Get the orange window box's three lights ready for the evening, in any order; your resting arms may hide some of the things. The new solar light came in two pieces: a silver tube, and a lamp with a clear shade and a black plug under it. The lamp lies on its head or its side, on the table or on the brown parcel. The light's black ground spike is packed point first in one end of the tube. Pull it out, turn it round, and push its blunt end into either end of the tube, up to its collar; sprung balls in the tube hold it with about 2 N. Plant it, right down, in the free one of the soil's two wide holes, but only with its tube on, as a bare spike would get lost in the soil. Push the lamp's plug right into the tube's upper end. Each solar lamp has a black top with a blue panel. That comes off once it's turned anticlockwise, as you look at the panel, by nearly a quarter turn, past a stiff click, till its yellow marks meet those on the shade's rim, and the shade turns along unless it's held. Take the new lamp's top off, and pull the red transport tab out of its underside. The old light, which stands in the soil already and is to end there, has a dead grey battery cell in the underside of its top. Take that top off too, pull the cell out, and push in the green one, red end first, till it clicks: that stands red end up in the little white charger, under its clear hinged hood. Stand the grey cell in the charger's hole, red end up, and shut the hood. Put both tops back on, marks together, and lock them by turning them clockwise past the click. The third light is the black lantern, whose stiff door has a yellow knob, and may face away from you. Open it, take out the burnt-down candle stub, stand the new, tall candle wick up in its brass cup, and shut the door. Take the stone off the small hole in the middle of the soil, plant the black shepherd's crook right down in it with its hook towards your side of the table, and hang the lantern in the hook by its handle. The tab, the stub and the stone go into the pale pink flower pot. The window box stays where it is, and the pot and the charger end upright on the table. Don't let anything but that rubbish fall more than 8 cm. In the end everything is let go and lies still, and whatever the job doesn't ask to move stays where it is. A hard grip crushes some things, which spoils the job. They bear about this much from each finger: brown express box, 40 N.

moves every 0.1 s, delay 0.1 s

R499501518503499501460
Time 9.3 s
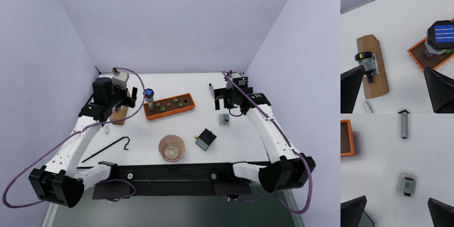C560 R573666357502572569599487510095 L446654365523544587594513468094

R498502535505497503460
R500516555505497504465
R501523569505497504489
R501525577506498505493
R499521581507498505500
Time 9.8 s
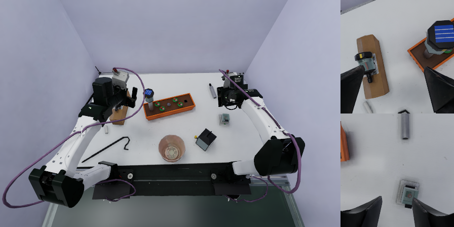C560 R575680369501578563599491511045 L446654365523544587594513468094

R499518583509498506500
R499518583509498506500
R500520581508497505500
R500522580506497505500
R500525576504497505500
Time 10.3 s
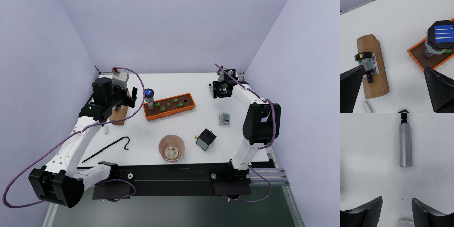C560 R577697396497579561599497510045 L446654365523544587594513468094

R500527572503497504500
R499520559504498503500
R499514547504498502500
R498501527504498501500
R498491518504498501500
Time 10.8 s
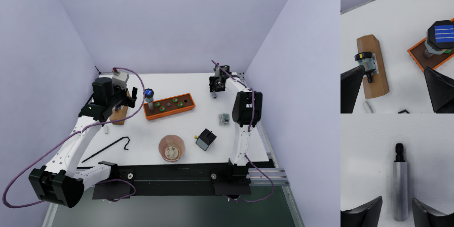C560 R577709415494579561599499510045 L446654365523544587594513468094

R498488510504498501500
R498487509504498501500
R498489508503498501500
R498489508503499501500
R499490507503499500500
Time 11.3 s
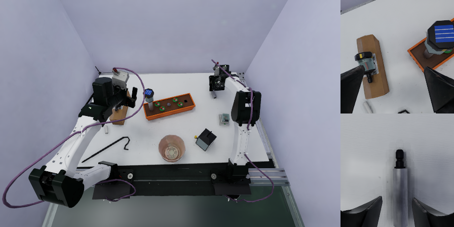C560 R577708417493578562599500511045 L446654365523544587594513468094

R499495504
hold
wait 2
R500507504500498500500
R501513509501496500500
R501519511501496500500
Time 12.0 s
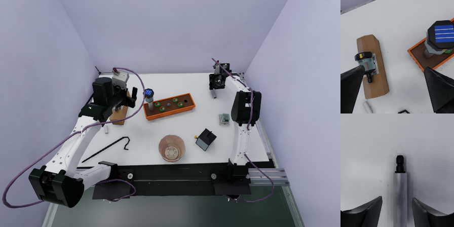C560 R577707419492577563599500513045 L446654365523544587594513468094

R502521511
R501516511
R500509513503499500500
R500503513504499500500
R500500512504499500500
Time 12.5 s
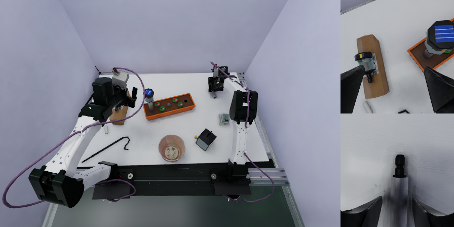C560 R577716421490579561599500516045 L446654365523544587594513468094

R500502510503499500500
R500504510503500500500
R500506510
R500505509
R500505507
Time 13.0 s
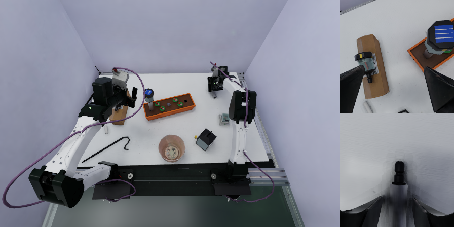C560 R577717423490578562599500516045 L446654365523544587594513468094

R500505504
R500505503
R500505502
R500505502
R500505502
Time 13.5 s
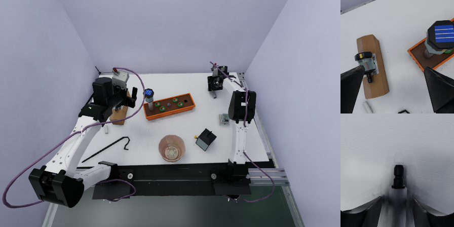C560 R577717424490577563599500516045 L446654365523544587594513468094

R500505500
R500505499
R500505497
R500505497
R500504497
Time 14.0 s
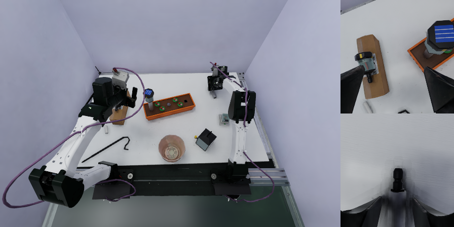C560 R577717425490576564599499516045 L446654365523544587594513468094

R501505497
R501504497
R501504497
R500504497
R500504497
R500504497
R500504497
R500504497
R500504497
R500504497
R501504497
R500504497
R500504497
R500504497
R501504497
R501504497
R500504497
R500504497498500500492
R500504497498500500492
R500503497498500500484
R499504497498499500484
R499504497498499500484
R499503496498499501484
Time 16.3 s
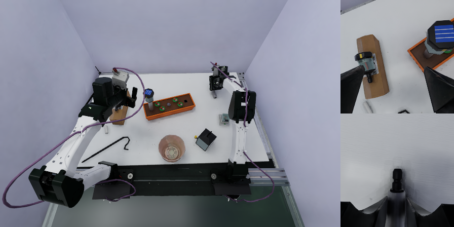C560 R578717425491576565599499515025 L446654365523544587594513468094

R500503496498499500485
R499503496498499500492
R498503496498499500492
R499503497498499500492
R500503497
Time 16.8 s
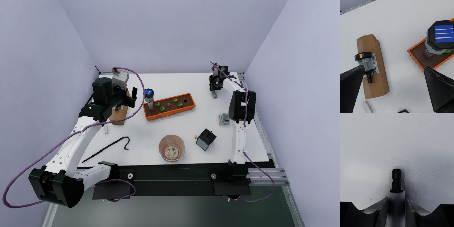C560 R578717425491576565599499515025 L446654365523544587594513468094

R500503497
R499503497
R499503498
R499502498
R500502498
R500502498
R500502498
R500502498
R500502498
R500502498
R500502498
R500502498
R500498485495501501490 L511492493510508503460
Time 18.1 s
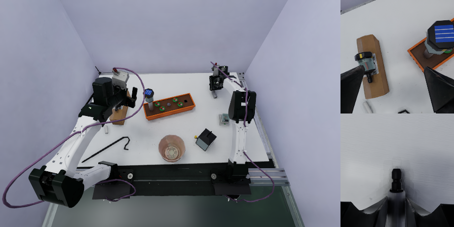C560 R578717425490576564599499516025 L446654365523544587594513468094

R501494472491501502490 L522484486520516507460
R490476461490502506490 L535478466531525510463
R477458450488504510490 L546469453541532512489
R460446441487506515490 L551465446546535513493
R447435444489508519490 L552463444549536513500
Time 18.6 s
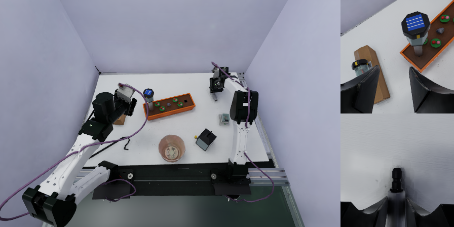C560 R576716415488583554599505514025 L455653352540526588584529454047

R435424451494508522490 L551465445549536513500
R429413460499509524490 L550466443549535513500
R429405467503510525490 L548473443547534512500
R431402471506512526490 L547475441546534511500
R432403472506512527490 L536478453537526508500
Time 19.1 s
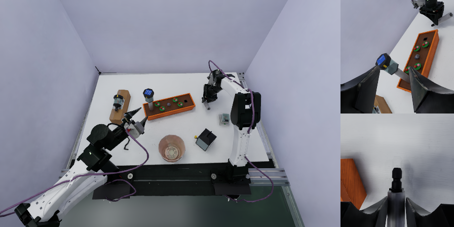C560 R556707388473592530596528499025 L474645328576490564553566447046

R431407469505512527490 L527480465529520506500
R430411469505512528490 L515484480520511503500
R429413468504512528490 L507490490513506502500
R427412468505512530490 L504496494508503501500
R427409471507513531490 L503498496505502500500
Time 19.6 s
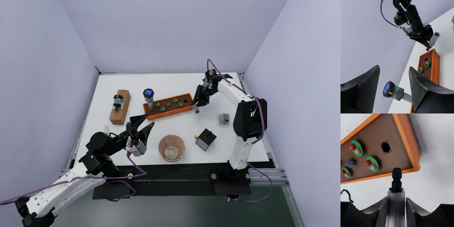C560 R531689368455587521584549478025 L482639318588481544539583459046

R427409470507513532490 L503499496504502500500
R426408471507513533490 L502499497503502500500
R425407471507513534490 L502500498
R425407469506513535490 L501499498
R428410467507512535490
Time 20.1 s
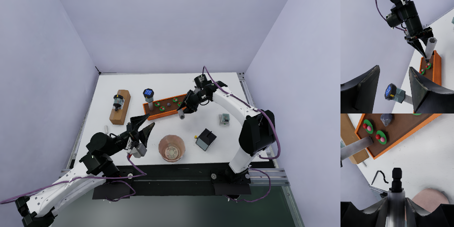C560 R510677350441579518570560461025 L482639318588480542538584461046

R430410466508512535490
R440410474510509533490
R448409484513506532490
R465417501516505527490
R479426509517505523490
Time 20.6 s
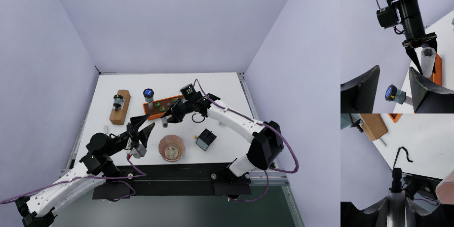C560 R490667334429569515554567449025 L483639317589479541538584461046

R487432511518504520490
R489434510519503519490
R489435510520503519490
R489435510520502519490
R490438509519502518490
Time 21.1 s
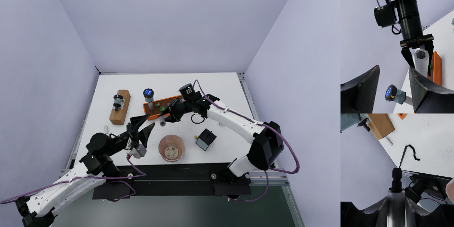C560 R488663335426565518549570448025 L483639317589479541538584461046

R491447507517501515490
R491460507514500512490
R492472508511500509490
R493482508508500506490
R494487507506500505490
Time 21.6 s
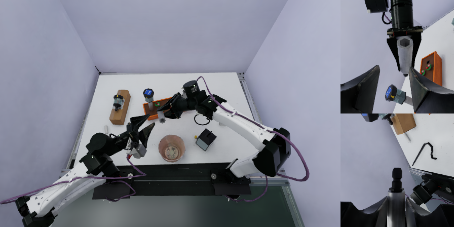C560 R487652335420555526541580456025 L483639317589479541538584461046

R496490505504500503490
R497493503503500502490
R498496502
R499498501
hold
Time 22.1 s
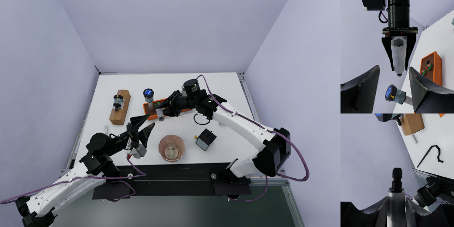C560 R486649337419551528538583459025 L483639317589479541538584461046

hold
R500502500
R500503500
R500503500
R500503500
R500503500
R500503499
R500503500
R501503500 L505497503500499499500
R501503500 L510494506501498497500
R501503500 L514494507
R501503500 L515492509501498497500
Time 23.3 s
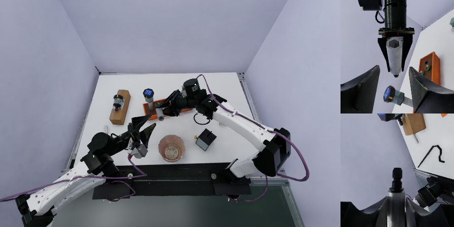C560 R485649337419551528538583460025 L486640317590481540536584459046

R501503500 L511489509502498497500
R501503500 L507485507503498496500
R500503500 L506482506504498496500
R500502500 L504479503505498495500
R500502500 L505478503505498495500
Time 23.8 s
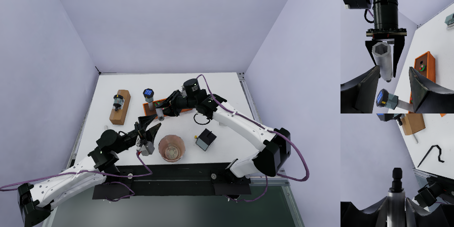C560 R486649337419551528538583459025 L489643320590484542535583457046

L506479503504499495500
L508480503504500496500
L506481503504500496500
L505482500503501496500
L503482499504501496500
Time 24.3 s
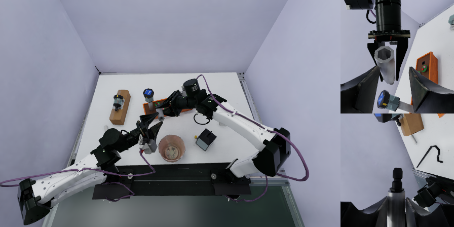C560 R486650337419552528539582459025 L491643321589484543536583458046

L502481498504501496500
L502481498504501496500
L502481498504501496500
L501483499503501496500
L500487500503500497500
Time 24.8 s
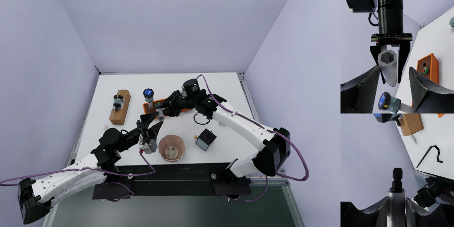C560 R486650337419552528539582459025 L491641321589482542537583459046

L500493500
hold
hold
hold
hold
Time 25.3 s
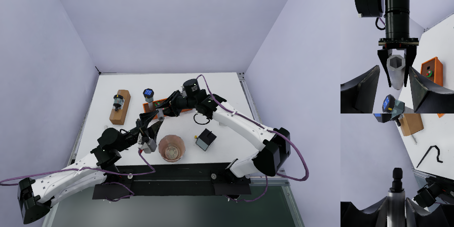C560 R486650337419552528539582459025 L491638321588479542539583461046

L500501500500500501460
L500501500499500500460
L500501500499500500468
R501501499 L499499500500500500477
R501501499 L499499500500500500477
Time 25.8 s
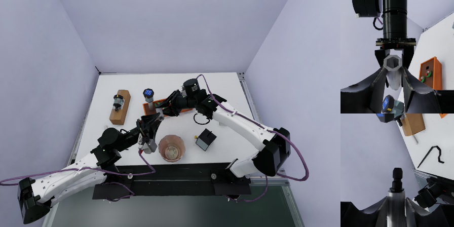C560 R485649337419551529538583459025 L492638321589480541538584460024

R501501499 L499499500500500500477
R501501499
hold
hold
hold
hold
hold
R501502499
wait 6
R501501499499500500518
R501501499499500500518
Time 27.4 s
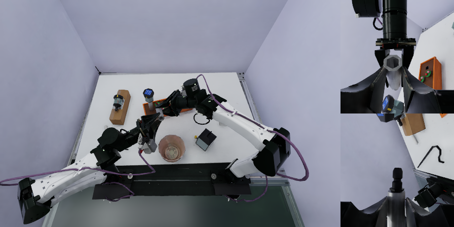C560 R485649337419551528538583459027 L492638321589480541537584460024

R501502499499500500515
R501502501
R501502502
R501503502
R501498502500493503500
R502493503500486506500
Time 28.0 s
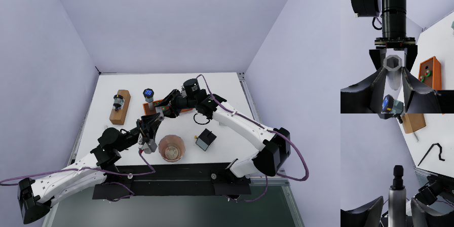C560 R485649336418550526538583459041 L492639321589481541537584460024

R505498507496480508500
R507504513493477509500
R505507514493477509500
R503505510493479509500
R502500506496482508500
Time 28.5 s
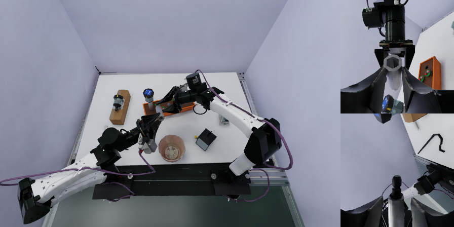C560 R488651341411545507538582458041 L492639321589481541537584460024

R502495504498485508500
R502494502499488506500
R501498502499491505500
R500502504499493503500
R499505506498495503500
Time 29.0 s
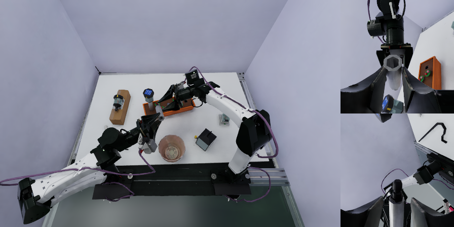C560 R488652343408539493538583459041 L492639321589481541537584460024

R498505508498495502500
R498504508499496502500
R499501507500497502500
R500499504501497502500
R501498503501498502500
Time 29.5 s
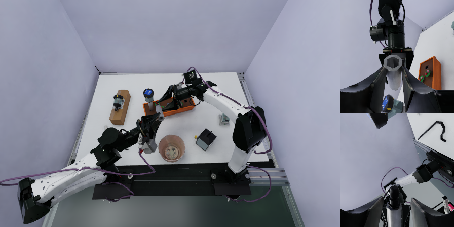C560 R487654344408538490539582458041 L492639321589481541537584460024

R501498503
R501499504
R501499504
R500500502
hold
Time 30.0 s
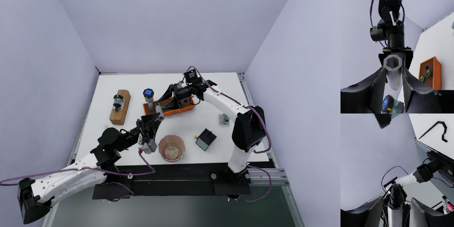C560 R487653345408537489538583460041 L492638321589480541537584460025

hold
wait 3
R496501501
R493502502
R491502503
R491502503
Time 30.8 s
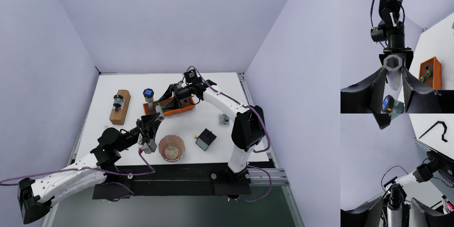C560 R487654345408537488538583460041 L492638321589480541537584460025

R489501502
R487501501
R485501500
R486501500
R489500501
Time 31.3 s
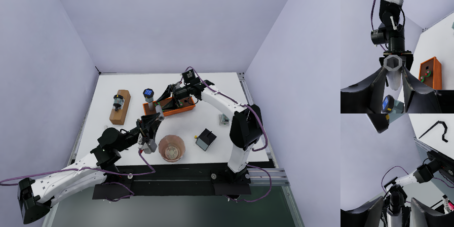C560 R485655346408537487538583459041 L492638321589480541537584460025

R492500503
R493500503
R494501503
R494501503
R494501503
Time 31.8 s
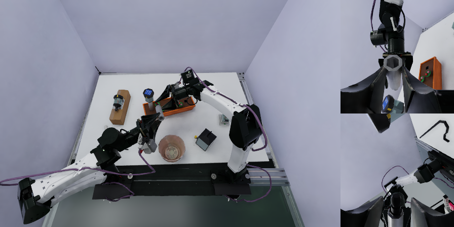C560 R484654346408536487538583459041 L492638321589480541537584460025

R496502502
R498501502
hold
hold
R500500500500500500492
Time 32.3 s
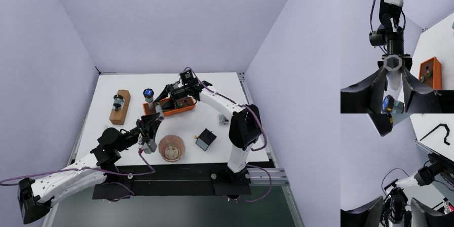C560 R483655346408537489538583459041 L492638321589480541537584460025

R500500500500499500492
R500499499500499500484
R501500499500499500484
R501500498499499500484
R501501498499499500486
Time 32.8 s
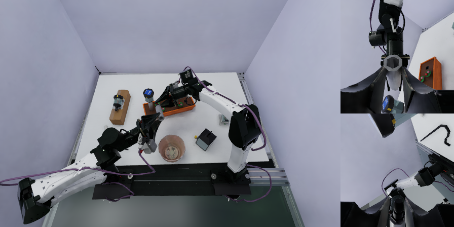C560 R482654347408537489538583460017 L492638321589480541537584460025

R501501498499499500488
R501501498499499500490
R501501498499499500494
R501501498499499500494
R501501498499499500494
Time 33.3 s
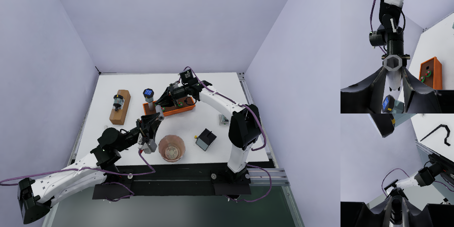C560 R482654347408537489538583460014 L492638321589480541538584460025

R501501498
hold
hold
R501503502500501499490 L501496498501501499490
R501505505501502499490 L502492495502502497490
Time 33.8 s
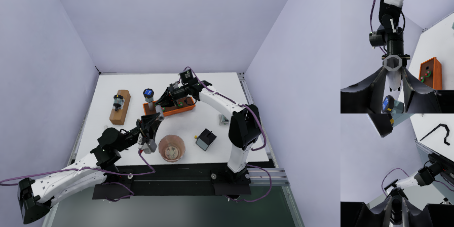C560 R482655346408537489538583459014 L492638321589480541537584460025

R501505506 L502491495503502497490
R501507508501503498490 L502488494503503496490
R502508509501504498490 L502486493504503496490
R502510511502505497490 L502483492505504495490
R502512513502505497490 L503481490505505495490
R502513515502506496490 L503479489506505494490
R503514516502506496490 L503478488506506494490
R502514515502506496490 L504478488506506494490
R502514515502506496490 L504479489506506494490
R501513514502506496490 L504479489506506494490
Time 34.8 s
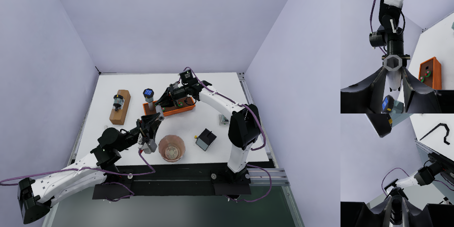C560 R482655346408537488538583459014 L492638321589480541537583460025

R501513514502506496490 L504478488506506494490
R501513514502506496490 L504478488506506494490
R501513514502506496490 L503478489506505494490
R501512513502506496490 L503479489506505494490
R500511511502505496490 L502480491506504495490
R499506506502503498490 L498485498504501496490
R497502499 L496490503503498498490
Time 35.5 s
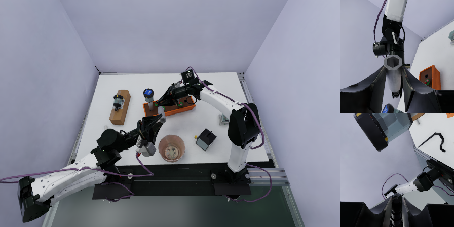C560 R484659352409541495539581457014 L494634316591474532538583460025

R497498495 L495495507501496499490
R498494492500497502490 L497509509497495503490
R499493492500497503490 L500525511493495507490
R500493494500498502490 L502530512492495509490
R501493495500498502490 L503530512492496509490
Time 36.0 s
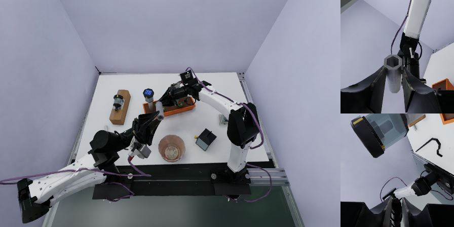C560 R483661352410543496540581458014 L492625314588463529545583467025

R501491495500498502490 L503529511492496508490
R501491496500498502490 L503525508494498507490
R501491496 L502519504495499505490
R501492497 L501512501497500503490
R501493498 L500505500
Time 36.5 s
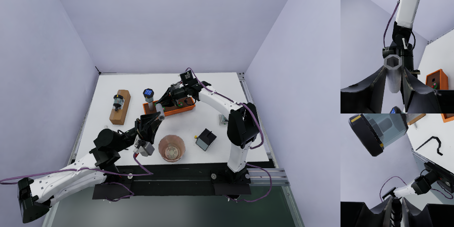C560 R483660351409542495540582458014 L493631317590472534541584463025

R501494499
R501494499 L500498498
R501495499 L500497498
R501495500 L500497498
R501495500 L500496498
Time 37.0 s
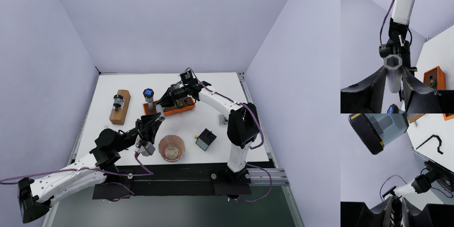C560 R483660350409541494540582458014 L493633317590473535539584462025

R500497501 L500496498
R500498501 L500496498
L500497498
L500497498
L500497498
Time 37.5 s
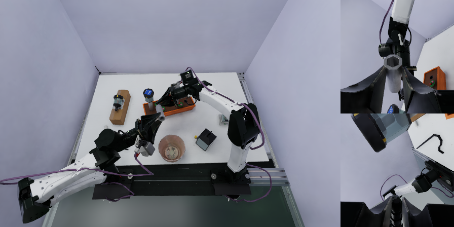C560 R483659350409541494540582458014 L493632317590473535540584463025

L500498499
L501498499
hold
hold
hold
hold
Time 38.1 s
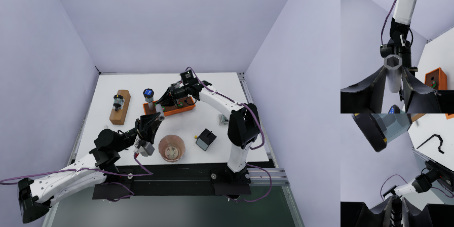C560 R483659350409541494539582459014 L492632317589472535541583463025

hold
R499505506
R498510511
R500523523505499496490
R502538534508499492490
R519548537519498484490
R538553533529499477490
R558557526535496470490
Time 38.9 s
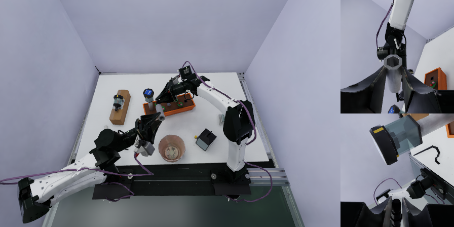C560 R485662358412547499545586475014 L493632317590472535541584463025

R566559521539493466490
R573559514538487464490
R577559508537484462490
R582561501532480460490
R586563498528478459490
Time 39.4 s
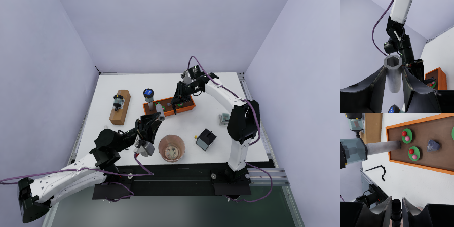C560 R508679364432572516574565519014 L493632317590472535541584463025

R587561497524475458490
R588558496522473458490
R586558493518472460490
R583558491514472461490
R574560489509475466490
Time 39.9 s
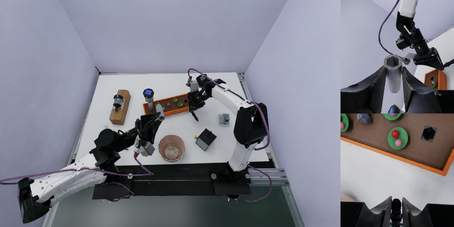C560 R533695361459589521581526552014 L493632317590472535541584463025

R565561490506479470490
R546553493504486479490
R531545497503491485490
R519534501502496491490
R514530501501499493490
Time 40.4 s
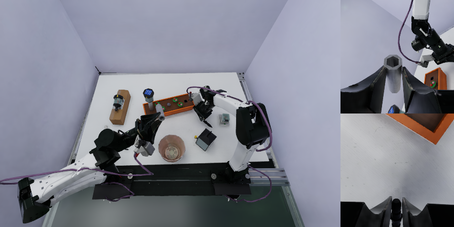C560 R549711357477596518571503570014 L493632317590472535541584463025

R513527498498500494490
R513526495497501494490
R513524493496502494490
R513524492495502494490
R513524491495502494520
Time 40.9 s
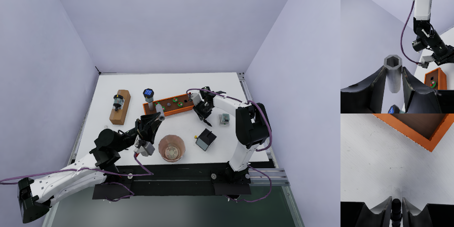C560 R549712359477595522569500572014 L493632317590472535541583463025

R513523491495502494520
R512521491495502495518
R508513494497502496500
R504504499
R502502499
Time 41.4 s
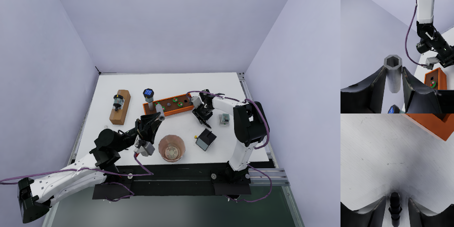C560 R552718356482597518570500571033 L493632317590472535541583463025

R502502499
R502502499
R502502499
R502502499
R502502499
R502502499
R502502499
R502502499
R502502500
R502502499
R502502499
R502502499
R502502499
R496493501502499504500
R490484503504497509500
R494478501512496516500
R499472499521496523500
R507470490526496527500
R509467490528496528500
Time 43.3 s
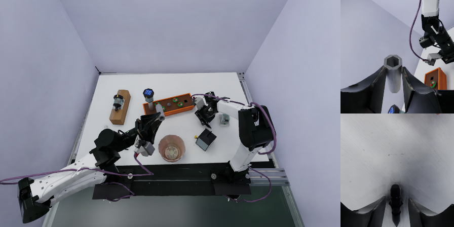C560 R556717351471592527571502570033 L493632317590472535540584463025

R507472497526497523500
R505479500522497518500
R497483506516496512500
R491485507511495509500
R487483510509494507500
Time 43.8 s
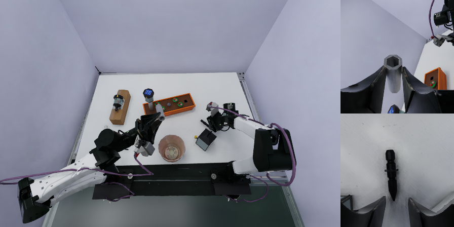C560 R563714347460580545574500567033 L493632317590472535540584463025

R487484509507495506500
R488485507506495506500
R489486506505496505500
R491487505505496505500
R493489504504497503500
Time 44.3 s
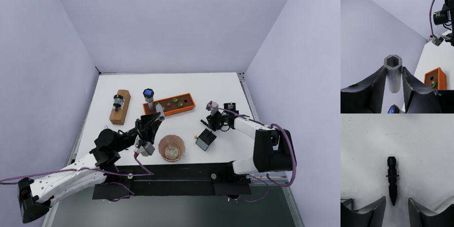C560 R561712348455576547572500569033 L493632317590472535540584463025

R496493503502498502500
R498497502
hold
hold
hold
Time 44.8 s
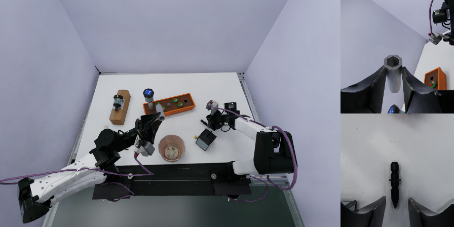C560 R560710349453574548571500571033 L493632317590472535540584463025

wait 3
R501503498
R501503498
R501503498
R497505501500499499500
R493507505502497499500
R492511505501496499500
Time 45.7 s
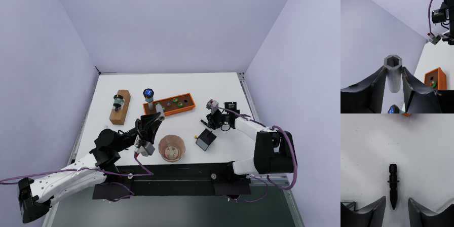C560 R560710349453574547570500571033 L493632317590472535540584463025

R492511506502496499500
R494510506502497500500
R494508505503498500500
R494506505503498500500
R495507502502498500500
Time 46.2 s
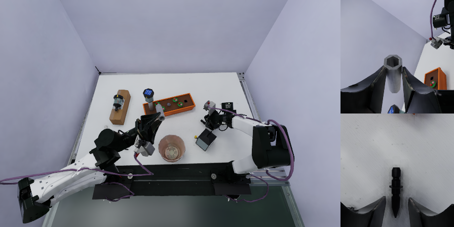C560 R558714350451575545568500573033 L493632317590472535540584463025

R497510499
R499511498
R499509497
R499508496
R499508495
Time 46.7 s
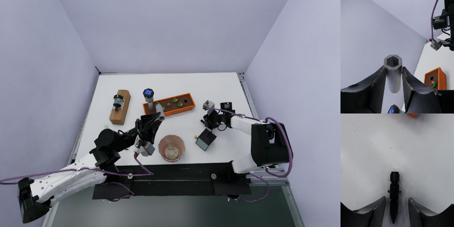C560 R557715352451574546567499574033 L493632317590472535540584463025

R499508494
R499508494
R499507494
R499503497
hold
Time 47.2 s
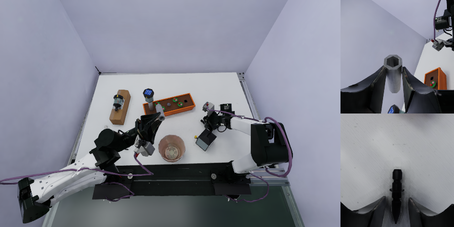C560 R557717350451574545567499574033 L493632317590472535540584463025

R499500499500500500492
R500500499499500500492
R500500499499500500484
R501500499499500500484
R501500499499500500486
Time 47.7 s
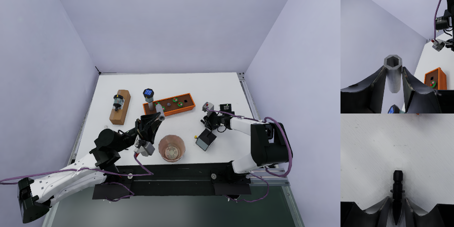C560 R557717350451574545567499575015 L493632317590472535540584463025

R501500499499500500490
R501500499499501500494
R501500499499501500494
R501500499499501500494
hold
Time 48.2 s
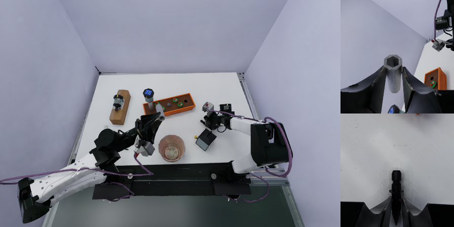C560 R557717350451574545567499575014 L493632317590472535540584463025

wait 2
R501488496497500500490 L498506508490497492490
R501476492495500500490 L497512516479495484490
R499453490496500501490 L498518523469493475490
R496431494500499502490 L499524527462493469490
R490413496504498505490 L500525527459493466490
R485407492505497507490 L498519526459493462490
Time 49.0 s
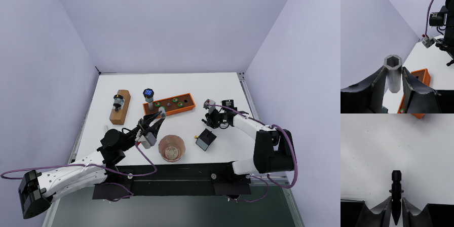C560 R557705349451576543566501575014 L494638323583470547555562444024

R476406488506494512490 L497507525461492458490
R468404488509492515490 L497501525462492456490
R456422481513487520490 L497501524462492456490
R446440475516482523490 L497504525461492457490
R445471469515481523490 L496508527461491458490
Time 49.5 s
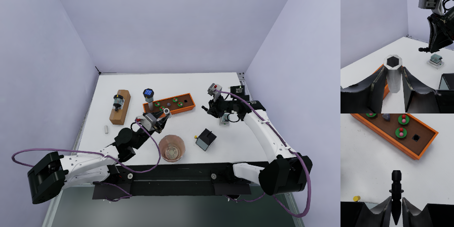C560 R548672347438562549561498580014 L498647334566472570574505433024

R448491472515482522490 L495514530460490459490
R455507480511486519490 L496519529460490460490
R459510487509489516490 L497522528459490461490
R465497499510491512490 L500522526460492464490
R470485508511493508490 L503522524461494466490
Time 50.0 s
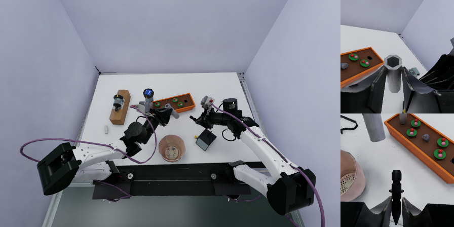C560 R532677335420547538545504589014 L499653343548485586568444452024

R480478512511496506490 L504514518470496472490
R487482511508498505490 L504508511478497477490
R492482511508499505490 L502505504487498486490
R493482510508499504490 L499503503492498491490
R493483509507499504490 L497503502496498496490
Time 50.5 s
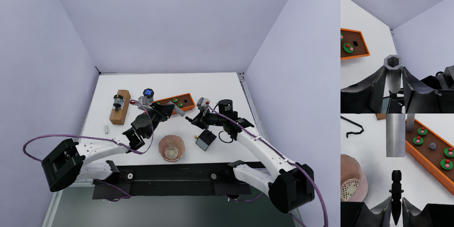C560 R527676335417543536541501591014 L502655348543498590547415476025

R494484509506499504490 L496503502497498498490
R494485508506499503490 L496502503
R495487506505499503490 L496502503
R496490503503499502490 L496501503
R498495500 L497500502
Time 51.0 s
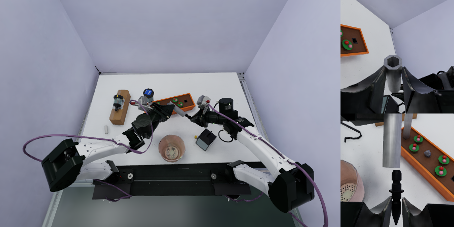C560 R526673338416538538541498591014 L502656348543500590546414478025

R499498499 L498499502
L499499501
hold
hold
R501502499
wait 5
R500503497
R498505495499499499490
R498505495
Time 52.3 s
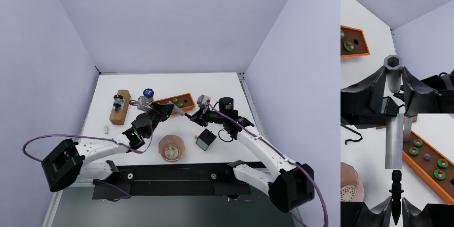C560 R526672338415537538540497592014 L501656349541500591546414479025

R499505496
R501505498
R502505498
R502505498
R502505498
R502505498
R502505498
R502505498
R502505498
R502504499
R501502500
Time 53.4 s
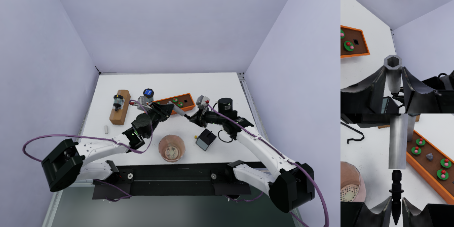C560 R525673336415538537539498592014 L501656349541500591546414479025

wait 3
R501500501
R502499501
R500498502
R497497503
R496496505
R494494507
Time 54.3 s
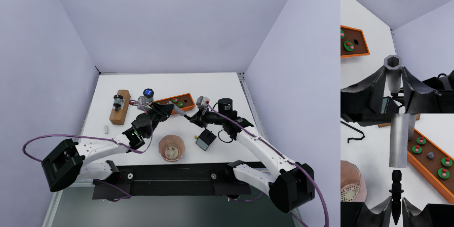C560 R525673336415539537539498592014 L501656349541500591546414479025

R492492508
R490489508
R488483510503501502490 L502504498499501501490
R487478512505501504490 L504508495498503502490
R486475513506500505490 L506511494498504503490
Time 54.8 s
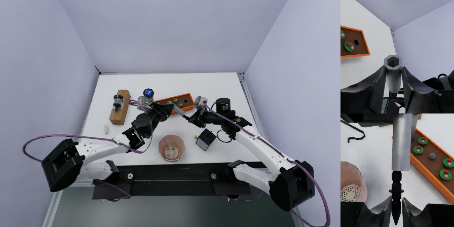C560 R523674336416540536539499592014 L501656349541500591546414479025

R484470515507499506490 L508514492497505504490
R482466516509498506490 L509516490496506504490
R480463516510498507490 L510518490496507505490
R479459516512497508490 L513520487495508505490
R477457515513496509490 L515522485495510505490
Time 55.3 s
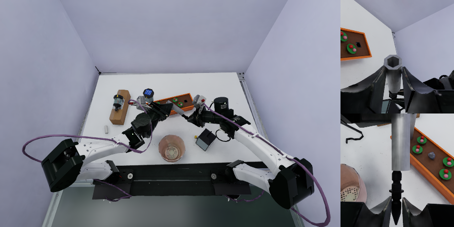C560 R522674337417542537541500591014 L499656350539500592547414480025

R478457514513495509490 L516521485495510505490
R479457513513495509490 L517521484495511505490
R480457513513495510490 L517521484495511505490
R480456512513495510490 L518521483494511505490
R482461511511495509490 L515517486496510503490
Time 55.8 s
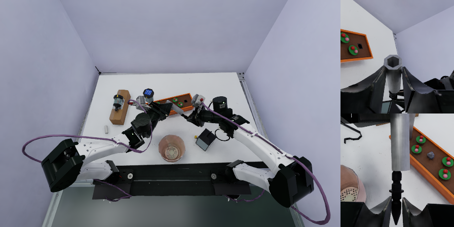C560 R522674338418543538542500591014 L499656350538500593548414480025

R484465510510496508490 L513513488496508502490
R485469509509496507490 L512510489497507502490
R487472508508496507490 L511508490498507501490
R487475508507497506490 L509506491498506501490
R488478507506497505490 L508504493499505500490
R489481506505497505490 L507502494499504499490
R490483506505497504490 L507501495499504499490
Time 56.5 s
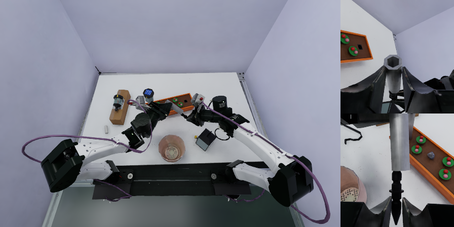C560 R521673338418543537542501591014 L499656351537500593548414480025

R490483506505497504490 L507501495499504499490
R490483506505497504490 L507501495499504499490
R490483506505497504490 L507501494499504499490
R491483506505497504490 L507501494499504499490
R491483506505497504490 L507501494499504499490
R491483505505497504490 L507501495499504499490
R492484505506498504490 L507501494499505499490
R492484504506498504490 L508502494499505499490
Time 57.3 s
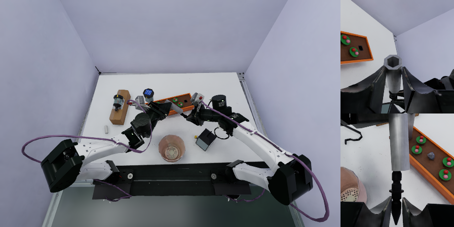C560 R521673339418544537542501591014 L498655351536499593548414481025

R493485504505498504490 L509502494499505500490
R493485504505498504490 L509502494499505500490
R493485504505498504490 L509502494499505500490
R493486503505498504490 L509503494499505500490
R493486503505498504490 L509503494499506500490
R493486503505498504490 L509503494499506500490
R493486503505498504490 L509503494499506500490
R493486503505498504490 L509503494499506500490
R493486503505498504490 L509503494499506500490
R493487503505498504490 L509504494499506500490
R493487503505498504490 L509504494499506500490
R493487503505498504490 L509504494499506500490
R493487503505498504490 L509504494499506500490
R493487503505498504490 L509504493499506500490
R493487503505498504490 L509504493499506500490
R495489502506497504490 L509504494499506500490
R497491501506497504490 L509504494499506500490
R499493500506497504490 L509504494499506500490
R501496499506497504490 L509504494499506500490
R502498499506497504490 L509504494499505500490
R504500498506497504490 L509504494499505500490
R506502497505497504490 L509504494499505500490
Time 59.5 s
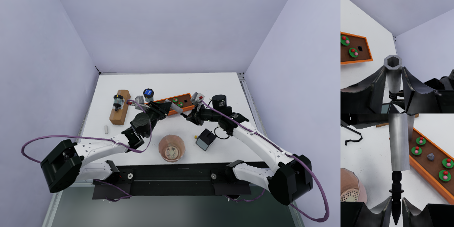C560 R521672338417542537541501591014 L498655351536499593548414481025

R507504497505498503490 L508504495499505500490
R506504498504499502490 L507504495499504500490
R505503499504499502490 L505503496
R504502500504499502490 L503502497
R504502501504499502490 L503502497
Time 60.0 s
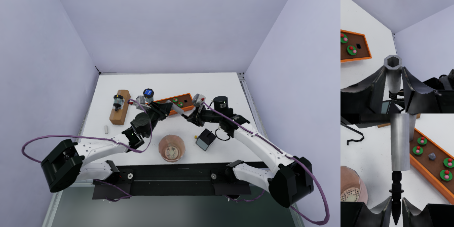C560 R522673337416541536540502591014 L499655350539499592547414479025

R504502501504499501490 L503502497
R504501501504499501490 L503502497
R504501501504500501490 L502502498
R503500501503500501490 L501501498
R502500502
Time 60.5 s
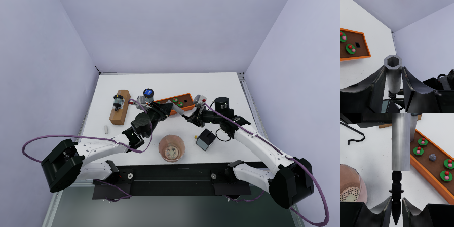C560 R522673337415539536539500592014 L500655350540499592547414479025

R501500503
R501500503
R501501503
R501500503
R501500503
R501500503
R501501502
R501501502
R500501502 L499502500
R502500502501502499490
R504498502 L499502500
R506497503502503500490 L499502500
R507496503502503500490 L499502500
R506496502502503500490 L499502500
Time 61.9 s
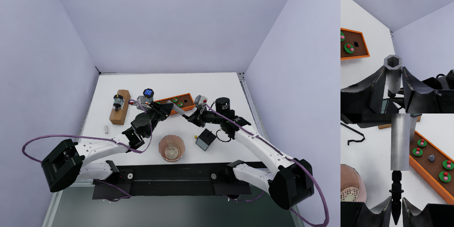C560 R523673337415538536539499592014 L500655349541499591546414479025

R504496501502502500490 L498502501
R503496500 L498503501
R503497500 L497503502
R503497499 L498503502
R503497499 L498503502
R503497500 L498504502
R502498500 L497504502
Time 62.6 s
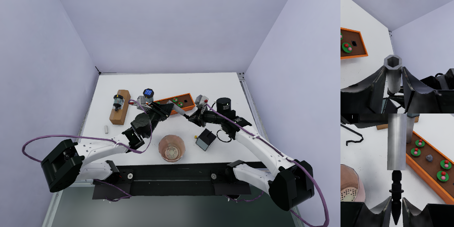C560 R523673338415537538540498592014 L501654349541498591545413478025

L497505502
L497505502
L497505502
L497505502
L497505502
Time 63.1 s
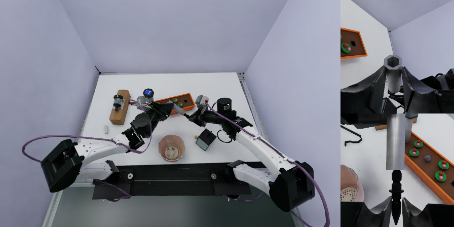C560 R524672338416537539541497591014 L501654349541498591544413478025

R501500498 L497505502
R502499498500500500490 L497505502
R503498497501501500490 L498505502
R503498495 L498505502
R500498496500499501490 L498504502
R496499498 L497502502
R493499499498497500490 L498502502
R490498500499496500490 L498502502
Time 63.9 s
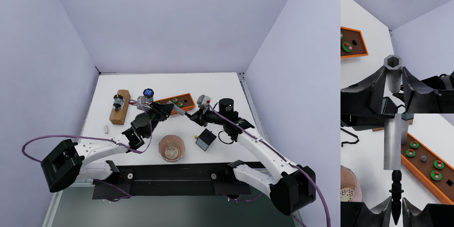C560 R525671338417536542543495590014 L501655349542499591545413478025

R491498500499496500490 L498502502
R491497500499496501490 L498501502
R492495500499497501490 L498499502
R492494500500497501490 L499498502
R492494500500497501490 L499498502
R492494500500497501490 L499498502
R492494500500497501490 L499497502
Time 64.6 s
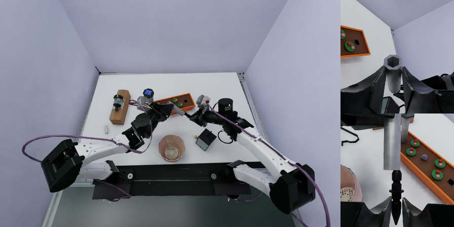C560 R525672338417537541543496590014 L500656349541500591547414479025

R493493499500497501490 L500497501
R494493498500497502490 L501497500
R495494496500497502490 L502497499
R496496495500497502490 L503499498
R496497495500497501490 L503500498
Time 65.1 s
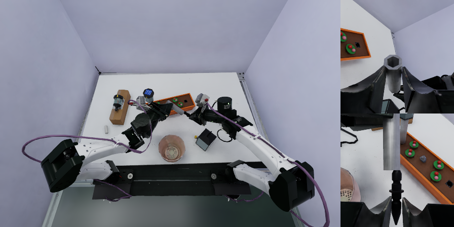C560 R524671340417537542543495590014 L500655350539499592546414480025

R496497495500497501490 L503500498
R496497495500497501490 L503500498
R496497496500497502490 L503500498
R496497496500497502490 L503500498
R497498496 L503500498
R497497496500497501490 L503500498
R497497496 L503500498
R497498496 L503500498
R497498496 L503500498
R497498496 L503500498
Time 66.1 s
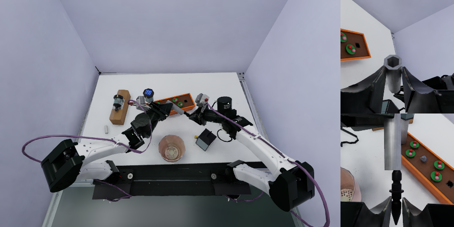C560 R524671339417537541542495590014 L499655350539499592546414479025

R497498497 L503500498
R497498497 L503500498
R497498497 L503500498
R497498497 L503501498
R497498497 L503501498
R498499497 L503501498
R498499497 L504501497
R498499497 L504501497
R498499497 L504501497
R499501496 L503501497
R500502495500497502490 L504501497
R502506493 L504501497
R505509492 L504501497
R506510492 L504501497
R507512492500499501490 L504502497
R509514494 L504502497
R508513497 L504502497
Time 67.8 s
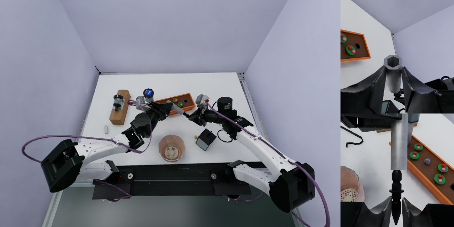C560 R523670337414535538539496592014 L499655350539499592546414479025

R506512499 L504501497
R505511501499501499490 L504501498
R503510502 L504501498
R502509503 L503501498
R500508504499500499490 L503501498
R500508504 L503501498
R501507504 L504500498
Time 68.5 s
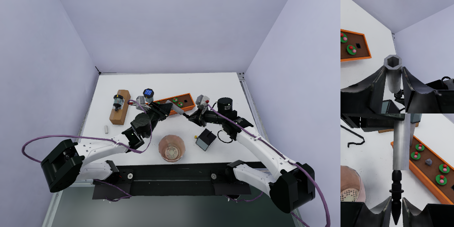C560 R523671337414535537538496592014 L499656350539499592547414480025

R501505504 L504498497
R501503504 L504497498
R501503504 L504497498
R501503504 L504497498
R501503504 L504497498
R501503504 L504497498
R501503504 L504497497500502498490
R501503504 L504497498
R502503504 L504497498
R502503504 L504497497500502498490
R501503504 L504497497500502498490
R502505505 L504497498
R502507506500501498490 L504497498500502498490
R502509507499501498490 L504497498500502498490
R502510508499502498490 L504497497500502497490
R502509507 L505496497500502497490
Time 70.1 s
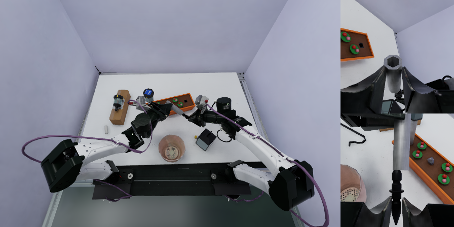C560 R523672337414536535537498593014 L499657350538501592549415481025

R503507507 L505494497501503496490
R503506506 L505493497501503496490
R503506506 L505493497501503496490
R503506506 L505493497501503496490
R503506507 L505493497501503496490
R503506507500502498490 L506493497501503496490
R503506507500502498490 L506493497501503496490
R503505506500502498490 L505493497501503496490
R504505506501503498490 L506492496501503495490
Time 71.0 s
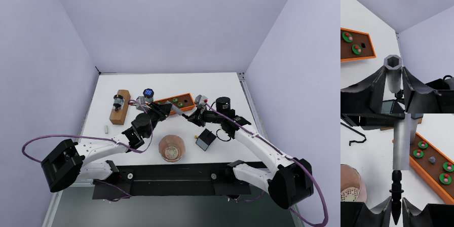C560 R522673337414537535537499593014 L499657350537502593550416481025

R504505506501503498490 L506492496501503495490
R504505506501503498490 L506492496501503495490
R504505506501503498490 L506492496501503495490
R504507506500503498490 L506492496501503495490
R504509507500503498490 L506492496501503495490
R504510508499503498490 L506492496501503495490
R503512509498503497490 L506492496501503495490
R501510510499502497490 L506491496501503495490
R500507510500502498490 L507490496501504494490
R499504510 L508489495502504494490
R497502510501502498490 L509488494502505493490
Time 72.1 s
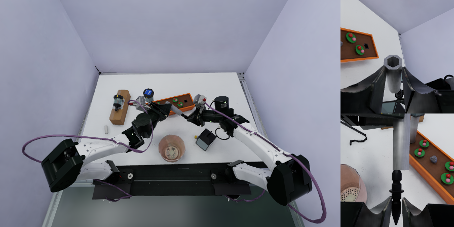C560 R522674338414538533536501593014 L498658351536503593552416483025

R498502510501502498490 L509488494502505493490
R499501509502502498490 L510488493502506493490
R500502507502502498490 L512488492502507493490
R501502507502502498490 L512488492502507493490
R501502507502502498490 L512488492502507493490
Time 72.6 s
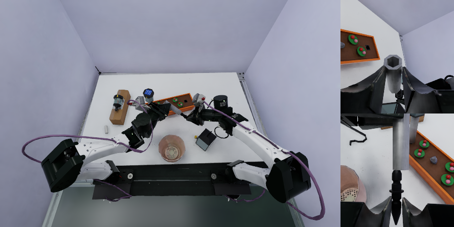C560 R521674339414539532536502593014 L497659352534503594553417483025

R501502507502502498490 L512488492502507493490
R501502506502502498490 L512488492502507493490
R501502507502502498490 L512488492502507493490
R501502507502502498490 L512488492502507493490
R501502507503502498490 L512488492502507493490
R501502507503502499490 L512488492502507493490
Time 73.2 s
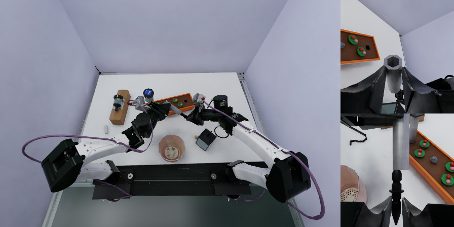C560 R521674339414539532536502593014 L497659352534503594553417483025

R501502506503502499490 L512488492502507493490
R501502507503502499490 L513488492502507493490
R502503507503502499490 L513488492502507493490
R503504507504502499490 L513488492502507493490
R505508507503502499490 L512488492502507493490
R507512507503502499490 L512488492502507493490
R507513507503502499490 L512488492502507493490
R508515506502502499490 L512488492502507493490
R510517506502503499490 L513488492502507493490
R508516507501502499490 L513488491501507493490
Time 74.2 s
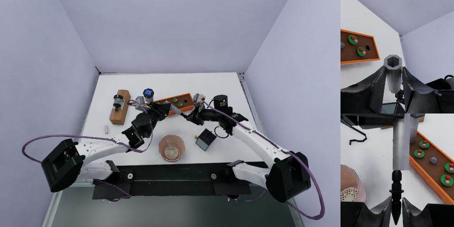C560 R521674339413538532535501594014 L497658352534503594552417483025

R506515507 L512488492501507493490
R504513508501502498490 L512488492501507493490
R503512508501502498490 L512488492502507493490
R502509509502502498490 L513487492502507493490
R500507510502502498490 L513486492502507492490
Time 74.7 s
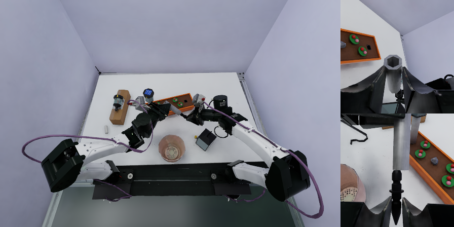C560 R521675339413538531533501594014 L497659352534504594554417484025

R501506510502502498490 L513485492502507492490
R501505510503502498490 L513485492502507491490
R502504510503503499490 L513484491502507491490
R502504510503503499490 L514484491502508491490
R502504510503503499490 L514483491502508491490
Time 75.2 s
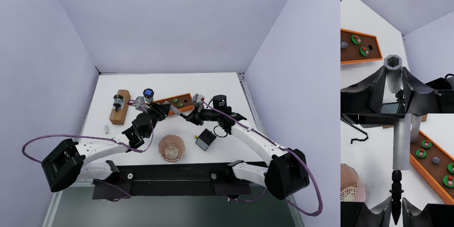C560 R520676339413538530533502594014 L496660352534504594555418484025

R502504510503503499490 L514484491502508491490
R502504510503503499490 L514483491502507491490
R502504509503503499490 L514484491502507491490
R502504510503503499490 L514483491502508491490
R502504510503503499490 L514484491502508491490
R502504509503503499490 L514484491502508491490
R502504509503503499490 L514484491502508491490
R502504510503503499490 L514484491502508491490
R502504511505503502490 L514483491502508490490
R501504512507503505490 L514484491502508491490
R503509511506503506490 L514484491502508491490
R504513509504504505490 L515485490502508491490
R506515507502504504490 L516485489502509491490
R507517506500505502490 L516485489502509491490
R508517506500505501490 L516485489502509491490
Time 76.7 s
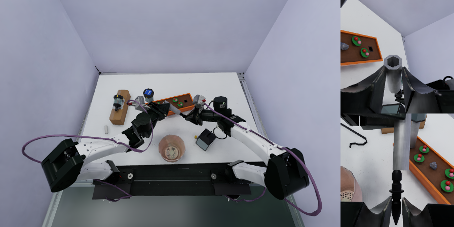C560 R520676340410531531532498595014 L496659352533504594555418484025

R507515506499504500490 L516485489502509491490
R505514507499504500490 L516485489502509491490
R504513507499504499490 L516485489502509491490
R503511508499504499490 L516485489502509491490
R503511508499504499490 L517484489502509490490
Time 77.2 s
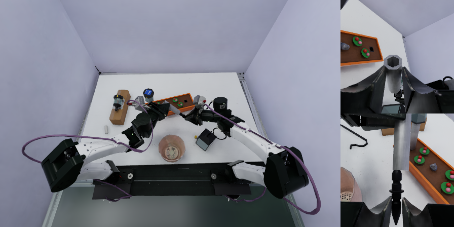C560 R519676341410530531532499595014 L496660352532504595555418485025

R504510508499504499490 L517484489502509490490
R504510508500504499490 L517484489502509490490
R505509507500505499490 L517484489502509490490
R505509507500505499490 L517484489502509490490
R505509507500505499490 L517484489502509490490
R505509507500505499490 L518484489502509490490
R505509507500505499490 L517484489502509490490
R505509507500505499490 L517484489502509490490
R505509507500505499490 L518484489502509490490
R505509507500505499490 L517484489502509490490
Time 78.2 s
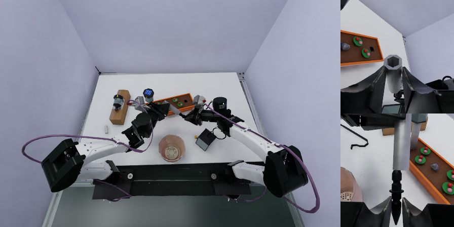C560 R519677341409530530531500595014 L496660352532504595555418485025

R505509508500505499490 L517484489502509490490
R505509507501505499490 L517484489502509490490
R505511509500505498490 L517484489502509490490
R505514510499505498490 L517484489502509490490
R505514510499505498490 L517484489502509490490
R506513509499505498490 L518483489502510490490
R507512509499506497490 L518483489502510490490
R507511509500506497490 L518483489502510490490
R507511509500506497490 L518483489502510490490
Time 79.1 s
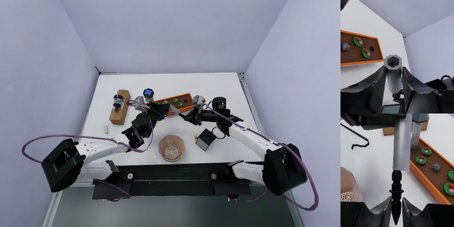C560 R518677341409530529530501595014 L495660352532504595555418485025

R507511509500506497490 L518483489502510490490
R507511509499506497490 L518483489502510490490
R507511509499506497490 L518483489502509490490
R507511509499506497490 L518483489502510490490
R507511509499506497490 L518483489502510490490
R507511509499506497490 L518483489502510490490
R507511509499506497490 L518483489502510490490
R507511509499506497490 L518483489502510490490
R510512504497506496490 L518483489502510490490
R514513499495506495490 L518483489502509490490
R519510494494506494490 L518483489502510490490
R523507490493506494490 L518483489502510490490
R523506491494506494490 L516483490502509490490
R524502491495506494490 L513483492502507490490
R525500491495506494490 L509485494502504492490
R524500493495506494490 L506487496502503494490
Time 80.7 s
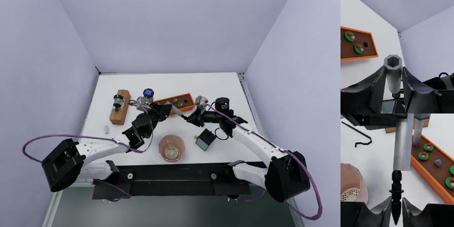C560 R522675337410532529531502595014 L499658350538502592551416481025

R523502494495506494490 L503490498501502496490
R519508497495506495490 L500495500
R517512499495506495490 L498498502
R515513501496506495490 L497499503
R515514502496507495490 L496499503500497501490
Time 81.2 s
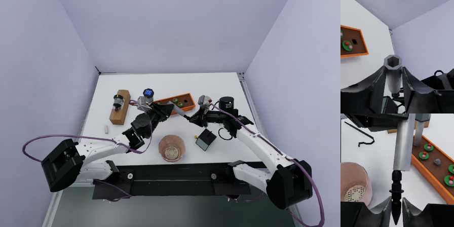C560 R524672335410533528531502595014 L501656348542499591545413478025

R515514502495507495490 L496500504500497501490
R515514502495507495490 L496500503500497501490
R514514502495507495490 L495500504500497501490
R512514502496506496490 L495500504500496501490
R510514503496506496490 L494499505501496501490
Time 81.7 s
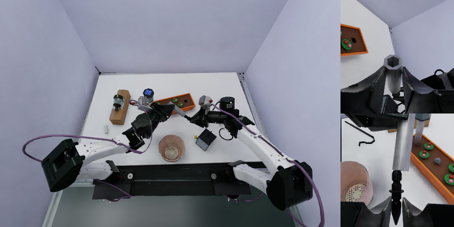C560 R525672335410534529531503595014 L502656348543500590545413478025

R507513502496505496490 L494497505501496500490
R505514501496504496490 L494495505502496499490
R505513501497503497490 L494494505502496499490
R504512500497503497490 L495492505503496498490
R503511499496502498490 L495492505503497498490
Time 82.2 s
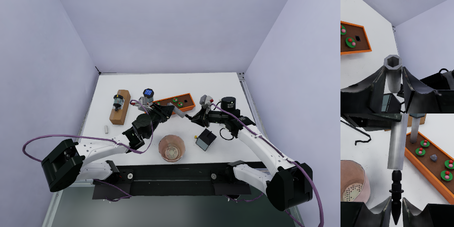C560 R527672336412535531534502594014 L502658348543503590548414480025

R502511497496501498490 L496491504502497497490
R502510497496500499490 L496491504502497497490
R501509496496500499490 L497491503502498497490
R500506497 L498491503502498497490
R500504498 L499492501502499497490
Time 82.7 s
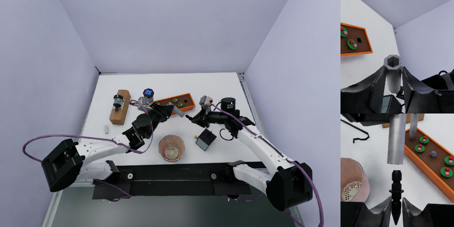C560 R528674335413537532536503593014 L501657349542502591548415480025

R500502499 L500494500
L500496500
hold
hold
hold
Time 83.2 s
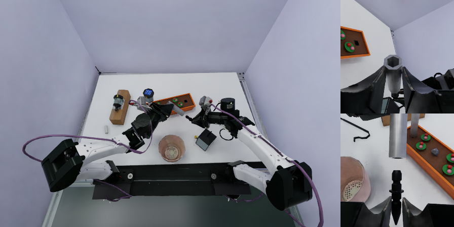C560 R528675335413538531536505593014 L501656349541500591546414479025

hold
R497498501
R496497502501498500490
R494496503
R494493505
R492489505503498501490
R491485506504497501490
R491484506504497502490
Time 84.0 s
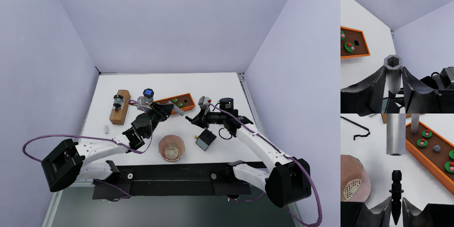C560 R527677336413540530535507593014 L501656349541500591546414479025

R492484505504498502490
R494486503504498502490
R494486502504498502490
R494486502504498502490
R494486502504498502490
R494487502504498501490
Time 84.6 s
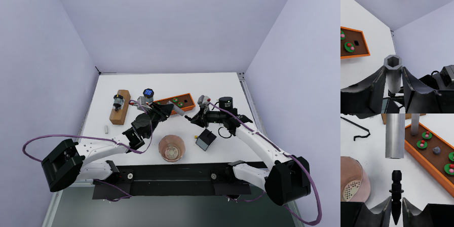C560 R526676336413539530535506594014 L501656349541499591546414479025

R496490502503499501490
R498494501
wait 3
R499498500
R498497501501499501490
R498496501
R497495501
R495495502502498501490
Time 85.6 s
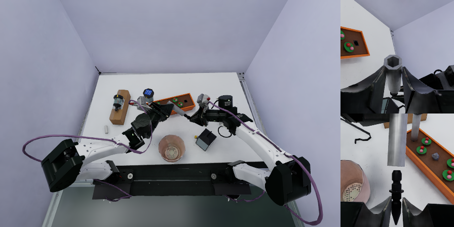C560 R525673337412538530533504594014 L501656349541499591546414479025

R494495502
R493495503
R492495504501498500490
R494497504
R496499504
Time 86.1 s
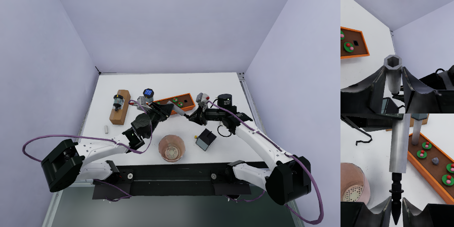C560 R523671337411537528532503595014 L501655349541499591546414479025

R498501502 L500503500
R499502502 L500503500
R499502502 L500503500
R499502502 L500503500
R499501501 L500503500
L500502501
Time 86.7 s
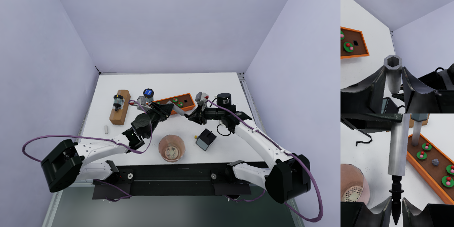C560 R523671338411537528531503595014 L501655349541499591546414479025

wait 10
R498498501499503501490
R495496502497505501490
R493492503499505502490 L503504498499502501490
R492489505501503502490 L505507495498503502490
R492485506503502503490 L507510494498505503490
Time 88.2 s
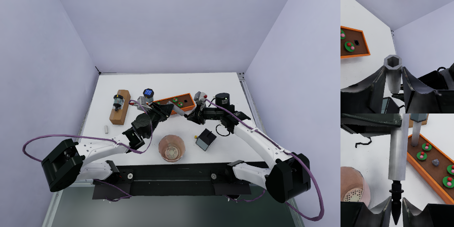C560 R521671338412537529533505594014 L501656349541500591546414479025

R491481506505500504490 L508513493497505504490
R491480507506500504490 L507515493496505505490
R491480508506500504490 L507517493496505505490
R490478509507499504490 L507519492496505506490
R489476509508499505490 L508521491495506506490
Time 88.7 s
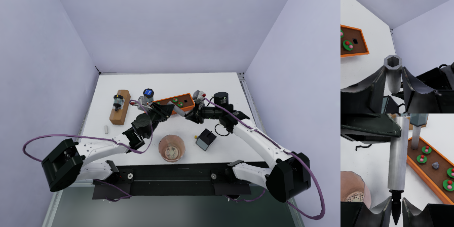C560 R519669339412537530534505594014 L501656348542500591546414478025

R490477508508499505490 L508521491495506506490
R492478507508499505490 L509521490495506506490
R492478507509498505490 L509521490495507506490
R492477507509498505490 L509521490495507506490
R494482506507499504490 L507516493496505505490
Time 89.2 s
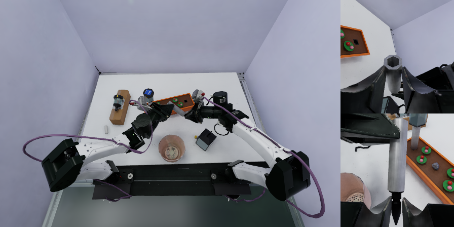C560 R519669339412537530535506594014 L501656349542500591546414479025

R495486505506499503490 L504513495497504504490
R496488504504499502490 L503510496498503503490
R497491504504500502490 L502507497498502502490
R498493503503500501490 L500505498499501501490
R499496502502500501490 L499503499499500501490
R500498501501501500490 L498500501500499500490
R501499501500501500490 L497499502
L497499501
L497498501
L498499501
L498499501
L498499501
L498499501
L498499501
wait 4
R500499501501500500526
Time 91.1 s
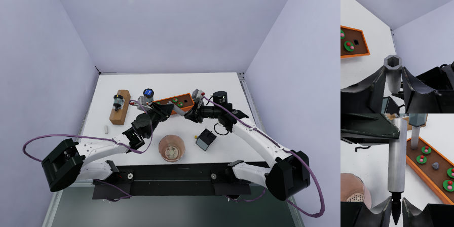C560 R519669339412537530535506593014 L501656349541500591546414479025

R500500501501500500526
R500500500501500500522
R501505498 L499493500
R502507496 L500491500503500497490
R502508496497500498500 L500491500503500497490
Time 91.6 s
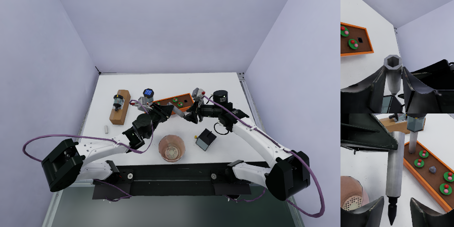C560 R518667340412535531535504594039 L501658349541503591549415481025

R509510490500497499500 L500491500503500497490
R516512484503494499500 L500491500502500497490
R522505491508494499535 L506495504505503502490
R525496500512494499535 L512500507507506508490
R524496509514494497522 L515503511509507512490
R523500512514494496500 L516505515509506514490
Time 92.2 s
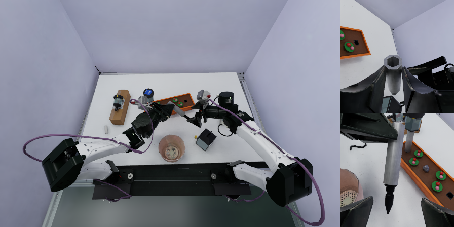C560 R524666341412533534534494594074 L502656349544499590549417475025

R519495521518493496500 L518504520511506517490
R515490530522493496500 L520502526512507518490
R512485537528492495500 L522503529515508522490
R510481541533491494500 L523507530516509525490
R516487553540490492500 L528514537519511532490
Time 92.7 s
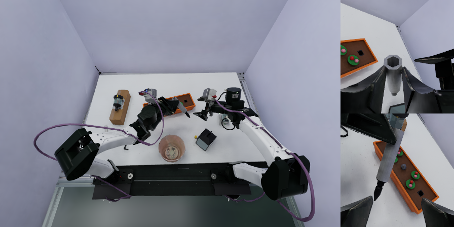C560 R533663353413530540529465589074 L509658359551498586565435460025

R522494565545491490500 L534520546521513539490
R526508571545491489500 L538518555524514541490
R527514570545492489500 L539518557525514542490
R522522560541492491500 L533521553521511537490
R520527552537493492500 L528524549518507531490
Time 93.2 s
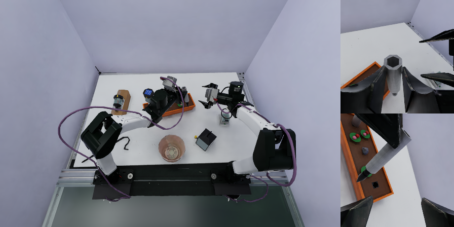C560 R543670378414523547517427566074 L524660380563497577575480437025

R515530538525495494500 L516525531511504521490
R513534527515497496500 L507523516507502513490
R507520514508497498500 L500519505502501508490
R504508506505497500500 L499512503501501505490
R502501501503497500500 L499511503500500503490
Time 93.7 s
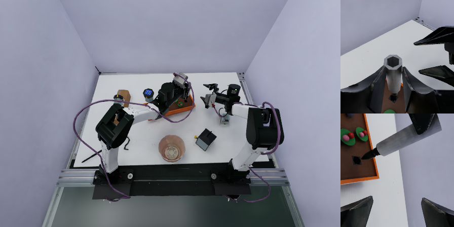C560 R548681389415519549511415552074 L528663387566498575575499434025

R501500499502497501500 L499511503
R502502499 L498511503
R501502499 L499509502
R501504499 L499505501
R500504499
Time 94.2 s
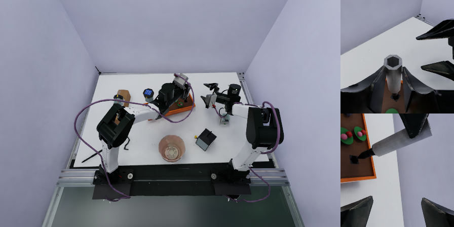C560 R548680389414517548510414549074 L528666387566500575575501434025

R500503499
hold
hold
hold
hold
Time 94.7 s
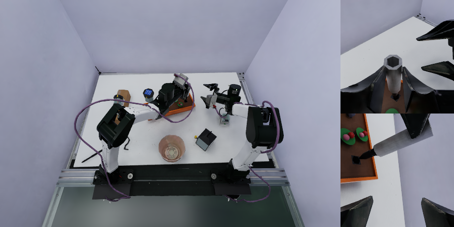C560 R548681389413517547510414550074 L528666388566500575575501434025

hold
L500501500
L500502500501500499490
L500510500
L500519501
L500528501
L499531501
L499529500
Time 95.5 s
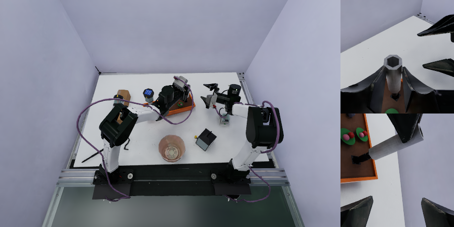C560 R548681389413517547510414550074 L528673388566500575575501434025

L499525500
L499521500500500500490
L499519500
L498521499497500502490
L497524498496500503490
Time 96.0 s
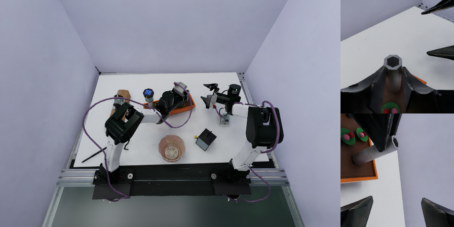C560 R548681389413517547510414550074 L528681388566500575575501434025

L497529497494500505490
L497531497493500505490
L497530498493500505490
L496530498493500505490
L498518499496500503490
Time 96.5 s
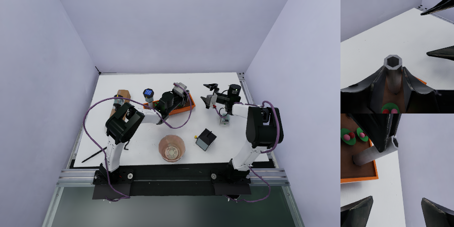C560 R548681388413517547510414550074 L528681387567499575575501433025

L499505501499500500490
L499506501
L499506501
L499506501
L499506501
L499506501
L499506501
L499506501
L499506500
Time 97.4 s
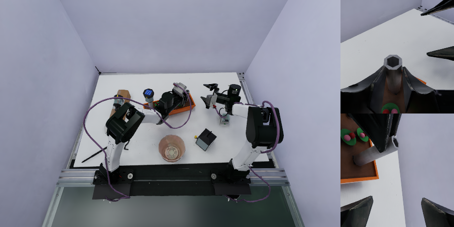C560 R548681388413517547510414550074 L528681388567498574575501433025

L499506500
L499506500
L499506500
L499506500
L500506500
L500506499499499502522
L500505499499499502521
L500505500499499502520
hold
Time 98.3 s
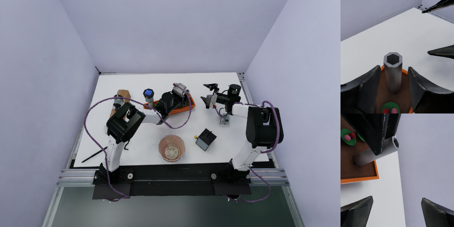C560 R548681389413517547510414550074 L528683388567500574574500433044

L500497499
L500496499
L500495499
L495497493498500502500
L489498487495500504500
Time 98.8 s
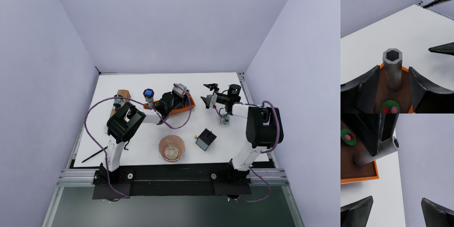C560 R548681389413517547510414550074 L528684388567501575575500433044

L483480479495500504500
L481454476497500502500
L477430476500498500500
L473422475500497500500
L462438468495493503524
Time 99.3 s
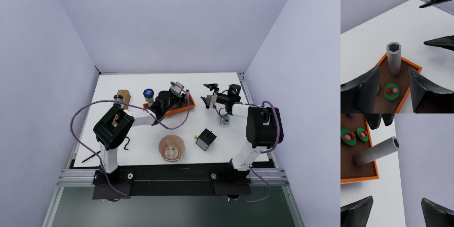C560 R548681389413517547510414550074 L520670380566506575575500434044

L454458461489491506524
L447482456484489509516
L444496454481488511500
L444499458481488511500
L445496461482488511500
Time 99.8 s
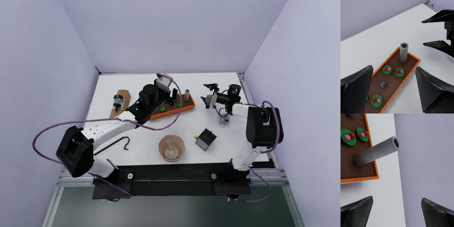C560 R548681389413517547510414550074 L503652367557515581582499442068

L446499464482488512500
L446500467482487512500
L446498471482487513500
L443498475481486513500
L440502480479485515500
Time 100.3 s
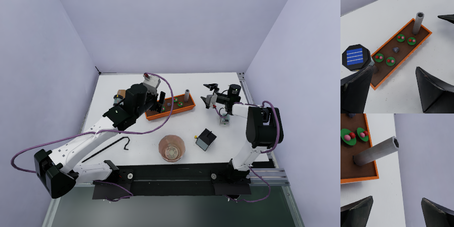C560 R548681389413517547510414550074 L485649355543537582588502453068

L439506482478485517500
L437507483476484518500
L435509484474483519500
L430509488473481520500
L426510490472479520500
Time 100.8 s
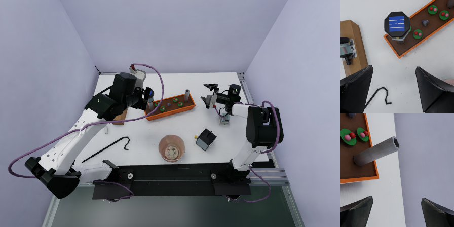C560 R548681389414517547510414550074 L463647352518562577595510470068

L423518501471477521500
L422527511470476522500
L432546522470477521500
L442559527471479520500
L456566533475483517500
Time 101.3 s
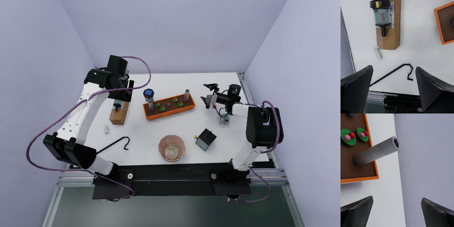C560 R548681389414517547510414550074 L434660361477586546596528496068

L465564540480485515500
L475549536486489511500
L482535528489492507500
L488514513495495504500
L492499504498496503500
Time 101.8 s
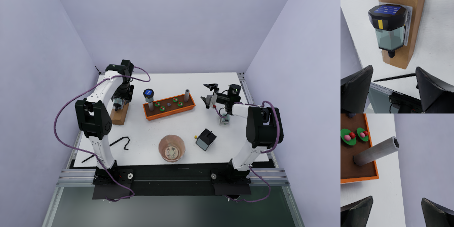C560 R548681389414517547510414550074 L426684374463590522592539498068

L493494498500497503500
L494493497500497503500
L495494497500497502500
L495495497500497502500
L496495498
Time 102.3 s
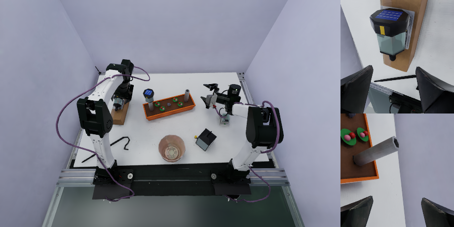C560 R548681389414517547510414550074 L425683374461590522592540499068

L496496498
L497498499
hold
hold
hold
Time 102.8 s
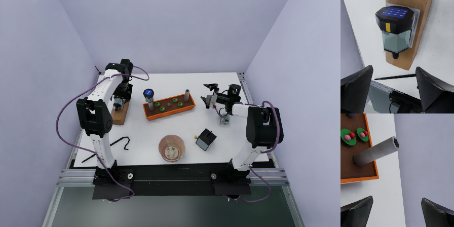C560 R548681389414517547510414550074 L424682373460589521591541501068

hold
L499504507503501502500
L497509513506502505500
L495517512507502506500
L494524509505503507500
L496522506504504506500
L496514508505504504500
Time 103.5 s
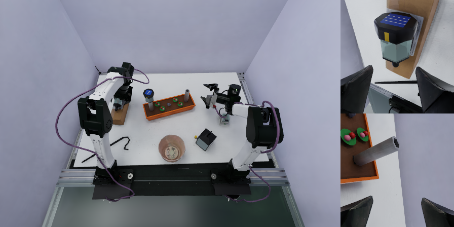C560 R548681389414517547510414550074 L422688374455587522589546502068

L497509509505504502500
L497507508504503501500
L496505507503503501500
L496505505503503501500
L494507503501502501500
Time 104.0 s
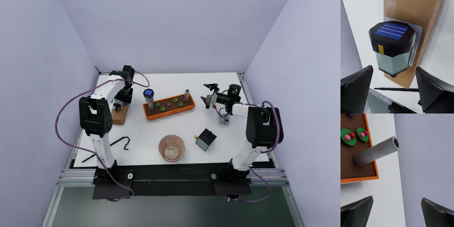C560 R548681389414517547510414550074 L421692377454585525588547502068

L494508501
L495507502
L497507501
L498505501
L499504501
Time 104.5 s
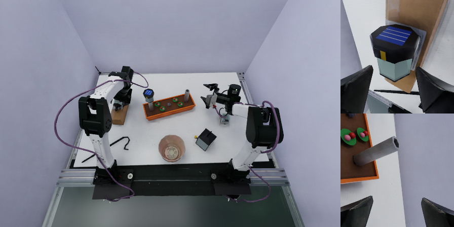C560 R548681389414517547510414550074 L420693377453585525588548503068

L499503501
L499503501
L499503500
hold
hold
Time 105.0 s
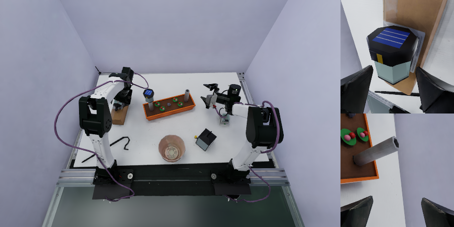C560 R548681389414517547510414550074 L419695377453585525588548501068

L500497501
L500497500
L500497500
L500497499
L500498499
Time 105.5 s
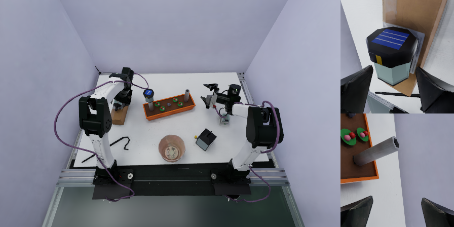C560 R548681389414517547510414550074 L419695377453585526588548500068

hold
hold
hold
L500501499499500500460
L500501499499500500460
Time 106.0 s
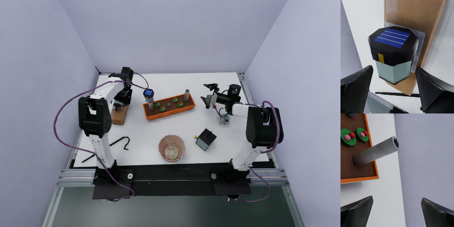C560 R548681389414517547510414550074 L419694377453584527588548501062

L500501499500500500460
L500500499500500500460
L500500500500500500460
L500500500499500500460
hold
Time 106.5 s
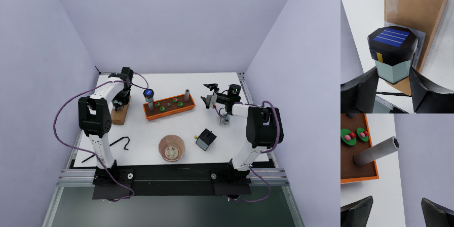C560 R548681389414517547510414550074 L419694377453584527588548501046

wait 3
L501485497
L501470494498500500490
L517452502503504496490
L533438511508508492490
L550433517513512488490
L562432519516516486490
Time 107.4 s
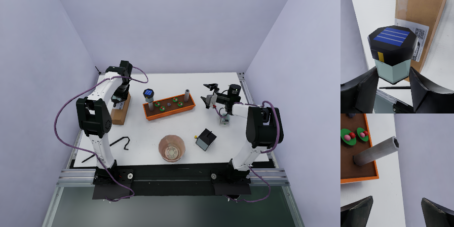C560 R548681389414517547510414550074 L423679380457584532589545500046

L569436523519518484490
L570440527520518483490
L575438534525519481490
L581437540529521479490
L587453534527523479490
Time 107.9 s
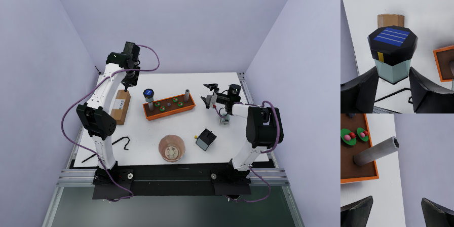C560 R548681389414517547510414550074 L447655389481577560595530492046

L590465529527524478490
L587472523526524479490
L584470518527523478490
L581464519530522477490
L579461519531522476490
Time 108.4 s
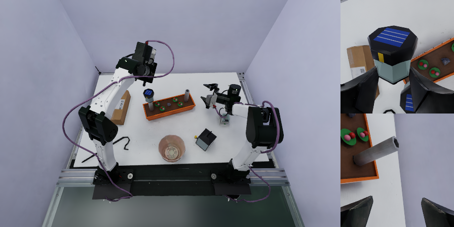C560 R548681389414517547510414550074 L473653392510566575595515474046

L578461518531522476490
L578460516531522475490
L576459513531522475490
L574458508531522475490
L571456504531522476490
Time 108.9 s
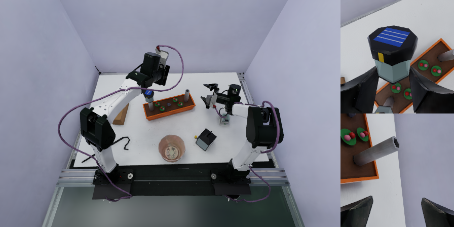C560 R548681389414517547510414550074 L494656395535546581591505458046

L568454500531521475490
L564456496530521476490
L561460492530520476490
L557463487529520477490
L554466483529519477490
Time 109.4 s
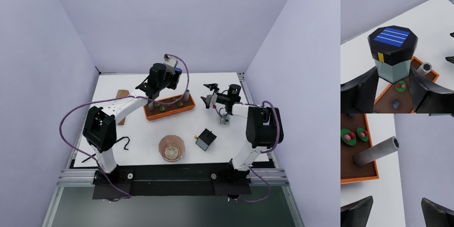C560 R548681389414517547510414550074 L511657393556522580582499443046

L551470480528519478490
L549475479527519479490
L539490485523515483490
L528503490520511485490
L519504493515508489490
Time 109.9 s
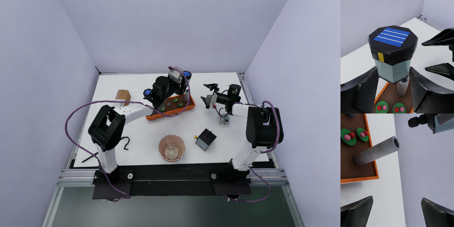C560 R548681389414517547510414550074 L523661389567500574574498433046

L514501493513507491490
L513487492512507492490
L513478492512507491490
L512477492511507492490
L512481492510506493490
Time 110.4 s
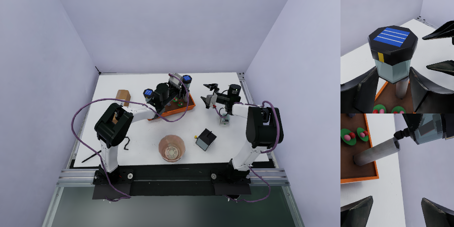C560 R548681389414517547510414550074 L523666389568496574574499432046

L512484491508506494490
L511486491508506495490
L510488492507506495490
L509488493506505496490
L506487496505503496490
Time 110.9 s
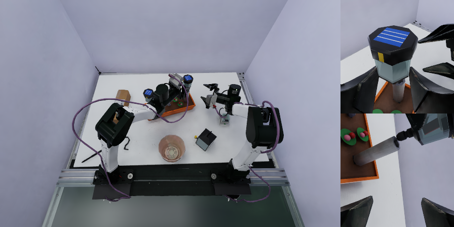C560 R548681389414517547510414550074 L526664388571491570570499429046

L502487498504501497490
L500490500503500498490
L499494501
L498497501
L498498501
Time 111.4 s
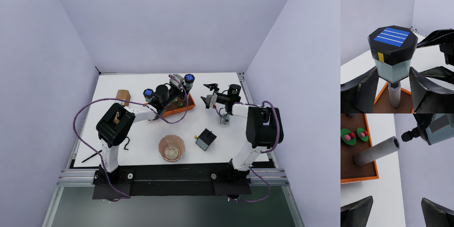C560 R548681389414517547510414550074 L527662387572487568569500428046

L499499501
L498499501
L498499501
L499499501
L499499501
L499499501
L499499501
L499499501
hold
L500501501
L501503502
L501505502
L502507502499500501490
L502507502
L502507502
L502507503
L502506503
L502506502
L502505502
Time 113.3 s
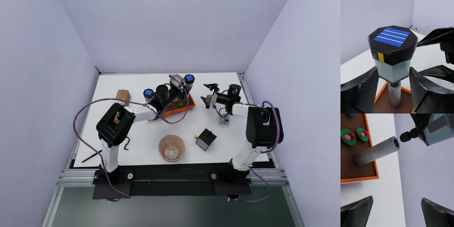C560 R548681389414517547510414550074 L527663387572488569569500428046

L502503502
hold
L500497501
L500496500
L500498500
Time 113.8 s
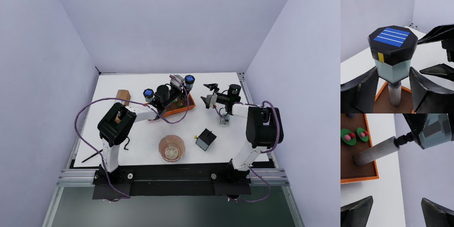C560 R548681389414517547510414550074 L527664387572489569569500428046

L500498499
L500498500
L500498500
L500498500
L500498500
L500498500
L500499500
L500500500
L501502500
L501505500500500500490
L501507501
L501509501499500501490
L501508501
L500505501
L500503500
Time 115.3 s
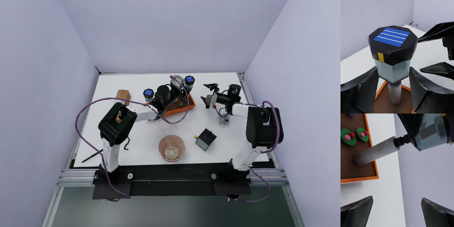C560 R548681389414517547510414550074 L527666388572490569569500428046

L500503500
L500503500
L500503500
L500503500
L500503500
L500503500
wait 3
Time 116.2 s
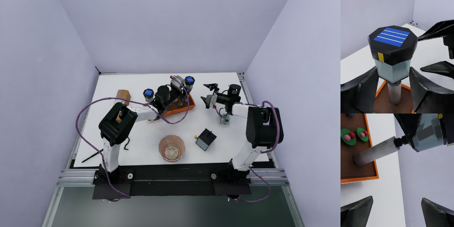C560 R548681389414517547510414550074 L528667388572491569569500428046

hold
hold
hold
hold
hold
hold
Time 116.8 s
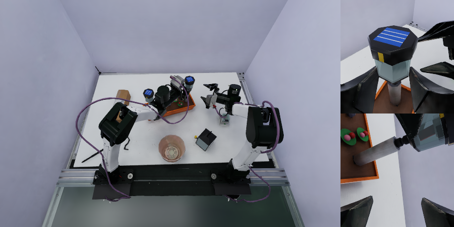C560 R548681389414517547510414550074 L528666388572490569569500428046

hold
L500499500501500499490
L500496500502500498490
L499503499
L498512499
L498525498498500501490
L498537497494500504490
L498547497491500506490
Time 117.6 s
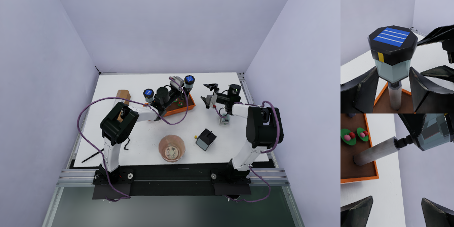C560 R548681389414517547510414550074 L528665388571483568569501428046

L497557497488500509490
L497564496486500511490
L496572495483500513490
L496580495481500514490
L495587494479500516490
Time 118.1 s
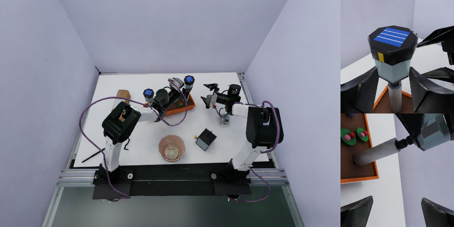C560 R548681389414517547510414550074 L528665388571479567569502428046

L495587494478500516490
L495586494478500517490
L495585494477500517490
L495575494480500515490
L498530497491500507490
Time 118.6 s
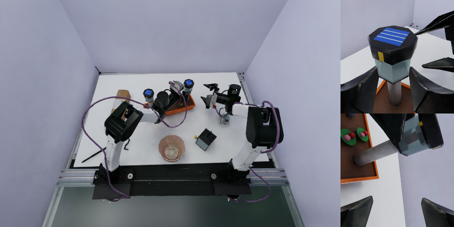C560 R548681389414517547510414550074 L527672388572484568569501428046

L499501500498500501490
hold
L499502500
L500503499
L500503499
L500503499
L500503499
L500503499
L500503499
L500503499
L500503500
L499503500
L499502500
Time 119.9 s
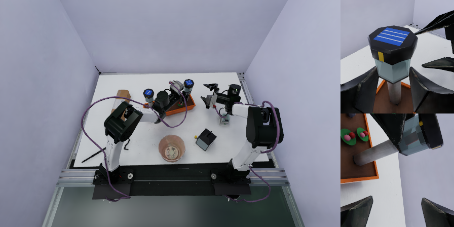C560 R548681389414517547510414550074 L527672387572485568569501428046

L500502500
L500502500
L500502500
L500502500
L500502500499500500527
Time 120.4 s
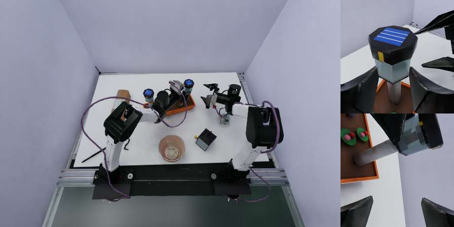C560 R548681389414517547510414550074 L527672387572486568569500428046

L500502500499500500527
L500502500499500500526
L500496500
L500492500503500498500
L500491500503500497500
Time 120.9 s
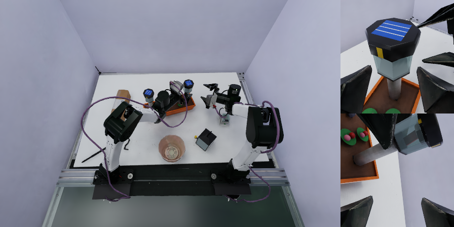C560 R548681389414517547510414550074 L527675387572490569569500428071

L500491500503500497500
L490503492501500500500
L480515485498500502500
L471515477494501507500
L467499476494502509500
L478461488498504507500
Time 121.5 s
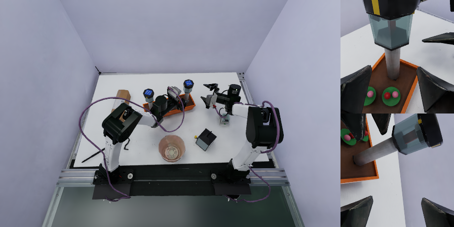C560 R548681389414517547510414550074 L522684381572498569569499428071

L491438498501506506500
L500444502499508508500
L504457502496510510500
L501476501492511514500
L500487501489512516500
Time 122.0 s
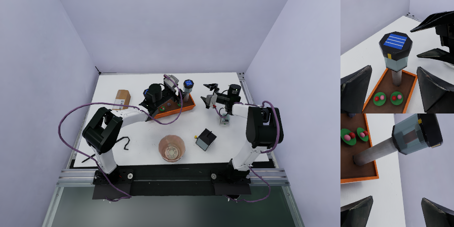C560 R548681389414517547510414550074 L519661381576500565565502424071

L500498502488513518500
L500504502487513518500
L500510502487514518500
L500518503485514519500
L501526500484515519500
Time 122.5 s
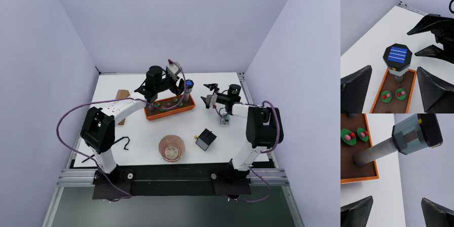C560 R548681389414517547510414550074 L520653384583518553554504416071

L501526496484515519500
L503521493486515517500
L504514492488515515500
L503504494492512511500
L502497496495509507500
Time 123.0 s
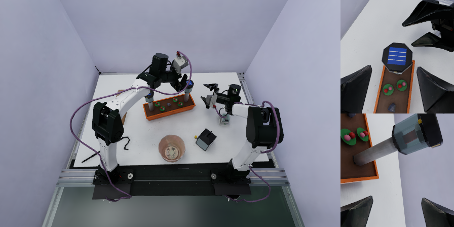C560 R548681389414517547510414550074 L523654386584537539541502409071

L499500495496506505500
L498504496496504503500
L498509496496504503500
L498509497497503502500
L499507498498503502500
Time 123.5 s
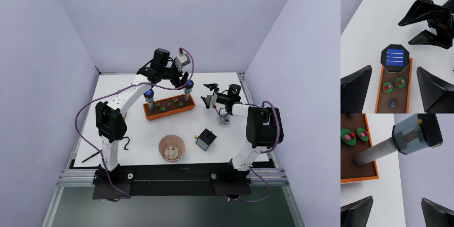C560 R548681389414517547510414550074 L523652385584540536539501408071

L499505499499503501500
L499505500499503501500
L499503501
L499501501
hold
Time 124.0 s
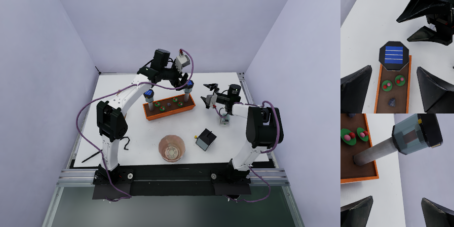C560 R548681389414517547510414550074 L523654385584542533537500407071

L501497499
L501497499
L501498500
L501498500
L501498499
L501498500
L501498500
L501498500
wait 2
L506501503
L511503506501499499500
R496499497490498507500 L517511510
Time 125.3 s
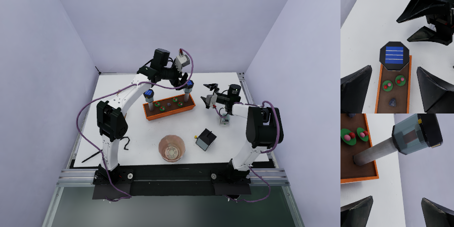C560 R548681389414517547510414550074 L523653386585540534536501407071

R491497493480496514500 L521522511
R487493492470494521500 L520526509
R483488492464492526500 L516523507499498501500
R487491494471493521500 L509512506
R491498495479495514500 L504505506
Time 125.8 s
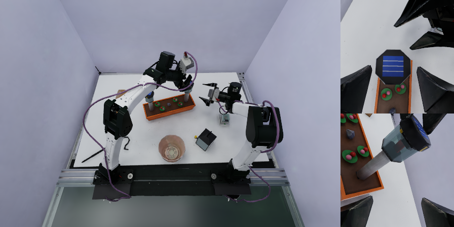C560 R545678387409511540524434571074 L528660387585542532535500406071

R495500496489496507500 L503503506
R497499499495497504500 L503503506
R498499501498497502500 L502503506
R498499502499498502500 L502503505
R499499502 L502503504
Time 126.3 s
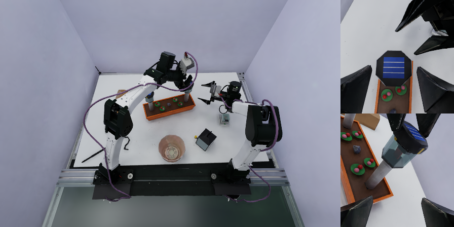C560 R544678386408509537526442578074 L529660388585542533536500407071

L502502503
L502502501
L501502500
hold
hold
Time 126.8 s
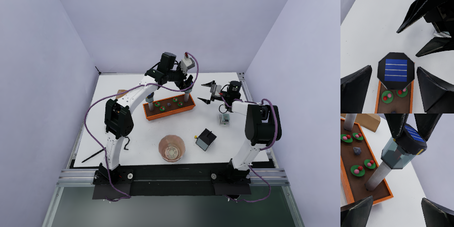C560 R543678386407508536525443578074 L529661389584542534537500407071

hold
R496497499490498506500 L500499499500501500460
R492493497480496513500 L500499499500501500460
R489492496475495517500 L500499499500501500460
R488493493473494518500 L499500499500501500460
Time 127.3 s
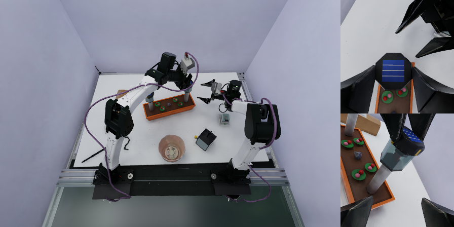C560 R542677386406506534528452583074 L529661389584541534537500407056

R489493492476495516500 L499499499500501500460
R491491493480495515500 L499500499500501500460
R493490493484496513500 L499500499
R494491494486497512500
R494494494488497511500
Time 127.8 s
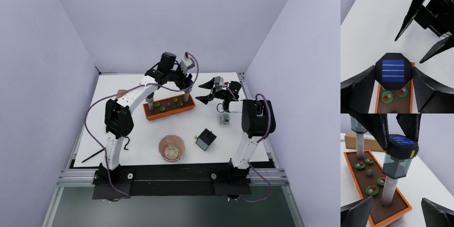C560 R540677385404495528529483594074 L529661389584541534537500407056

R494495495489498511500
R495498497491498509500
R496497499493499507500
R496493500496500505500
R497491500499501503500
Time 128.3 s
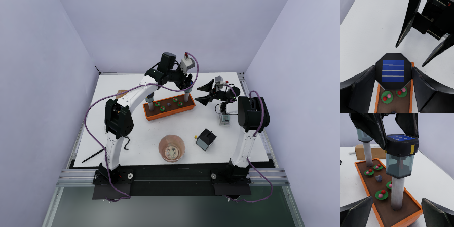C560 R539678383404490526526497597074 L529661389585541534537500407056

R497493501
R497495501
R497496502
R498497502
R498497502
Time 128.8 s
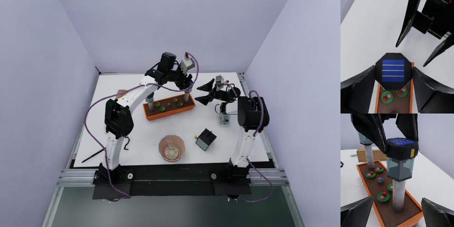C560 R539677383404489525525498597075 L529661388585541533536501407056

R498497502
R498497502
R498498501
R499498501
hold
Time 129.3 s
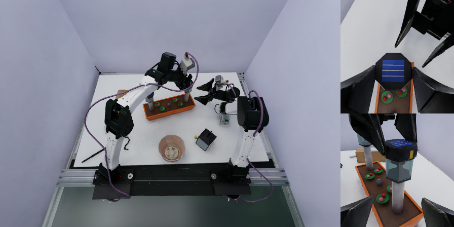C560 R538677383404488526527498596075 L529661388585541533536501407056

hold
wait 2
R497499501499501500500
R493499504
R485497506
R481494507
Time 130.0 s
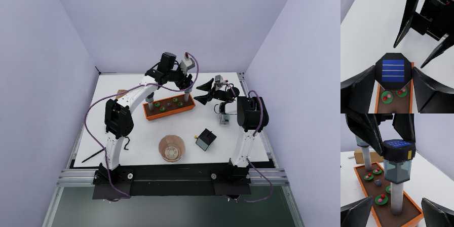C560 R536678384405488527528500596075 L529661388585541533536501407056

R484492507
R487488508502501501500
R490487508503501501500
R490488508503501501500
R490489506
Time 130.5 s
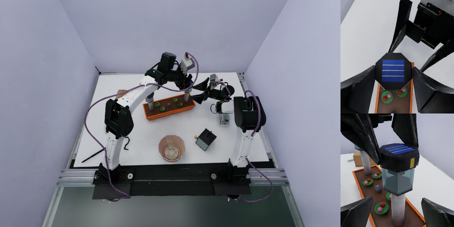C560 R530676386405487528528501596075 L529661388585541533536501407056

R492492505
R493492505
R493491505503500500500
R492490505503499500500
R494491504503499499500
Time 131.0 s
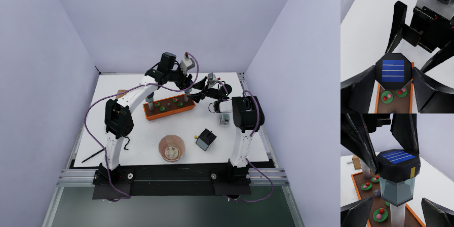C560 R527676387405487528528502596075 L529661388585541533536501407056

R496493503
R499495503
R500494502
R500493502
R500492502503500500500
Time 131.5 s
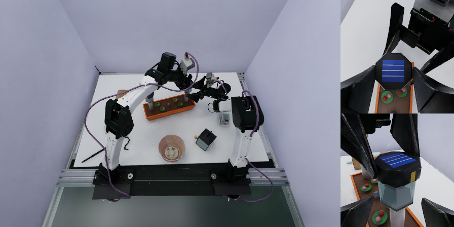C560 R526676387405488527527502596075 L529661388585541533536501407056

R500492501
R500493500
R500495500
R500497500
hold
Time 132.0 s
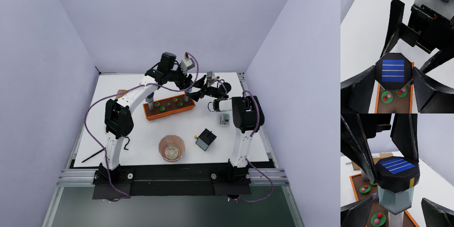C560 R526674388405487527527499596075 L529661388585541533536501407056

hold
hold
R500501500500500500492
R500501500500500500492
R500501500500500500484
R500501500500500500484
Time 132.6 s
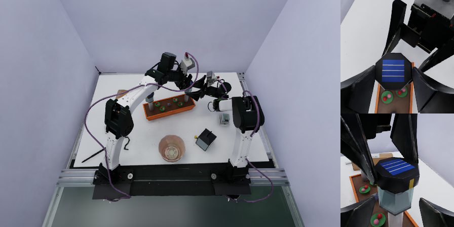C560 R526673388405487527527499596065 L529661388585541533536501407056

R500501500500500500484
R500501500500500500484
R500501500500500500484
R500501500500500500484
R500501500500500500492
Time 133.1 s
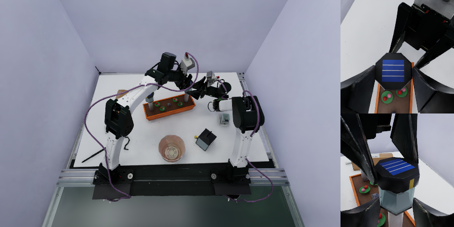C560 R526673388405487527527499596046 L529661388585541533536501407056

R500501500500500500492
R500501500500500500492
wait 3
L499499504500491499490
L498498508500482499490
L496500509500477499490
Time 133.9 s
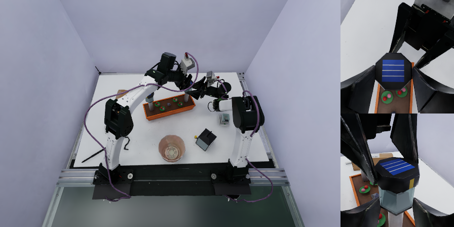C560 R526673387405487527527499596046 L529661388584541535538501408056

L497501509500474500490
L497501509500474499490
L496501508499473500490
L496502508499473499490
L495502508499473499490
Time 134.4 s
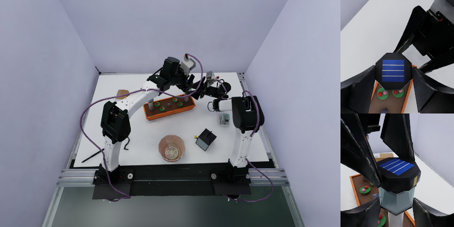C560 R526673387404487527527498596046 L529661389571541557562501422056

L495502507500474499490
L495502507499474499490
L498503504499476499490
L500502502500478499490
L500500502500484499490
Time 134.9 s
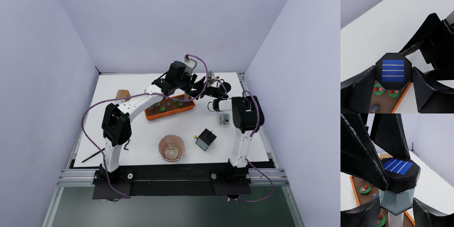C560 R526673387404487526527498596046 L528661389556541572579501438056

L501499503500489499490
L501499503500493499490
L502499503500495500490
L502499503500496500490
L502499503500497500490
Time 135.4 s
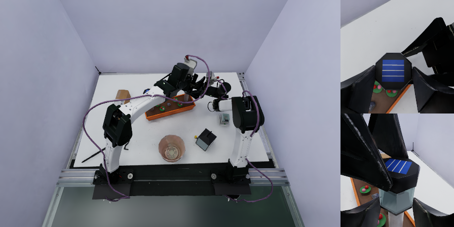C560 R526673387404487526526498596046 L528661389550541577584501445056

L502500503500497500520
L502499503500497500520
L502499503500498500520
L503500504
L501505504
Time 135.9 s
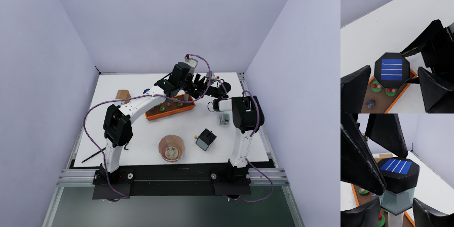C560 R526673387405486527527498596046 L528658389549540578585500447075

L500508503
L500505502
L500494501
L500484501
L500484501
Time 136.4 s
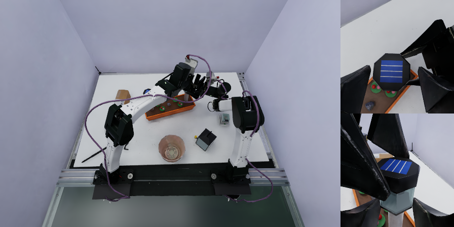C560 R526673387405487527527498596046 L529660390548542577585501447075

L499488500
L498497499
L497502498
L498501499
hold
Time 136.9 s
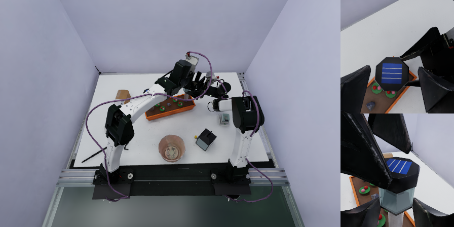C560 R526673387405487527527498596046 L529657390548541578585501447075

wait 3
L501499497501510500500
L502499495501520501500
L502496493501529501500
L500484494503534499500
L500484493503537499500
L503487489502539499500
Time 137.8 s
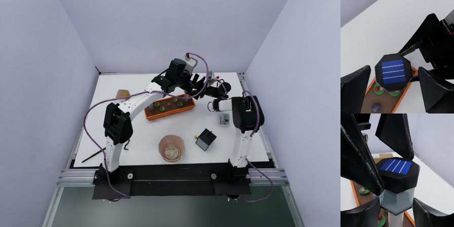C560 R526673387405487527527498596046 L527660390564545563570500429075

L506487485502541498500
L506493485501542498500
L507503487500540499500
L506507489499537500500
L507507490499529500500
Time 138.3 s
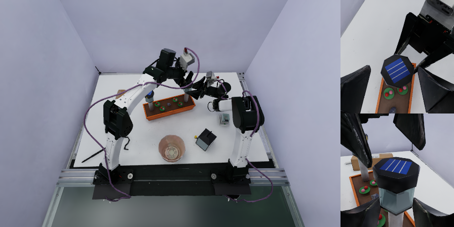C560 R526673387405487527527499596046 L528656390584542534537501407075

L508504490499522499500
L505503488498515500500
L503502489498510499500
L500503491498507499500
L499503492498506499500
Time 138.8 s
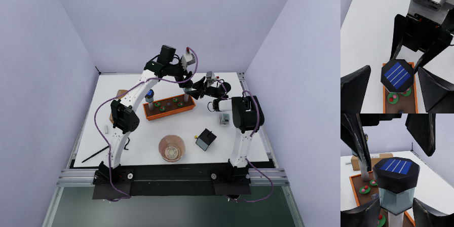C560 R526673387405487527527499596046 L530656390588542522523501403075

L499502493499505499500
L499500494499505499500
L499500495500504499500
L499498497
L499498499
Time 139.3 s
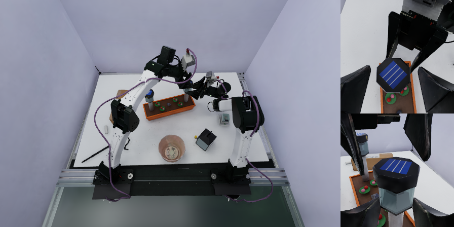C560 R526673387405487527527499596046 L530657388589542518520500402075

L499496500
L500496500
L500496500
L500495500
L500493501
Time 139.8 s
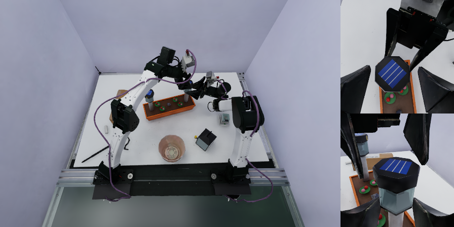C560 R526673387405487527527499596046 L530659388589542516518499402075

L500493501
L500493501
L499496502
L499499503503500498500
L499501503
L499505503501500499500
L499505503
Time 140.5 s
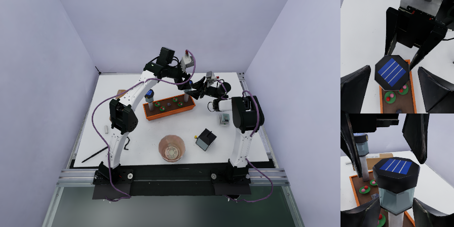C560 R526673387405487527527499596046 L529658388589541517519500402075

L499508501500500500500
L498509500
L499504501
hold
L500498502
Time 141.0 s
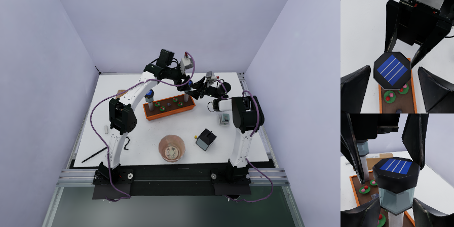C560 R526673387405487527527499596046 L529661388589542517519499402075

hold
hold
L500500501500500500460
L500500500500500500460
L500500500500500500460
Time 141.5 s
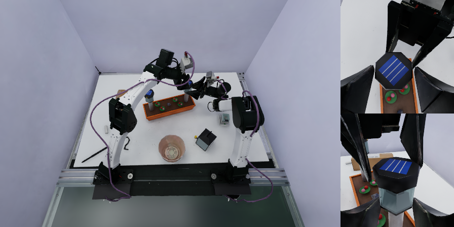C560 R526673387405487527527499596046 L529661388589542517519500402060

L500500500500500500460
L500500500500500500460
L500500500500500500460
L500499504501492500490
L500498508501484499490
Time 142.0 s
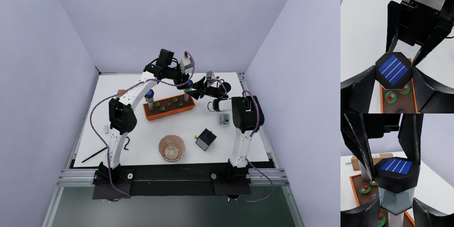C560 R526673387405487527527499596046 L529661388589541517519500402056

L499497509501484499490
L499499511501480500490
L499500510500478500490
L498500509500475500490
L497500511500473501490
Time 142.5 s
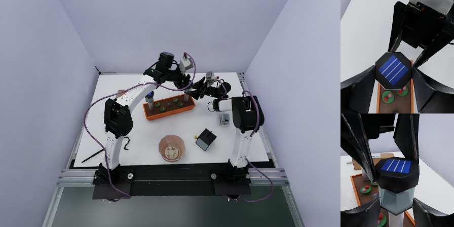C560 R525673387404487526526498596046 L528661388586540530533500405056

L496501511499472500490
L496501510499472500490
L494501510499472500490
L494502510499472500490
L493502510499472500490
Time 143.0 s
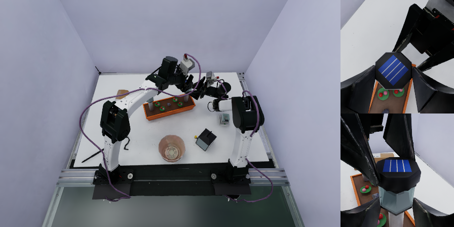C560 R525673387404487526526498596046 L528661388576541550555500416056

L493502509499471500490
L492502508500471500490
L492503508500471500490
L494502506500473500490
L497502504500475500490
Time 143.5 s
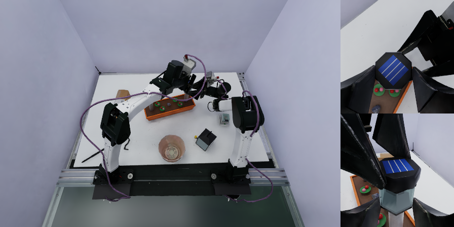C560 R526673387404487526527498596046 L528661389559541569576500435056

L497502504500481500490
L497502504500486500490
L498503504500490500490
L498502504500492500490
L498503504500493501490
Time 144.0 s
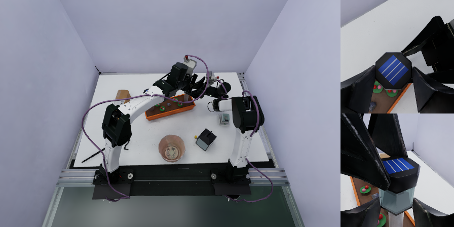C560 R525673387404487526527498596046 L528661389552541575582500443056

L498503504500493501490
L498503504500494501490
L499503504500496501490
L499503503
L499503503
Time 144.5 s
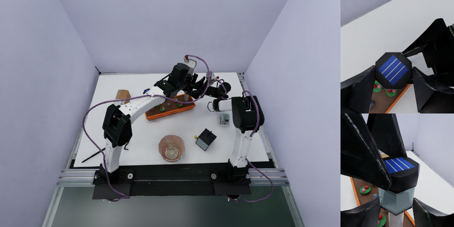C560 R525673387404487526527498596046 L528660389548541578585500447056

L499503502
L499503501
L500503501
L501503500
L501503500
L501503499
L500502499
L500502499
L500502500
L501502499
L501502499
L501502499
L500502499
hold
L500502499
L501502499
L501502499500502500490
L500503499499504501490
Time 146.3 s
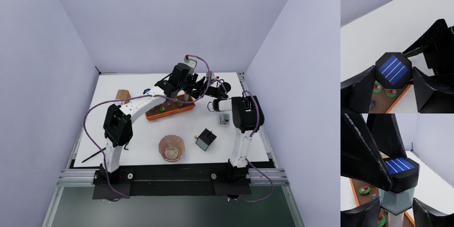C560 R526673388405487527527499596046 L528661390547541578585500448056

L500501498499504501490
L499500498499503501490
L499495499
L499491499
L500488499499501499490
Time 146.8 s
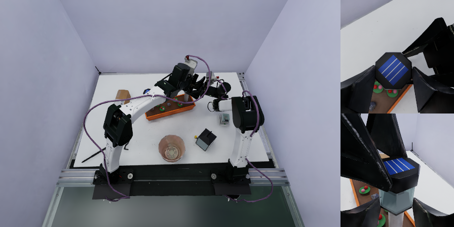C560 R525673387405487527527499596046 L528661389548541577584502446056

L500486500
R500500500500500500524 L500486501
R500500500500500500524 L500486501
R500500500500500500519 L500487502
L500488502501501497490
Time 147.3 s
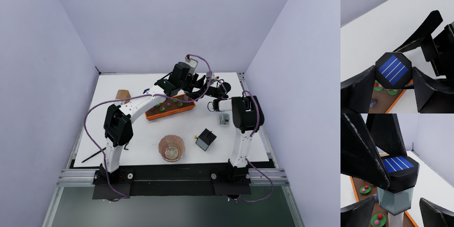C560 R525673387404487526527498596069 L528660389548543576584502446056

L500488502501501497490
L500489502501500497490
R512500495500499500500 L498488501500500499490
R521501491501498499500 L497490499499500500490
R522500490 L497493498
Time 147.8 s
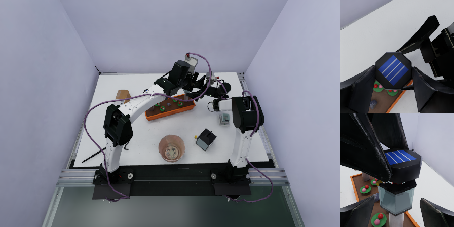C560 R527675387404487527527500596069 L528656389549541576584501445056

R522499491502498499500 L498493498
R517497492503498500500 L499492498
R514498492503498500500 L500488499
R512498493503498500500 L500491500
R510500494 L500499499
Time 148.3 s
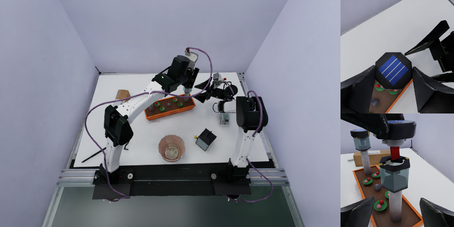C560 R535675385405487527528500596069 L528650389550540577584501445056

R507501495 L500504499498500501490
R503502496 L500504500
R500501496 L501502501
R500501497 L502498501
R500501497 L501499501
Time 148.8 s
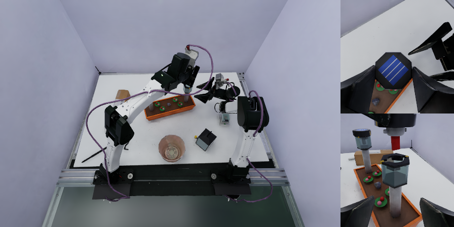C560 R538675385405487527527499596069 L528647389550540577584501445056

R500502498 L500503500
R499502498 L500506500
L500508500
L501506500
L501505500
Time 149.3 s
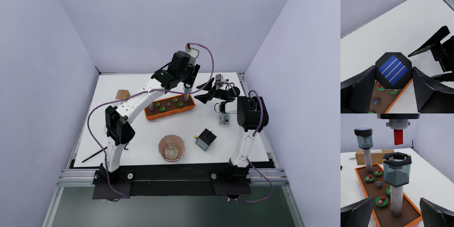C560 R537675384404487526526498596069 L528646389550541576583501445056

L500504500
L500503500
hold
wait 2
R500497493500504500492 L498499498493494493490
R499494485501508500492 L496497496486489487490
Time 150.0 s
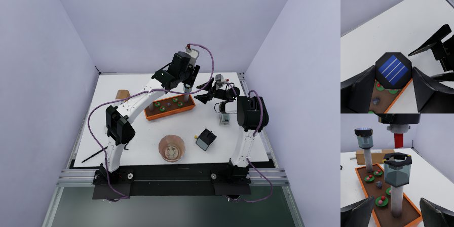C560 R537676383404487526526499597067 L528647389550542576584500445056

R495488476502510500484 L492494494482486483490
R491473475506510500484 L487490493481485482490
R489467477509511499484 L485492491481486483490
R488473477507511499486 L485494490482487484490
R485479482505512499491 L481500487481487485490
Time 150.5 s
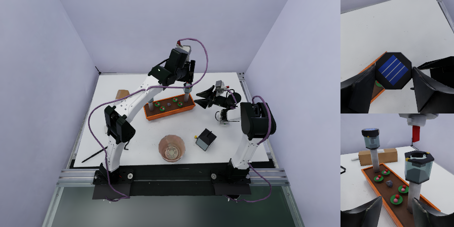C560 R536674372406488533534501594042 L524646389546548575589477461056

R482481487505513499500 L476506484479487486490
R480482493504515498500 L473503479478487484490
R481483496504517498500 L470496476478486482490
R470472503506517499500 L463488474476482477490
R458463509509516499500 L457483472473478473490
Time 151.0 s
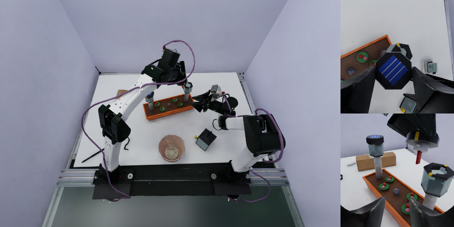C560 R526668364412488545546498589036 L514653385542561567587453489056

R456471512507512499500 L458492477471476472490
R463480516505510498500 L463502481469475472490
R483485518504509498500 L479511486474481478490
R494489516504508499500 L491517487478487483490
R499491512504506499500 L499509488487493489490
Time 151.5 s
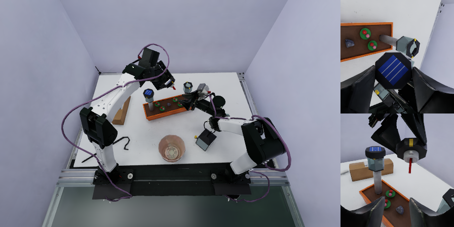C560 R513664366415489551552495585036 L499655382542570558568434531056

R498490509504504500500 L502501489493497493490
R497489507504502500500 L502494492497499496490
R496489505504501500500 L501491494
R496489504504501500500 L500491494
R497492502503500500500 L500491494
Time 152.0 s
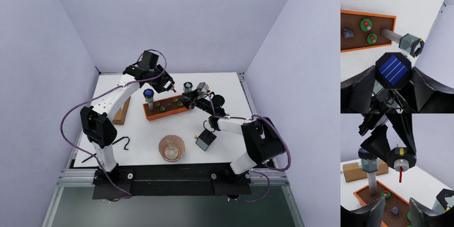C560 R514663368416489553554494584036 L500657381543572555564433537056

R498496501 L499491495
R500498500 L499492495
L499495496
L499498497
L500502498
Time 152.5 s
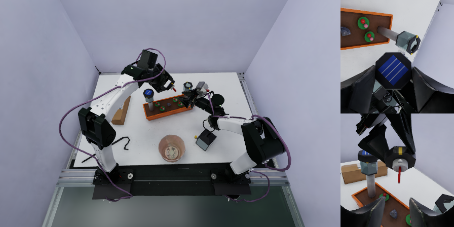C560 R513662368416488553554492583036 L500654380545570556563431536056

L500504499
L500504499
L501503500
L501503500
L501503500
L501503500
L501503500
L500503500
R497498503499501500500 L500503501
R493495506498501499500 L500502501
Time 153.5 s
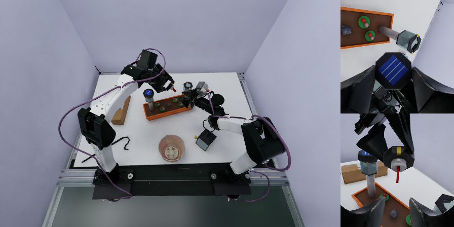C560 R513662368416488553554492583036 L500655379544571555563432537056

R486488509
R480482511500500500500
R481485510
R485492509
R492503507
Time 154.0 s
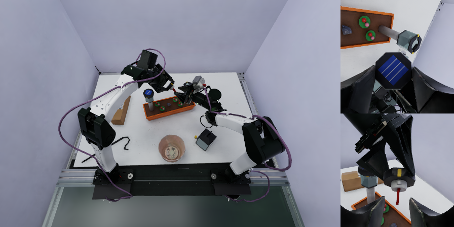C560 R507654371416486552553491584036 L500655379544571555563432537056

R497507506
R499507504
R499505504
R499504503
R499503503
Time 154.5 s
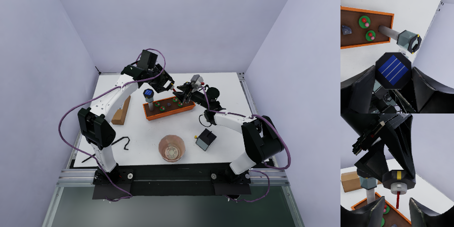C560 R506655372416488553554492584036 L500655379544571555563432537056

R499503503
R499501502
hold
hold
R500499499501500501492
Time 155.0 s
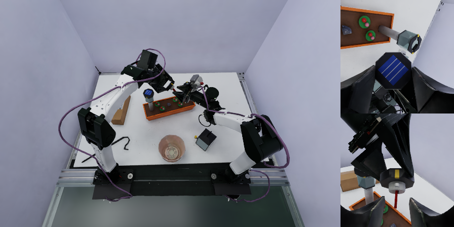C560 R506656373416488554555492583036 L500655379544571555563432537056

R500500499501500501492
R500500499501500501484
R500499499501500501484
R500499499501500501485
R500499499501500501489
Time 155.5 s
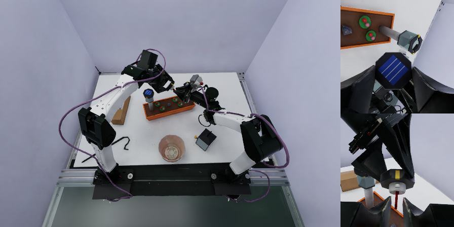C560 R506656373416488554555492583012 L500655379544571555563432537056

R500499499500500500491
R500501499500500500494
R500502499
R500502499
R500502499
R500502499
R500502499
R500502499
R500502499
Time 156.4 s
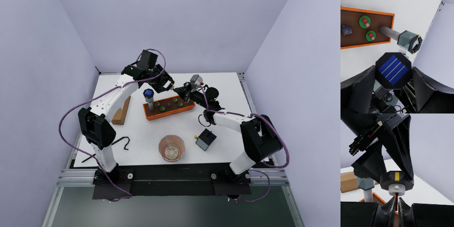C560 R506656373417487554555491583003 L500655379544571555563432537056

R500502499
hold
R500502499
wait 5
R501506500497500499498 L498497504502499500490
R501509500496500498498 L495494507503497500490
R501509500496500498498 L495494507504497500490
R502512500495500498498 L494492508504497500490
R502514500495500498498 L493491510505496500490
R503516500494500497498 L492489512506496500490
R503518500493500497498 L490488513506495500490
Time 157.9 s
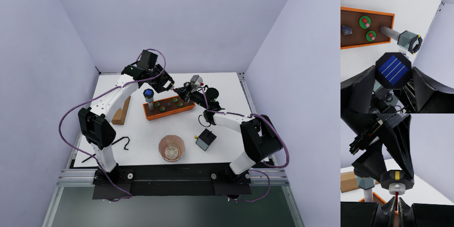C560 R506656373417488554555492583003 L500655380544571555564432537056

R504518501493500497498 L489486515507495499490
R504517501493500497498 L489484514507495499490
R503515501494500497498 L491485513507495498490
R503513501495500498498 L493485512506496498490
R503511501496500498498 L494485511506496498490
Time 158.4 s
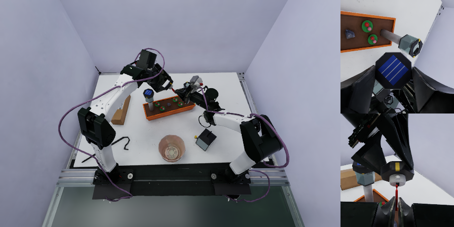C560 R506659373417491555556494583003 L498655382542570557563432537056

R503508501497500499498 L495487507505497499490
R502505501 L495490505504497499490
R502504501 L495492504503497499490
R502503502 L495493503502497499490
R502503502 L495494502
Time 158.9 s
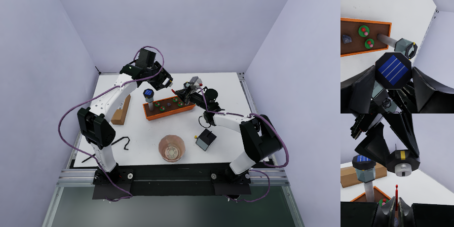C560 R507661372417493555556495583003 L497653384542568560562430536056

R502501501 L497495500
L499495498
R501498501 L500495497
R501497501 L500498498
R501497501
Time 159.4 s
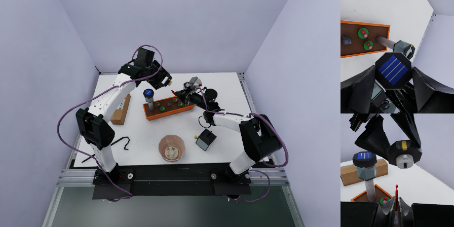C560 R506662372417494555555496583002 L496651384541567562561429536056

R500497501 L501504499
R500497500 L501504499
R500497500 L501504499
R500498500 L501504499
R500497500 L501504499
R500498500 L501504499
R500497500 L501504499
R500498500 L501504499
R504505493499499497498 L501504499
R508512485497497494498 L501504500
R503511476495498490498 L501503500
R497505469495498487498 L500503500
R493498466495498485498 L500503500
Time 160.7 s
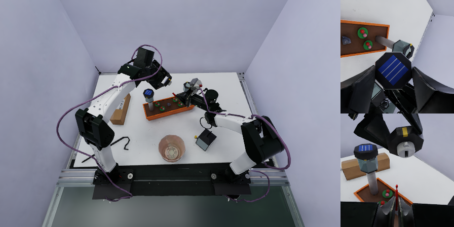C560 R508665369416500554554498584002 L496651384541567562561429536056

R490499464495498483498 L500502500
R493507466492499481498 L501502500
R495510468492501479498 L501502500
R497512465491501478498
R498513462490501477498
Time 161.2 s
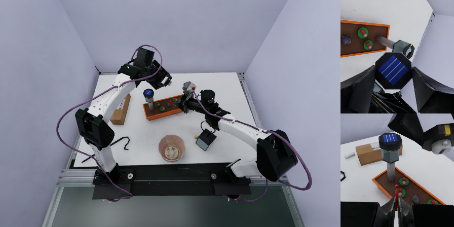C560 R503665354416522549549497587002 L496651384541567562561429536056

R499514458490500475498
R500514457489500474498
R499518453487500473498
R500521450485501472498
R498520448485500472498
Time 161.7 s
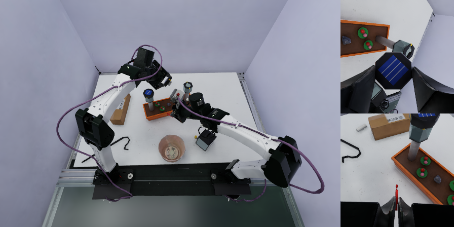C560 R499669337424551540545497589002 L496651384541567562561429536056

R496519447485499472498
R498521454487500474498
R503521461488501476498
R505518467490502479498
R502513471492502481498
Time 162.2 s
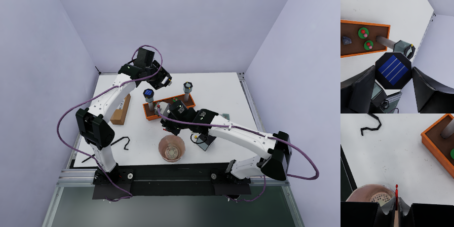C560 R494674320439574527540500592002 L496652384541567562561430537056

R500515472493501483498
R500520472493500484498
R497522478495499486498
R492520483497499489498
R494535490499499492498
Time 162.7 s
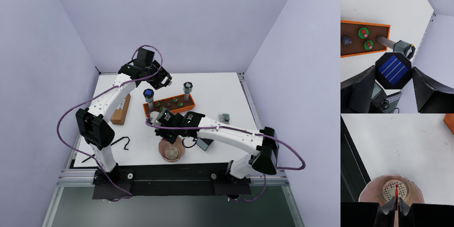C560 R492681310451586518539502592002 L496652384541567562561430537056

R500552493500500493498
R509556495500500492498
R513554495500500491498
R505531498501500495523
R500514500502499499523
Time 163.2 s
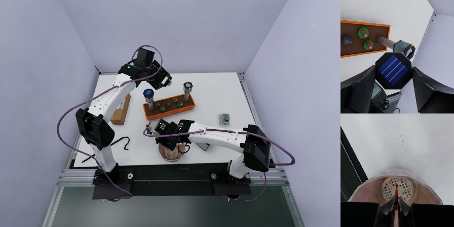C560 R496698307461591514539502592006 L496652384541567562561430537056

R497505500503499500518
R498504500
R500505499
R501505498
R501505498
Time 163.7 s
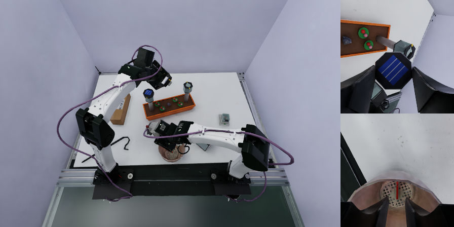C560 R494698308459590516539501592024 L496652384541567562561430537056

R502505499
R502504500
R501503501
hold
hold
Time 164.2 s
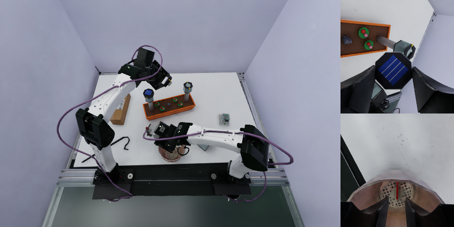C560 R495700308461591517538500592024 L496652384541567562561430537056

hold
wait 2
R506481497499500499500 L506504498507508508490
R511463495498499497500 L511510496514515517490
R504432499499496503540 L519509495523522524490
R493404505501492512540 L527507495529526528490
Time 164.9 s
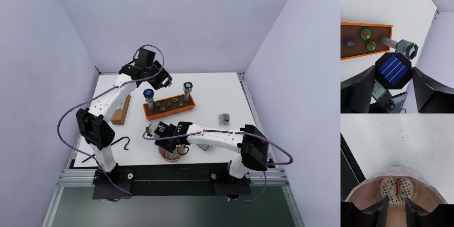C560 R496697307463592516538500592032 L498652383540567562568433528056

R514411513505491522535 L528505496533527530490
R541430517506490527512 L526499499536527530490
R563455526508492528507 L524496501538527530490
R558464533510491530500 L523492501540527530490
R539470539513489531500 L524489499539526528490
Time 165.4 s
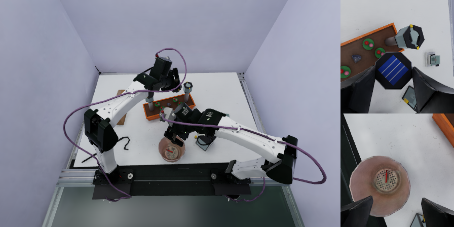C560 R511671317439576523536501593074 L512658378543558569589462475056

R527475541514487531500 L525487497538526526490
R520479542514486531500 L518478501533519519490
R517479543515486531500 L510472506528513512490
R517477547517486531500 L502472509520506505490
R518476549518486531500 L498476507514502502490
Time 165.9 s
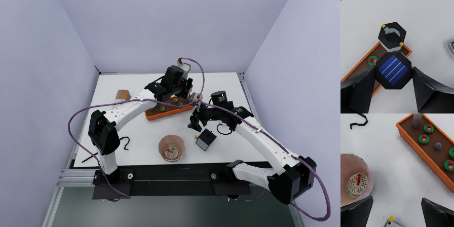C560 R527669338420551532537500593074 L520657376550548572583496445056

R519482550515488530500 L496481504510500500490
R520487549513489529500 L496483503508499499490
R514488541512489526500 L496484503507499498490
R510488535512489523500 L496485502506499497490
R505488527511489519500 L496486501505499497490
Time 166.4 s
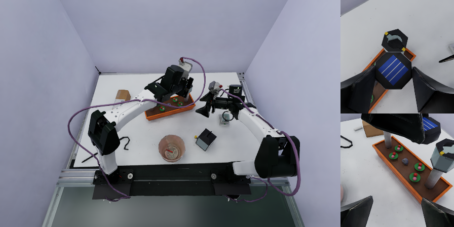C560 R537671358410525535536501593074 L520656377550545574583500444056

R505488523510491517500 L498489500503499498490
R504490519508492514500 L500494501
R505492517507493512500
R505489518507494510500 L500504501
R505487520508495509500 L501504500
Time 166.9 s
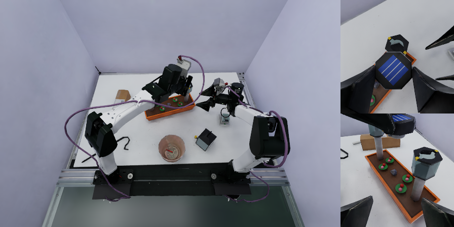C560 R539673370405506531531498595074 L519652377550540577584500445056

R504487521508495509500 L501504500
R504486521508496508500 L501504500
R503486520508496507500 L501504500
R503485519507496507500 L501504500
R503488518507496506500 L501504500
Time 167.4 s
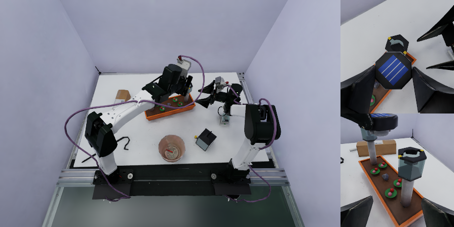C560 R539675378405496530530497595074 L519652377550540577584500445056

R504494518505496506500 L500503501
R504501513502497505500 L501504500
R505505508500498504500 L501503500
R505500504 L501503500
R505494502 L500503500
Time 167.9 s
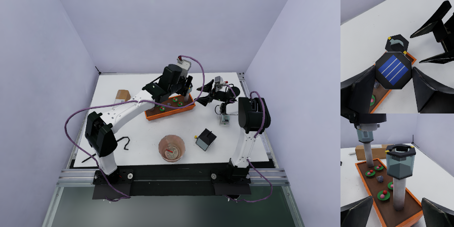C560 R538679382404491527527499596074 L519652377550541577584500445056

R506490503
R506491503
R506492503
R506493503
R505494503
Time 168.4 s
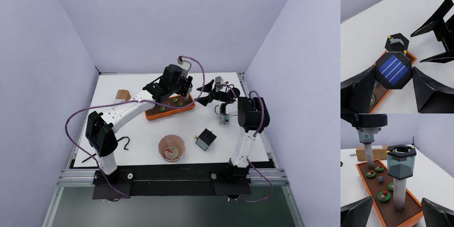C560 R538678382404489526527498596074 L519653377550541576584501445056

R503497501
hold
hold
hold
hold
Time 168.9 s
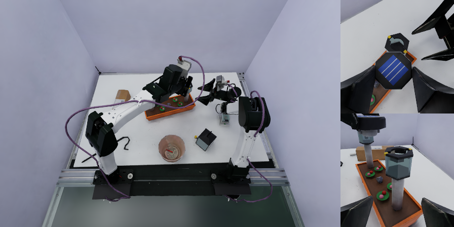C560 R540677383404489526526498596074 L519653377550542576584501445056

L503499505
L505499510499499501490
L511500517
L515504521
L516506523498498501490
L515506523499498501490
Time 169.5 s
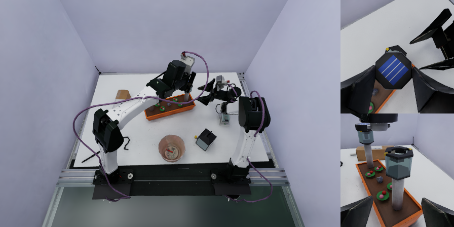C560 R540677383404490526526498596074 L525650383550540577584500445056

L511504518
L507503515501498499490
L505502513502498498490
L502503510502498498490
L501504509502498499490
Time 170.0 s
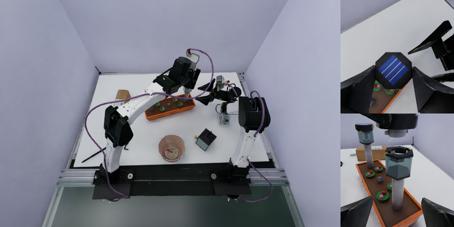C560 R540677383404490526526498596074 L529651388550540577584500445056

L499504507
L498505506501498499490
L498508505
L497512504500498500490
L496516504499498501490
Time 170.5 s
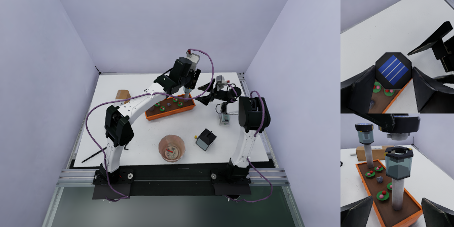C560 R540677383404490526526498596074 L530653388550540577584500445056

L496514503
L496510504
L496509504
L497508504
L497508504
L497508504
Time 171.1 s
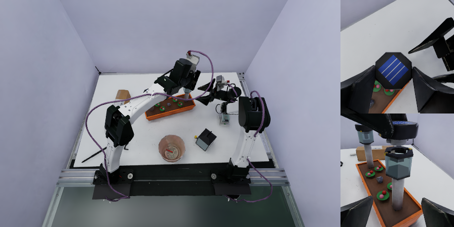C560 R540677383404490526526498596074 L530654388550541576584500445056

L497506504
L497503504
L498499503
L499499502
hold
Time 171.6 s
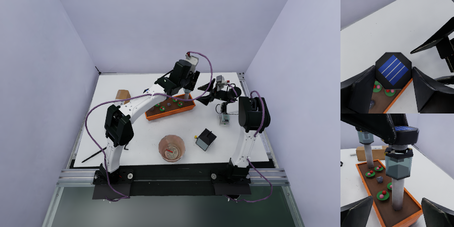C560 R540677383404490526526498596074 L529656389549541577585500447056

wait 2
L499501499
L499502499
L499503499
L499502498499501501490
L499501499
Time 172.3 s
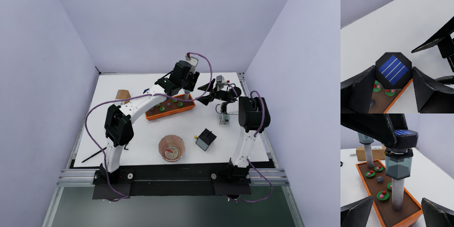C560 R540677383404490526526498596074 L529658389548542577585500447056

L500501499
L500503499
L500505499499501501490
L500506499
L501505499
L501505499
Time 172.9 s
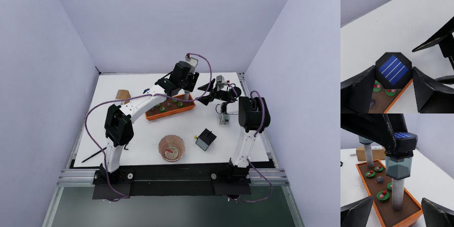C560 R540677383404490526526498596074 L529659389548542577585500447056

L501504499
L501502499
hold
hold
L501502499
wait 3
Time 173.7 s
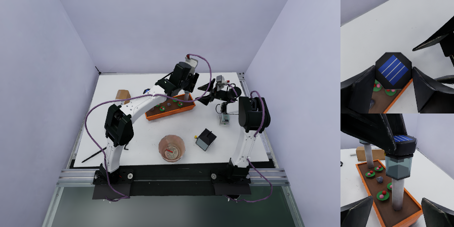C560 R540677383404490526526498596074 L528660389548543577585501447056

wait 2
R496499503499501501500 L500501499
R492497506 L499503499501500499490
R484495508499502502500 L499509498500500500490
R478492508 L498510497499500501490
R477491507 L496512495497500503490
R477489507503500501500 L494512494496500504490
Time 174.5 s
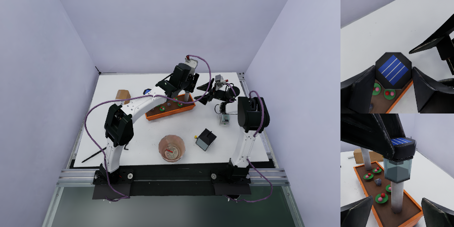C560 R537677384405489529528502596074 L529660390549539578585500447056

R482489507503500501500 L494513493496500504490
R484491507503500501500 L494513493496500504490
R484492505503499501500 L494513493495500504490
R485492505503499501500 L494513493495500505490
R486493504503499500500 L494513493495500505490
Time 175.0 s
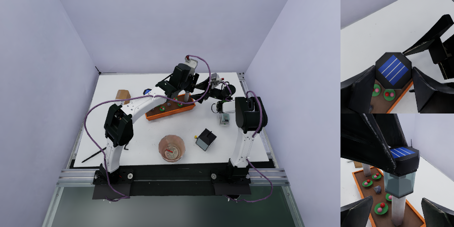C560 R531675386405487529529502596074 L529660390549539578585500447056

R486494504503499500500 L494513493495500505490
R485494503503498500500 L495512494496500504490
R487493503504498500500 L497511496497500503490
R490493503504499500500 L498510498497500503490
R493495502503499500500 L499509498498500502490
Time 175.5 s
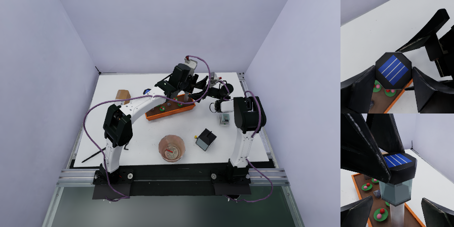C560 R529674386405487528528501596074 L528661389548541577585500447056

R494496502 L499509498498500502490
R494496501503499500500 L499509498498500502490
R493496501503499500500 L499509498498500502490
R494496501 L499509499498500502490
R496497501 L499509498498500502490
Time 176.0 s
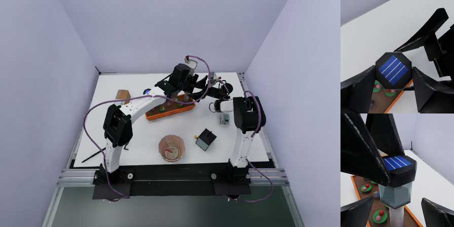C560 R528674387405487528528500596074 L528661389548541577585500447056

L499508499
L500508499
L500507499
L500507499
L500507499
L500507499
L500507499
L500507499
L500506499
L500506499
L499507500
L499506500
R500501500500500500492 L499506500
R500501500500500500492 L500507499
R500501500500500500484 L500507499
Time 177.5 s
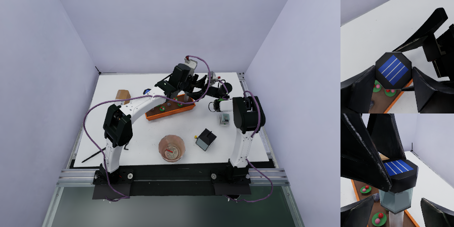C560 R527673387405486527528499596067 L528661389548541577585500447056

R500501500500500500484 L500507499
R500501500500500500484 L500507499
R500501500500500500484 L500507499
R500501500500500500484 L499506500
R500501501500500500484 L499506500
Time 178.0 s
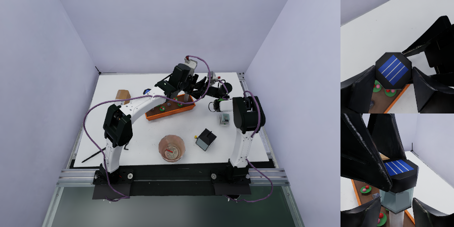C560 R527673387405486527528499596046 L528661389548541577585500447056

R500501501500500500492 L499507500
R500501500500500500492 L500507499
R500501500500500500492 L500506499
L500507499
L500506499
L499506499
L499506500
L499507500
L500507499
L500506499
L500506499
L499507500
L499506500
L499507499
L500507499
L503507497498508502490
L505507495499516502490
L505508494499521502490
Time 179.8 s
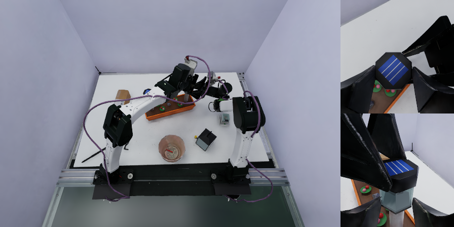C560 R527673387405486527528499596046 L528661389550541576584500445056

L505509493499524502490
L504509493498525502490
L503510493498525502490
L503510492498525502490
L503510492498525503490
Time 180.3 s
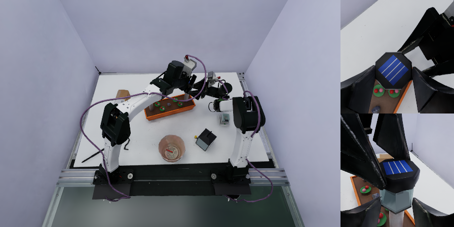C560 R527673387405486527528498596046 L529661388565541564570501428056

L502510492498524503490
L502511492498524503490
L502511491498524503490
L501512491497524503490
L500512491497524504490
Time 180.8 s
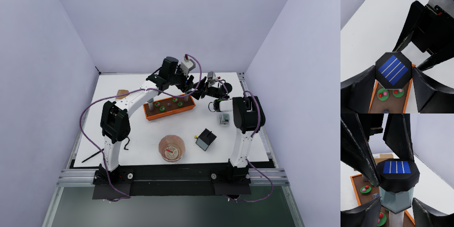C560 R527673387405486527527498596046 L529661388580541544548502412056

L499512490497524504490
L500509494498522503490
L501506498499520501490
L500502498500514499490
L499499497500509498490
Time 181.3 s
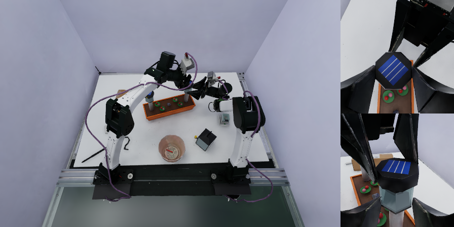C560 R527673387405486528528499596046 L529661388588542525527501404056

L499498497500504498490
L499499498
hold
hold
L499499499500501500520
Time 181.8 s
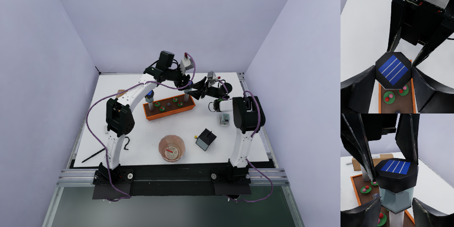C560 R527673387405486527527499596046 L529661387589541522524501403056

L499499499500501500520
L500499499500501500520
L504483506506501496500
L507463511512501492500
L507458512514501491500
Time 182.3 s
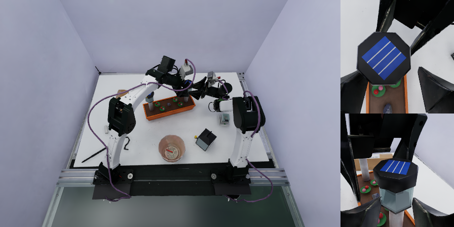C560 R527673387405486527528498596046 L527672384585550516524490403075

L507458512514501491500
L507451511513501492500
L505447509511501493500
L503456506508501494500
L500481501503501498500
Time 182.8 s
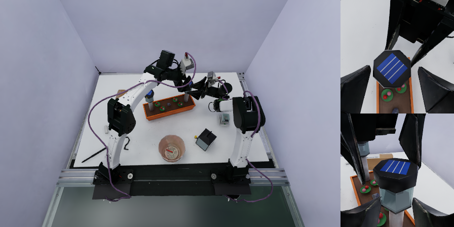C560 R527673387405486527528498596046 L529658387588541521523500403075

L498507498497500502500
L497513498496500503500
L498511499497500502500
L499510500
L499509501
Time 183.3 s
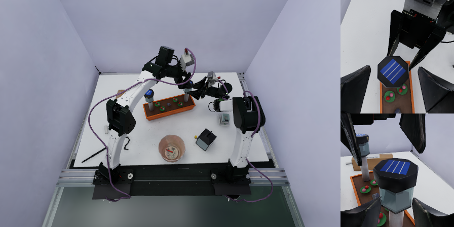C560 R527673387405486527528498596046 L529655387589540521523501403075

L499508501
L499508501
L500508501
L500507500
L501507500
L501507500
L501507500
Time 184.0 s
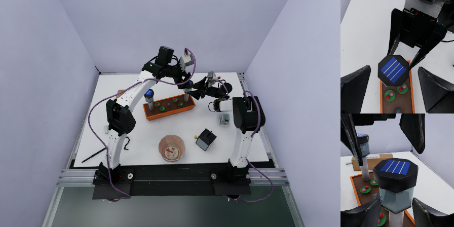C560 R527673387405486527528498596046 L529655387589541521523501403075

L501506500
L501503500
hold
hold
L500497500
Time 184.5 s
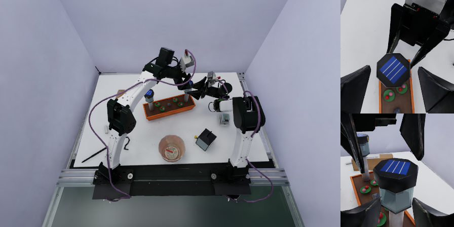C560 R527673387405486527528498596046 L529657387588542521523500403075

L500497500
L500497500
L500497500
L500497500
L500497500
L500497500
L502495504502492499500
L504493508504484499500
L502492508504475499500
L500479507505468498500
L500467505507465496500
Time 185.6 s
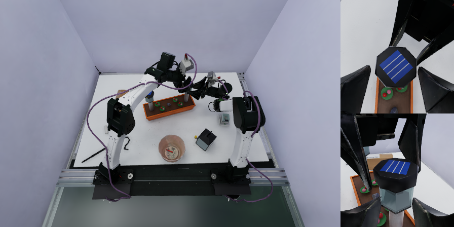C560 R527673387405486527528498596046 L528666387582547531537497407075

L498462508509463495500
L495464511508462495500
L492470512506461495500
L492477510505462495500
L493480506505463495500
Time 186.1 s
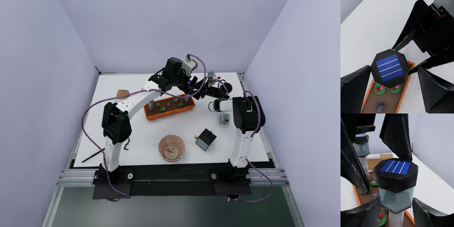C560 R527673387405486527528498596046 L529661387566546560567501426075

L493481506504470495500
L493479508504475495500
L491478510504482494500
L493478508505487495500
L495478507505491495500
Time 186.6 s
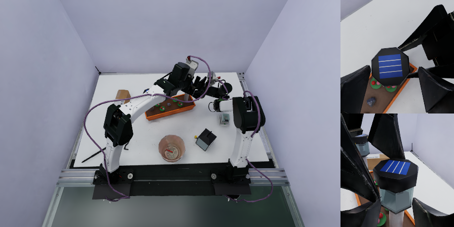C560 R527673387405486527528498596046 L528662387552546572581501441075

L497479506505493495500
L498478505505494495500
L499479504505494495500
L499479504505495496500
L500481502504497496500
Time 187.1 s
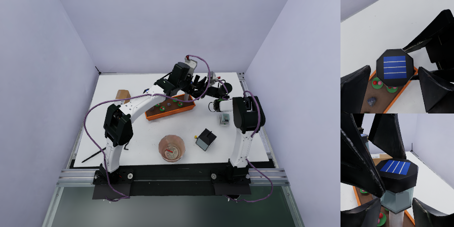C560 R527673387405486527528498596046 L527661389548544576584501446075

L501483500503498497500
L501485499503500498500
L501490499
L501496499
hold
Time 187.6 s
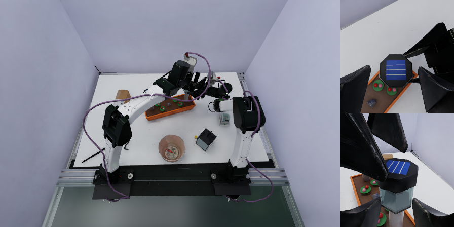C560 R527673387405486527528498596046 L527656389548540578585500448075

L500505500
L500506500
L500505500
L500505500
L500505500
L501505500
L500505500
L500505500
L500505500
L500505500
L501508500
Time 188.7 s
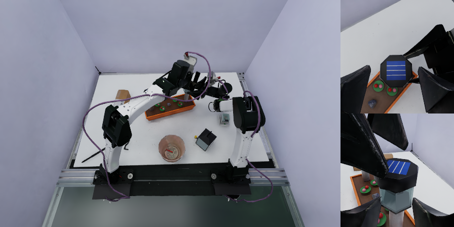C560 R527673387405486527528498596046 L527656389548540578585501447075

L502511501499500500500
L502511501
L503514501
L503517500
L503520500
L503521499
L503517499
L503512500
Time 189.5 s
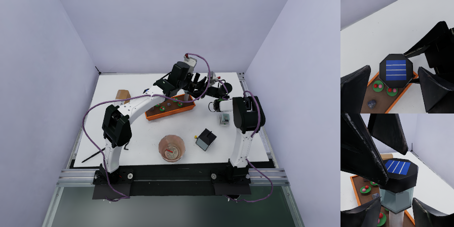C560 R527673387405486527528498596046 L527658389548540578585501447075

L503512499
L503513499
L502513499
L502511499
L502507500
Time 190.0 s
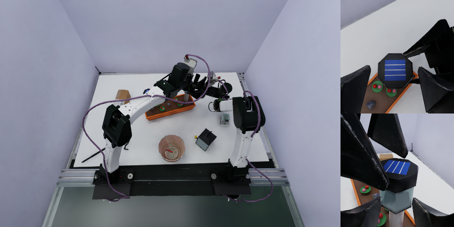C560 R527673387405486527528498596046 L528660389548540578585501447075

L501504500
L501504500
L500504500
L500503500
L500502500
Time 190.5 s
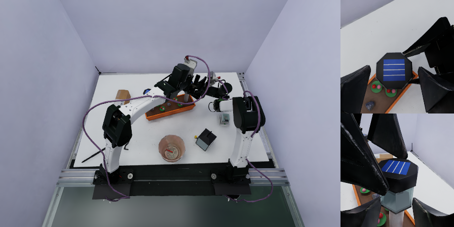C560 R527673387405486527528498596046 L528660389548540578585501447075

hold
L500500500499500501460
L500500500499500501460
L500500500499500501460
L500499500499500501460
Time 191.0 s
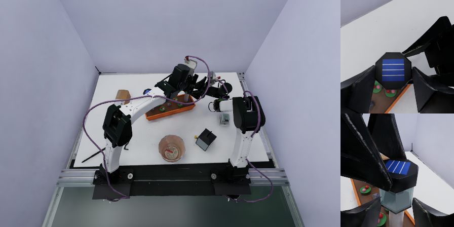C560 R527673387405486527528498596046 L528661389548540578585500447055

L499499500499500501460
L499499499499500501460
L502500497500507501490
L504500495500515500490
L504501495500520500490
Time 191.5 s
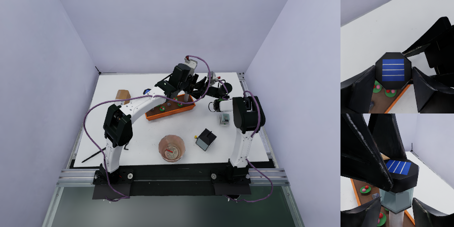C560 R527673387405486527528498596046 L528661389549541577585501447055

L506502492500525500490
L506502490500526500490
L505503489500526501490
L504503489500526501490
L504503489500526501490
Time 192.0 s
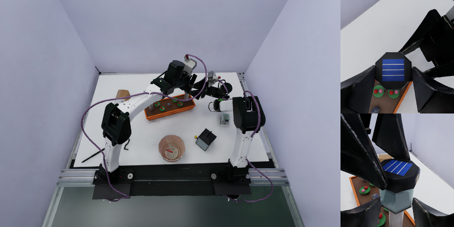C560 R527673387405486528529499596046 L529661389566541564569500428055

L503504489499526501490
L503504489499526501490
L503504489499526501490
L503504489499526501490
L502503492500523500490
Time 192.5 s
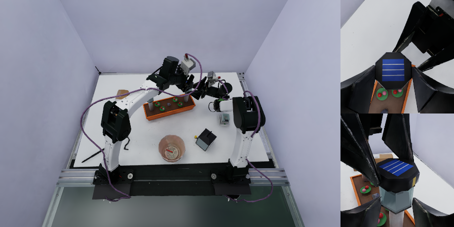C560 R527673387405486527528499596046 L529661388578541547552500414055

L501502495500520500490
L501501496501516499490
L501501496501512500490
L501502496501508500490
L501501496501506500490
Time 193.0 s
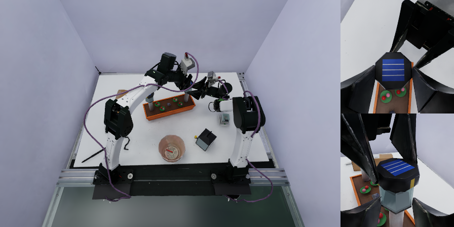C560 R527673387405486528528499596046 L529661388584542534537500407056

L500501496500505499490
L500502496500505499490
L500501497500504499490
L500501497
L500501498
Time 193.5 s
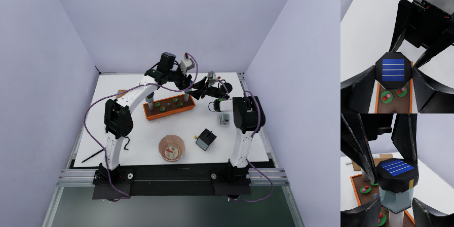C560 R527673387405486527528498596046 L529661388586541531533501406055

L500501498
L500501498
L500501499
L500501499
L500501499
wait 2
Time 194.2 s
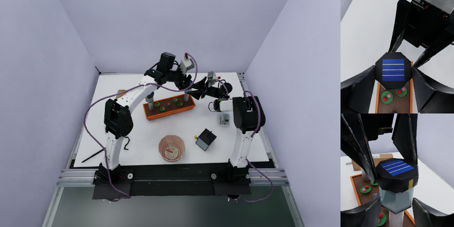C560 R527673387405486527528498596046 L529661387586541530533501405056

hold
hold
hold
L499501500499499501522
L499502500499499501522
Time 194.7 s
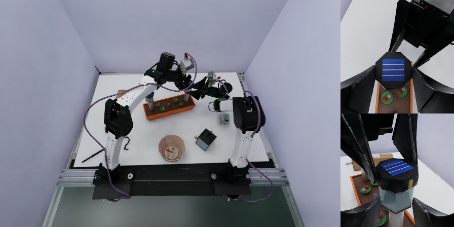C560 R527673387405486527528498596046 L529661387587540530532501405056

L499501501499499501520
hold
L500498502
L500497503
L500496503
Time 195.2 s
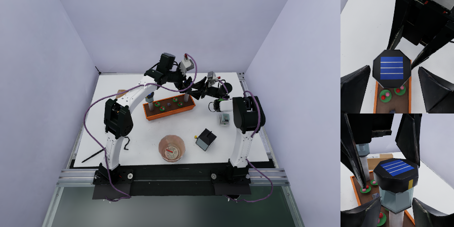C560 R527673387405486527528498596046 L529662387586542529532499405076

L500492502
L500487500
R500509499496499500490 L491482497501500500500
R500518497493498499490 L482479493
R500519497492498499490 L478479493
R500519497492498499490 L476472493503499499500
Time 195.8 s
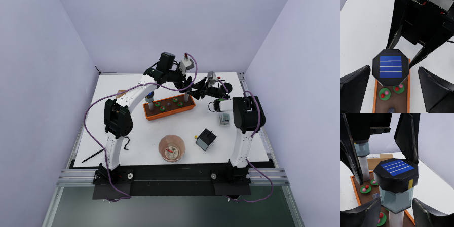C560 R527673387405486527528498596046 L527661386585544528532497405076

R500519497492498499490 L481470495504500498500
R500518497492498499490 L487475495505501498500
R500509499496499500490 L493481495504502498500
R500501501501500500490 L495486495503502499500
L495486495503502499500
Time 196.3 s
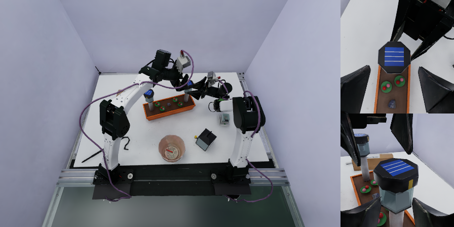C560 R527673387405486527528498596046 L524657386585543530534498406076

R500502501 L495486495503502499500
R500502501500500500527 L496486496503501498500
R500502501500500500527 L496488498503501498500
R500501501500500500521 L498493499
R500496500503500501500 L500498502
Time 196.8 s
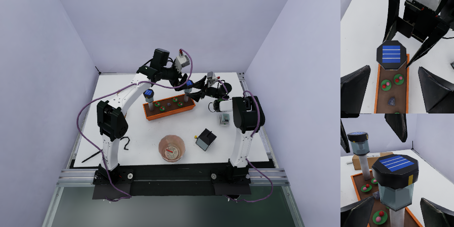C560 R527675387405488528528502596071 L522653384586541529533500405076

R500493500504500501500 L502503503
R500492500505500501500 L502503503
R513500493502499499500 L502503503
R525508485498497498500 L502503503
R543516482494501497500 L502504502
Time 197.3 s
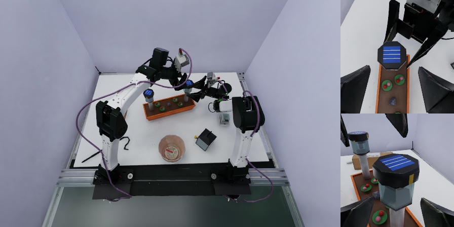C560 R527676385404488526526501597072 L522653384586541530532500405076

R557516483493506496500 L501504502
R553506485493511495492 L501505501
R541493486495514495492 L501504501
R528485485497515493484 L501505501
R522488485495515492484 L500504500
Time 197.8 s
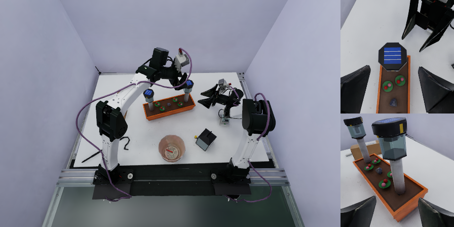C560 R545683380408495538538512592062 L522652384587540530532501405076

R525498486491519491484 L500504501
R528505485488521491484 L500504501
R532509482485524490484 L500504501
R533510479484525489484 L500503500
R536509477483527488484
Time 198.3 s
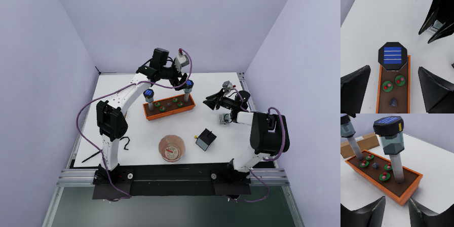C560 R553680372420511559560517578029 L522654385586541530532500405076

R538510474482528487484
R542512471480530486485
R545514468479532485488
R547517465478535485491
R548520462477537485495
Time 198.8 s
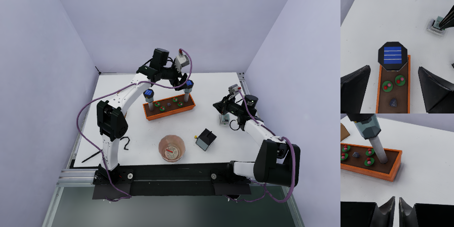C560 R565679363447533578585517550000 L522654385586541530532500405076

R546530462478536486500
R544538462480535487500
R537544469483530489500
R531541477488525491500
R528537484492521492500
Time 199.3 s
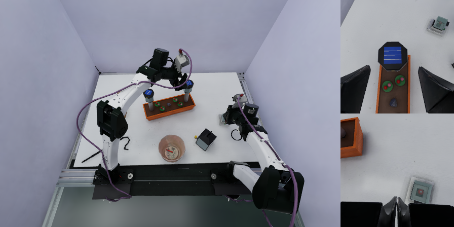C560 R579692350485557581599508513000 L522654385586541530532500405076

R526535487493519493500
R522526492497516493500
R519517498499513493500
R514506503502509494500
R510498506504506496500
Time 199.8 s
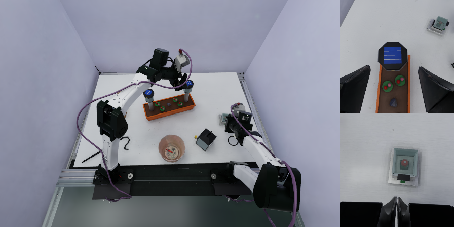C560 R585705344503567574600501496000 L522654385586541530532500405076

R506494507505503498500
R503494506505502499500
R502494506504502500500
R502495505504502500500
R501495505504501500500
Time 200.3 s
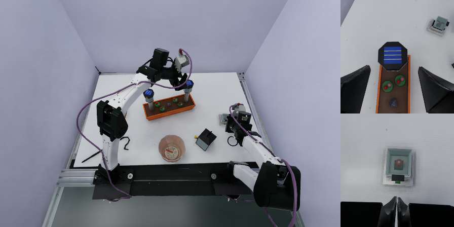C560 R587705345505566575600499494000 L522654385586541530532500405076

R501496504503501500500
R500497502
R500497501
R500498500
hold
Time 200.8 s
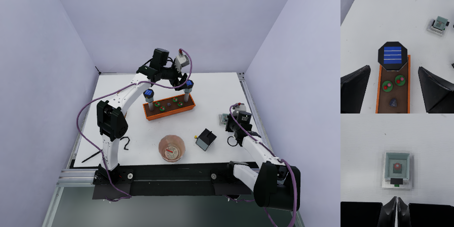C560 R587704346506564577600499492000 L522654385586541530532500405076

R500499505502500500500
R500500510503500500500
R499508511500500500500
R499518509497500500500
R499512510496500500500
R501500512
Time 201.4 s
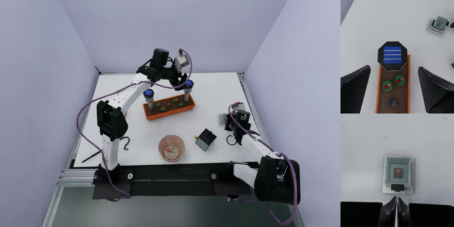C560 R587707348506565576600499492000 L522654385586541530532500405076

R501485516
R502475522
R502474524
R502478523
R502484522
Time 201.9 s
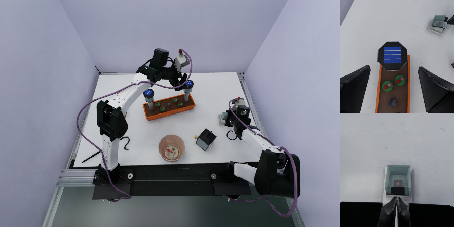C560 R587701354507562578600499492000 L522654385586541530532500405076

R502487522498500500500
R502490524
R502491526
R502494527
R502496528
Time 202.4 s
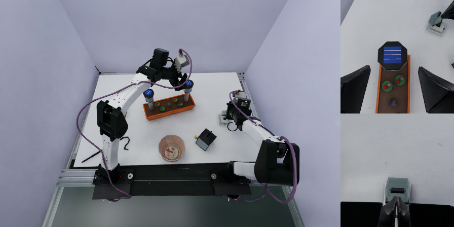C560 R588697363507563577600499492000 L522654385586541530532500405076

R501498520
R501500519
R501500518
R501500518
R501500518
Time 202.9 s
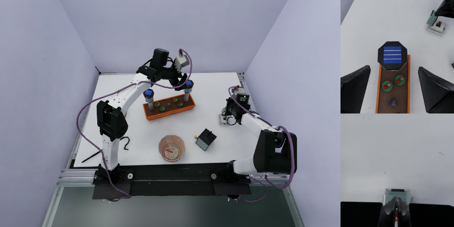C560 R589698369507564577600499492000 L522654385586541529532500405076

R501499516
R500497516
R501496516
R501495516
R501496516
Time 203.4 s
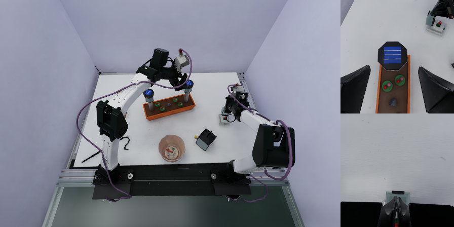C560 R589699373507564576600499492000 L522654385586541530532500405076

R501496514
R501496511
R501495509
R501495508
R501495508
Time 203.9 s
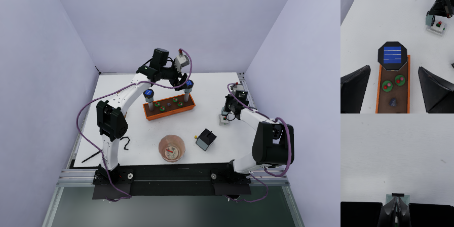C560 R589699374507565576600499492000 L522654385586541530532500405076

R501495508
R500496507
R500499504
hold
R500502499
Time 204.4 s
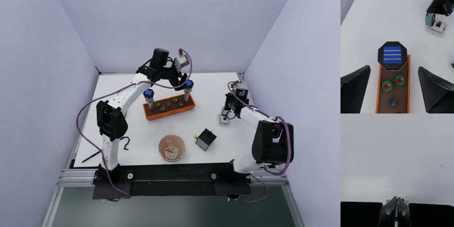C560 R589697376507563577600499492000 L522654385586541530532500405076

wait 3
R499502485
R498503472498500501500
R498500461505500500532
R499493455514501499532
R498497458520501499524
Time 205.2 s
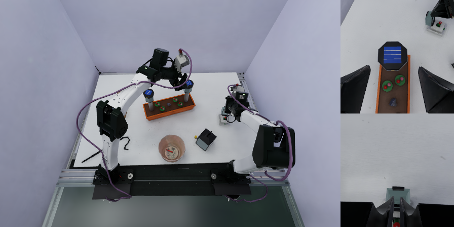C560 R588698368507561579600499492031 L522654385586541530532500405076

R498504464522502499500
R498512471521502499500
R499514473520502499500
R499503483518502499500
R500491494518501499500
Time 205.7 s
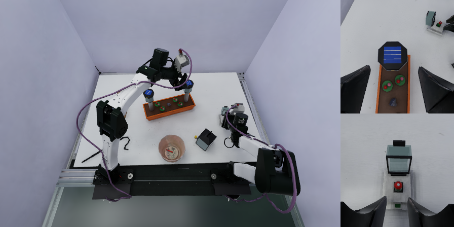C560 R587708351509549587600499490031 L522654385586541530532500405076

R500482504515501499500
R501484505512501499500
R501490501507500499500
R500495498505500500500
R500499496503500500500
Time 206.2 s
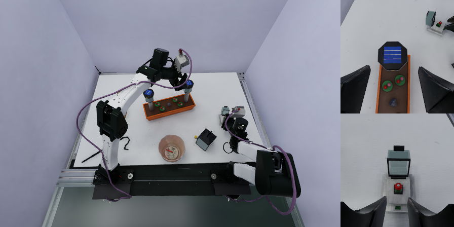C560 R587704353510539592599499490031 L522654385586541530532500405076

R500500497
hold
hold
hold
hold
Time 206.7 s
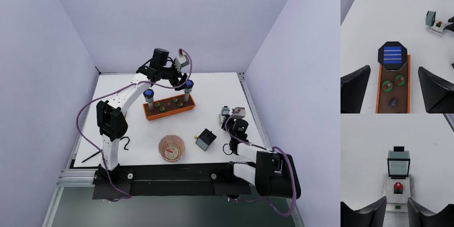C560 R587703353510536593599499490031 L522654385586541530532500405076

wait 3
R501499505501500500500
R501498511503500500500
R502501515
R502504516501500500500
R503502517
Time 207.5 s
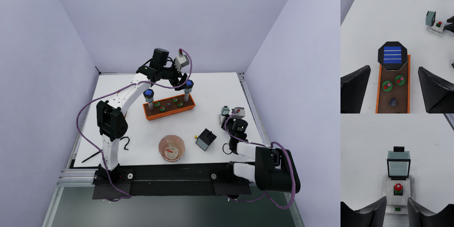C560 R587706354510538592599499490031 L522654385586541530532500405076

R503496519502500500500
R502492520503500500500
R502492519503500500500
R502496517
R502499516
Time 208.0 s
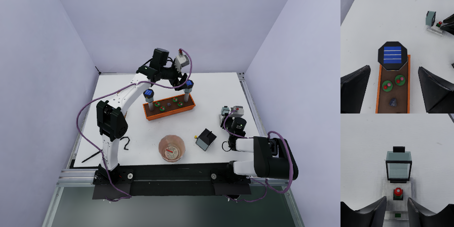C560 R587707357510538592599499490031 L522654385586541530532500405076

R502498515
R501494514
R502491512
R501491511
R502493510
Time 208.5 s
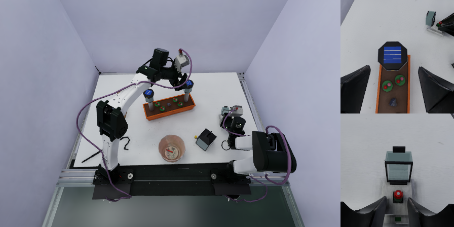C560 R587709358510538592599499490031 L522654385586541530532500405076

R501493510
R501495509
R501498505
hold
hold
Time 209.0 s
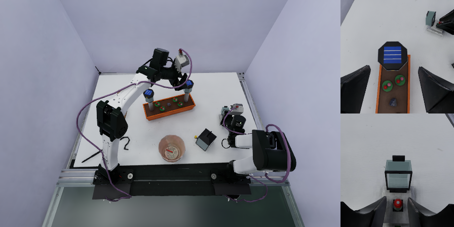C560 R588707361510536593599499489031 L522654385586541530532500405076

hold
hold
R499500500499500500494
R499500500499500500494
R499501499499500500488
R500502498498500500488
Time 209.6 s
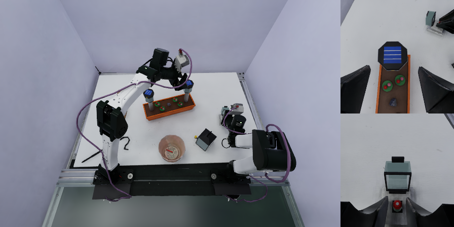C560 R588706361510536593599499489023 L522654385586541530532500405076

R500503497498500500488
R500503498498500500491
R499502498499500500492
R500502498499500500493
R500502498499500500495
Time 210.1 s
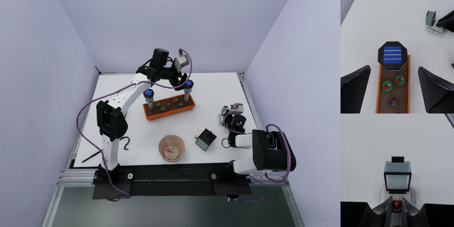C560 R588707361510536593599499489012 L522654385586541530532500405076

R501502498499500500495
R500502498499500500504
R500501498
R499502498
R500502499
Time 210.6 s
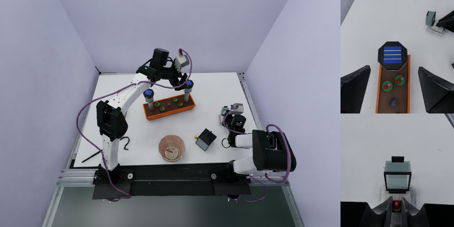C560 R588707361510536593599499489012 L522654385586541530532500405076

R500501499
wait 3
R500502496497500500500
R499503492494500500500
R499496493495500500500
R500490495496500500500
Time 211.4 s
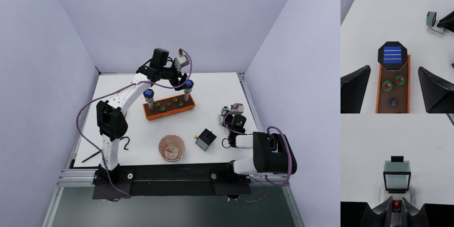C560 R588707359510539591599499489012 L522654385586541530532500405076

R501486496497500500500
R501484497497500500500
R500477497496500499500
R499471497496499499500
R497471497493496496500
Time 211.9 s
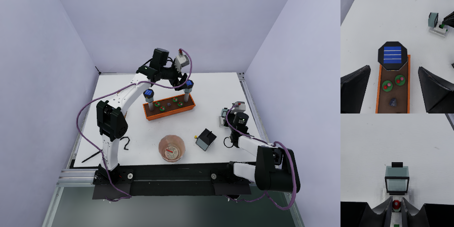C560 R588699357510543590599499489012 L522654385586541530532500405076

R495474497489494493500
R494490494481492491500
R493503490475490489500
R491512485470488488500
R490519482467486487500
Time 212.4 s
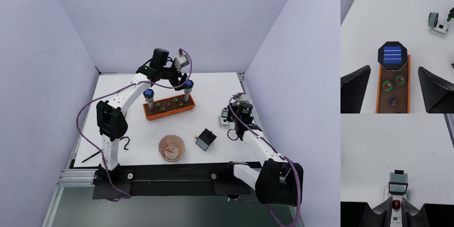C560 R586690357507554584600493496012 L522654385586541530532500405076

R488526477463483486500
R488529472460480484500
R489529468458478484500
R490527464457476483500
R492522463458474484500
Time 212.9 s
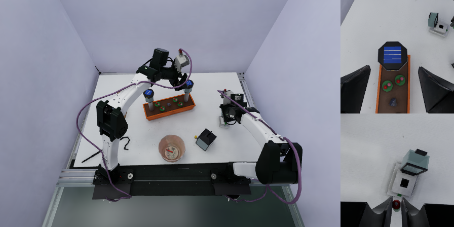C560 R581697351501584553596484523012 L522654385586541530532500405076

R493517463459473484500
R494521464459472486500
R493527464459472487500
R495531470466477489500
R496530476473482492500
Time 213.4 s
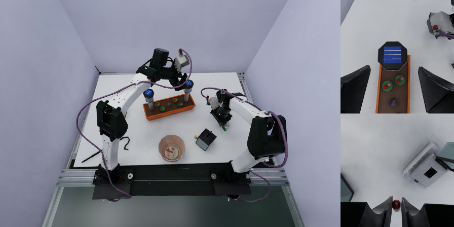C560 R575707340504600504580494559012 L522654385586541530532500405076

R499517486484489494500
R501506495492493496500
R502501499496495497500
R502500499497496497500
R502501498497496497500
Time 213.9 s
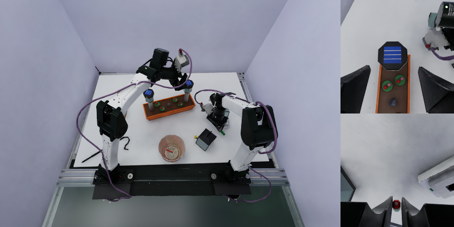C560 R574711337506600494576499565012 L522654385586541530532500405076

R502501497497496497500
R501502498497496498500
R501502498498497498500
hold
hold
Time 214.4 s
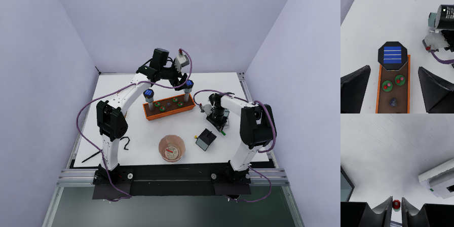C560 R575712337509599491574499567012 L522654385586541530532500405076

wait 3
R499503501
R499506502501501501500
R499509502
R499512501
R499514499
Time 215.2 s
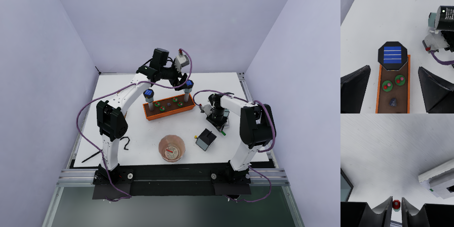C560 R575712337509599491573499568012 L522654385586541530532500405076

R500515498
R500515496
R500515496499501500500
R500513497
R500510498
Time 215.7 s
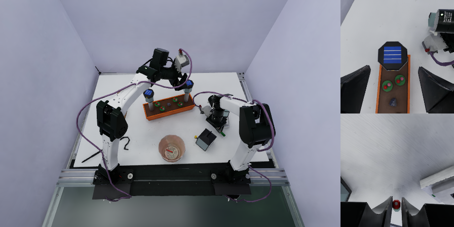C560 R575715336509599491573499568012 L522654385586541530532500405076

R500508498
R500506498
R500506498501501501516
R500506498500501501516
R500505498500501501513
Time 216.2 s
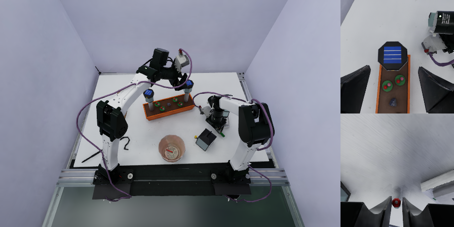C560 R575716336510599490573500568027 L522654385586541530532500405076

R499503499
R499502499
R499502499
hold
hold
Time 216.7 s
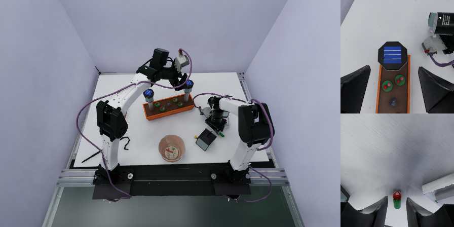C560 R575717336510599491573499568027 L522654385586541530532500405076

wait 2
R499484498 L483497500496488503500
R498469496498500502500 L467494500493476506500
R494445498504502509540 L441486489490464508500
R489423502511504516540 L422475479491457509500
R485403506522505523532 L409477472491453509500
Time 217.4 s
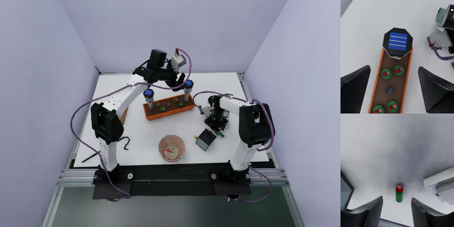C560 R574709336505600492574502567067 L511652381574550545554496416076

R484395507528506527508 L404485473492450509500
R469399513533504530505 L406507474490451509500
R454405520535501532500 L409526475488453510500
R435431523530497532500 L427537479488463510500
R421451525525495532500 L443537483490473509500
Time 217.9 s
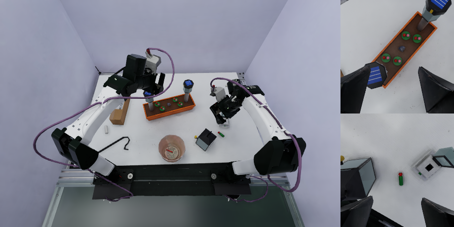C560 R567677341478593528579500561074 L482646369542557570587497450076

R411470529521492531500 L466526491494484506500
R408480533519492530500 L480516497496490504500
R411482534519492529500 L490507502498494502500
R413479535520493528500 L493505503499496502500
R417478536520493528500 L494505502499496502500
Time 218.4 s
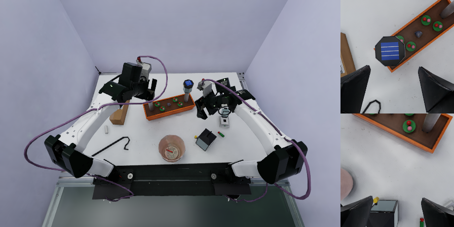C560 R538672348449576541571509570074 L472653366528563572594499465076

R421476535520494527500 L494505502499497502500
R423474533520493527500 L494505502499497501500
R425472532520493526500 L496505501
R426470529521492526500 L498504501
R428470527521492526500 L500504500
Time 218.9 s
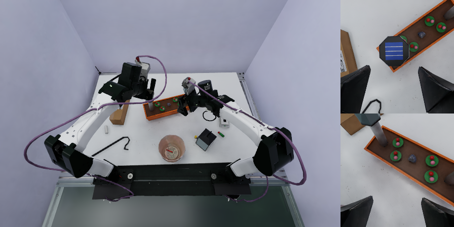C560 R512673357430555546562514577074 L470653366525564573595500468076

R434470523521491526500 L501503500
R438469520521489526500 L501503500
R447470516521488526500 L501502500
R454470512521487526500
R466473510521486525500
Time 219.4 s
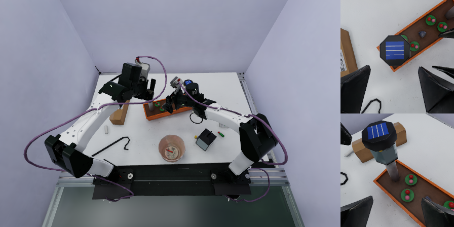C560 R491674365415529545550515585074 L470654366524564573595500468076

R476473509521486524500
R483474505522485524500
R490475503522484523500
R492480501520484521500
R493484498519484519500
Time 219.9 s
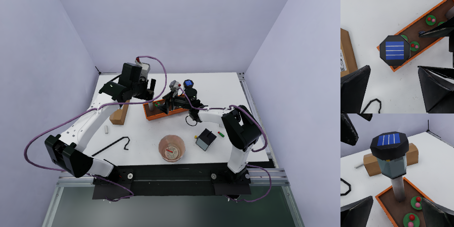C560 R484677367406507534535512593074 L470654366524564573595500468076

R492486497518488516500
R494487499517492513500
R496481500514496510500
R499477501512498508500
R500475501510499507500
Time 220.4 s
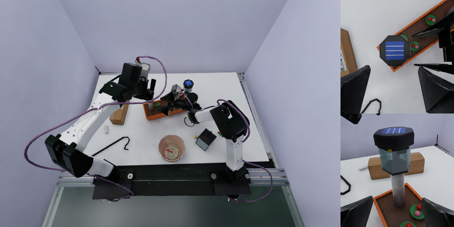C560 R482681367403493524524505597074 L470654366524564573595500468076

R500478501508499506500
R500481501507499505500
R500483501506499504500
R500485502505500503500
R500488502504500502500
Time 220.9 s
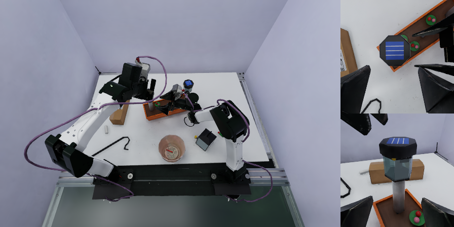C560 R482678367403489523523502597074 L470654366524564573595500468076

R500491502503500502500
R500492502
R499493501
R499495502
R500497501
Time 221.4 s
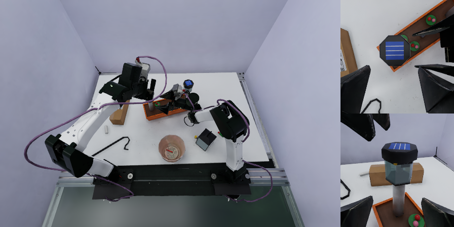C560 R482676367403487522522499597074 L470654366524564573595500468076

R500498501
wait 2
L503501507501500500500
L505503513502500500500
L507507517
L507506518503500499500
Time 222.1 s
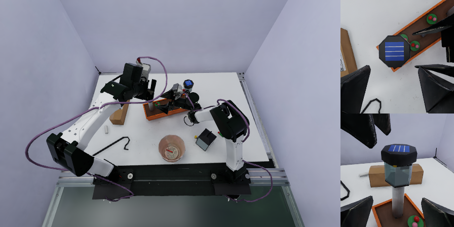C560 R482676367403486522522499597074 L471657367524566571595500468076

L506502517504500498500
L505499515504500498500
L504500514504500498500
L502499512504500499500
L501500511503500499500
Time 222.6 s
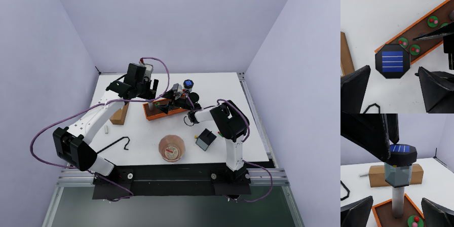C560 R482676367403486522522499597074 L472660371524566571595500468076

L500502509503500499500
L500505509
L500504508
L500504507
L500502506
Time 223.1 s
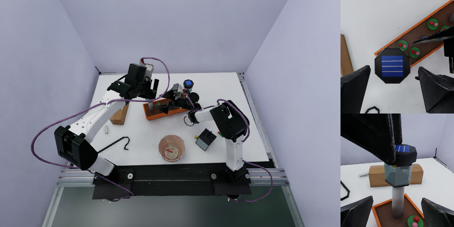C560 R482675367403486522522499597074 L473660372524565572595500468076

L499502505
L499502505
L499502505
L499501504
L500500503
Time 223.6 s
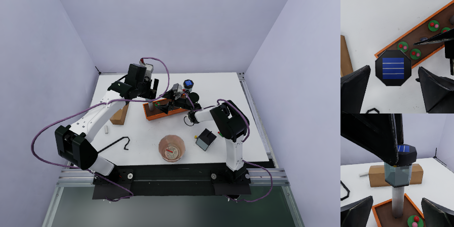C560 R482676367403486522522499597074 L472661373524564573595500469076

hold
hold
hold
L500501499499500501460
L499501499499500501460
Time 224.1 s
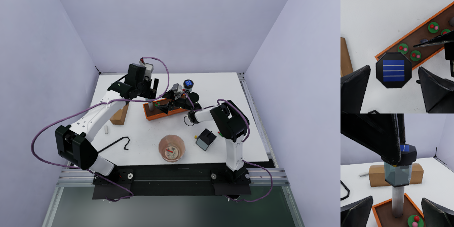C560 R482676367403487522522499597074 L473661373524564573595500468070

L499501499499500501460
L499501499499500501460
L499501499499500501460
L499500499499500501460
L502501498499508501490
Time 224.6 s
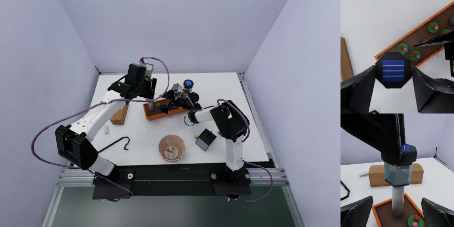C560 R482676367403487522522499597074 L473661373525564573595500468056

L504501496499515501490
L504501496499520501490
L504501495499522501490
L504501494499522501490
L504501494499522501490
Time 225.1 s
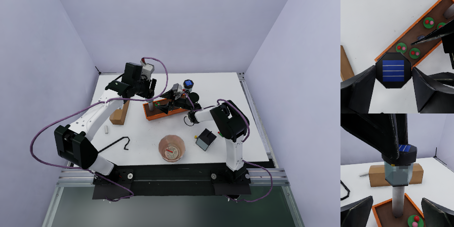C560 R482676367403487522522499597074 L473661373537564568587500451056

L504501494499523501490
L504502494499523501490
L503502493499523501490
L503502492499522501490
L503502491498522501490
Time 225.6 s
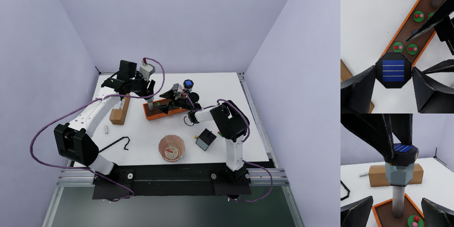C560 R482676367403486522522499597074 L474661373552563557573501432056

L503503491498522501490
L502503491498523501490
L502503490498523501490
L501502493498521501490
L500501495499518501490
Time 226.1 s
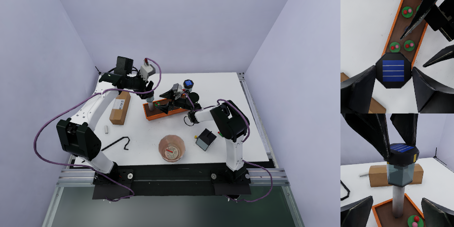C560 R482676367403486522522499597074 L474661373564564543555501416056

L500501495499513501490
L499502494499509501490
L499502494499505501490
L499502496499503500490
L499502496
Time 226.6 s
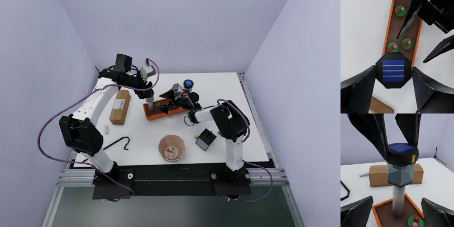C560 R482676367403486522522499597074 L474661373568564536546502411056

L499502497
L499502497
L500502497
L500501498
hold
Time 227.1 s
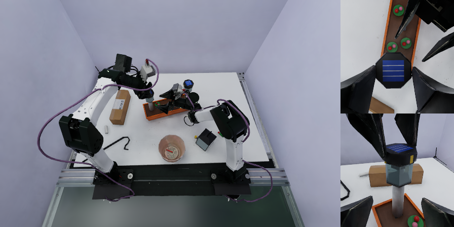C560 R482676367403486522522499597074 L474661372569564535544501410056

hold
R496500502499501499500
R493500503
R486499505
R482497507
R482500505
R481506503
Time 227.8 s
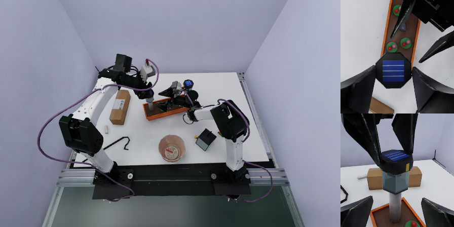C560 R480672369403485522522498597074 L474661372569564535544501410056

R483512502497501498500
R484513504497502498500
R484515505498502498500
R486519504497502498500
R486521504497501497500
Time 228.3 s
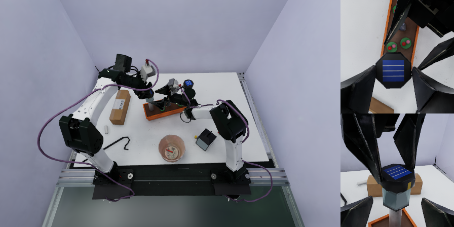C560 R476668370404484521522497598074 L474661372569564535544501410056

R486523504497501497500
R486522504497501497500
R488522503497502497500
R490523503497502497500
R492524503497502497500
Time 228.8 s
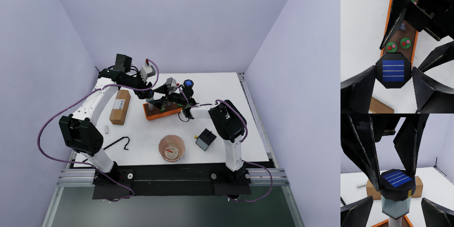C560 R473667370404483520521497598074 L474661372569564535544501410056

R492524503497502497500
R493524503497502497500
R493523503497502497500
R494521502497501497500
R496513501
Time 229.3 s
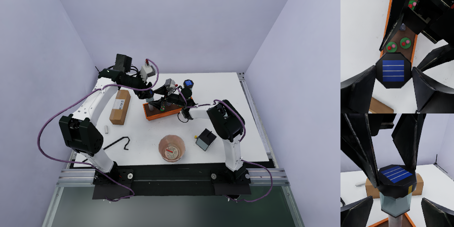C560 R472672370403486522522500597074 L474661372569564535544501410056

R499503501
R500497501
R500496500
R500497500
R500498499
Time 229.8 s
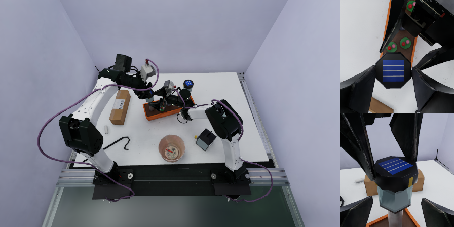C560 R471674371403487523523500597074 L474661372569564535545501410056

R500498499
hold
R500498499
R500498499
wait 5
R500499499501500500492
R500499499501500500492
R500499499501500500484
R500498499501500500484
R500499499500500500484
R500499499500500500484
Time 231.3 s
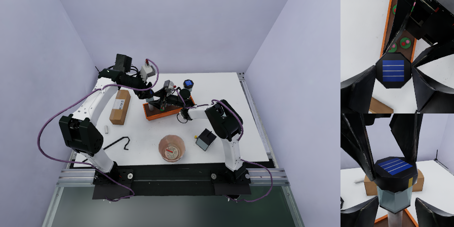C560 R471674371403487523523499597050 L474661372569564535545501410056

R500499500500500501484
R501499501500500501484
R501499501500500501492
R501499501500500500492
R501499501500500501492
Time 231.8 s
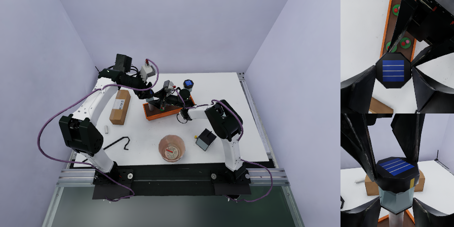C560 R471674370403487522522499597046 L474661372569564535545501410056

hold
R501499501
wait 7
L499500503500492500490
L497500507500484500490
L497500506500479500490
L496501506500476500490
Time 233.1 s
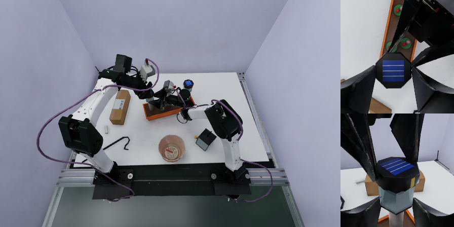C560 R471674370403487522522499598046 L474661372566564539551500414056

L495501506500475500490
L495501506500475500490
L495501505500475500490
L494502505500475500490
L496502503500477500490
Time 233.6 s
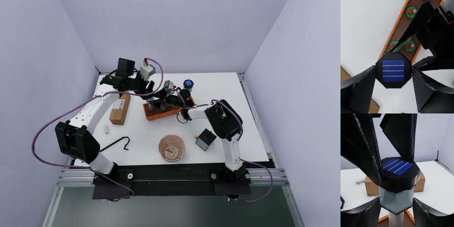C560 R471674370403487522522500598046 L474661373555564553569500428056

L497503501500480500490
L498501501500485500490
L497499501500490500490
L498499501500494499490
L498499500501496499490
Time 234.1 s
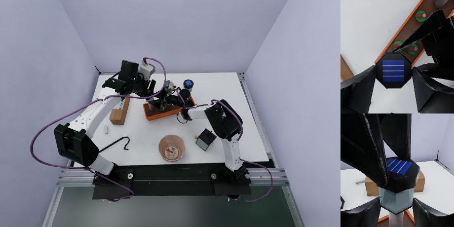C560 R471674371403487522522500598046 L473661373545565562581500441056

L500499500501497500490
hold
L500499500501498500521
L499499500501498500521
L499499500501499500520
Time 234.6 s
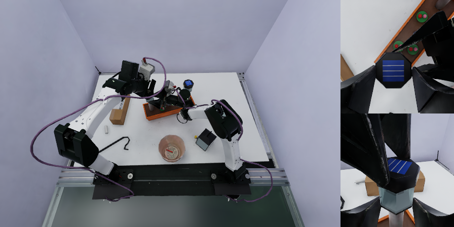C560 R471674371403487522522500598046 L472663372542567562583501444073

L504493502503500497500
L507487506505501496500
L507486506506502496500
L506486506506502496500
L506480505505502496500
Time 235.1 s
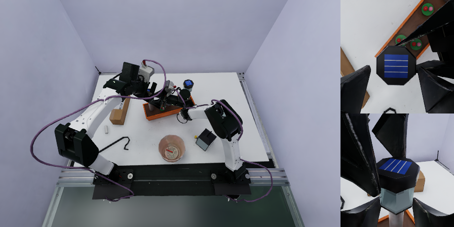C560 R471674371403487522522500598046 L471663372540568562584501445075

L505475503504502497500
L505479502502502498500
L504483501
L502493498
L501500495497501500500
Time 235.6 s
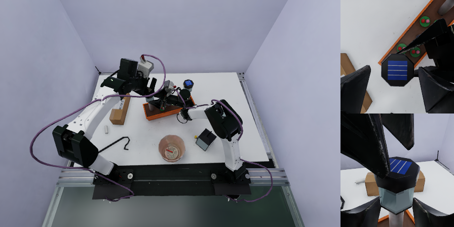C560 R471674371403487522522500598046 L472657374542563566583502445075

L501501496497501500500
L502500496
L502499497
L502499499
L502501499
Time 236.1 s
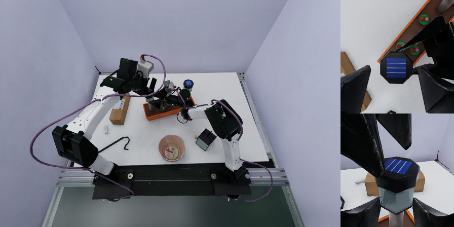C560 R471674371403487522522500598046 L472656373542564564583501444075

L501503500
L501504500
L501503501
L501503501
L501503501
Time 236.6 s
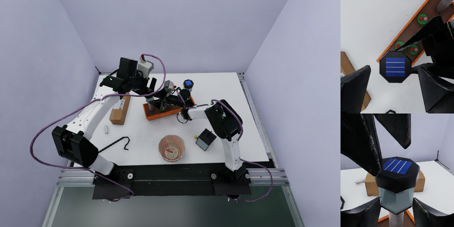C560 R471674371403487522522500598046 L472657373542564564583501444075

L500502501
hold
hold
L501500497500510500500
L502500494500519500500
L502499493501527500500
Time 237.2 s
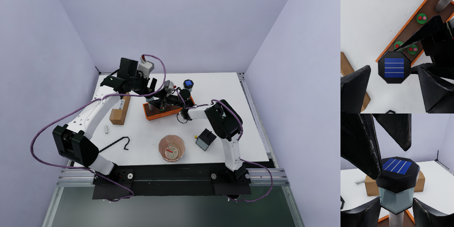C560 R471674371403487522522500597046 L474657372547565560580499439075

L499498494501531501500
L498497494502534500500
L499498492501535500500
L500501489501536500500
L500501486500536500500
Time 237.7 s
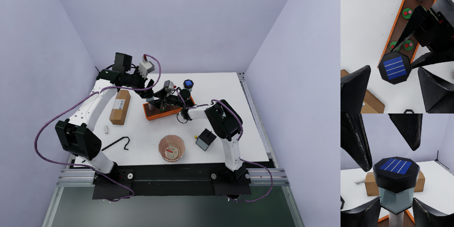C560 R471674371403487522522500597046 L473656373564564542554500416075

L502501487501536499500
L503501488500534499500
L502503490499527499500
L500504491498520501500
L498504489497512500500
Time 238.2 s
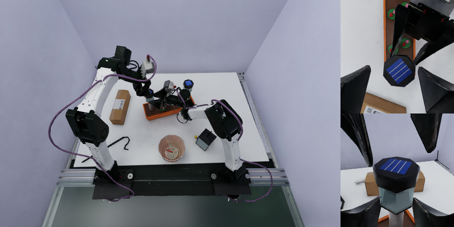C560 R471674371403487522522500597046 L475656374574564521525503403075

L497501489498507500500
L496500489498505499500
L497499492498503498500
L497498493498503498500
L497498494498502498500
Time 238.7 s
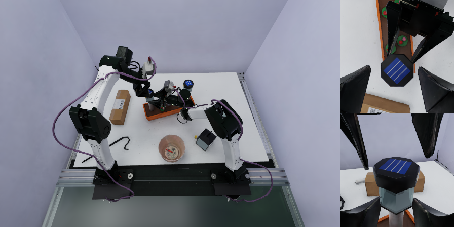C560 R471674371403487522522500597046 L475658372574566515518502402075

L497498495
L499499497
L500500498
hold
hold
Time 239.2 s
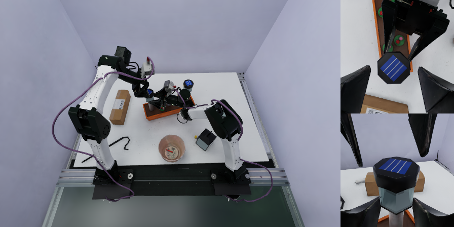C560 R471674371403487522522500597046 L474657371575565513516500401075

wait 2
L500503501
L500506501
L500509501
L500512501
L500513502
L500508503
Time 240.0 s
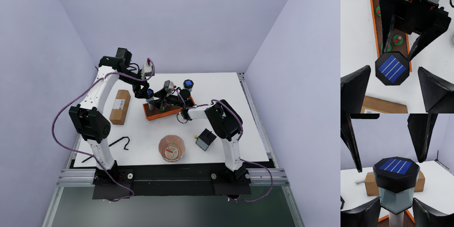C560 R471674371403487522522500597046 L474660371575565511516498401075

L500503503503500500500
L500500502503500500500
hold
hold
L500500501503500500460
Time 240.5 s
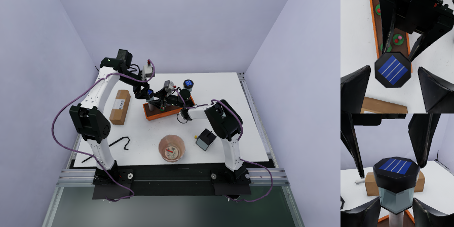C560 R471674371403487522522500597046 L474661371575565511516498401075

L500499501503500500460
L500496501503500500460
L500496501502500500460
L500496500502500500460
L500496500502500500460
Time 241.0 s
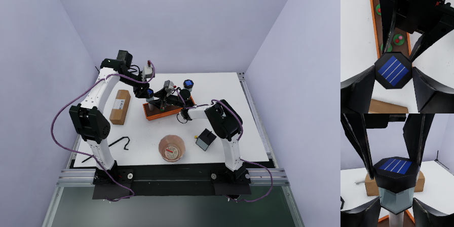C560 R471674371403487522522500597046 L474662371575565512516499401056

L499496504502492500490
L499496508502486500490
L499496509502485500490
L498497509501482500490
L498497509501480501490
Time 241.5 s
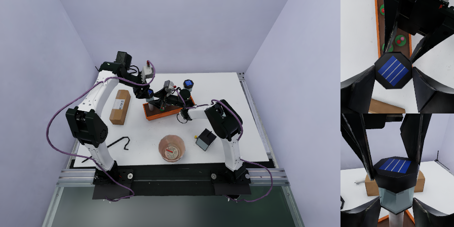C560 R471674371403486522522499598046 L474662371574564519525500403056

L498498509501478501490
L496498510500476501490
L496498510500475501490
L495498510500474501490
L495498509500474501490
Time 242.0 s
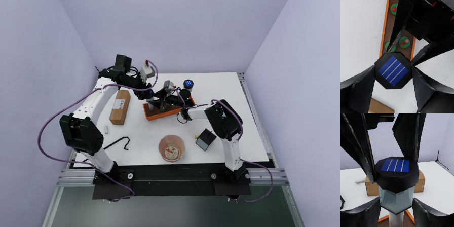C560 R471674370403486522522499598046 L474662372569564534544500410056

L494498509500474501490
L494498509499473501490
L494498509499473500490
L493499508500473500490
L493499508500473500490
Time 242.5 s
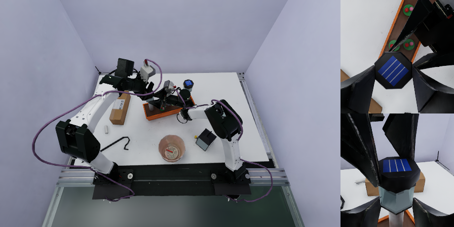C560 R471673370403486521522499598046 L474662372557564551566500425056

L493499508500473500490
L493499507500473501490
L495499506500475500490
L496499504500477500490
L496499504500482500490
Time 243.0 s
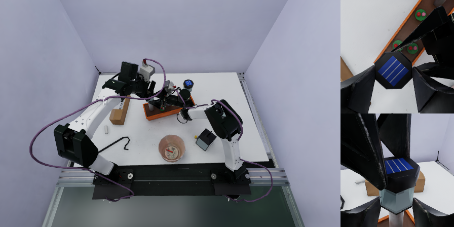C560 R471673370403486522522499598046 L473662373544564563582500443056

L497499504500487500490
L497500503500491500490
L497500503500493500490
L498500503501494501490
L498500503501495501490
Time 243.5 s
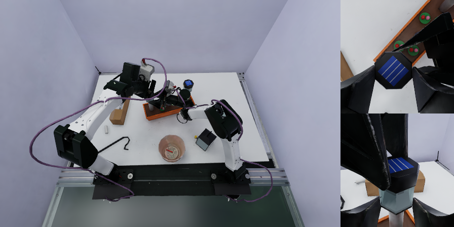C560 R471673370403486522522499598046 L473662373539565565586499449056

L498500503501496501490
L498500503
L499500502
L499500502
L499501502
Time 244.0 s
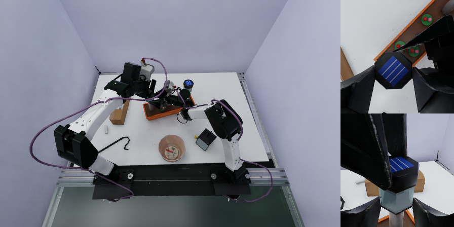C560 R471673371403486522522500597046 L473661373537564567588500452056

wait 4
L499501500500502500490
L499502500499504500490
L500500499499504501490
L500498498499504501490
L500494499499504501490
L500489499499503500490
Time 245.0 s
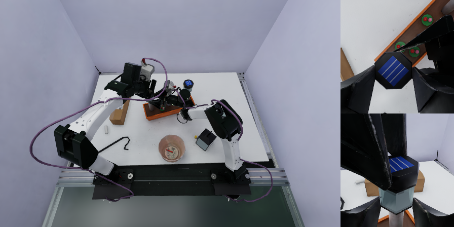C560 R471674371403486522523500597046 L473661373537564567587500451056

L500487499499503500490
L500487500
R500500499501500499524 L500491500
R500500499501500499524 L500495500
R500500499500499499519
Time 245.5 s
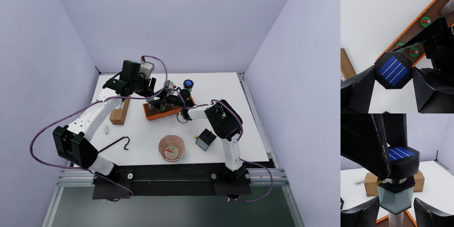C560 R471674371404486523523499597068 L473658373538563568587501451056

R500500498
R500500498
R500500497
R511500493500498500500 L502499497498502500490
R521500490501497500500 L502498494497502500490
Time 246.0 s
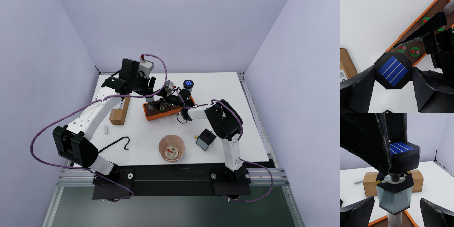C560 R471673371404486523524499597069 L472657374537564567587501450056

R522502489 L501497494497502500490
R524506490 L502491496
R520510490499498500500 L502489498
R518513489 L502488499
R516513489498498499500 L501490499500500500490
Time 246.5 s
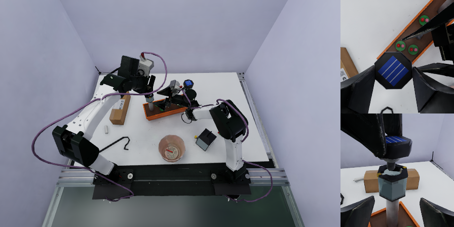C560 R480673370404486524524498597069 L473653373538565566586501449056

R513509490 L501493498
R510507492 L501497498
R507506492 L501495499
R504507492 L502493501
R503509492497498500500 L502492501501500499490
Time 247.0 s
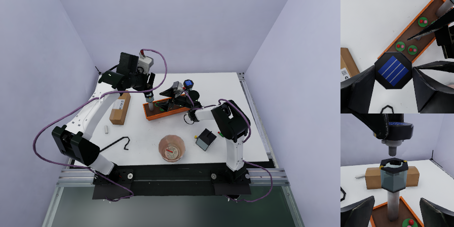C560 R482673369404486523524497597069 L473650373538565566586501449056

R503508493497499500500 L502493501
R503509493497499499500 L501496499
R502508494497499499500 L501496499
R501503496 L502498500
R500500498
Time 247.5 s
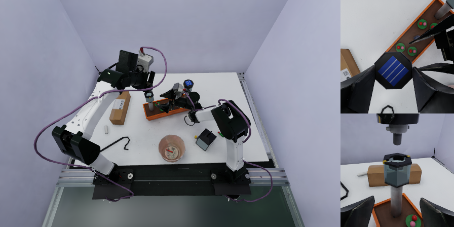C560 R483675368403487523523499597069 L473648373538564566586501449056

hold
hold
hold
hold
R507497495494499499492 L512497496495499490490
R513494489487499499492 L522494492490497480490
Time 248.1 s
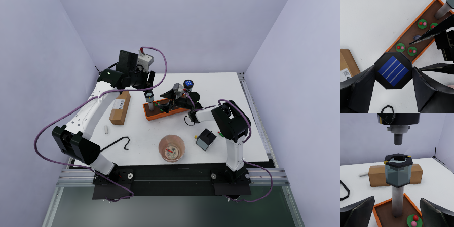C560 R483675367403487522523500597067 L473648373539564566586500449056

R526475482485500500484 L532493489485497469490
R535460479484501501484 L537494487482496463490
R534456480489501503484 L538491487481496461490
R528460484492501503486 L537491485481496461490
R514486491492500501491 L530491486484498468490
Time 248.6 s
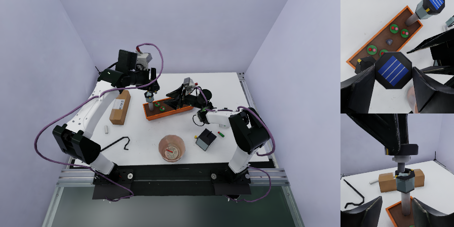C560 R496654360405482525524507597040 L484647369558559556581460457056

R504509498490499498500 L524490487488500475490
R499521501490499496500 L514485491495500483490
R498523503491499496500 L508486494499500489490
R498521503492500496500 L504489495501500493490
R498520504493500497500 L502491496501500495490
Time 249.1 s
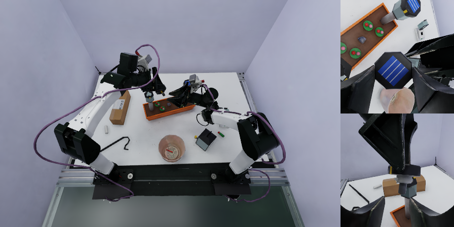C560 R497652358405482524523510597036 L490646367568554550573441464056

R498518504493500497500 L501493496502500496490
R499515504495500498500 L500493495502500496490
R499511503496500498500 L500494496502501497490
R499505501 L500494498
L500497501
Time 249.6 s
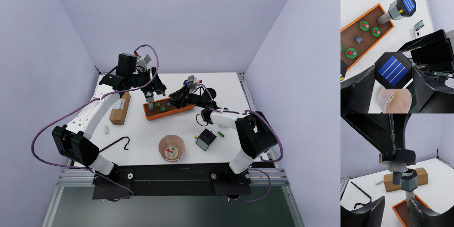C560 R497657359404487525523516596036 L490644366570550551570439463056

R500498500
R500498501 L499502501
R500497501 L500503501
R500497500 L500503501
R500498500 L500503500
R500498500 L500503500
R500498500 L500503500
R500498500 L500503500
R500498500 L500503500
R497495502 L500503500
R494492504499501499500 L500503500
R490483507500501500500 L500503500
R485474509 L500503500
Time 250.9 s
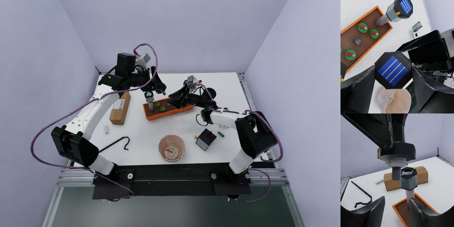C560 R497657359404487525523517596036 L490644366570550551570439462056

R484472507503501501500 L500502500
R485477505 L500502500
R490487503
R494492503
R496493503
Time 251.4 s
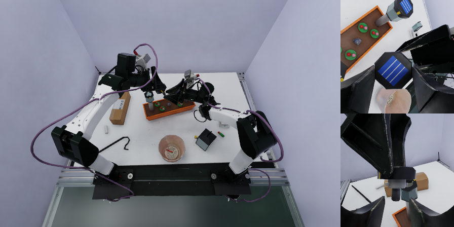C560 R493651361404487524522516596036 L490644366570550551570439463056

R496492502
R496491502
R496491502
R496491502
R497493501
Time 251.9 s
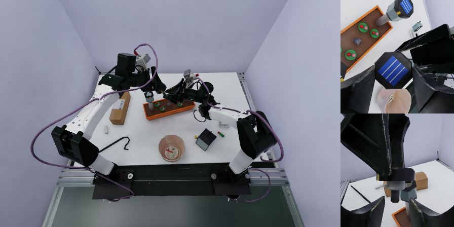C560 R492650362404487526523516596036 L490644366570550551570439463056

R499495500
R500498500
R501498499
R501498499
R501498499
R501498499
R500498499
R500498499
R501498499
R501498499
R500498499
R500498499500499501492
R500498499500499501492
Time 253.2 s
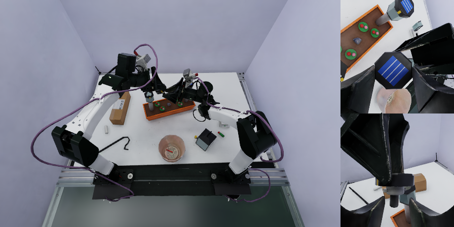C560 R492650362404487526524515596033 L490644366570550550570439463056

R500498499500499501484
R500498499500500501484
R501498500501500501485
R501498500501500501489
R501498500501500501490
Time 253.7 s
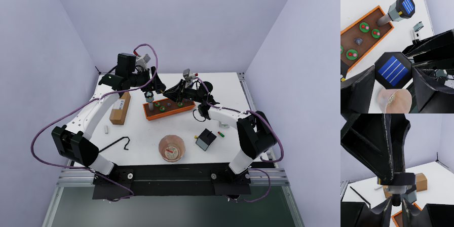C560 R492650362404487526524515596013 L490644366570550551571440463056

R501498500501500501491
R501498500501500501495
R501498500501500501495
R501498500501500501495
R501498500
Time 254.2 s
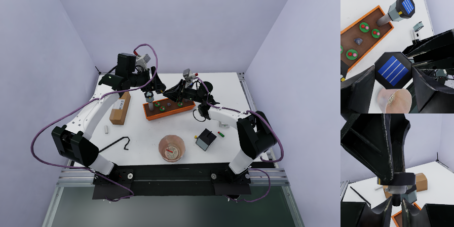C560 R492650362404487526523516596013 L490644366570550551571440463056

R501498500
R500498500
hold
R500504500499500499490 L499496502501499499490
R501509500497500498490 L498493504503499499490
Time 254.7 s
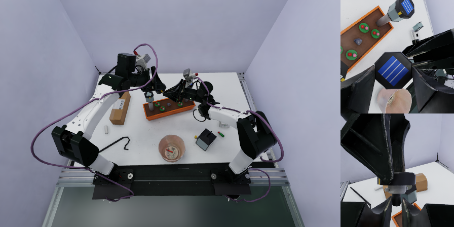C560 R492650362404487526524516596013 L490644366570550551570439463056

R501510500497500498490 L499492504503499499490
R501513499496499497490 L498489505504498498490
R501516499495499497490 L498487507505498498490
R501519499494499496490 L497484508506498498490
R501522499493499495490 L497482509507497498490
R501525499492499495490 L496479510508497497490
R501527499491499494490 L495478510509497497490
R501527499491499494490 L495478510509497497490
R501527499491499494490 L495478510509497497490
R500527498491499495490 L495478510509497497490
R500527498491499494490 L495478510509497497490
R500527498491499495490 L495478510508497497490
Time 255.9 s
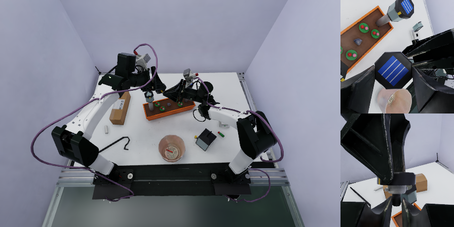C560 R492650362404486526523516596013 L490644366570550551570440462056

R500527499491499494490 L496479510508497497490
R500526498491499495490 L496479510508497497490
R500526498491499495490 L496479510508497497490
R500525498491499495490 L496479509508497497490
R500526499490499494490 L496480509508497497490
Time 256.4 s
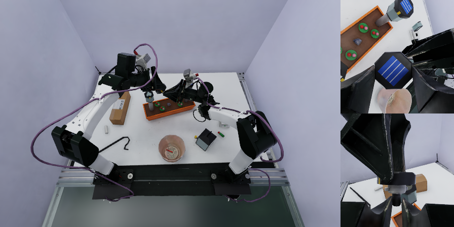C560 R492650362404486526524515596013 L490644366571549551570439462056

R500526498490499494490 L497480509508497498490
R500526498490499494490 L497481508507497498490
R500527498490498494490 L497482508507497498490
R500528497490498494490 L496483507507497498490
R499528497489498494490 L496483507506497498490
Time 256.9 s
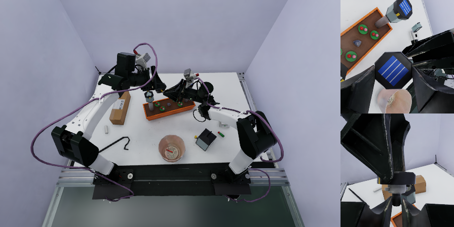C560 R492649362405485526524514596013 L490643366571549551570439461056

R499528497489498494490 L496484507506497498490
R499529497489498493490 L496485507506497498490
R499529497489498493490 L496485507506497498490
R499529497489498493490 L496485507506497498490
R500529497489498493490 L496485507506497498490
R500529497489498493490 L496485507506497498490
R499529497489498493490 L496485507506497498490
R499529497489498493490 L496485507506497498490
R499529496489498493490 L496485507506497498490
R500528497489498494490 L496485507505497499490
R500529497489498494490 L496485506505497499490
R500500500500500500490 L500500500500500500490
R500500500 L500500500
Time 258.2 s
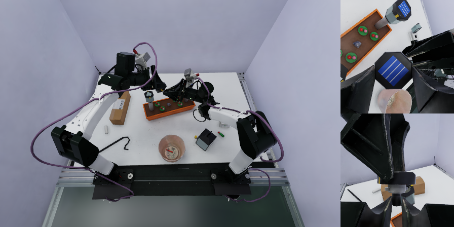C560 R492648362405484527525513596013 L490642367571548552569440461056

hold
R500502500
R500503499
R499511498495498497490 L499502500
R498517496492497495490 L499503500498498500490
R498521495491497494490 L499503500498498500490
R498525495490497493490 L498499502499497499490
R499528495488497493490 L497496503500497499490
R500531496487497492490 L497494505501497499490
R500530496488497492490 L497493505502497499490
R500533495487496492490 L496490505503496498490
R500536495486496492490 L495488506504496498490
R500539494485496491490 L495485507505496498490
R500539494485496491490 L495484508505496498490
R500539494485496491490 L495485508505496498490
R500539494485496491490 L495485507505496498490
R500539494485496491490 L495485507505496498490
R500539494485496491490 L495485507505496498490
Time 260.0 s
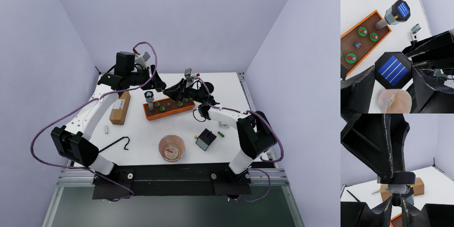C560 R492648362405483527525513596013 L490642367571547552569439460056

R500539494485496491490 L495485507505496498490
R500539494485496491490 L495485507505496498490
R500539494485496491490 L495485507505496498490
R500539494485496491490 L495485507505496498490
R500539494485496491490 L495485507505496498490
R500539494485496491490 L495485507505496498490
R500539494485496491490 L495485507506496498490
R500539494485496491490 L495485507506496498490
R500539494485496491490 L495485507506497498490
R500539494485496491490 L495485507506497498490
R500539494485496491490 L495485507506497498490
R500539494485496491490 L495485507506497498490
R500539494485496491490 L495485507506497498490
R500500500500500500490 L500500500500500500490
hold
R500502500
R500503500
R499513497494498496490 L499503500
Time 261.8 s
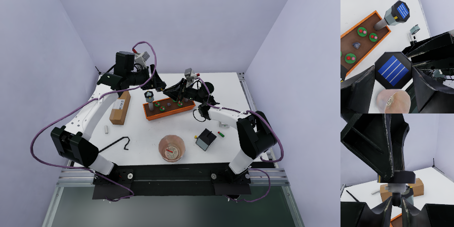C560 R492647363405482527525512596013 L490641367571547552569439461056

R498520496491497494490 L499504501500499502490
R497525494489496493490 L499505501
R498530494488496492490 L498501502501499502490
R498533494486496492490 L497498504503498502490
R499535495486496491490 L496496505504498501490
R499536494485496491490 L496495505504498501490
R499539494484496491490 L496493506505498501490
R499542493483496490490 L495491507506497501490
R499545493482495490490 L494488508507497501490
R500546493482495489490 L494487508507497500490
R500546493482495489490 L494487508507497500490
R500545493482495490490 L494487508507497500490
R497528493489496493490 L505500497
R495504496497498498490 L516530485490507504490
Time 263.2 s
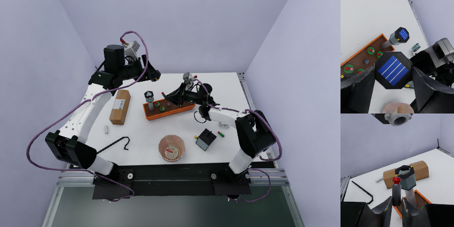C560 R494661361404497526525527593013 L483625374567530568570444456056

R496493499 L518549484483507507490
R496490500504500502490 L512551487483506507490
R497488501504500502490 L505546489484504506490
R498488502505500502490 L499534490487502505490
R499488503504501502490 L498517490492502503490
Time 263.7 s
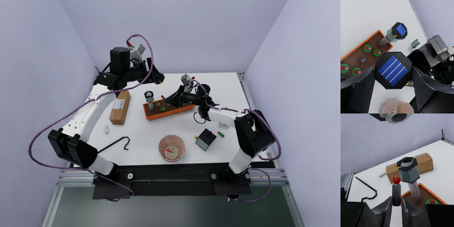C560 R493663360403499525524529593013 L488635372569538562570442458056

R499489503504501502490 L498505492496502502490
R499491502504501502490 L499500494
R500493502503501501490 L499497496
R500494502 L500495499
R500496501 L500493501
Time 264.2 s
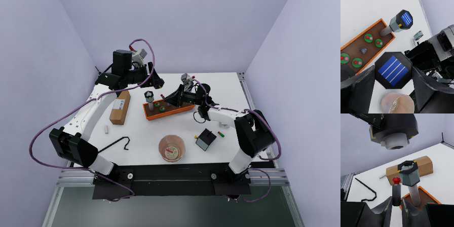C560 R493661361403497525523527593013 L488639370569545557571442460056

R500497501 L500492501
L500493502
L501493501
L500495501
L500497501
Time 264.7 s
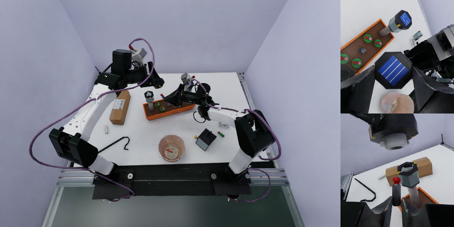C560 R492660361403497525523526594013 L488638370569544558571442460056

L500498501
hold
hold
hold
hold
hold
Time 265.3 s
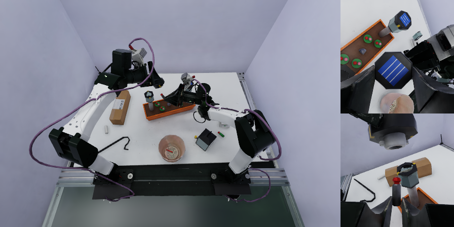C560 R493660361403497526524526594013 L488638370569544558571442460056

hold
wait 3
R508511502497505497490
R516520503495510494490
R521523491491515489490
R524527477486517485490
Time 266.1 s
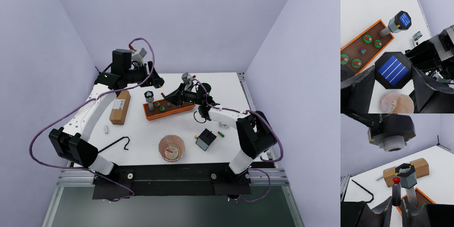C560 R495660361405499531530526592013 L488638370569544558571442460056

R529526471483519482490
R533526470483520481490
R546533479481522480490
R556542485479524479490
R562538489479524479490
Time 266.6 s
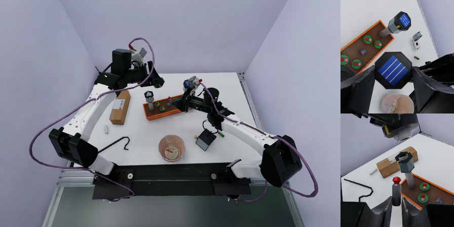C560 R505655350415515551553528580013 L488637370569543558571442459056

R565531490481523480490
R571529490481523480490
R573526489481523481490
R576523488481522481490
R578522486481522481490
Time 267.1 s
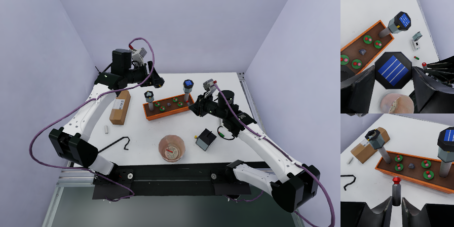C560 R530657346437538568578526557013 L488637370569543558571442459056

R579523486482521482490
R578523485482519483490
R578536487482518484490
R578548489482517484490
R574559495484515486490
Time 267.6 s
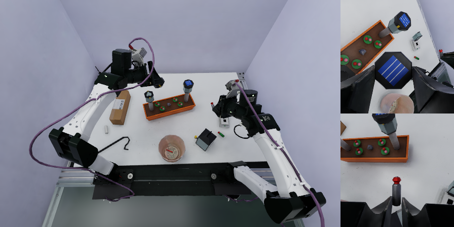C560 R560660344467556576594516529013 L488637370569543558571442459056

R571565501486513488490
R567573502487511490490
R565575505489510491490
R564573507492509491490
R565570508494509491490
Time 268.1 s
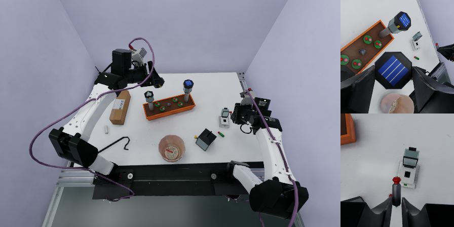C560 R588682342492571570600505506013 L488637370569543558571442459056

R564568507494509492490
R563570504493509493490
R550562501493508496490
R538553498494507499490
R521534499497504500490
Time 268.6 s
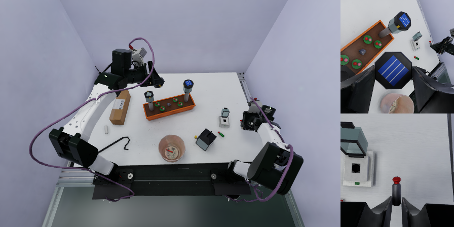C560 R609703343506577563600498493013 L488637370569543558571442459056

R509522499
R502516497
R499516494498500502490
R498518492497500503490
R497519491496501504490
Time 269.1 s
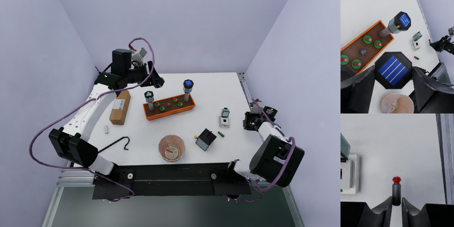C560 R613706344509576564600495491013 L488637370569543558571442459056

R496517492496501504490
R497511495498500503490
R499504498
hold
R499499502
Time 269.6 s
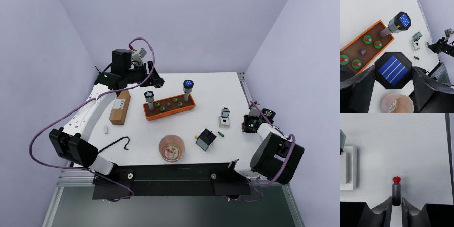C560 R613710342508579561600497490013 L488637370569543558571442459056

R497499502
R497499501
R498500500
hold
hold
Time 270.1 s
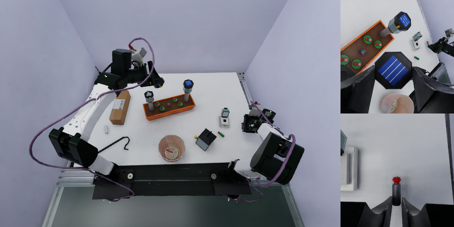C560 R612710342507578562600498491013 L488637370569543558571442459056

hold
hold
R499503502501501500490
R499506505502501500490
R499509505
R500511504
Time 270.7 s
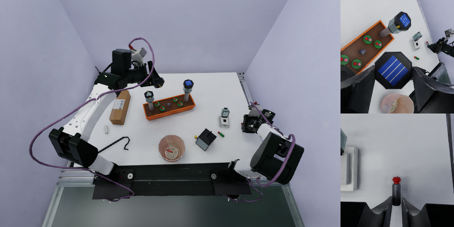C560 R612711342507578563600498491013 L488637370569543558571442459056

R500510503
R500509503501501501490
R500505503
R500505503
R499506501500501501490
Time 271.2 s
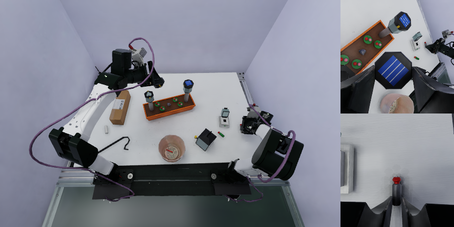C560 R612715343507577563600498491013 L488637370569543558571442459056

R499507500
R499505500
R499503501
hold
hold
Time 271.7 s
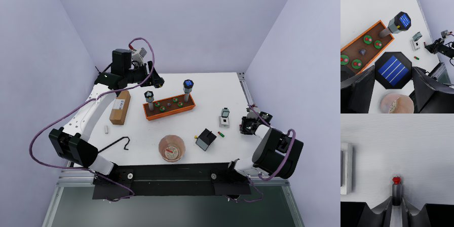C560 R612716342507578563600499491013 L488637370569543558571442459056

R499501501500501501516
R499501501500501501516
R499501500500501501514
hold
hold
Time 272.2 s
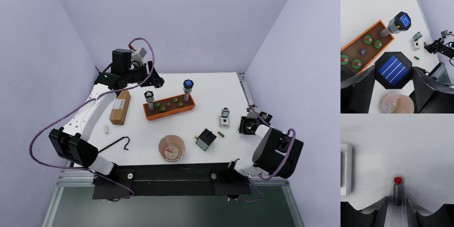C560 R612716343507578563600499491027 L488637370569543558571442459056

hold
hold
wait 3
R496485502500496501500
R492471504501492501500
R472467496506478503500
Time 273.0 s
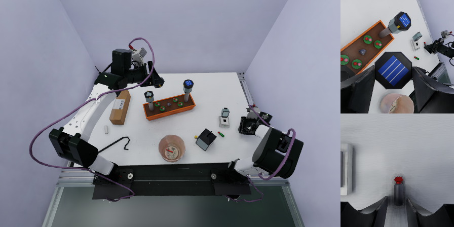C560 R611716342505578562600501491027 L488637370569543558571442459056

R455464490512464503500
R442476481515456504500
R436491472514454505500
R442501472511459505500
R450500477510464505500
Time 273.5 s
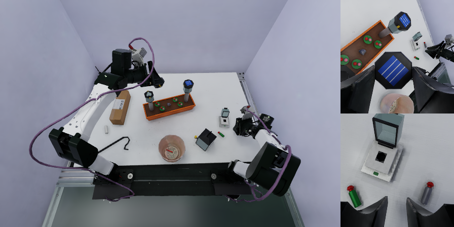C560 R594708338473567569594503534027 L488637370569543558571442459056

R457496483511467504500
R458494484511468503500
R466498485509474503500
R472501485507479502500
R480501489504485502500
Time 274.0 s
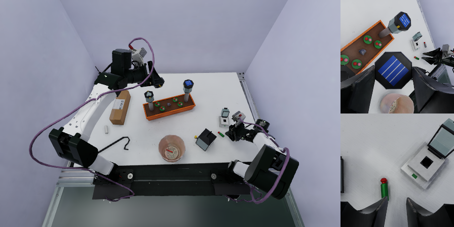C560 R584708334453560565580499560027 L488637370569543558571442459056

R485500491502490502500
R488499493501493503500
R490499493499495503500
R490499493499496504500
R490500493498497504500
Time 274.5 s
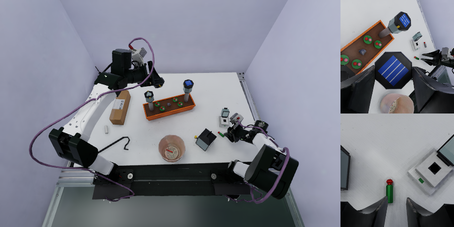C560 R582709333448558563575496566027 L488637370569543558571442459056

R492499494499497503500
R494500496499498502500
R497500498
hold
hold
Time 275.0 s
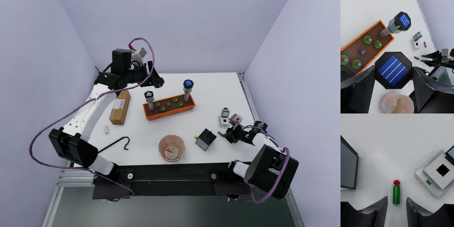C560 R580709332445557561573499568027 L488637370569543558571442459056

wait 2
R502503503501500499500
R503507505503499498500
R502511504
R502512503503499498500
R502510504503499498500
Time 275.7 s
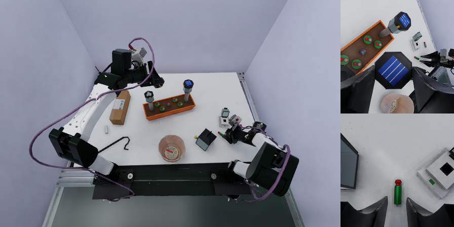C560 R579712331444557559573501569027 L488637370569543558571442459056

R502508505503499498500
R502506505503500498500
R502506504502500499500
R502506503
R502505503
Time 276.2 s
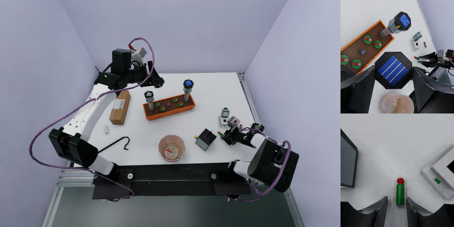C560 R579714331443557559572501569027 L488637370569543558571442459056

R503503503
R503501505
R503500505
R503500504
R503500504
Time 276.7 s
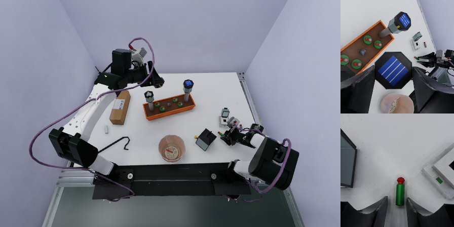C560 R579716331443557559572500569027 L488637370569543558571442459056

R502500503
R502500502
hold
hold
hold
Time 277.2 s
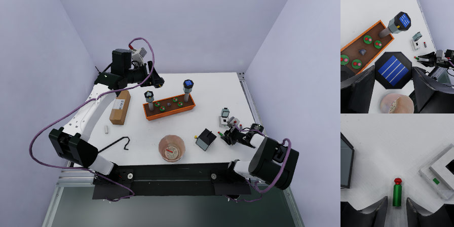C560 R579715332444557560572498569027 L488637370569543558571442459056

R500500500499500500494
R500500499499500500494
R500500499499500500488
R500500500499500500488
R500500500499500500489
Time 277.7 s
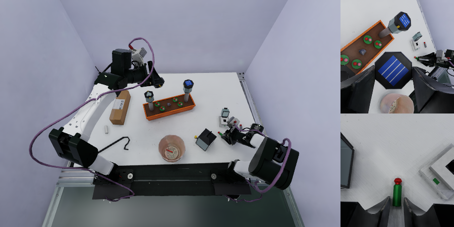C560 R579716332444557560572498569013 L488637370569543558571442459056

R500500500499500500492
R500500500500500500493
R500500500500500500495
R500500500500500500504
hold
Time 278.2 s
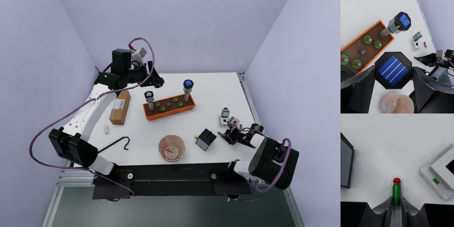C560 R579716332444557560572498569012 L488637370569543558571442459056

hold
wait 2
R499488497497501502500 L507507488486501495490
R497477494495501503500 L515515476472502491490
R496456498494503505500 L523517469460503487490
R496439504496506506500 L530519465452505485490
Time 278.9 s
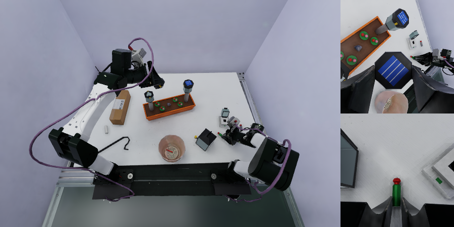C560 R579711331443558558572502569012 L489637367571546553567433468056

R486428512495506510500 L533522467448505483490
R475426514493505514500 L532522466446505483490
R462430517489504519500 L527526466446503484490
R455433519487504522500 L524528467446503485490
R447435519487503524500 L518520475458502488490
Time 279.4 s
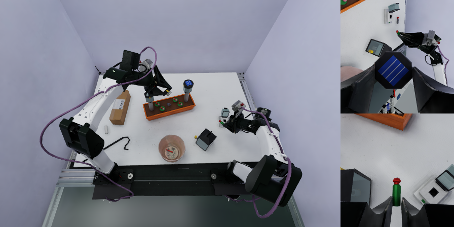C560 R572687339439553559573510567012 L498642359580553527554416504056

R443436520488502525500 L513516482469502491490
R440438515486501526500 L509512487479502494490
R440437513486500525500 L506510490485503496490
R439434509487499525500 L505511491489503498490
R438431506487498524500 L504512492491503498490
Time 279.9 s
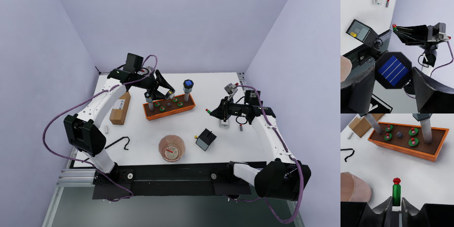C560 R547664344422542546562544565012 L501643356585551516546415526056

R435438499486497524500 L504513493491503499490
R433444494485495524500 L504513493492504499490
R437463492485495520500 L504511494493503499490
R441477494486496516500 L503510495494503500490
R457482503493497511500 L501507496496501500490
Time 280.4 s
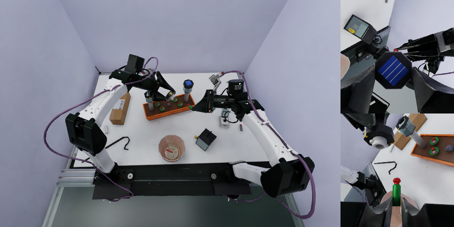C560 R524651339410532531544569558012 L502645355586550511546416529056

R471485510499499507500 L500502498
R487487515504502504500
R495485514506503503500
R497483512508503503500 L499498500
R498482511509503503500 L499498500
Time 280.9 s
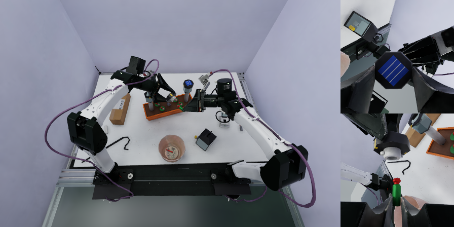C560 R515651339407529524538577551012 L502647354586551509546417531056

R498483510509503502500 L499498500
R498484510509503502500
R499485509508502502500 L499498500
R499489507507502501500 L499498500
R500494504504502500500 L499498500
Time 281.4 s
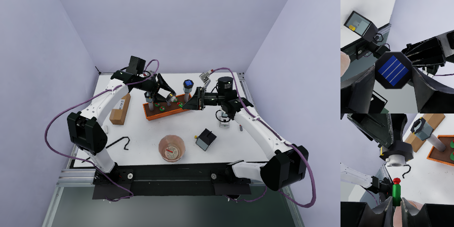C560 R514647341407526526536575556012 L502647354586551509546417531056

R500498502 L499498500
L499498500
L500498500
R501499498 L500498500
R501498498
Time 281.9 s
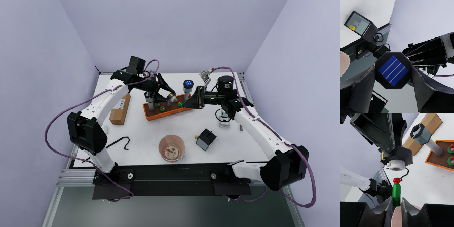C560 R514647342408526528538574556012 L502647354586551509546417532056

R501498498 L500498500
R501499498
hold
R500501499
R500502499
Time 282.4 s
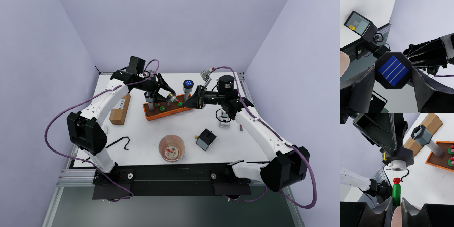C560 R514646342408525529538573557012 L502647354586551509546417531056

R500502499
R500502499
R500502499
R498502500
R495503502499498500500
R493502504
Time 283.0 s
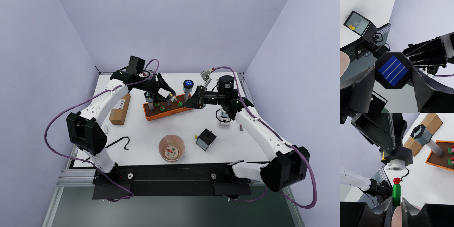C560 R514646341408525528538573557012 L502647354586551509546417531056

R492503506498497500500
R493505506498498500500
R495507505497498499500
R497507502
R497506501
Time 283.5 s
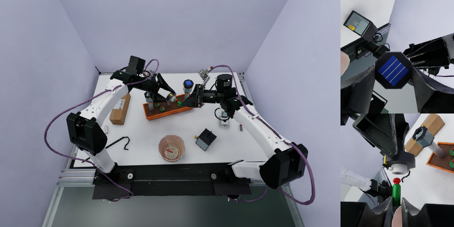C560 R512645342407525527537573557012 L502647354586551509546417531056

R497507501
R497508501
R498507501
R499504500
hold
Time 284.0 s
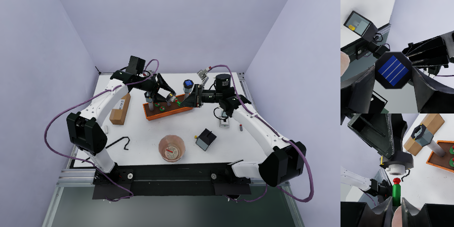C560 R512647343407527526537574556012 L502647354586551509546417531056

hold
hold
hold
hold
hold
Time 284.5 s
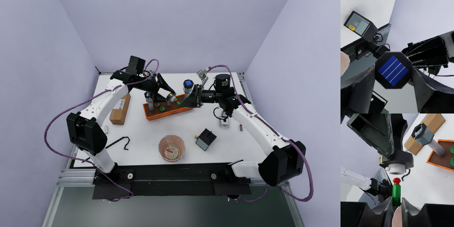C560 R512647343407527525536574556012 L502647354586551510546417531056

hold
R499499501
R499499503
R498498504
R497498505
R496499505
R495500505
R495500505500500500500
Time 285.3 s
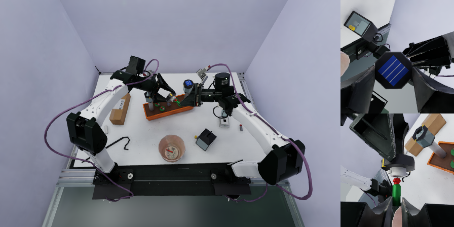C560 R511646344407526525536574557012 L502647354586551509546417531056

R495500506
R497500506
R498500505
R499500504
R499499504
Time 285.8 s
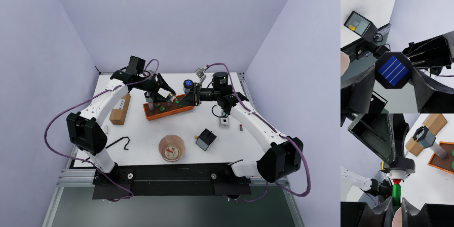C560 R510646344407526524535574557012 L502647354586551510546417531056

R499499504
R499499504
R499500504
R499500504
R499499503
R500499503
R500498503
R500499502
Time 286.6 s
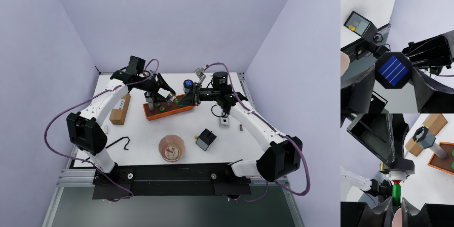C560 R510646345407526524535574557012 L502647354586551510546417531056

hold
hold
hold
hold
hold
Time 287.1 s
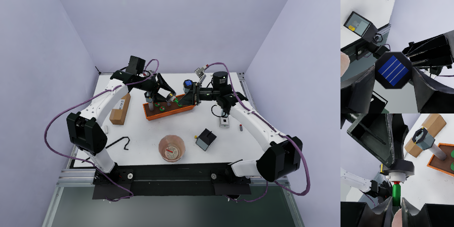C560 R509646345407526525536574557012 L502647354586551510546417531056

R500499501
R500499502
R498499503501501501500
R496499504
R495497506 L501500498499502500490
R494497508502502501500 L502500495
R495496509503502501500 L503500493498503500490
R495495510503502501500 L504500492498504500490
R495494510503502501500 L503500492497504499490
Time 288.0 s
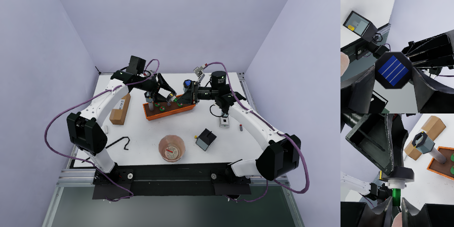C560 R507646347407525527536574557012 L503646353586550509546416530056

R495494511504502501500 L503501491497504499490
R495494511504501501500 L504502490496504499490
R494494511504501501500 L504502488496505499490
R495493510504501501500 L504502488496505499490
R496493509505501501500 L505501486495506498490
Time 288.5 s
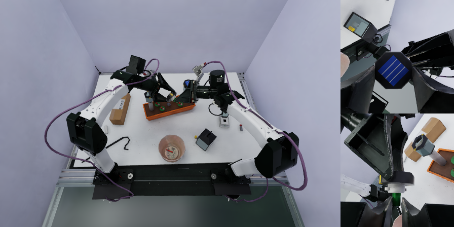C560 R506646348407525526536574557012 L503646354585551511546417530056

R497492507505501501500 L506501485495506498490
R497492507505501501500 L506500485495506498490
R497494506504501501500 L505501488496505498490
R497495504503500501500 L503501491497505499490
R498496502502500500500 L502501493498504499490
R498498500501500500500 L500501496499503499490
R499500498499499500500 L499501499499502499490
R499500498
R499500498
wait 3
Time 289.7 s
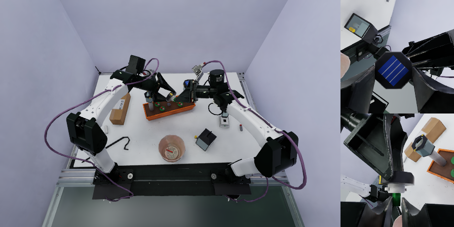C560 R506645349407525526536574557012 L502646354585551511546416530056

hold
hold
hold
hold
hold
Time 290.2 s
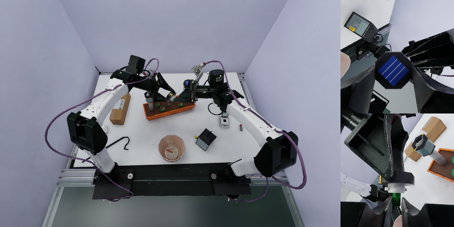C560 R506646348407525526536574557012 L502646354586550509546416530056

hold
hold
R500500500500500500524
R500500500500500500524
R500500500500500500518
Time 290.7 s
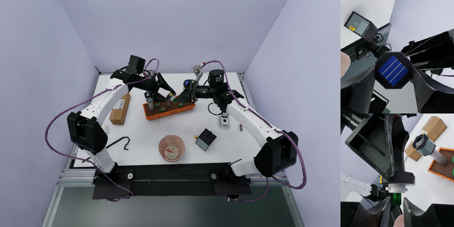C560 R506645348407525526535574557035 L502647354586550508546417530056

R501502501
R501504500 L499500504502498501490
R501504500 L499500505502498501490
R510501498504501500500 L499500505502498501490
R518498496509501501500 L499500505502498501490
R517503498517501502539 L489507505509500509490
R514507499524501503539 L478514505516502518490
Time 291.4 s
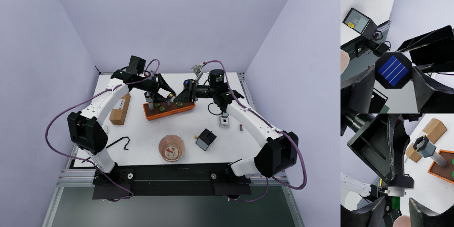C560 R507645348407524527536573559043 L502646353586550507546417530056

R499513505527499504524 L465510507527505525490
R487517513528499503500 L456508507533507529490
R481517518529499504500 L449507509537508532490
R478519519529498504500 L445506510538508533490
R479522519528499504500 L444505509540508534490
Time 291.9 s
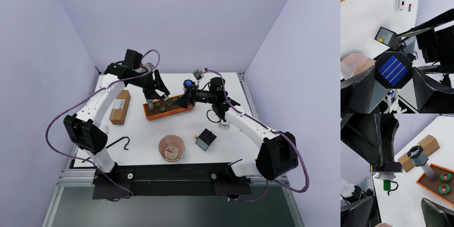C560 R504652352405512530532554578074 L492648357571567523569428495056

R481520519529499504500 L445503510541509534490
R480520517528498504500 L447500508541509533490
R480522515527497504500 L448503506538508532490
R483519512524498503500 L455504509533506528490
R487515509521498503500 L462502512529505524490
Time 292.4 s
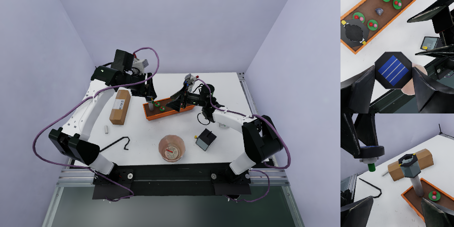C560 R496662358404501529527535590074 L477647356553572544584461463056

R489504509522499504500 L468500514526503520490
R489496511522499505500 L471500513523502518490
R487500511521500504500 L475499511520501515490
R486503512520500504500 L479496511519501513490
R486504512521500504500 L485495510516501509490
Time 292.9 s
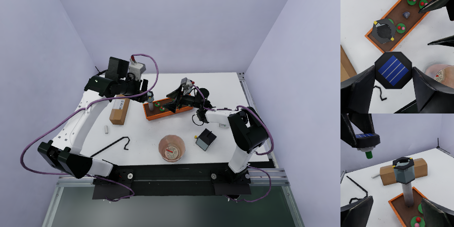C560 R491667363404492525524514596074 L467649357541569559586491450056

R487504513521500504500 L490495509513501506490
R490515511515500502500 L493496508509500503490
R491524509509500501500 L495496508507499502490
R494518505506500500500 L495498507506498501490
R496509502504500500500 L495498506505498501490
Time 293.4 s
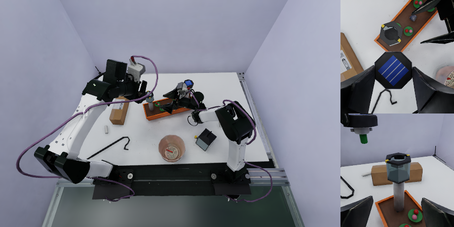C560 R487675366403487523523503597074 L466648358541566563585498447056

R498497501504500501500 L495498504504498501490
R499491500505500501500 L497496504503498501490
R499493500504500501500 L498498502
R500496500
R500496500
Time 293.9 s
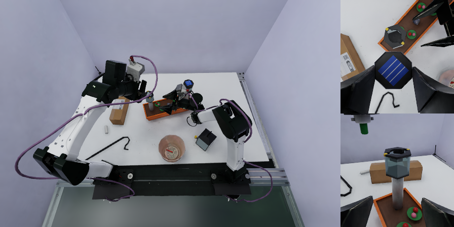C560 R487677367403487522523501597074 L465647359539564566586501448056

R500497500
R500498500
R500498500
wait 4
L503497505500498498490
L507493511500496497490
L511493519500495497490
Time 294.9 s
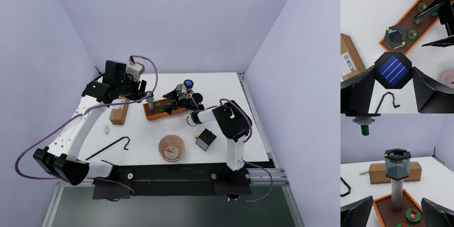C560 R487676367404486522523499597074 L465647359539564566586501449056

L515494527500495497490
L518496530500496498490
L518497530500496498490
L518494532502496498490
L519491533504497498490
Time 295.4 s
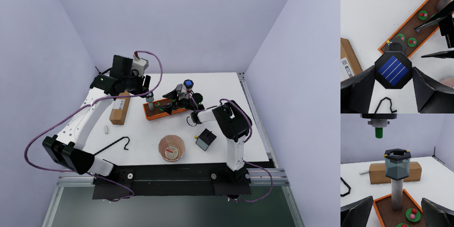C560 R487676367404486522523499597074 L469648367537565566588499452056

L515500526503498499490
L511509518502499500490
L506514511500499500490
L504515507
L504515504500499499490
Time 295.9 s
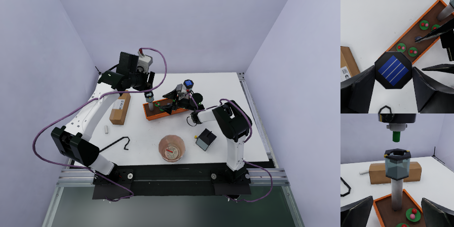C560 R487676367404486522523499597074 L472650373536564568588500453056

L503514504
L503511503
L503505503
L503500503503499498490
L503499503503499498490
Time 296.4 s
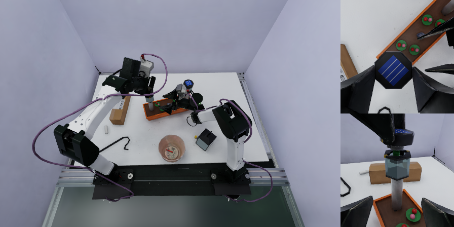C560 R487676367404486522523499597074 L472658373535566566588500453056

L503499502502499498490
L503499501
L502498501
L503496501
L502495501
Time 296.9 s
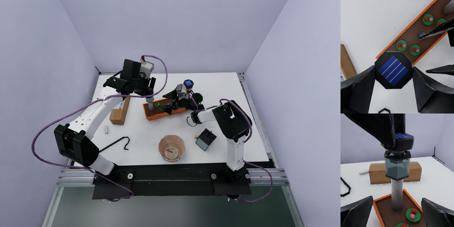C560 R487676367404486522523499597074 L472659373535566566588500453056

L502494501
L502495501
L502495501
L502497501
L502499500
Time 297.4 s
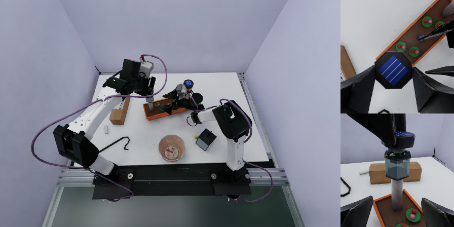C560 R487676367404486522523499597074 L473658374536565567589500454056

hold
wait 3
L499502500
L498505499499500501490
L498506499
L498507499
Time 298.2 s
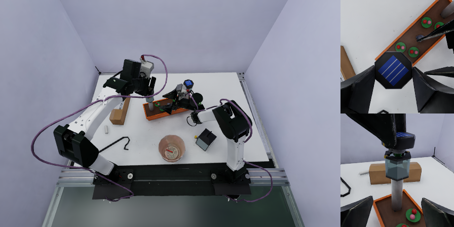C560 R487676367404486522523499597074 L473658373535565567589499454056

L499506500499500501490
L499506501499500501490
L500505501498500501490
L500507501
L500507501
L500506501
L500507501
L500506501
L499506501
L500506501
L500506501
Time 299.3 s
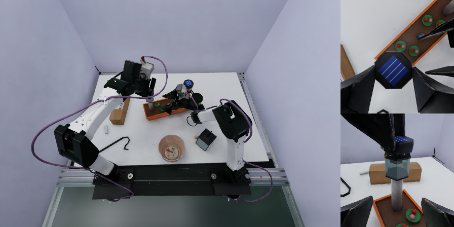C560 R487676367404486522523499597074 L473660373535566567589499454056

L499504501
hold
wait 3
R496501501499501499500 L500499500501500500490
R492501503 L501500501503500499490
R484500504 L500503499503500499490
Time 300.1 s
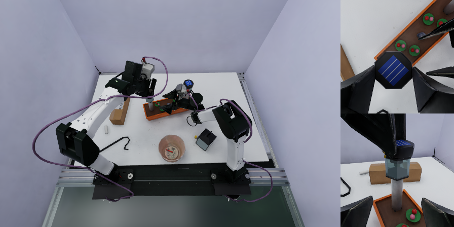C560 R486676367403487522522500598074 L473661374535567566589499454056

R478499506 L499506498503500499490
R476502508 L497507495501500500490
R477508510498504498500 L496510493498500501490
R484516511496504498500 L497511494497500502490
R487522512495504497500 L497511494497500502490
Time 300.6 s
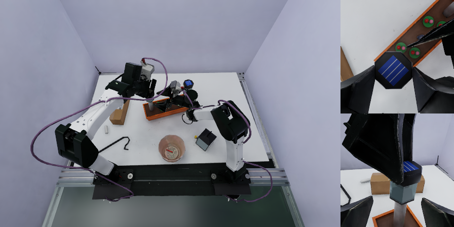C560 R477668367403483519520496598074 L473662374536564568589500454056

R488526512495504496500 L497511494497500502490
R488525511495504496500 L497511494497500502490
R488523509496504497500 L497511494497500502490
R490522508496503497500 L497511494497500502490
R491523509497503497500 L496511494497500502490
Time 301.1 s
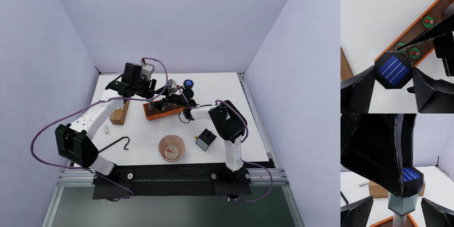C560 R473668368403484519520497598074 L473662374536564568589500454056

R491523509497503497500 L496510494496500502490
R491522509497503498500 L497510494496500502490
R493523507497503497500 L497510495496500502490
R496523507497503497500 L497510495496500502490
R498523507496503497500 L497510495496500502490
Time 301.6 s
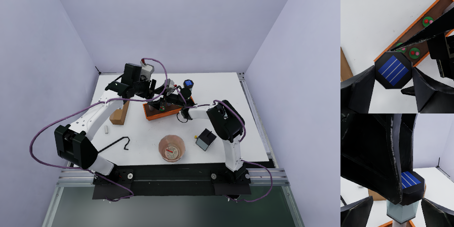C560 R471668369403484519520497598074 L473662374536563568589500454056

R498522508497503498500 L497510495496500502490
R498522508497503498500 L498510495496500502490
R499522507497503498500 L497509495496500502490
R499520506497503498500 L498509496497500502490
R500511503 L498508497497500502490
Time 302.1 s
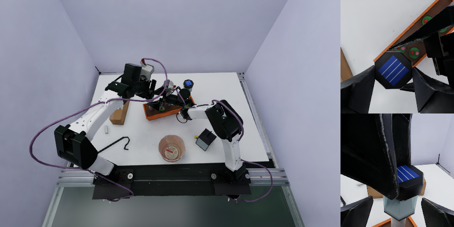C560 R470672370403486521521499598074 L473662374536563568589499454056

R500503501 L498508497497500502490
L498508498497500502490
L498508497497500502490
L498508497497500502490
L498508497497500502490
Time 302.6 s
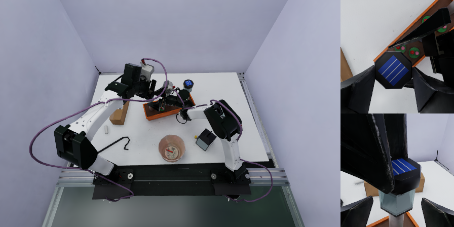C560 R470674371404486523523499597074 L473662373536563568589499454056

L498508498497500502490
L498508498497500502490
L498508498497500502490
L498508498497500502490
R501500499500500500492 L498508497497500502490
R501500499500500500492 L498508497497500502490
R501500499500500500484 L498508498497500502490
R501500499500500500484 L498508498497500502490
R500499499500500500484 L498508498497500502490
R500498500501500500484 L498508498497500502490
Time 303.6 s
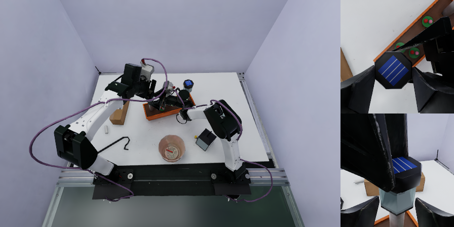C560 R470675371404487523523500597052 L473662373536563568589499454056

R500497500501500500484 L498508498497500502490
R500498499501499500484 L498508498497500502490
R500498499501499500492 L498508498497500502490
R500498498501499500492 L498508497497500502490
R500498499501499500492 L498508498497500502490
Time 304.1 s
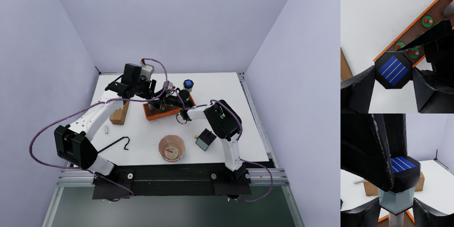C560 R470675371404487524524500597046 L473662373536563568589499454056

R500498499 L498508498497500502490
R500498499 L498508498497500502490
R500498499 L498508497497500502490
R500498499 L498508497497500502490
R500498499 L498508498497500502490
R500498500 L498508498497500502490
R500498499 L498508498497500502490
R500498500 L498508498497500502490
R500498500 L498508498497500502490
R500498499 L498508498497500502490
R500498500 L498508497497500502490
R500498500 L498508498497500502490
R500498500 L500508496497508502490
L502509494497516502490
L503510494497521503490
L502511493497524503490
L502511494497525503490
L502511494497525503490
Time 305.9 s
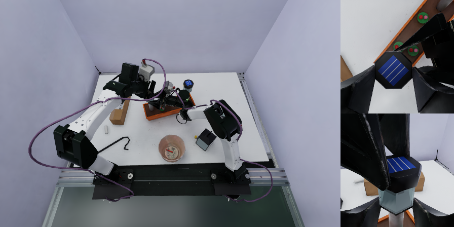C560 R470675371404487523523499597046 L473662373545563563581500442056

L502511493497525503490
L502511493497525503490
L501511493497525503490
L501511493497525503490
L500512492497525503490
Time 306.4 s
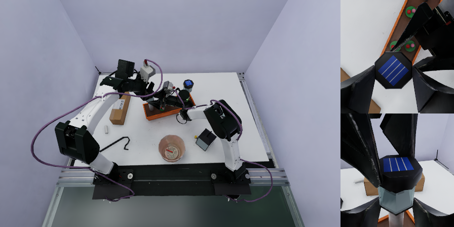C560 R470675371404487523523499597046 L474662372559564549563501423056

L500512492497524503490
L500512492497524503490
L499512492497523503490
L498512492497523503490
L498512492497523503490
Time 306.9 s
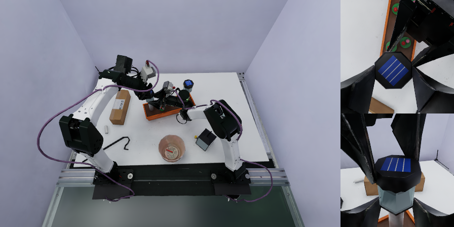C560 R470675370403487523523499597046 L474662372570564531539502408056

L498511495498522502490
L499509499498520502490
L498504500499514501490
L497498501501509500490
L498499501502505499490
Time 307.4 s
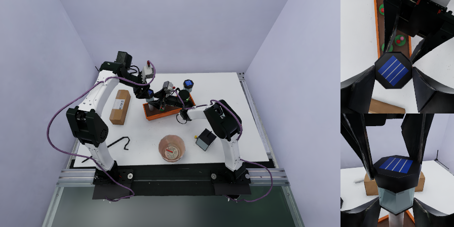C560 R470675370403487522523499597046 L474662371575565515520500402056

L498499502502502500490
L498499503
L498499504
L498499504501500500520
L498499504501500500520
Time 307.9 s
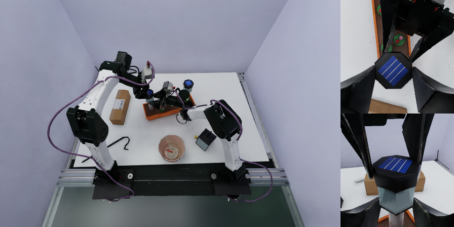C560 R470675370403487522522498597046 L474662371575564514518501402056

L498499503501500500520
L501490509506501498500
L503480513510501496500
L503479512511501496500
L504479512510500496500
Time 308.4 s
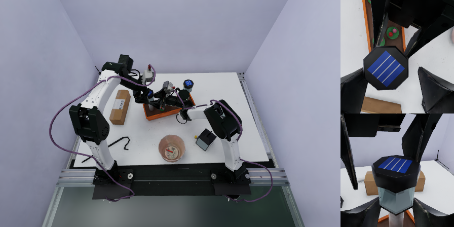C560 R470675370403487522522499597046 L472667369572568509518494402075

L505477508508500496500
L505474503505500497500
L506472501504501497500
L506474499502501497500
L505485494
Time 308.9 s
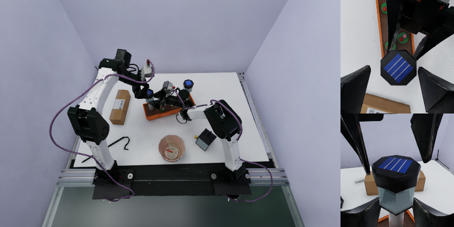C560 R470675370403487522523499597046 L473659373574566516519504402075

L505496492495501498500
L505504491494501499500
L505505492494501499500
L505505493494501499500
L505505493494501499500
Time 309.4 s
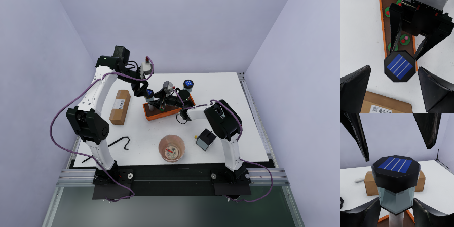C560 R470675370403487522523499597046 L473656373574565518519505402075

L505505494495500499500
L504505496496500499500
L502504498497500499500
L502504498
L502504498
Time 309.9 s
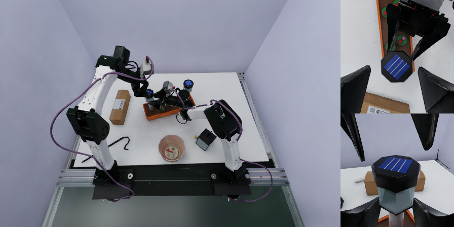C560 R470675370403487522523499597046 L474656372575565515518502402075

L501503499
hold
hold
hold
hold
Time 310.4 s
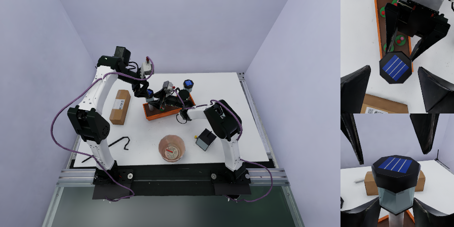C560 R470675370403487522523499597046 L474657371575565514519500402075

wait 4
L500498501
hold
L498498507502492501500
L496499514504484501500
L495497513504475501500
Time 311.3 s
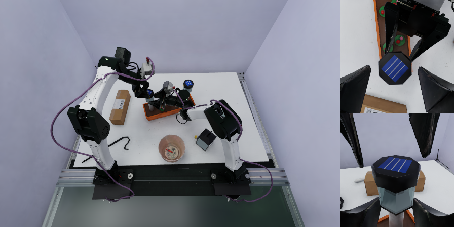C560 R470675370403487522523499597046 L474660371575565515522497402075

L493489513506469502500
L492483514507465501500
L491482516508463501500
L490486517507462501500
L489490518506461501500
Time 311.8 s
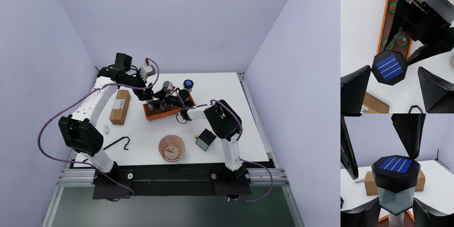C560 R470675370403487522523499597046 L474659370566566536549498413075

L490489518506462501500
L490488516507463500500
L492487514506469500500
L493488512505475500500
L493488512504482500500
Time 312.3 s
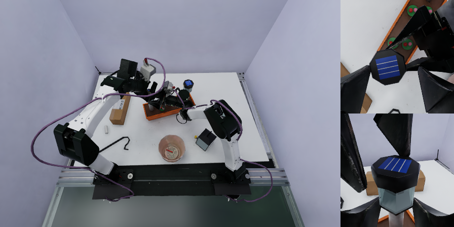C560 R470675370403487522523499597046 L475660370549567557577498436075

L492490511505487500500
L492489510505491501500
L492489510506493501500
L493489510506494501500
L493489510506495502500
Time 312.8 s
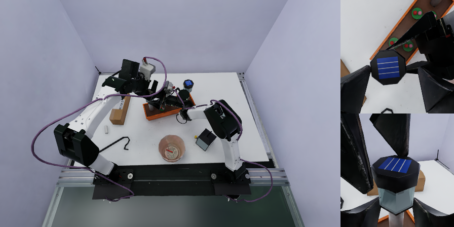C560 R470675370403487522523499597046 L474660371545567559581497442075

L494489508506496501500
L496490506505497501500
L498491504504498500500
L499494503
L500498502
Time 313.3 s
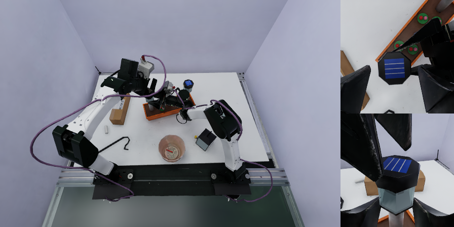C560 R470675370403487522523499597046 L473657373542564564584501445075

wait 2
L501503500
L501506500
L501509500
L501513499
L501517497
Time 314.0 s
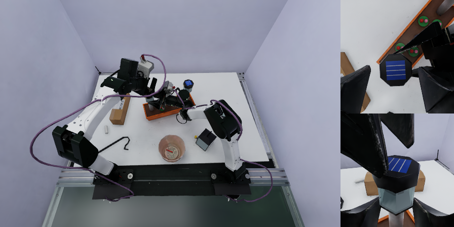C560 R470675370403487522523499597046 L473657374542563565584501446075

L500515496
L500511497
L500506497
L500504497
L499505497
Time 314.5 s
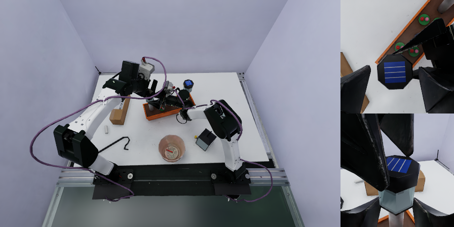C560 R470674370403487522523499597046 L473660374542563565584501445075

L499505496
L499505496
L500504497
L500502499
hold
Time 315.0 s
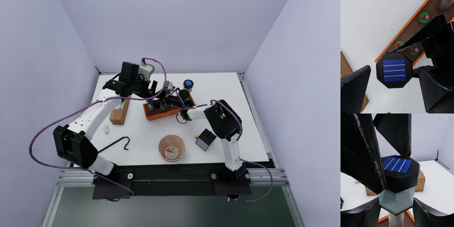C560 R470674370403487522523499597046 L473661373542564564584501445075

L500501500500500500460
L500500500500500500460
L500501500500500500460
L500501500500500500460
L500501500500500500460
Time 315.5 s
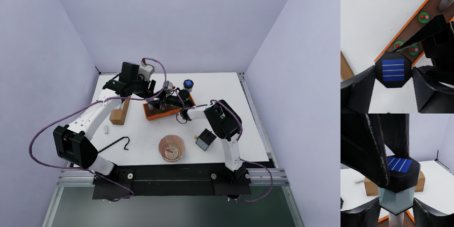C560 R470674370403487522523499597046 L473661373542564565584500445056

L500501500500500500460
L502502498500509501490
L504503496500518501490
L504503495499523501490
L505504493498527500490
L505504494497527500490
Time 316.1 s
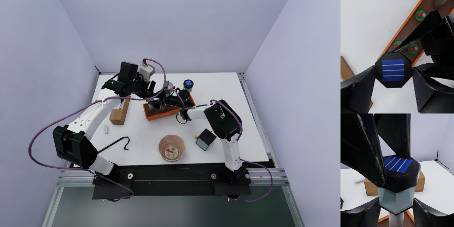C560 R470674370403487522523499597046 L473661372548563561577502437056

L505505493497528500490
L504505493497527501490
L504505492497528501490
L504505492497528501490
L503505491496528500490
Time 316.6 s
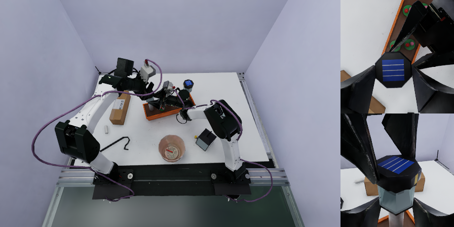C560 R470674370403487522523499597046 L474661372563564544555503417056

L502504494497525499490
L501503498497522499490
L501503498498516499490
L501503498498512499490
L500503497498508499490
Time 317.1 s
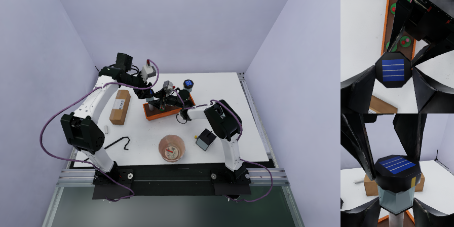C560 R470674371404487523523500597046 L474661372570565530537503407056

L500503497498506498490
L500503498497504498490
L500503498497503498490
L500503498497503499490
L500503498497502499490
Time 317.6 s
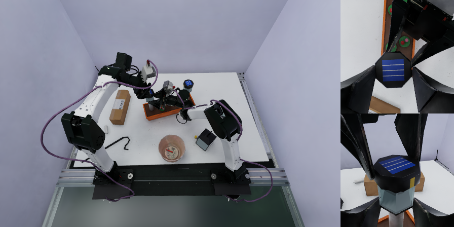C560 R470674371404487523523500597046 L474661372571564528534503406056

L500503498
L500503498
L500503498
L500503498
L500503499
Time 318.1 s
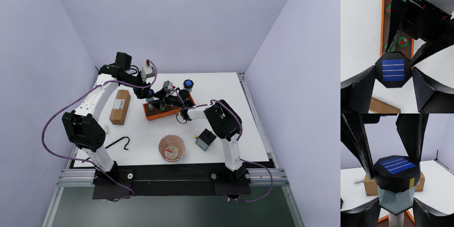C560 R470674371403487523523499597046 L474661372572564526532501405056

L500502499
L500502499
L500502499
L500502499
L500502499
L500502499
L500502499
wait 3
L500501499499500500521
L500501499499500500521
L500501499499500500520
L500497500
L500493501503500500500
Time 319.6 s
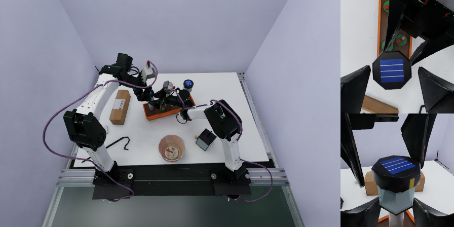C560 R470674370403487522523499597046 L474663371572566523532498405075

L500493501503500500500
L500493501503500500500
L500489498
L500485495501501500500
R501512498496500498490 L492475493502501500500
R501524497493500495490 L484464492504500499500
R501529497491500494490 L479469495505500499500
R501534497490500493490 L477478495503500499500
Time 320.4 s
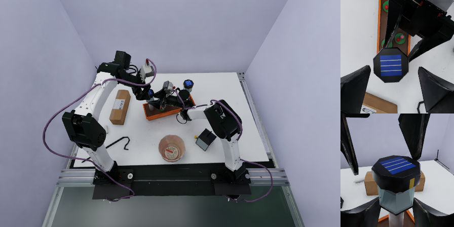C560 R470675370403487522523499597046 L471658370571566525534499406075

R501533497490500493490 L485485495
R501533497490500493490 L494489495502502499500
R501520497494500496490 L500490496503503499500
R501507497499500499490 L501490498503503499500
R500504499499500500490 L501490498503502499500
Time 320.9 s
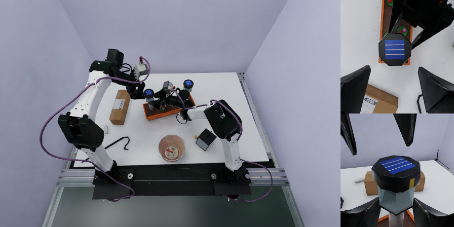C560 R470675370403487522523499597046 L467657369570566525535498406075

R500501500500500500490 L501490499503502498500
L502491500503502498500
R499502501 L501492499503501499500
R499502501499500500527 L500494500
R500502501499500500527 L500496500
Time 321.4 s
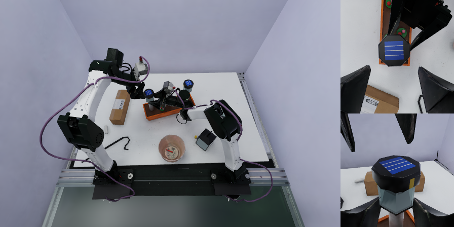C560 R470674370403486522523498597048 L467655369572565525533500406075

R499503501499500500521
R499508501496500498500
R499511501495500497500 L500502501
R499511501495500497500 L500502501
R513517498494500496500 L500502502
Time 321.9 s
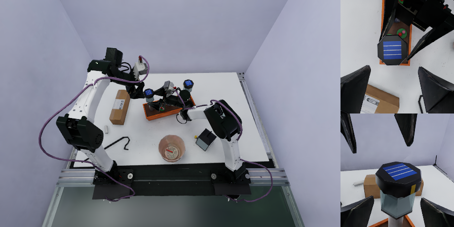C560 R470672370404484522523496597072 L467654368572565526533501406075

R527522494492499496500 L500502501
R549531493487507492492 L500502501
R566538494483514489492 L500502501
R561528487481520486484 L500502501
R547519479480522484484 L500502501
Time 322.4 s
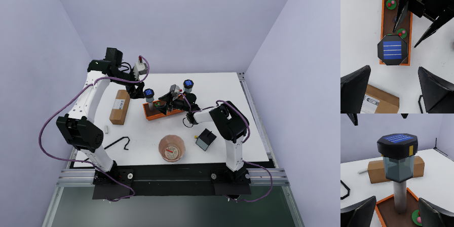C560 R483680367404494529529507596062 L467654368572565526533501406075

R535517476478523483484 L500502501
R531522475476522482484 L500502501
R534533480474522480484 L500502501
R540542483472522479488 L500502500
R545537489473522480495 L500502500
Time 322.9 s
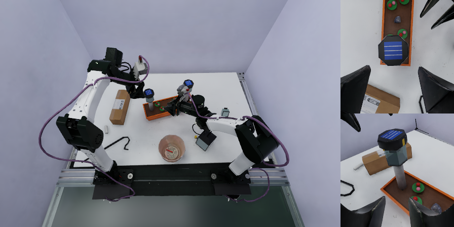C560 R495674359414513550552518584033 L467653369572564526533502406075

R548529493474521481500 L500502500
R550526492475519481500 L500502500
R551523492475518482500 L499502500
R554522491475518482500 L499502500
R557523489474517482500 L500502500
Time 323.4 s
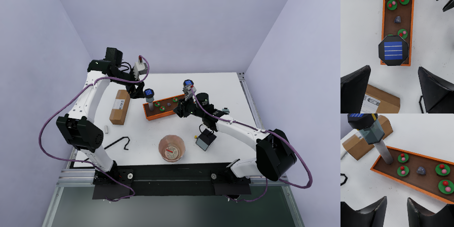C560 R508676355431540560571526565030 L467653369572564526533502406075

R559523487473516482500 L500502500
R561521486473516482500 L500502500
R564523484472515480500 L499502500
R565524482471514479500 L499502500
R568523479469513479500 L500502500
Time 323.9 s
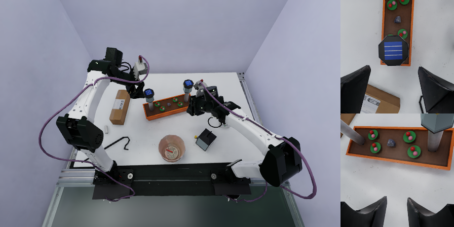C560 R530676353453567558588526540030 L467653369572564526533502406075

R571524478468513478500 L500502500
R577528478465513478500
R582531478463513478500 L499502500
R586537480463511480500
R588541481463509482500
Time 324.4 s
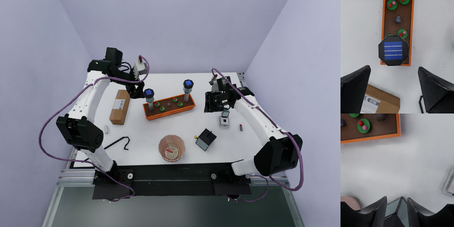C560 R557678352479589540598517513030 L467653369572564526533502406075

R586549480463506486500
R583552480464503489500
R580554480465501492500
R578554481466500494500
R576553483468500495500
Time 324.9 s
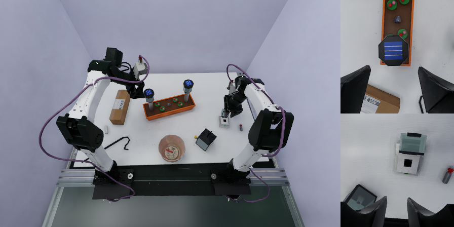C560 R586693351494599511600507496030 L467654369572565526533501406075

R574552484469500497500
R559544487474499498500
R545536491479498499500
R523522487484496500500
R509512485487495501500
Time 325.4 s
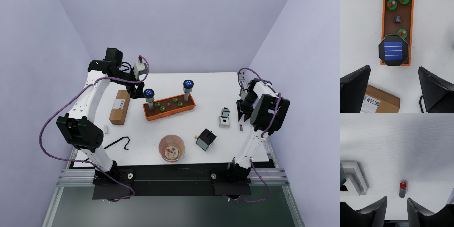C560 R613710354499599488599499490030 L467654369572565526533501406076

R501507480488496502500
R500507480489497502500
R499508481489498503500
R499508482490498503500
R499508484491498503500
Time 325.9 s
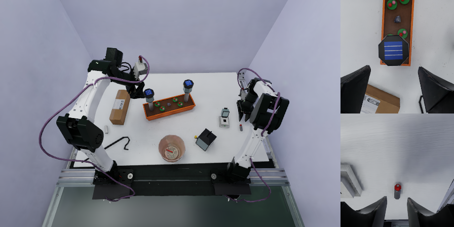C560 R613710353500599485600499492030 L467654369572565526533501406076

R500506487493499502500
R500503492495500501500
R500501495
R500500498
hold
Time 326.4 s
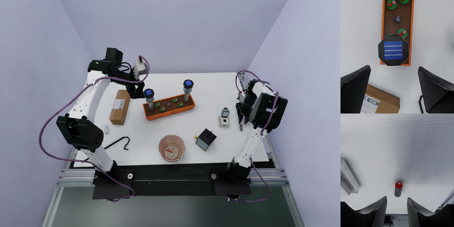C560 R612712349498598478600501494030 L467654369572565526533501406075

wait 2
R501505502502502500500
R502510502503503499500
R502510502503503499500
R501513500502503500500
R501513500502503500500
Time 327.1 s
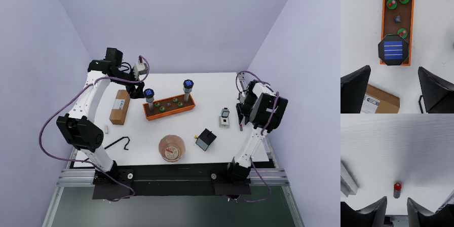C560 R613713349498598478600500493030 L467654369572565526533501406076

R500514499501503500500
R499515498501504500500
R499514498501503500500
R498514499501503500500
R498514500
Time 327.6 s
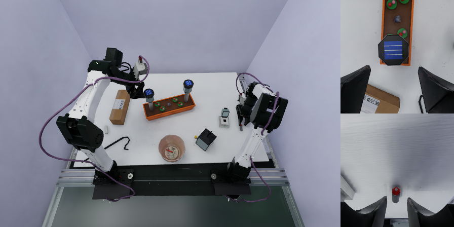C560 R613716348498598478600500492030 L467654369572565526533501406076

R498512500
R498511500
R498508500
R498507501
R498507500
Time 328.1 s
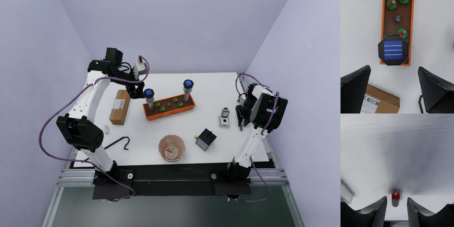C560 R613717348498598479600500492030 L467654369572565526533501406076

R498507500
R498506500
R499504501
R499503501
R499502500
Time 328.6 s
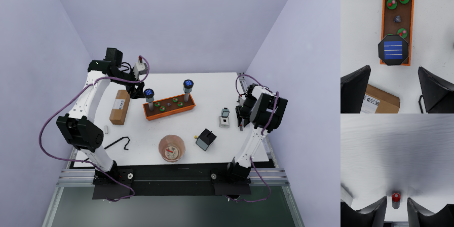C560 R613718348498598479600500490030 L467654369572565526533501406076

R499502499
R499502499
R499502499
R499502499
R499502499
R499502499
R499502499
R499502499
R499502499500500501494
R499502499500500501494
R498502500500500501488
R497502500500500501488
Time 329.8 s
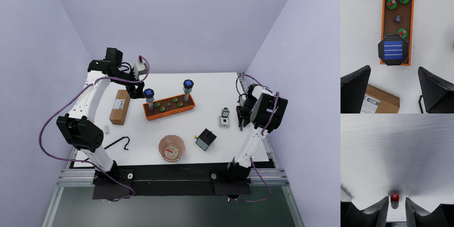C560 R614718347499598478599499490021 L467654369572565526533501406076

R497502500500500502488
R497502501500500502491
R497502501500500502493
R496502502500500502493
R496502502500500502495
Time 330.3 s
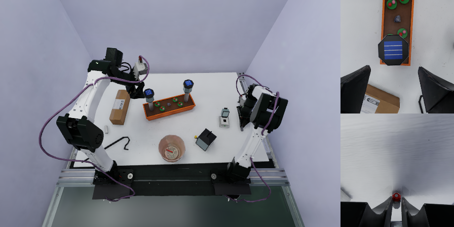C560 R614718347499598478599498489012 L467654369572565526533501406076

R496502502500500502495
R497502501500500502504
R497502501
R498502501
R497502501
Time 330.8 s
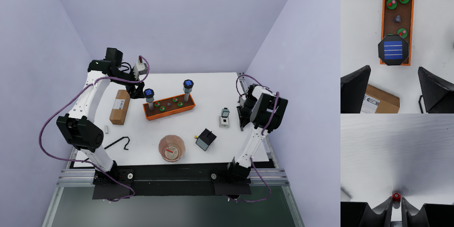C560 R614718347499598478599498489012 L467654369572565526533501406076

R498502501
R497502501
R498502501
R497502501
R497502501
R497502501
R497502501
R498502501
R497502501
R497487506503499503500
R497472510505498504500
R493460518517492506500
R492449522528486506500
R486447518540481506500
R483446519550479506500
R481450521557478507500
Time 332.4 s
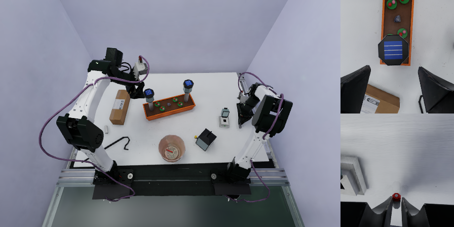C560 R608711349489599498599511498012 L467654369572565526533501406076

R482457526560477507500
R483462528562476507500
R482461528563476506500
R483459528562477505500
R484456527562477504500
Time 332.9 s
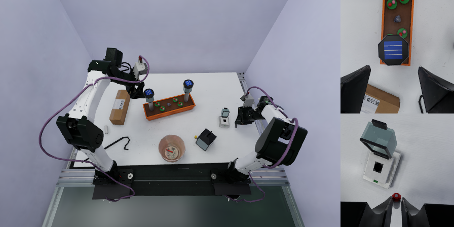C560 R599704348470582549595520525012 L467654369572565526533501406076

R486457526559479502500
R487458522555480501500
R488463519548483500500
R491466516543486500500
R493477513534489498500
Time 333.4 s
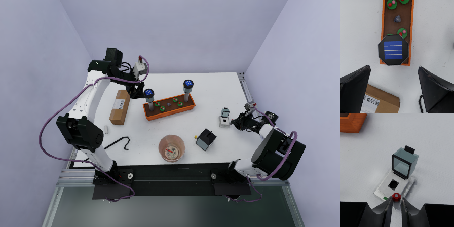C560 R592700350451540578587511549012 L467654369572565526533501406076

R495489509527492498500
R497497508518494498500
R500500507513496498500
R503491508511497496500
R504491506508499495500
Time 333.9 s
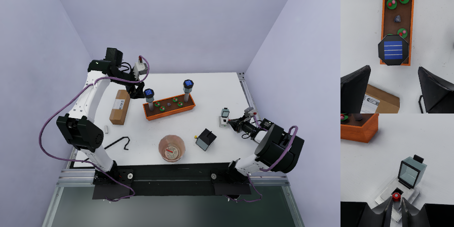C560 R590703351445524580583505556012 L467654369572565526533501406076

R504491505505500495500
R504491504505500496500
R504491504505500496500
R504491504505500496500
R503492504504500496500
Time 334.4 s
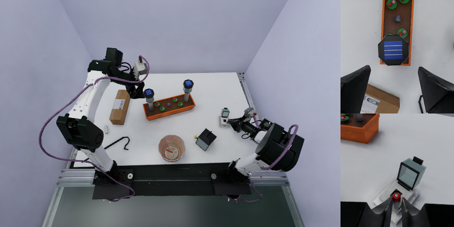C560 R590703351445523580583504556012 L467654369572565526533501406076

R503492503503500497500
R502493503503500497500
R502494502503500497500
R502496502
R501498501
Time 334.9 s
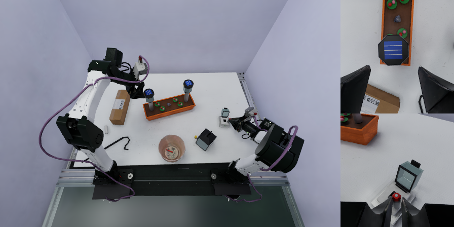C560 R591701352446522581583500556012 L467654369572565526533501406076

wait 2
R499498505500501499500
R497497509501502499500
R494498510
R491501509
R489505505498501501500
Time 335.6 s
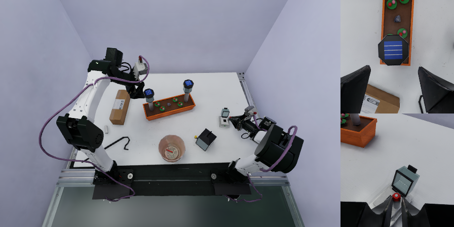C560 R590699354446521582583496556012 L467654369572565526533501406076

R491507504497501501500
R492508503497501501500
R494511501496502502500
R495515499495502503500
R497515499494502503500
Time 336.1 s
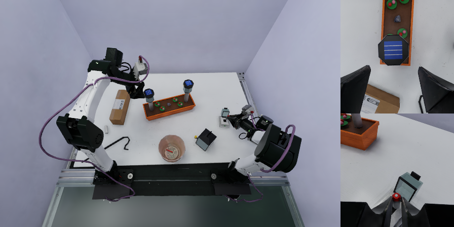C560 R588699356446520582582494556012 L467654369572565526533501406076

R497514499494502503500
R497512499495502503500
R497511499495502502500
R496511498495501503500
R496512498495501503500
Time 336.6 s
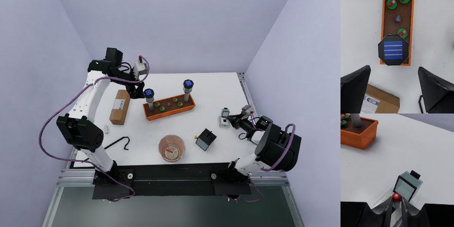C560 R588699356446520582583494556012 L467654369572565526533501406076

R496511498495501503500
R498507498497501502500
R500502500
hold
hold
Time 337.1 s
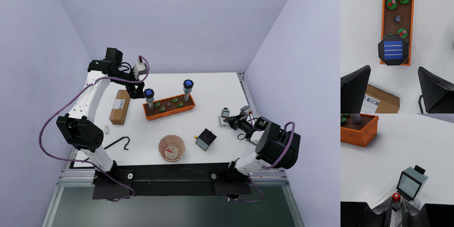C560 R587702355446522581583499555012 L467654369572565526533501406076

hold
hold
R500501500
R499503500499500500500
R499505500498500501500
R499505500
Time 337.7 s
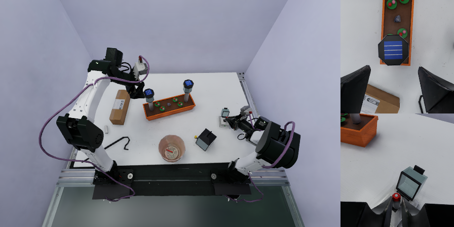C560 R587703355446522581583499555012 L467654369572565526533501406076

R500505501
R501506501
R501509501
R501512501
R502514500497501500500
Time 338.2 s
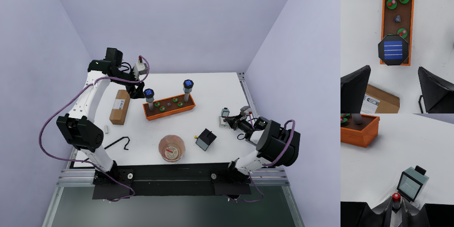C560 R587703356444520581582499557012 L467654369572565526533501406076

R501516499495502501500
R501515498495502500500
R501508499
R501505499
R501504499
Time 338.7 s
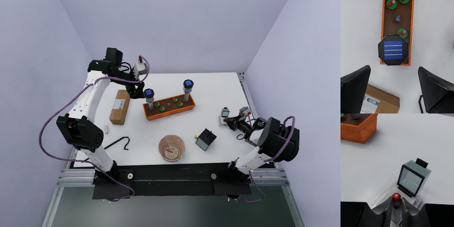C560 R587707356445523581583502556012 L467654369572565526533501406076

R501504499
R501504499
R501504499
R500503499
R500503499
R500502499
R500502499
hold
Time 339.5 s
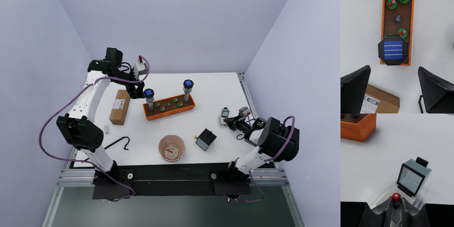C560 R587707356446524581583501555012 L467654369572565526533501406076

hold
hold
hold
R500500499500500501518
R500500499500500501518
R500499499500500501514
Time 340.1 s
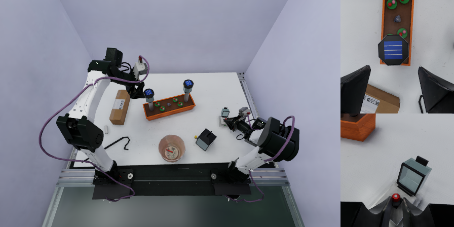C560 R587708355446525581584502555029 L467654369572565526533501406076

hold
R500498500
R500498501
R503491497501498500500
R507484493501497501500
R511477489499499501500
R514471487498501501500
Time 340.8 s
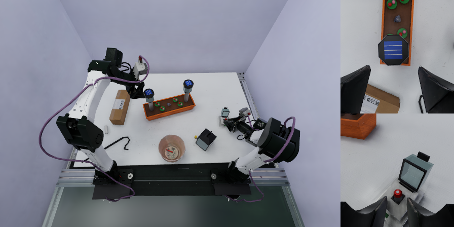C560 R588708353447526580584505554029 L467654369572565526533501406076

R508468495492504499494
R502470500486505498494
R498471508479508496488
R498472512474511494488
R498478514468514493489
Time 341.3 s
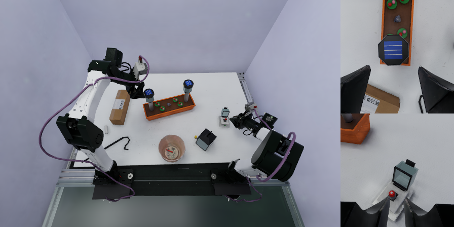C560 R591695355454539580588507548015 L467654369572565526533501406076

R500484514463517492492
R500490515460519491493
R501498516457521491495
R501506514456521490500
R502507513457521489500
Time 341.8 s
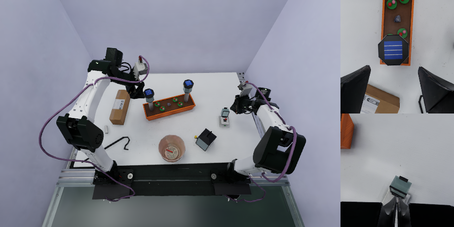C560 R589688365469569565594513532000 L467654369572565526533501406076

R503507510460520488500
R503506509463519488500
R503507506466517488500
R501508505468516489500
R501511507472514490500
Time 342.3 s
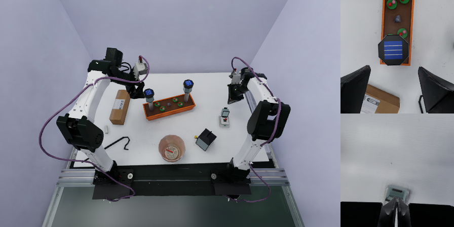C560 R590693377489595529599509506000 L467654369572565526533501406076

R500512509476513490500
R499520509481510492500
R499525508485508493500
R498527499488505495500
R499525494491503496500
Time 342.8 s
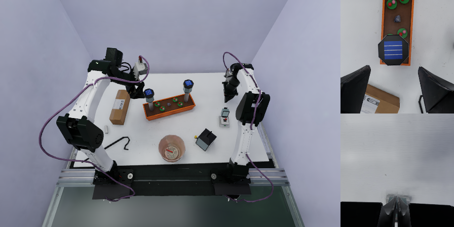C560 R590704384497600508600503494000 L467654369572565526533501406076

R499513492495501497500
R499504495498501497500
R499499499
R499496502501500497500
R499496503502500497500
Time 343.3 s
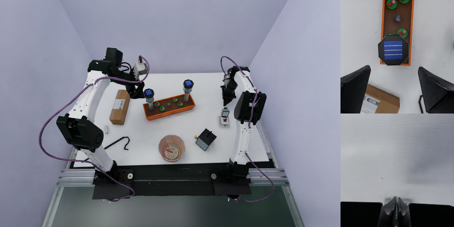C560 R589708381497600502600503493000 L467654369572565526533501406076

R498496502502500497500
R498496502
R498495502
R500494502
R501493502
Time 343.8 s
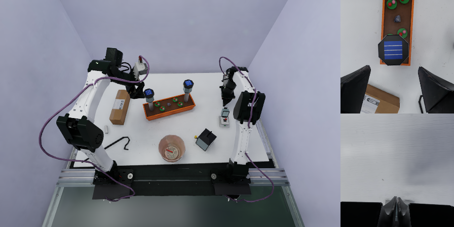C560 R589709382500600502600500493000 L467654369572565526533501406076

R501493502
R501494502
R501494502
R501492499
R500490497
R500489489
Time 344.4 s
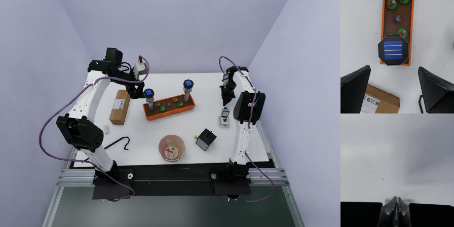C560 R589707382500600504600500493000 L467654369572565526533501406076

R499490481
R499490478
R499489481
R500489484
R500492482
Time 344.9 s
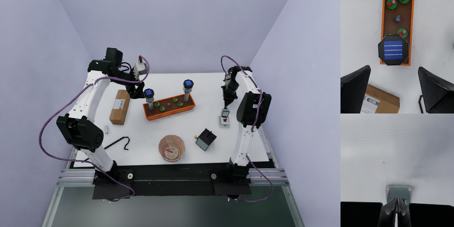C560 R588701375501600505600500493000 L467654369572565526533501406076

R500496479
R499498478500500501500
R499501478
R500502479
R500505481
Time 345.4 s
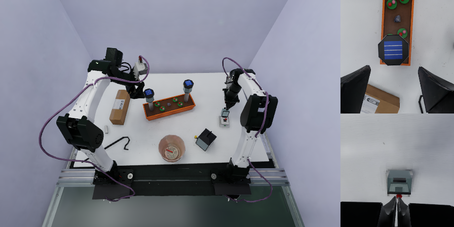C560 R587698366501600505600500493000 L467654369572565526533501406076

R500509480
R500513480
R500515482
R501512489
R501512492
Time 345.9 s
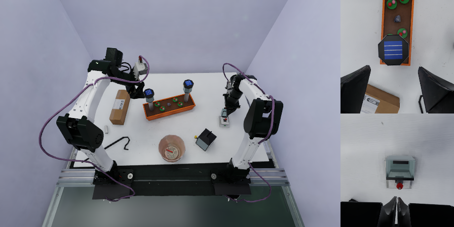C560 R587700357501600505600500493000 L467654369572565526533501406076

R501512493
R501513491
R501512491
R501510494
R501510494498500501500
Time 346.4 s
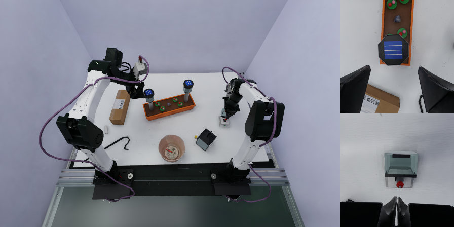C560 R586702355501600506600500493000 L467654369572565526533501406076

R501510493
R501511491
R501510492
R501508495
R502506498
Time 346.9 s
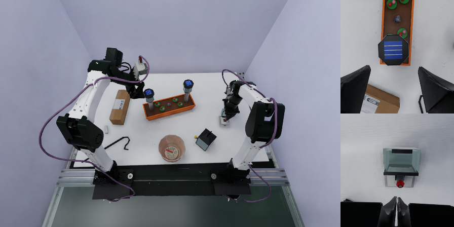C560 R586704353501600505600500493000 L467654369572565526533501406076

R502506498
R502506497
R502506497
R501506497
R500505498
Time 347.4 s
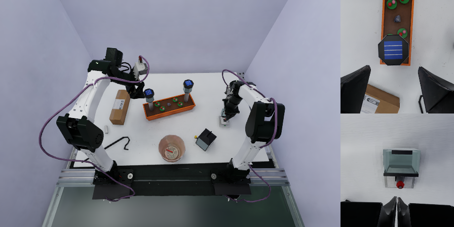C560 R586704353501600505600500493000 L467654369572565526533501406076

R500504498
R500503499
R500503499
R500503499
R499503499
R499503499
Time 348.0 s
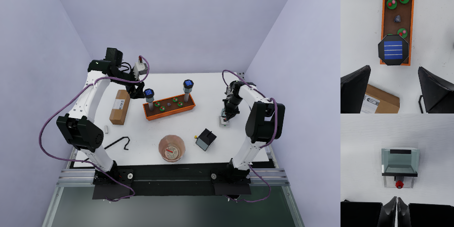C560 R586704353501600505600500493000 L467654369572565526533501406076

R499503499
R499503499
R499503499
R500502499
hold
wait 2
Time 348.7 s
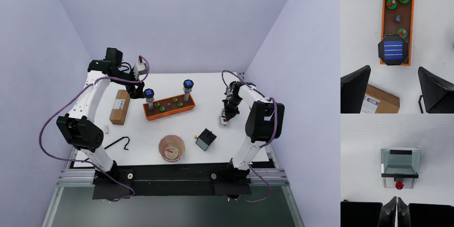C560 R586705352500600504600500493000 L467654369572565526533501406076

R499485497498500500500
R499471493496499500500
R502463509496500500500
R506460528
R508472543
R507486545496500500500
R506497543496500500500
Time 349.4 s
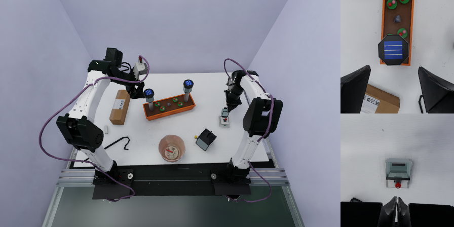C560 R588695367501600505600500493000 L467654369572565526533501406076

R505500545499500500500
R503507540502500500500
R502514536504500500500
R499517513500500500500
R498518500497500500500
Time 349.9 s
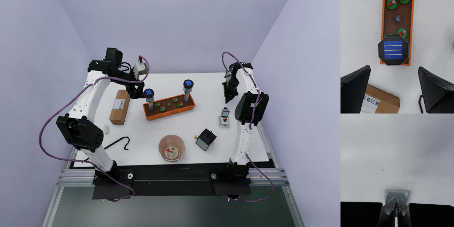C560 R590701382501600506600500493000 L467654369572565526533501406076

R499509497
R500503498
R501498502
R500497502
R500497501
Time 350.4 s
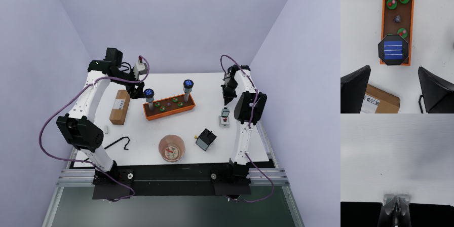C560 R590705381500600503600500493000 L467654369572565526533501406076

R500497501
R501497501
R501496501
R500496501
R500496501
R500496501
R501497501
R501497501
R500496499502500500500
R500496498503500500500
R500496490
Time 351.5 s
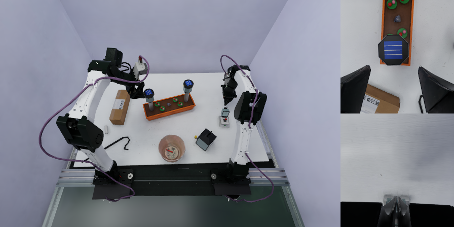C560 R590706381500600503600500493000 L467654369572565526533501406076

R499492484503500500500
R499488481504500500500
R499486481505500500500
R498488478
R498491476
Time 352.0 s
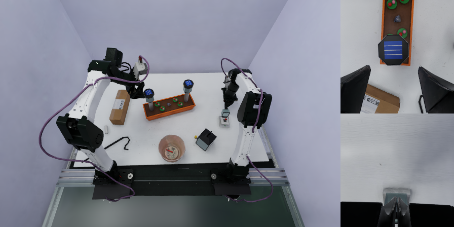C560 R589705374501600505600500493000 L467654369572565526533501406076

R497494475
R497495475
R498495476
R498494479
R498496478
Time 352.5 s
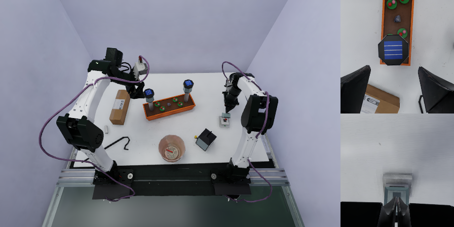C560 R588703364501600505600500493000 L467654369572565526533501406076

R498499480
R498499486
R499500489
R499501491
R499502490
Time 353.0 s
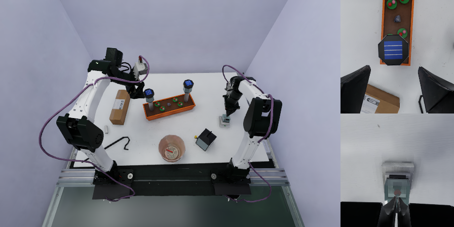C560 R588703358500600504600500493000 L467654369572565526533501406076

R499501491
R499501492500500500500
R499501492
R499501493
R499500494
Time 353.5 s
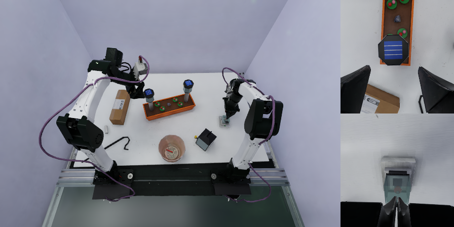C560 R587704355500600504600500493000 L467654369572565526533501406076

R500499496
R500499497
R500499498
R500499498
R500499498
R500499498
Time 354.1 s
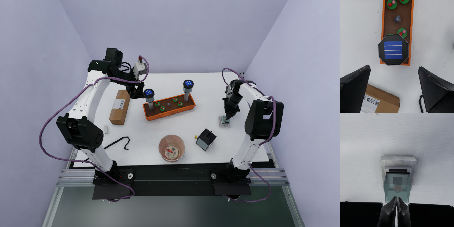C560 R587704355500600504600500493000 L467654369572565526533501406076

hold
hold
hold
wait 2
R500480500 L505501508494492501473
R500460500 L510502516489483503473
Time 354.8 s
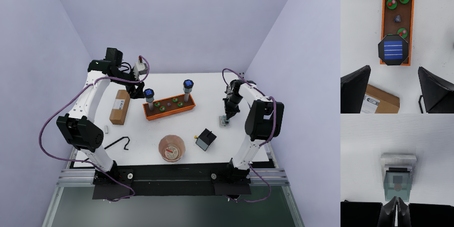C560 R587704354500600504600500493000 L467654369572565526533501406072

R500461500 L520493536490474503480
R500469500 L528485549492468502500
R499486494 L541479551499463499500
R499496493496500500500 L549478548504459496500
R500498496497500500500 L552490534504458497500
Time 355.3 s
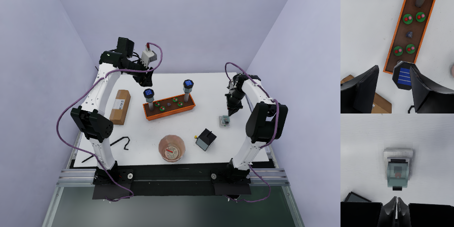C560 R587695355501600506600500493000 L477650382561568540558495419049

R500498498 L552496530506458497500
L547498528508458496500
L542497527510457494500
L535519518506459497500
R500502501 L530542510501461500500
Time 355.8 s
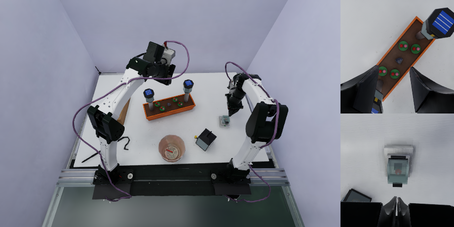C560 R587693354501600505600500493000 L501652386539566564587496451049

R500503501 L512561501495465502500
R500503501 L496573495491469504500
R500503501 L483581490488473506500
R500504500 L479581488487476506500
R500503500 L486559492492482504500
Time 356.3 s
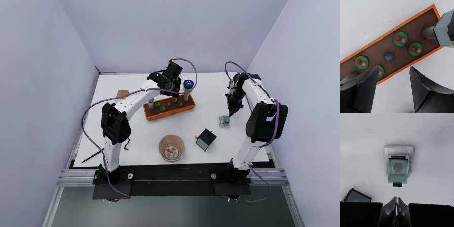C560 R587693354500600505600500493000 L502680379514579559598498480049

R500502500 L492541497495487503500
L497517503501492501500
L500503507504494500500
L499500507504496501500
L498500506504496501500
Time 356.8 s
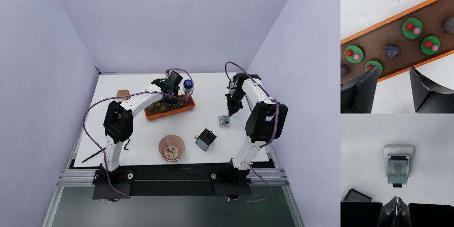C560 R587694354500600504600500493000 L500691377508584554599498488049

L498500506504497502500
L498500506504497502500
L498500505504498502500
L498501504502498501500
L499502502
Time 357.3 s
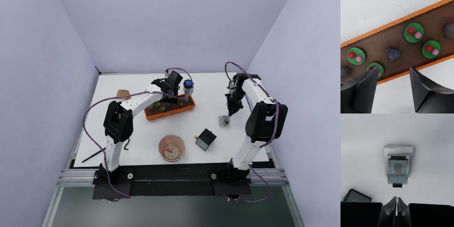C560 R587694354500600504600500493000 L500690378506582556600499491049

hold
hold
hold
hold
L502506503501501500500
L504512507502501499500
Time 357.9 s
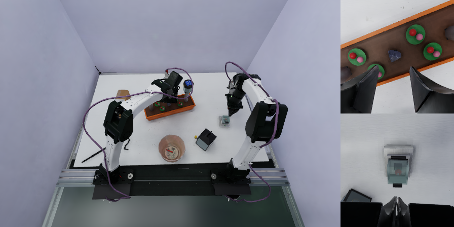C560 R587694354500600504600500493000 L499691379505582557600500492049

L503517508
L501520507500501500500
L501518506
L500514505
L499511504
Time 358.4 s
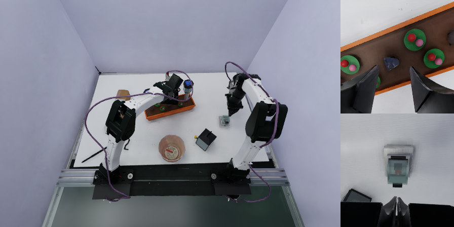C560 R587694354500600504600500493000 L501696380505581558600499492049

L498508503
L498507503499501501500
L497509503
L496510503
L496507503
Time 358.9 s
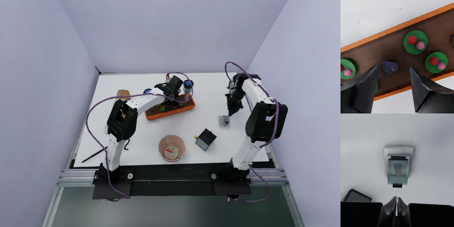C560 R587694354500600505600500493000 L501700381505582557600500492049

L496503503
L496502502
L496502501
L496502501
L496502501
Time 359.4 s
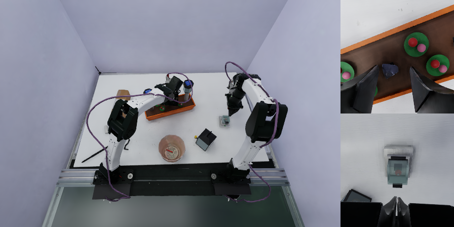C560 R587694354500600505600500493000 L501701381505582558600500492049

L498500501
hold
L502500499
L502500498
L502500498
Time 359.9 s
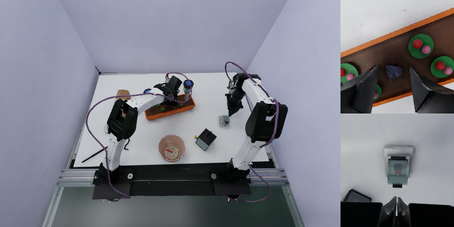C560 R587694354500600505600500493000 L499701382504582558600501492049

L502500498
L502500499
L502500499
hold
L501500499500500500460
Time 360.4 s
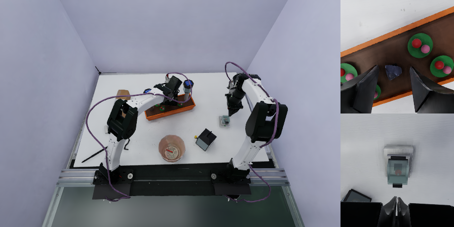C560 R587694354500600504600500493000 L500701382505582557600500491049

L501500499500500500460
L501500499500500500464
L500500500500500500478
L500500500500499500478
L500500500500500500478
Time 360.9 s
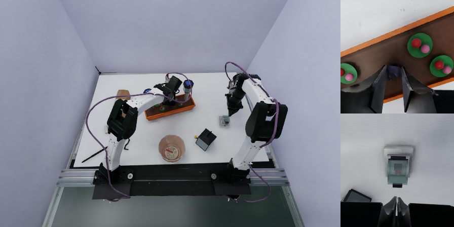C560 R587694354500600504600500493000 L500701382505582557600500491023

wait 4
L498484496499500501490
L495469493498501502490
L503447486499506501490
L512427482501511499490
L512432455499522500490
L510441428496531502490
L507457407495538504490
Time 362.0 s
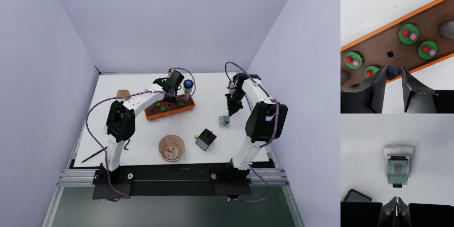C560 R587694354500600504600500493000 L503686373512583554597501477023

L506470401494541505490
L506484402494542505490
L505492404493542505490
L505495405494542505490
L507493406494542504490
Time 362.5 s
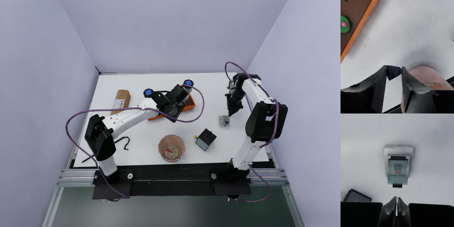C560 R587694354500600504600500493000 L506681336529588537574504433023

L513494412497540500490
L517497418498538497490
L510520446498526498490
L506539473499515498490
L501545492499506499490
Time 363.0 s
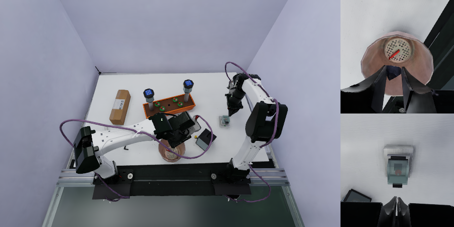C560 R587694354500600504600500493000 L509685308538591519541502409023

L499540500500502499490
L506519503500502497516
L509507504501502496516
L509499504501502496515
L507498503500501497500
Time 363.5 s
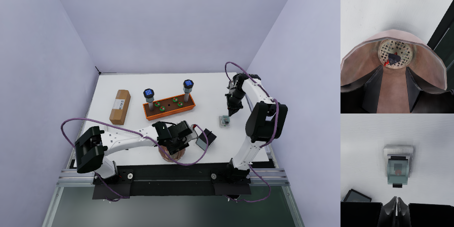C560 R587694354500600504600500493000 L508697307537591517539502408037

L504498501
L503499501
L502499501
L502499501
L502498501
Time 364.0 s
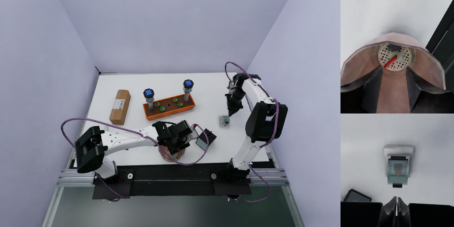C560 R587694354500600504600500493000 L508697307538591517538501408037

hold
L501498501
L501498501
L501498501
L501498501
L501498500
L501498500
L501498500
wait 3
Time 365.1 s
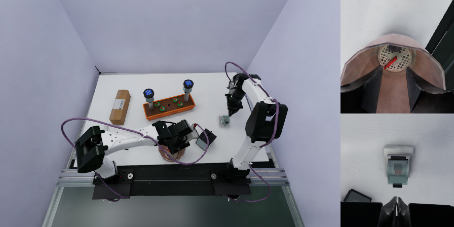C560 R587694354500600504600500493000 L509697307538591516538501407037

hold
L493482497499500502500
L487465494498500504500
L485440498499500503495
L481425501499500501495
L449448499497498507500
L418479494493497514500
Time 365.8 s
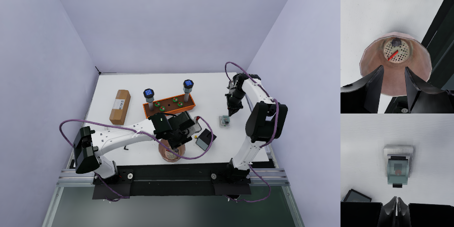C560 R587694354500600504600500493000 L510679309541589518538501408033

L394506489490497520500
L390515486488498522500
L397513487488500520500
L402510487488501518500
L404509487489502517500
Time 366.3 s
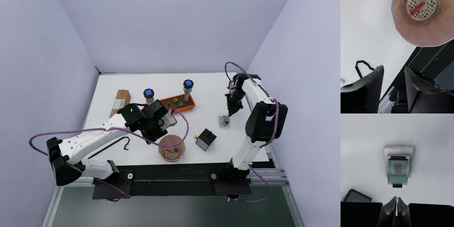C560 R587694354500600504600500493000 L473675312525596515547502412033

L405509487489502516500
L407511489490502516500
L409513491491503517500
L415523496493503516500
L419530501494504515500
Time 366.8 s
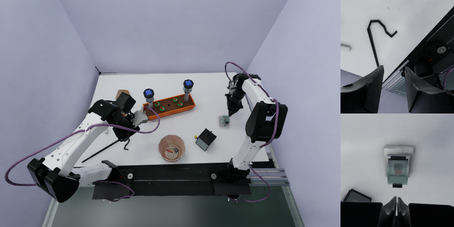C560 R587694354500600504600500493000 L443677314511599512554504416033

L423544501493503515500
L427553503494504514500
L434563499492503512500
L439567496491502510500
L456558495492503506500
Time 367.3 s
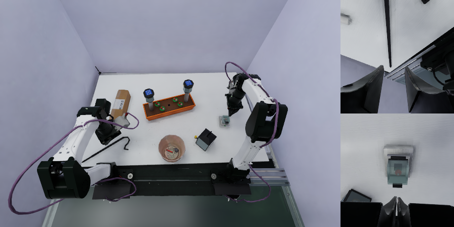C560 R587694354500600504600500493000 L415694314497600503559504420033

L470548494493504503500
L485528497496505502500
L492516496497504502500
L497508494497503502500
L499506489496502501500
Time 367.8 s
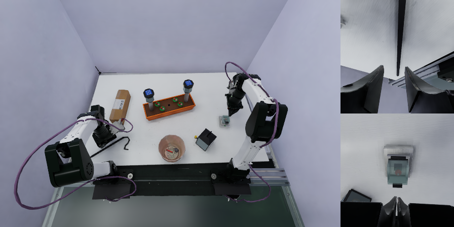C560 R587694354500600504600500493000 L405707316494600500558504419033

L500506486495502500500
L500506485494501500500
L500505486495501500500
L500502491496500501500
L500501494
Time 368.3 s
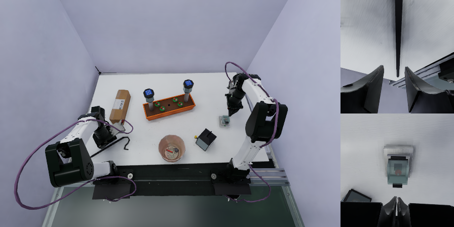C560 R587694354500600504600500493000 L405708314493600498557502418033

L500500497
L501500497
L501500497
L501500497
L501500498
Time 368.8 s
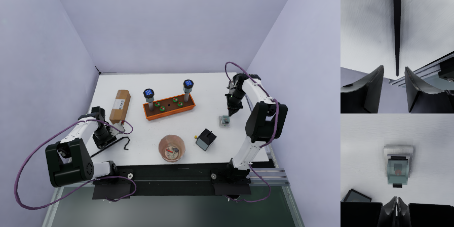C560 R587694354500600504600500493000 L405709314492600497557502418033

L501500498
hold
hold
hold
hold
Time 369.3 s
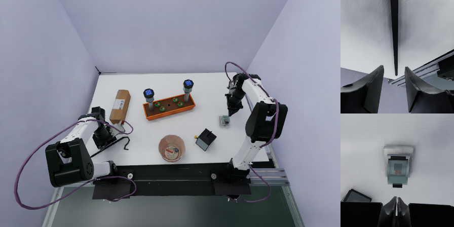C560 R587694354500600504600500493000 L405709313493600496557501418033

L499507503502500500500
L498513505504500500500
L498518504503500500500
L497517506504500501500
L496514508504500501500
L495512508504500501500
L496510508504500501500
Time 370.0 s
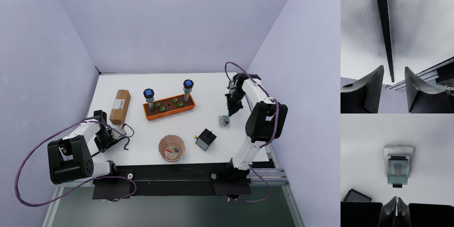C560 R587694354500600504600500493000 L405715311493600494557499418033

L496510506504500500500
L497509506503500500500
L497509505
L497506507503501500500
L497504507503501501500
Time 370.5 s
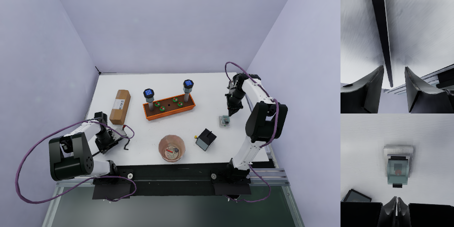C560 R587694354500600504600500493000 L405718310493600493557498418033

L496502508504501501500
L497501507503501501500
L497501507503501500500
L497501507503501500500
L497501506503501500500
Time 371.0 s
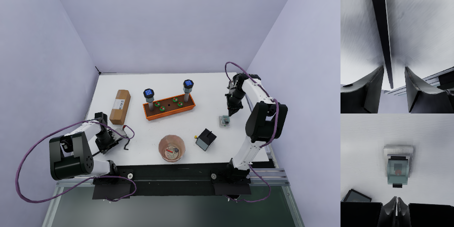C560 R587694354500600504600500493000 L405718310493600494558499418033

L498500505
L499500503
L499500503
L500500502
L500500502
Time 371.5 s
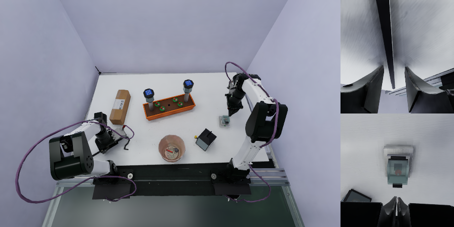C560 R587694354500600504600500493000 L404718311493600494557499418033

L500500502
L500500502
L500500502
L500500502
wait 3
L500500500500500500468
L500500500500500500468
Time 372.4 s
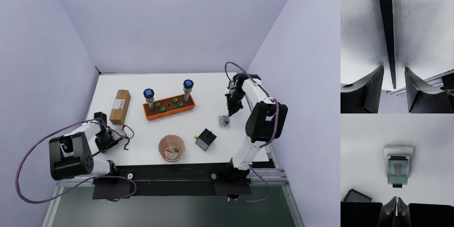C560 R587694354500600504600500493000 L404718311493600495557500418027

L501500500500500500480
L501500499500500500494
L501500499499500500494
L501500499499500500494
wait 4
R476495500499507508540 L502486495497499499494
R451491500499514516540 L503471491495498498494
R427482501499520523540 L511452494498495496494
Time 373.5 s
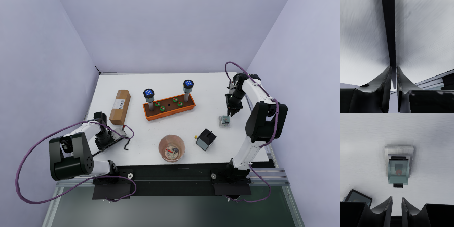C560 R586694354499600504599502490026 L404718311492600495556500417007

R409473502499523528536 L519437497501492494494
R402469502499525530530 L536431499505491492494
R401466503500527531514 L550431496505491489494
R404461501501526530500 L561435494506491488494
R405459499502524529500 L563436493506489487494
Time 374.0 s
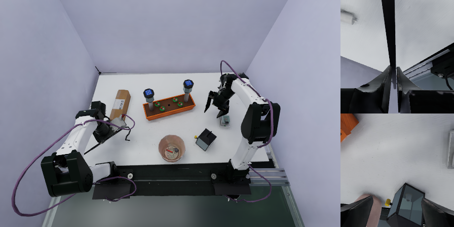C560 R556690354473596504590527465074 L412696317497600508560508420007

R425460499504519523500 L564438496507487487494
R445463502505515518500 L563438500508486487494
R468472505505510512500 L563440512513485486494
R483479505504507508500 L563442523518484486494
R489485503504503506500 L567449531521483483494
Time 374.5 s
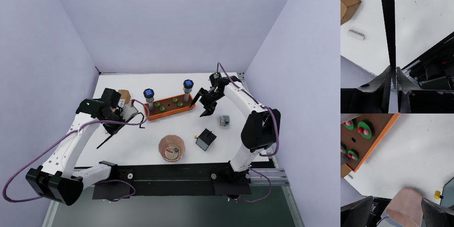C560 R535681355456589514574544449074 L440670323512595528566513426008

R491488500503501504500 L570454538524483481494
R491488500504499504500 L569468544526482480494
R492488499504499504500 L566478548527482480494
R492489499504499503500 L563482551528482479494
R495491499503499503500 L560484553529482479494
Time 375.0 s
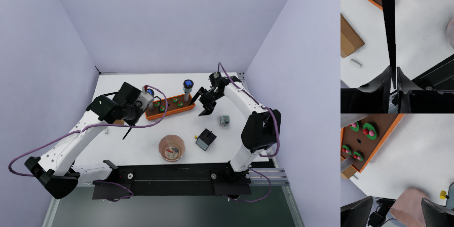C560 R534680355455588515572546448074 L464662331524584549576515436008

R497495500 L558483553529483479494
L557479553530484478494
R501502501 L553476552530484478494
R501503500 L550474551530485478494
R501503500 L543472550529486478494
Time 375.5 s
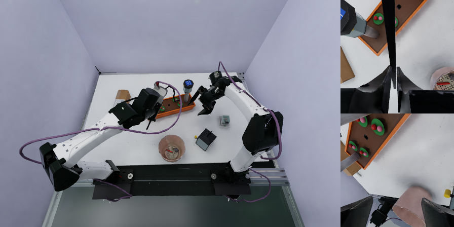C560 R532678355452586517571549450074 L486663346530561573586515452008

R501503500 L538471549529486478494
R501502500 L530470549528487479494
R501502501 L526469548528488481494
R501502501 L517468549528488481494
R501502501 L510467550528487482494
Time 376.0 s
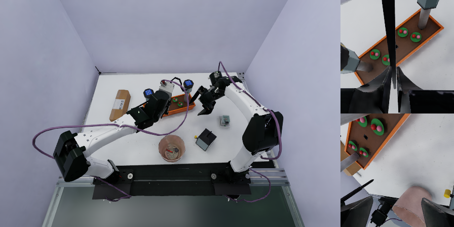C560 R532678355453586517571549450074 L497663361529537588593510465007

R501502501 L505468548527488482494
R501502501 L502467548526488482494
R501502501 L500479541522489485494
L500490535519491488494
L498498522514493492494
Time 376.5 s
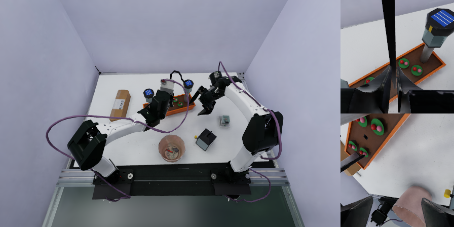C560 R532678355453586517571549450074 L501665375524515596597503475008

L496500514511495494494
L495489509509496495494
L495480508509496494494
L495478508508496495494
L495480507507496496494
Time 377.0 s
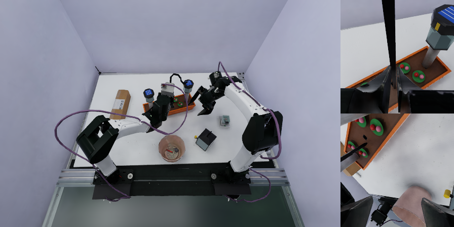C560 R532678355453587517571549449074 L501669377523510597597502477008

L495483506506497497494
L495484506505497497494
L495486505504497497494
L496489504503498498494
L499492502
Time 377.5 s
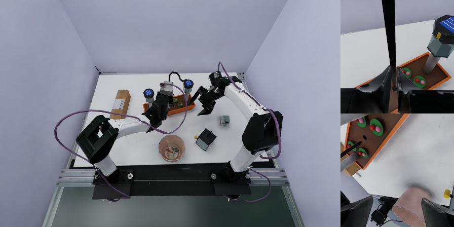C560 R532678355453587517571549449074 L500667378521507598598501479008

L500494501
L501495500
L501496500
L501496500
L501496500
L501496500
L501496500
L501496500
L501497500
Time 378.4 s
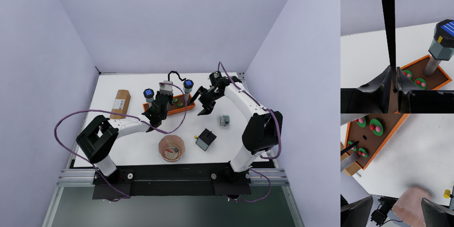C560 R532678355453587517571549449074 L500665379520505598598500480008

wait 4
L501503499
L501506500499500501494
L501509500
L502511500498500502493
L503514500498501502493
L503516501497500503493
L503519501497500503494
L503521501496500504493
L504521501496501504493
L504520501496501504493
L503519501497501503493
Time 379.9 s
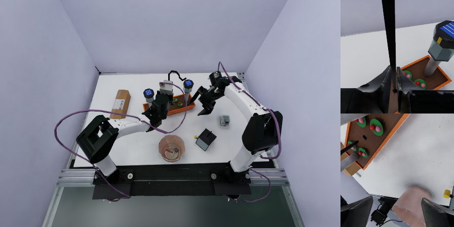C560 R532678355453587517571549449074 L500665379520506598598501480008

L503518501497500503493
L503518501497500503493
L503518501497500503494
L503515501498500502493
L502509500
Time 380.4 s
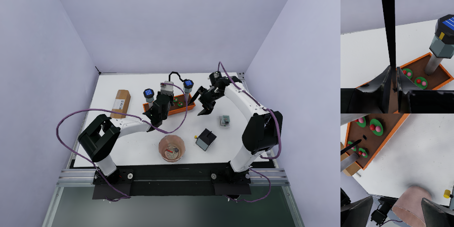C560 R532678355453587517571549449074 L500669379520508598598503480008

L501502499
hold
L501498499
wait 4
L501500500
L502501500500501500493
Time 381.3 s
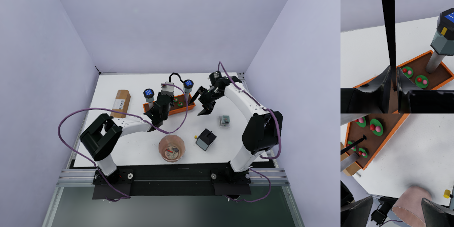C560 R532678355453587517571549449074 L500670379520509598598503480008

L502504500
L502507501498500501493
L503510501
L503512502498500502493
L503512502498500502493
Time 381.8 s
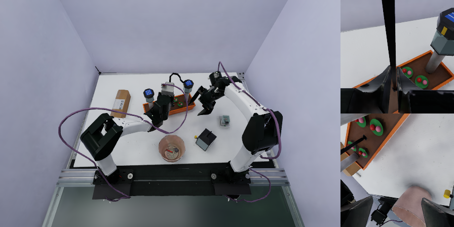C560 R532678355453587517571549449074 L501671379520509598598503480008

L503510502
L503505502
L502503501
L502501501
L502501501
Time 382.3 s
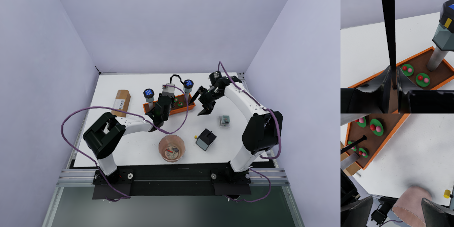C560 R532678355453586517571549449074 L501674380519511598598504480008

L502501501
L502501501
L502500501
L502499501
L501498500
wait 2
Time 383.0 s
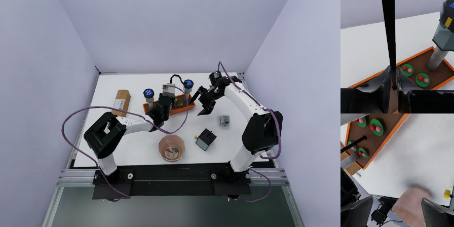C560 R532678355453586517571549449074 L501674380519511598598504480008

L500498500501500498493
L499499500502500496493
L498505499502500496493
L497511499502500495493
L497512498502501496494
L497516498501501497494
L498517498
L498518498
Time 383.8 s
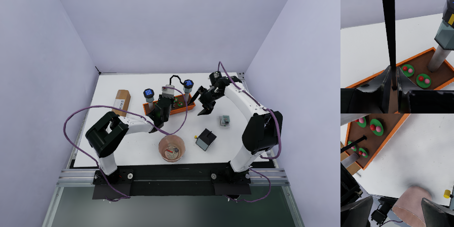C560 R532678355453586517571549449074 L501676380518508598598503481007

L498519498
L498516498
L498516497
L498516497498502499494
L498518497498502499494
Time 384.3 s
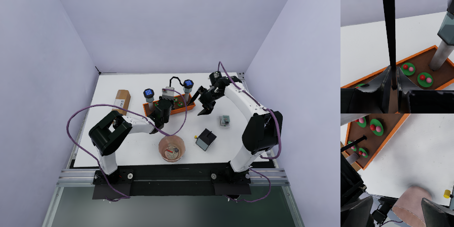C560 R532678355453586517571549449074 L501679380518508598598503482007

L498516497497502500494
L499514496498502499494
L499513496498502499494
L499513496498502499494
L498513497498502499494
L498513496498502499494
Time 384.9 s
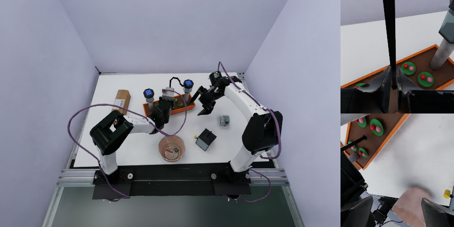C560 R532678355453586517571549449074 L501680380518507598598502482007

L499512496497502500494
L500510496497502500494
L501510497497502501494
L501509497497502502494
L500508498497501502494
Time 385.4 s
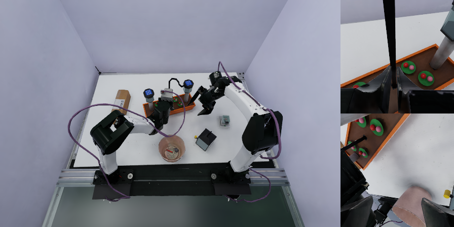C560 R532678355453586517571549449074 L500682380519507598598500481007

L500507498497501502494
L500507498498501502494
L500506498498501502494
L500505498498501502494
L500504499
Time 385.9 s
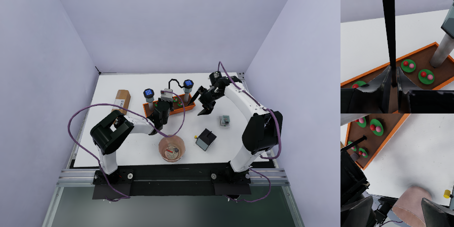C560 R532678355453586517571549449074 L500683380519508598598500480008

L500502499
hold
hold
R500492510512492496494 L500500500500500501530
R501484520525485492494 L500500500500500501529
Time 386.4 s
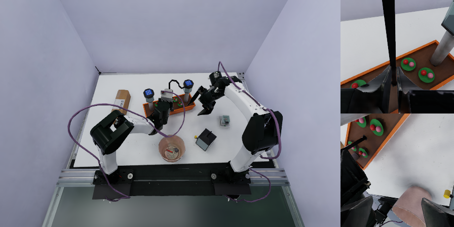C560 R532678355453587517571549450074 L500684380520509598598501480009

R497473526537477491488 L497497488500498502525
R490467527545470490488 L492491478500495502500
R485465523548466491488 L485487460499496502500
R484463521550464491488 L476476450499497501500
R482459522552463492488 L462468450498498500500
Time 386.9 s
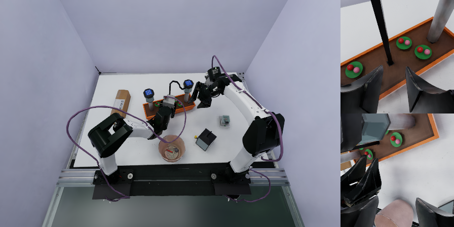C560 R531671362454581537586551497052 L500689367525520595596507474035

R481460520552463493488 L453468454495499500500
R479462519552462493488 L448474463493499501500
R478462518552462493488 L449482467491500502500
R479461517551463494489 L455485473490501503500
R480460515550464495494 L459486477489502504500
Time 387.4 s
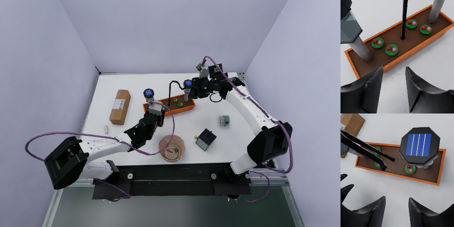C560 R527662368444564553581530550032 L485678351528525593595504470035

R482465509541470497500 L462485478488503505500
R483470505533476499500 L463484478488505506500
R486476502523484501500 L464480479488507506500
R488482500515489503500 L466476479488508506500
R490486498510492503500 L466473487487508506500
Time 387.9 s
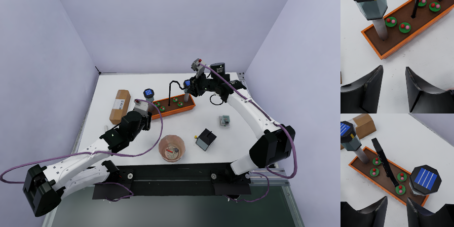C560 R524655372432549555565503576028 L470673342532541586593503464035

R491487496508494504500 L466472495487508507500
R492489496506495504500 L472476508488505505500
R493489496506496504500 L480480515490504503500
R494489497505496503500 L492488513494504502500
R495491498504497502500 L498491509498504502500
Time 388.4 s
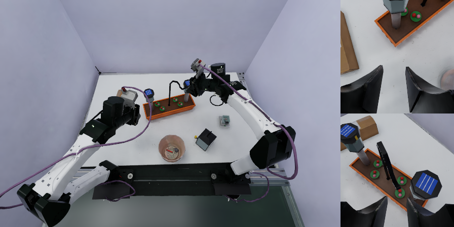C560 R523653371429544555561499579028 L458666343532558574592498461035

R496494499503498502500 L500488505503503501500
R497499499 L499481507507501500500
R498502499 L498478510509500500500
R499502499 L498478511509500500500
L498479510509500500500
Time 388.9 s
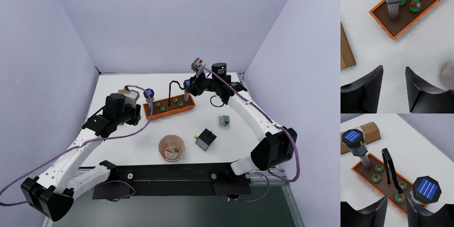C560 R521651371427541555559498580028 L459668341534562571591498458035

L498484509507499500500
L498491507505499500500
L498495506503498500500
L499498505
L499499503
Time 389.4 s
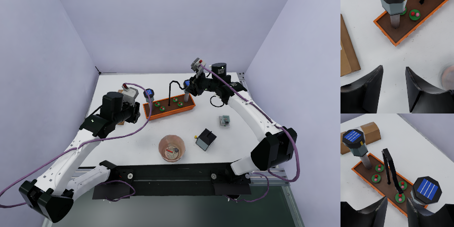C560 R521651371427541555559498581028 L459664343535558574590500457035

L499500502
hold
hold
hold
hold
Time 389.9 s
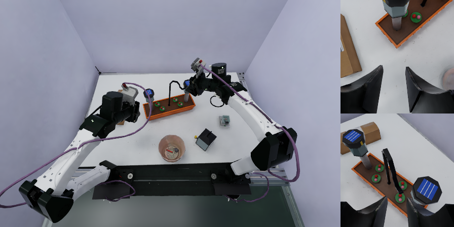C560 R521651371427541555559498581028 L458663344534557575591500458035

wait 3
R498502503
R494504507
R488508511
R483512516499499499500
R485513522500502500500
R488507526502504500500
R495505519501511500500
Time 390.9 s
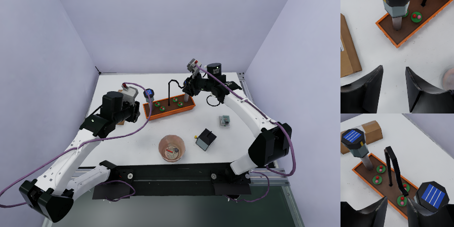C560 R517656374427543553558499581028 L458664344534557575591500459035

R498500514502517500500
R498496505503523501500
R498496496502526501500
R497493489503525502500
R495486489505523503500
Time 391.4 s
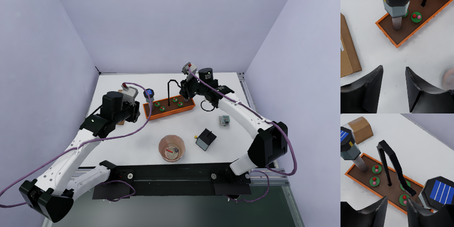C560 R513660371439547564572500569028 L458664344534557575591500459035

R495486492505517503500
R494490494504512503500
R494493496503507502500
R492495496503504502500
R490493496504503502500
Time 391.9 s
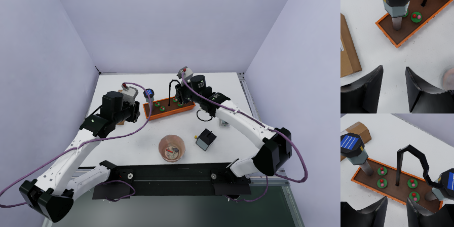C560 R508658365445545570578499562028 L458664344534557575591500459035

R488492496504503502500
R489492499504507502500
R491492503503511502500
R491492505503515502500
R491492507503516502500
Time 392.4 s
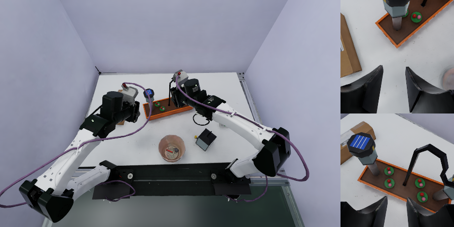C560 R503658361447545572580499560028 L458664344534557575591500459035

R491492509503516502500
R493493511503515501500
R494494511503514501500
R495494510503512501500
R494494509502511501500
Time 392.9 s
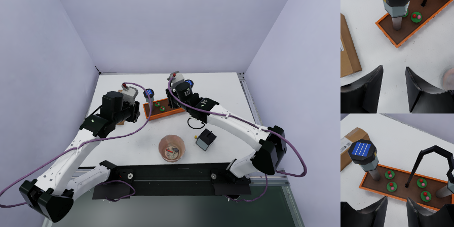C560 R500658360455544578586499551028 L458664344534557575591500459035

R495494509502510500500
R497495509502508500500
R500497508501506499500
R502499508501505499500
R502499508501505499500
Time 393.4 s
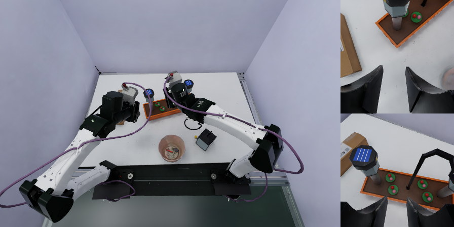C560 R498656360459543581589499546028 L458664344534557575591500459035

R501499508501504499500
R501498508501504499500
R500499506501503499500
R501499504
R501500502
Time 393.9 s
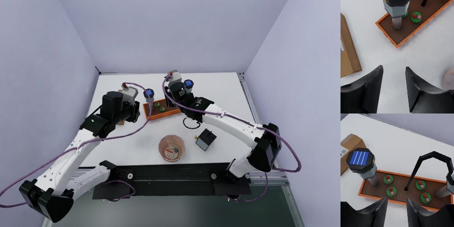C560 R498656362461542582590498543028 L458664344534557575591500459035

hold
hold
hold
hold
R509501492500491500511
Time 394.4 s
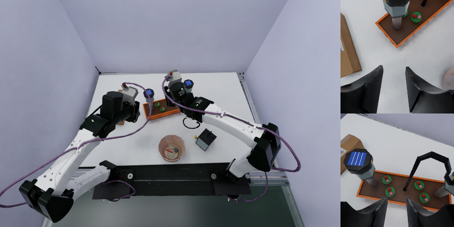C560 R498656362463542583591498542028 L458664344534557575591500459035

R518503485500482499511
R535504480499476498508
R548497479500473499500
R543488487502472501500
R534491490502470501500
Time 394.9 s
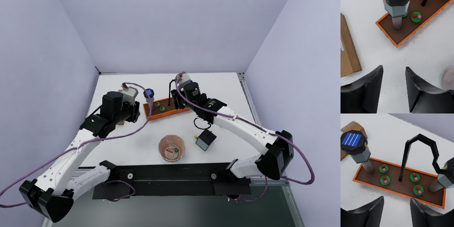C560 R510657360452545575584498555039 L458664344534557575591500459035

R523495497501468500500
R518500502500466499500
R517497514501468499500
R514491526502470501500
R505493526502473501500
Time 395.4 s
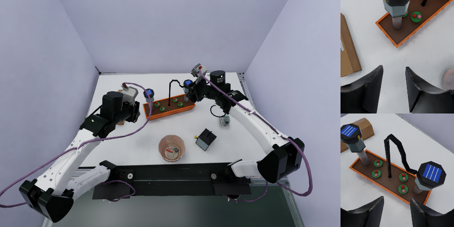C560 R525652369433543561566497575039 L458664344534557575591500459035

R497498519501475501500
R492498516501479502500
R491495519502482502500
R484496516502487503500
R476501510502492502500
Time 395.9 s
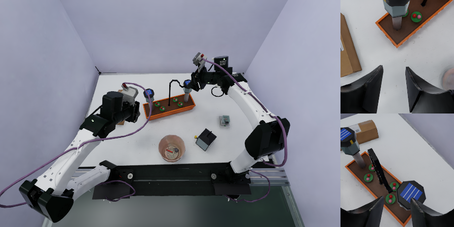C560 R524651383424542550553496585039 L458664344534557575591500459035

R470508497500493502500
R466509493500494502500
R472508494500495502500
R481510496499497501500
R490509498
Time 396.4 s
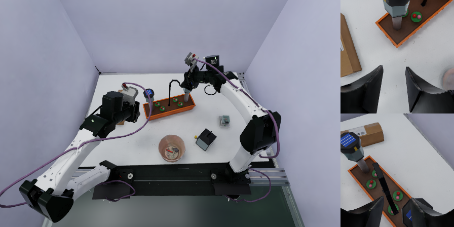C560 R515654381421542545548497588039 L458664344534557575591500459035

R495507498
R496505498
R497504498
R496504498
R496504498
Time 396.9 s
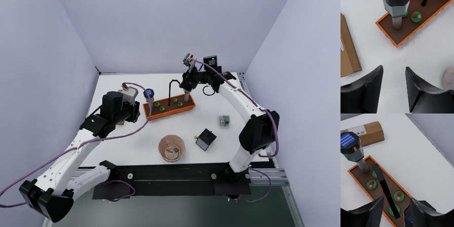C560 R514655382422543545549497587039 L458664344534557575591500459035

R497504497
R497505496
R497504496
R497501497
R498498498
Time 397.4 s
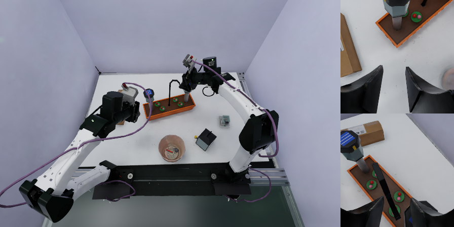C560 R514656382421543545548497588039 L458664344534557575591500459035

R499498498
hold
hold
hold
hold
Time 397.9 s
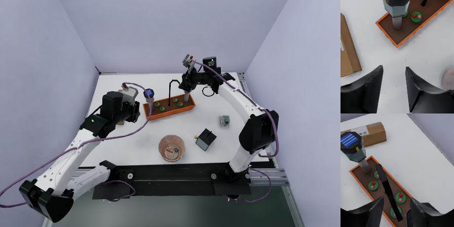C560 R513656381420542543547498588039 L458664344534557575591500459035

R503495501501508501494
R506491502502515501494
R506491496501524501490
R507484491503529501494
R507481487504532501500
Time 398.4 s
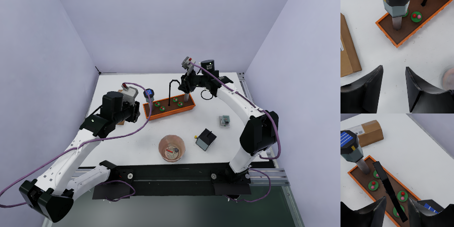C560 R512659378426544551558501582029 L458664344534557575591500459035

R507481490505534502500
R504482492505531502500
R502485492505527502500
R501486493505520501500
R501486493505514501500
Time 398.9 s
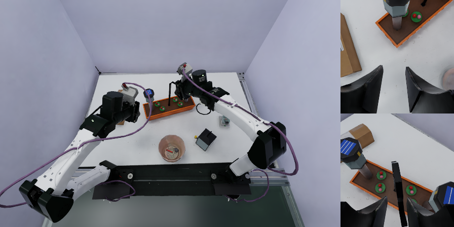C560 R508658370440545567574500567029 L458664344534557575591500459035

R501484495505509501500
R499484495505506502500
R497479499506507502500
R495476502506509503500
R494478502506512502500
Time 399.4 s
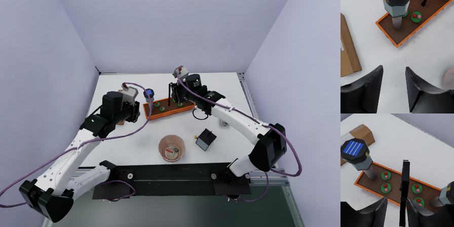C560 R503658366444545569578500563029 L458664344534557575591500459035

R494479503505515502500
R496481505504516501500
R500485507504514501500
R504492509503513500500
R505497508502512499500
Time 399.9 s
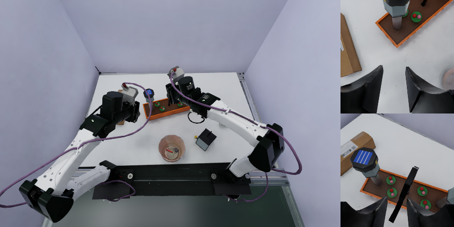C560 R499655365449542575583500556029 L458664344534557575591500459035

R503499506502511499500
R501500505501510499500
R501498505502509499500
R504495507502508499500
R505493507503507499500
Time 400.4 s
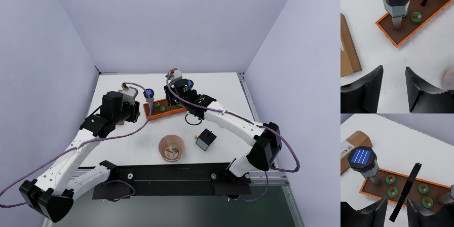C560 R497658364453544577585500552029 L458664344534557575591500459035

R506491508503506499500
R506490507503506499500
R506490507503506499500
R506490507503506499500
R505491506503505499500
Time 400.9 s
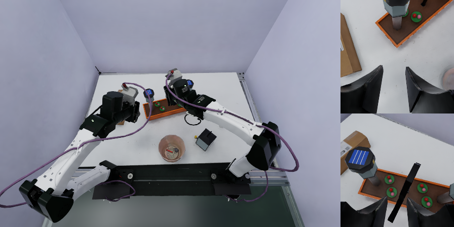C560 R498657365455543578586500550029 L458664344534557575591500459035

R504495503502503499500
R503500501
R502501500
hold
hold
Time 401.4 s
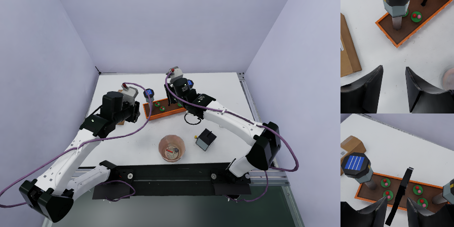C560 R499655366458542581588498547029 L458664344534557575591500459035

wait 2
R507503491498500499500
R515506483497500497500
R522500471497498498500
R528491460498496499500
R544487449499492500540
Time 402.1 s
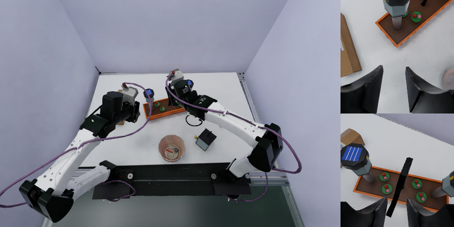C560 R503657361459546579588497548029 L458664344534557575591500459035

R555490443500487500540
R563502436498484498540
R565509436498482497527
R561512437498482498521
R556515436498480499507
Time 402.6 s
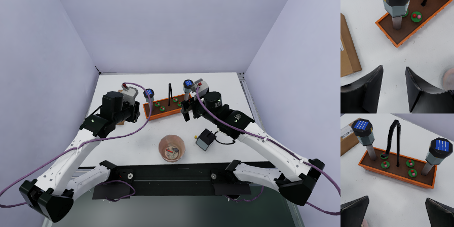C560 R527651339449542575582497558094 L458664344534557575591500459035

R550523440498480499500
R543531445499481499500
R532546452498482498500
R523556457497482498500
R515563463497482499500
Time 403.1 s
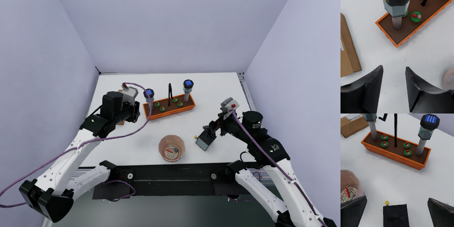C560 R548657322442538572576495565094 L458664344534557575591500459035

R511566468498483500500
R506565471500483500500
R502560472502483501500
R501552476502485503500
R502548480501488505500
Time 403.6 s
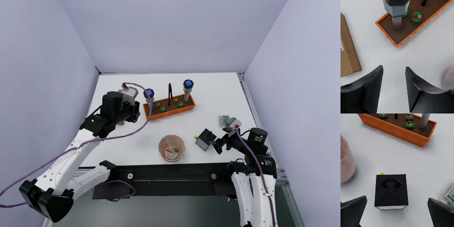C560 R557679315441541569574493567094 L458664344534557575591500459035

R500535485500491505500
R496524487499492506500
R489511489501491505500
R488505491501493506500
R487503492501494507500
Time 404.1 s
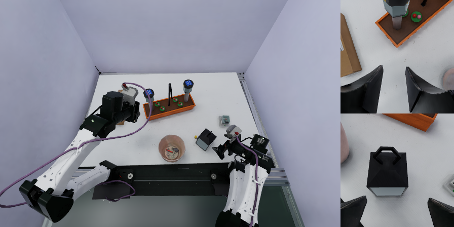C560 R562690313441544567572493569094 L458664344534557575591500459035

R488503493500495508500
R488502494500496508500
R488502494499497509500
R489502495499497508500
R492500496500498506500
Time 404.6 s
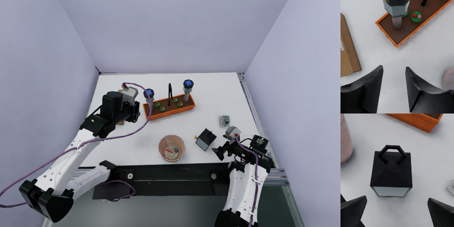C560 R561691312438543565570494571094 L458664344534557575591500459035

R495498498500499504500
R497498499
hold
hold
hold
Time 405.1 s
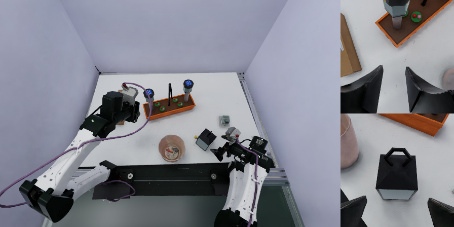C560 R559690311435540565569497572094 L458664344534557575591500459035

hold
R503502506500503500500
R505503511499506499500
R501505516501506498500
R497506520502505497500
R494508524504505497500
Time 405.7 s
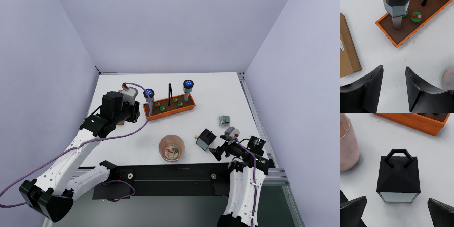C560 R556692311433539563568499573094 L458664344534557575591500459035

R495507528504507497500
R501502528505509497500
R502500527505509498500
R503499525505509498500
R500501522505507498500
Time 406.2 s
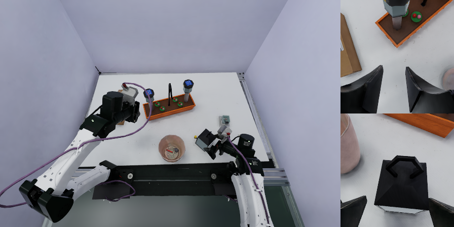C560 R551697315432539562568500574094 L458664344534557575591500459035

R499501519505505497500
R502498519505506497500
R503497518505506497500
R503498517505505497500
R502501515505504497500
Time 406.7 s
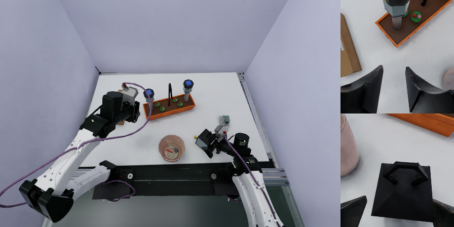C560 R549699316431540561567502574094 L458664344534557575591500459035

R501501514505504497500
R503498514505504497500
R504495514506505498500
R505494513505505498500
R505494513506505498500
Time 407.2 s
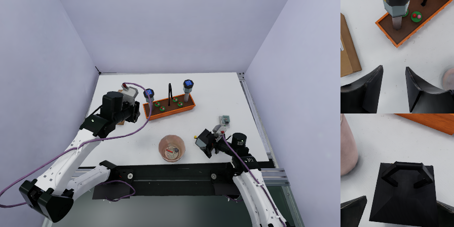C560 R548702317431541560567503575094 L458664344534557575591500459035

R505493513506504497500
R505493513506504497500
R504494511505503498500
R503495508504503498500
R502496505503502499500
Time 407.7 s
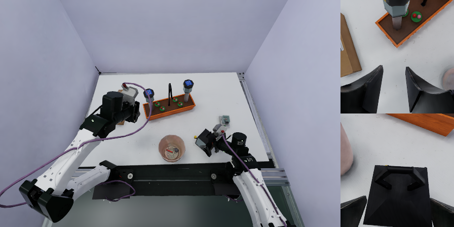C560 R549701319434540563569499572094 L458664344534557575591500459035

R501497503
R500497501
R500498500
hold
hold
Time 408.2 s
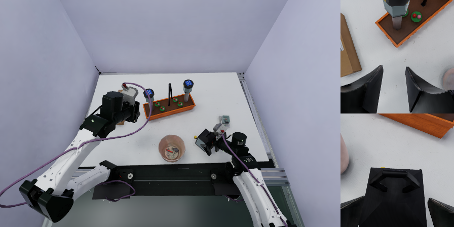C560 R549700320435540565570497571094 L458664344534557575591500459035

hold
R499499499500499500460
R499500499500499500460
R499500499500499500460
R500499499500499500460
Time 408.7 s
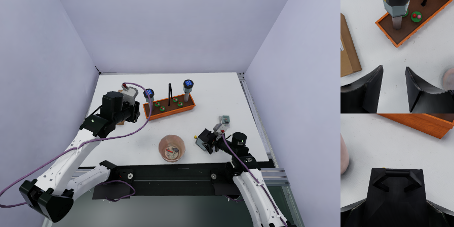C560 R549700320435540565570497571071 L458664344534557575591500459035

R500500499500499500460
R500500499500499500460
hold
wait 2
R499500499
hold
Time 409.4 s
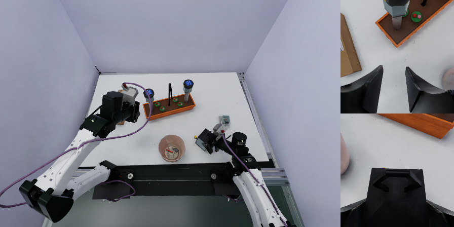C560 R549700320435539565570497572071 L458664344534557575591500459035

hold
hold
hold
hold
R500481504502501501490 L511504498505509496500
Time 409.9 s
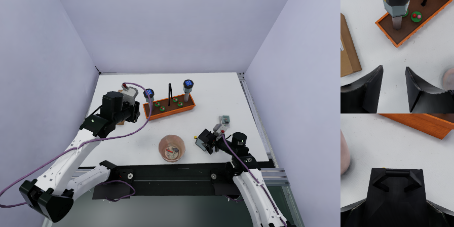C560 R549700320434539564569497572071 L458664344534557575591500459035

R500463508505502501490 L521508497509518493500
R486453518507498502490 L528520491513527490500
R471449529510493502490 L532521489517533488500
R459460534508488502490 L533522488519535487500
R454467539508488502490 L534520487521537486500
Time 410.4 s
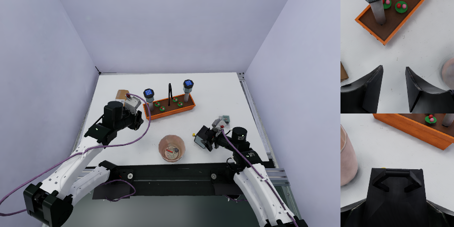C560 R542692322428542555561500579071 L464679338554551566579495439035

R451464542511485503490 L534517489520536486500
R447459542515481505490 L532516489520534487500
R443457541516477506490 L530511490520532488500
R440461536516473507490 L528509490520530488500
R439471527512469506490 L524506490519528489500
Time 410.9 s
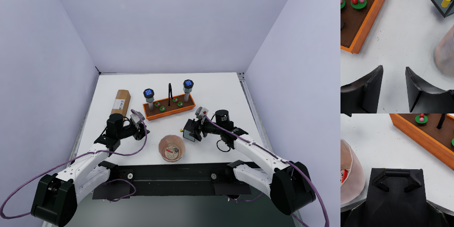C560 R525690334418546535541503591071 L472695332580537547553493416035

R440479519509466505490 L523502491519526489500
R443484513509463506490 L521499495519524489500
R447489506509461506490 L520498497518522489500
R460501496508464505490 L515500498514518491500
R470511488507467505490 L512501496510515493500
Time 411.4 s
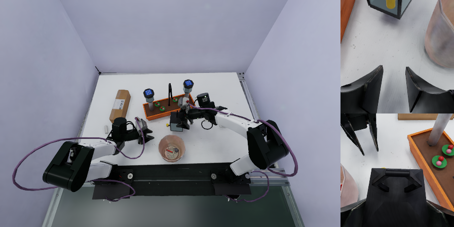C560 R507689343410543506506499600071 L477703328591528530533494406035

R484521481503477503490 L508495498509511495500
R492527479499485502490 L505492498508508496500
R496520482499491502490 L503490499507506497500
R497514484499494503490 L502491500506505497500
R496506486500495503490 L502492500505504497500
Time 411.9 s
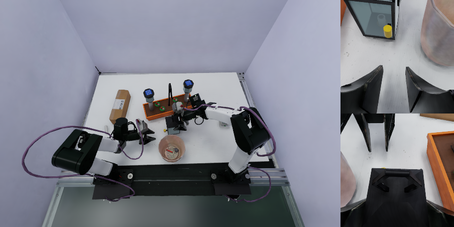C560 R503700341411544487485499599071 L480704328594524524525497403035

R495501489500496503490 L502493500504504498500
R496500489499496503514 L502494500504503498500
R496500489499496502510 L501497500502502499500
R496500489499496502509 L500498501
R497502490499497501500
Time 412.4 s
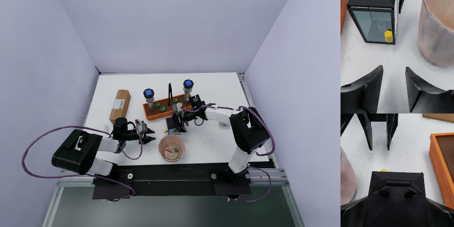C560 R502699340410542486483497599080 L480703327595521521522500402035

R498502491
R500503494
R501503495
R501502496
R501502496
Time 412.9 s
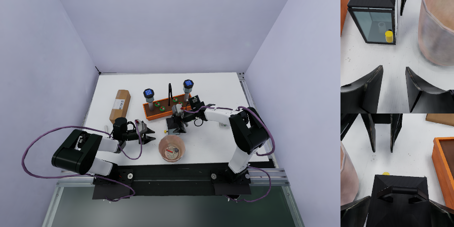C560 R501700339410541484481497598080 L480703327596521521522500402035

R501501497498500499460
R501501498499500499460
R501501499499501500460
R501501499499501500460
R501501499499501499460
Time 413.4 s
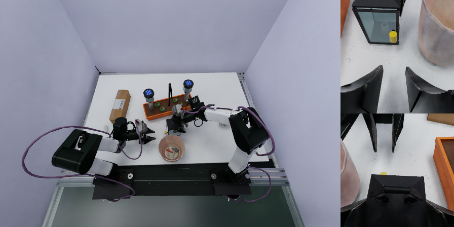C560 R501700338410540484481497598071 L480702327596521521522500402035

hold
hold
hold
hold
hold
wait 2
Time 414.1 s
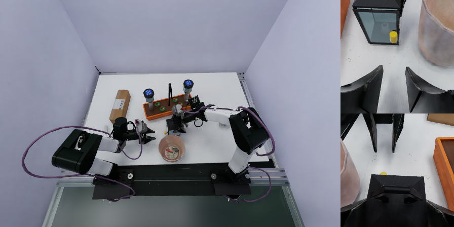C560 R501700338410540484481497598071 L480702327596521521522500402035

L504499503500499500500
L508498507501498500500
L515498508
L522498508
L526497508501499500500
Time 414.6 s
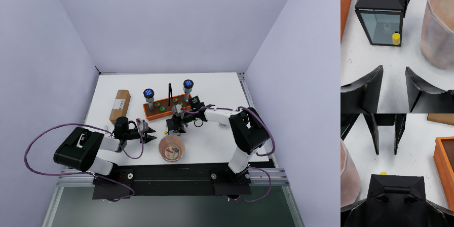C560 R501700338410540484482498598071 L482703329595521522522500403035

L525496509
L518495510
L515496508
L513497506500498499500
L513497504
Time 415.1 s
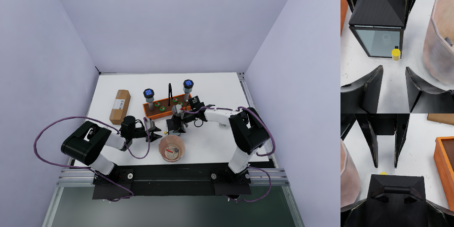C560 R501700338410541484482498598071 L490703331595522521522500402035

L513496504
L510496503
L511496502501500499500
L511496502
L511497502
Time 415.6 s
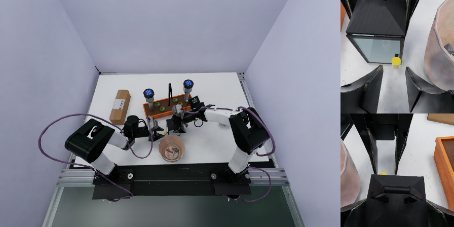C560 R501700338410541484482498598071 L493703332595522521521500402035

L508497501
L505497501
L504496501
L504496501
L504496501
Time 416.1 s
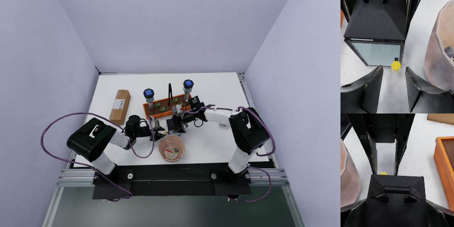C560 R501700338410541484482498598071 L495704332595522521522499402035

L503496500
L502498500
hold
hold
hold
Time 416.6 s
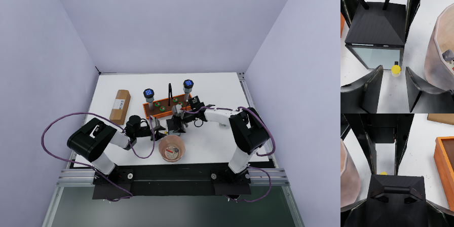C560 R501700338410541484482498598071 L496702332595521522522501402035

L500501499500501500493
L500501499500501500493
L500501499500501500486
L500500499500501500486
L500500499500501500486
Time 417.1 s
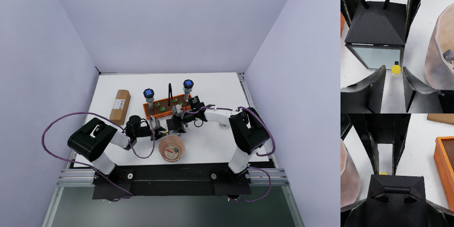C560 R501700338410541484482498598071 L496703332595521521522500402020

L499500500500501500488
L499500502501500500490
L499500502501500500491
L499500502501500500495
L499500501501500500495
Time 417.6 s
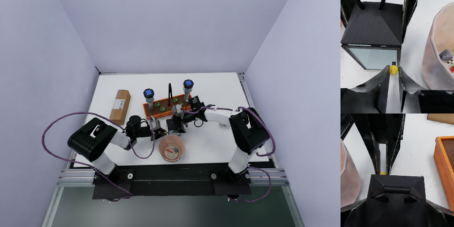C560 R501700338410541484482498598071 L496703331596521520520500402013

L496502497500504501495
L492505492499509502490
L485505494499512502490
L480506496498514502490
L477505500498513501490
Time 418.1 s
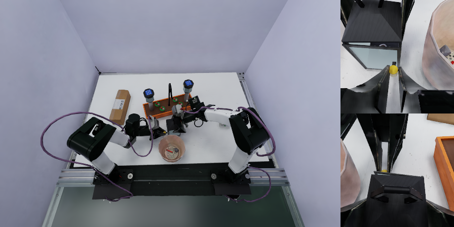C560 R501700338410541484482498598071 L493703331597520512512500401013

L478505502498512501490
L484504500498509501490
L487504501499508502490
L489504502499507502490
L491504501499506501490
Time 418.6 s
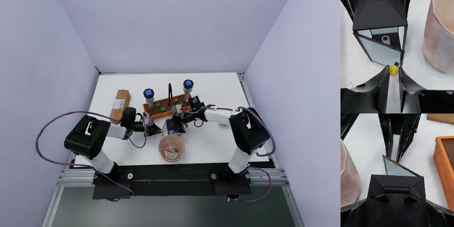C560 R501700338410541484482498598071 L488703334598521500500500400013

L491503503499504501490
L491502505
L491502507499502501490
L491502507
L491501510
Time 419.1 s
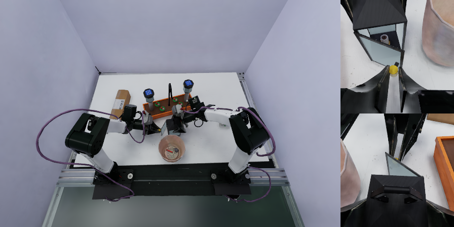C560 R501700338410541484482498598071 L487703334598520494494500400014

L491500512500499501490
L491500512
L492500511501497501490
L492500510501496502490
L492500510501496502490
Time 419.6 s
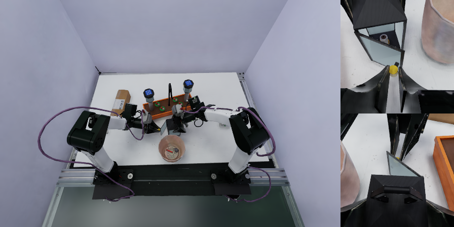C560 R501700339410541485482498598071 L487703335598520491491500400013

L492500510501496502490
L492500510501496502490
L493500509500496502490
R501500497 L494501507499496502490
R501501497 L495501505499497502490
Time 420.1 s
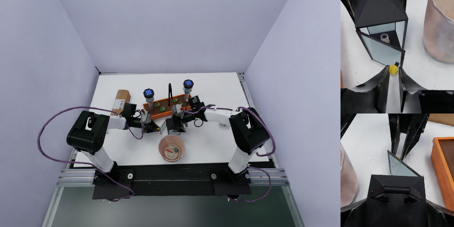C560 R501700339410541486482495598071 L486702337598520492492501400014

R501501496 L497501503
R501501496 L498501502
R501501496
R501501496
R501501496
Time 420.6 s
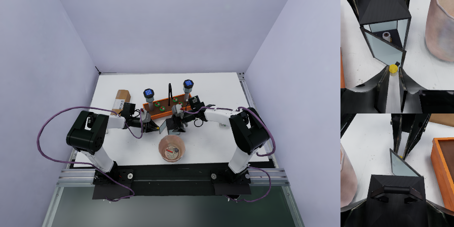C560 R501700339410541486482495598071 L485702337598520493493500400014

R501501497 L500501500500499501514
R501501497 L500500501501499501511
R501500497 L501500500501500500509
L507497493501504497500
L510495490500506496500
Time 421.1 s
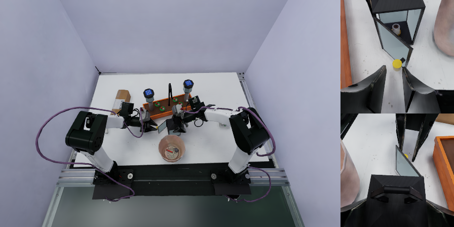C560 R502700338410541485482497598071 L482704340597525500500500400025

L509495490500506496500
L504493486499507495500
L500491481498508493500
L493487489499506493500
L486485498500502494500
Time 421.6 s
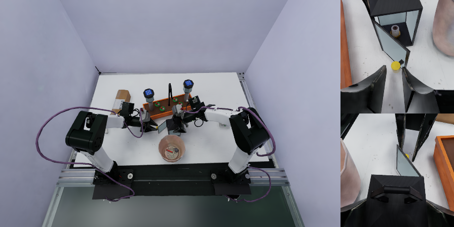C560 R502700338410541484482498598071 L483703339597523496495503400025

L488491491498498496488
L492498477496495499488
L499501468495495499491
L501502470495494499500
L503502477496492499500
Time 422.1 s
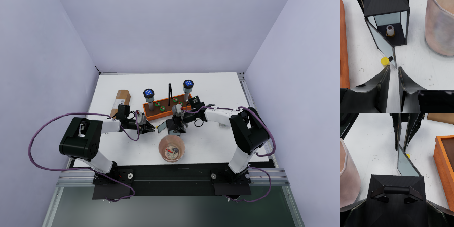C560 R502700338410541484482498598071 L479701335598521501500504400013

L503503479496490499500
L505503479497489499488
L507501482498488499488
L520499493499491499494
L532498503498494499500
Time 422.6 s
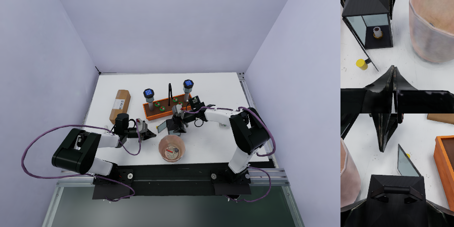C560 R502700338410541484482498598071 L483701325598520509509503400000

L533501508497496499500
L527507508495496500500
L510504517496491502500
L499502523496488503500
L492499532496484504500
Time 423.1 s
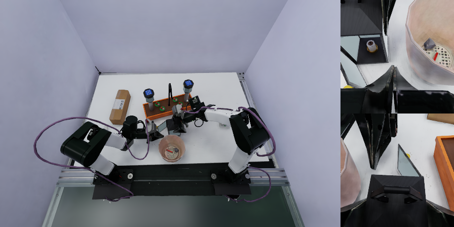C560 R502700338410541484482498598071 L492701327597520511511501401000

L490499535495483505500
L487499539494481506500
L487500539493481506500
L487501539494482506500
L487498543497481506500
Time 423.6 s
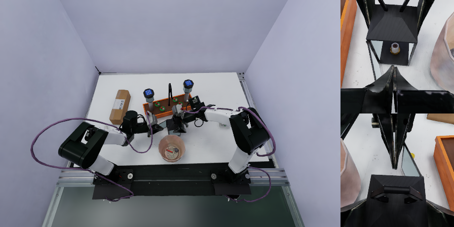C560 R502700338410541484482498598071 L491699337594524524525499403000

L488498538499484506500
L489501530499487505500
L490504520498490504500
L490505516499491503500
L493504507500496499500
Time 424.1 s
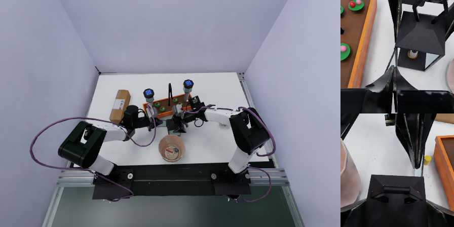C560 R502700338410541485482498598071 L491696345590527533535499406000

L497504498502501495500
L498508491503506493500
L499513485504509491500
L501515480504512491500
L503514477504514490500
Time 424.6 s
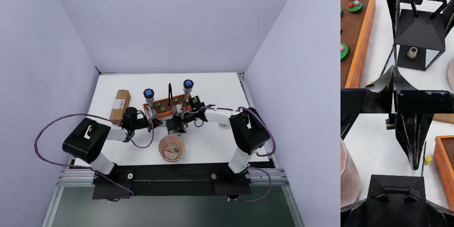C560 R502700338410541484482498598071 L491700343593520529530499405000

L502506482504511492500
L502504486504511493500
L501504487504510494500
L500508488502509495500
L499512490499506497500
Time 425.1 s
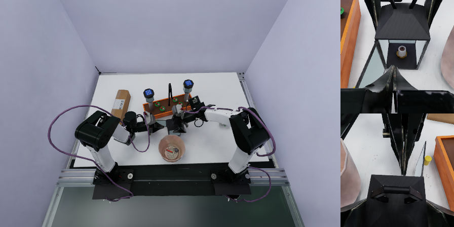C560 R502700338410541484482498598071 L492703339598511518518503402000

L497510492499503498500
L497511494
L496513494497501500500
L495514494496501501500
L495511494496501501530
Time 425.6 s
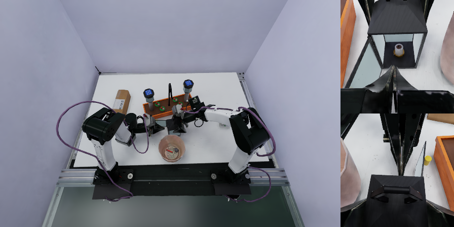C560 R502700338410541484482498598071 L493705339598509516516504401000

L495509494496500501530
L495509495496500501525
L495509495496500501500
L495509495496500501500
L495509494496500501500
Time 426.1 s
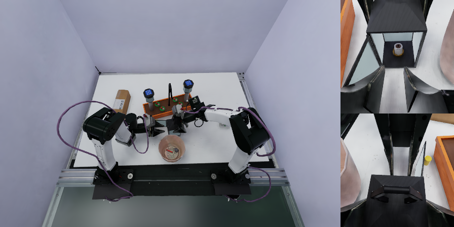C560 R502700338410541484482498598071 L493705339598509516516504401030

L496508495496500501500
L497506495497500500500
L499503497
L499501498
hold
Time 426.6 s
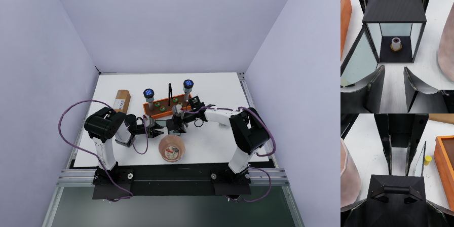C560 R502700338410541484482498598071 L492708337598511516516500401030

hold
hold
hold
L500495511502496500500
L500492521503492501500
L498492524502490501500
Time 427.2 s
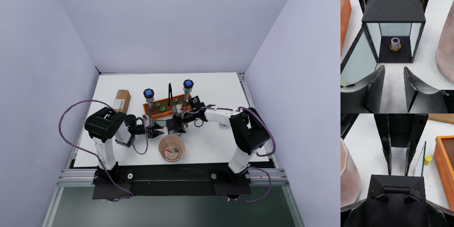C560 R502700338410541484482498598071 L491707337598510516516500401030

L497492526501488502500
L497495521500490502500
L498498514498493502500
L499499511499495501500
L499499511499496501500
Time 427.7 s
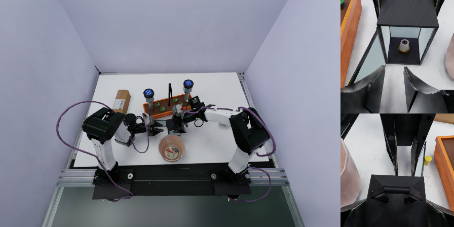C560 R502700338410541484482498598071 L491706341597511522522500403030

L500498511500496501500
L500498511500496501500
L505495506502499500500
L510492501504503498500
L511492498505504498500
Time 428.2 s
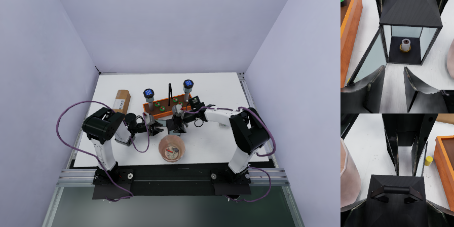C560 R502700338410541484482498598071 L491706342597512523523499403030

L510494495505505498500
L510497492504505498500
L510500490503505499500
L509502488502506499500
L508504486501506499500
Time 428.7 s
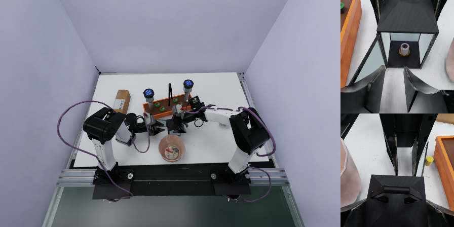C560 R502700338410541484482498598071 L493705341597510521521502402030

L506507487500505500500
L505509487498505500500
L504508488498505500500
L504506489499504500500
L504504490499504500500
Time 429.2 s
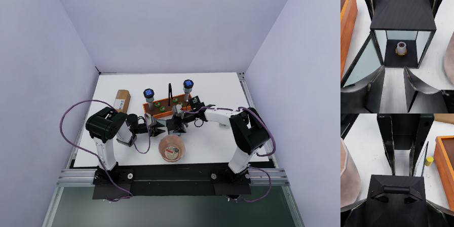C560 R502700338410541484482498598071 L493707340597511520520500402030

L504502490500504500500
L504502490500504500500
L504502490500504500500
L503502491500504500500
L501502493
L500502496
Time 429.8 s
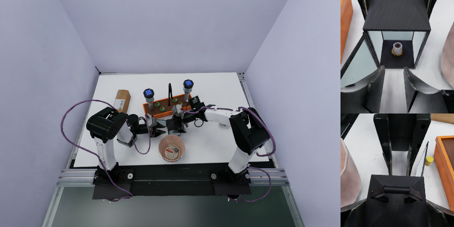C560 R502700338410541484482498598071 L494707338598511517517500402030

L500502498
hold
hold
hold
hold
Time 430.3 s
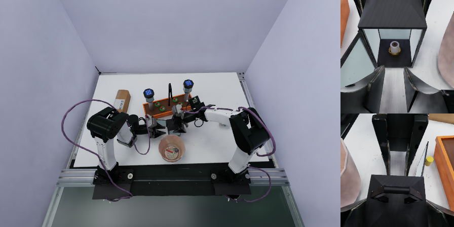C560 R502700338410541484482498598071 L494708337598511516516500401030

L503500502501499500500
L506501503
L513502504
L517502508
L520500512500496500500
L520498515500495499500
L514498515500494499500
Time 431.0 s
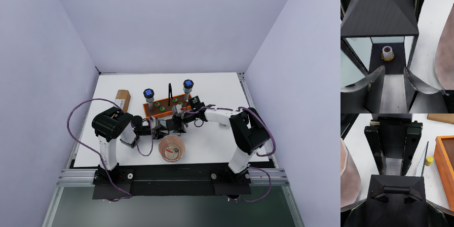C560 R502700338410541484482498598071 L501709335599511512512501401030

L512499514499495499500
L511498513500495499500
L512497513500496499500
L512497512500496499500
L509497510499497499500
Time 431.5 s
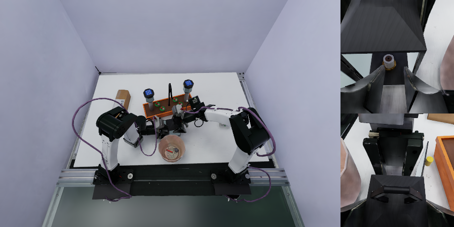C560 R502700338410541484482498598071 L504710337598511514514501401030

L509497509499497499500
L510497508
L510497507
L509498506
L507498505
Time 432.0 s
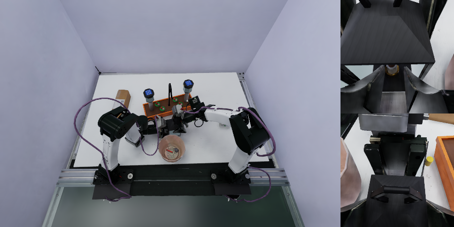C560 R502700338410541484482498598071 L506710338598511515515502401030

L506498504
L505497504
L505497504
L504497503
L503499502
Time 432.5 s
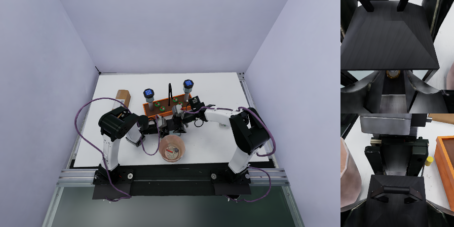C560 R502700338410541484482498598071 L507710339598510516516501401030

L502500502
L501500502
L501500502
hold
hold
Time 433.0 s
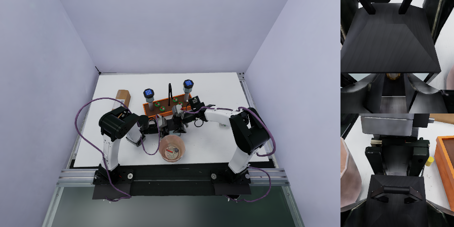C560 R502700338410541484482498598071 L508709339598510516516500401029

hold
L500500501500500500471
L500500501500500500471
L498501500500500501482
L497502500500500501486
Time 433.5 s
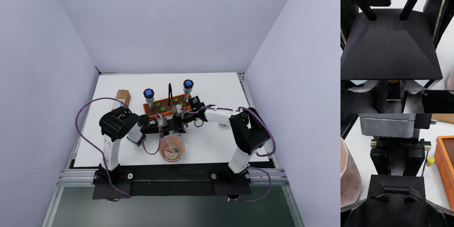C560 R502700338410541484482498598071 L509709339598510516516500401015

L497502500500500501486
L497501500500500501486
L497499500
L497497499
L498493498
L499489498
L499489499
L499490499
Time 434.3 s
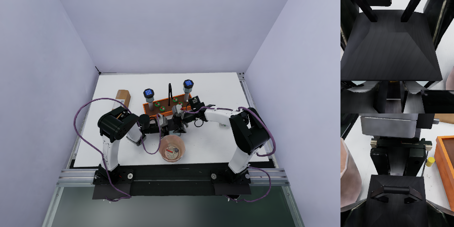C560 R502700338410541484482498598071 L508708339598511516516499401016

L498493499
L499495499
L499493499
L499493499503500499490
L499493499503500499490
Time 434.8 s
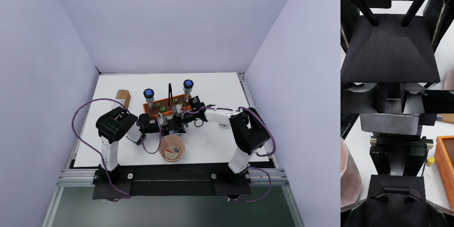C560 R502700338410541484482498598071 L508707339598512515516498401016

L499496499
L499499499
hold
hold
hold
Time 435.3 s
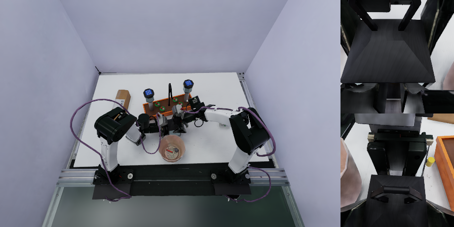C560 R502700338410541484482498598071 L508707339598511515516500401016

hold
hold
hold
hold
hold
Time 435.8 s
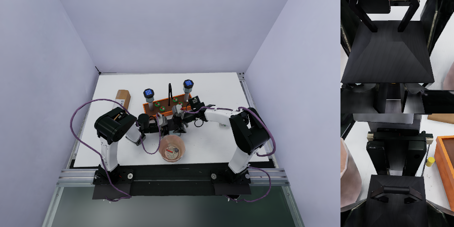C560 R502700338410541484482498598071 L508706339598511516516501401016

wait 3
L494502496498501501490
L488503493497503501490
L484497491499504501490
L482489493502504500490
L475487491503505499490
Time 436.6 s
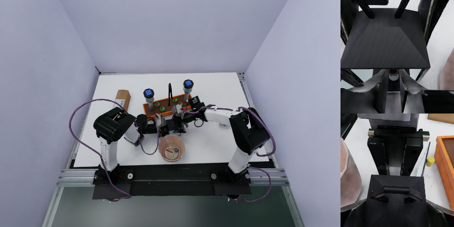C560 R502700338410541484482498598071 L504706337598512515515500401016

L467491489502505499490
L456503484497503501490
L451509480493502502490
L460502477494502503490
L471495478495503504490
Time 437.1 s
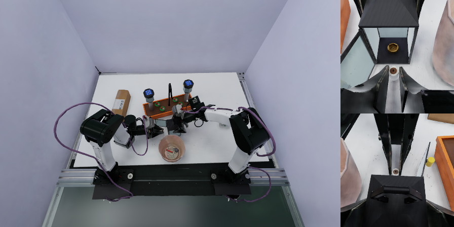C560 R502700338410541484482498598071 L488706334598512517518499402016

L486485486497503505490
L495483495498502506490
L498488494495502508490
L500491493492503509490
L499491491491502510490
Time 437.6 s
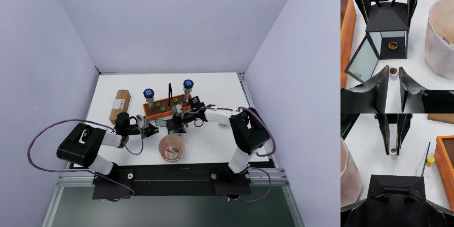C560 R502700338410541484482498598071 L485695333597515517516506401016

L499491489490501510490
L498490487490501511490
L497489487490500512490
L496486488491500513490
L496485488491499514490
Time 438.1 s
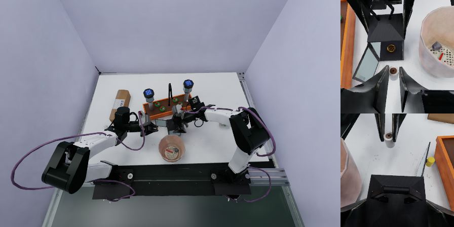C560 R502700338410541484482498598071 L485687331596525515514506401016

L496486486490499517490
L497486484489498520490
L502488480488497525490
L506489476487496529490
L514496468487497534490
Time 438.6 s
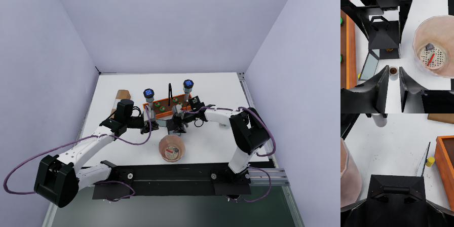C560 R502700338410541484482498598071 L488677328590540514512506401016

L517501464488497538490
L522509460488497542490
L524512459490497544490
L534511464494498540490
L544508469498499534490
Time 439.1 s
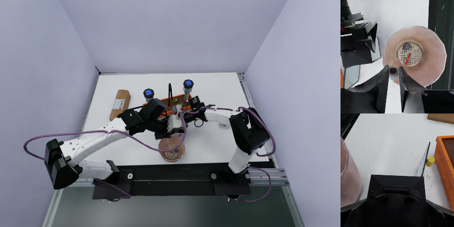C560 R502700338410541484482498598071 L505673313569573503501503400016

L527529482499497525490
L507550491499495518490
L484563497498493513490
L484563501499493509490
L491547501499495505490
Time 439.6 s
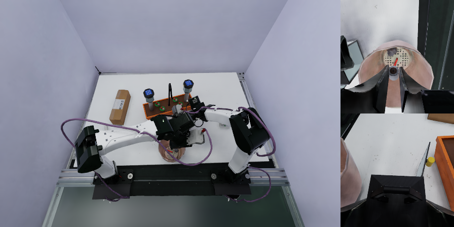C560 R502700338410541484482498598071 L512691304545589500498501400016

L496532502500496502490
L500514502500497500518
L501505503500497500517
L501502502500497500516
L499502501499497501500
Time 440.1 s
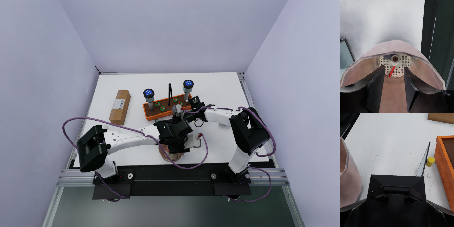C560 R502700338410541484482498598071 L512698304545589500498501400031

L498502501499497502500
L496503500499497502500
L496503500499497502500
L496503500499498502500
L497503500
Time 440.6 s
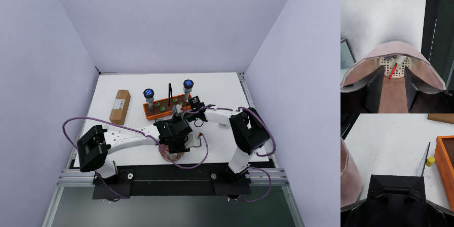C560 R502700338410541484482498598071 L512698305545589501500501400032

L497502500
L497502500
L497501500
L497500500
L498500500
L498500500
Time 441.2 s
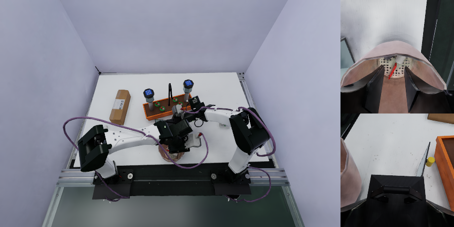C560 R502700338410541484482498598071 L511699305544590501501501400032

hold
hold
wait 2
L498480499
L495461498500500501500
L495448498500498500500
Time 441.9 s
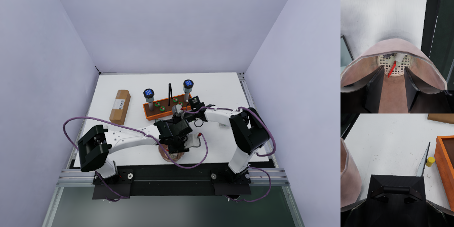C560 R502700338410541484482498598071 L510698304542591500501500400032

L498439499501497498500
L498440503503491496500
L498443506504486496500
L484461504505473495507
L469476500506462494507
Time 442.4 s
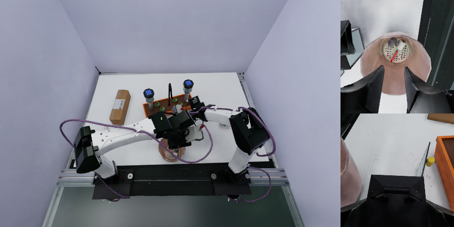C560 R502700338410541484482498598071 L511679306544589508512502401033

L444488503507454493505
L431492512509449492500
L424493521510450492500
L419494527510451493500
L417496530509454493500
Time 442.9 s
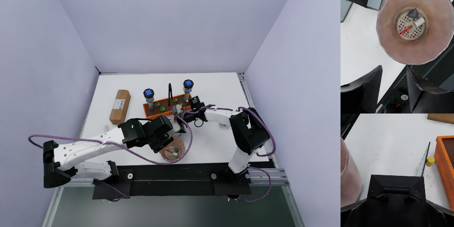C560 R502700338410541484482498598071 L483677309537585537563507423038

L416498528509457494500
L426500527509464493500
L435502527509470493500
L443507527508476494500
L449509528508481495500
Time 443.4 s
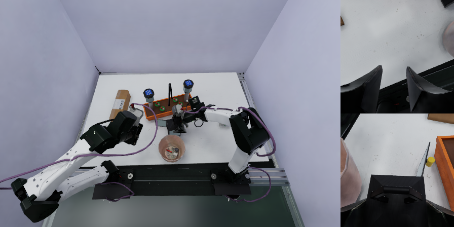C560 R502700338410541484482498598071 L451677319517578560594505467038

L457511530510487495500
L462512532511490496500
L462516535512493497500
L460518539513493497500
L453522543513492498500
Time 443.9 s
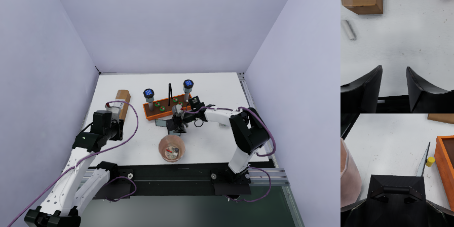C560 R502700338410541484482498598071 L429687326501576565600503495038

L447524545514491499500
L444529543512490500500
L441531539511488500500
L454524535510492501500
L465516531510495502500
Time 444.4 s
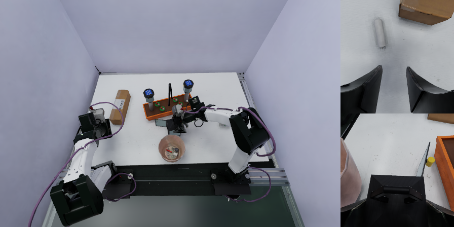C560 R502700338410541484482498598071 L408704333488578562598500519038

L481502527510500503500
L490490525512503504500
L495488519510504504500
L498489515508504503500
L499491513507504502500
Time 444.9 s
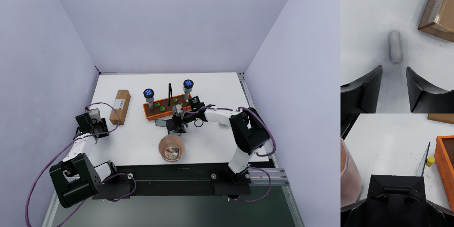C560 R502700338410541484482498598071 L402709337485576563597499524038

L499492511506504502500
L499493510505503502500
L499495506504502501500
L500497504
hold
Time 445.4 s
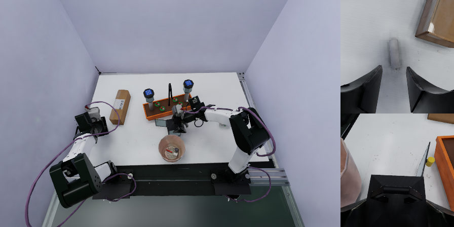C560 R502700338410541484482498598071 L401707340486572568598500521038

hold
L500501498
L501501498
L501501498
hold
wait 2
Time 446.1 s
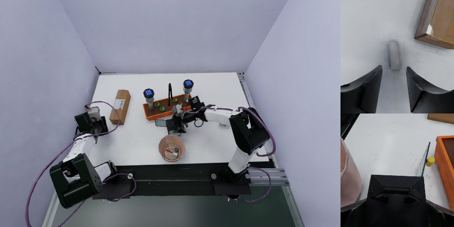C560 R502700338410541484482498598071 L401706341486571569598500521038

L500502499
L500501499
L497503506501496501500
L493505512503491502500
L493512514502491501500
L494514513501491501500
L495512511501493501500
L496509510502494501500
L496507509502495501500
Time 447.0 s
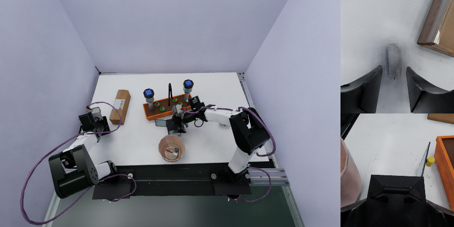C560 R502700338410541484482498598071 L401712343483572567597499526038

L496504507502496501500
L496504506501497501500
L497505505501497501500
L498508504500497501500
L498508503
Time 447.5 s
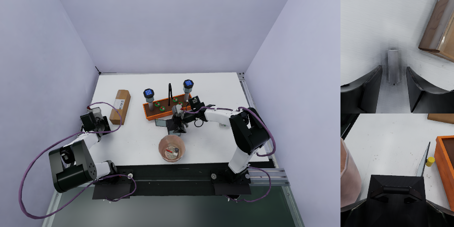C560 R502700338410541484482498598071 L401714344481572567596499528038

L498504503
L497501503
L497499504
L498500503
L498500503
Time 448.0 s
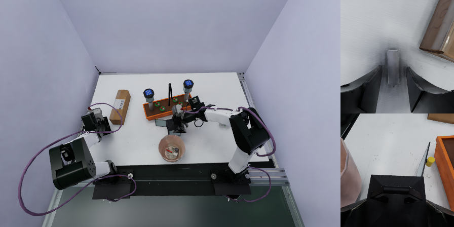C560 R502700338410541484482498598071 L401716344481572567596499529038

L498500502
hold
hold
hold
hold
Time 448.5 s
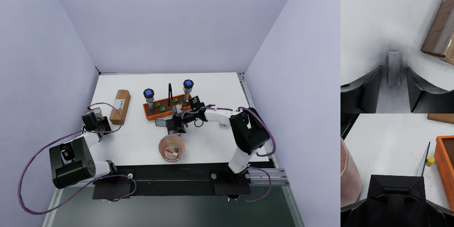C560 R502700338410541484482498598071 L400716345479572567595500531038

L501500500499501500462
L501500500499501500462
L500500500499501500476
L500500500499501500485
L500500500499500500485
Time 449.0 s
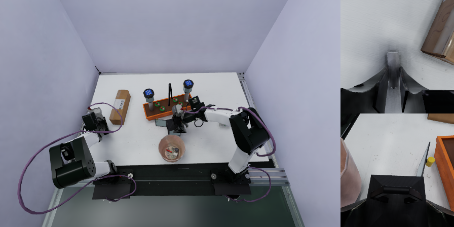C560 R502700338410541484482498598071 L400716345479572567595500531016

L500500500500500500485
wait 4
L498490495498497499490
L497480490497493498490
L501469486499485499490
L504461485503478501490
L513479477500471500490
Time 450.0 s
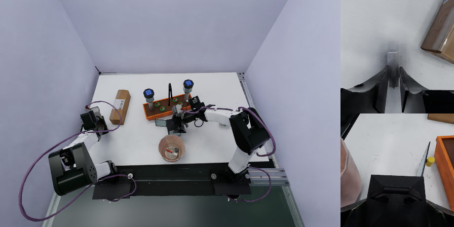C560 R502700338410541484482498598071 L400710343475572565593500536016

L518501468497465498490
L517509470496461497490
L515507474498458498490
L513503475499457500490
L511499478501456501490
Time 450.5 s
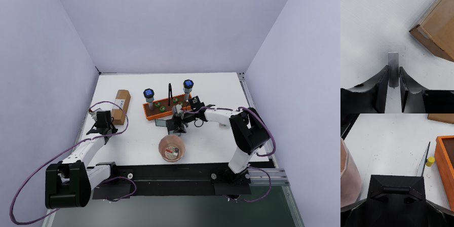C560 R502700338410541484482498598071 L413708337457574551576499565016

L510497479502457502490
L508497478503458503490
L509499482503462504490
L510500487503466504490
L503510486502475505490
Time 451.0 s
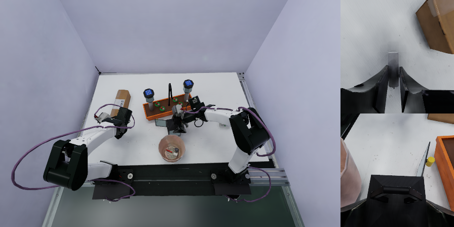C560 R502700338410541484482498598071 L422709334444576533548497588016

L495518483501481506490
L488518481499488507490
L485515482498492507490
L487507487499496507490
L488502491500497506490
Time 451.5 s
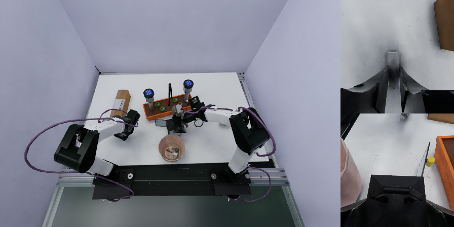C560 R502700338410541484482498598071 L424715331438575523531497595016

L489501491499498506490
L489501491498499506490
L489501491498499506490
L490501491498499505490
L491500492498499505490
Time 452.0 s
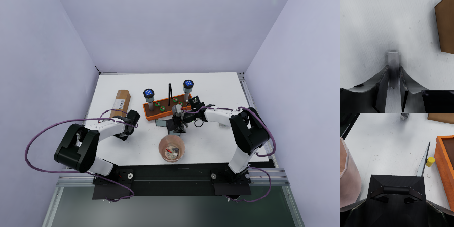C560 R502700338410541484482498598071 L423715331436574523531497595016

L493500493498499503490
L496500494
L497500495
L498500495
L499500496
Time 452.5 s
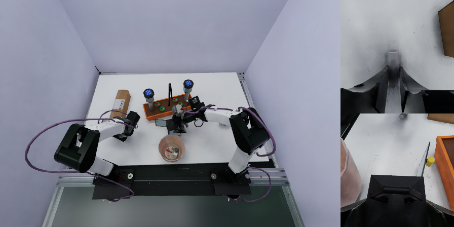C560 R502700338410541484482498598071 L422716330434572522530498595016

L500500497
hold
hold
hold
hold
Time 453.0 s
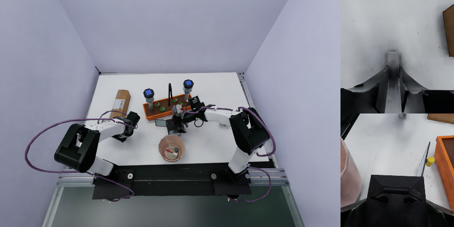C560 R502700338410541484482498598071 L422716329434572521530500595016

L501500502
L501500502
L501500502
L502500502
L502500502
L502500502501501499521
L502500502501500499521
L501500502501500499519
L501500502
L501500502
L502500501
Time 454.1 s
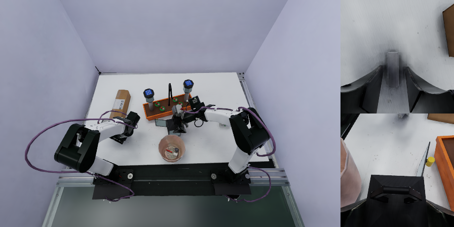C560 R502700338410541484482498598071 L422716329434572521530499595035

hold
L500485498498502501500
L499470496495504502500
L501453501493513502500
L503443508491521502500
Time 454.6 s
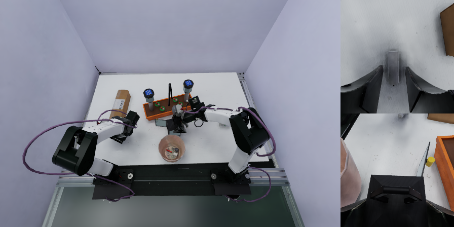C560 R502700338410541484482498598071 L422710330435572523532498595035

L502462504484533504500
L499486496478542506500
L498503492473549509500
L498507494473553510500
L502504502476555509500
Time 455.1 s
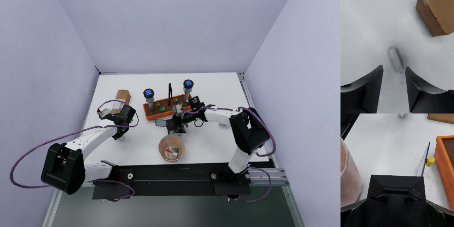C560 R502700338410541484482498598071 L423701330444575535565515574035

L504502506478557508500
L504502507478557508500
L505503507479558508500
L505503507479558508500
L506503505480558507500
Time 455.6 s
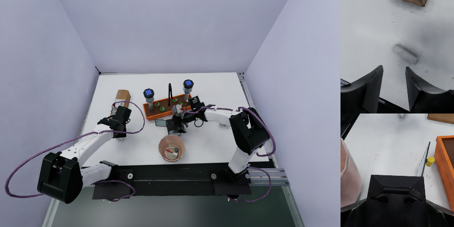C560 R502700338410541484482498598071 L423702329464583543593536507035

L507500506480558507500
L507497507480558506500
L507498505479558506500
L507498504479558506500
L507499502479558506500
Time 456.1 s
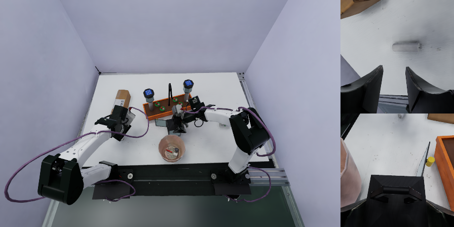C560 R502700338410541484482498598071 L424703329483591538572537442035

L506499500479557506500
L506499499478557506500
L505498500478557506500
L505498501479556506500
L503498502480555506500
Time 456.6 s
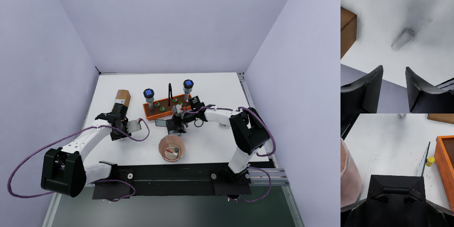C560 R502700338410541484482498598071 L425703329493598520517521404035

L502508496480547505500
L500518491480538504500
L501522492485525502500
L502522495491515500500
L502516496495508498500
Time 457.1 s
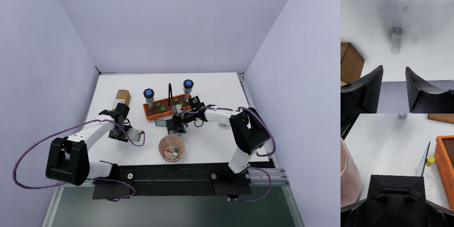C560 R502700338410541484482498598071 L424707328491599506476504403035

L503510499498505498500
L503505502499503497500
L503504501498502498500
L503504499498501498500
L503504499498501498500
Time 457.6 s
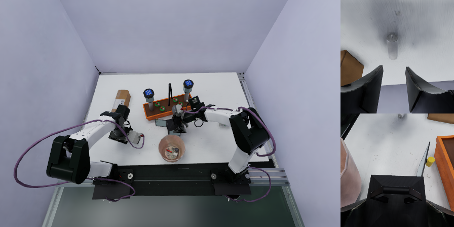C560 R502700338410541484482498598071 L424709327491599504472502404035

L503504499498501498500
L502503499
L501502499
hold
hold
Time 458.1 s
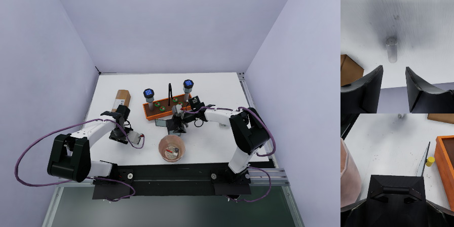C560 R502700338410541484482498598071 L425710327493600503471500404035

hold
L501505503501500500500
L502509506502500499500
L502509506
L502510504
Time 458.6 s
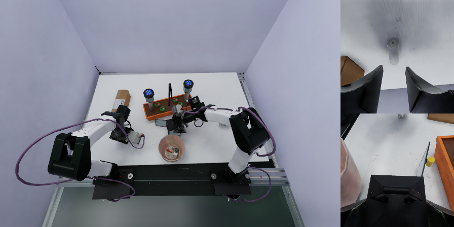C560 R502700338410541484482498598071 L425711328493600503471501404035

L502509503
L501510501
L501511500500500501500
L501508500
L501508500
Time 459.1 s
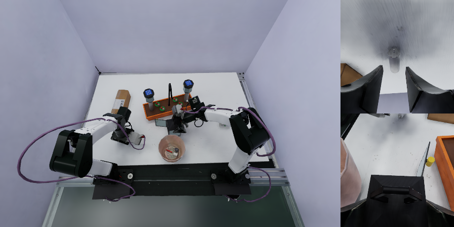C560 R502700338410541484482498598071 L425715328494600503471501404035

L500507499500500501500
L500506499
L500504499
hold
hold
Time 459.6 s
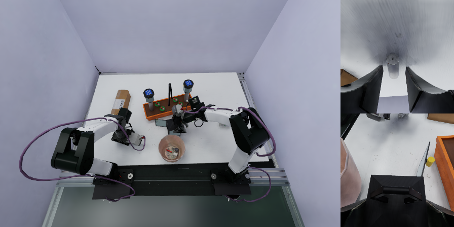C560 R502700338410541484482498598071 L425717328493600503471501404035

hold
L501500499500500501465
L500500499500500501465
L500500499500499501478
L500500500500499501485
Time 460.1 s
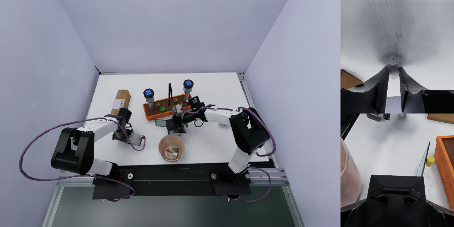C560 R502700338410541484482498598071 L425718328494600503470501404016

L500500500500499501485
L499500500500500501485
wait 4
L505486500500498496490
L510472501500496493490
L522460508507487481490
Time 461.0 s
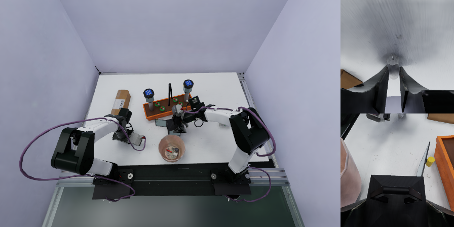C560 R502700338410541484482498598071 L426717327493600502471500404016

L534451515514480469490
L545461512516476458490
L550474507514477452490
L555482507510481448490
L558484509509485446490
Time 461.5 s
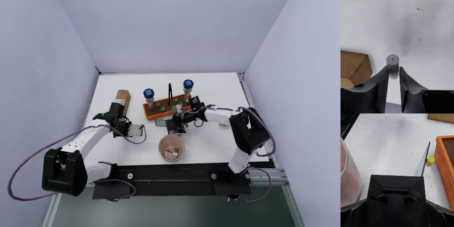C560 R502700338410541484482498598071 L437705330530593522500523403016

L557480516509489446490
L557475520511492446490
L553476519510495449490
L549477517509498452490
L545475516509501457490
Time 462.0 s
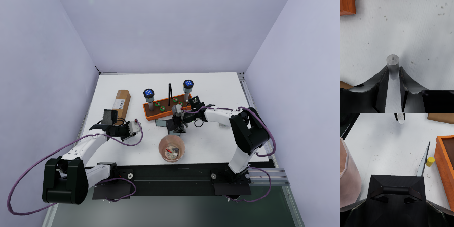C560 R502700338410541484482498598071 L452706331566568531526518405016

L541474515509503462490
L537473513509506467490
L534472512509507470490
L531472510509509474490
L529472508509510476490
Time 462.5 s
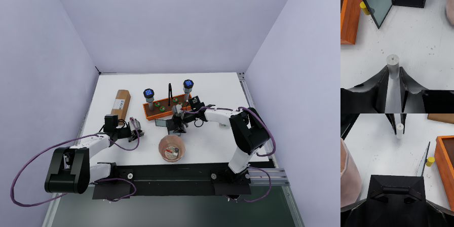C560 R502700338410541484482498598071 L464706333586538532533506406016

L528473507509511478490
L526474506509512479490
L524476505509512482490
L522476505509512483490
L521476506510511485490
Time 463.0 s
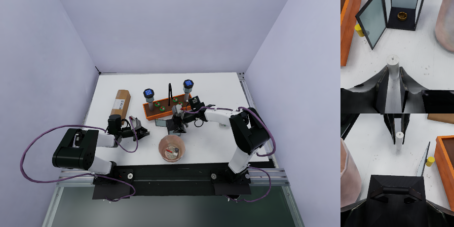C560 R502700338410541484482498598071 L471705334594522526527499404016

L520478505509510487490
L522479513511506489490
L524478521512503491490
L534484520511502493490
L541486520511501494490
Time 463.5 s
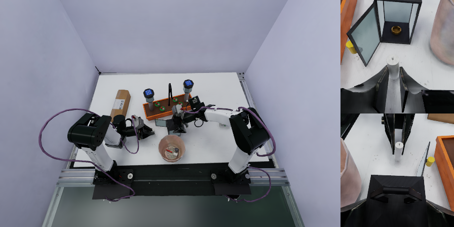C560 R502700338410541484482498598071 L480706335597512519520494402016

L538490512509502496490
L530493504507502497490
L516489507507500497490
L509487510508499497490
L505486512508499497490
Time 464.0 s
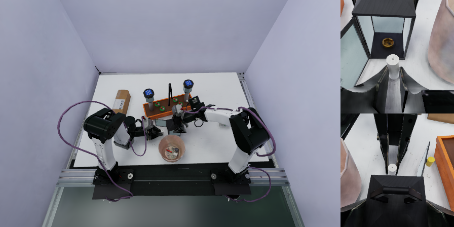C560 R502700338410541484482498598071 L491708333598511515515494401016

L504486512508499497490
L504487511508500497490
L504487510508500497490
L503488509507500497490
L502492505504500498490
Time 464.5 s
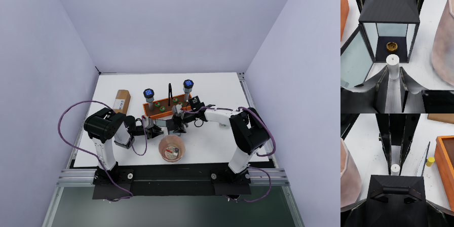C560 R502700338410541484482498598071 L491706336598508516516499401016

L501496502
hold
hold
hold
hold
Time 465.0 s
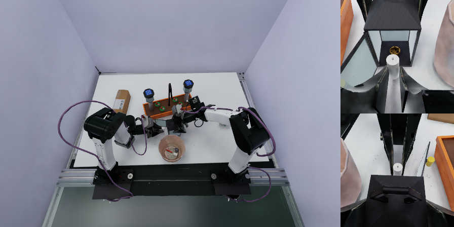C560 R502700338410541484482498598071 L492704337598507516516501401016

L504501502499499500490
L509502504499498500490
L519501506
L524500506
L519499506
L516500506
L513503506499498501490
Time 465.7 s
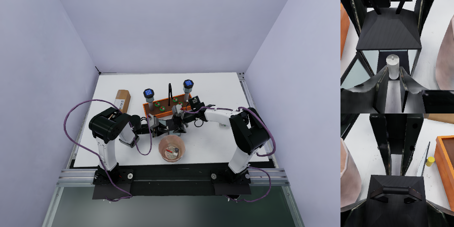C560 R502700338410541484482498598071 L500703337599506515515501401016

L513503505
L512503503
L509506502497499502490
L507508502497499502490
L507510502497499502490
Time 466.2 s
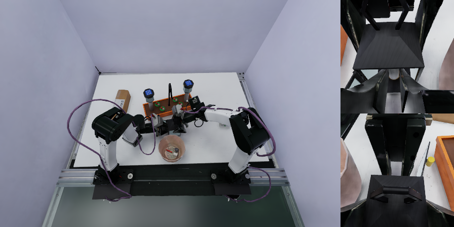C560 R502700338410541484482498598071 L505703338599505515514503401016

L505510502497499502490
L505508501497499502490
L504507501
L503506501
L501507501497499501490
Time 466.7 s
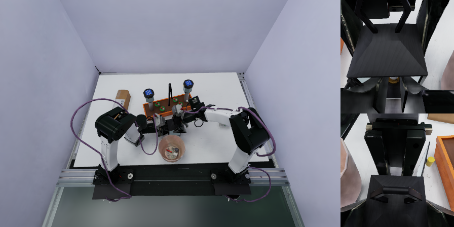C560 R502700338410541484482498598071 L507704338599506514514502401016

L500505501
L499504501
L499502502
L499502502
L500502502
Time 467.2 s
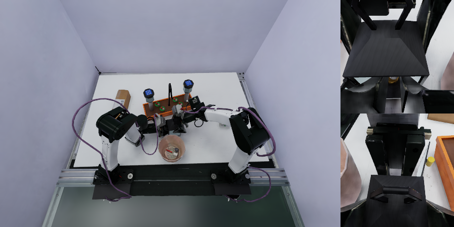C560 R502700338410541484482498598071 L507705338599506515515501401016

L499502501
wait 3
L499502501
L499503502
L499503501
hold
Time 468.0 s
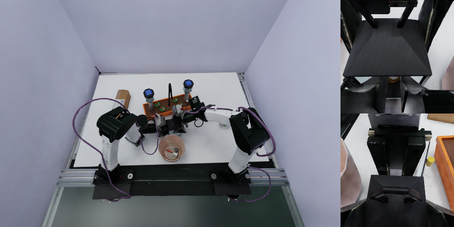C560 R502700338410541484482498598071 L507706338599507515515500401016

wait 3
L499500502500499501490
L499500504
L499500504
L499499503
L499498502
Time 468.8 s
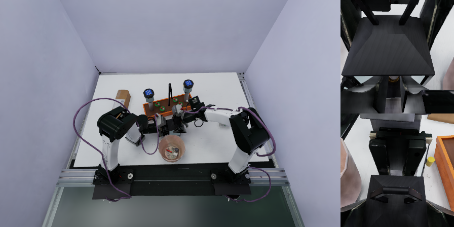C560 R502700338410541484482498598071 L507707339599508515515499401016

L499498502
L499498502
L499497502
L499496501
L500497501
L500497501
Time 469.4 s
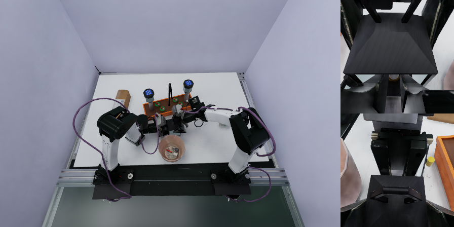C560 R502700338410541484482498598071 L507707339598508516516498401016

L500497500
L500498500
hold
hold
hold
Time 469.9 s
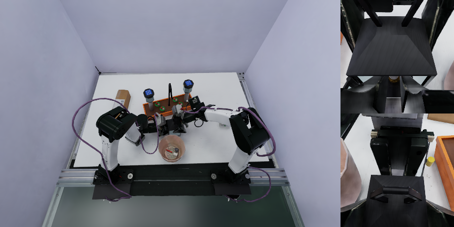C560 R502700338410541484482498598071 L507706339598508516516500401016

hold
L500501500
L500502500
L500504500
L500505500
L500505500
L500507500499500500490
L500507500
L500507500
L501505501
L501504501
L501504501
L500503500
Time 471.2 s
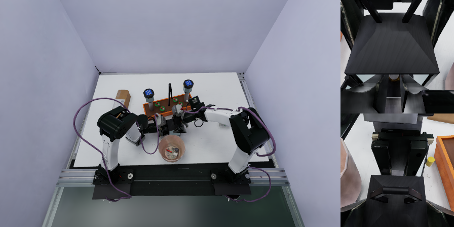C560 R502700338410541484482498598071 L507707339598508515516500401016

L500502500
hold
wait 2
L500503500
L500503500
L500503500
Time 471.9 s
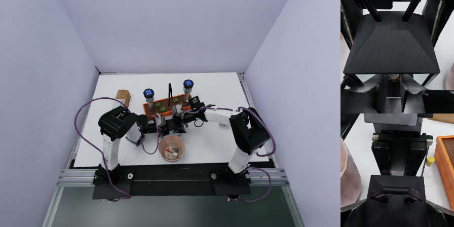C560 R502700338410541484482498598071 L507708339599508515515499401016

L500502500
L500500500499500501515
L500500500500500501515
L500500500500500501514
hold
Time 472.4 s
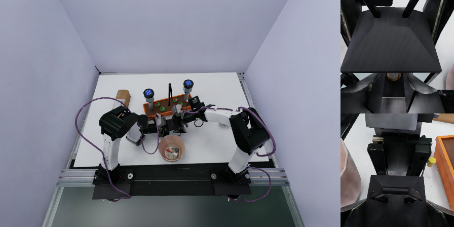C560 R502700338410541484482498598071 L507708339599508515515499401029

hold
hold
hold
hold
hold
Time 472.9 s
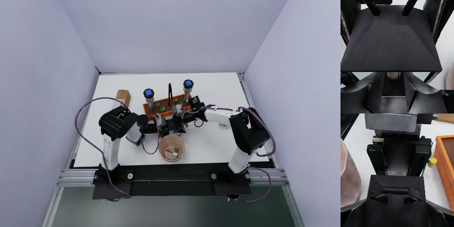C560 R502700338410541484482498598071 L507709339598509515515498401029

L497498499
L494497497501501499500
L486499494500501500500
L478501492499501501500
L469501489498500503500
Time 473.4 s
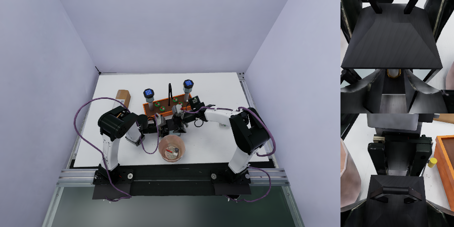C560 R502700338410541484482498598071 L504709340598510517518498402030

L468500483497502505500
L477499481498504504500
L477492481499504504500
L474490481500504505500
L473489481500503504500
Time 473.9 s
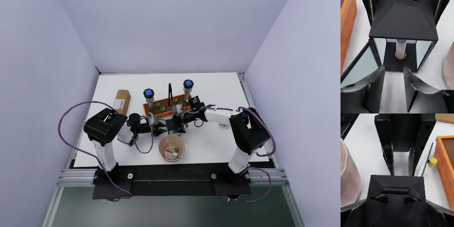C560 R502700338410541484482498598071 L493705340596515523523499403030

L478489484501503503500
L489501482498505502500
L495511481495506502500
L498512482495506501500
L499510484496506500500
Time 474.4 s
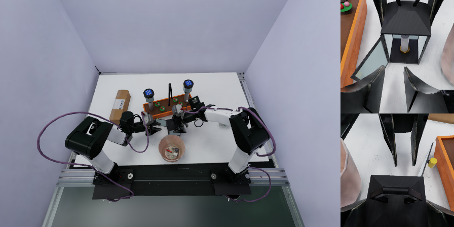C560 R502700338410541484482498598071 L488700339595517526525503403030

L500508485497506500500
L500507485497506500500
L500506487497505500500
L500504491498503500500
L500502496
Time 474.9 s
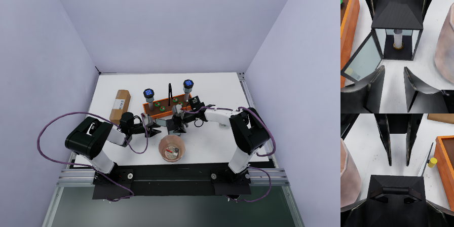C560 R502700338410541484482498598071 L488702336596517521521501402030

L500501499
hold
hold
hold
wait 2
L496501507499497503471
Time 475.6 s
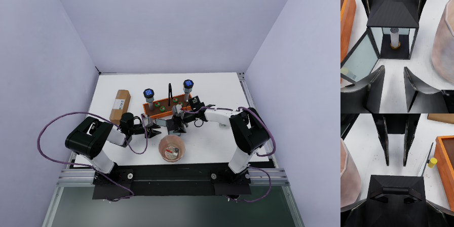C560 R502700338410541484482498598071 L488702335596517520520501402030

L491501513498494506471
L484497515498492508482
L480489519500490509500
L476484518500489510500
L474486516499489511500
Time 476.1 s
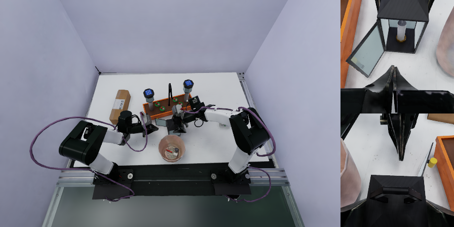C560 R502700338410541484482498598071 L482700339593524527527500404000

L473486522499489510500
L473484528500488510500
L481489524500491507500
L487493529499493505500
L491497534499494503500
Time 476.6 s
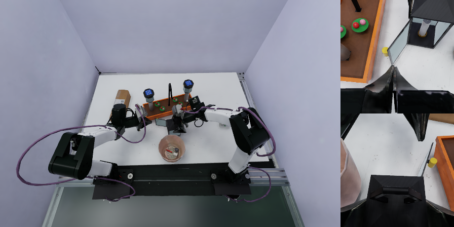C560 R502700338410541484482498598071 L474696346587532536538502407000

L493497535499494503500
L502494533501494501500
L510490527502496500500
L515489525503496499500
L518489520503497499500
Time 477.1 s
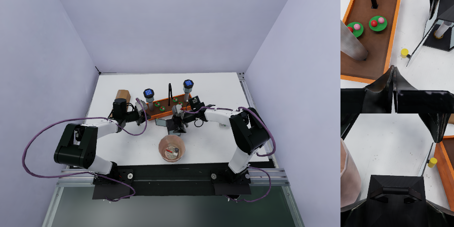C560 R502700338410541484482498598071 L474697356585535539542500409000

L518489514503498499500
L517490510503498499500
L515490510503498499500
L514490510503498499500
L512490511503498499500
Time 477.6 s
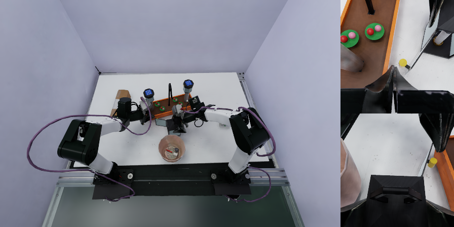C560 R502700338410541484482498598071 L479698356585536538541498409000

L511490509503499499500
L511489508504500499500
L510488507504500499500
L509488508504500498500
L507488509504499498500
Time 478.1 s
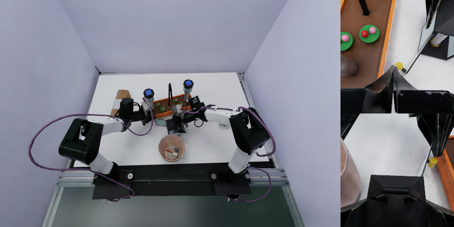C560 R502700338410541484482498598071 L481699355585537537540498409000

L506488510504499498500
L506488510504499499500
L506488509504499499500
L506489509504499499500
L503493506503499499500
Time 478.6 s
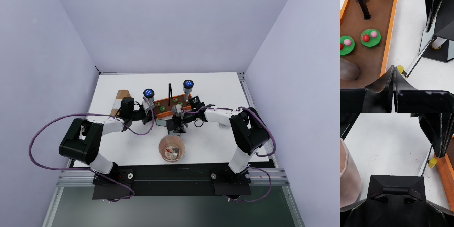C560 R502700338410541484482498598071 L482697356586535538540499408000

L501496504
L500498502
hold
hold
hold
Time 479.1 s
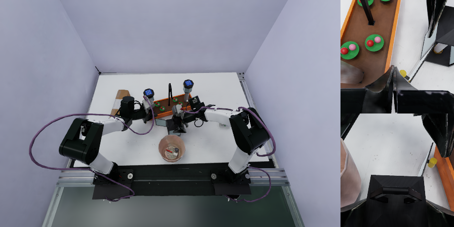C560 R502700338410541484482498598071 L482696357586534539541500409000

hold
L500503490499502500500
L501507480498503501500
L504506469498506500500
L507505459498508499500
L508500457501511497500
L510496457504514495500
L512497456503516493500
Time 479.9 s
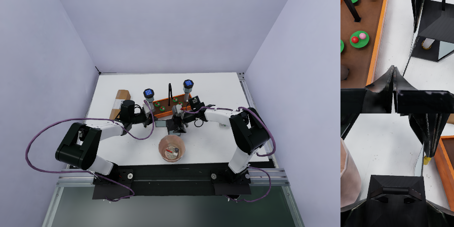C560 R502700338410541484482498598071 L484697349587534535537501407000

L514497455501517491500
L517498459501516491500
L519498464500516491500
L518498470500514492500
L518499473499513492500
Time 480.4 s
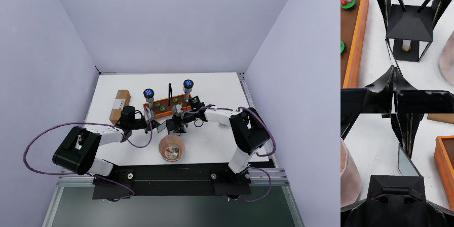C560 R502700338410541484482498598071 L488696340593527526527503404000

L517503475498510494500
L516505478497508496500
L515505480497506497500
L513505483497505498500
L509505486497504499500
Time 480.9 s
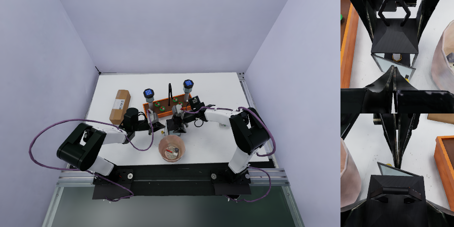C560 R502700338410541484482498598071 L495695336596521519519503402000

L507505489497503500500
L507504491498502500500
L507504492
L506503493
L505503495
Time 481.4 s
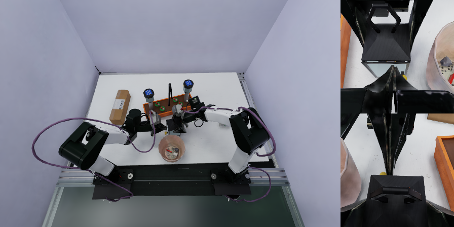C560 R502700338410541484482498598071 L497695335596520518518502402000

L505503495
L504503495
L504503495
L504503494
L504503494
L504503494
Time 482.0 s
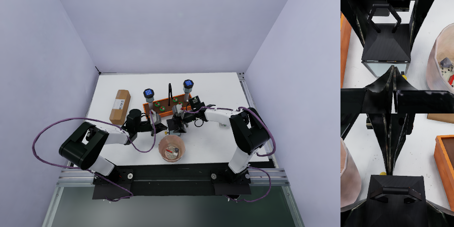C560 R502700338410541484482499598071 L497695335596520518518501402000

L503503494
L503503494
L503503494
L503503494
L503503494
L503503494
L503503494
L490509483496505502500
L477515471492508503500
R498489501 L462507470490506501540
R497477503 L450498472490502499540
R498472504500502500490 L456490476488499498540
R499468505500504499490 L468490473484500497538
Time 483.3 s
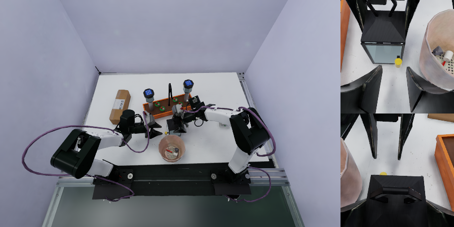C560 R502700338411543484482502598071 L486692332596520519520498402042

R498463508502505501490 L478492473481502497533
R496456511504506503490 L480491477479500496520
R495455512505508505490 L480486482477498494500
R495457510505511505490 L481478485476497492500
R495456511505514505490 L481473488473495490500
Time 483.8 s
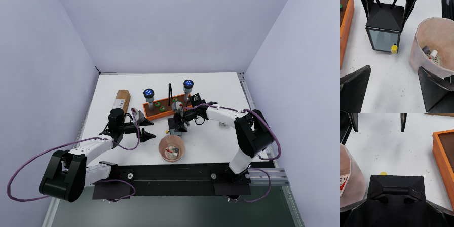C560 R503694338412547489490505599071 L479684329596517521523483404075

R495456513505517505490 L481471488471494489500
R495452515506521506490 L480463494466491486500
R496448517507526507490 L478456501462488484500
R496449518507529508490 L479455513455484483500
R496450519508531509490 L481458520450482483500
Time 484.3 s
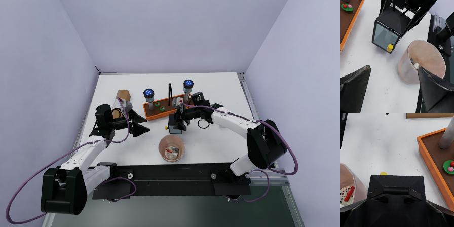C560 R504685339413549509513504599071 L471668332594510532533452419075

R496455522508532509490 L494460527451488487500
R497461523508533509490 L504461534453493490500
R498464524508534509490 L508467535464496494500
R500464525509534510490 L508476528473497497500
R500464526510535510490 L504492511481498499500
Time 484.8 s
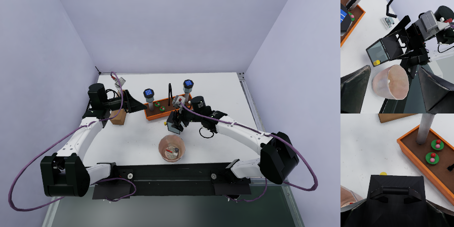C560 R504681339421551535542503591071 L471651346592513536532422447075

R501463527511535511490 L500500503487498500500
R500461527512535512490 L498507497490498500500
R500460527512535513490 L498508497492499500500
R500458527512536512490 L498506497494499500500
R501458527512536512490 L498506497495499500500
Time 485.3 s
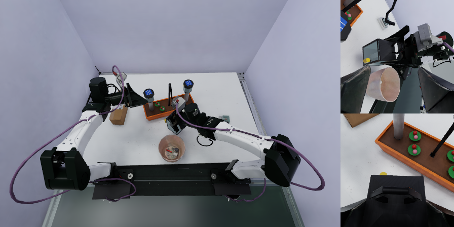C560 R505682341441553561571498570071 L472649348592516535531416455075

R501458526512537512490 L498505498496499500500
R501459526511537512490 L498504498
R499461526510536512490 L498504499
R499464524510534512490 L499503499
R497466530510531511490 L499502499
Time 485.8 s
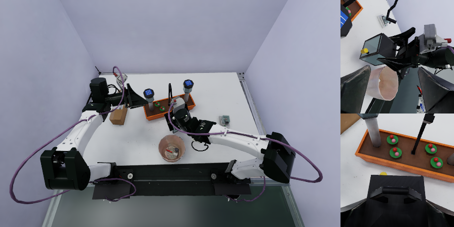C560 R504679344465549579590494544071 L472649348592517535532415458075

R495467537510528511490 L499502499
R494472537509520510490 L499502499
R495478532508512509490
R499478525508508508490
R498474521508507509490
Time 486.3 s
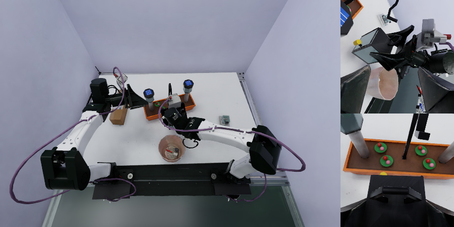C560 R502680349477549584595493530071 L472650348592517535532415459075

R497471520509506510490
R495470518509506510490
R496470518509506510490
R495470518509506510490
R495471517509506510490
R495474515508505509490
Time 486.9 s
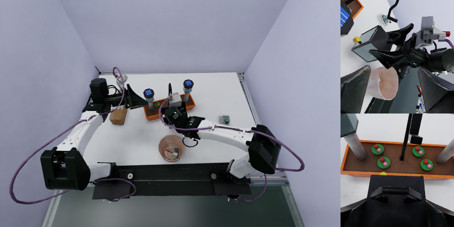C560 R503678351479547586596494527071 L472650348592517535532415459075

R495481510506503507490
R497489505503502505490
R498495502
R499498500
hold
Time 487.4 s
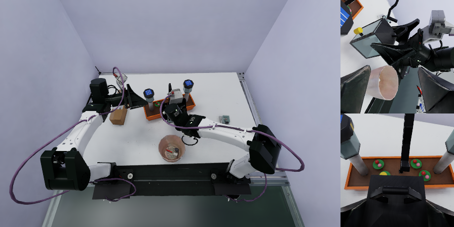C560 R502674354479541589597498524071 L472650348592517535532415459075

hold
hold
R500500501500499499490
R499499503500498499490
R501499508
R501499512
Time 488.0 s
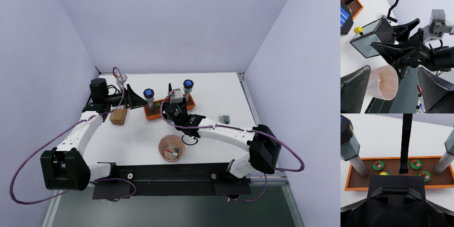C560 R502673355480540589597499522071 L472650348592517535532415459075

R499500513
R496503511499496499490
R492506507498495498490
R492508505498495498490
R492507505498495498490
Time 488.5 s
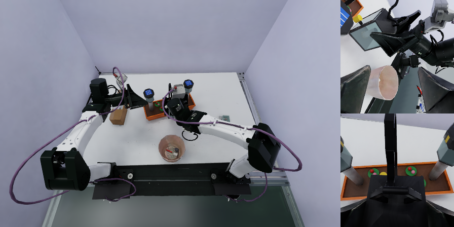C560 R504671360481539590598500520071 L472650348592517535532415459075

R493507505498495498490
R493506506499495498490
R493506505499495498490
R492506503499495498490
R493506501499495498490
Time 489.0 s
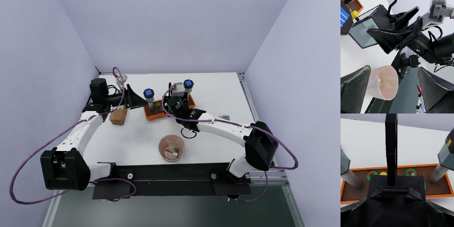C560 R504672363482539590598500520071 L472650348592517535532415458075

R493505499499495498490
R493505499498495498490
R493505499498495498490
R494506499498495498490
R496507498498496498490
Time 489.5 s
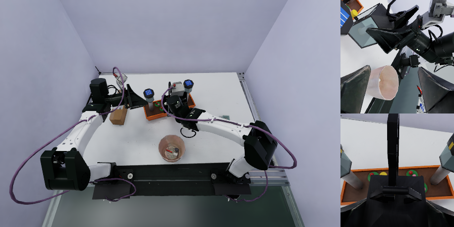C560 R503672363480539590598500521071 L472650348592517535532415458075

R498506498499497498490
R499505498
R500503499
R501503499
R501503499
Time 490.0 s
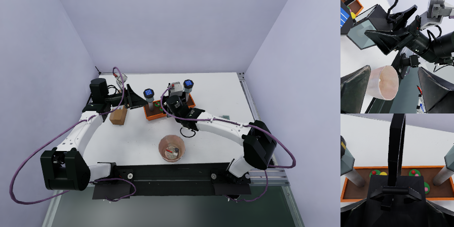C560 R502672363478540589597499525071 L472650348592517535532415458075

R501503499
R501503499
R501503499
R502503499
R502503500
R502503500
R501502500
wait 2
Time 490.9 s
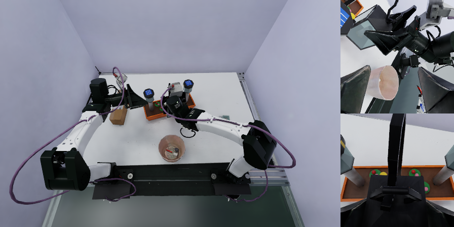C560 R502673363478540589597499525071 L472650348592517535532415458075

hold
R500502501
R499502502
R498505503
R497507504
R496508505
R496508505
R498505504
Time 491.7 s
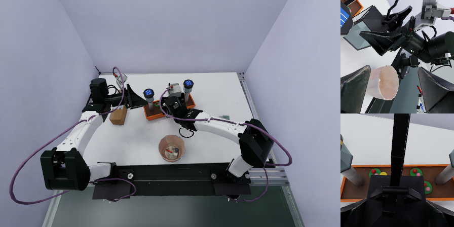C560 R500677364478541588597498525071 L472650348592517535532415458075

R499504503
R500504502
R500504502
R500506502
R500506501
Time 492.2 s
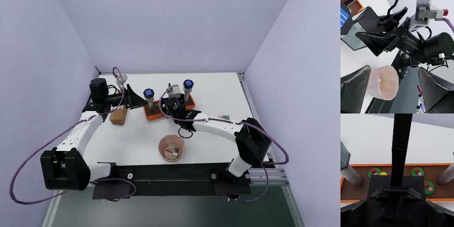C560 R500679364478541589597498525071 L472650348592517535532415458075

R500503501
hold
hold
hold
R501501500500500500525
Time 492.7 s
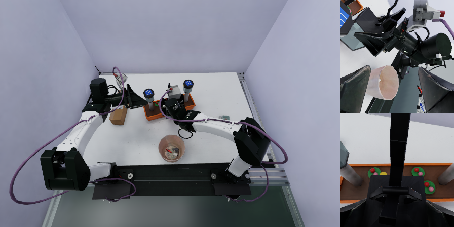C560 R500680365478540589597499524071 L472650348592517535532415458075

R501501500500500500525
R500501500499500500524
R502504498
R503506497498500497500
R503506497498500497500
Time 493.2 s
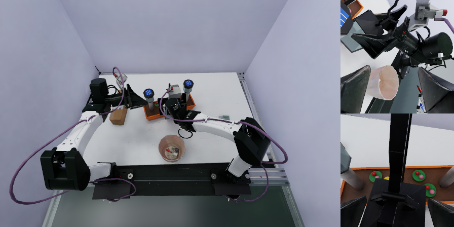C560 R500678365477538590597501524094 L472650348592517535532415458075

R503506497498500497500
R503505497498500498500
R502505498498500498500
R501503498
R503500491499502499500
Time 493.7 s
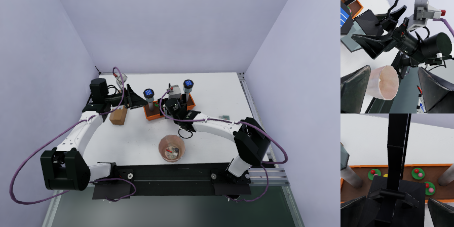C560 R500680365478540589597499524094 L472650348592517535532415458075

R506496484499503499500
R510492478499504499500
R511487471500503500500
R512477463501502502500
R513472459502502503500
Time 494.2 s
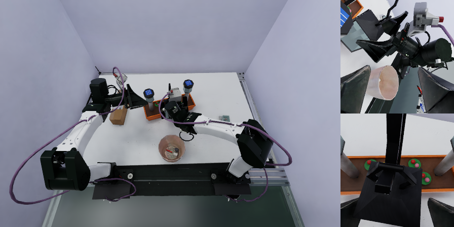C560 R503680359481543588597496523094 L472650348592517535532415458075

R509473464502500503500
R506478470502499503500
R505489483
R505497490
R503499494
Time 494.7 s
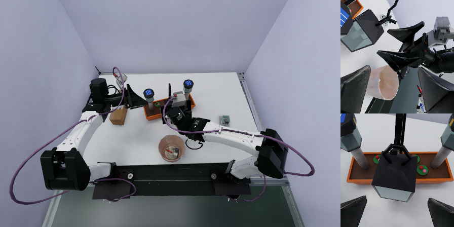C560 R505673349479541588597498525094 L472650348592517535532415458075

R502497496
R501496496
R500496496
R500496496
R500495498
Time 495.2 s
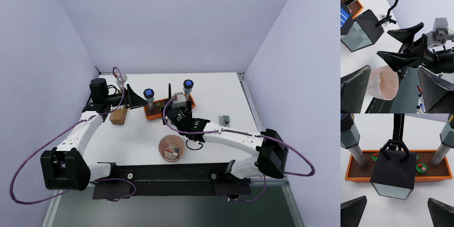C560 R505673348479541589597498524094 L472650348592517535532415458075

R501496499
R501498500
hold
hold
hold
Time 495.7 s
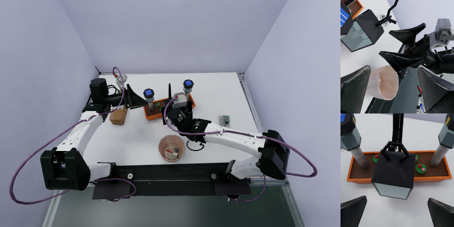C560 R505672347479540589597499523094 L472650348592517535532415458075

hold
hold
hold
hold
hold
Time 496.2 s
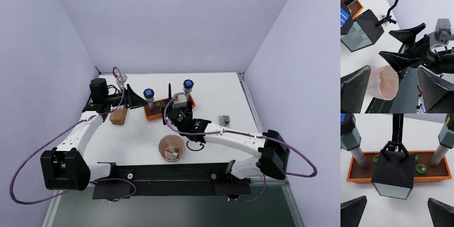C560 R505672347479540589597499523094 L472650348592517535532415458075

hold
hold
hold
hold
hold
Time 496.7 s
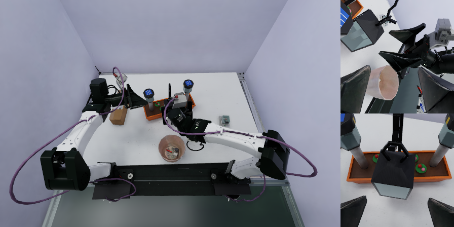C560 R505672347479540589597499523094 L472650348592517535532415458075

done
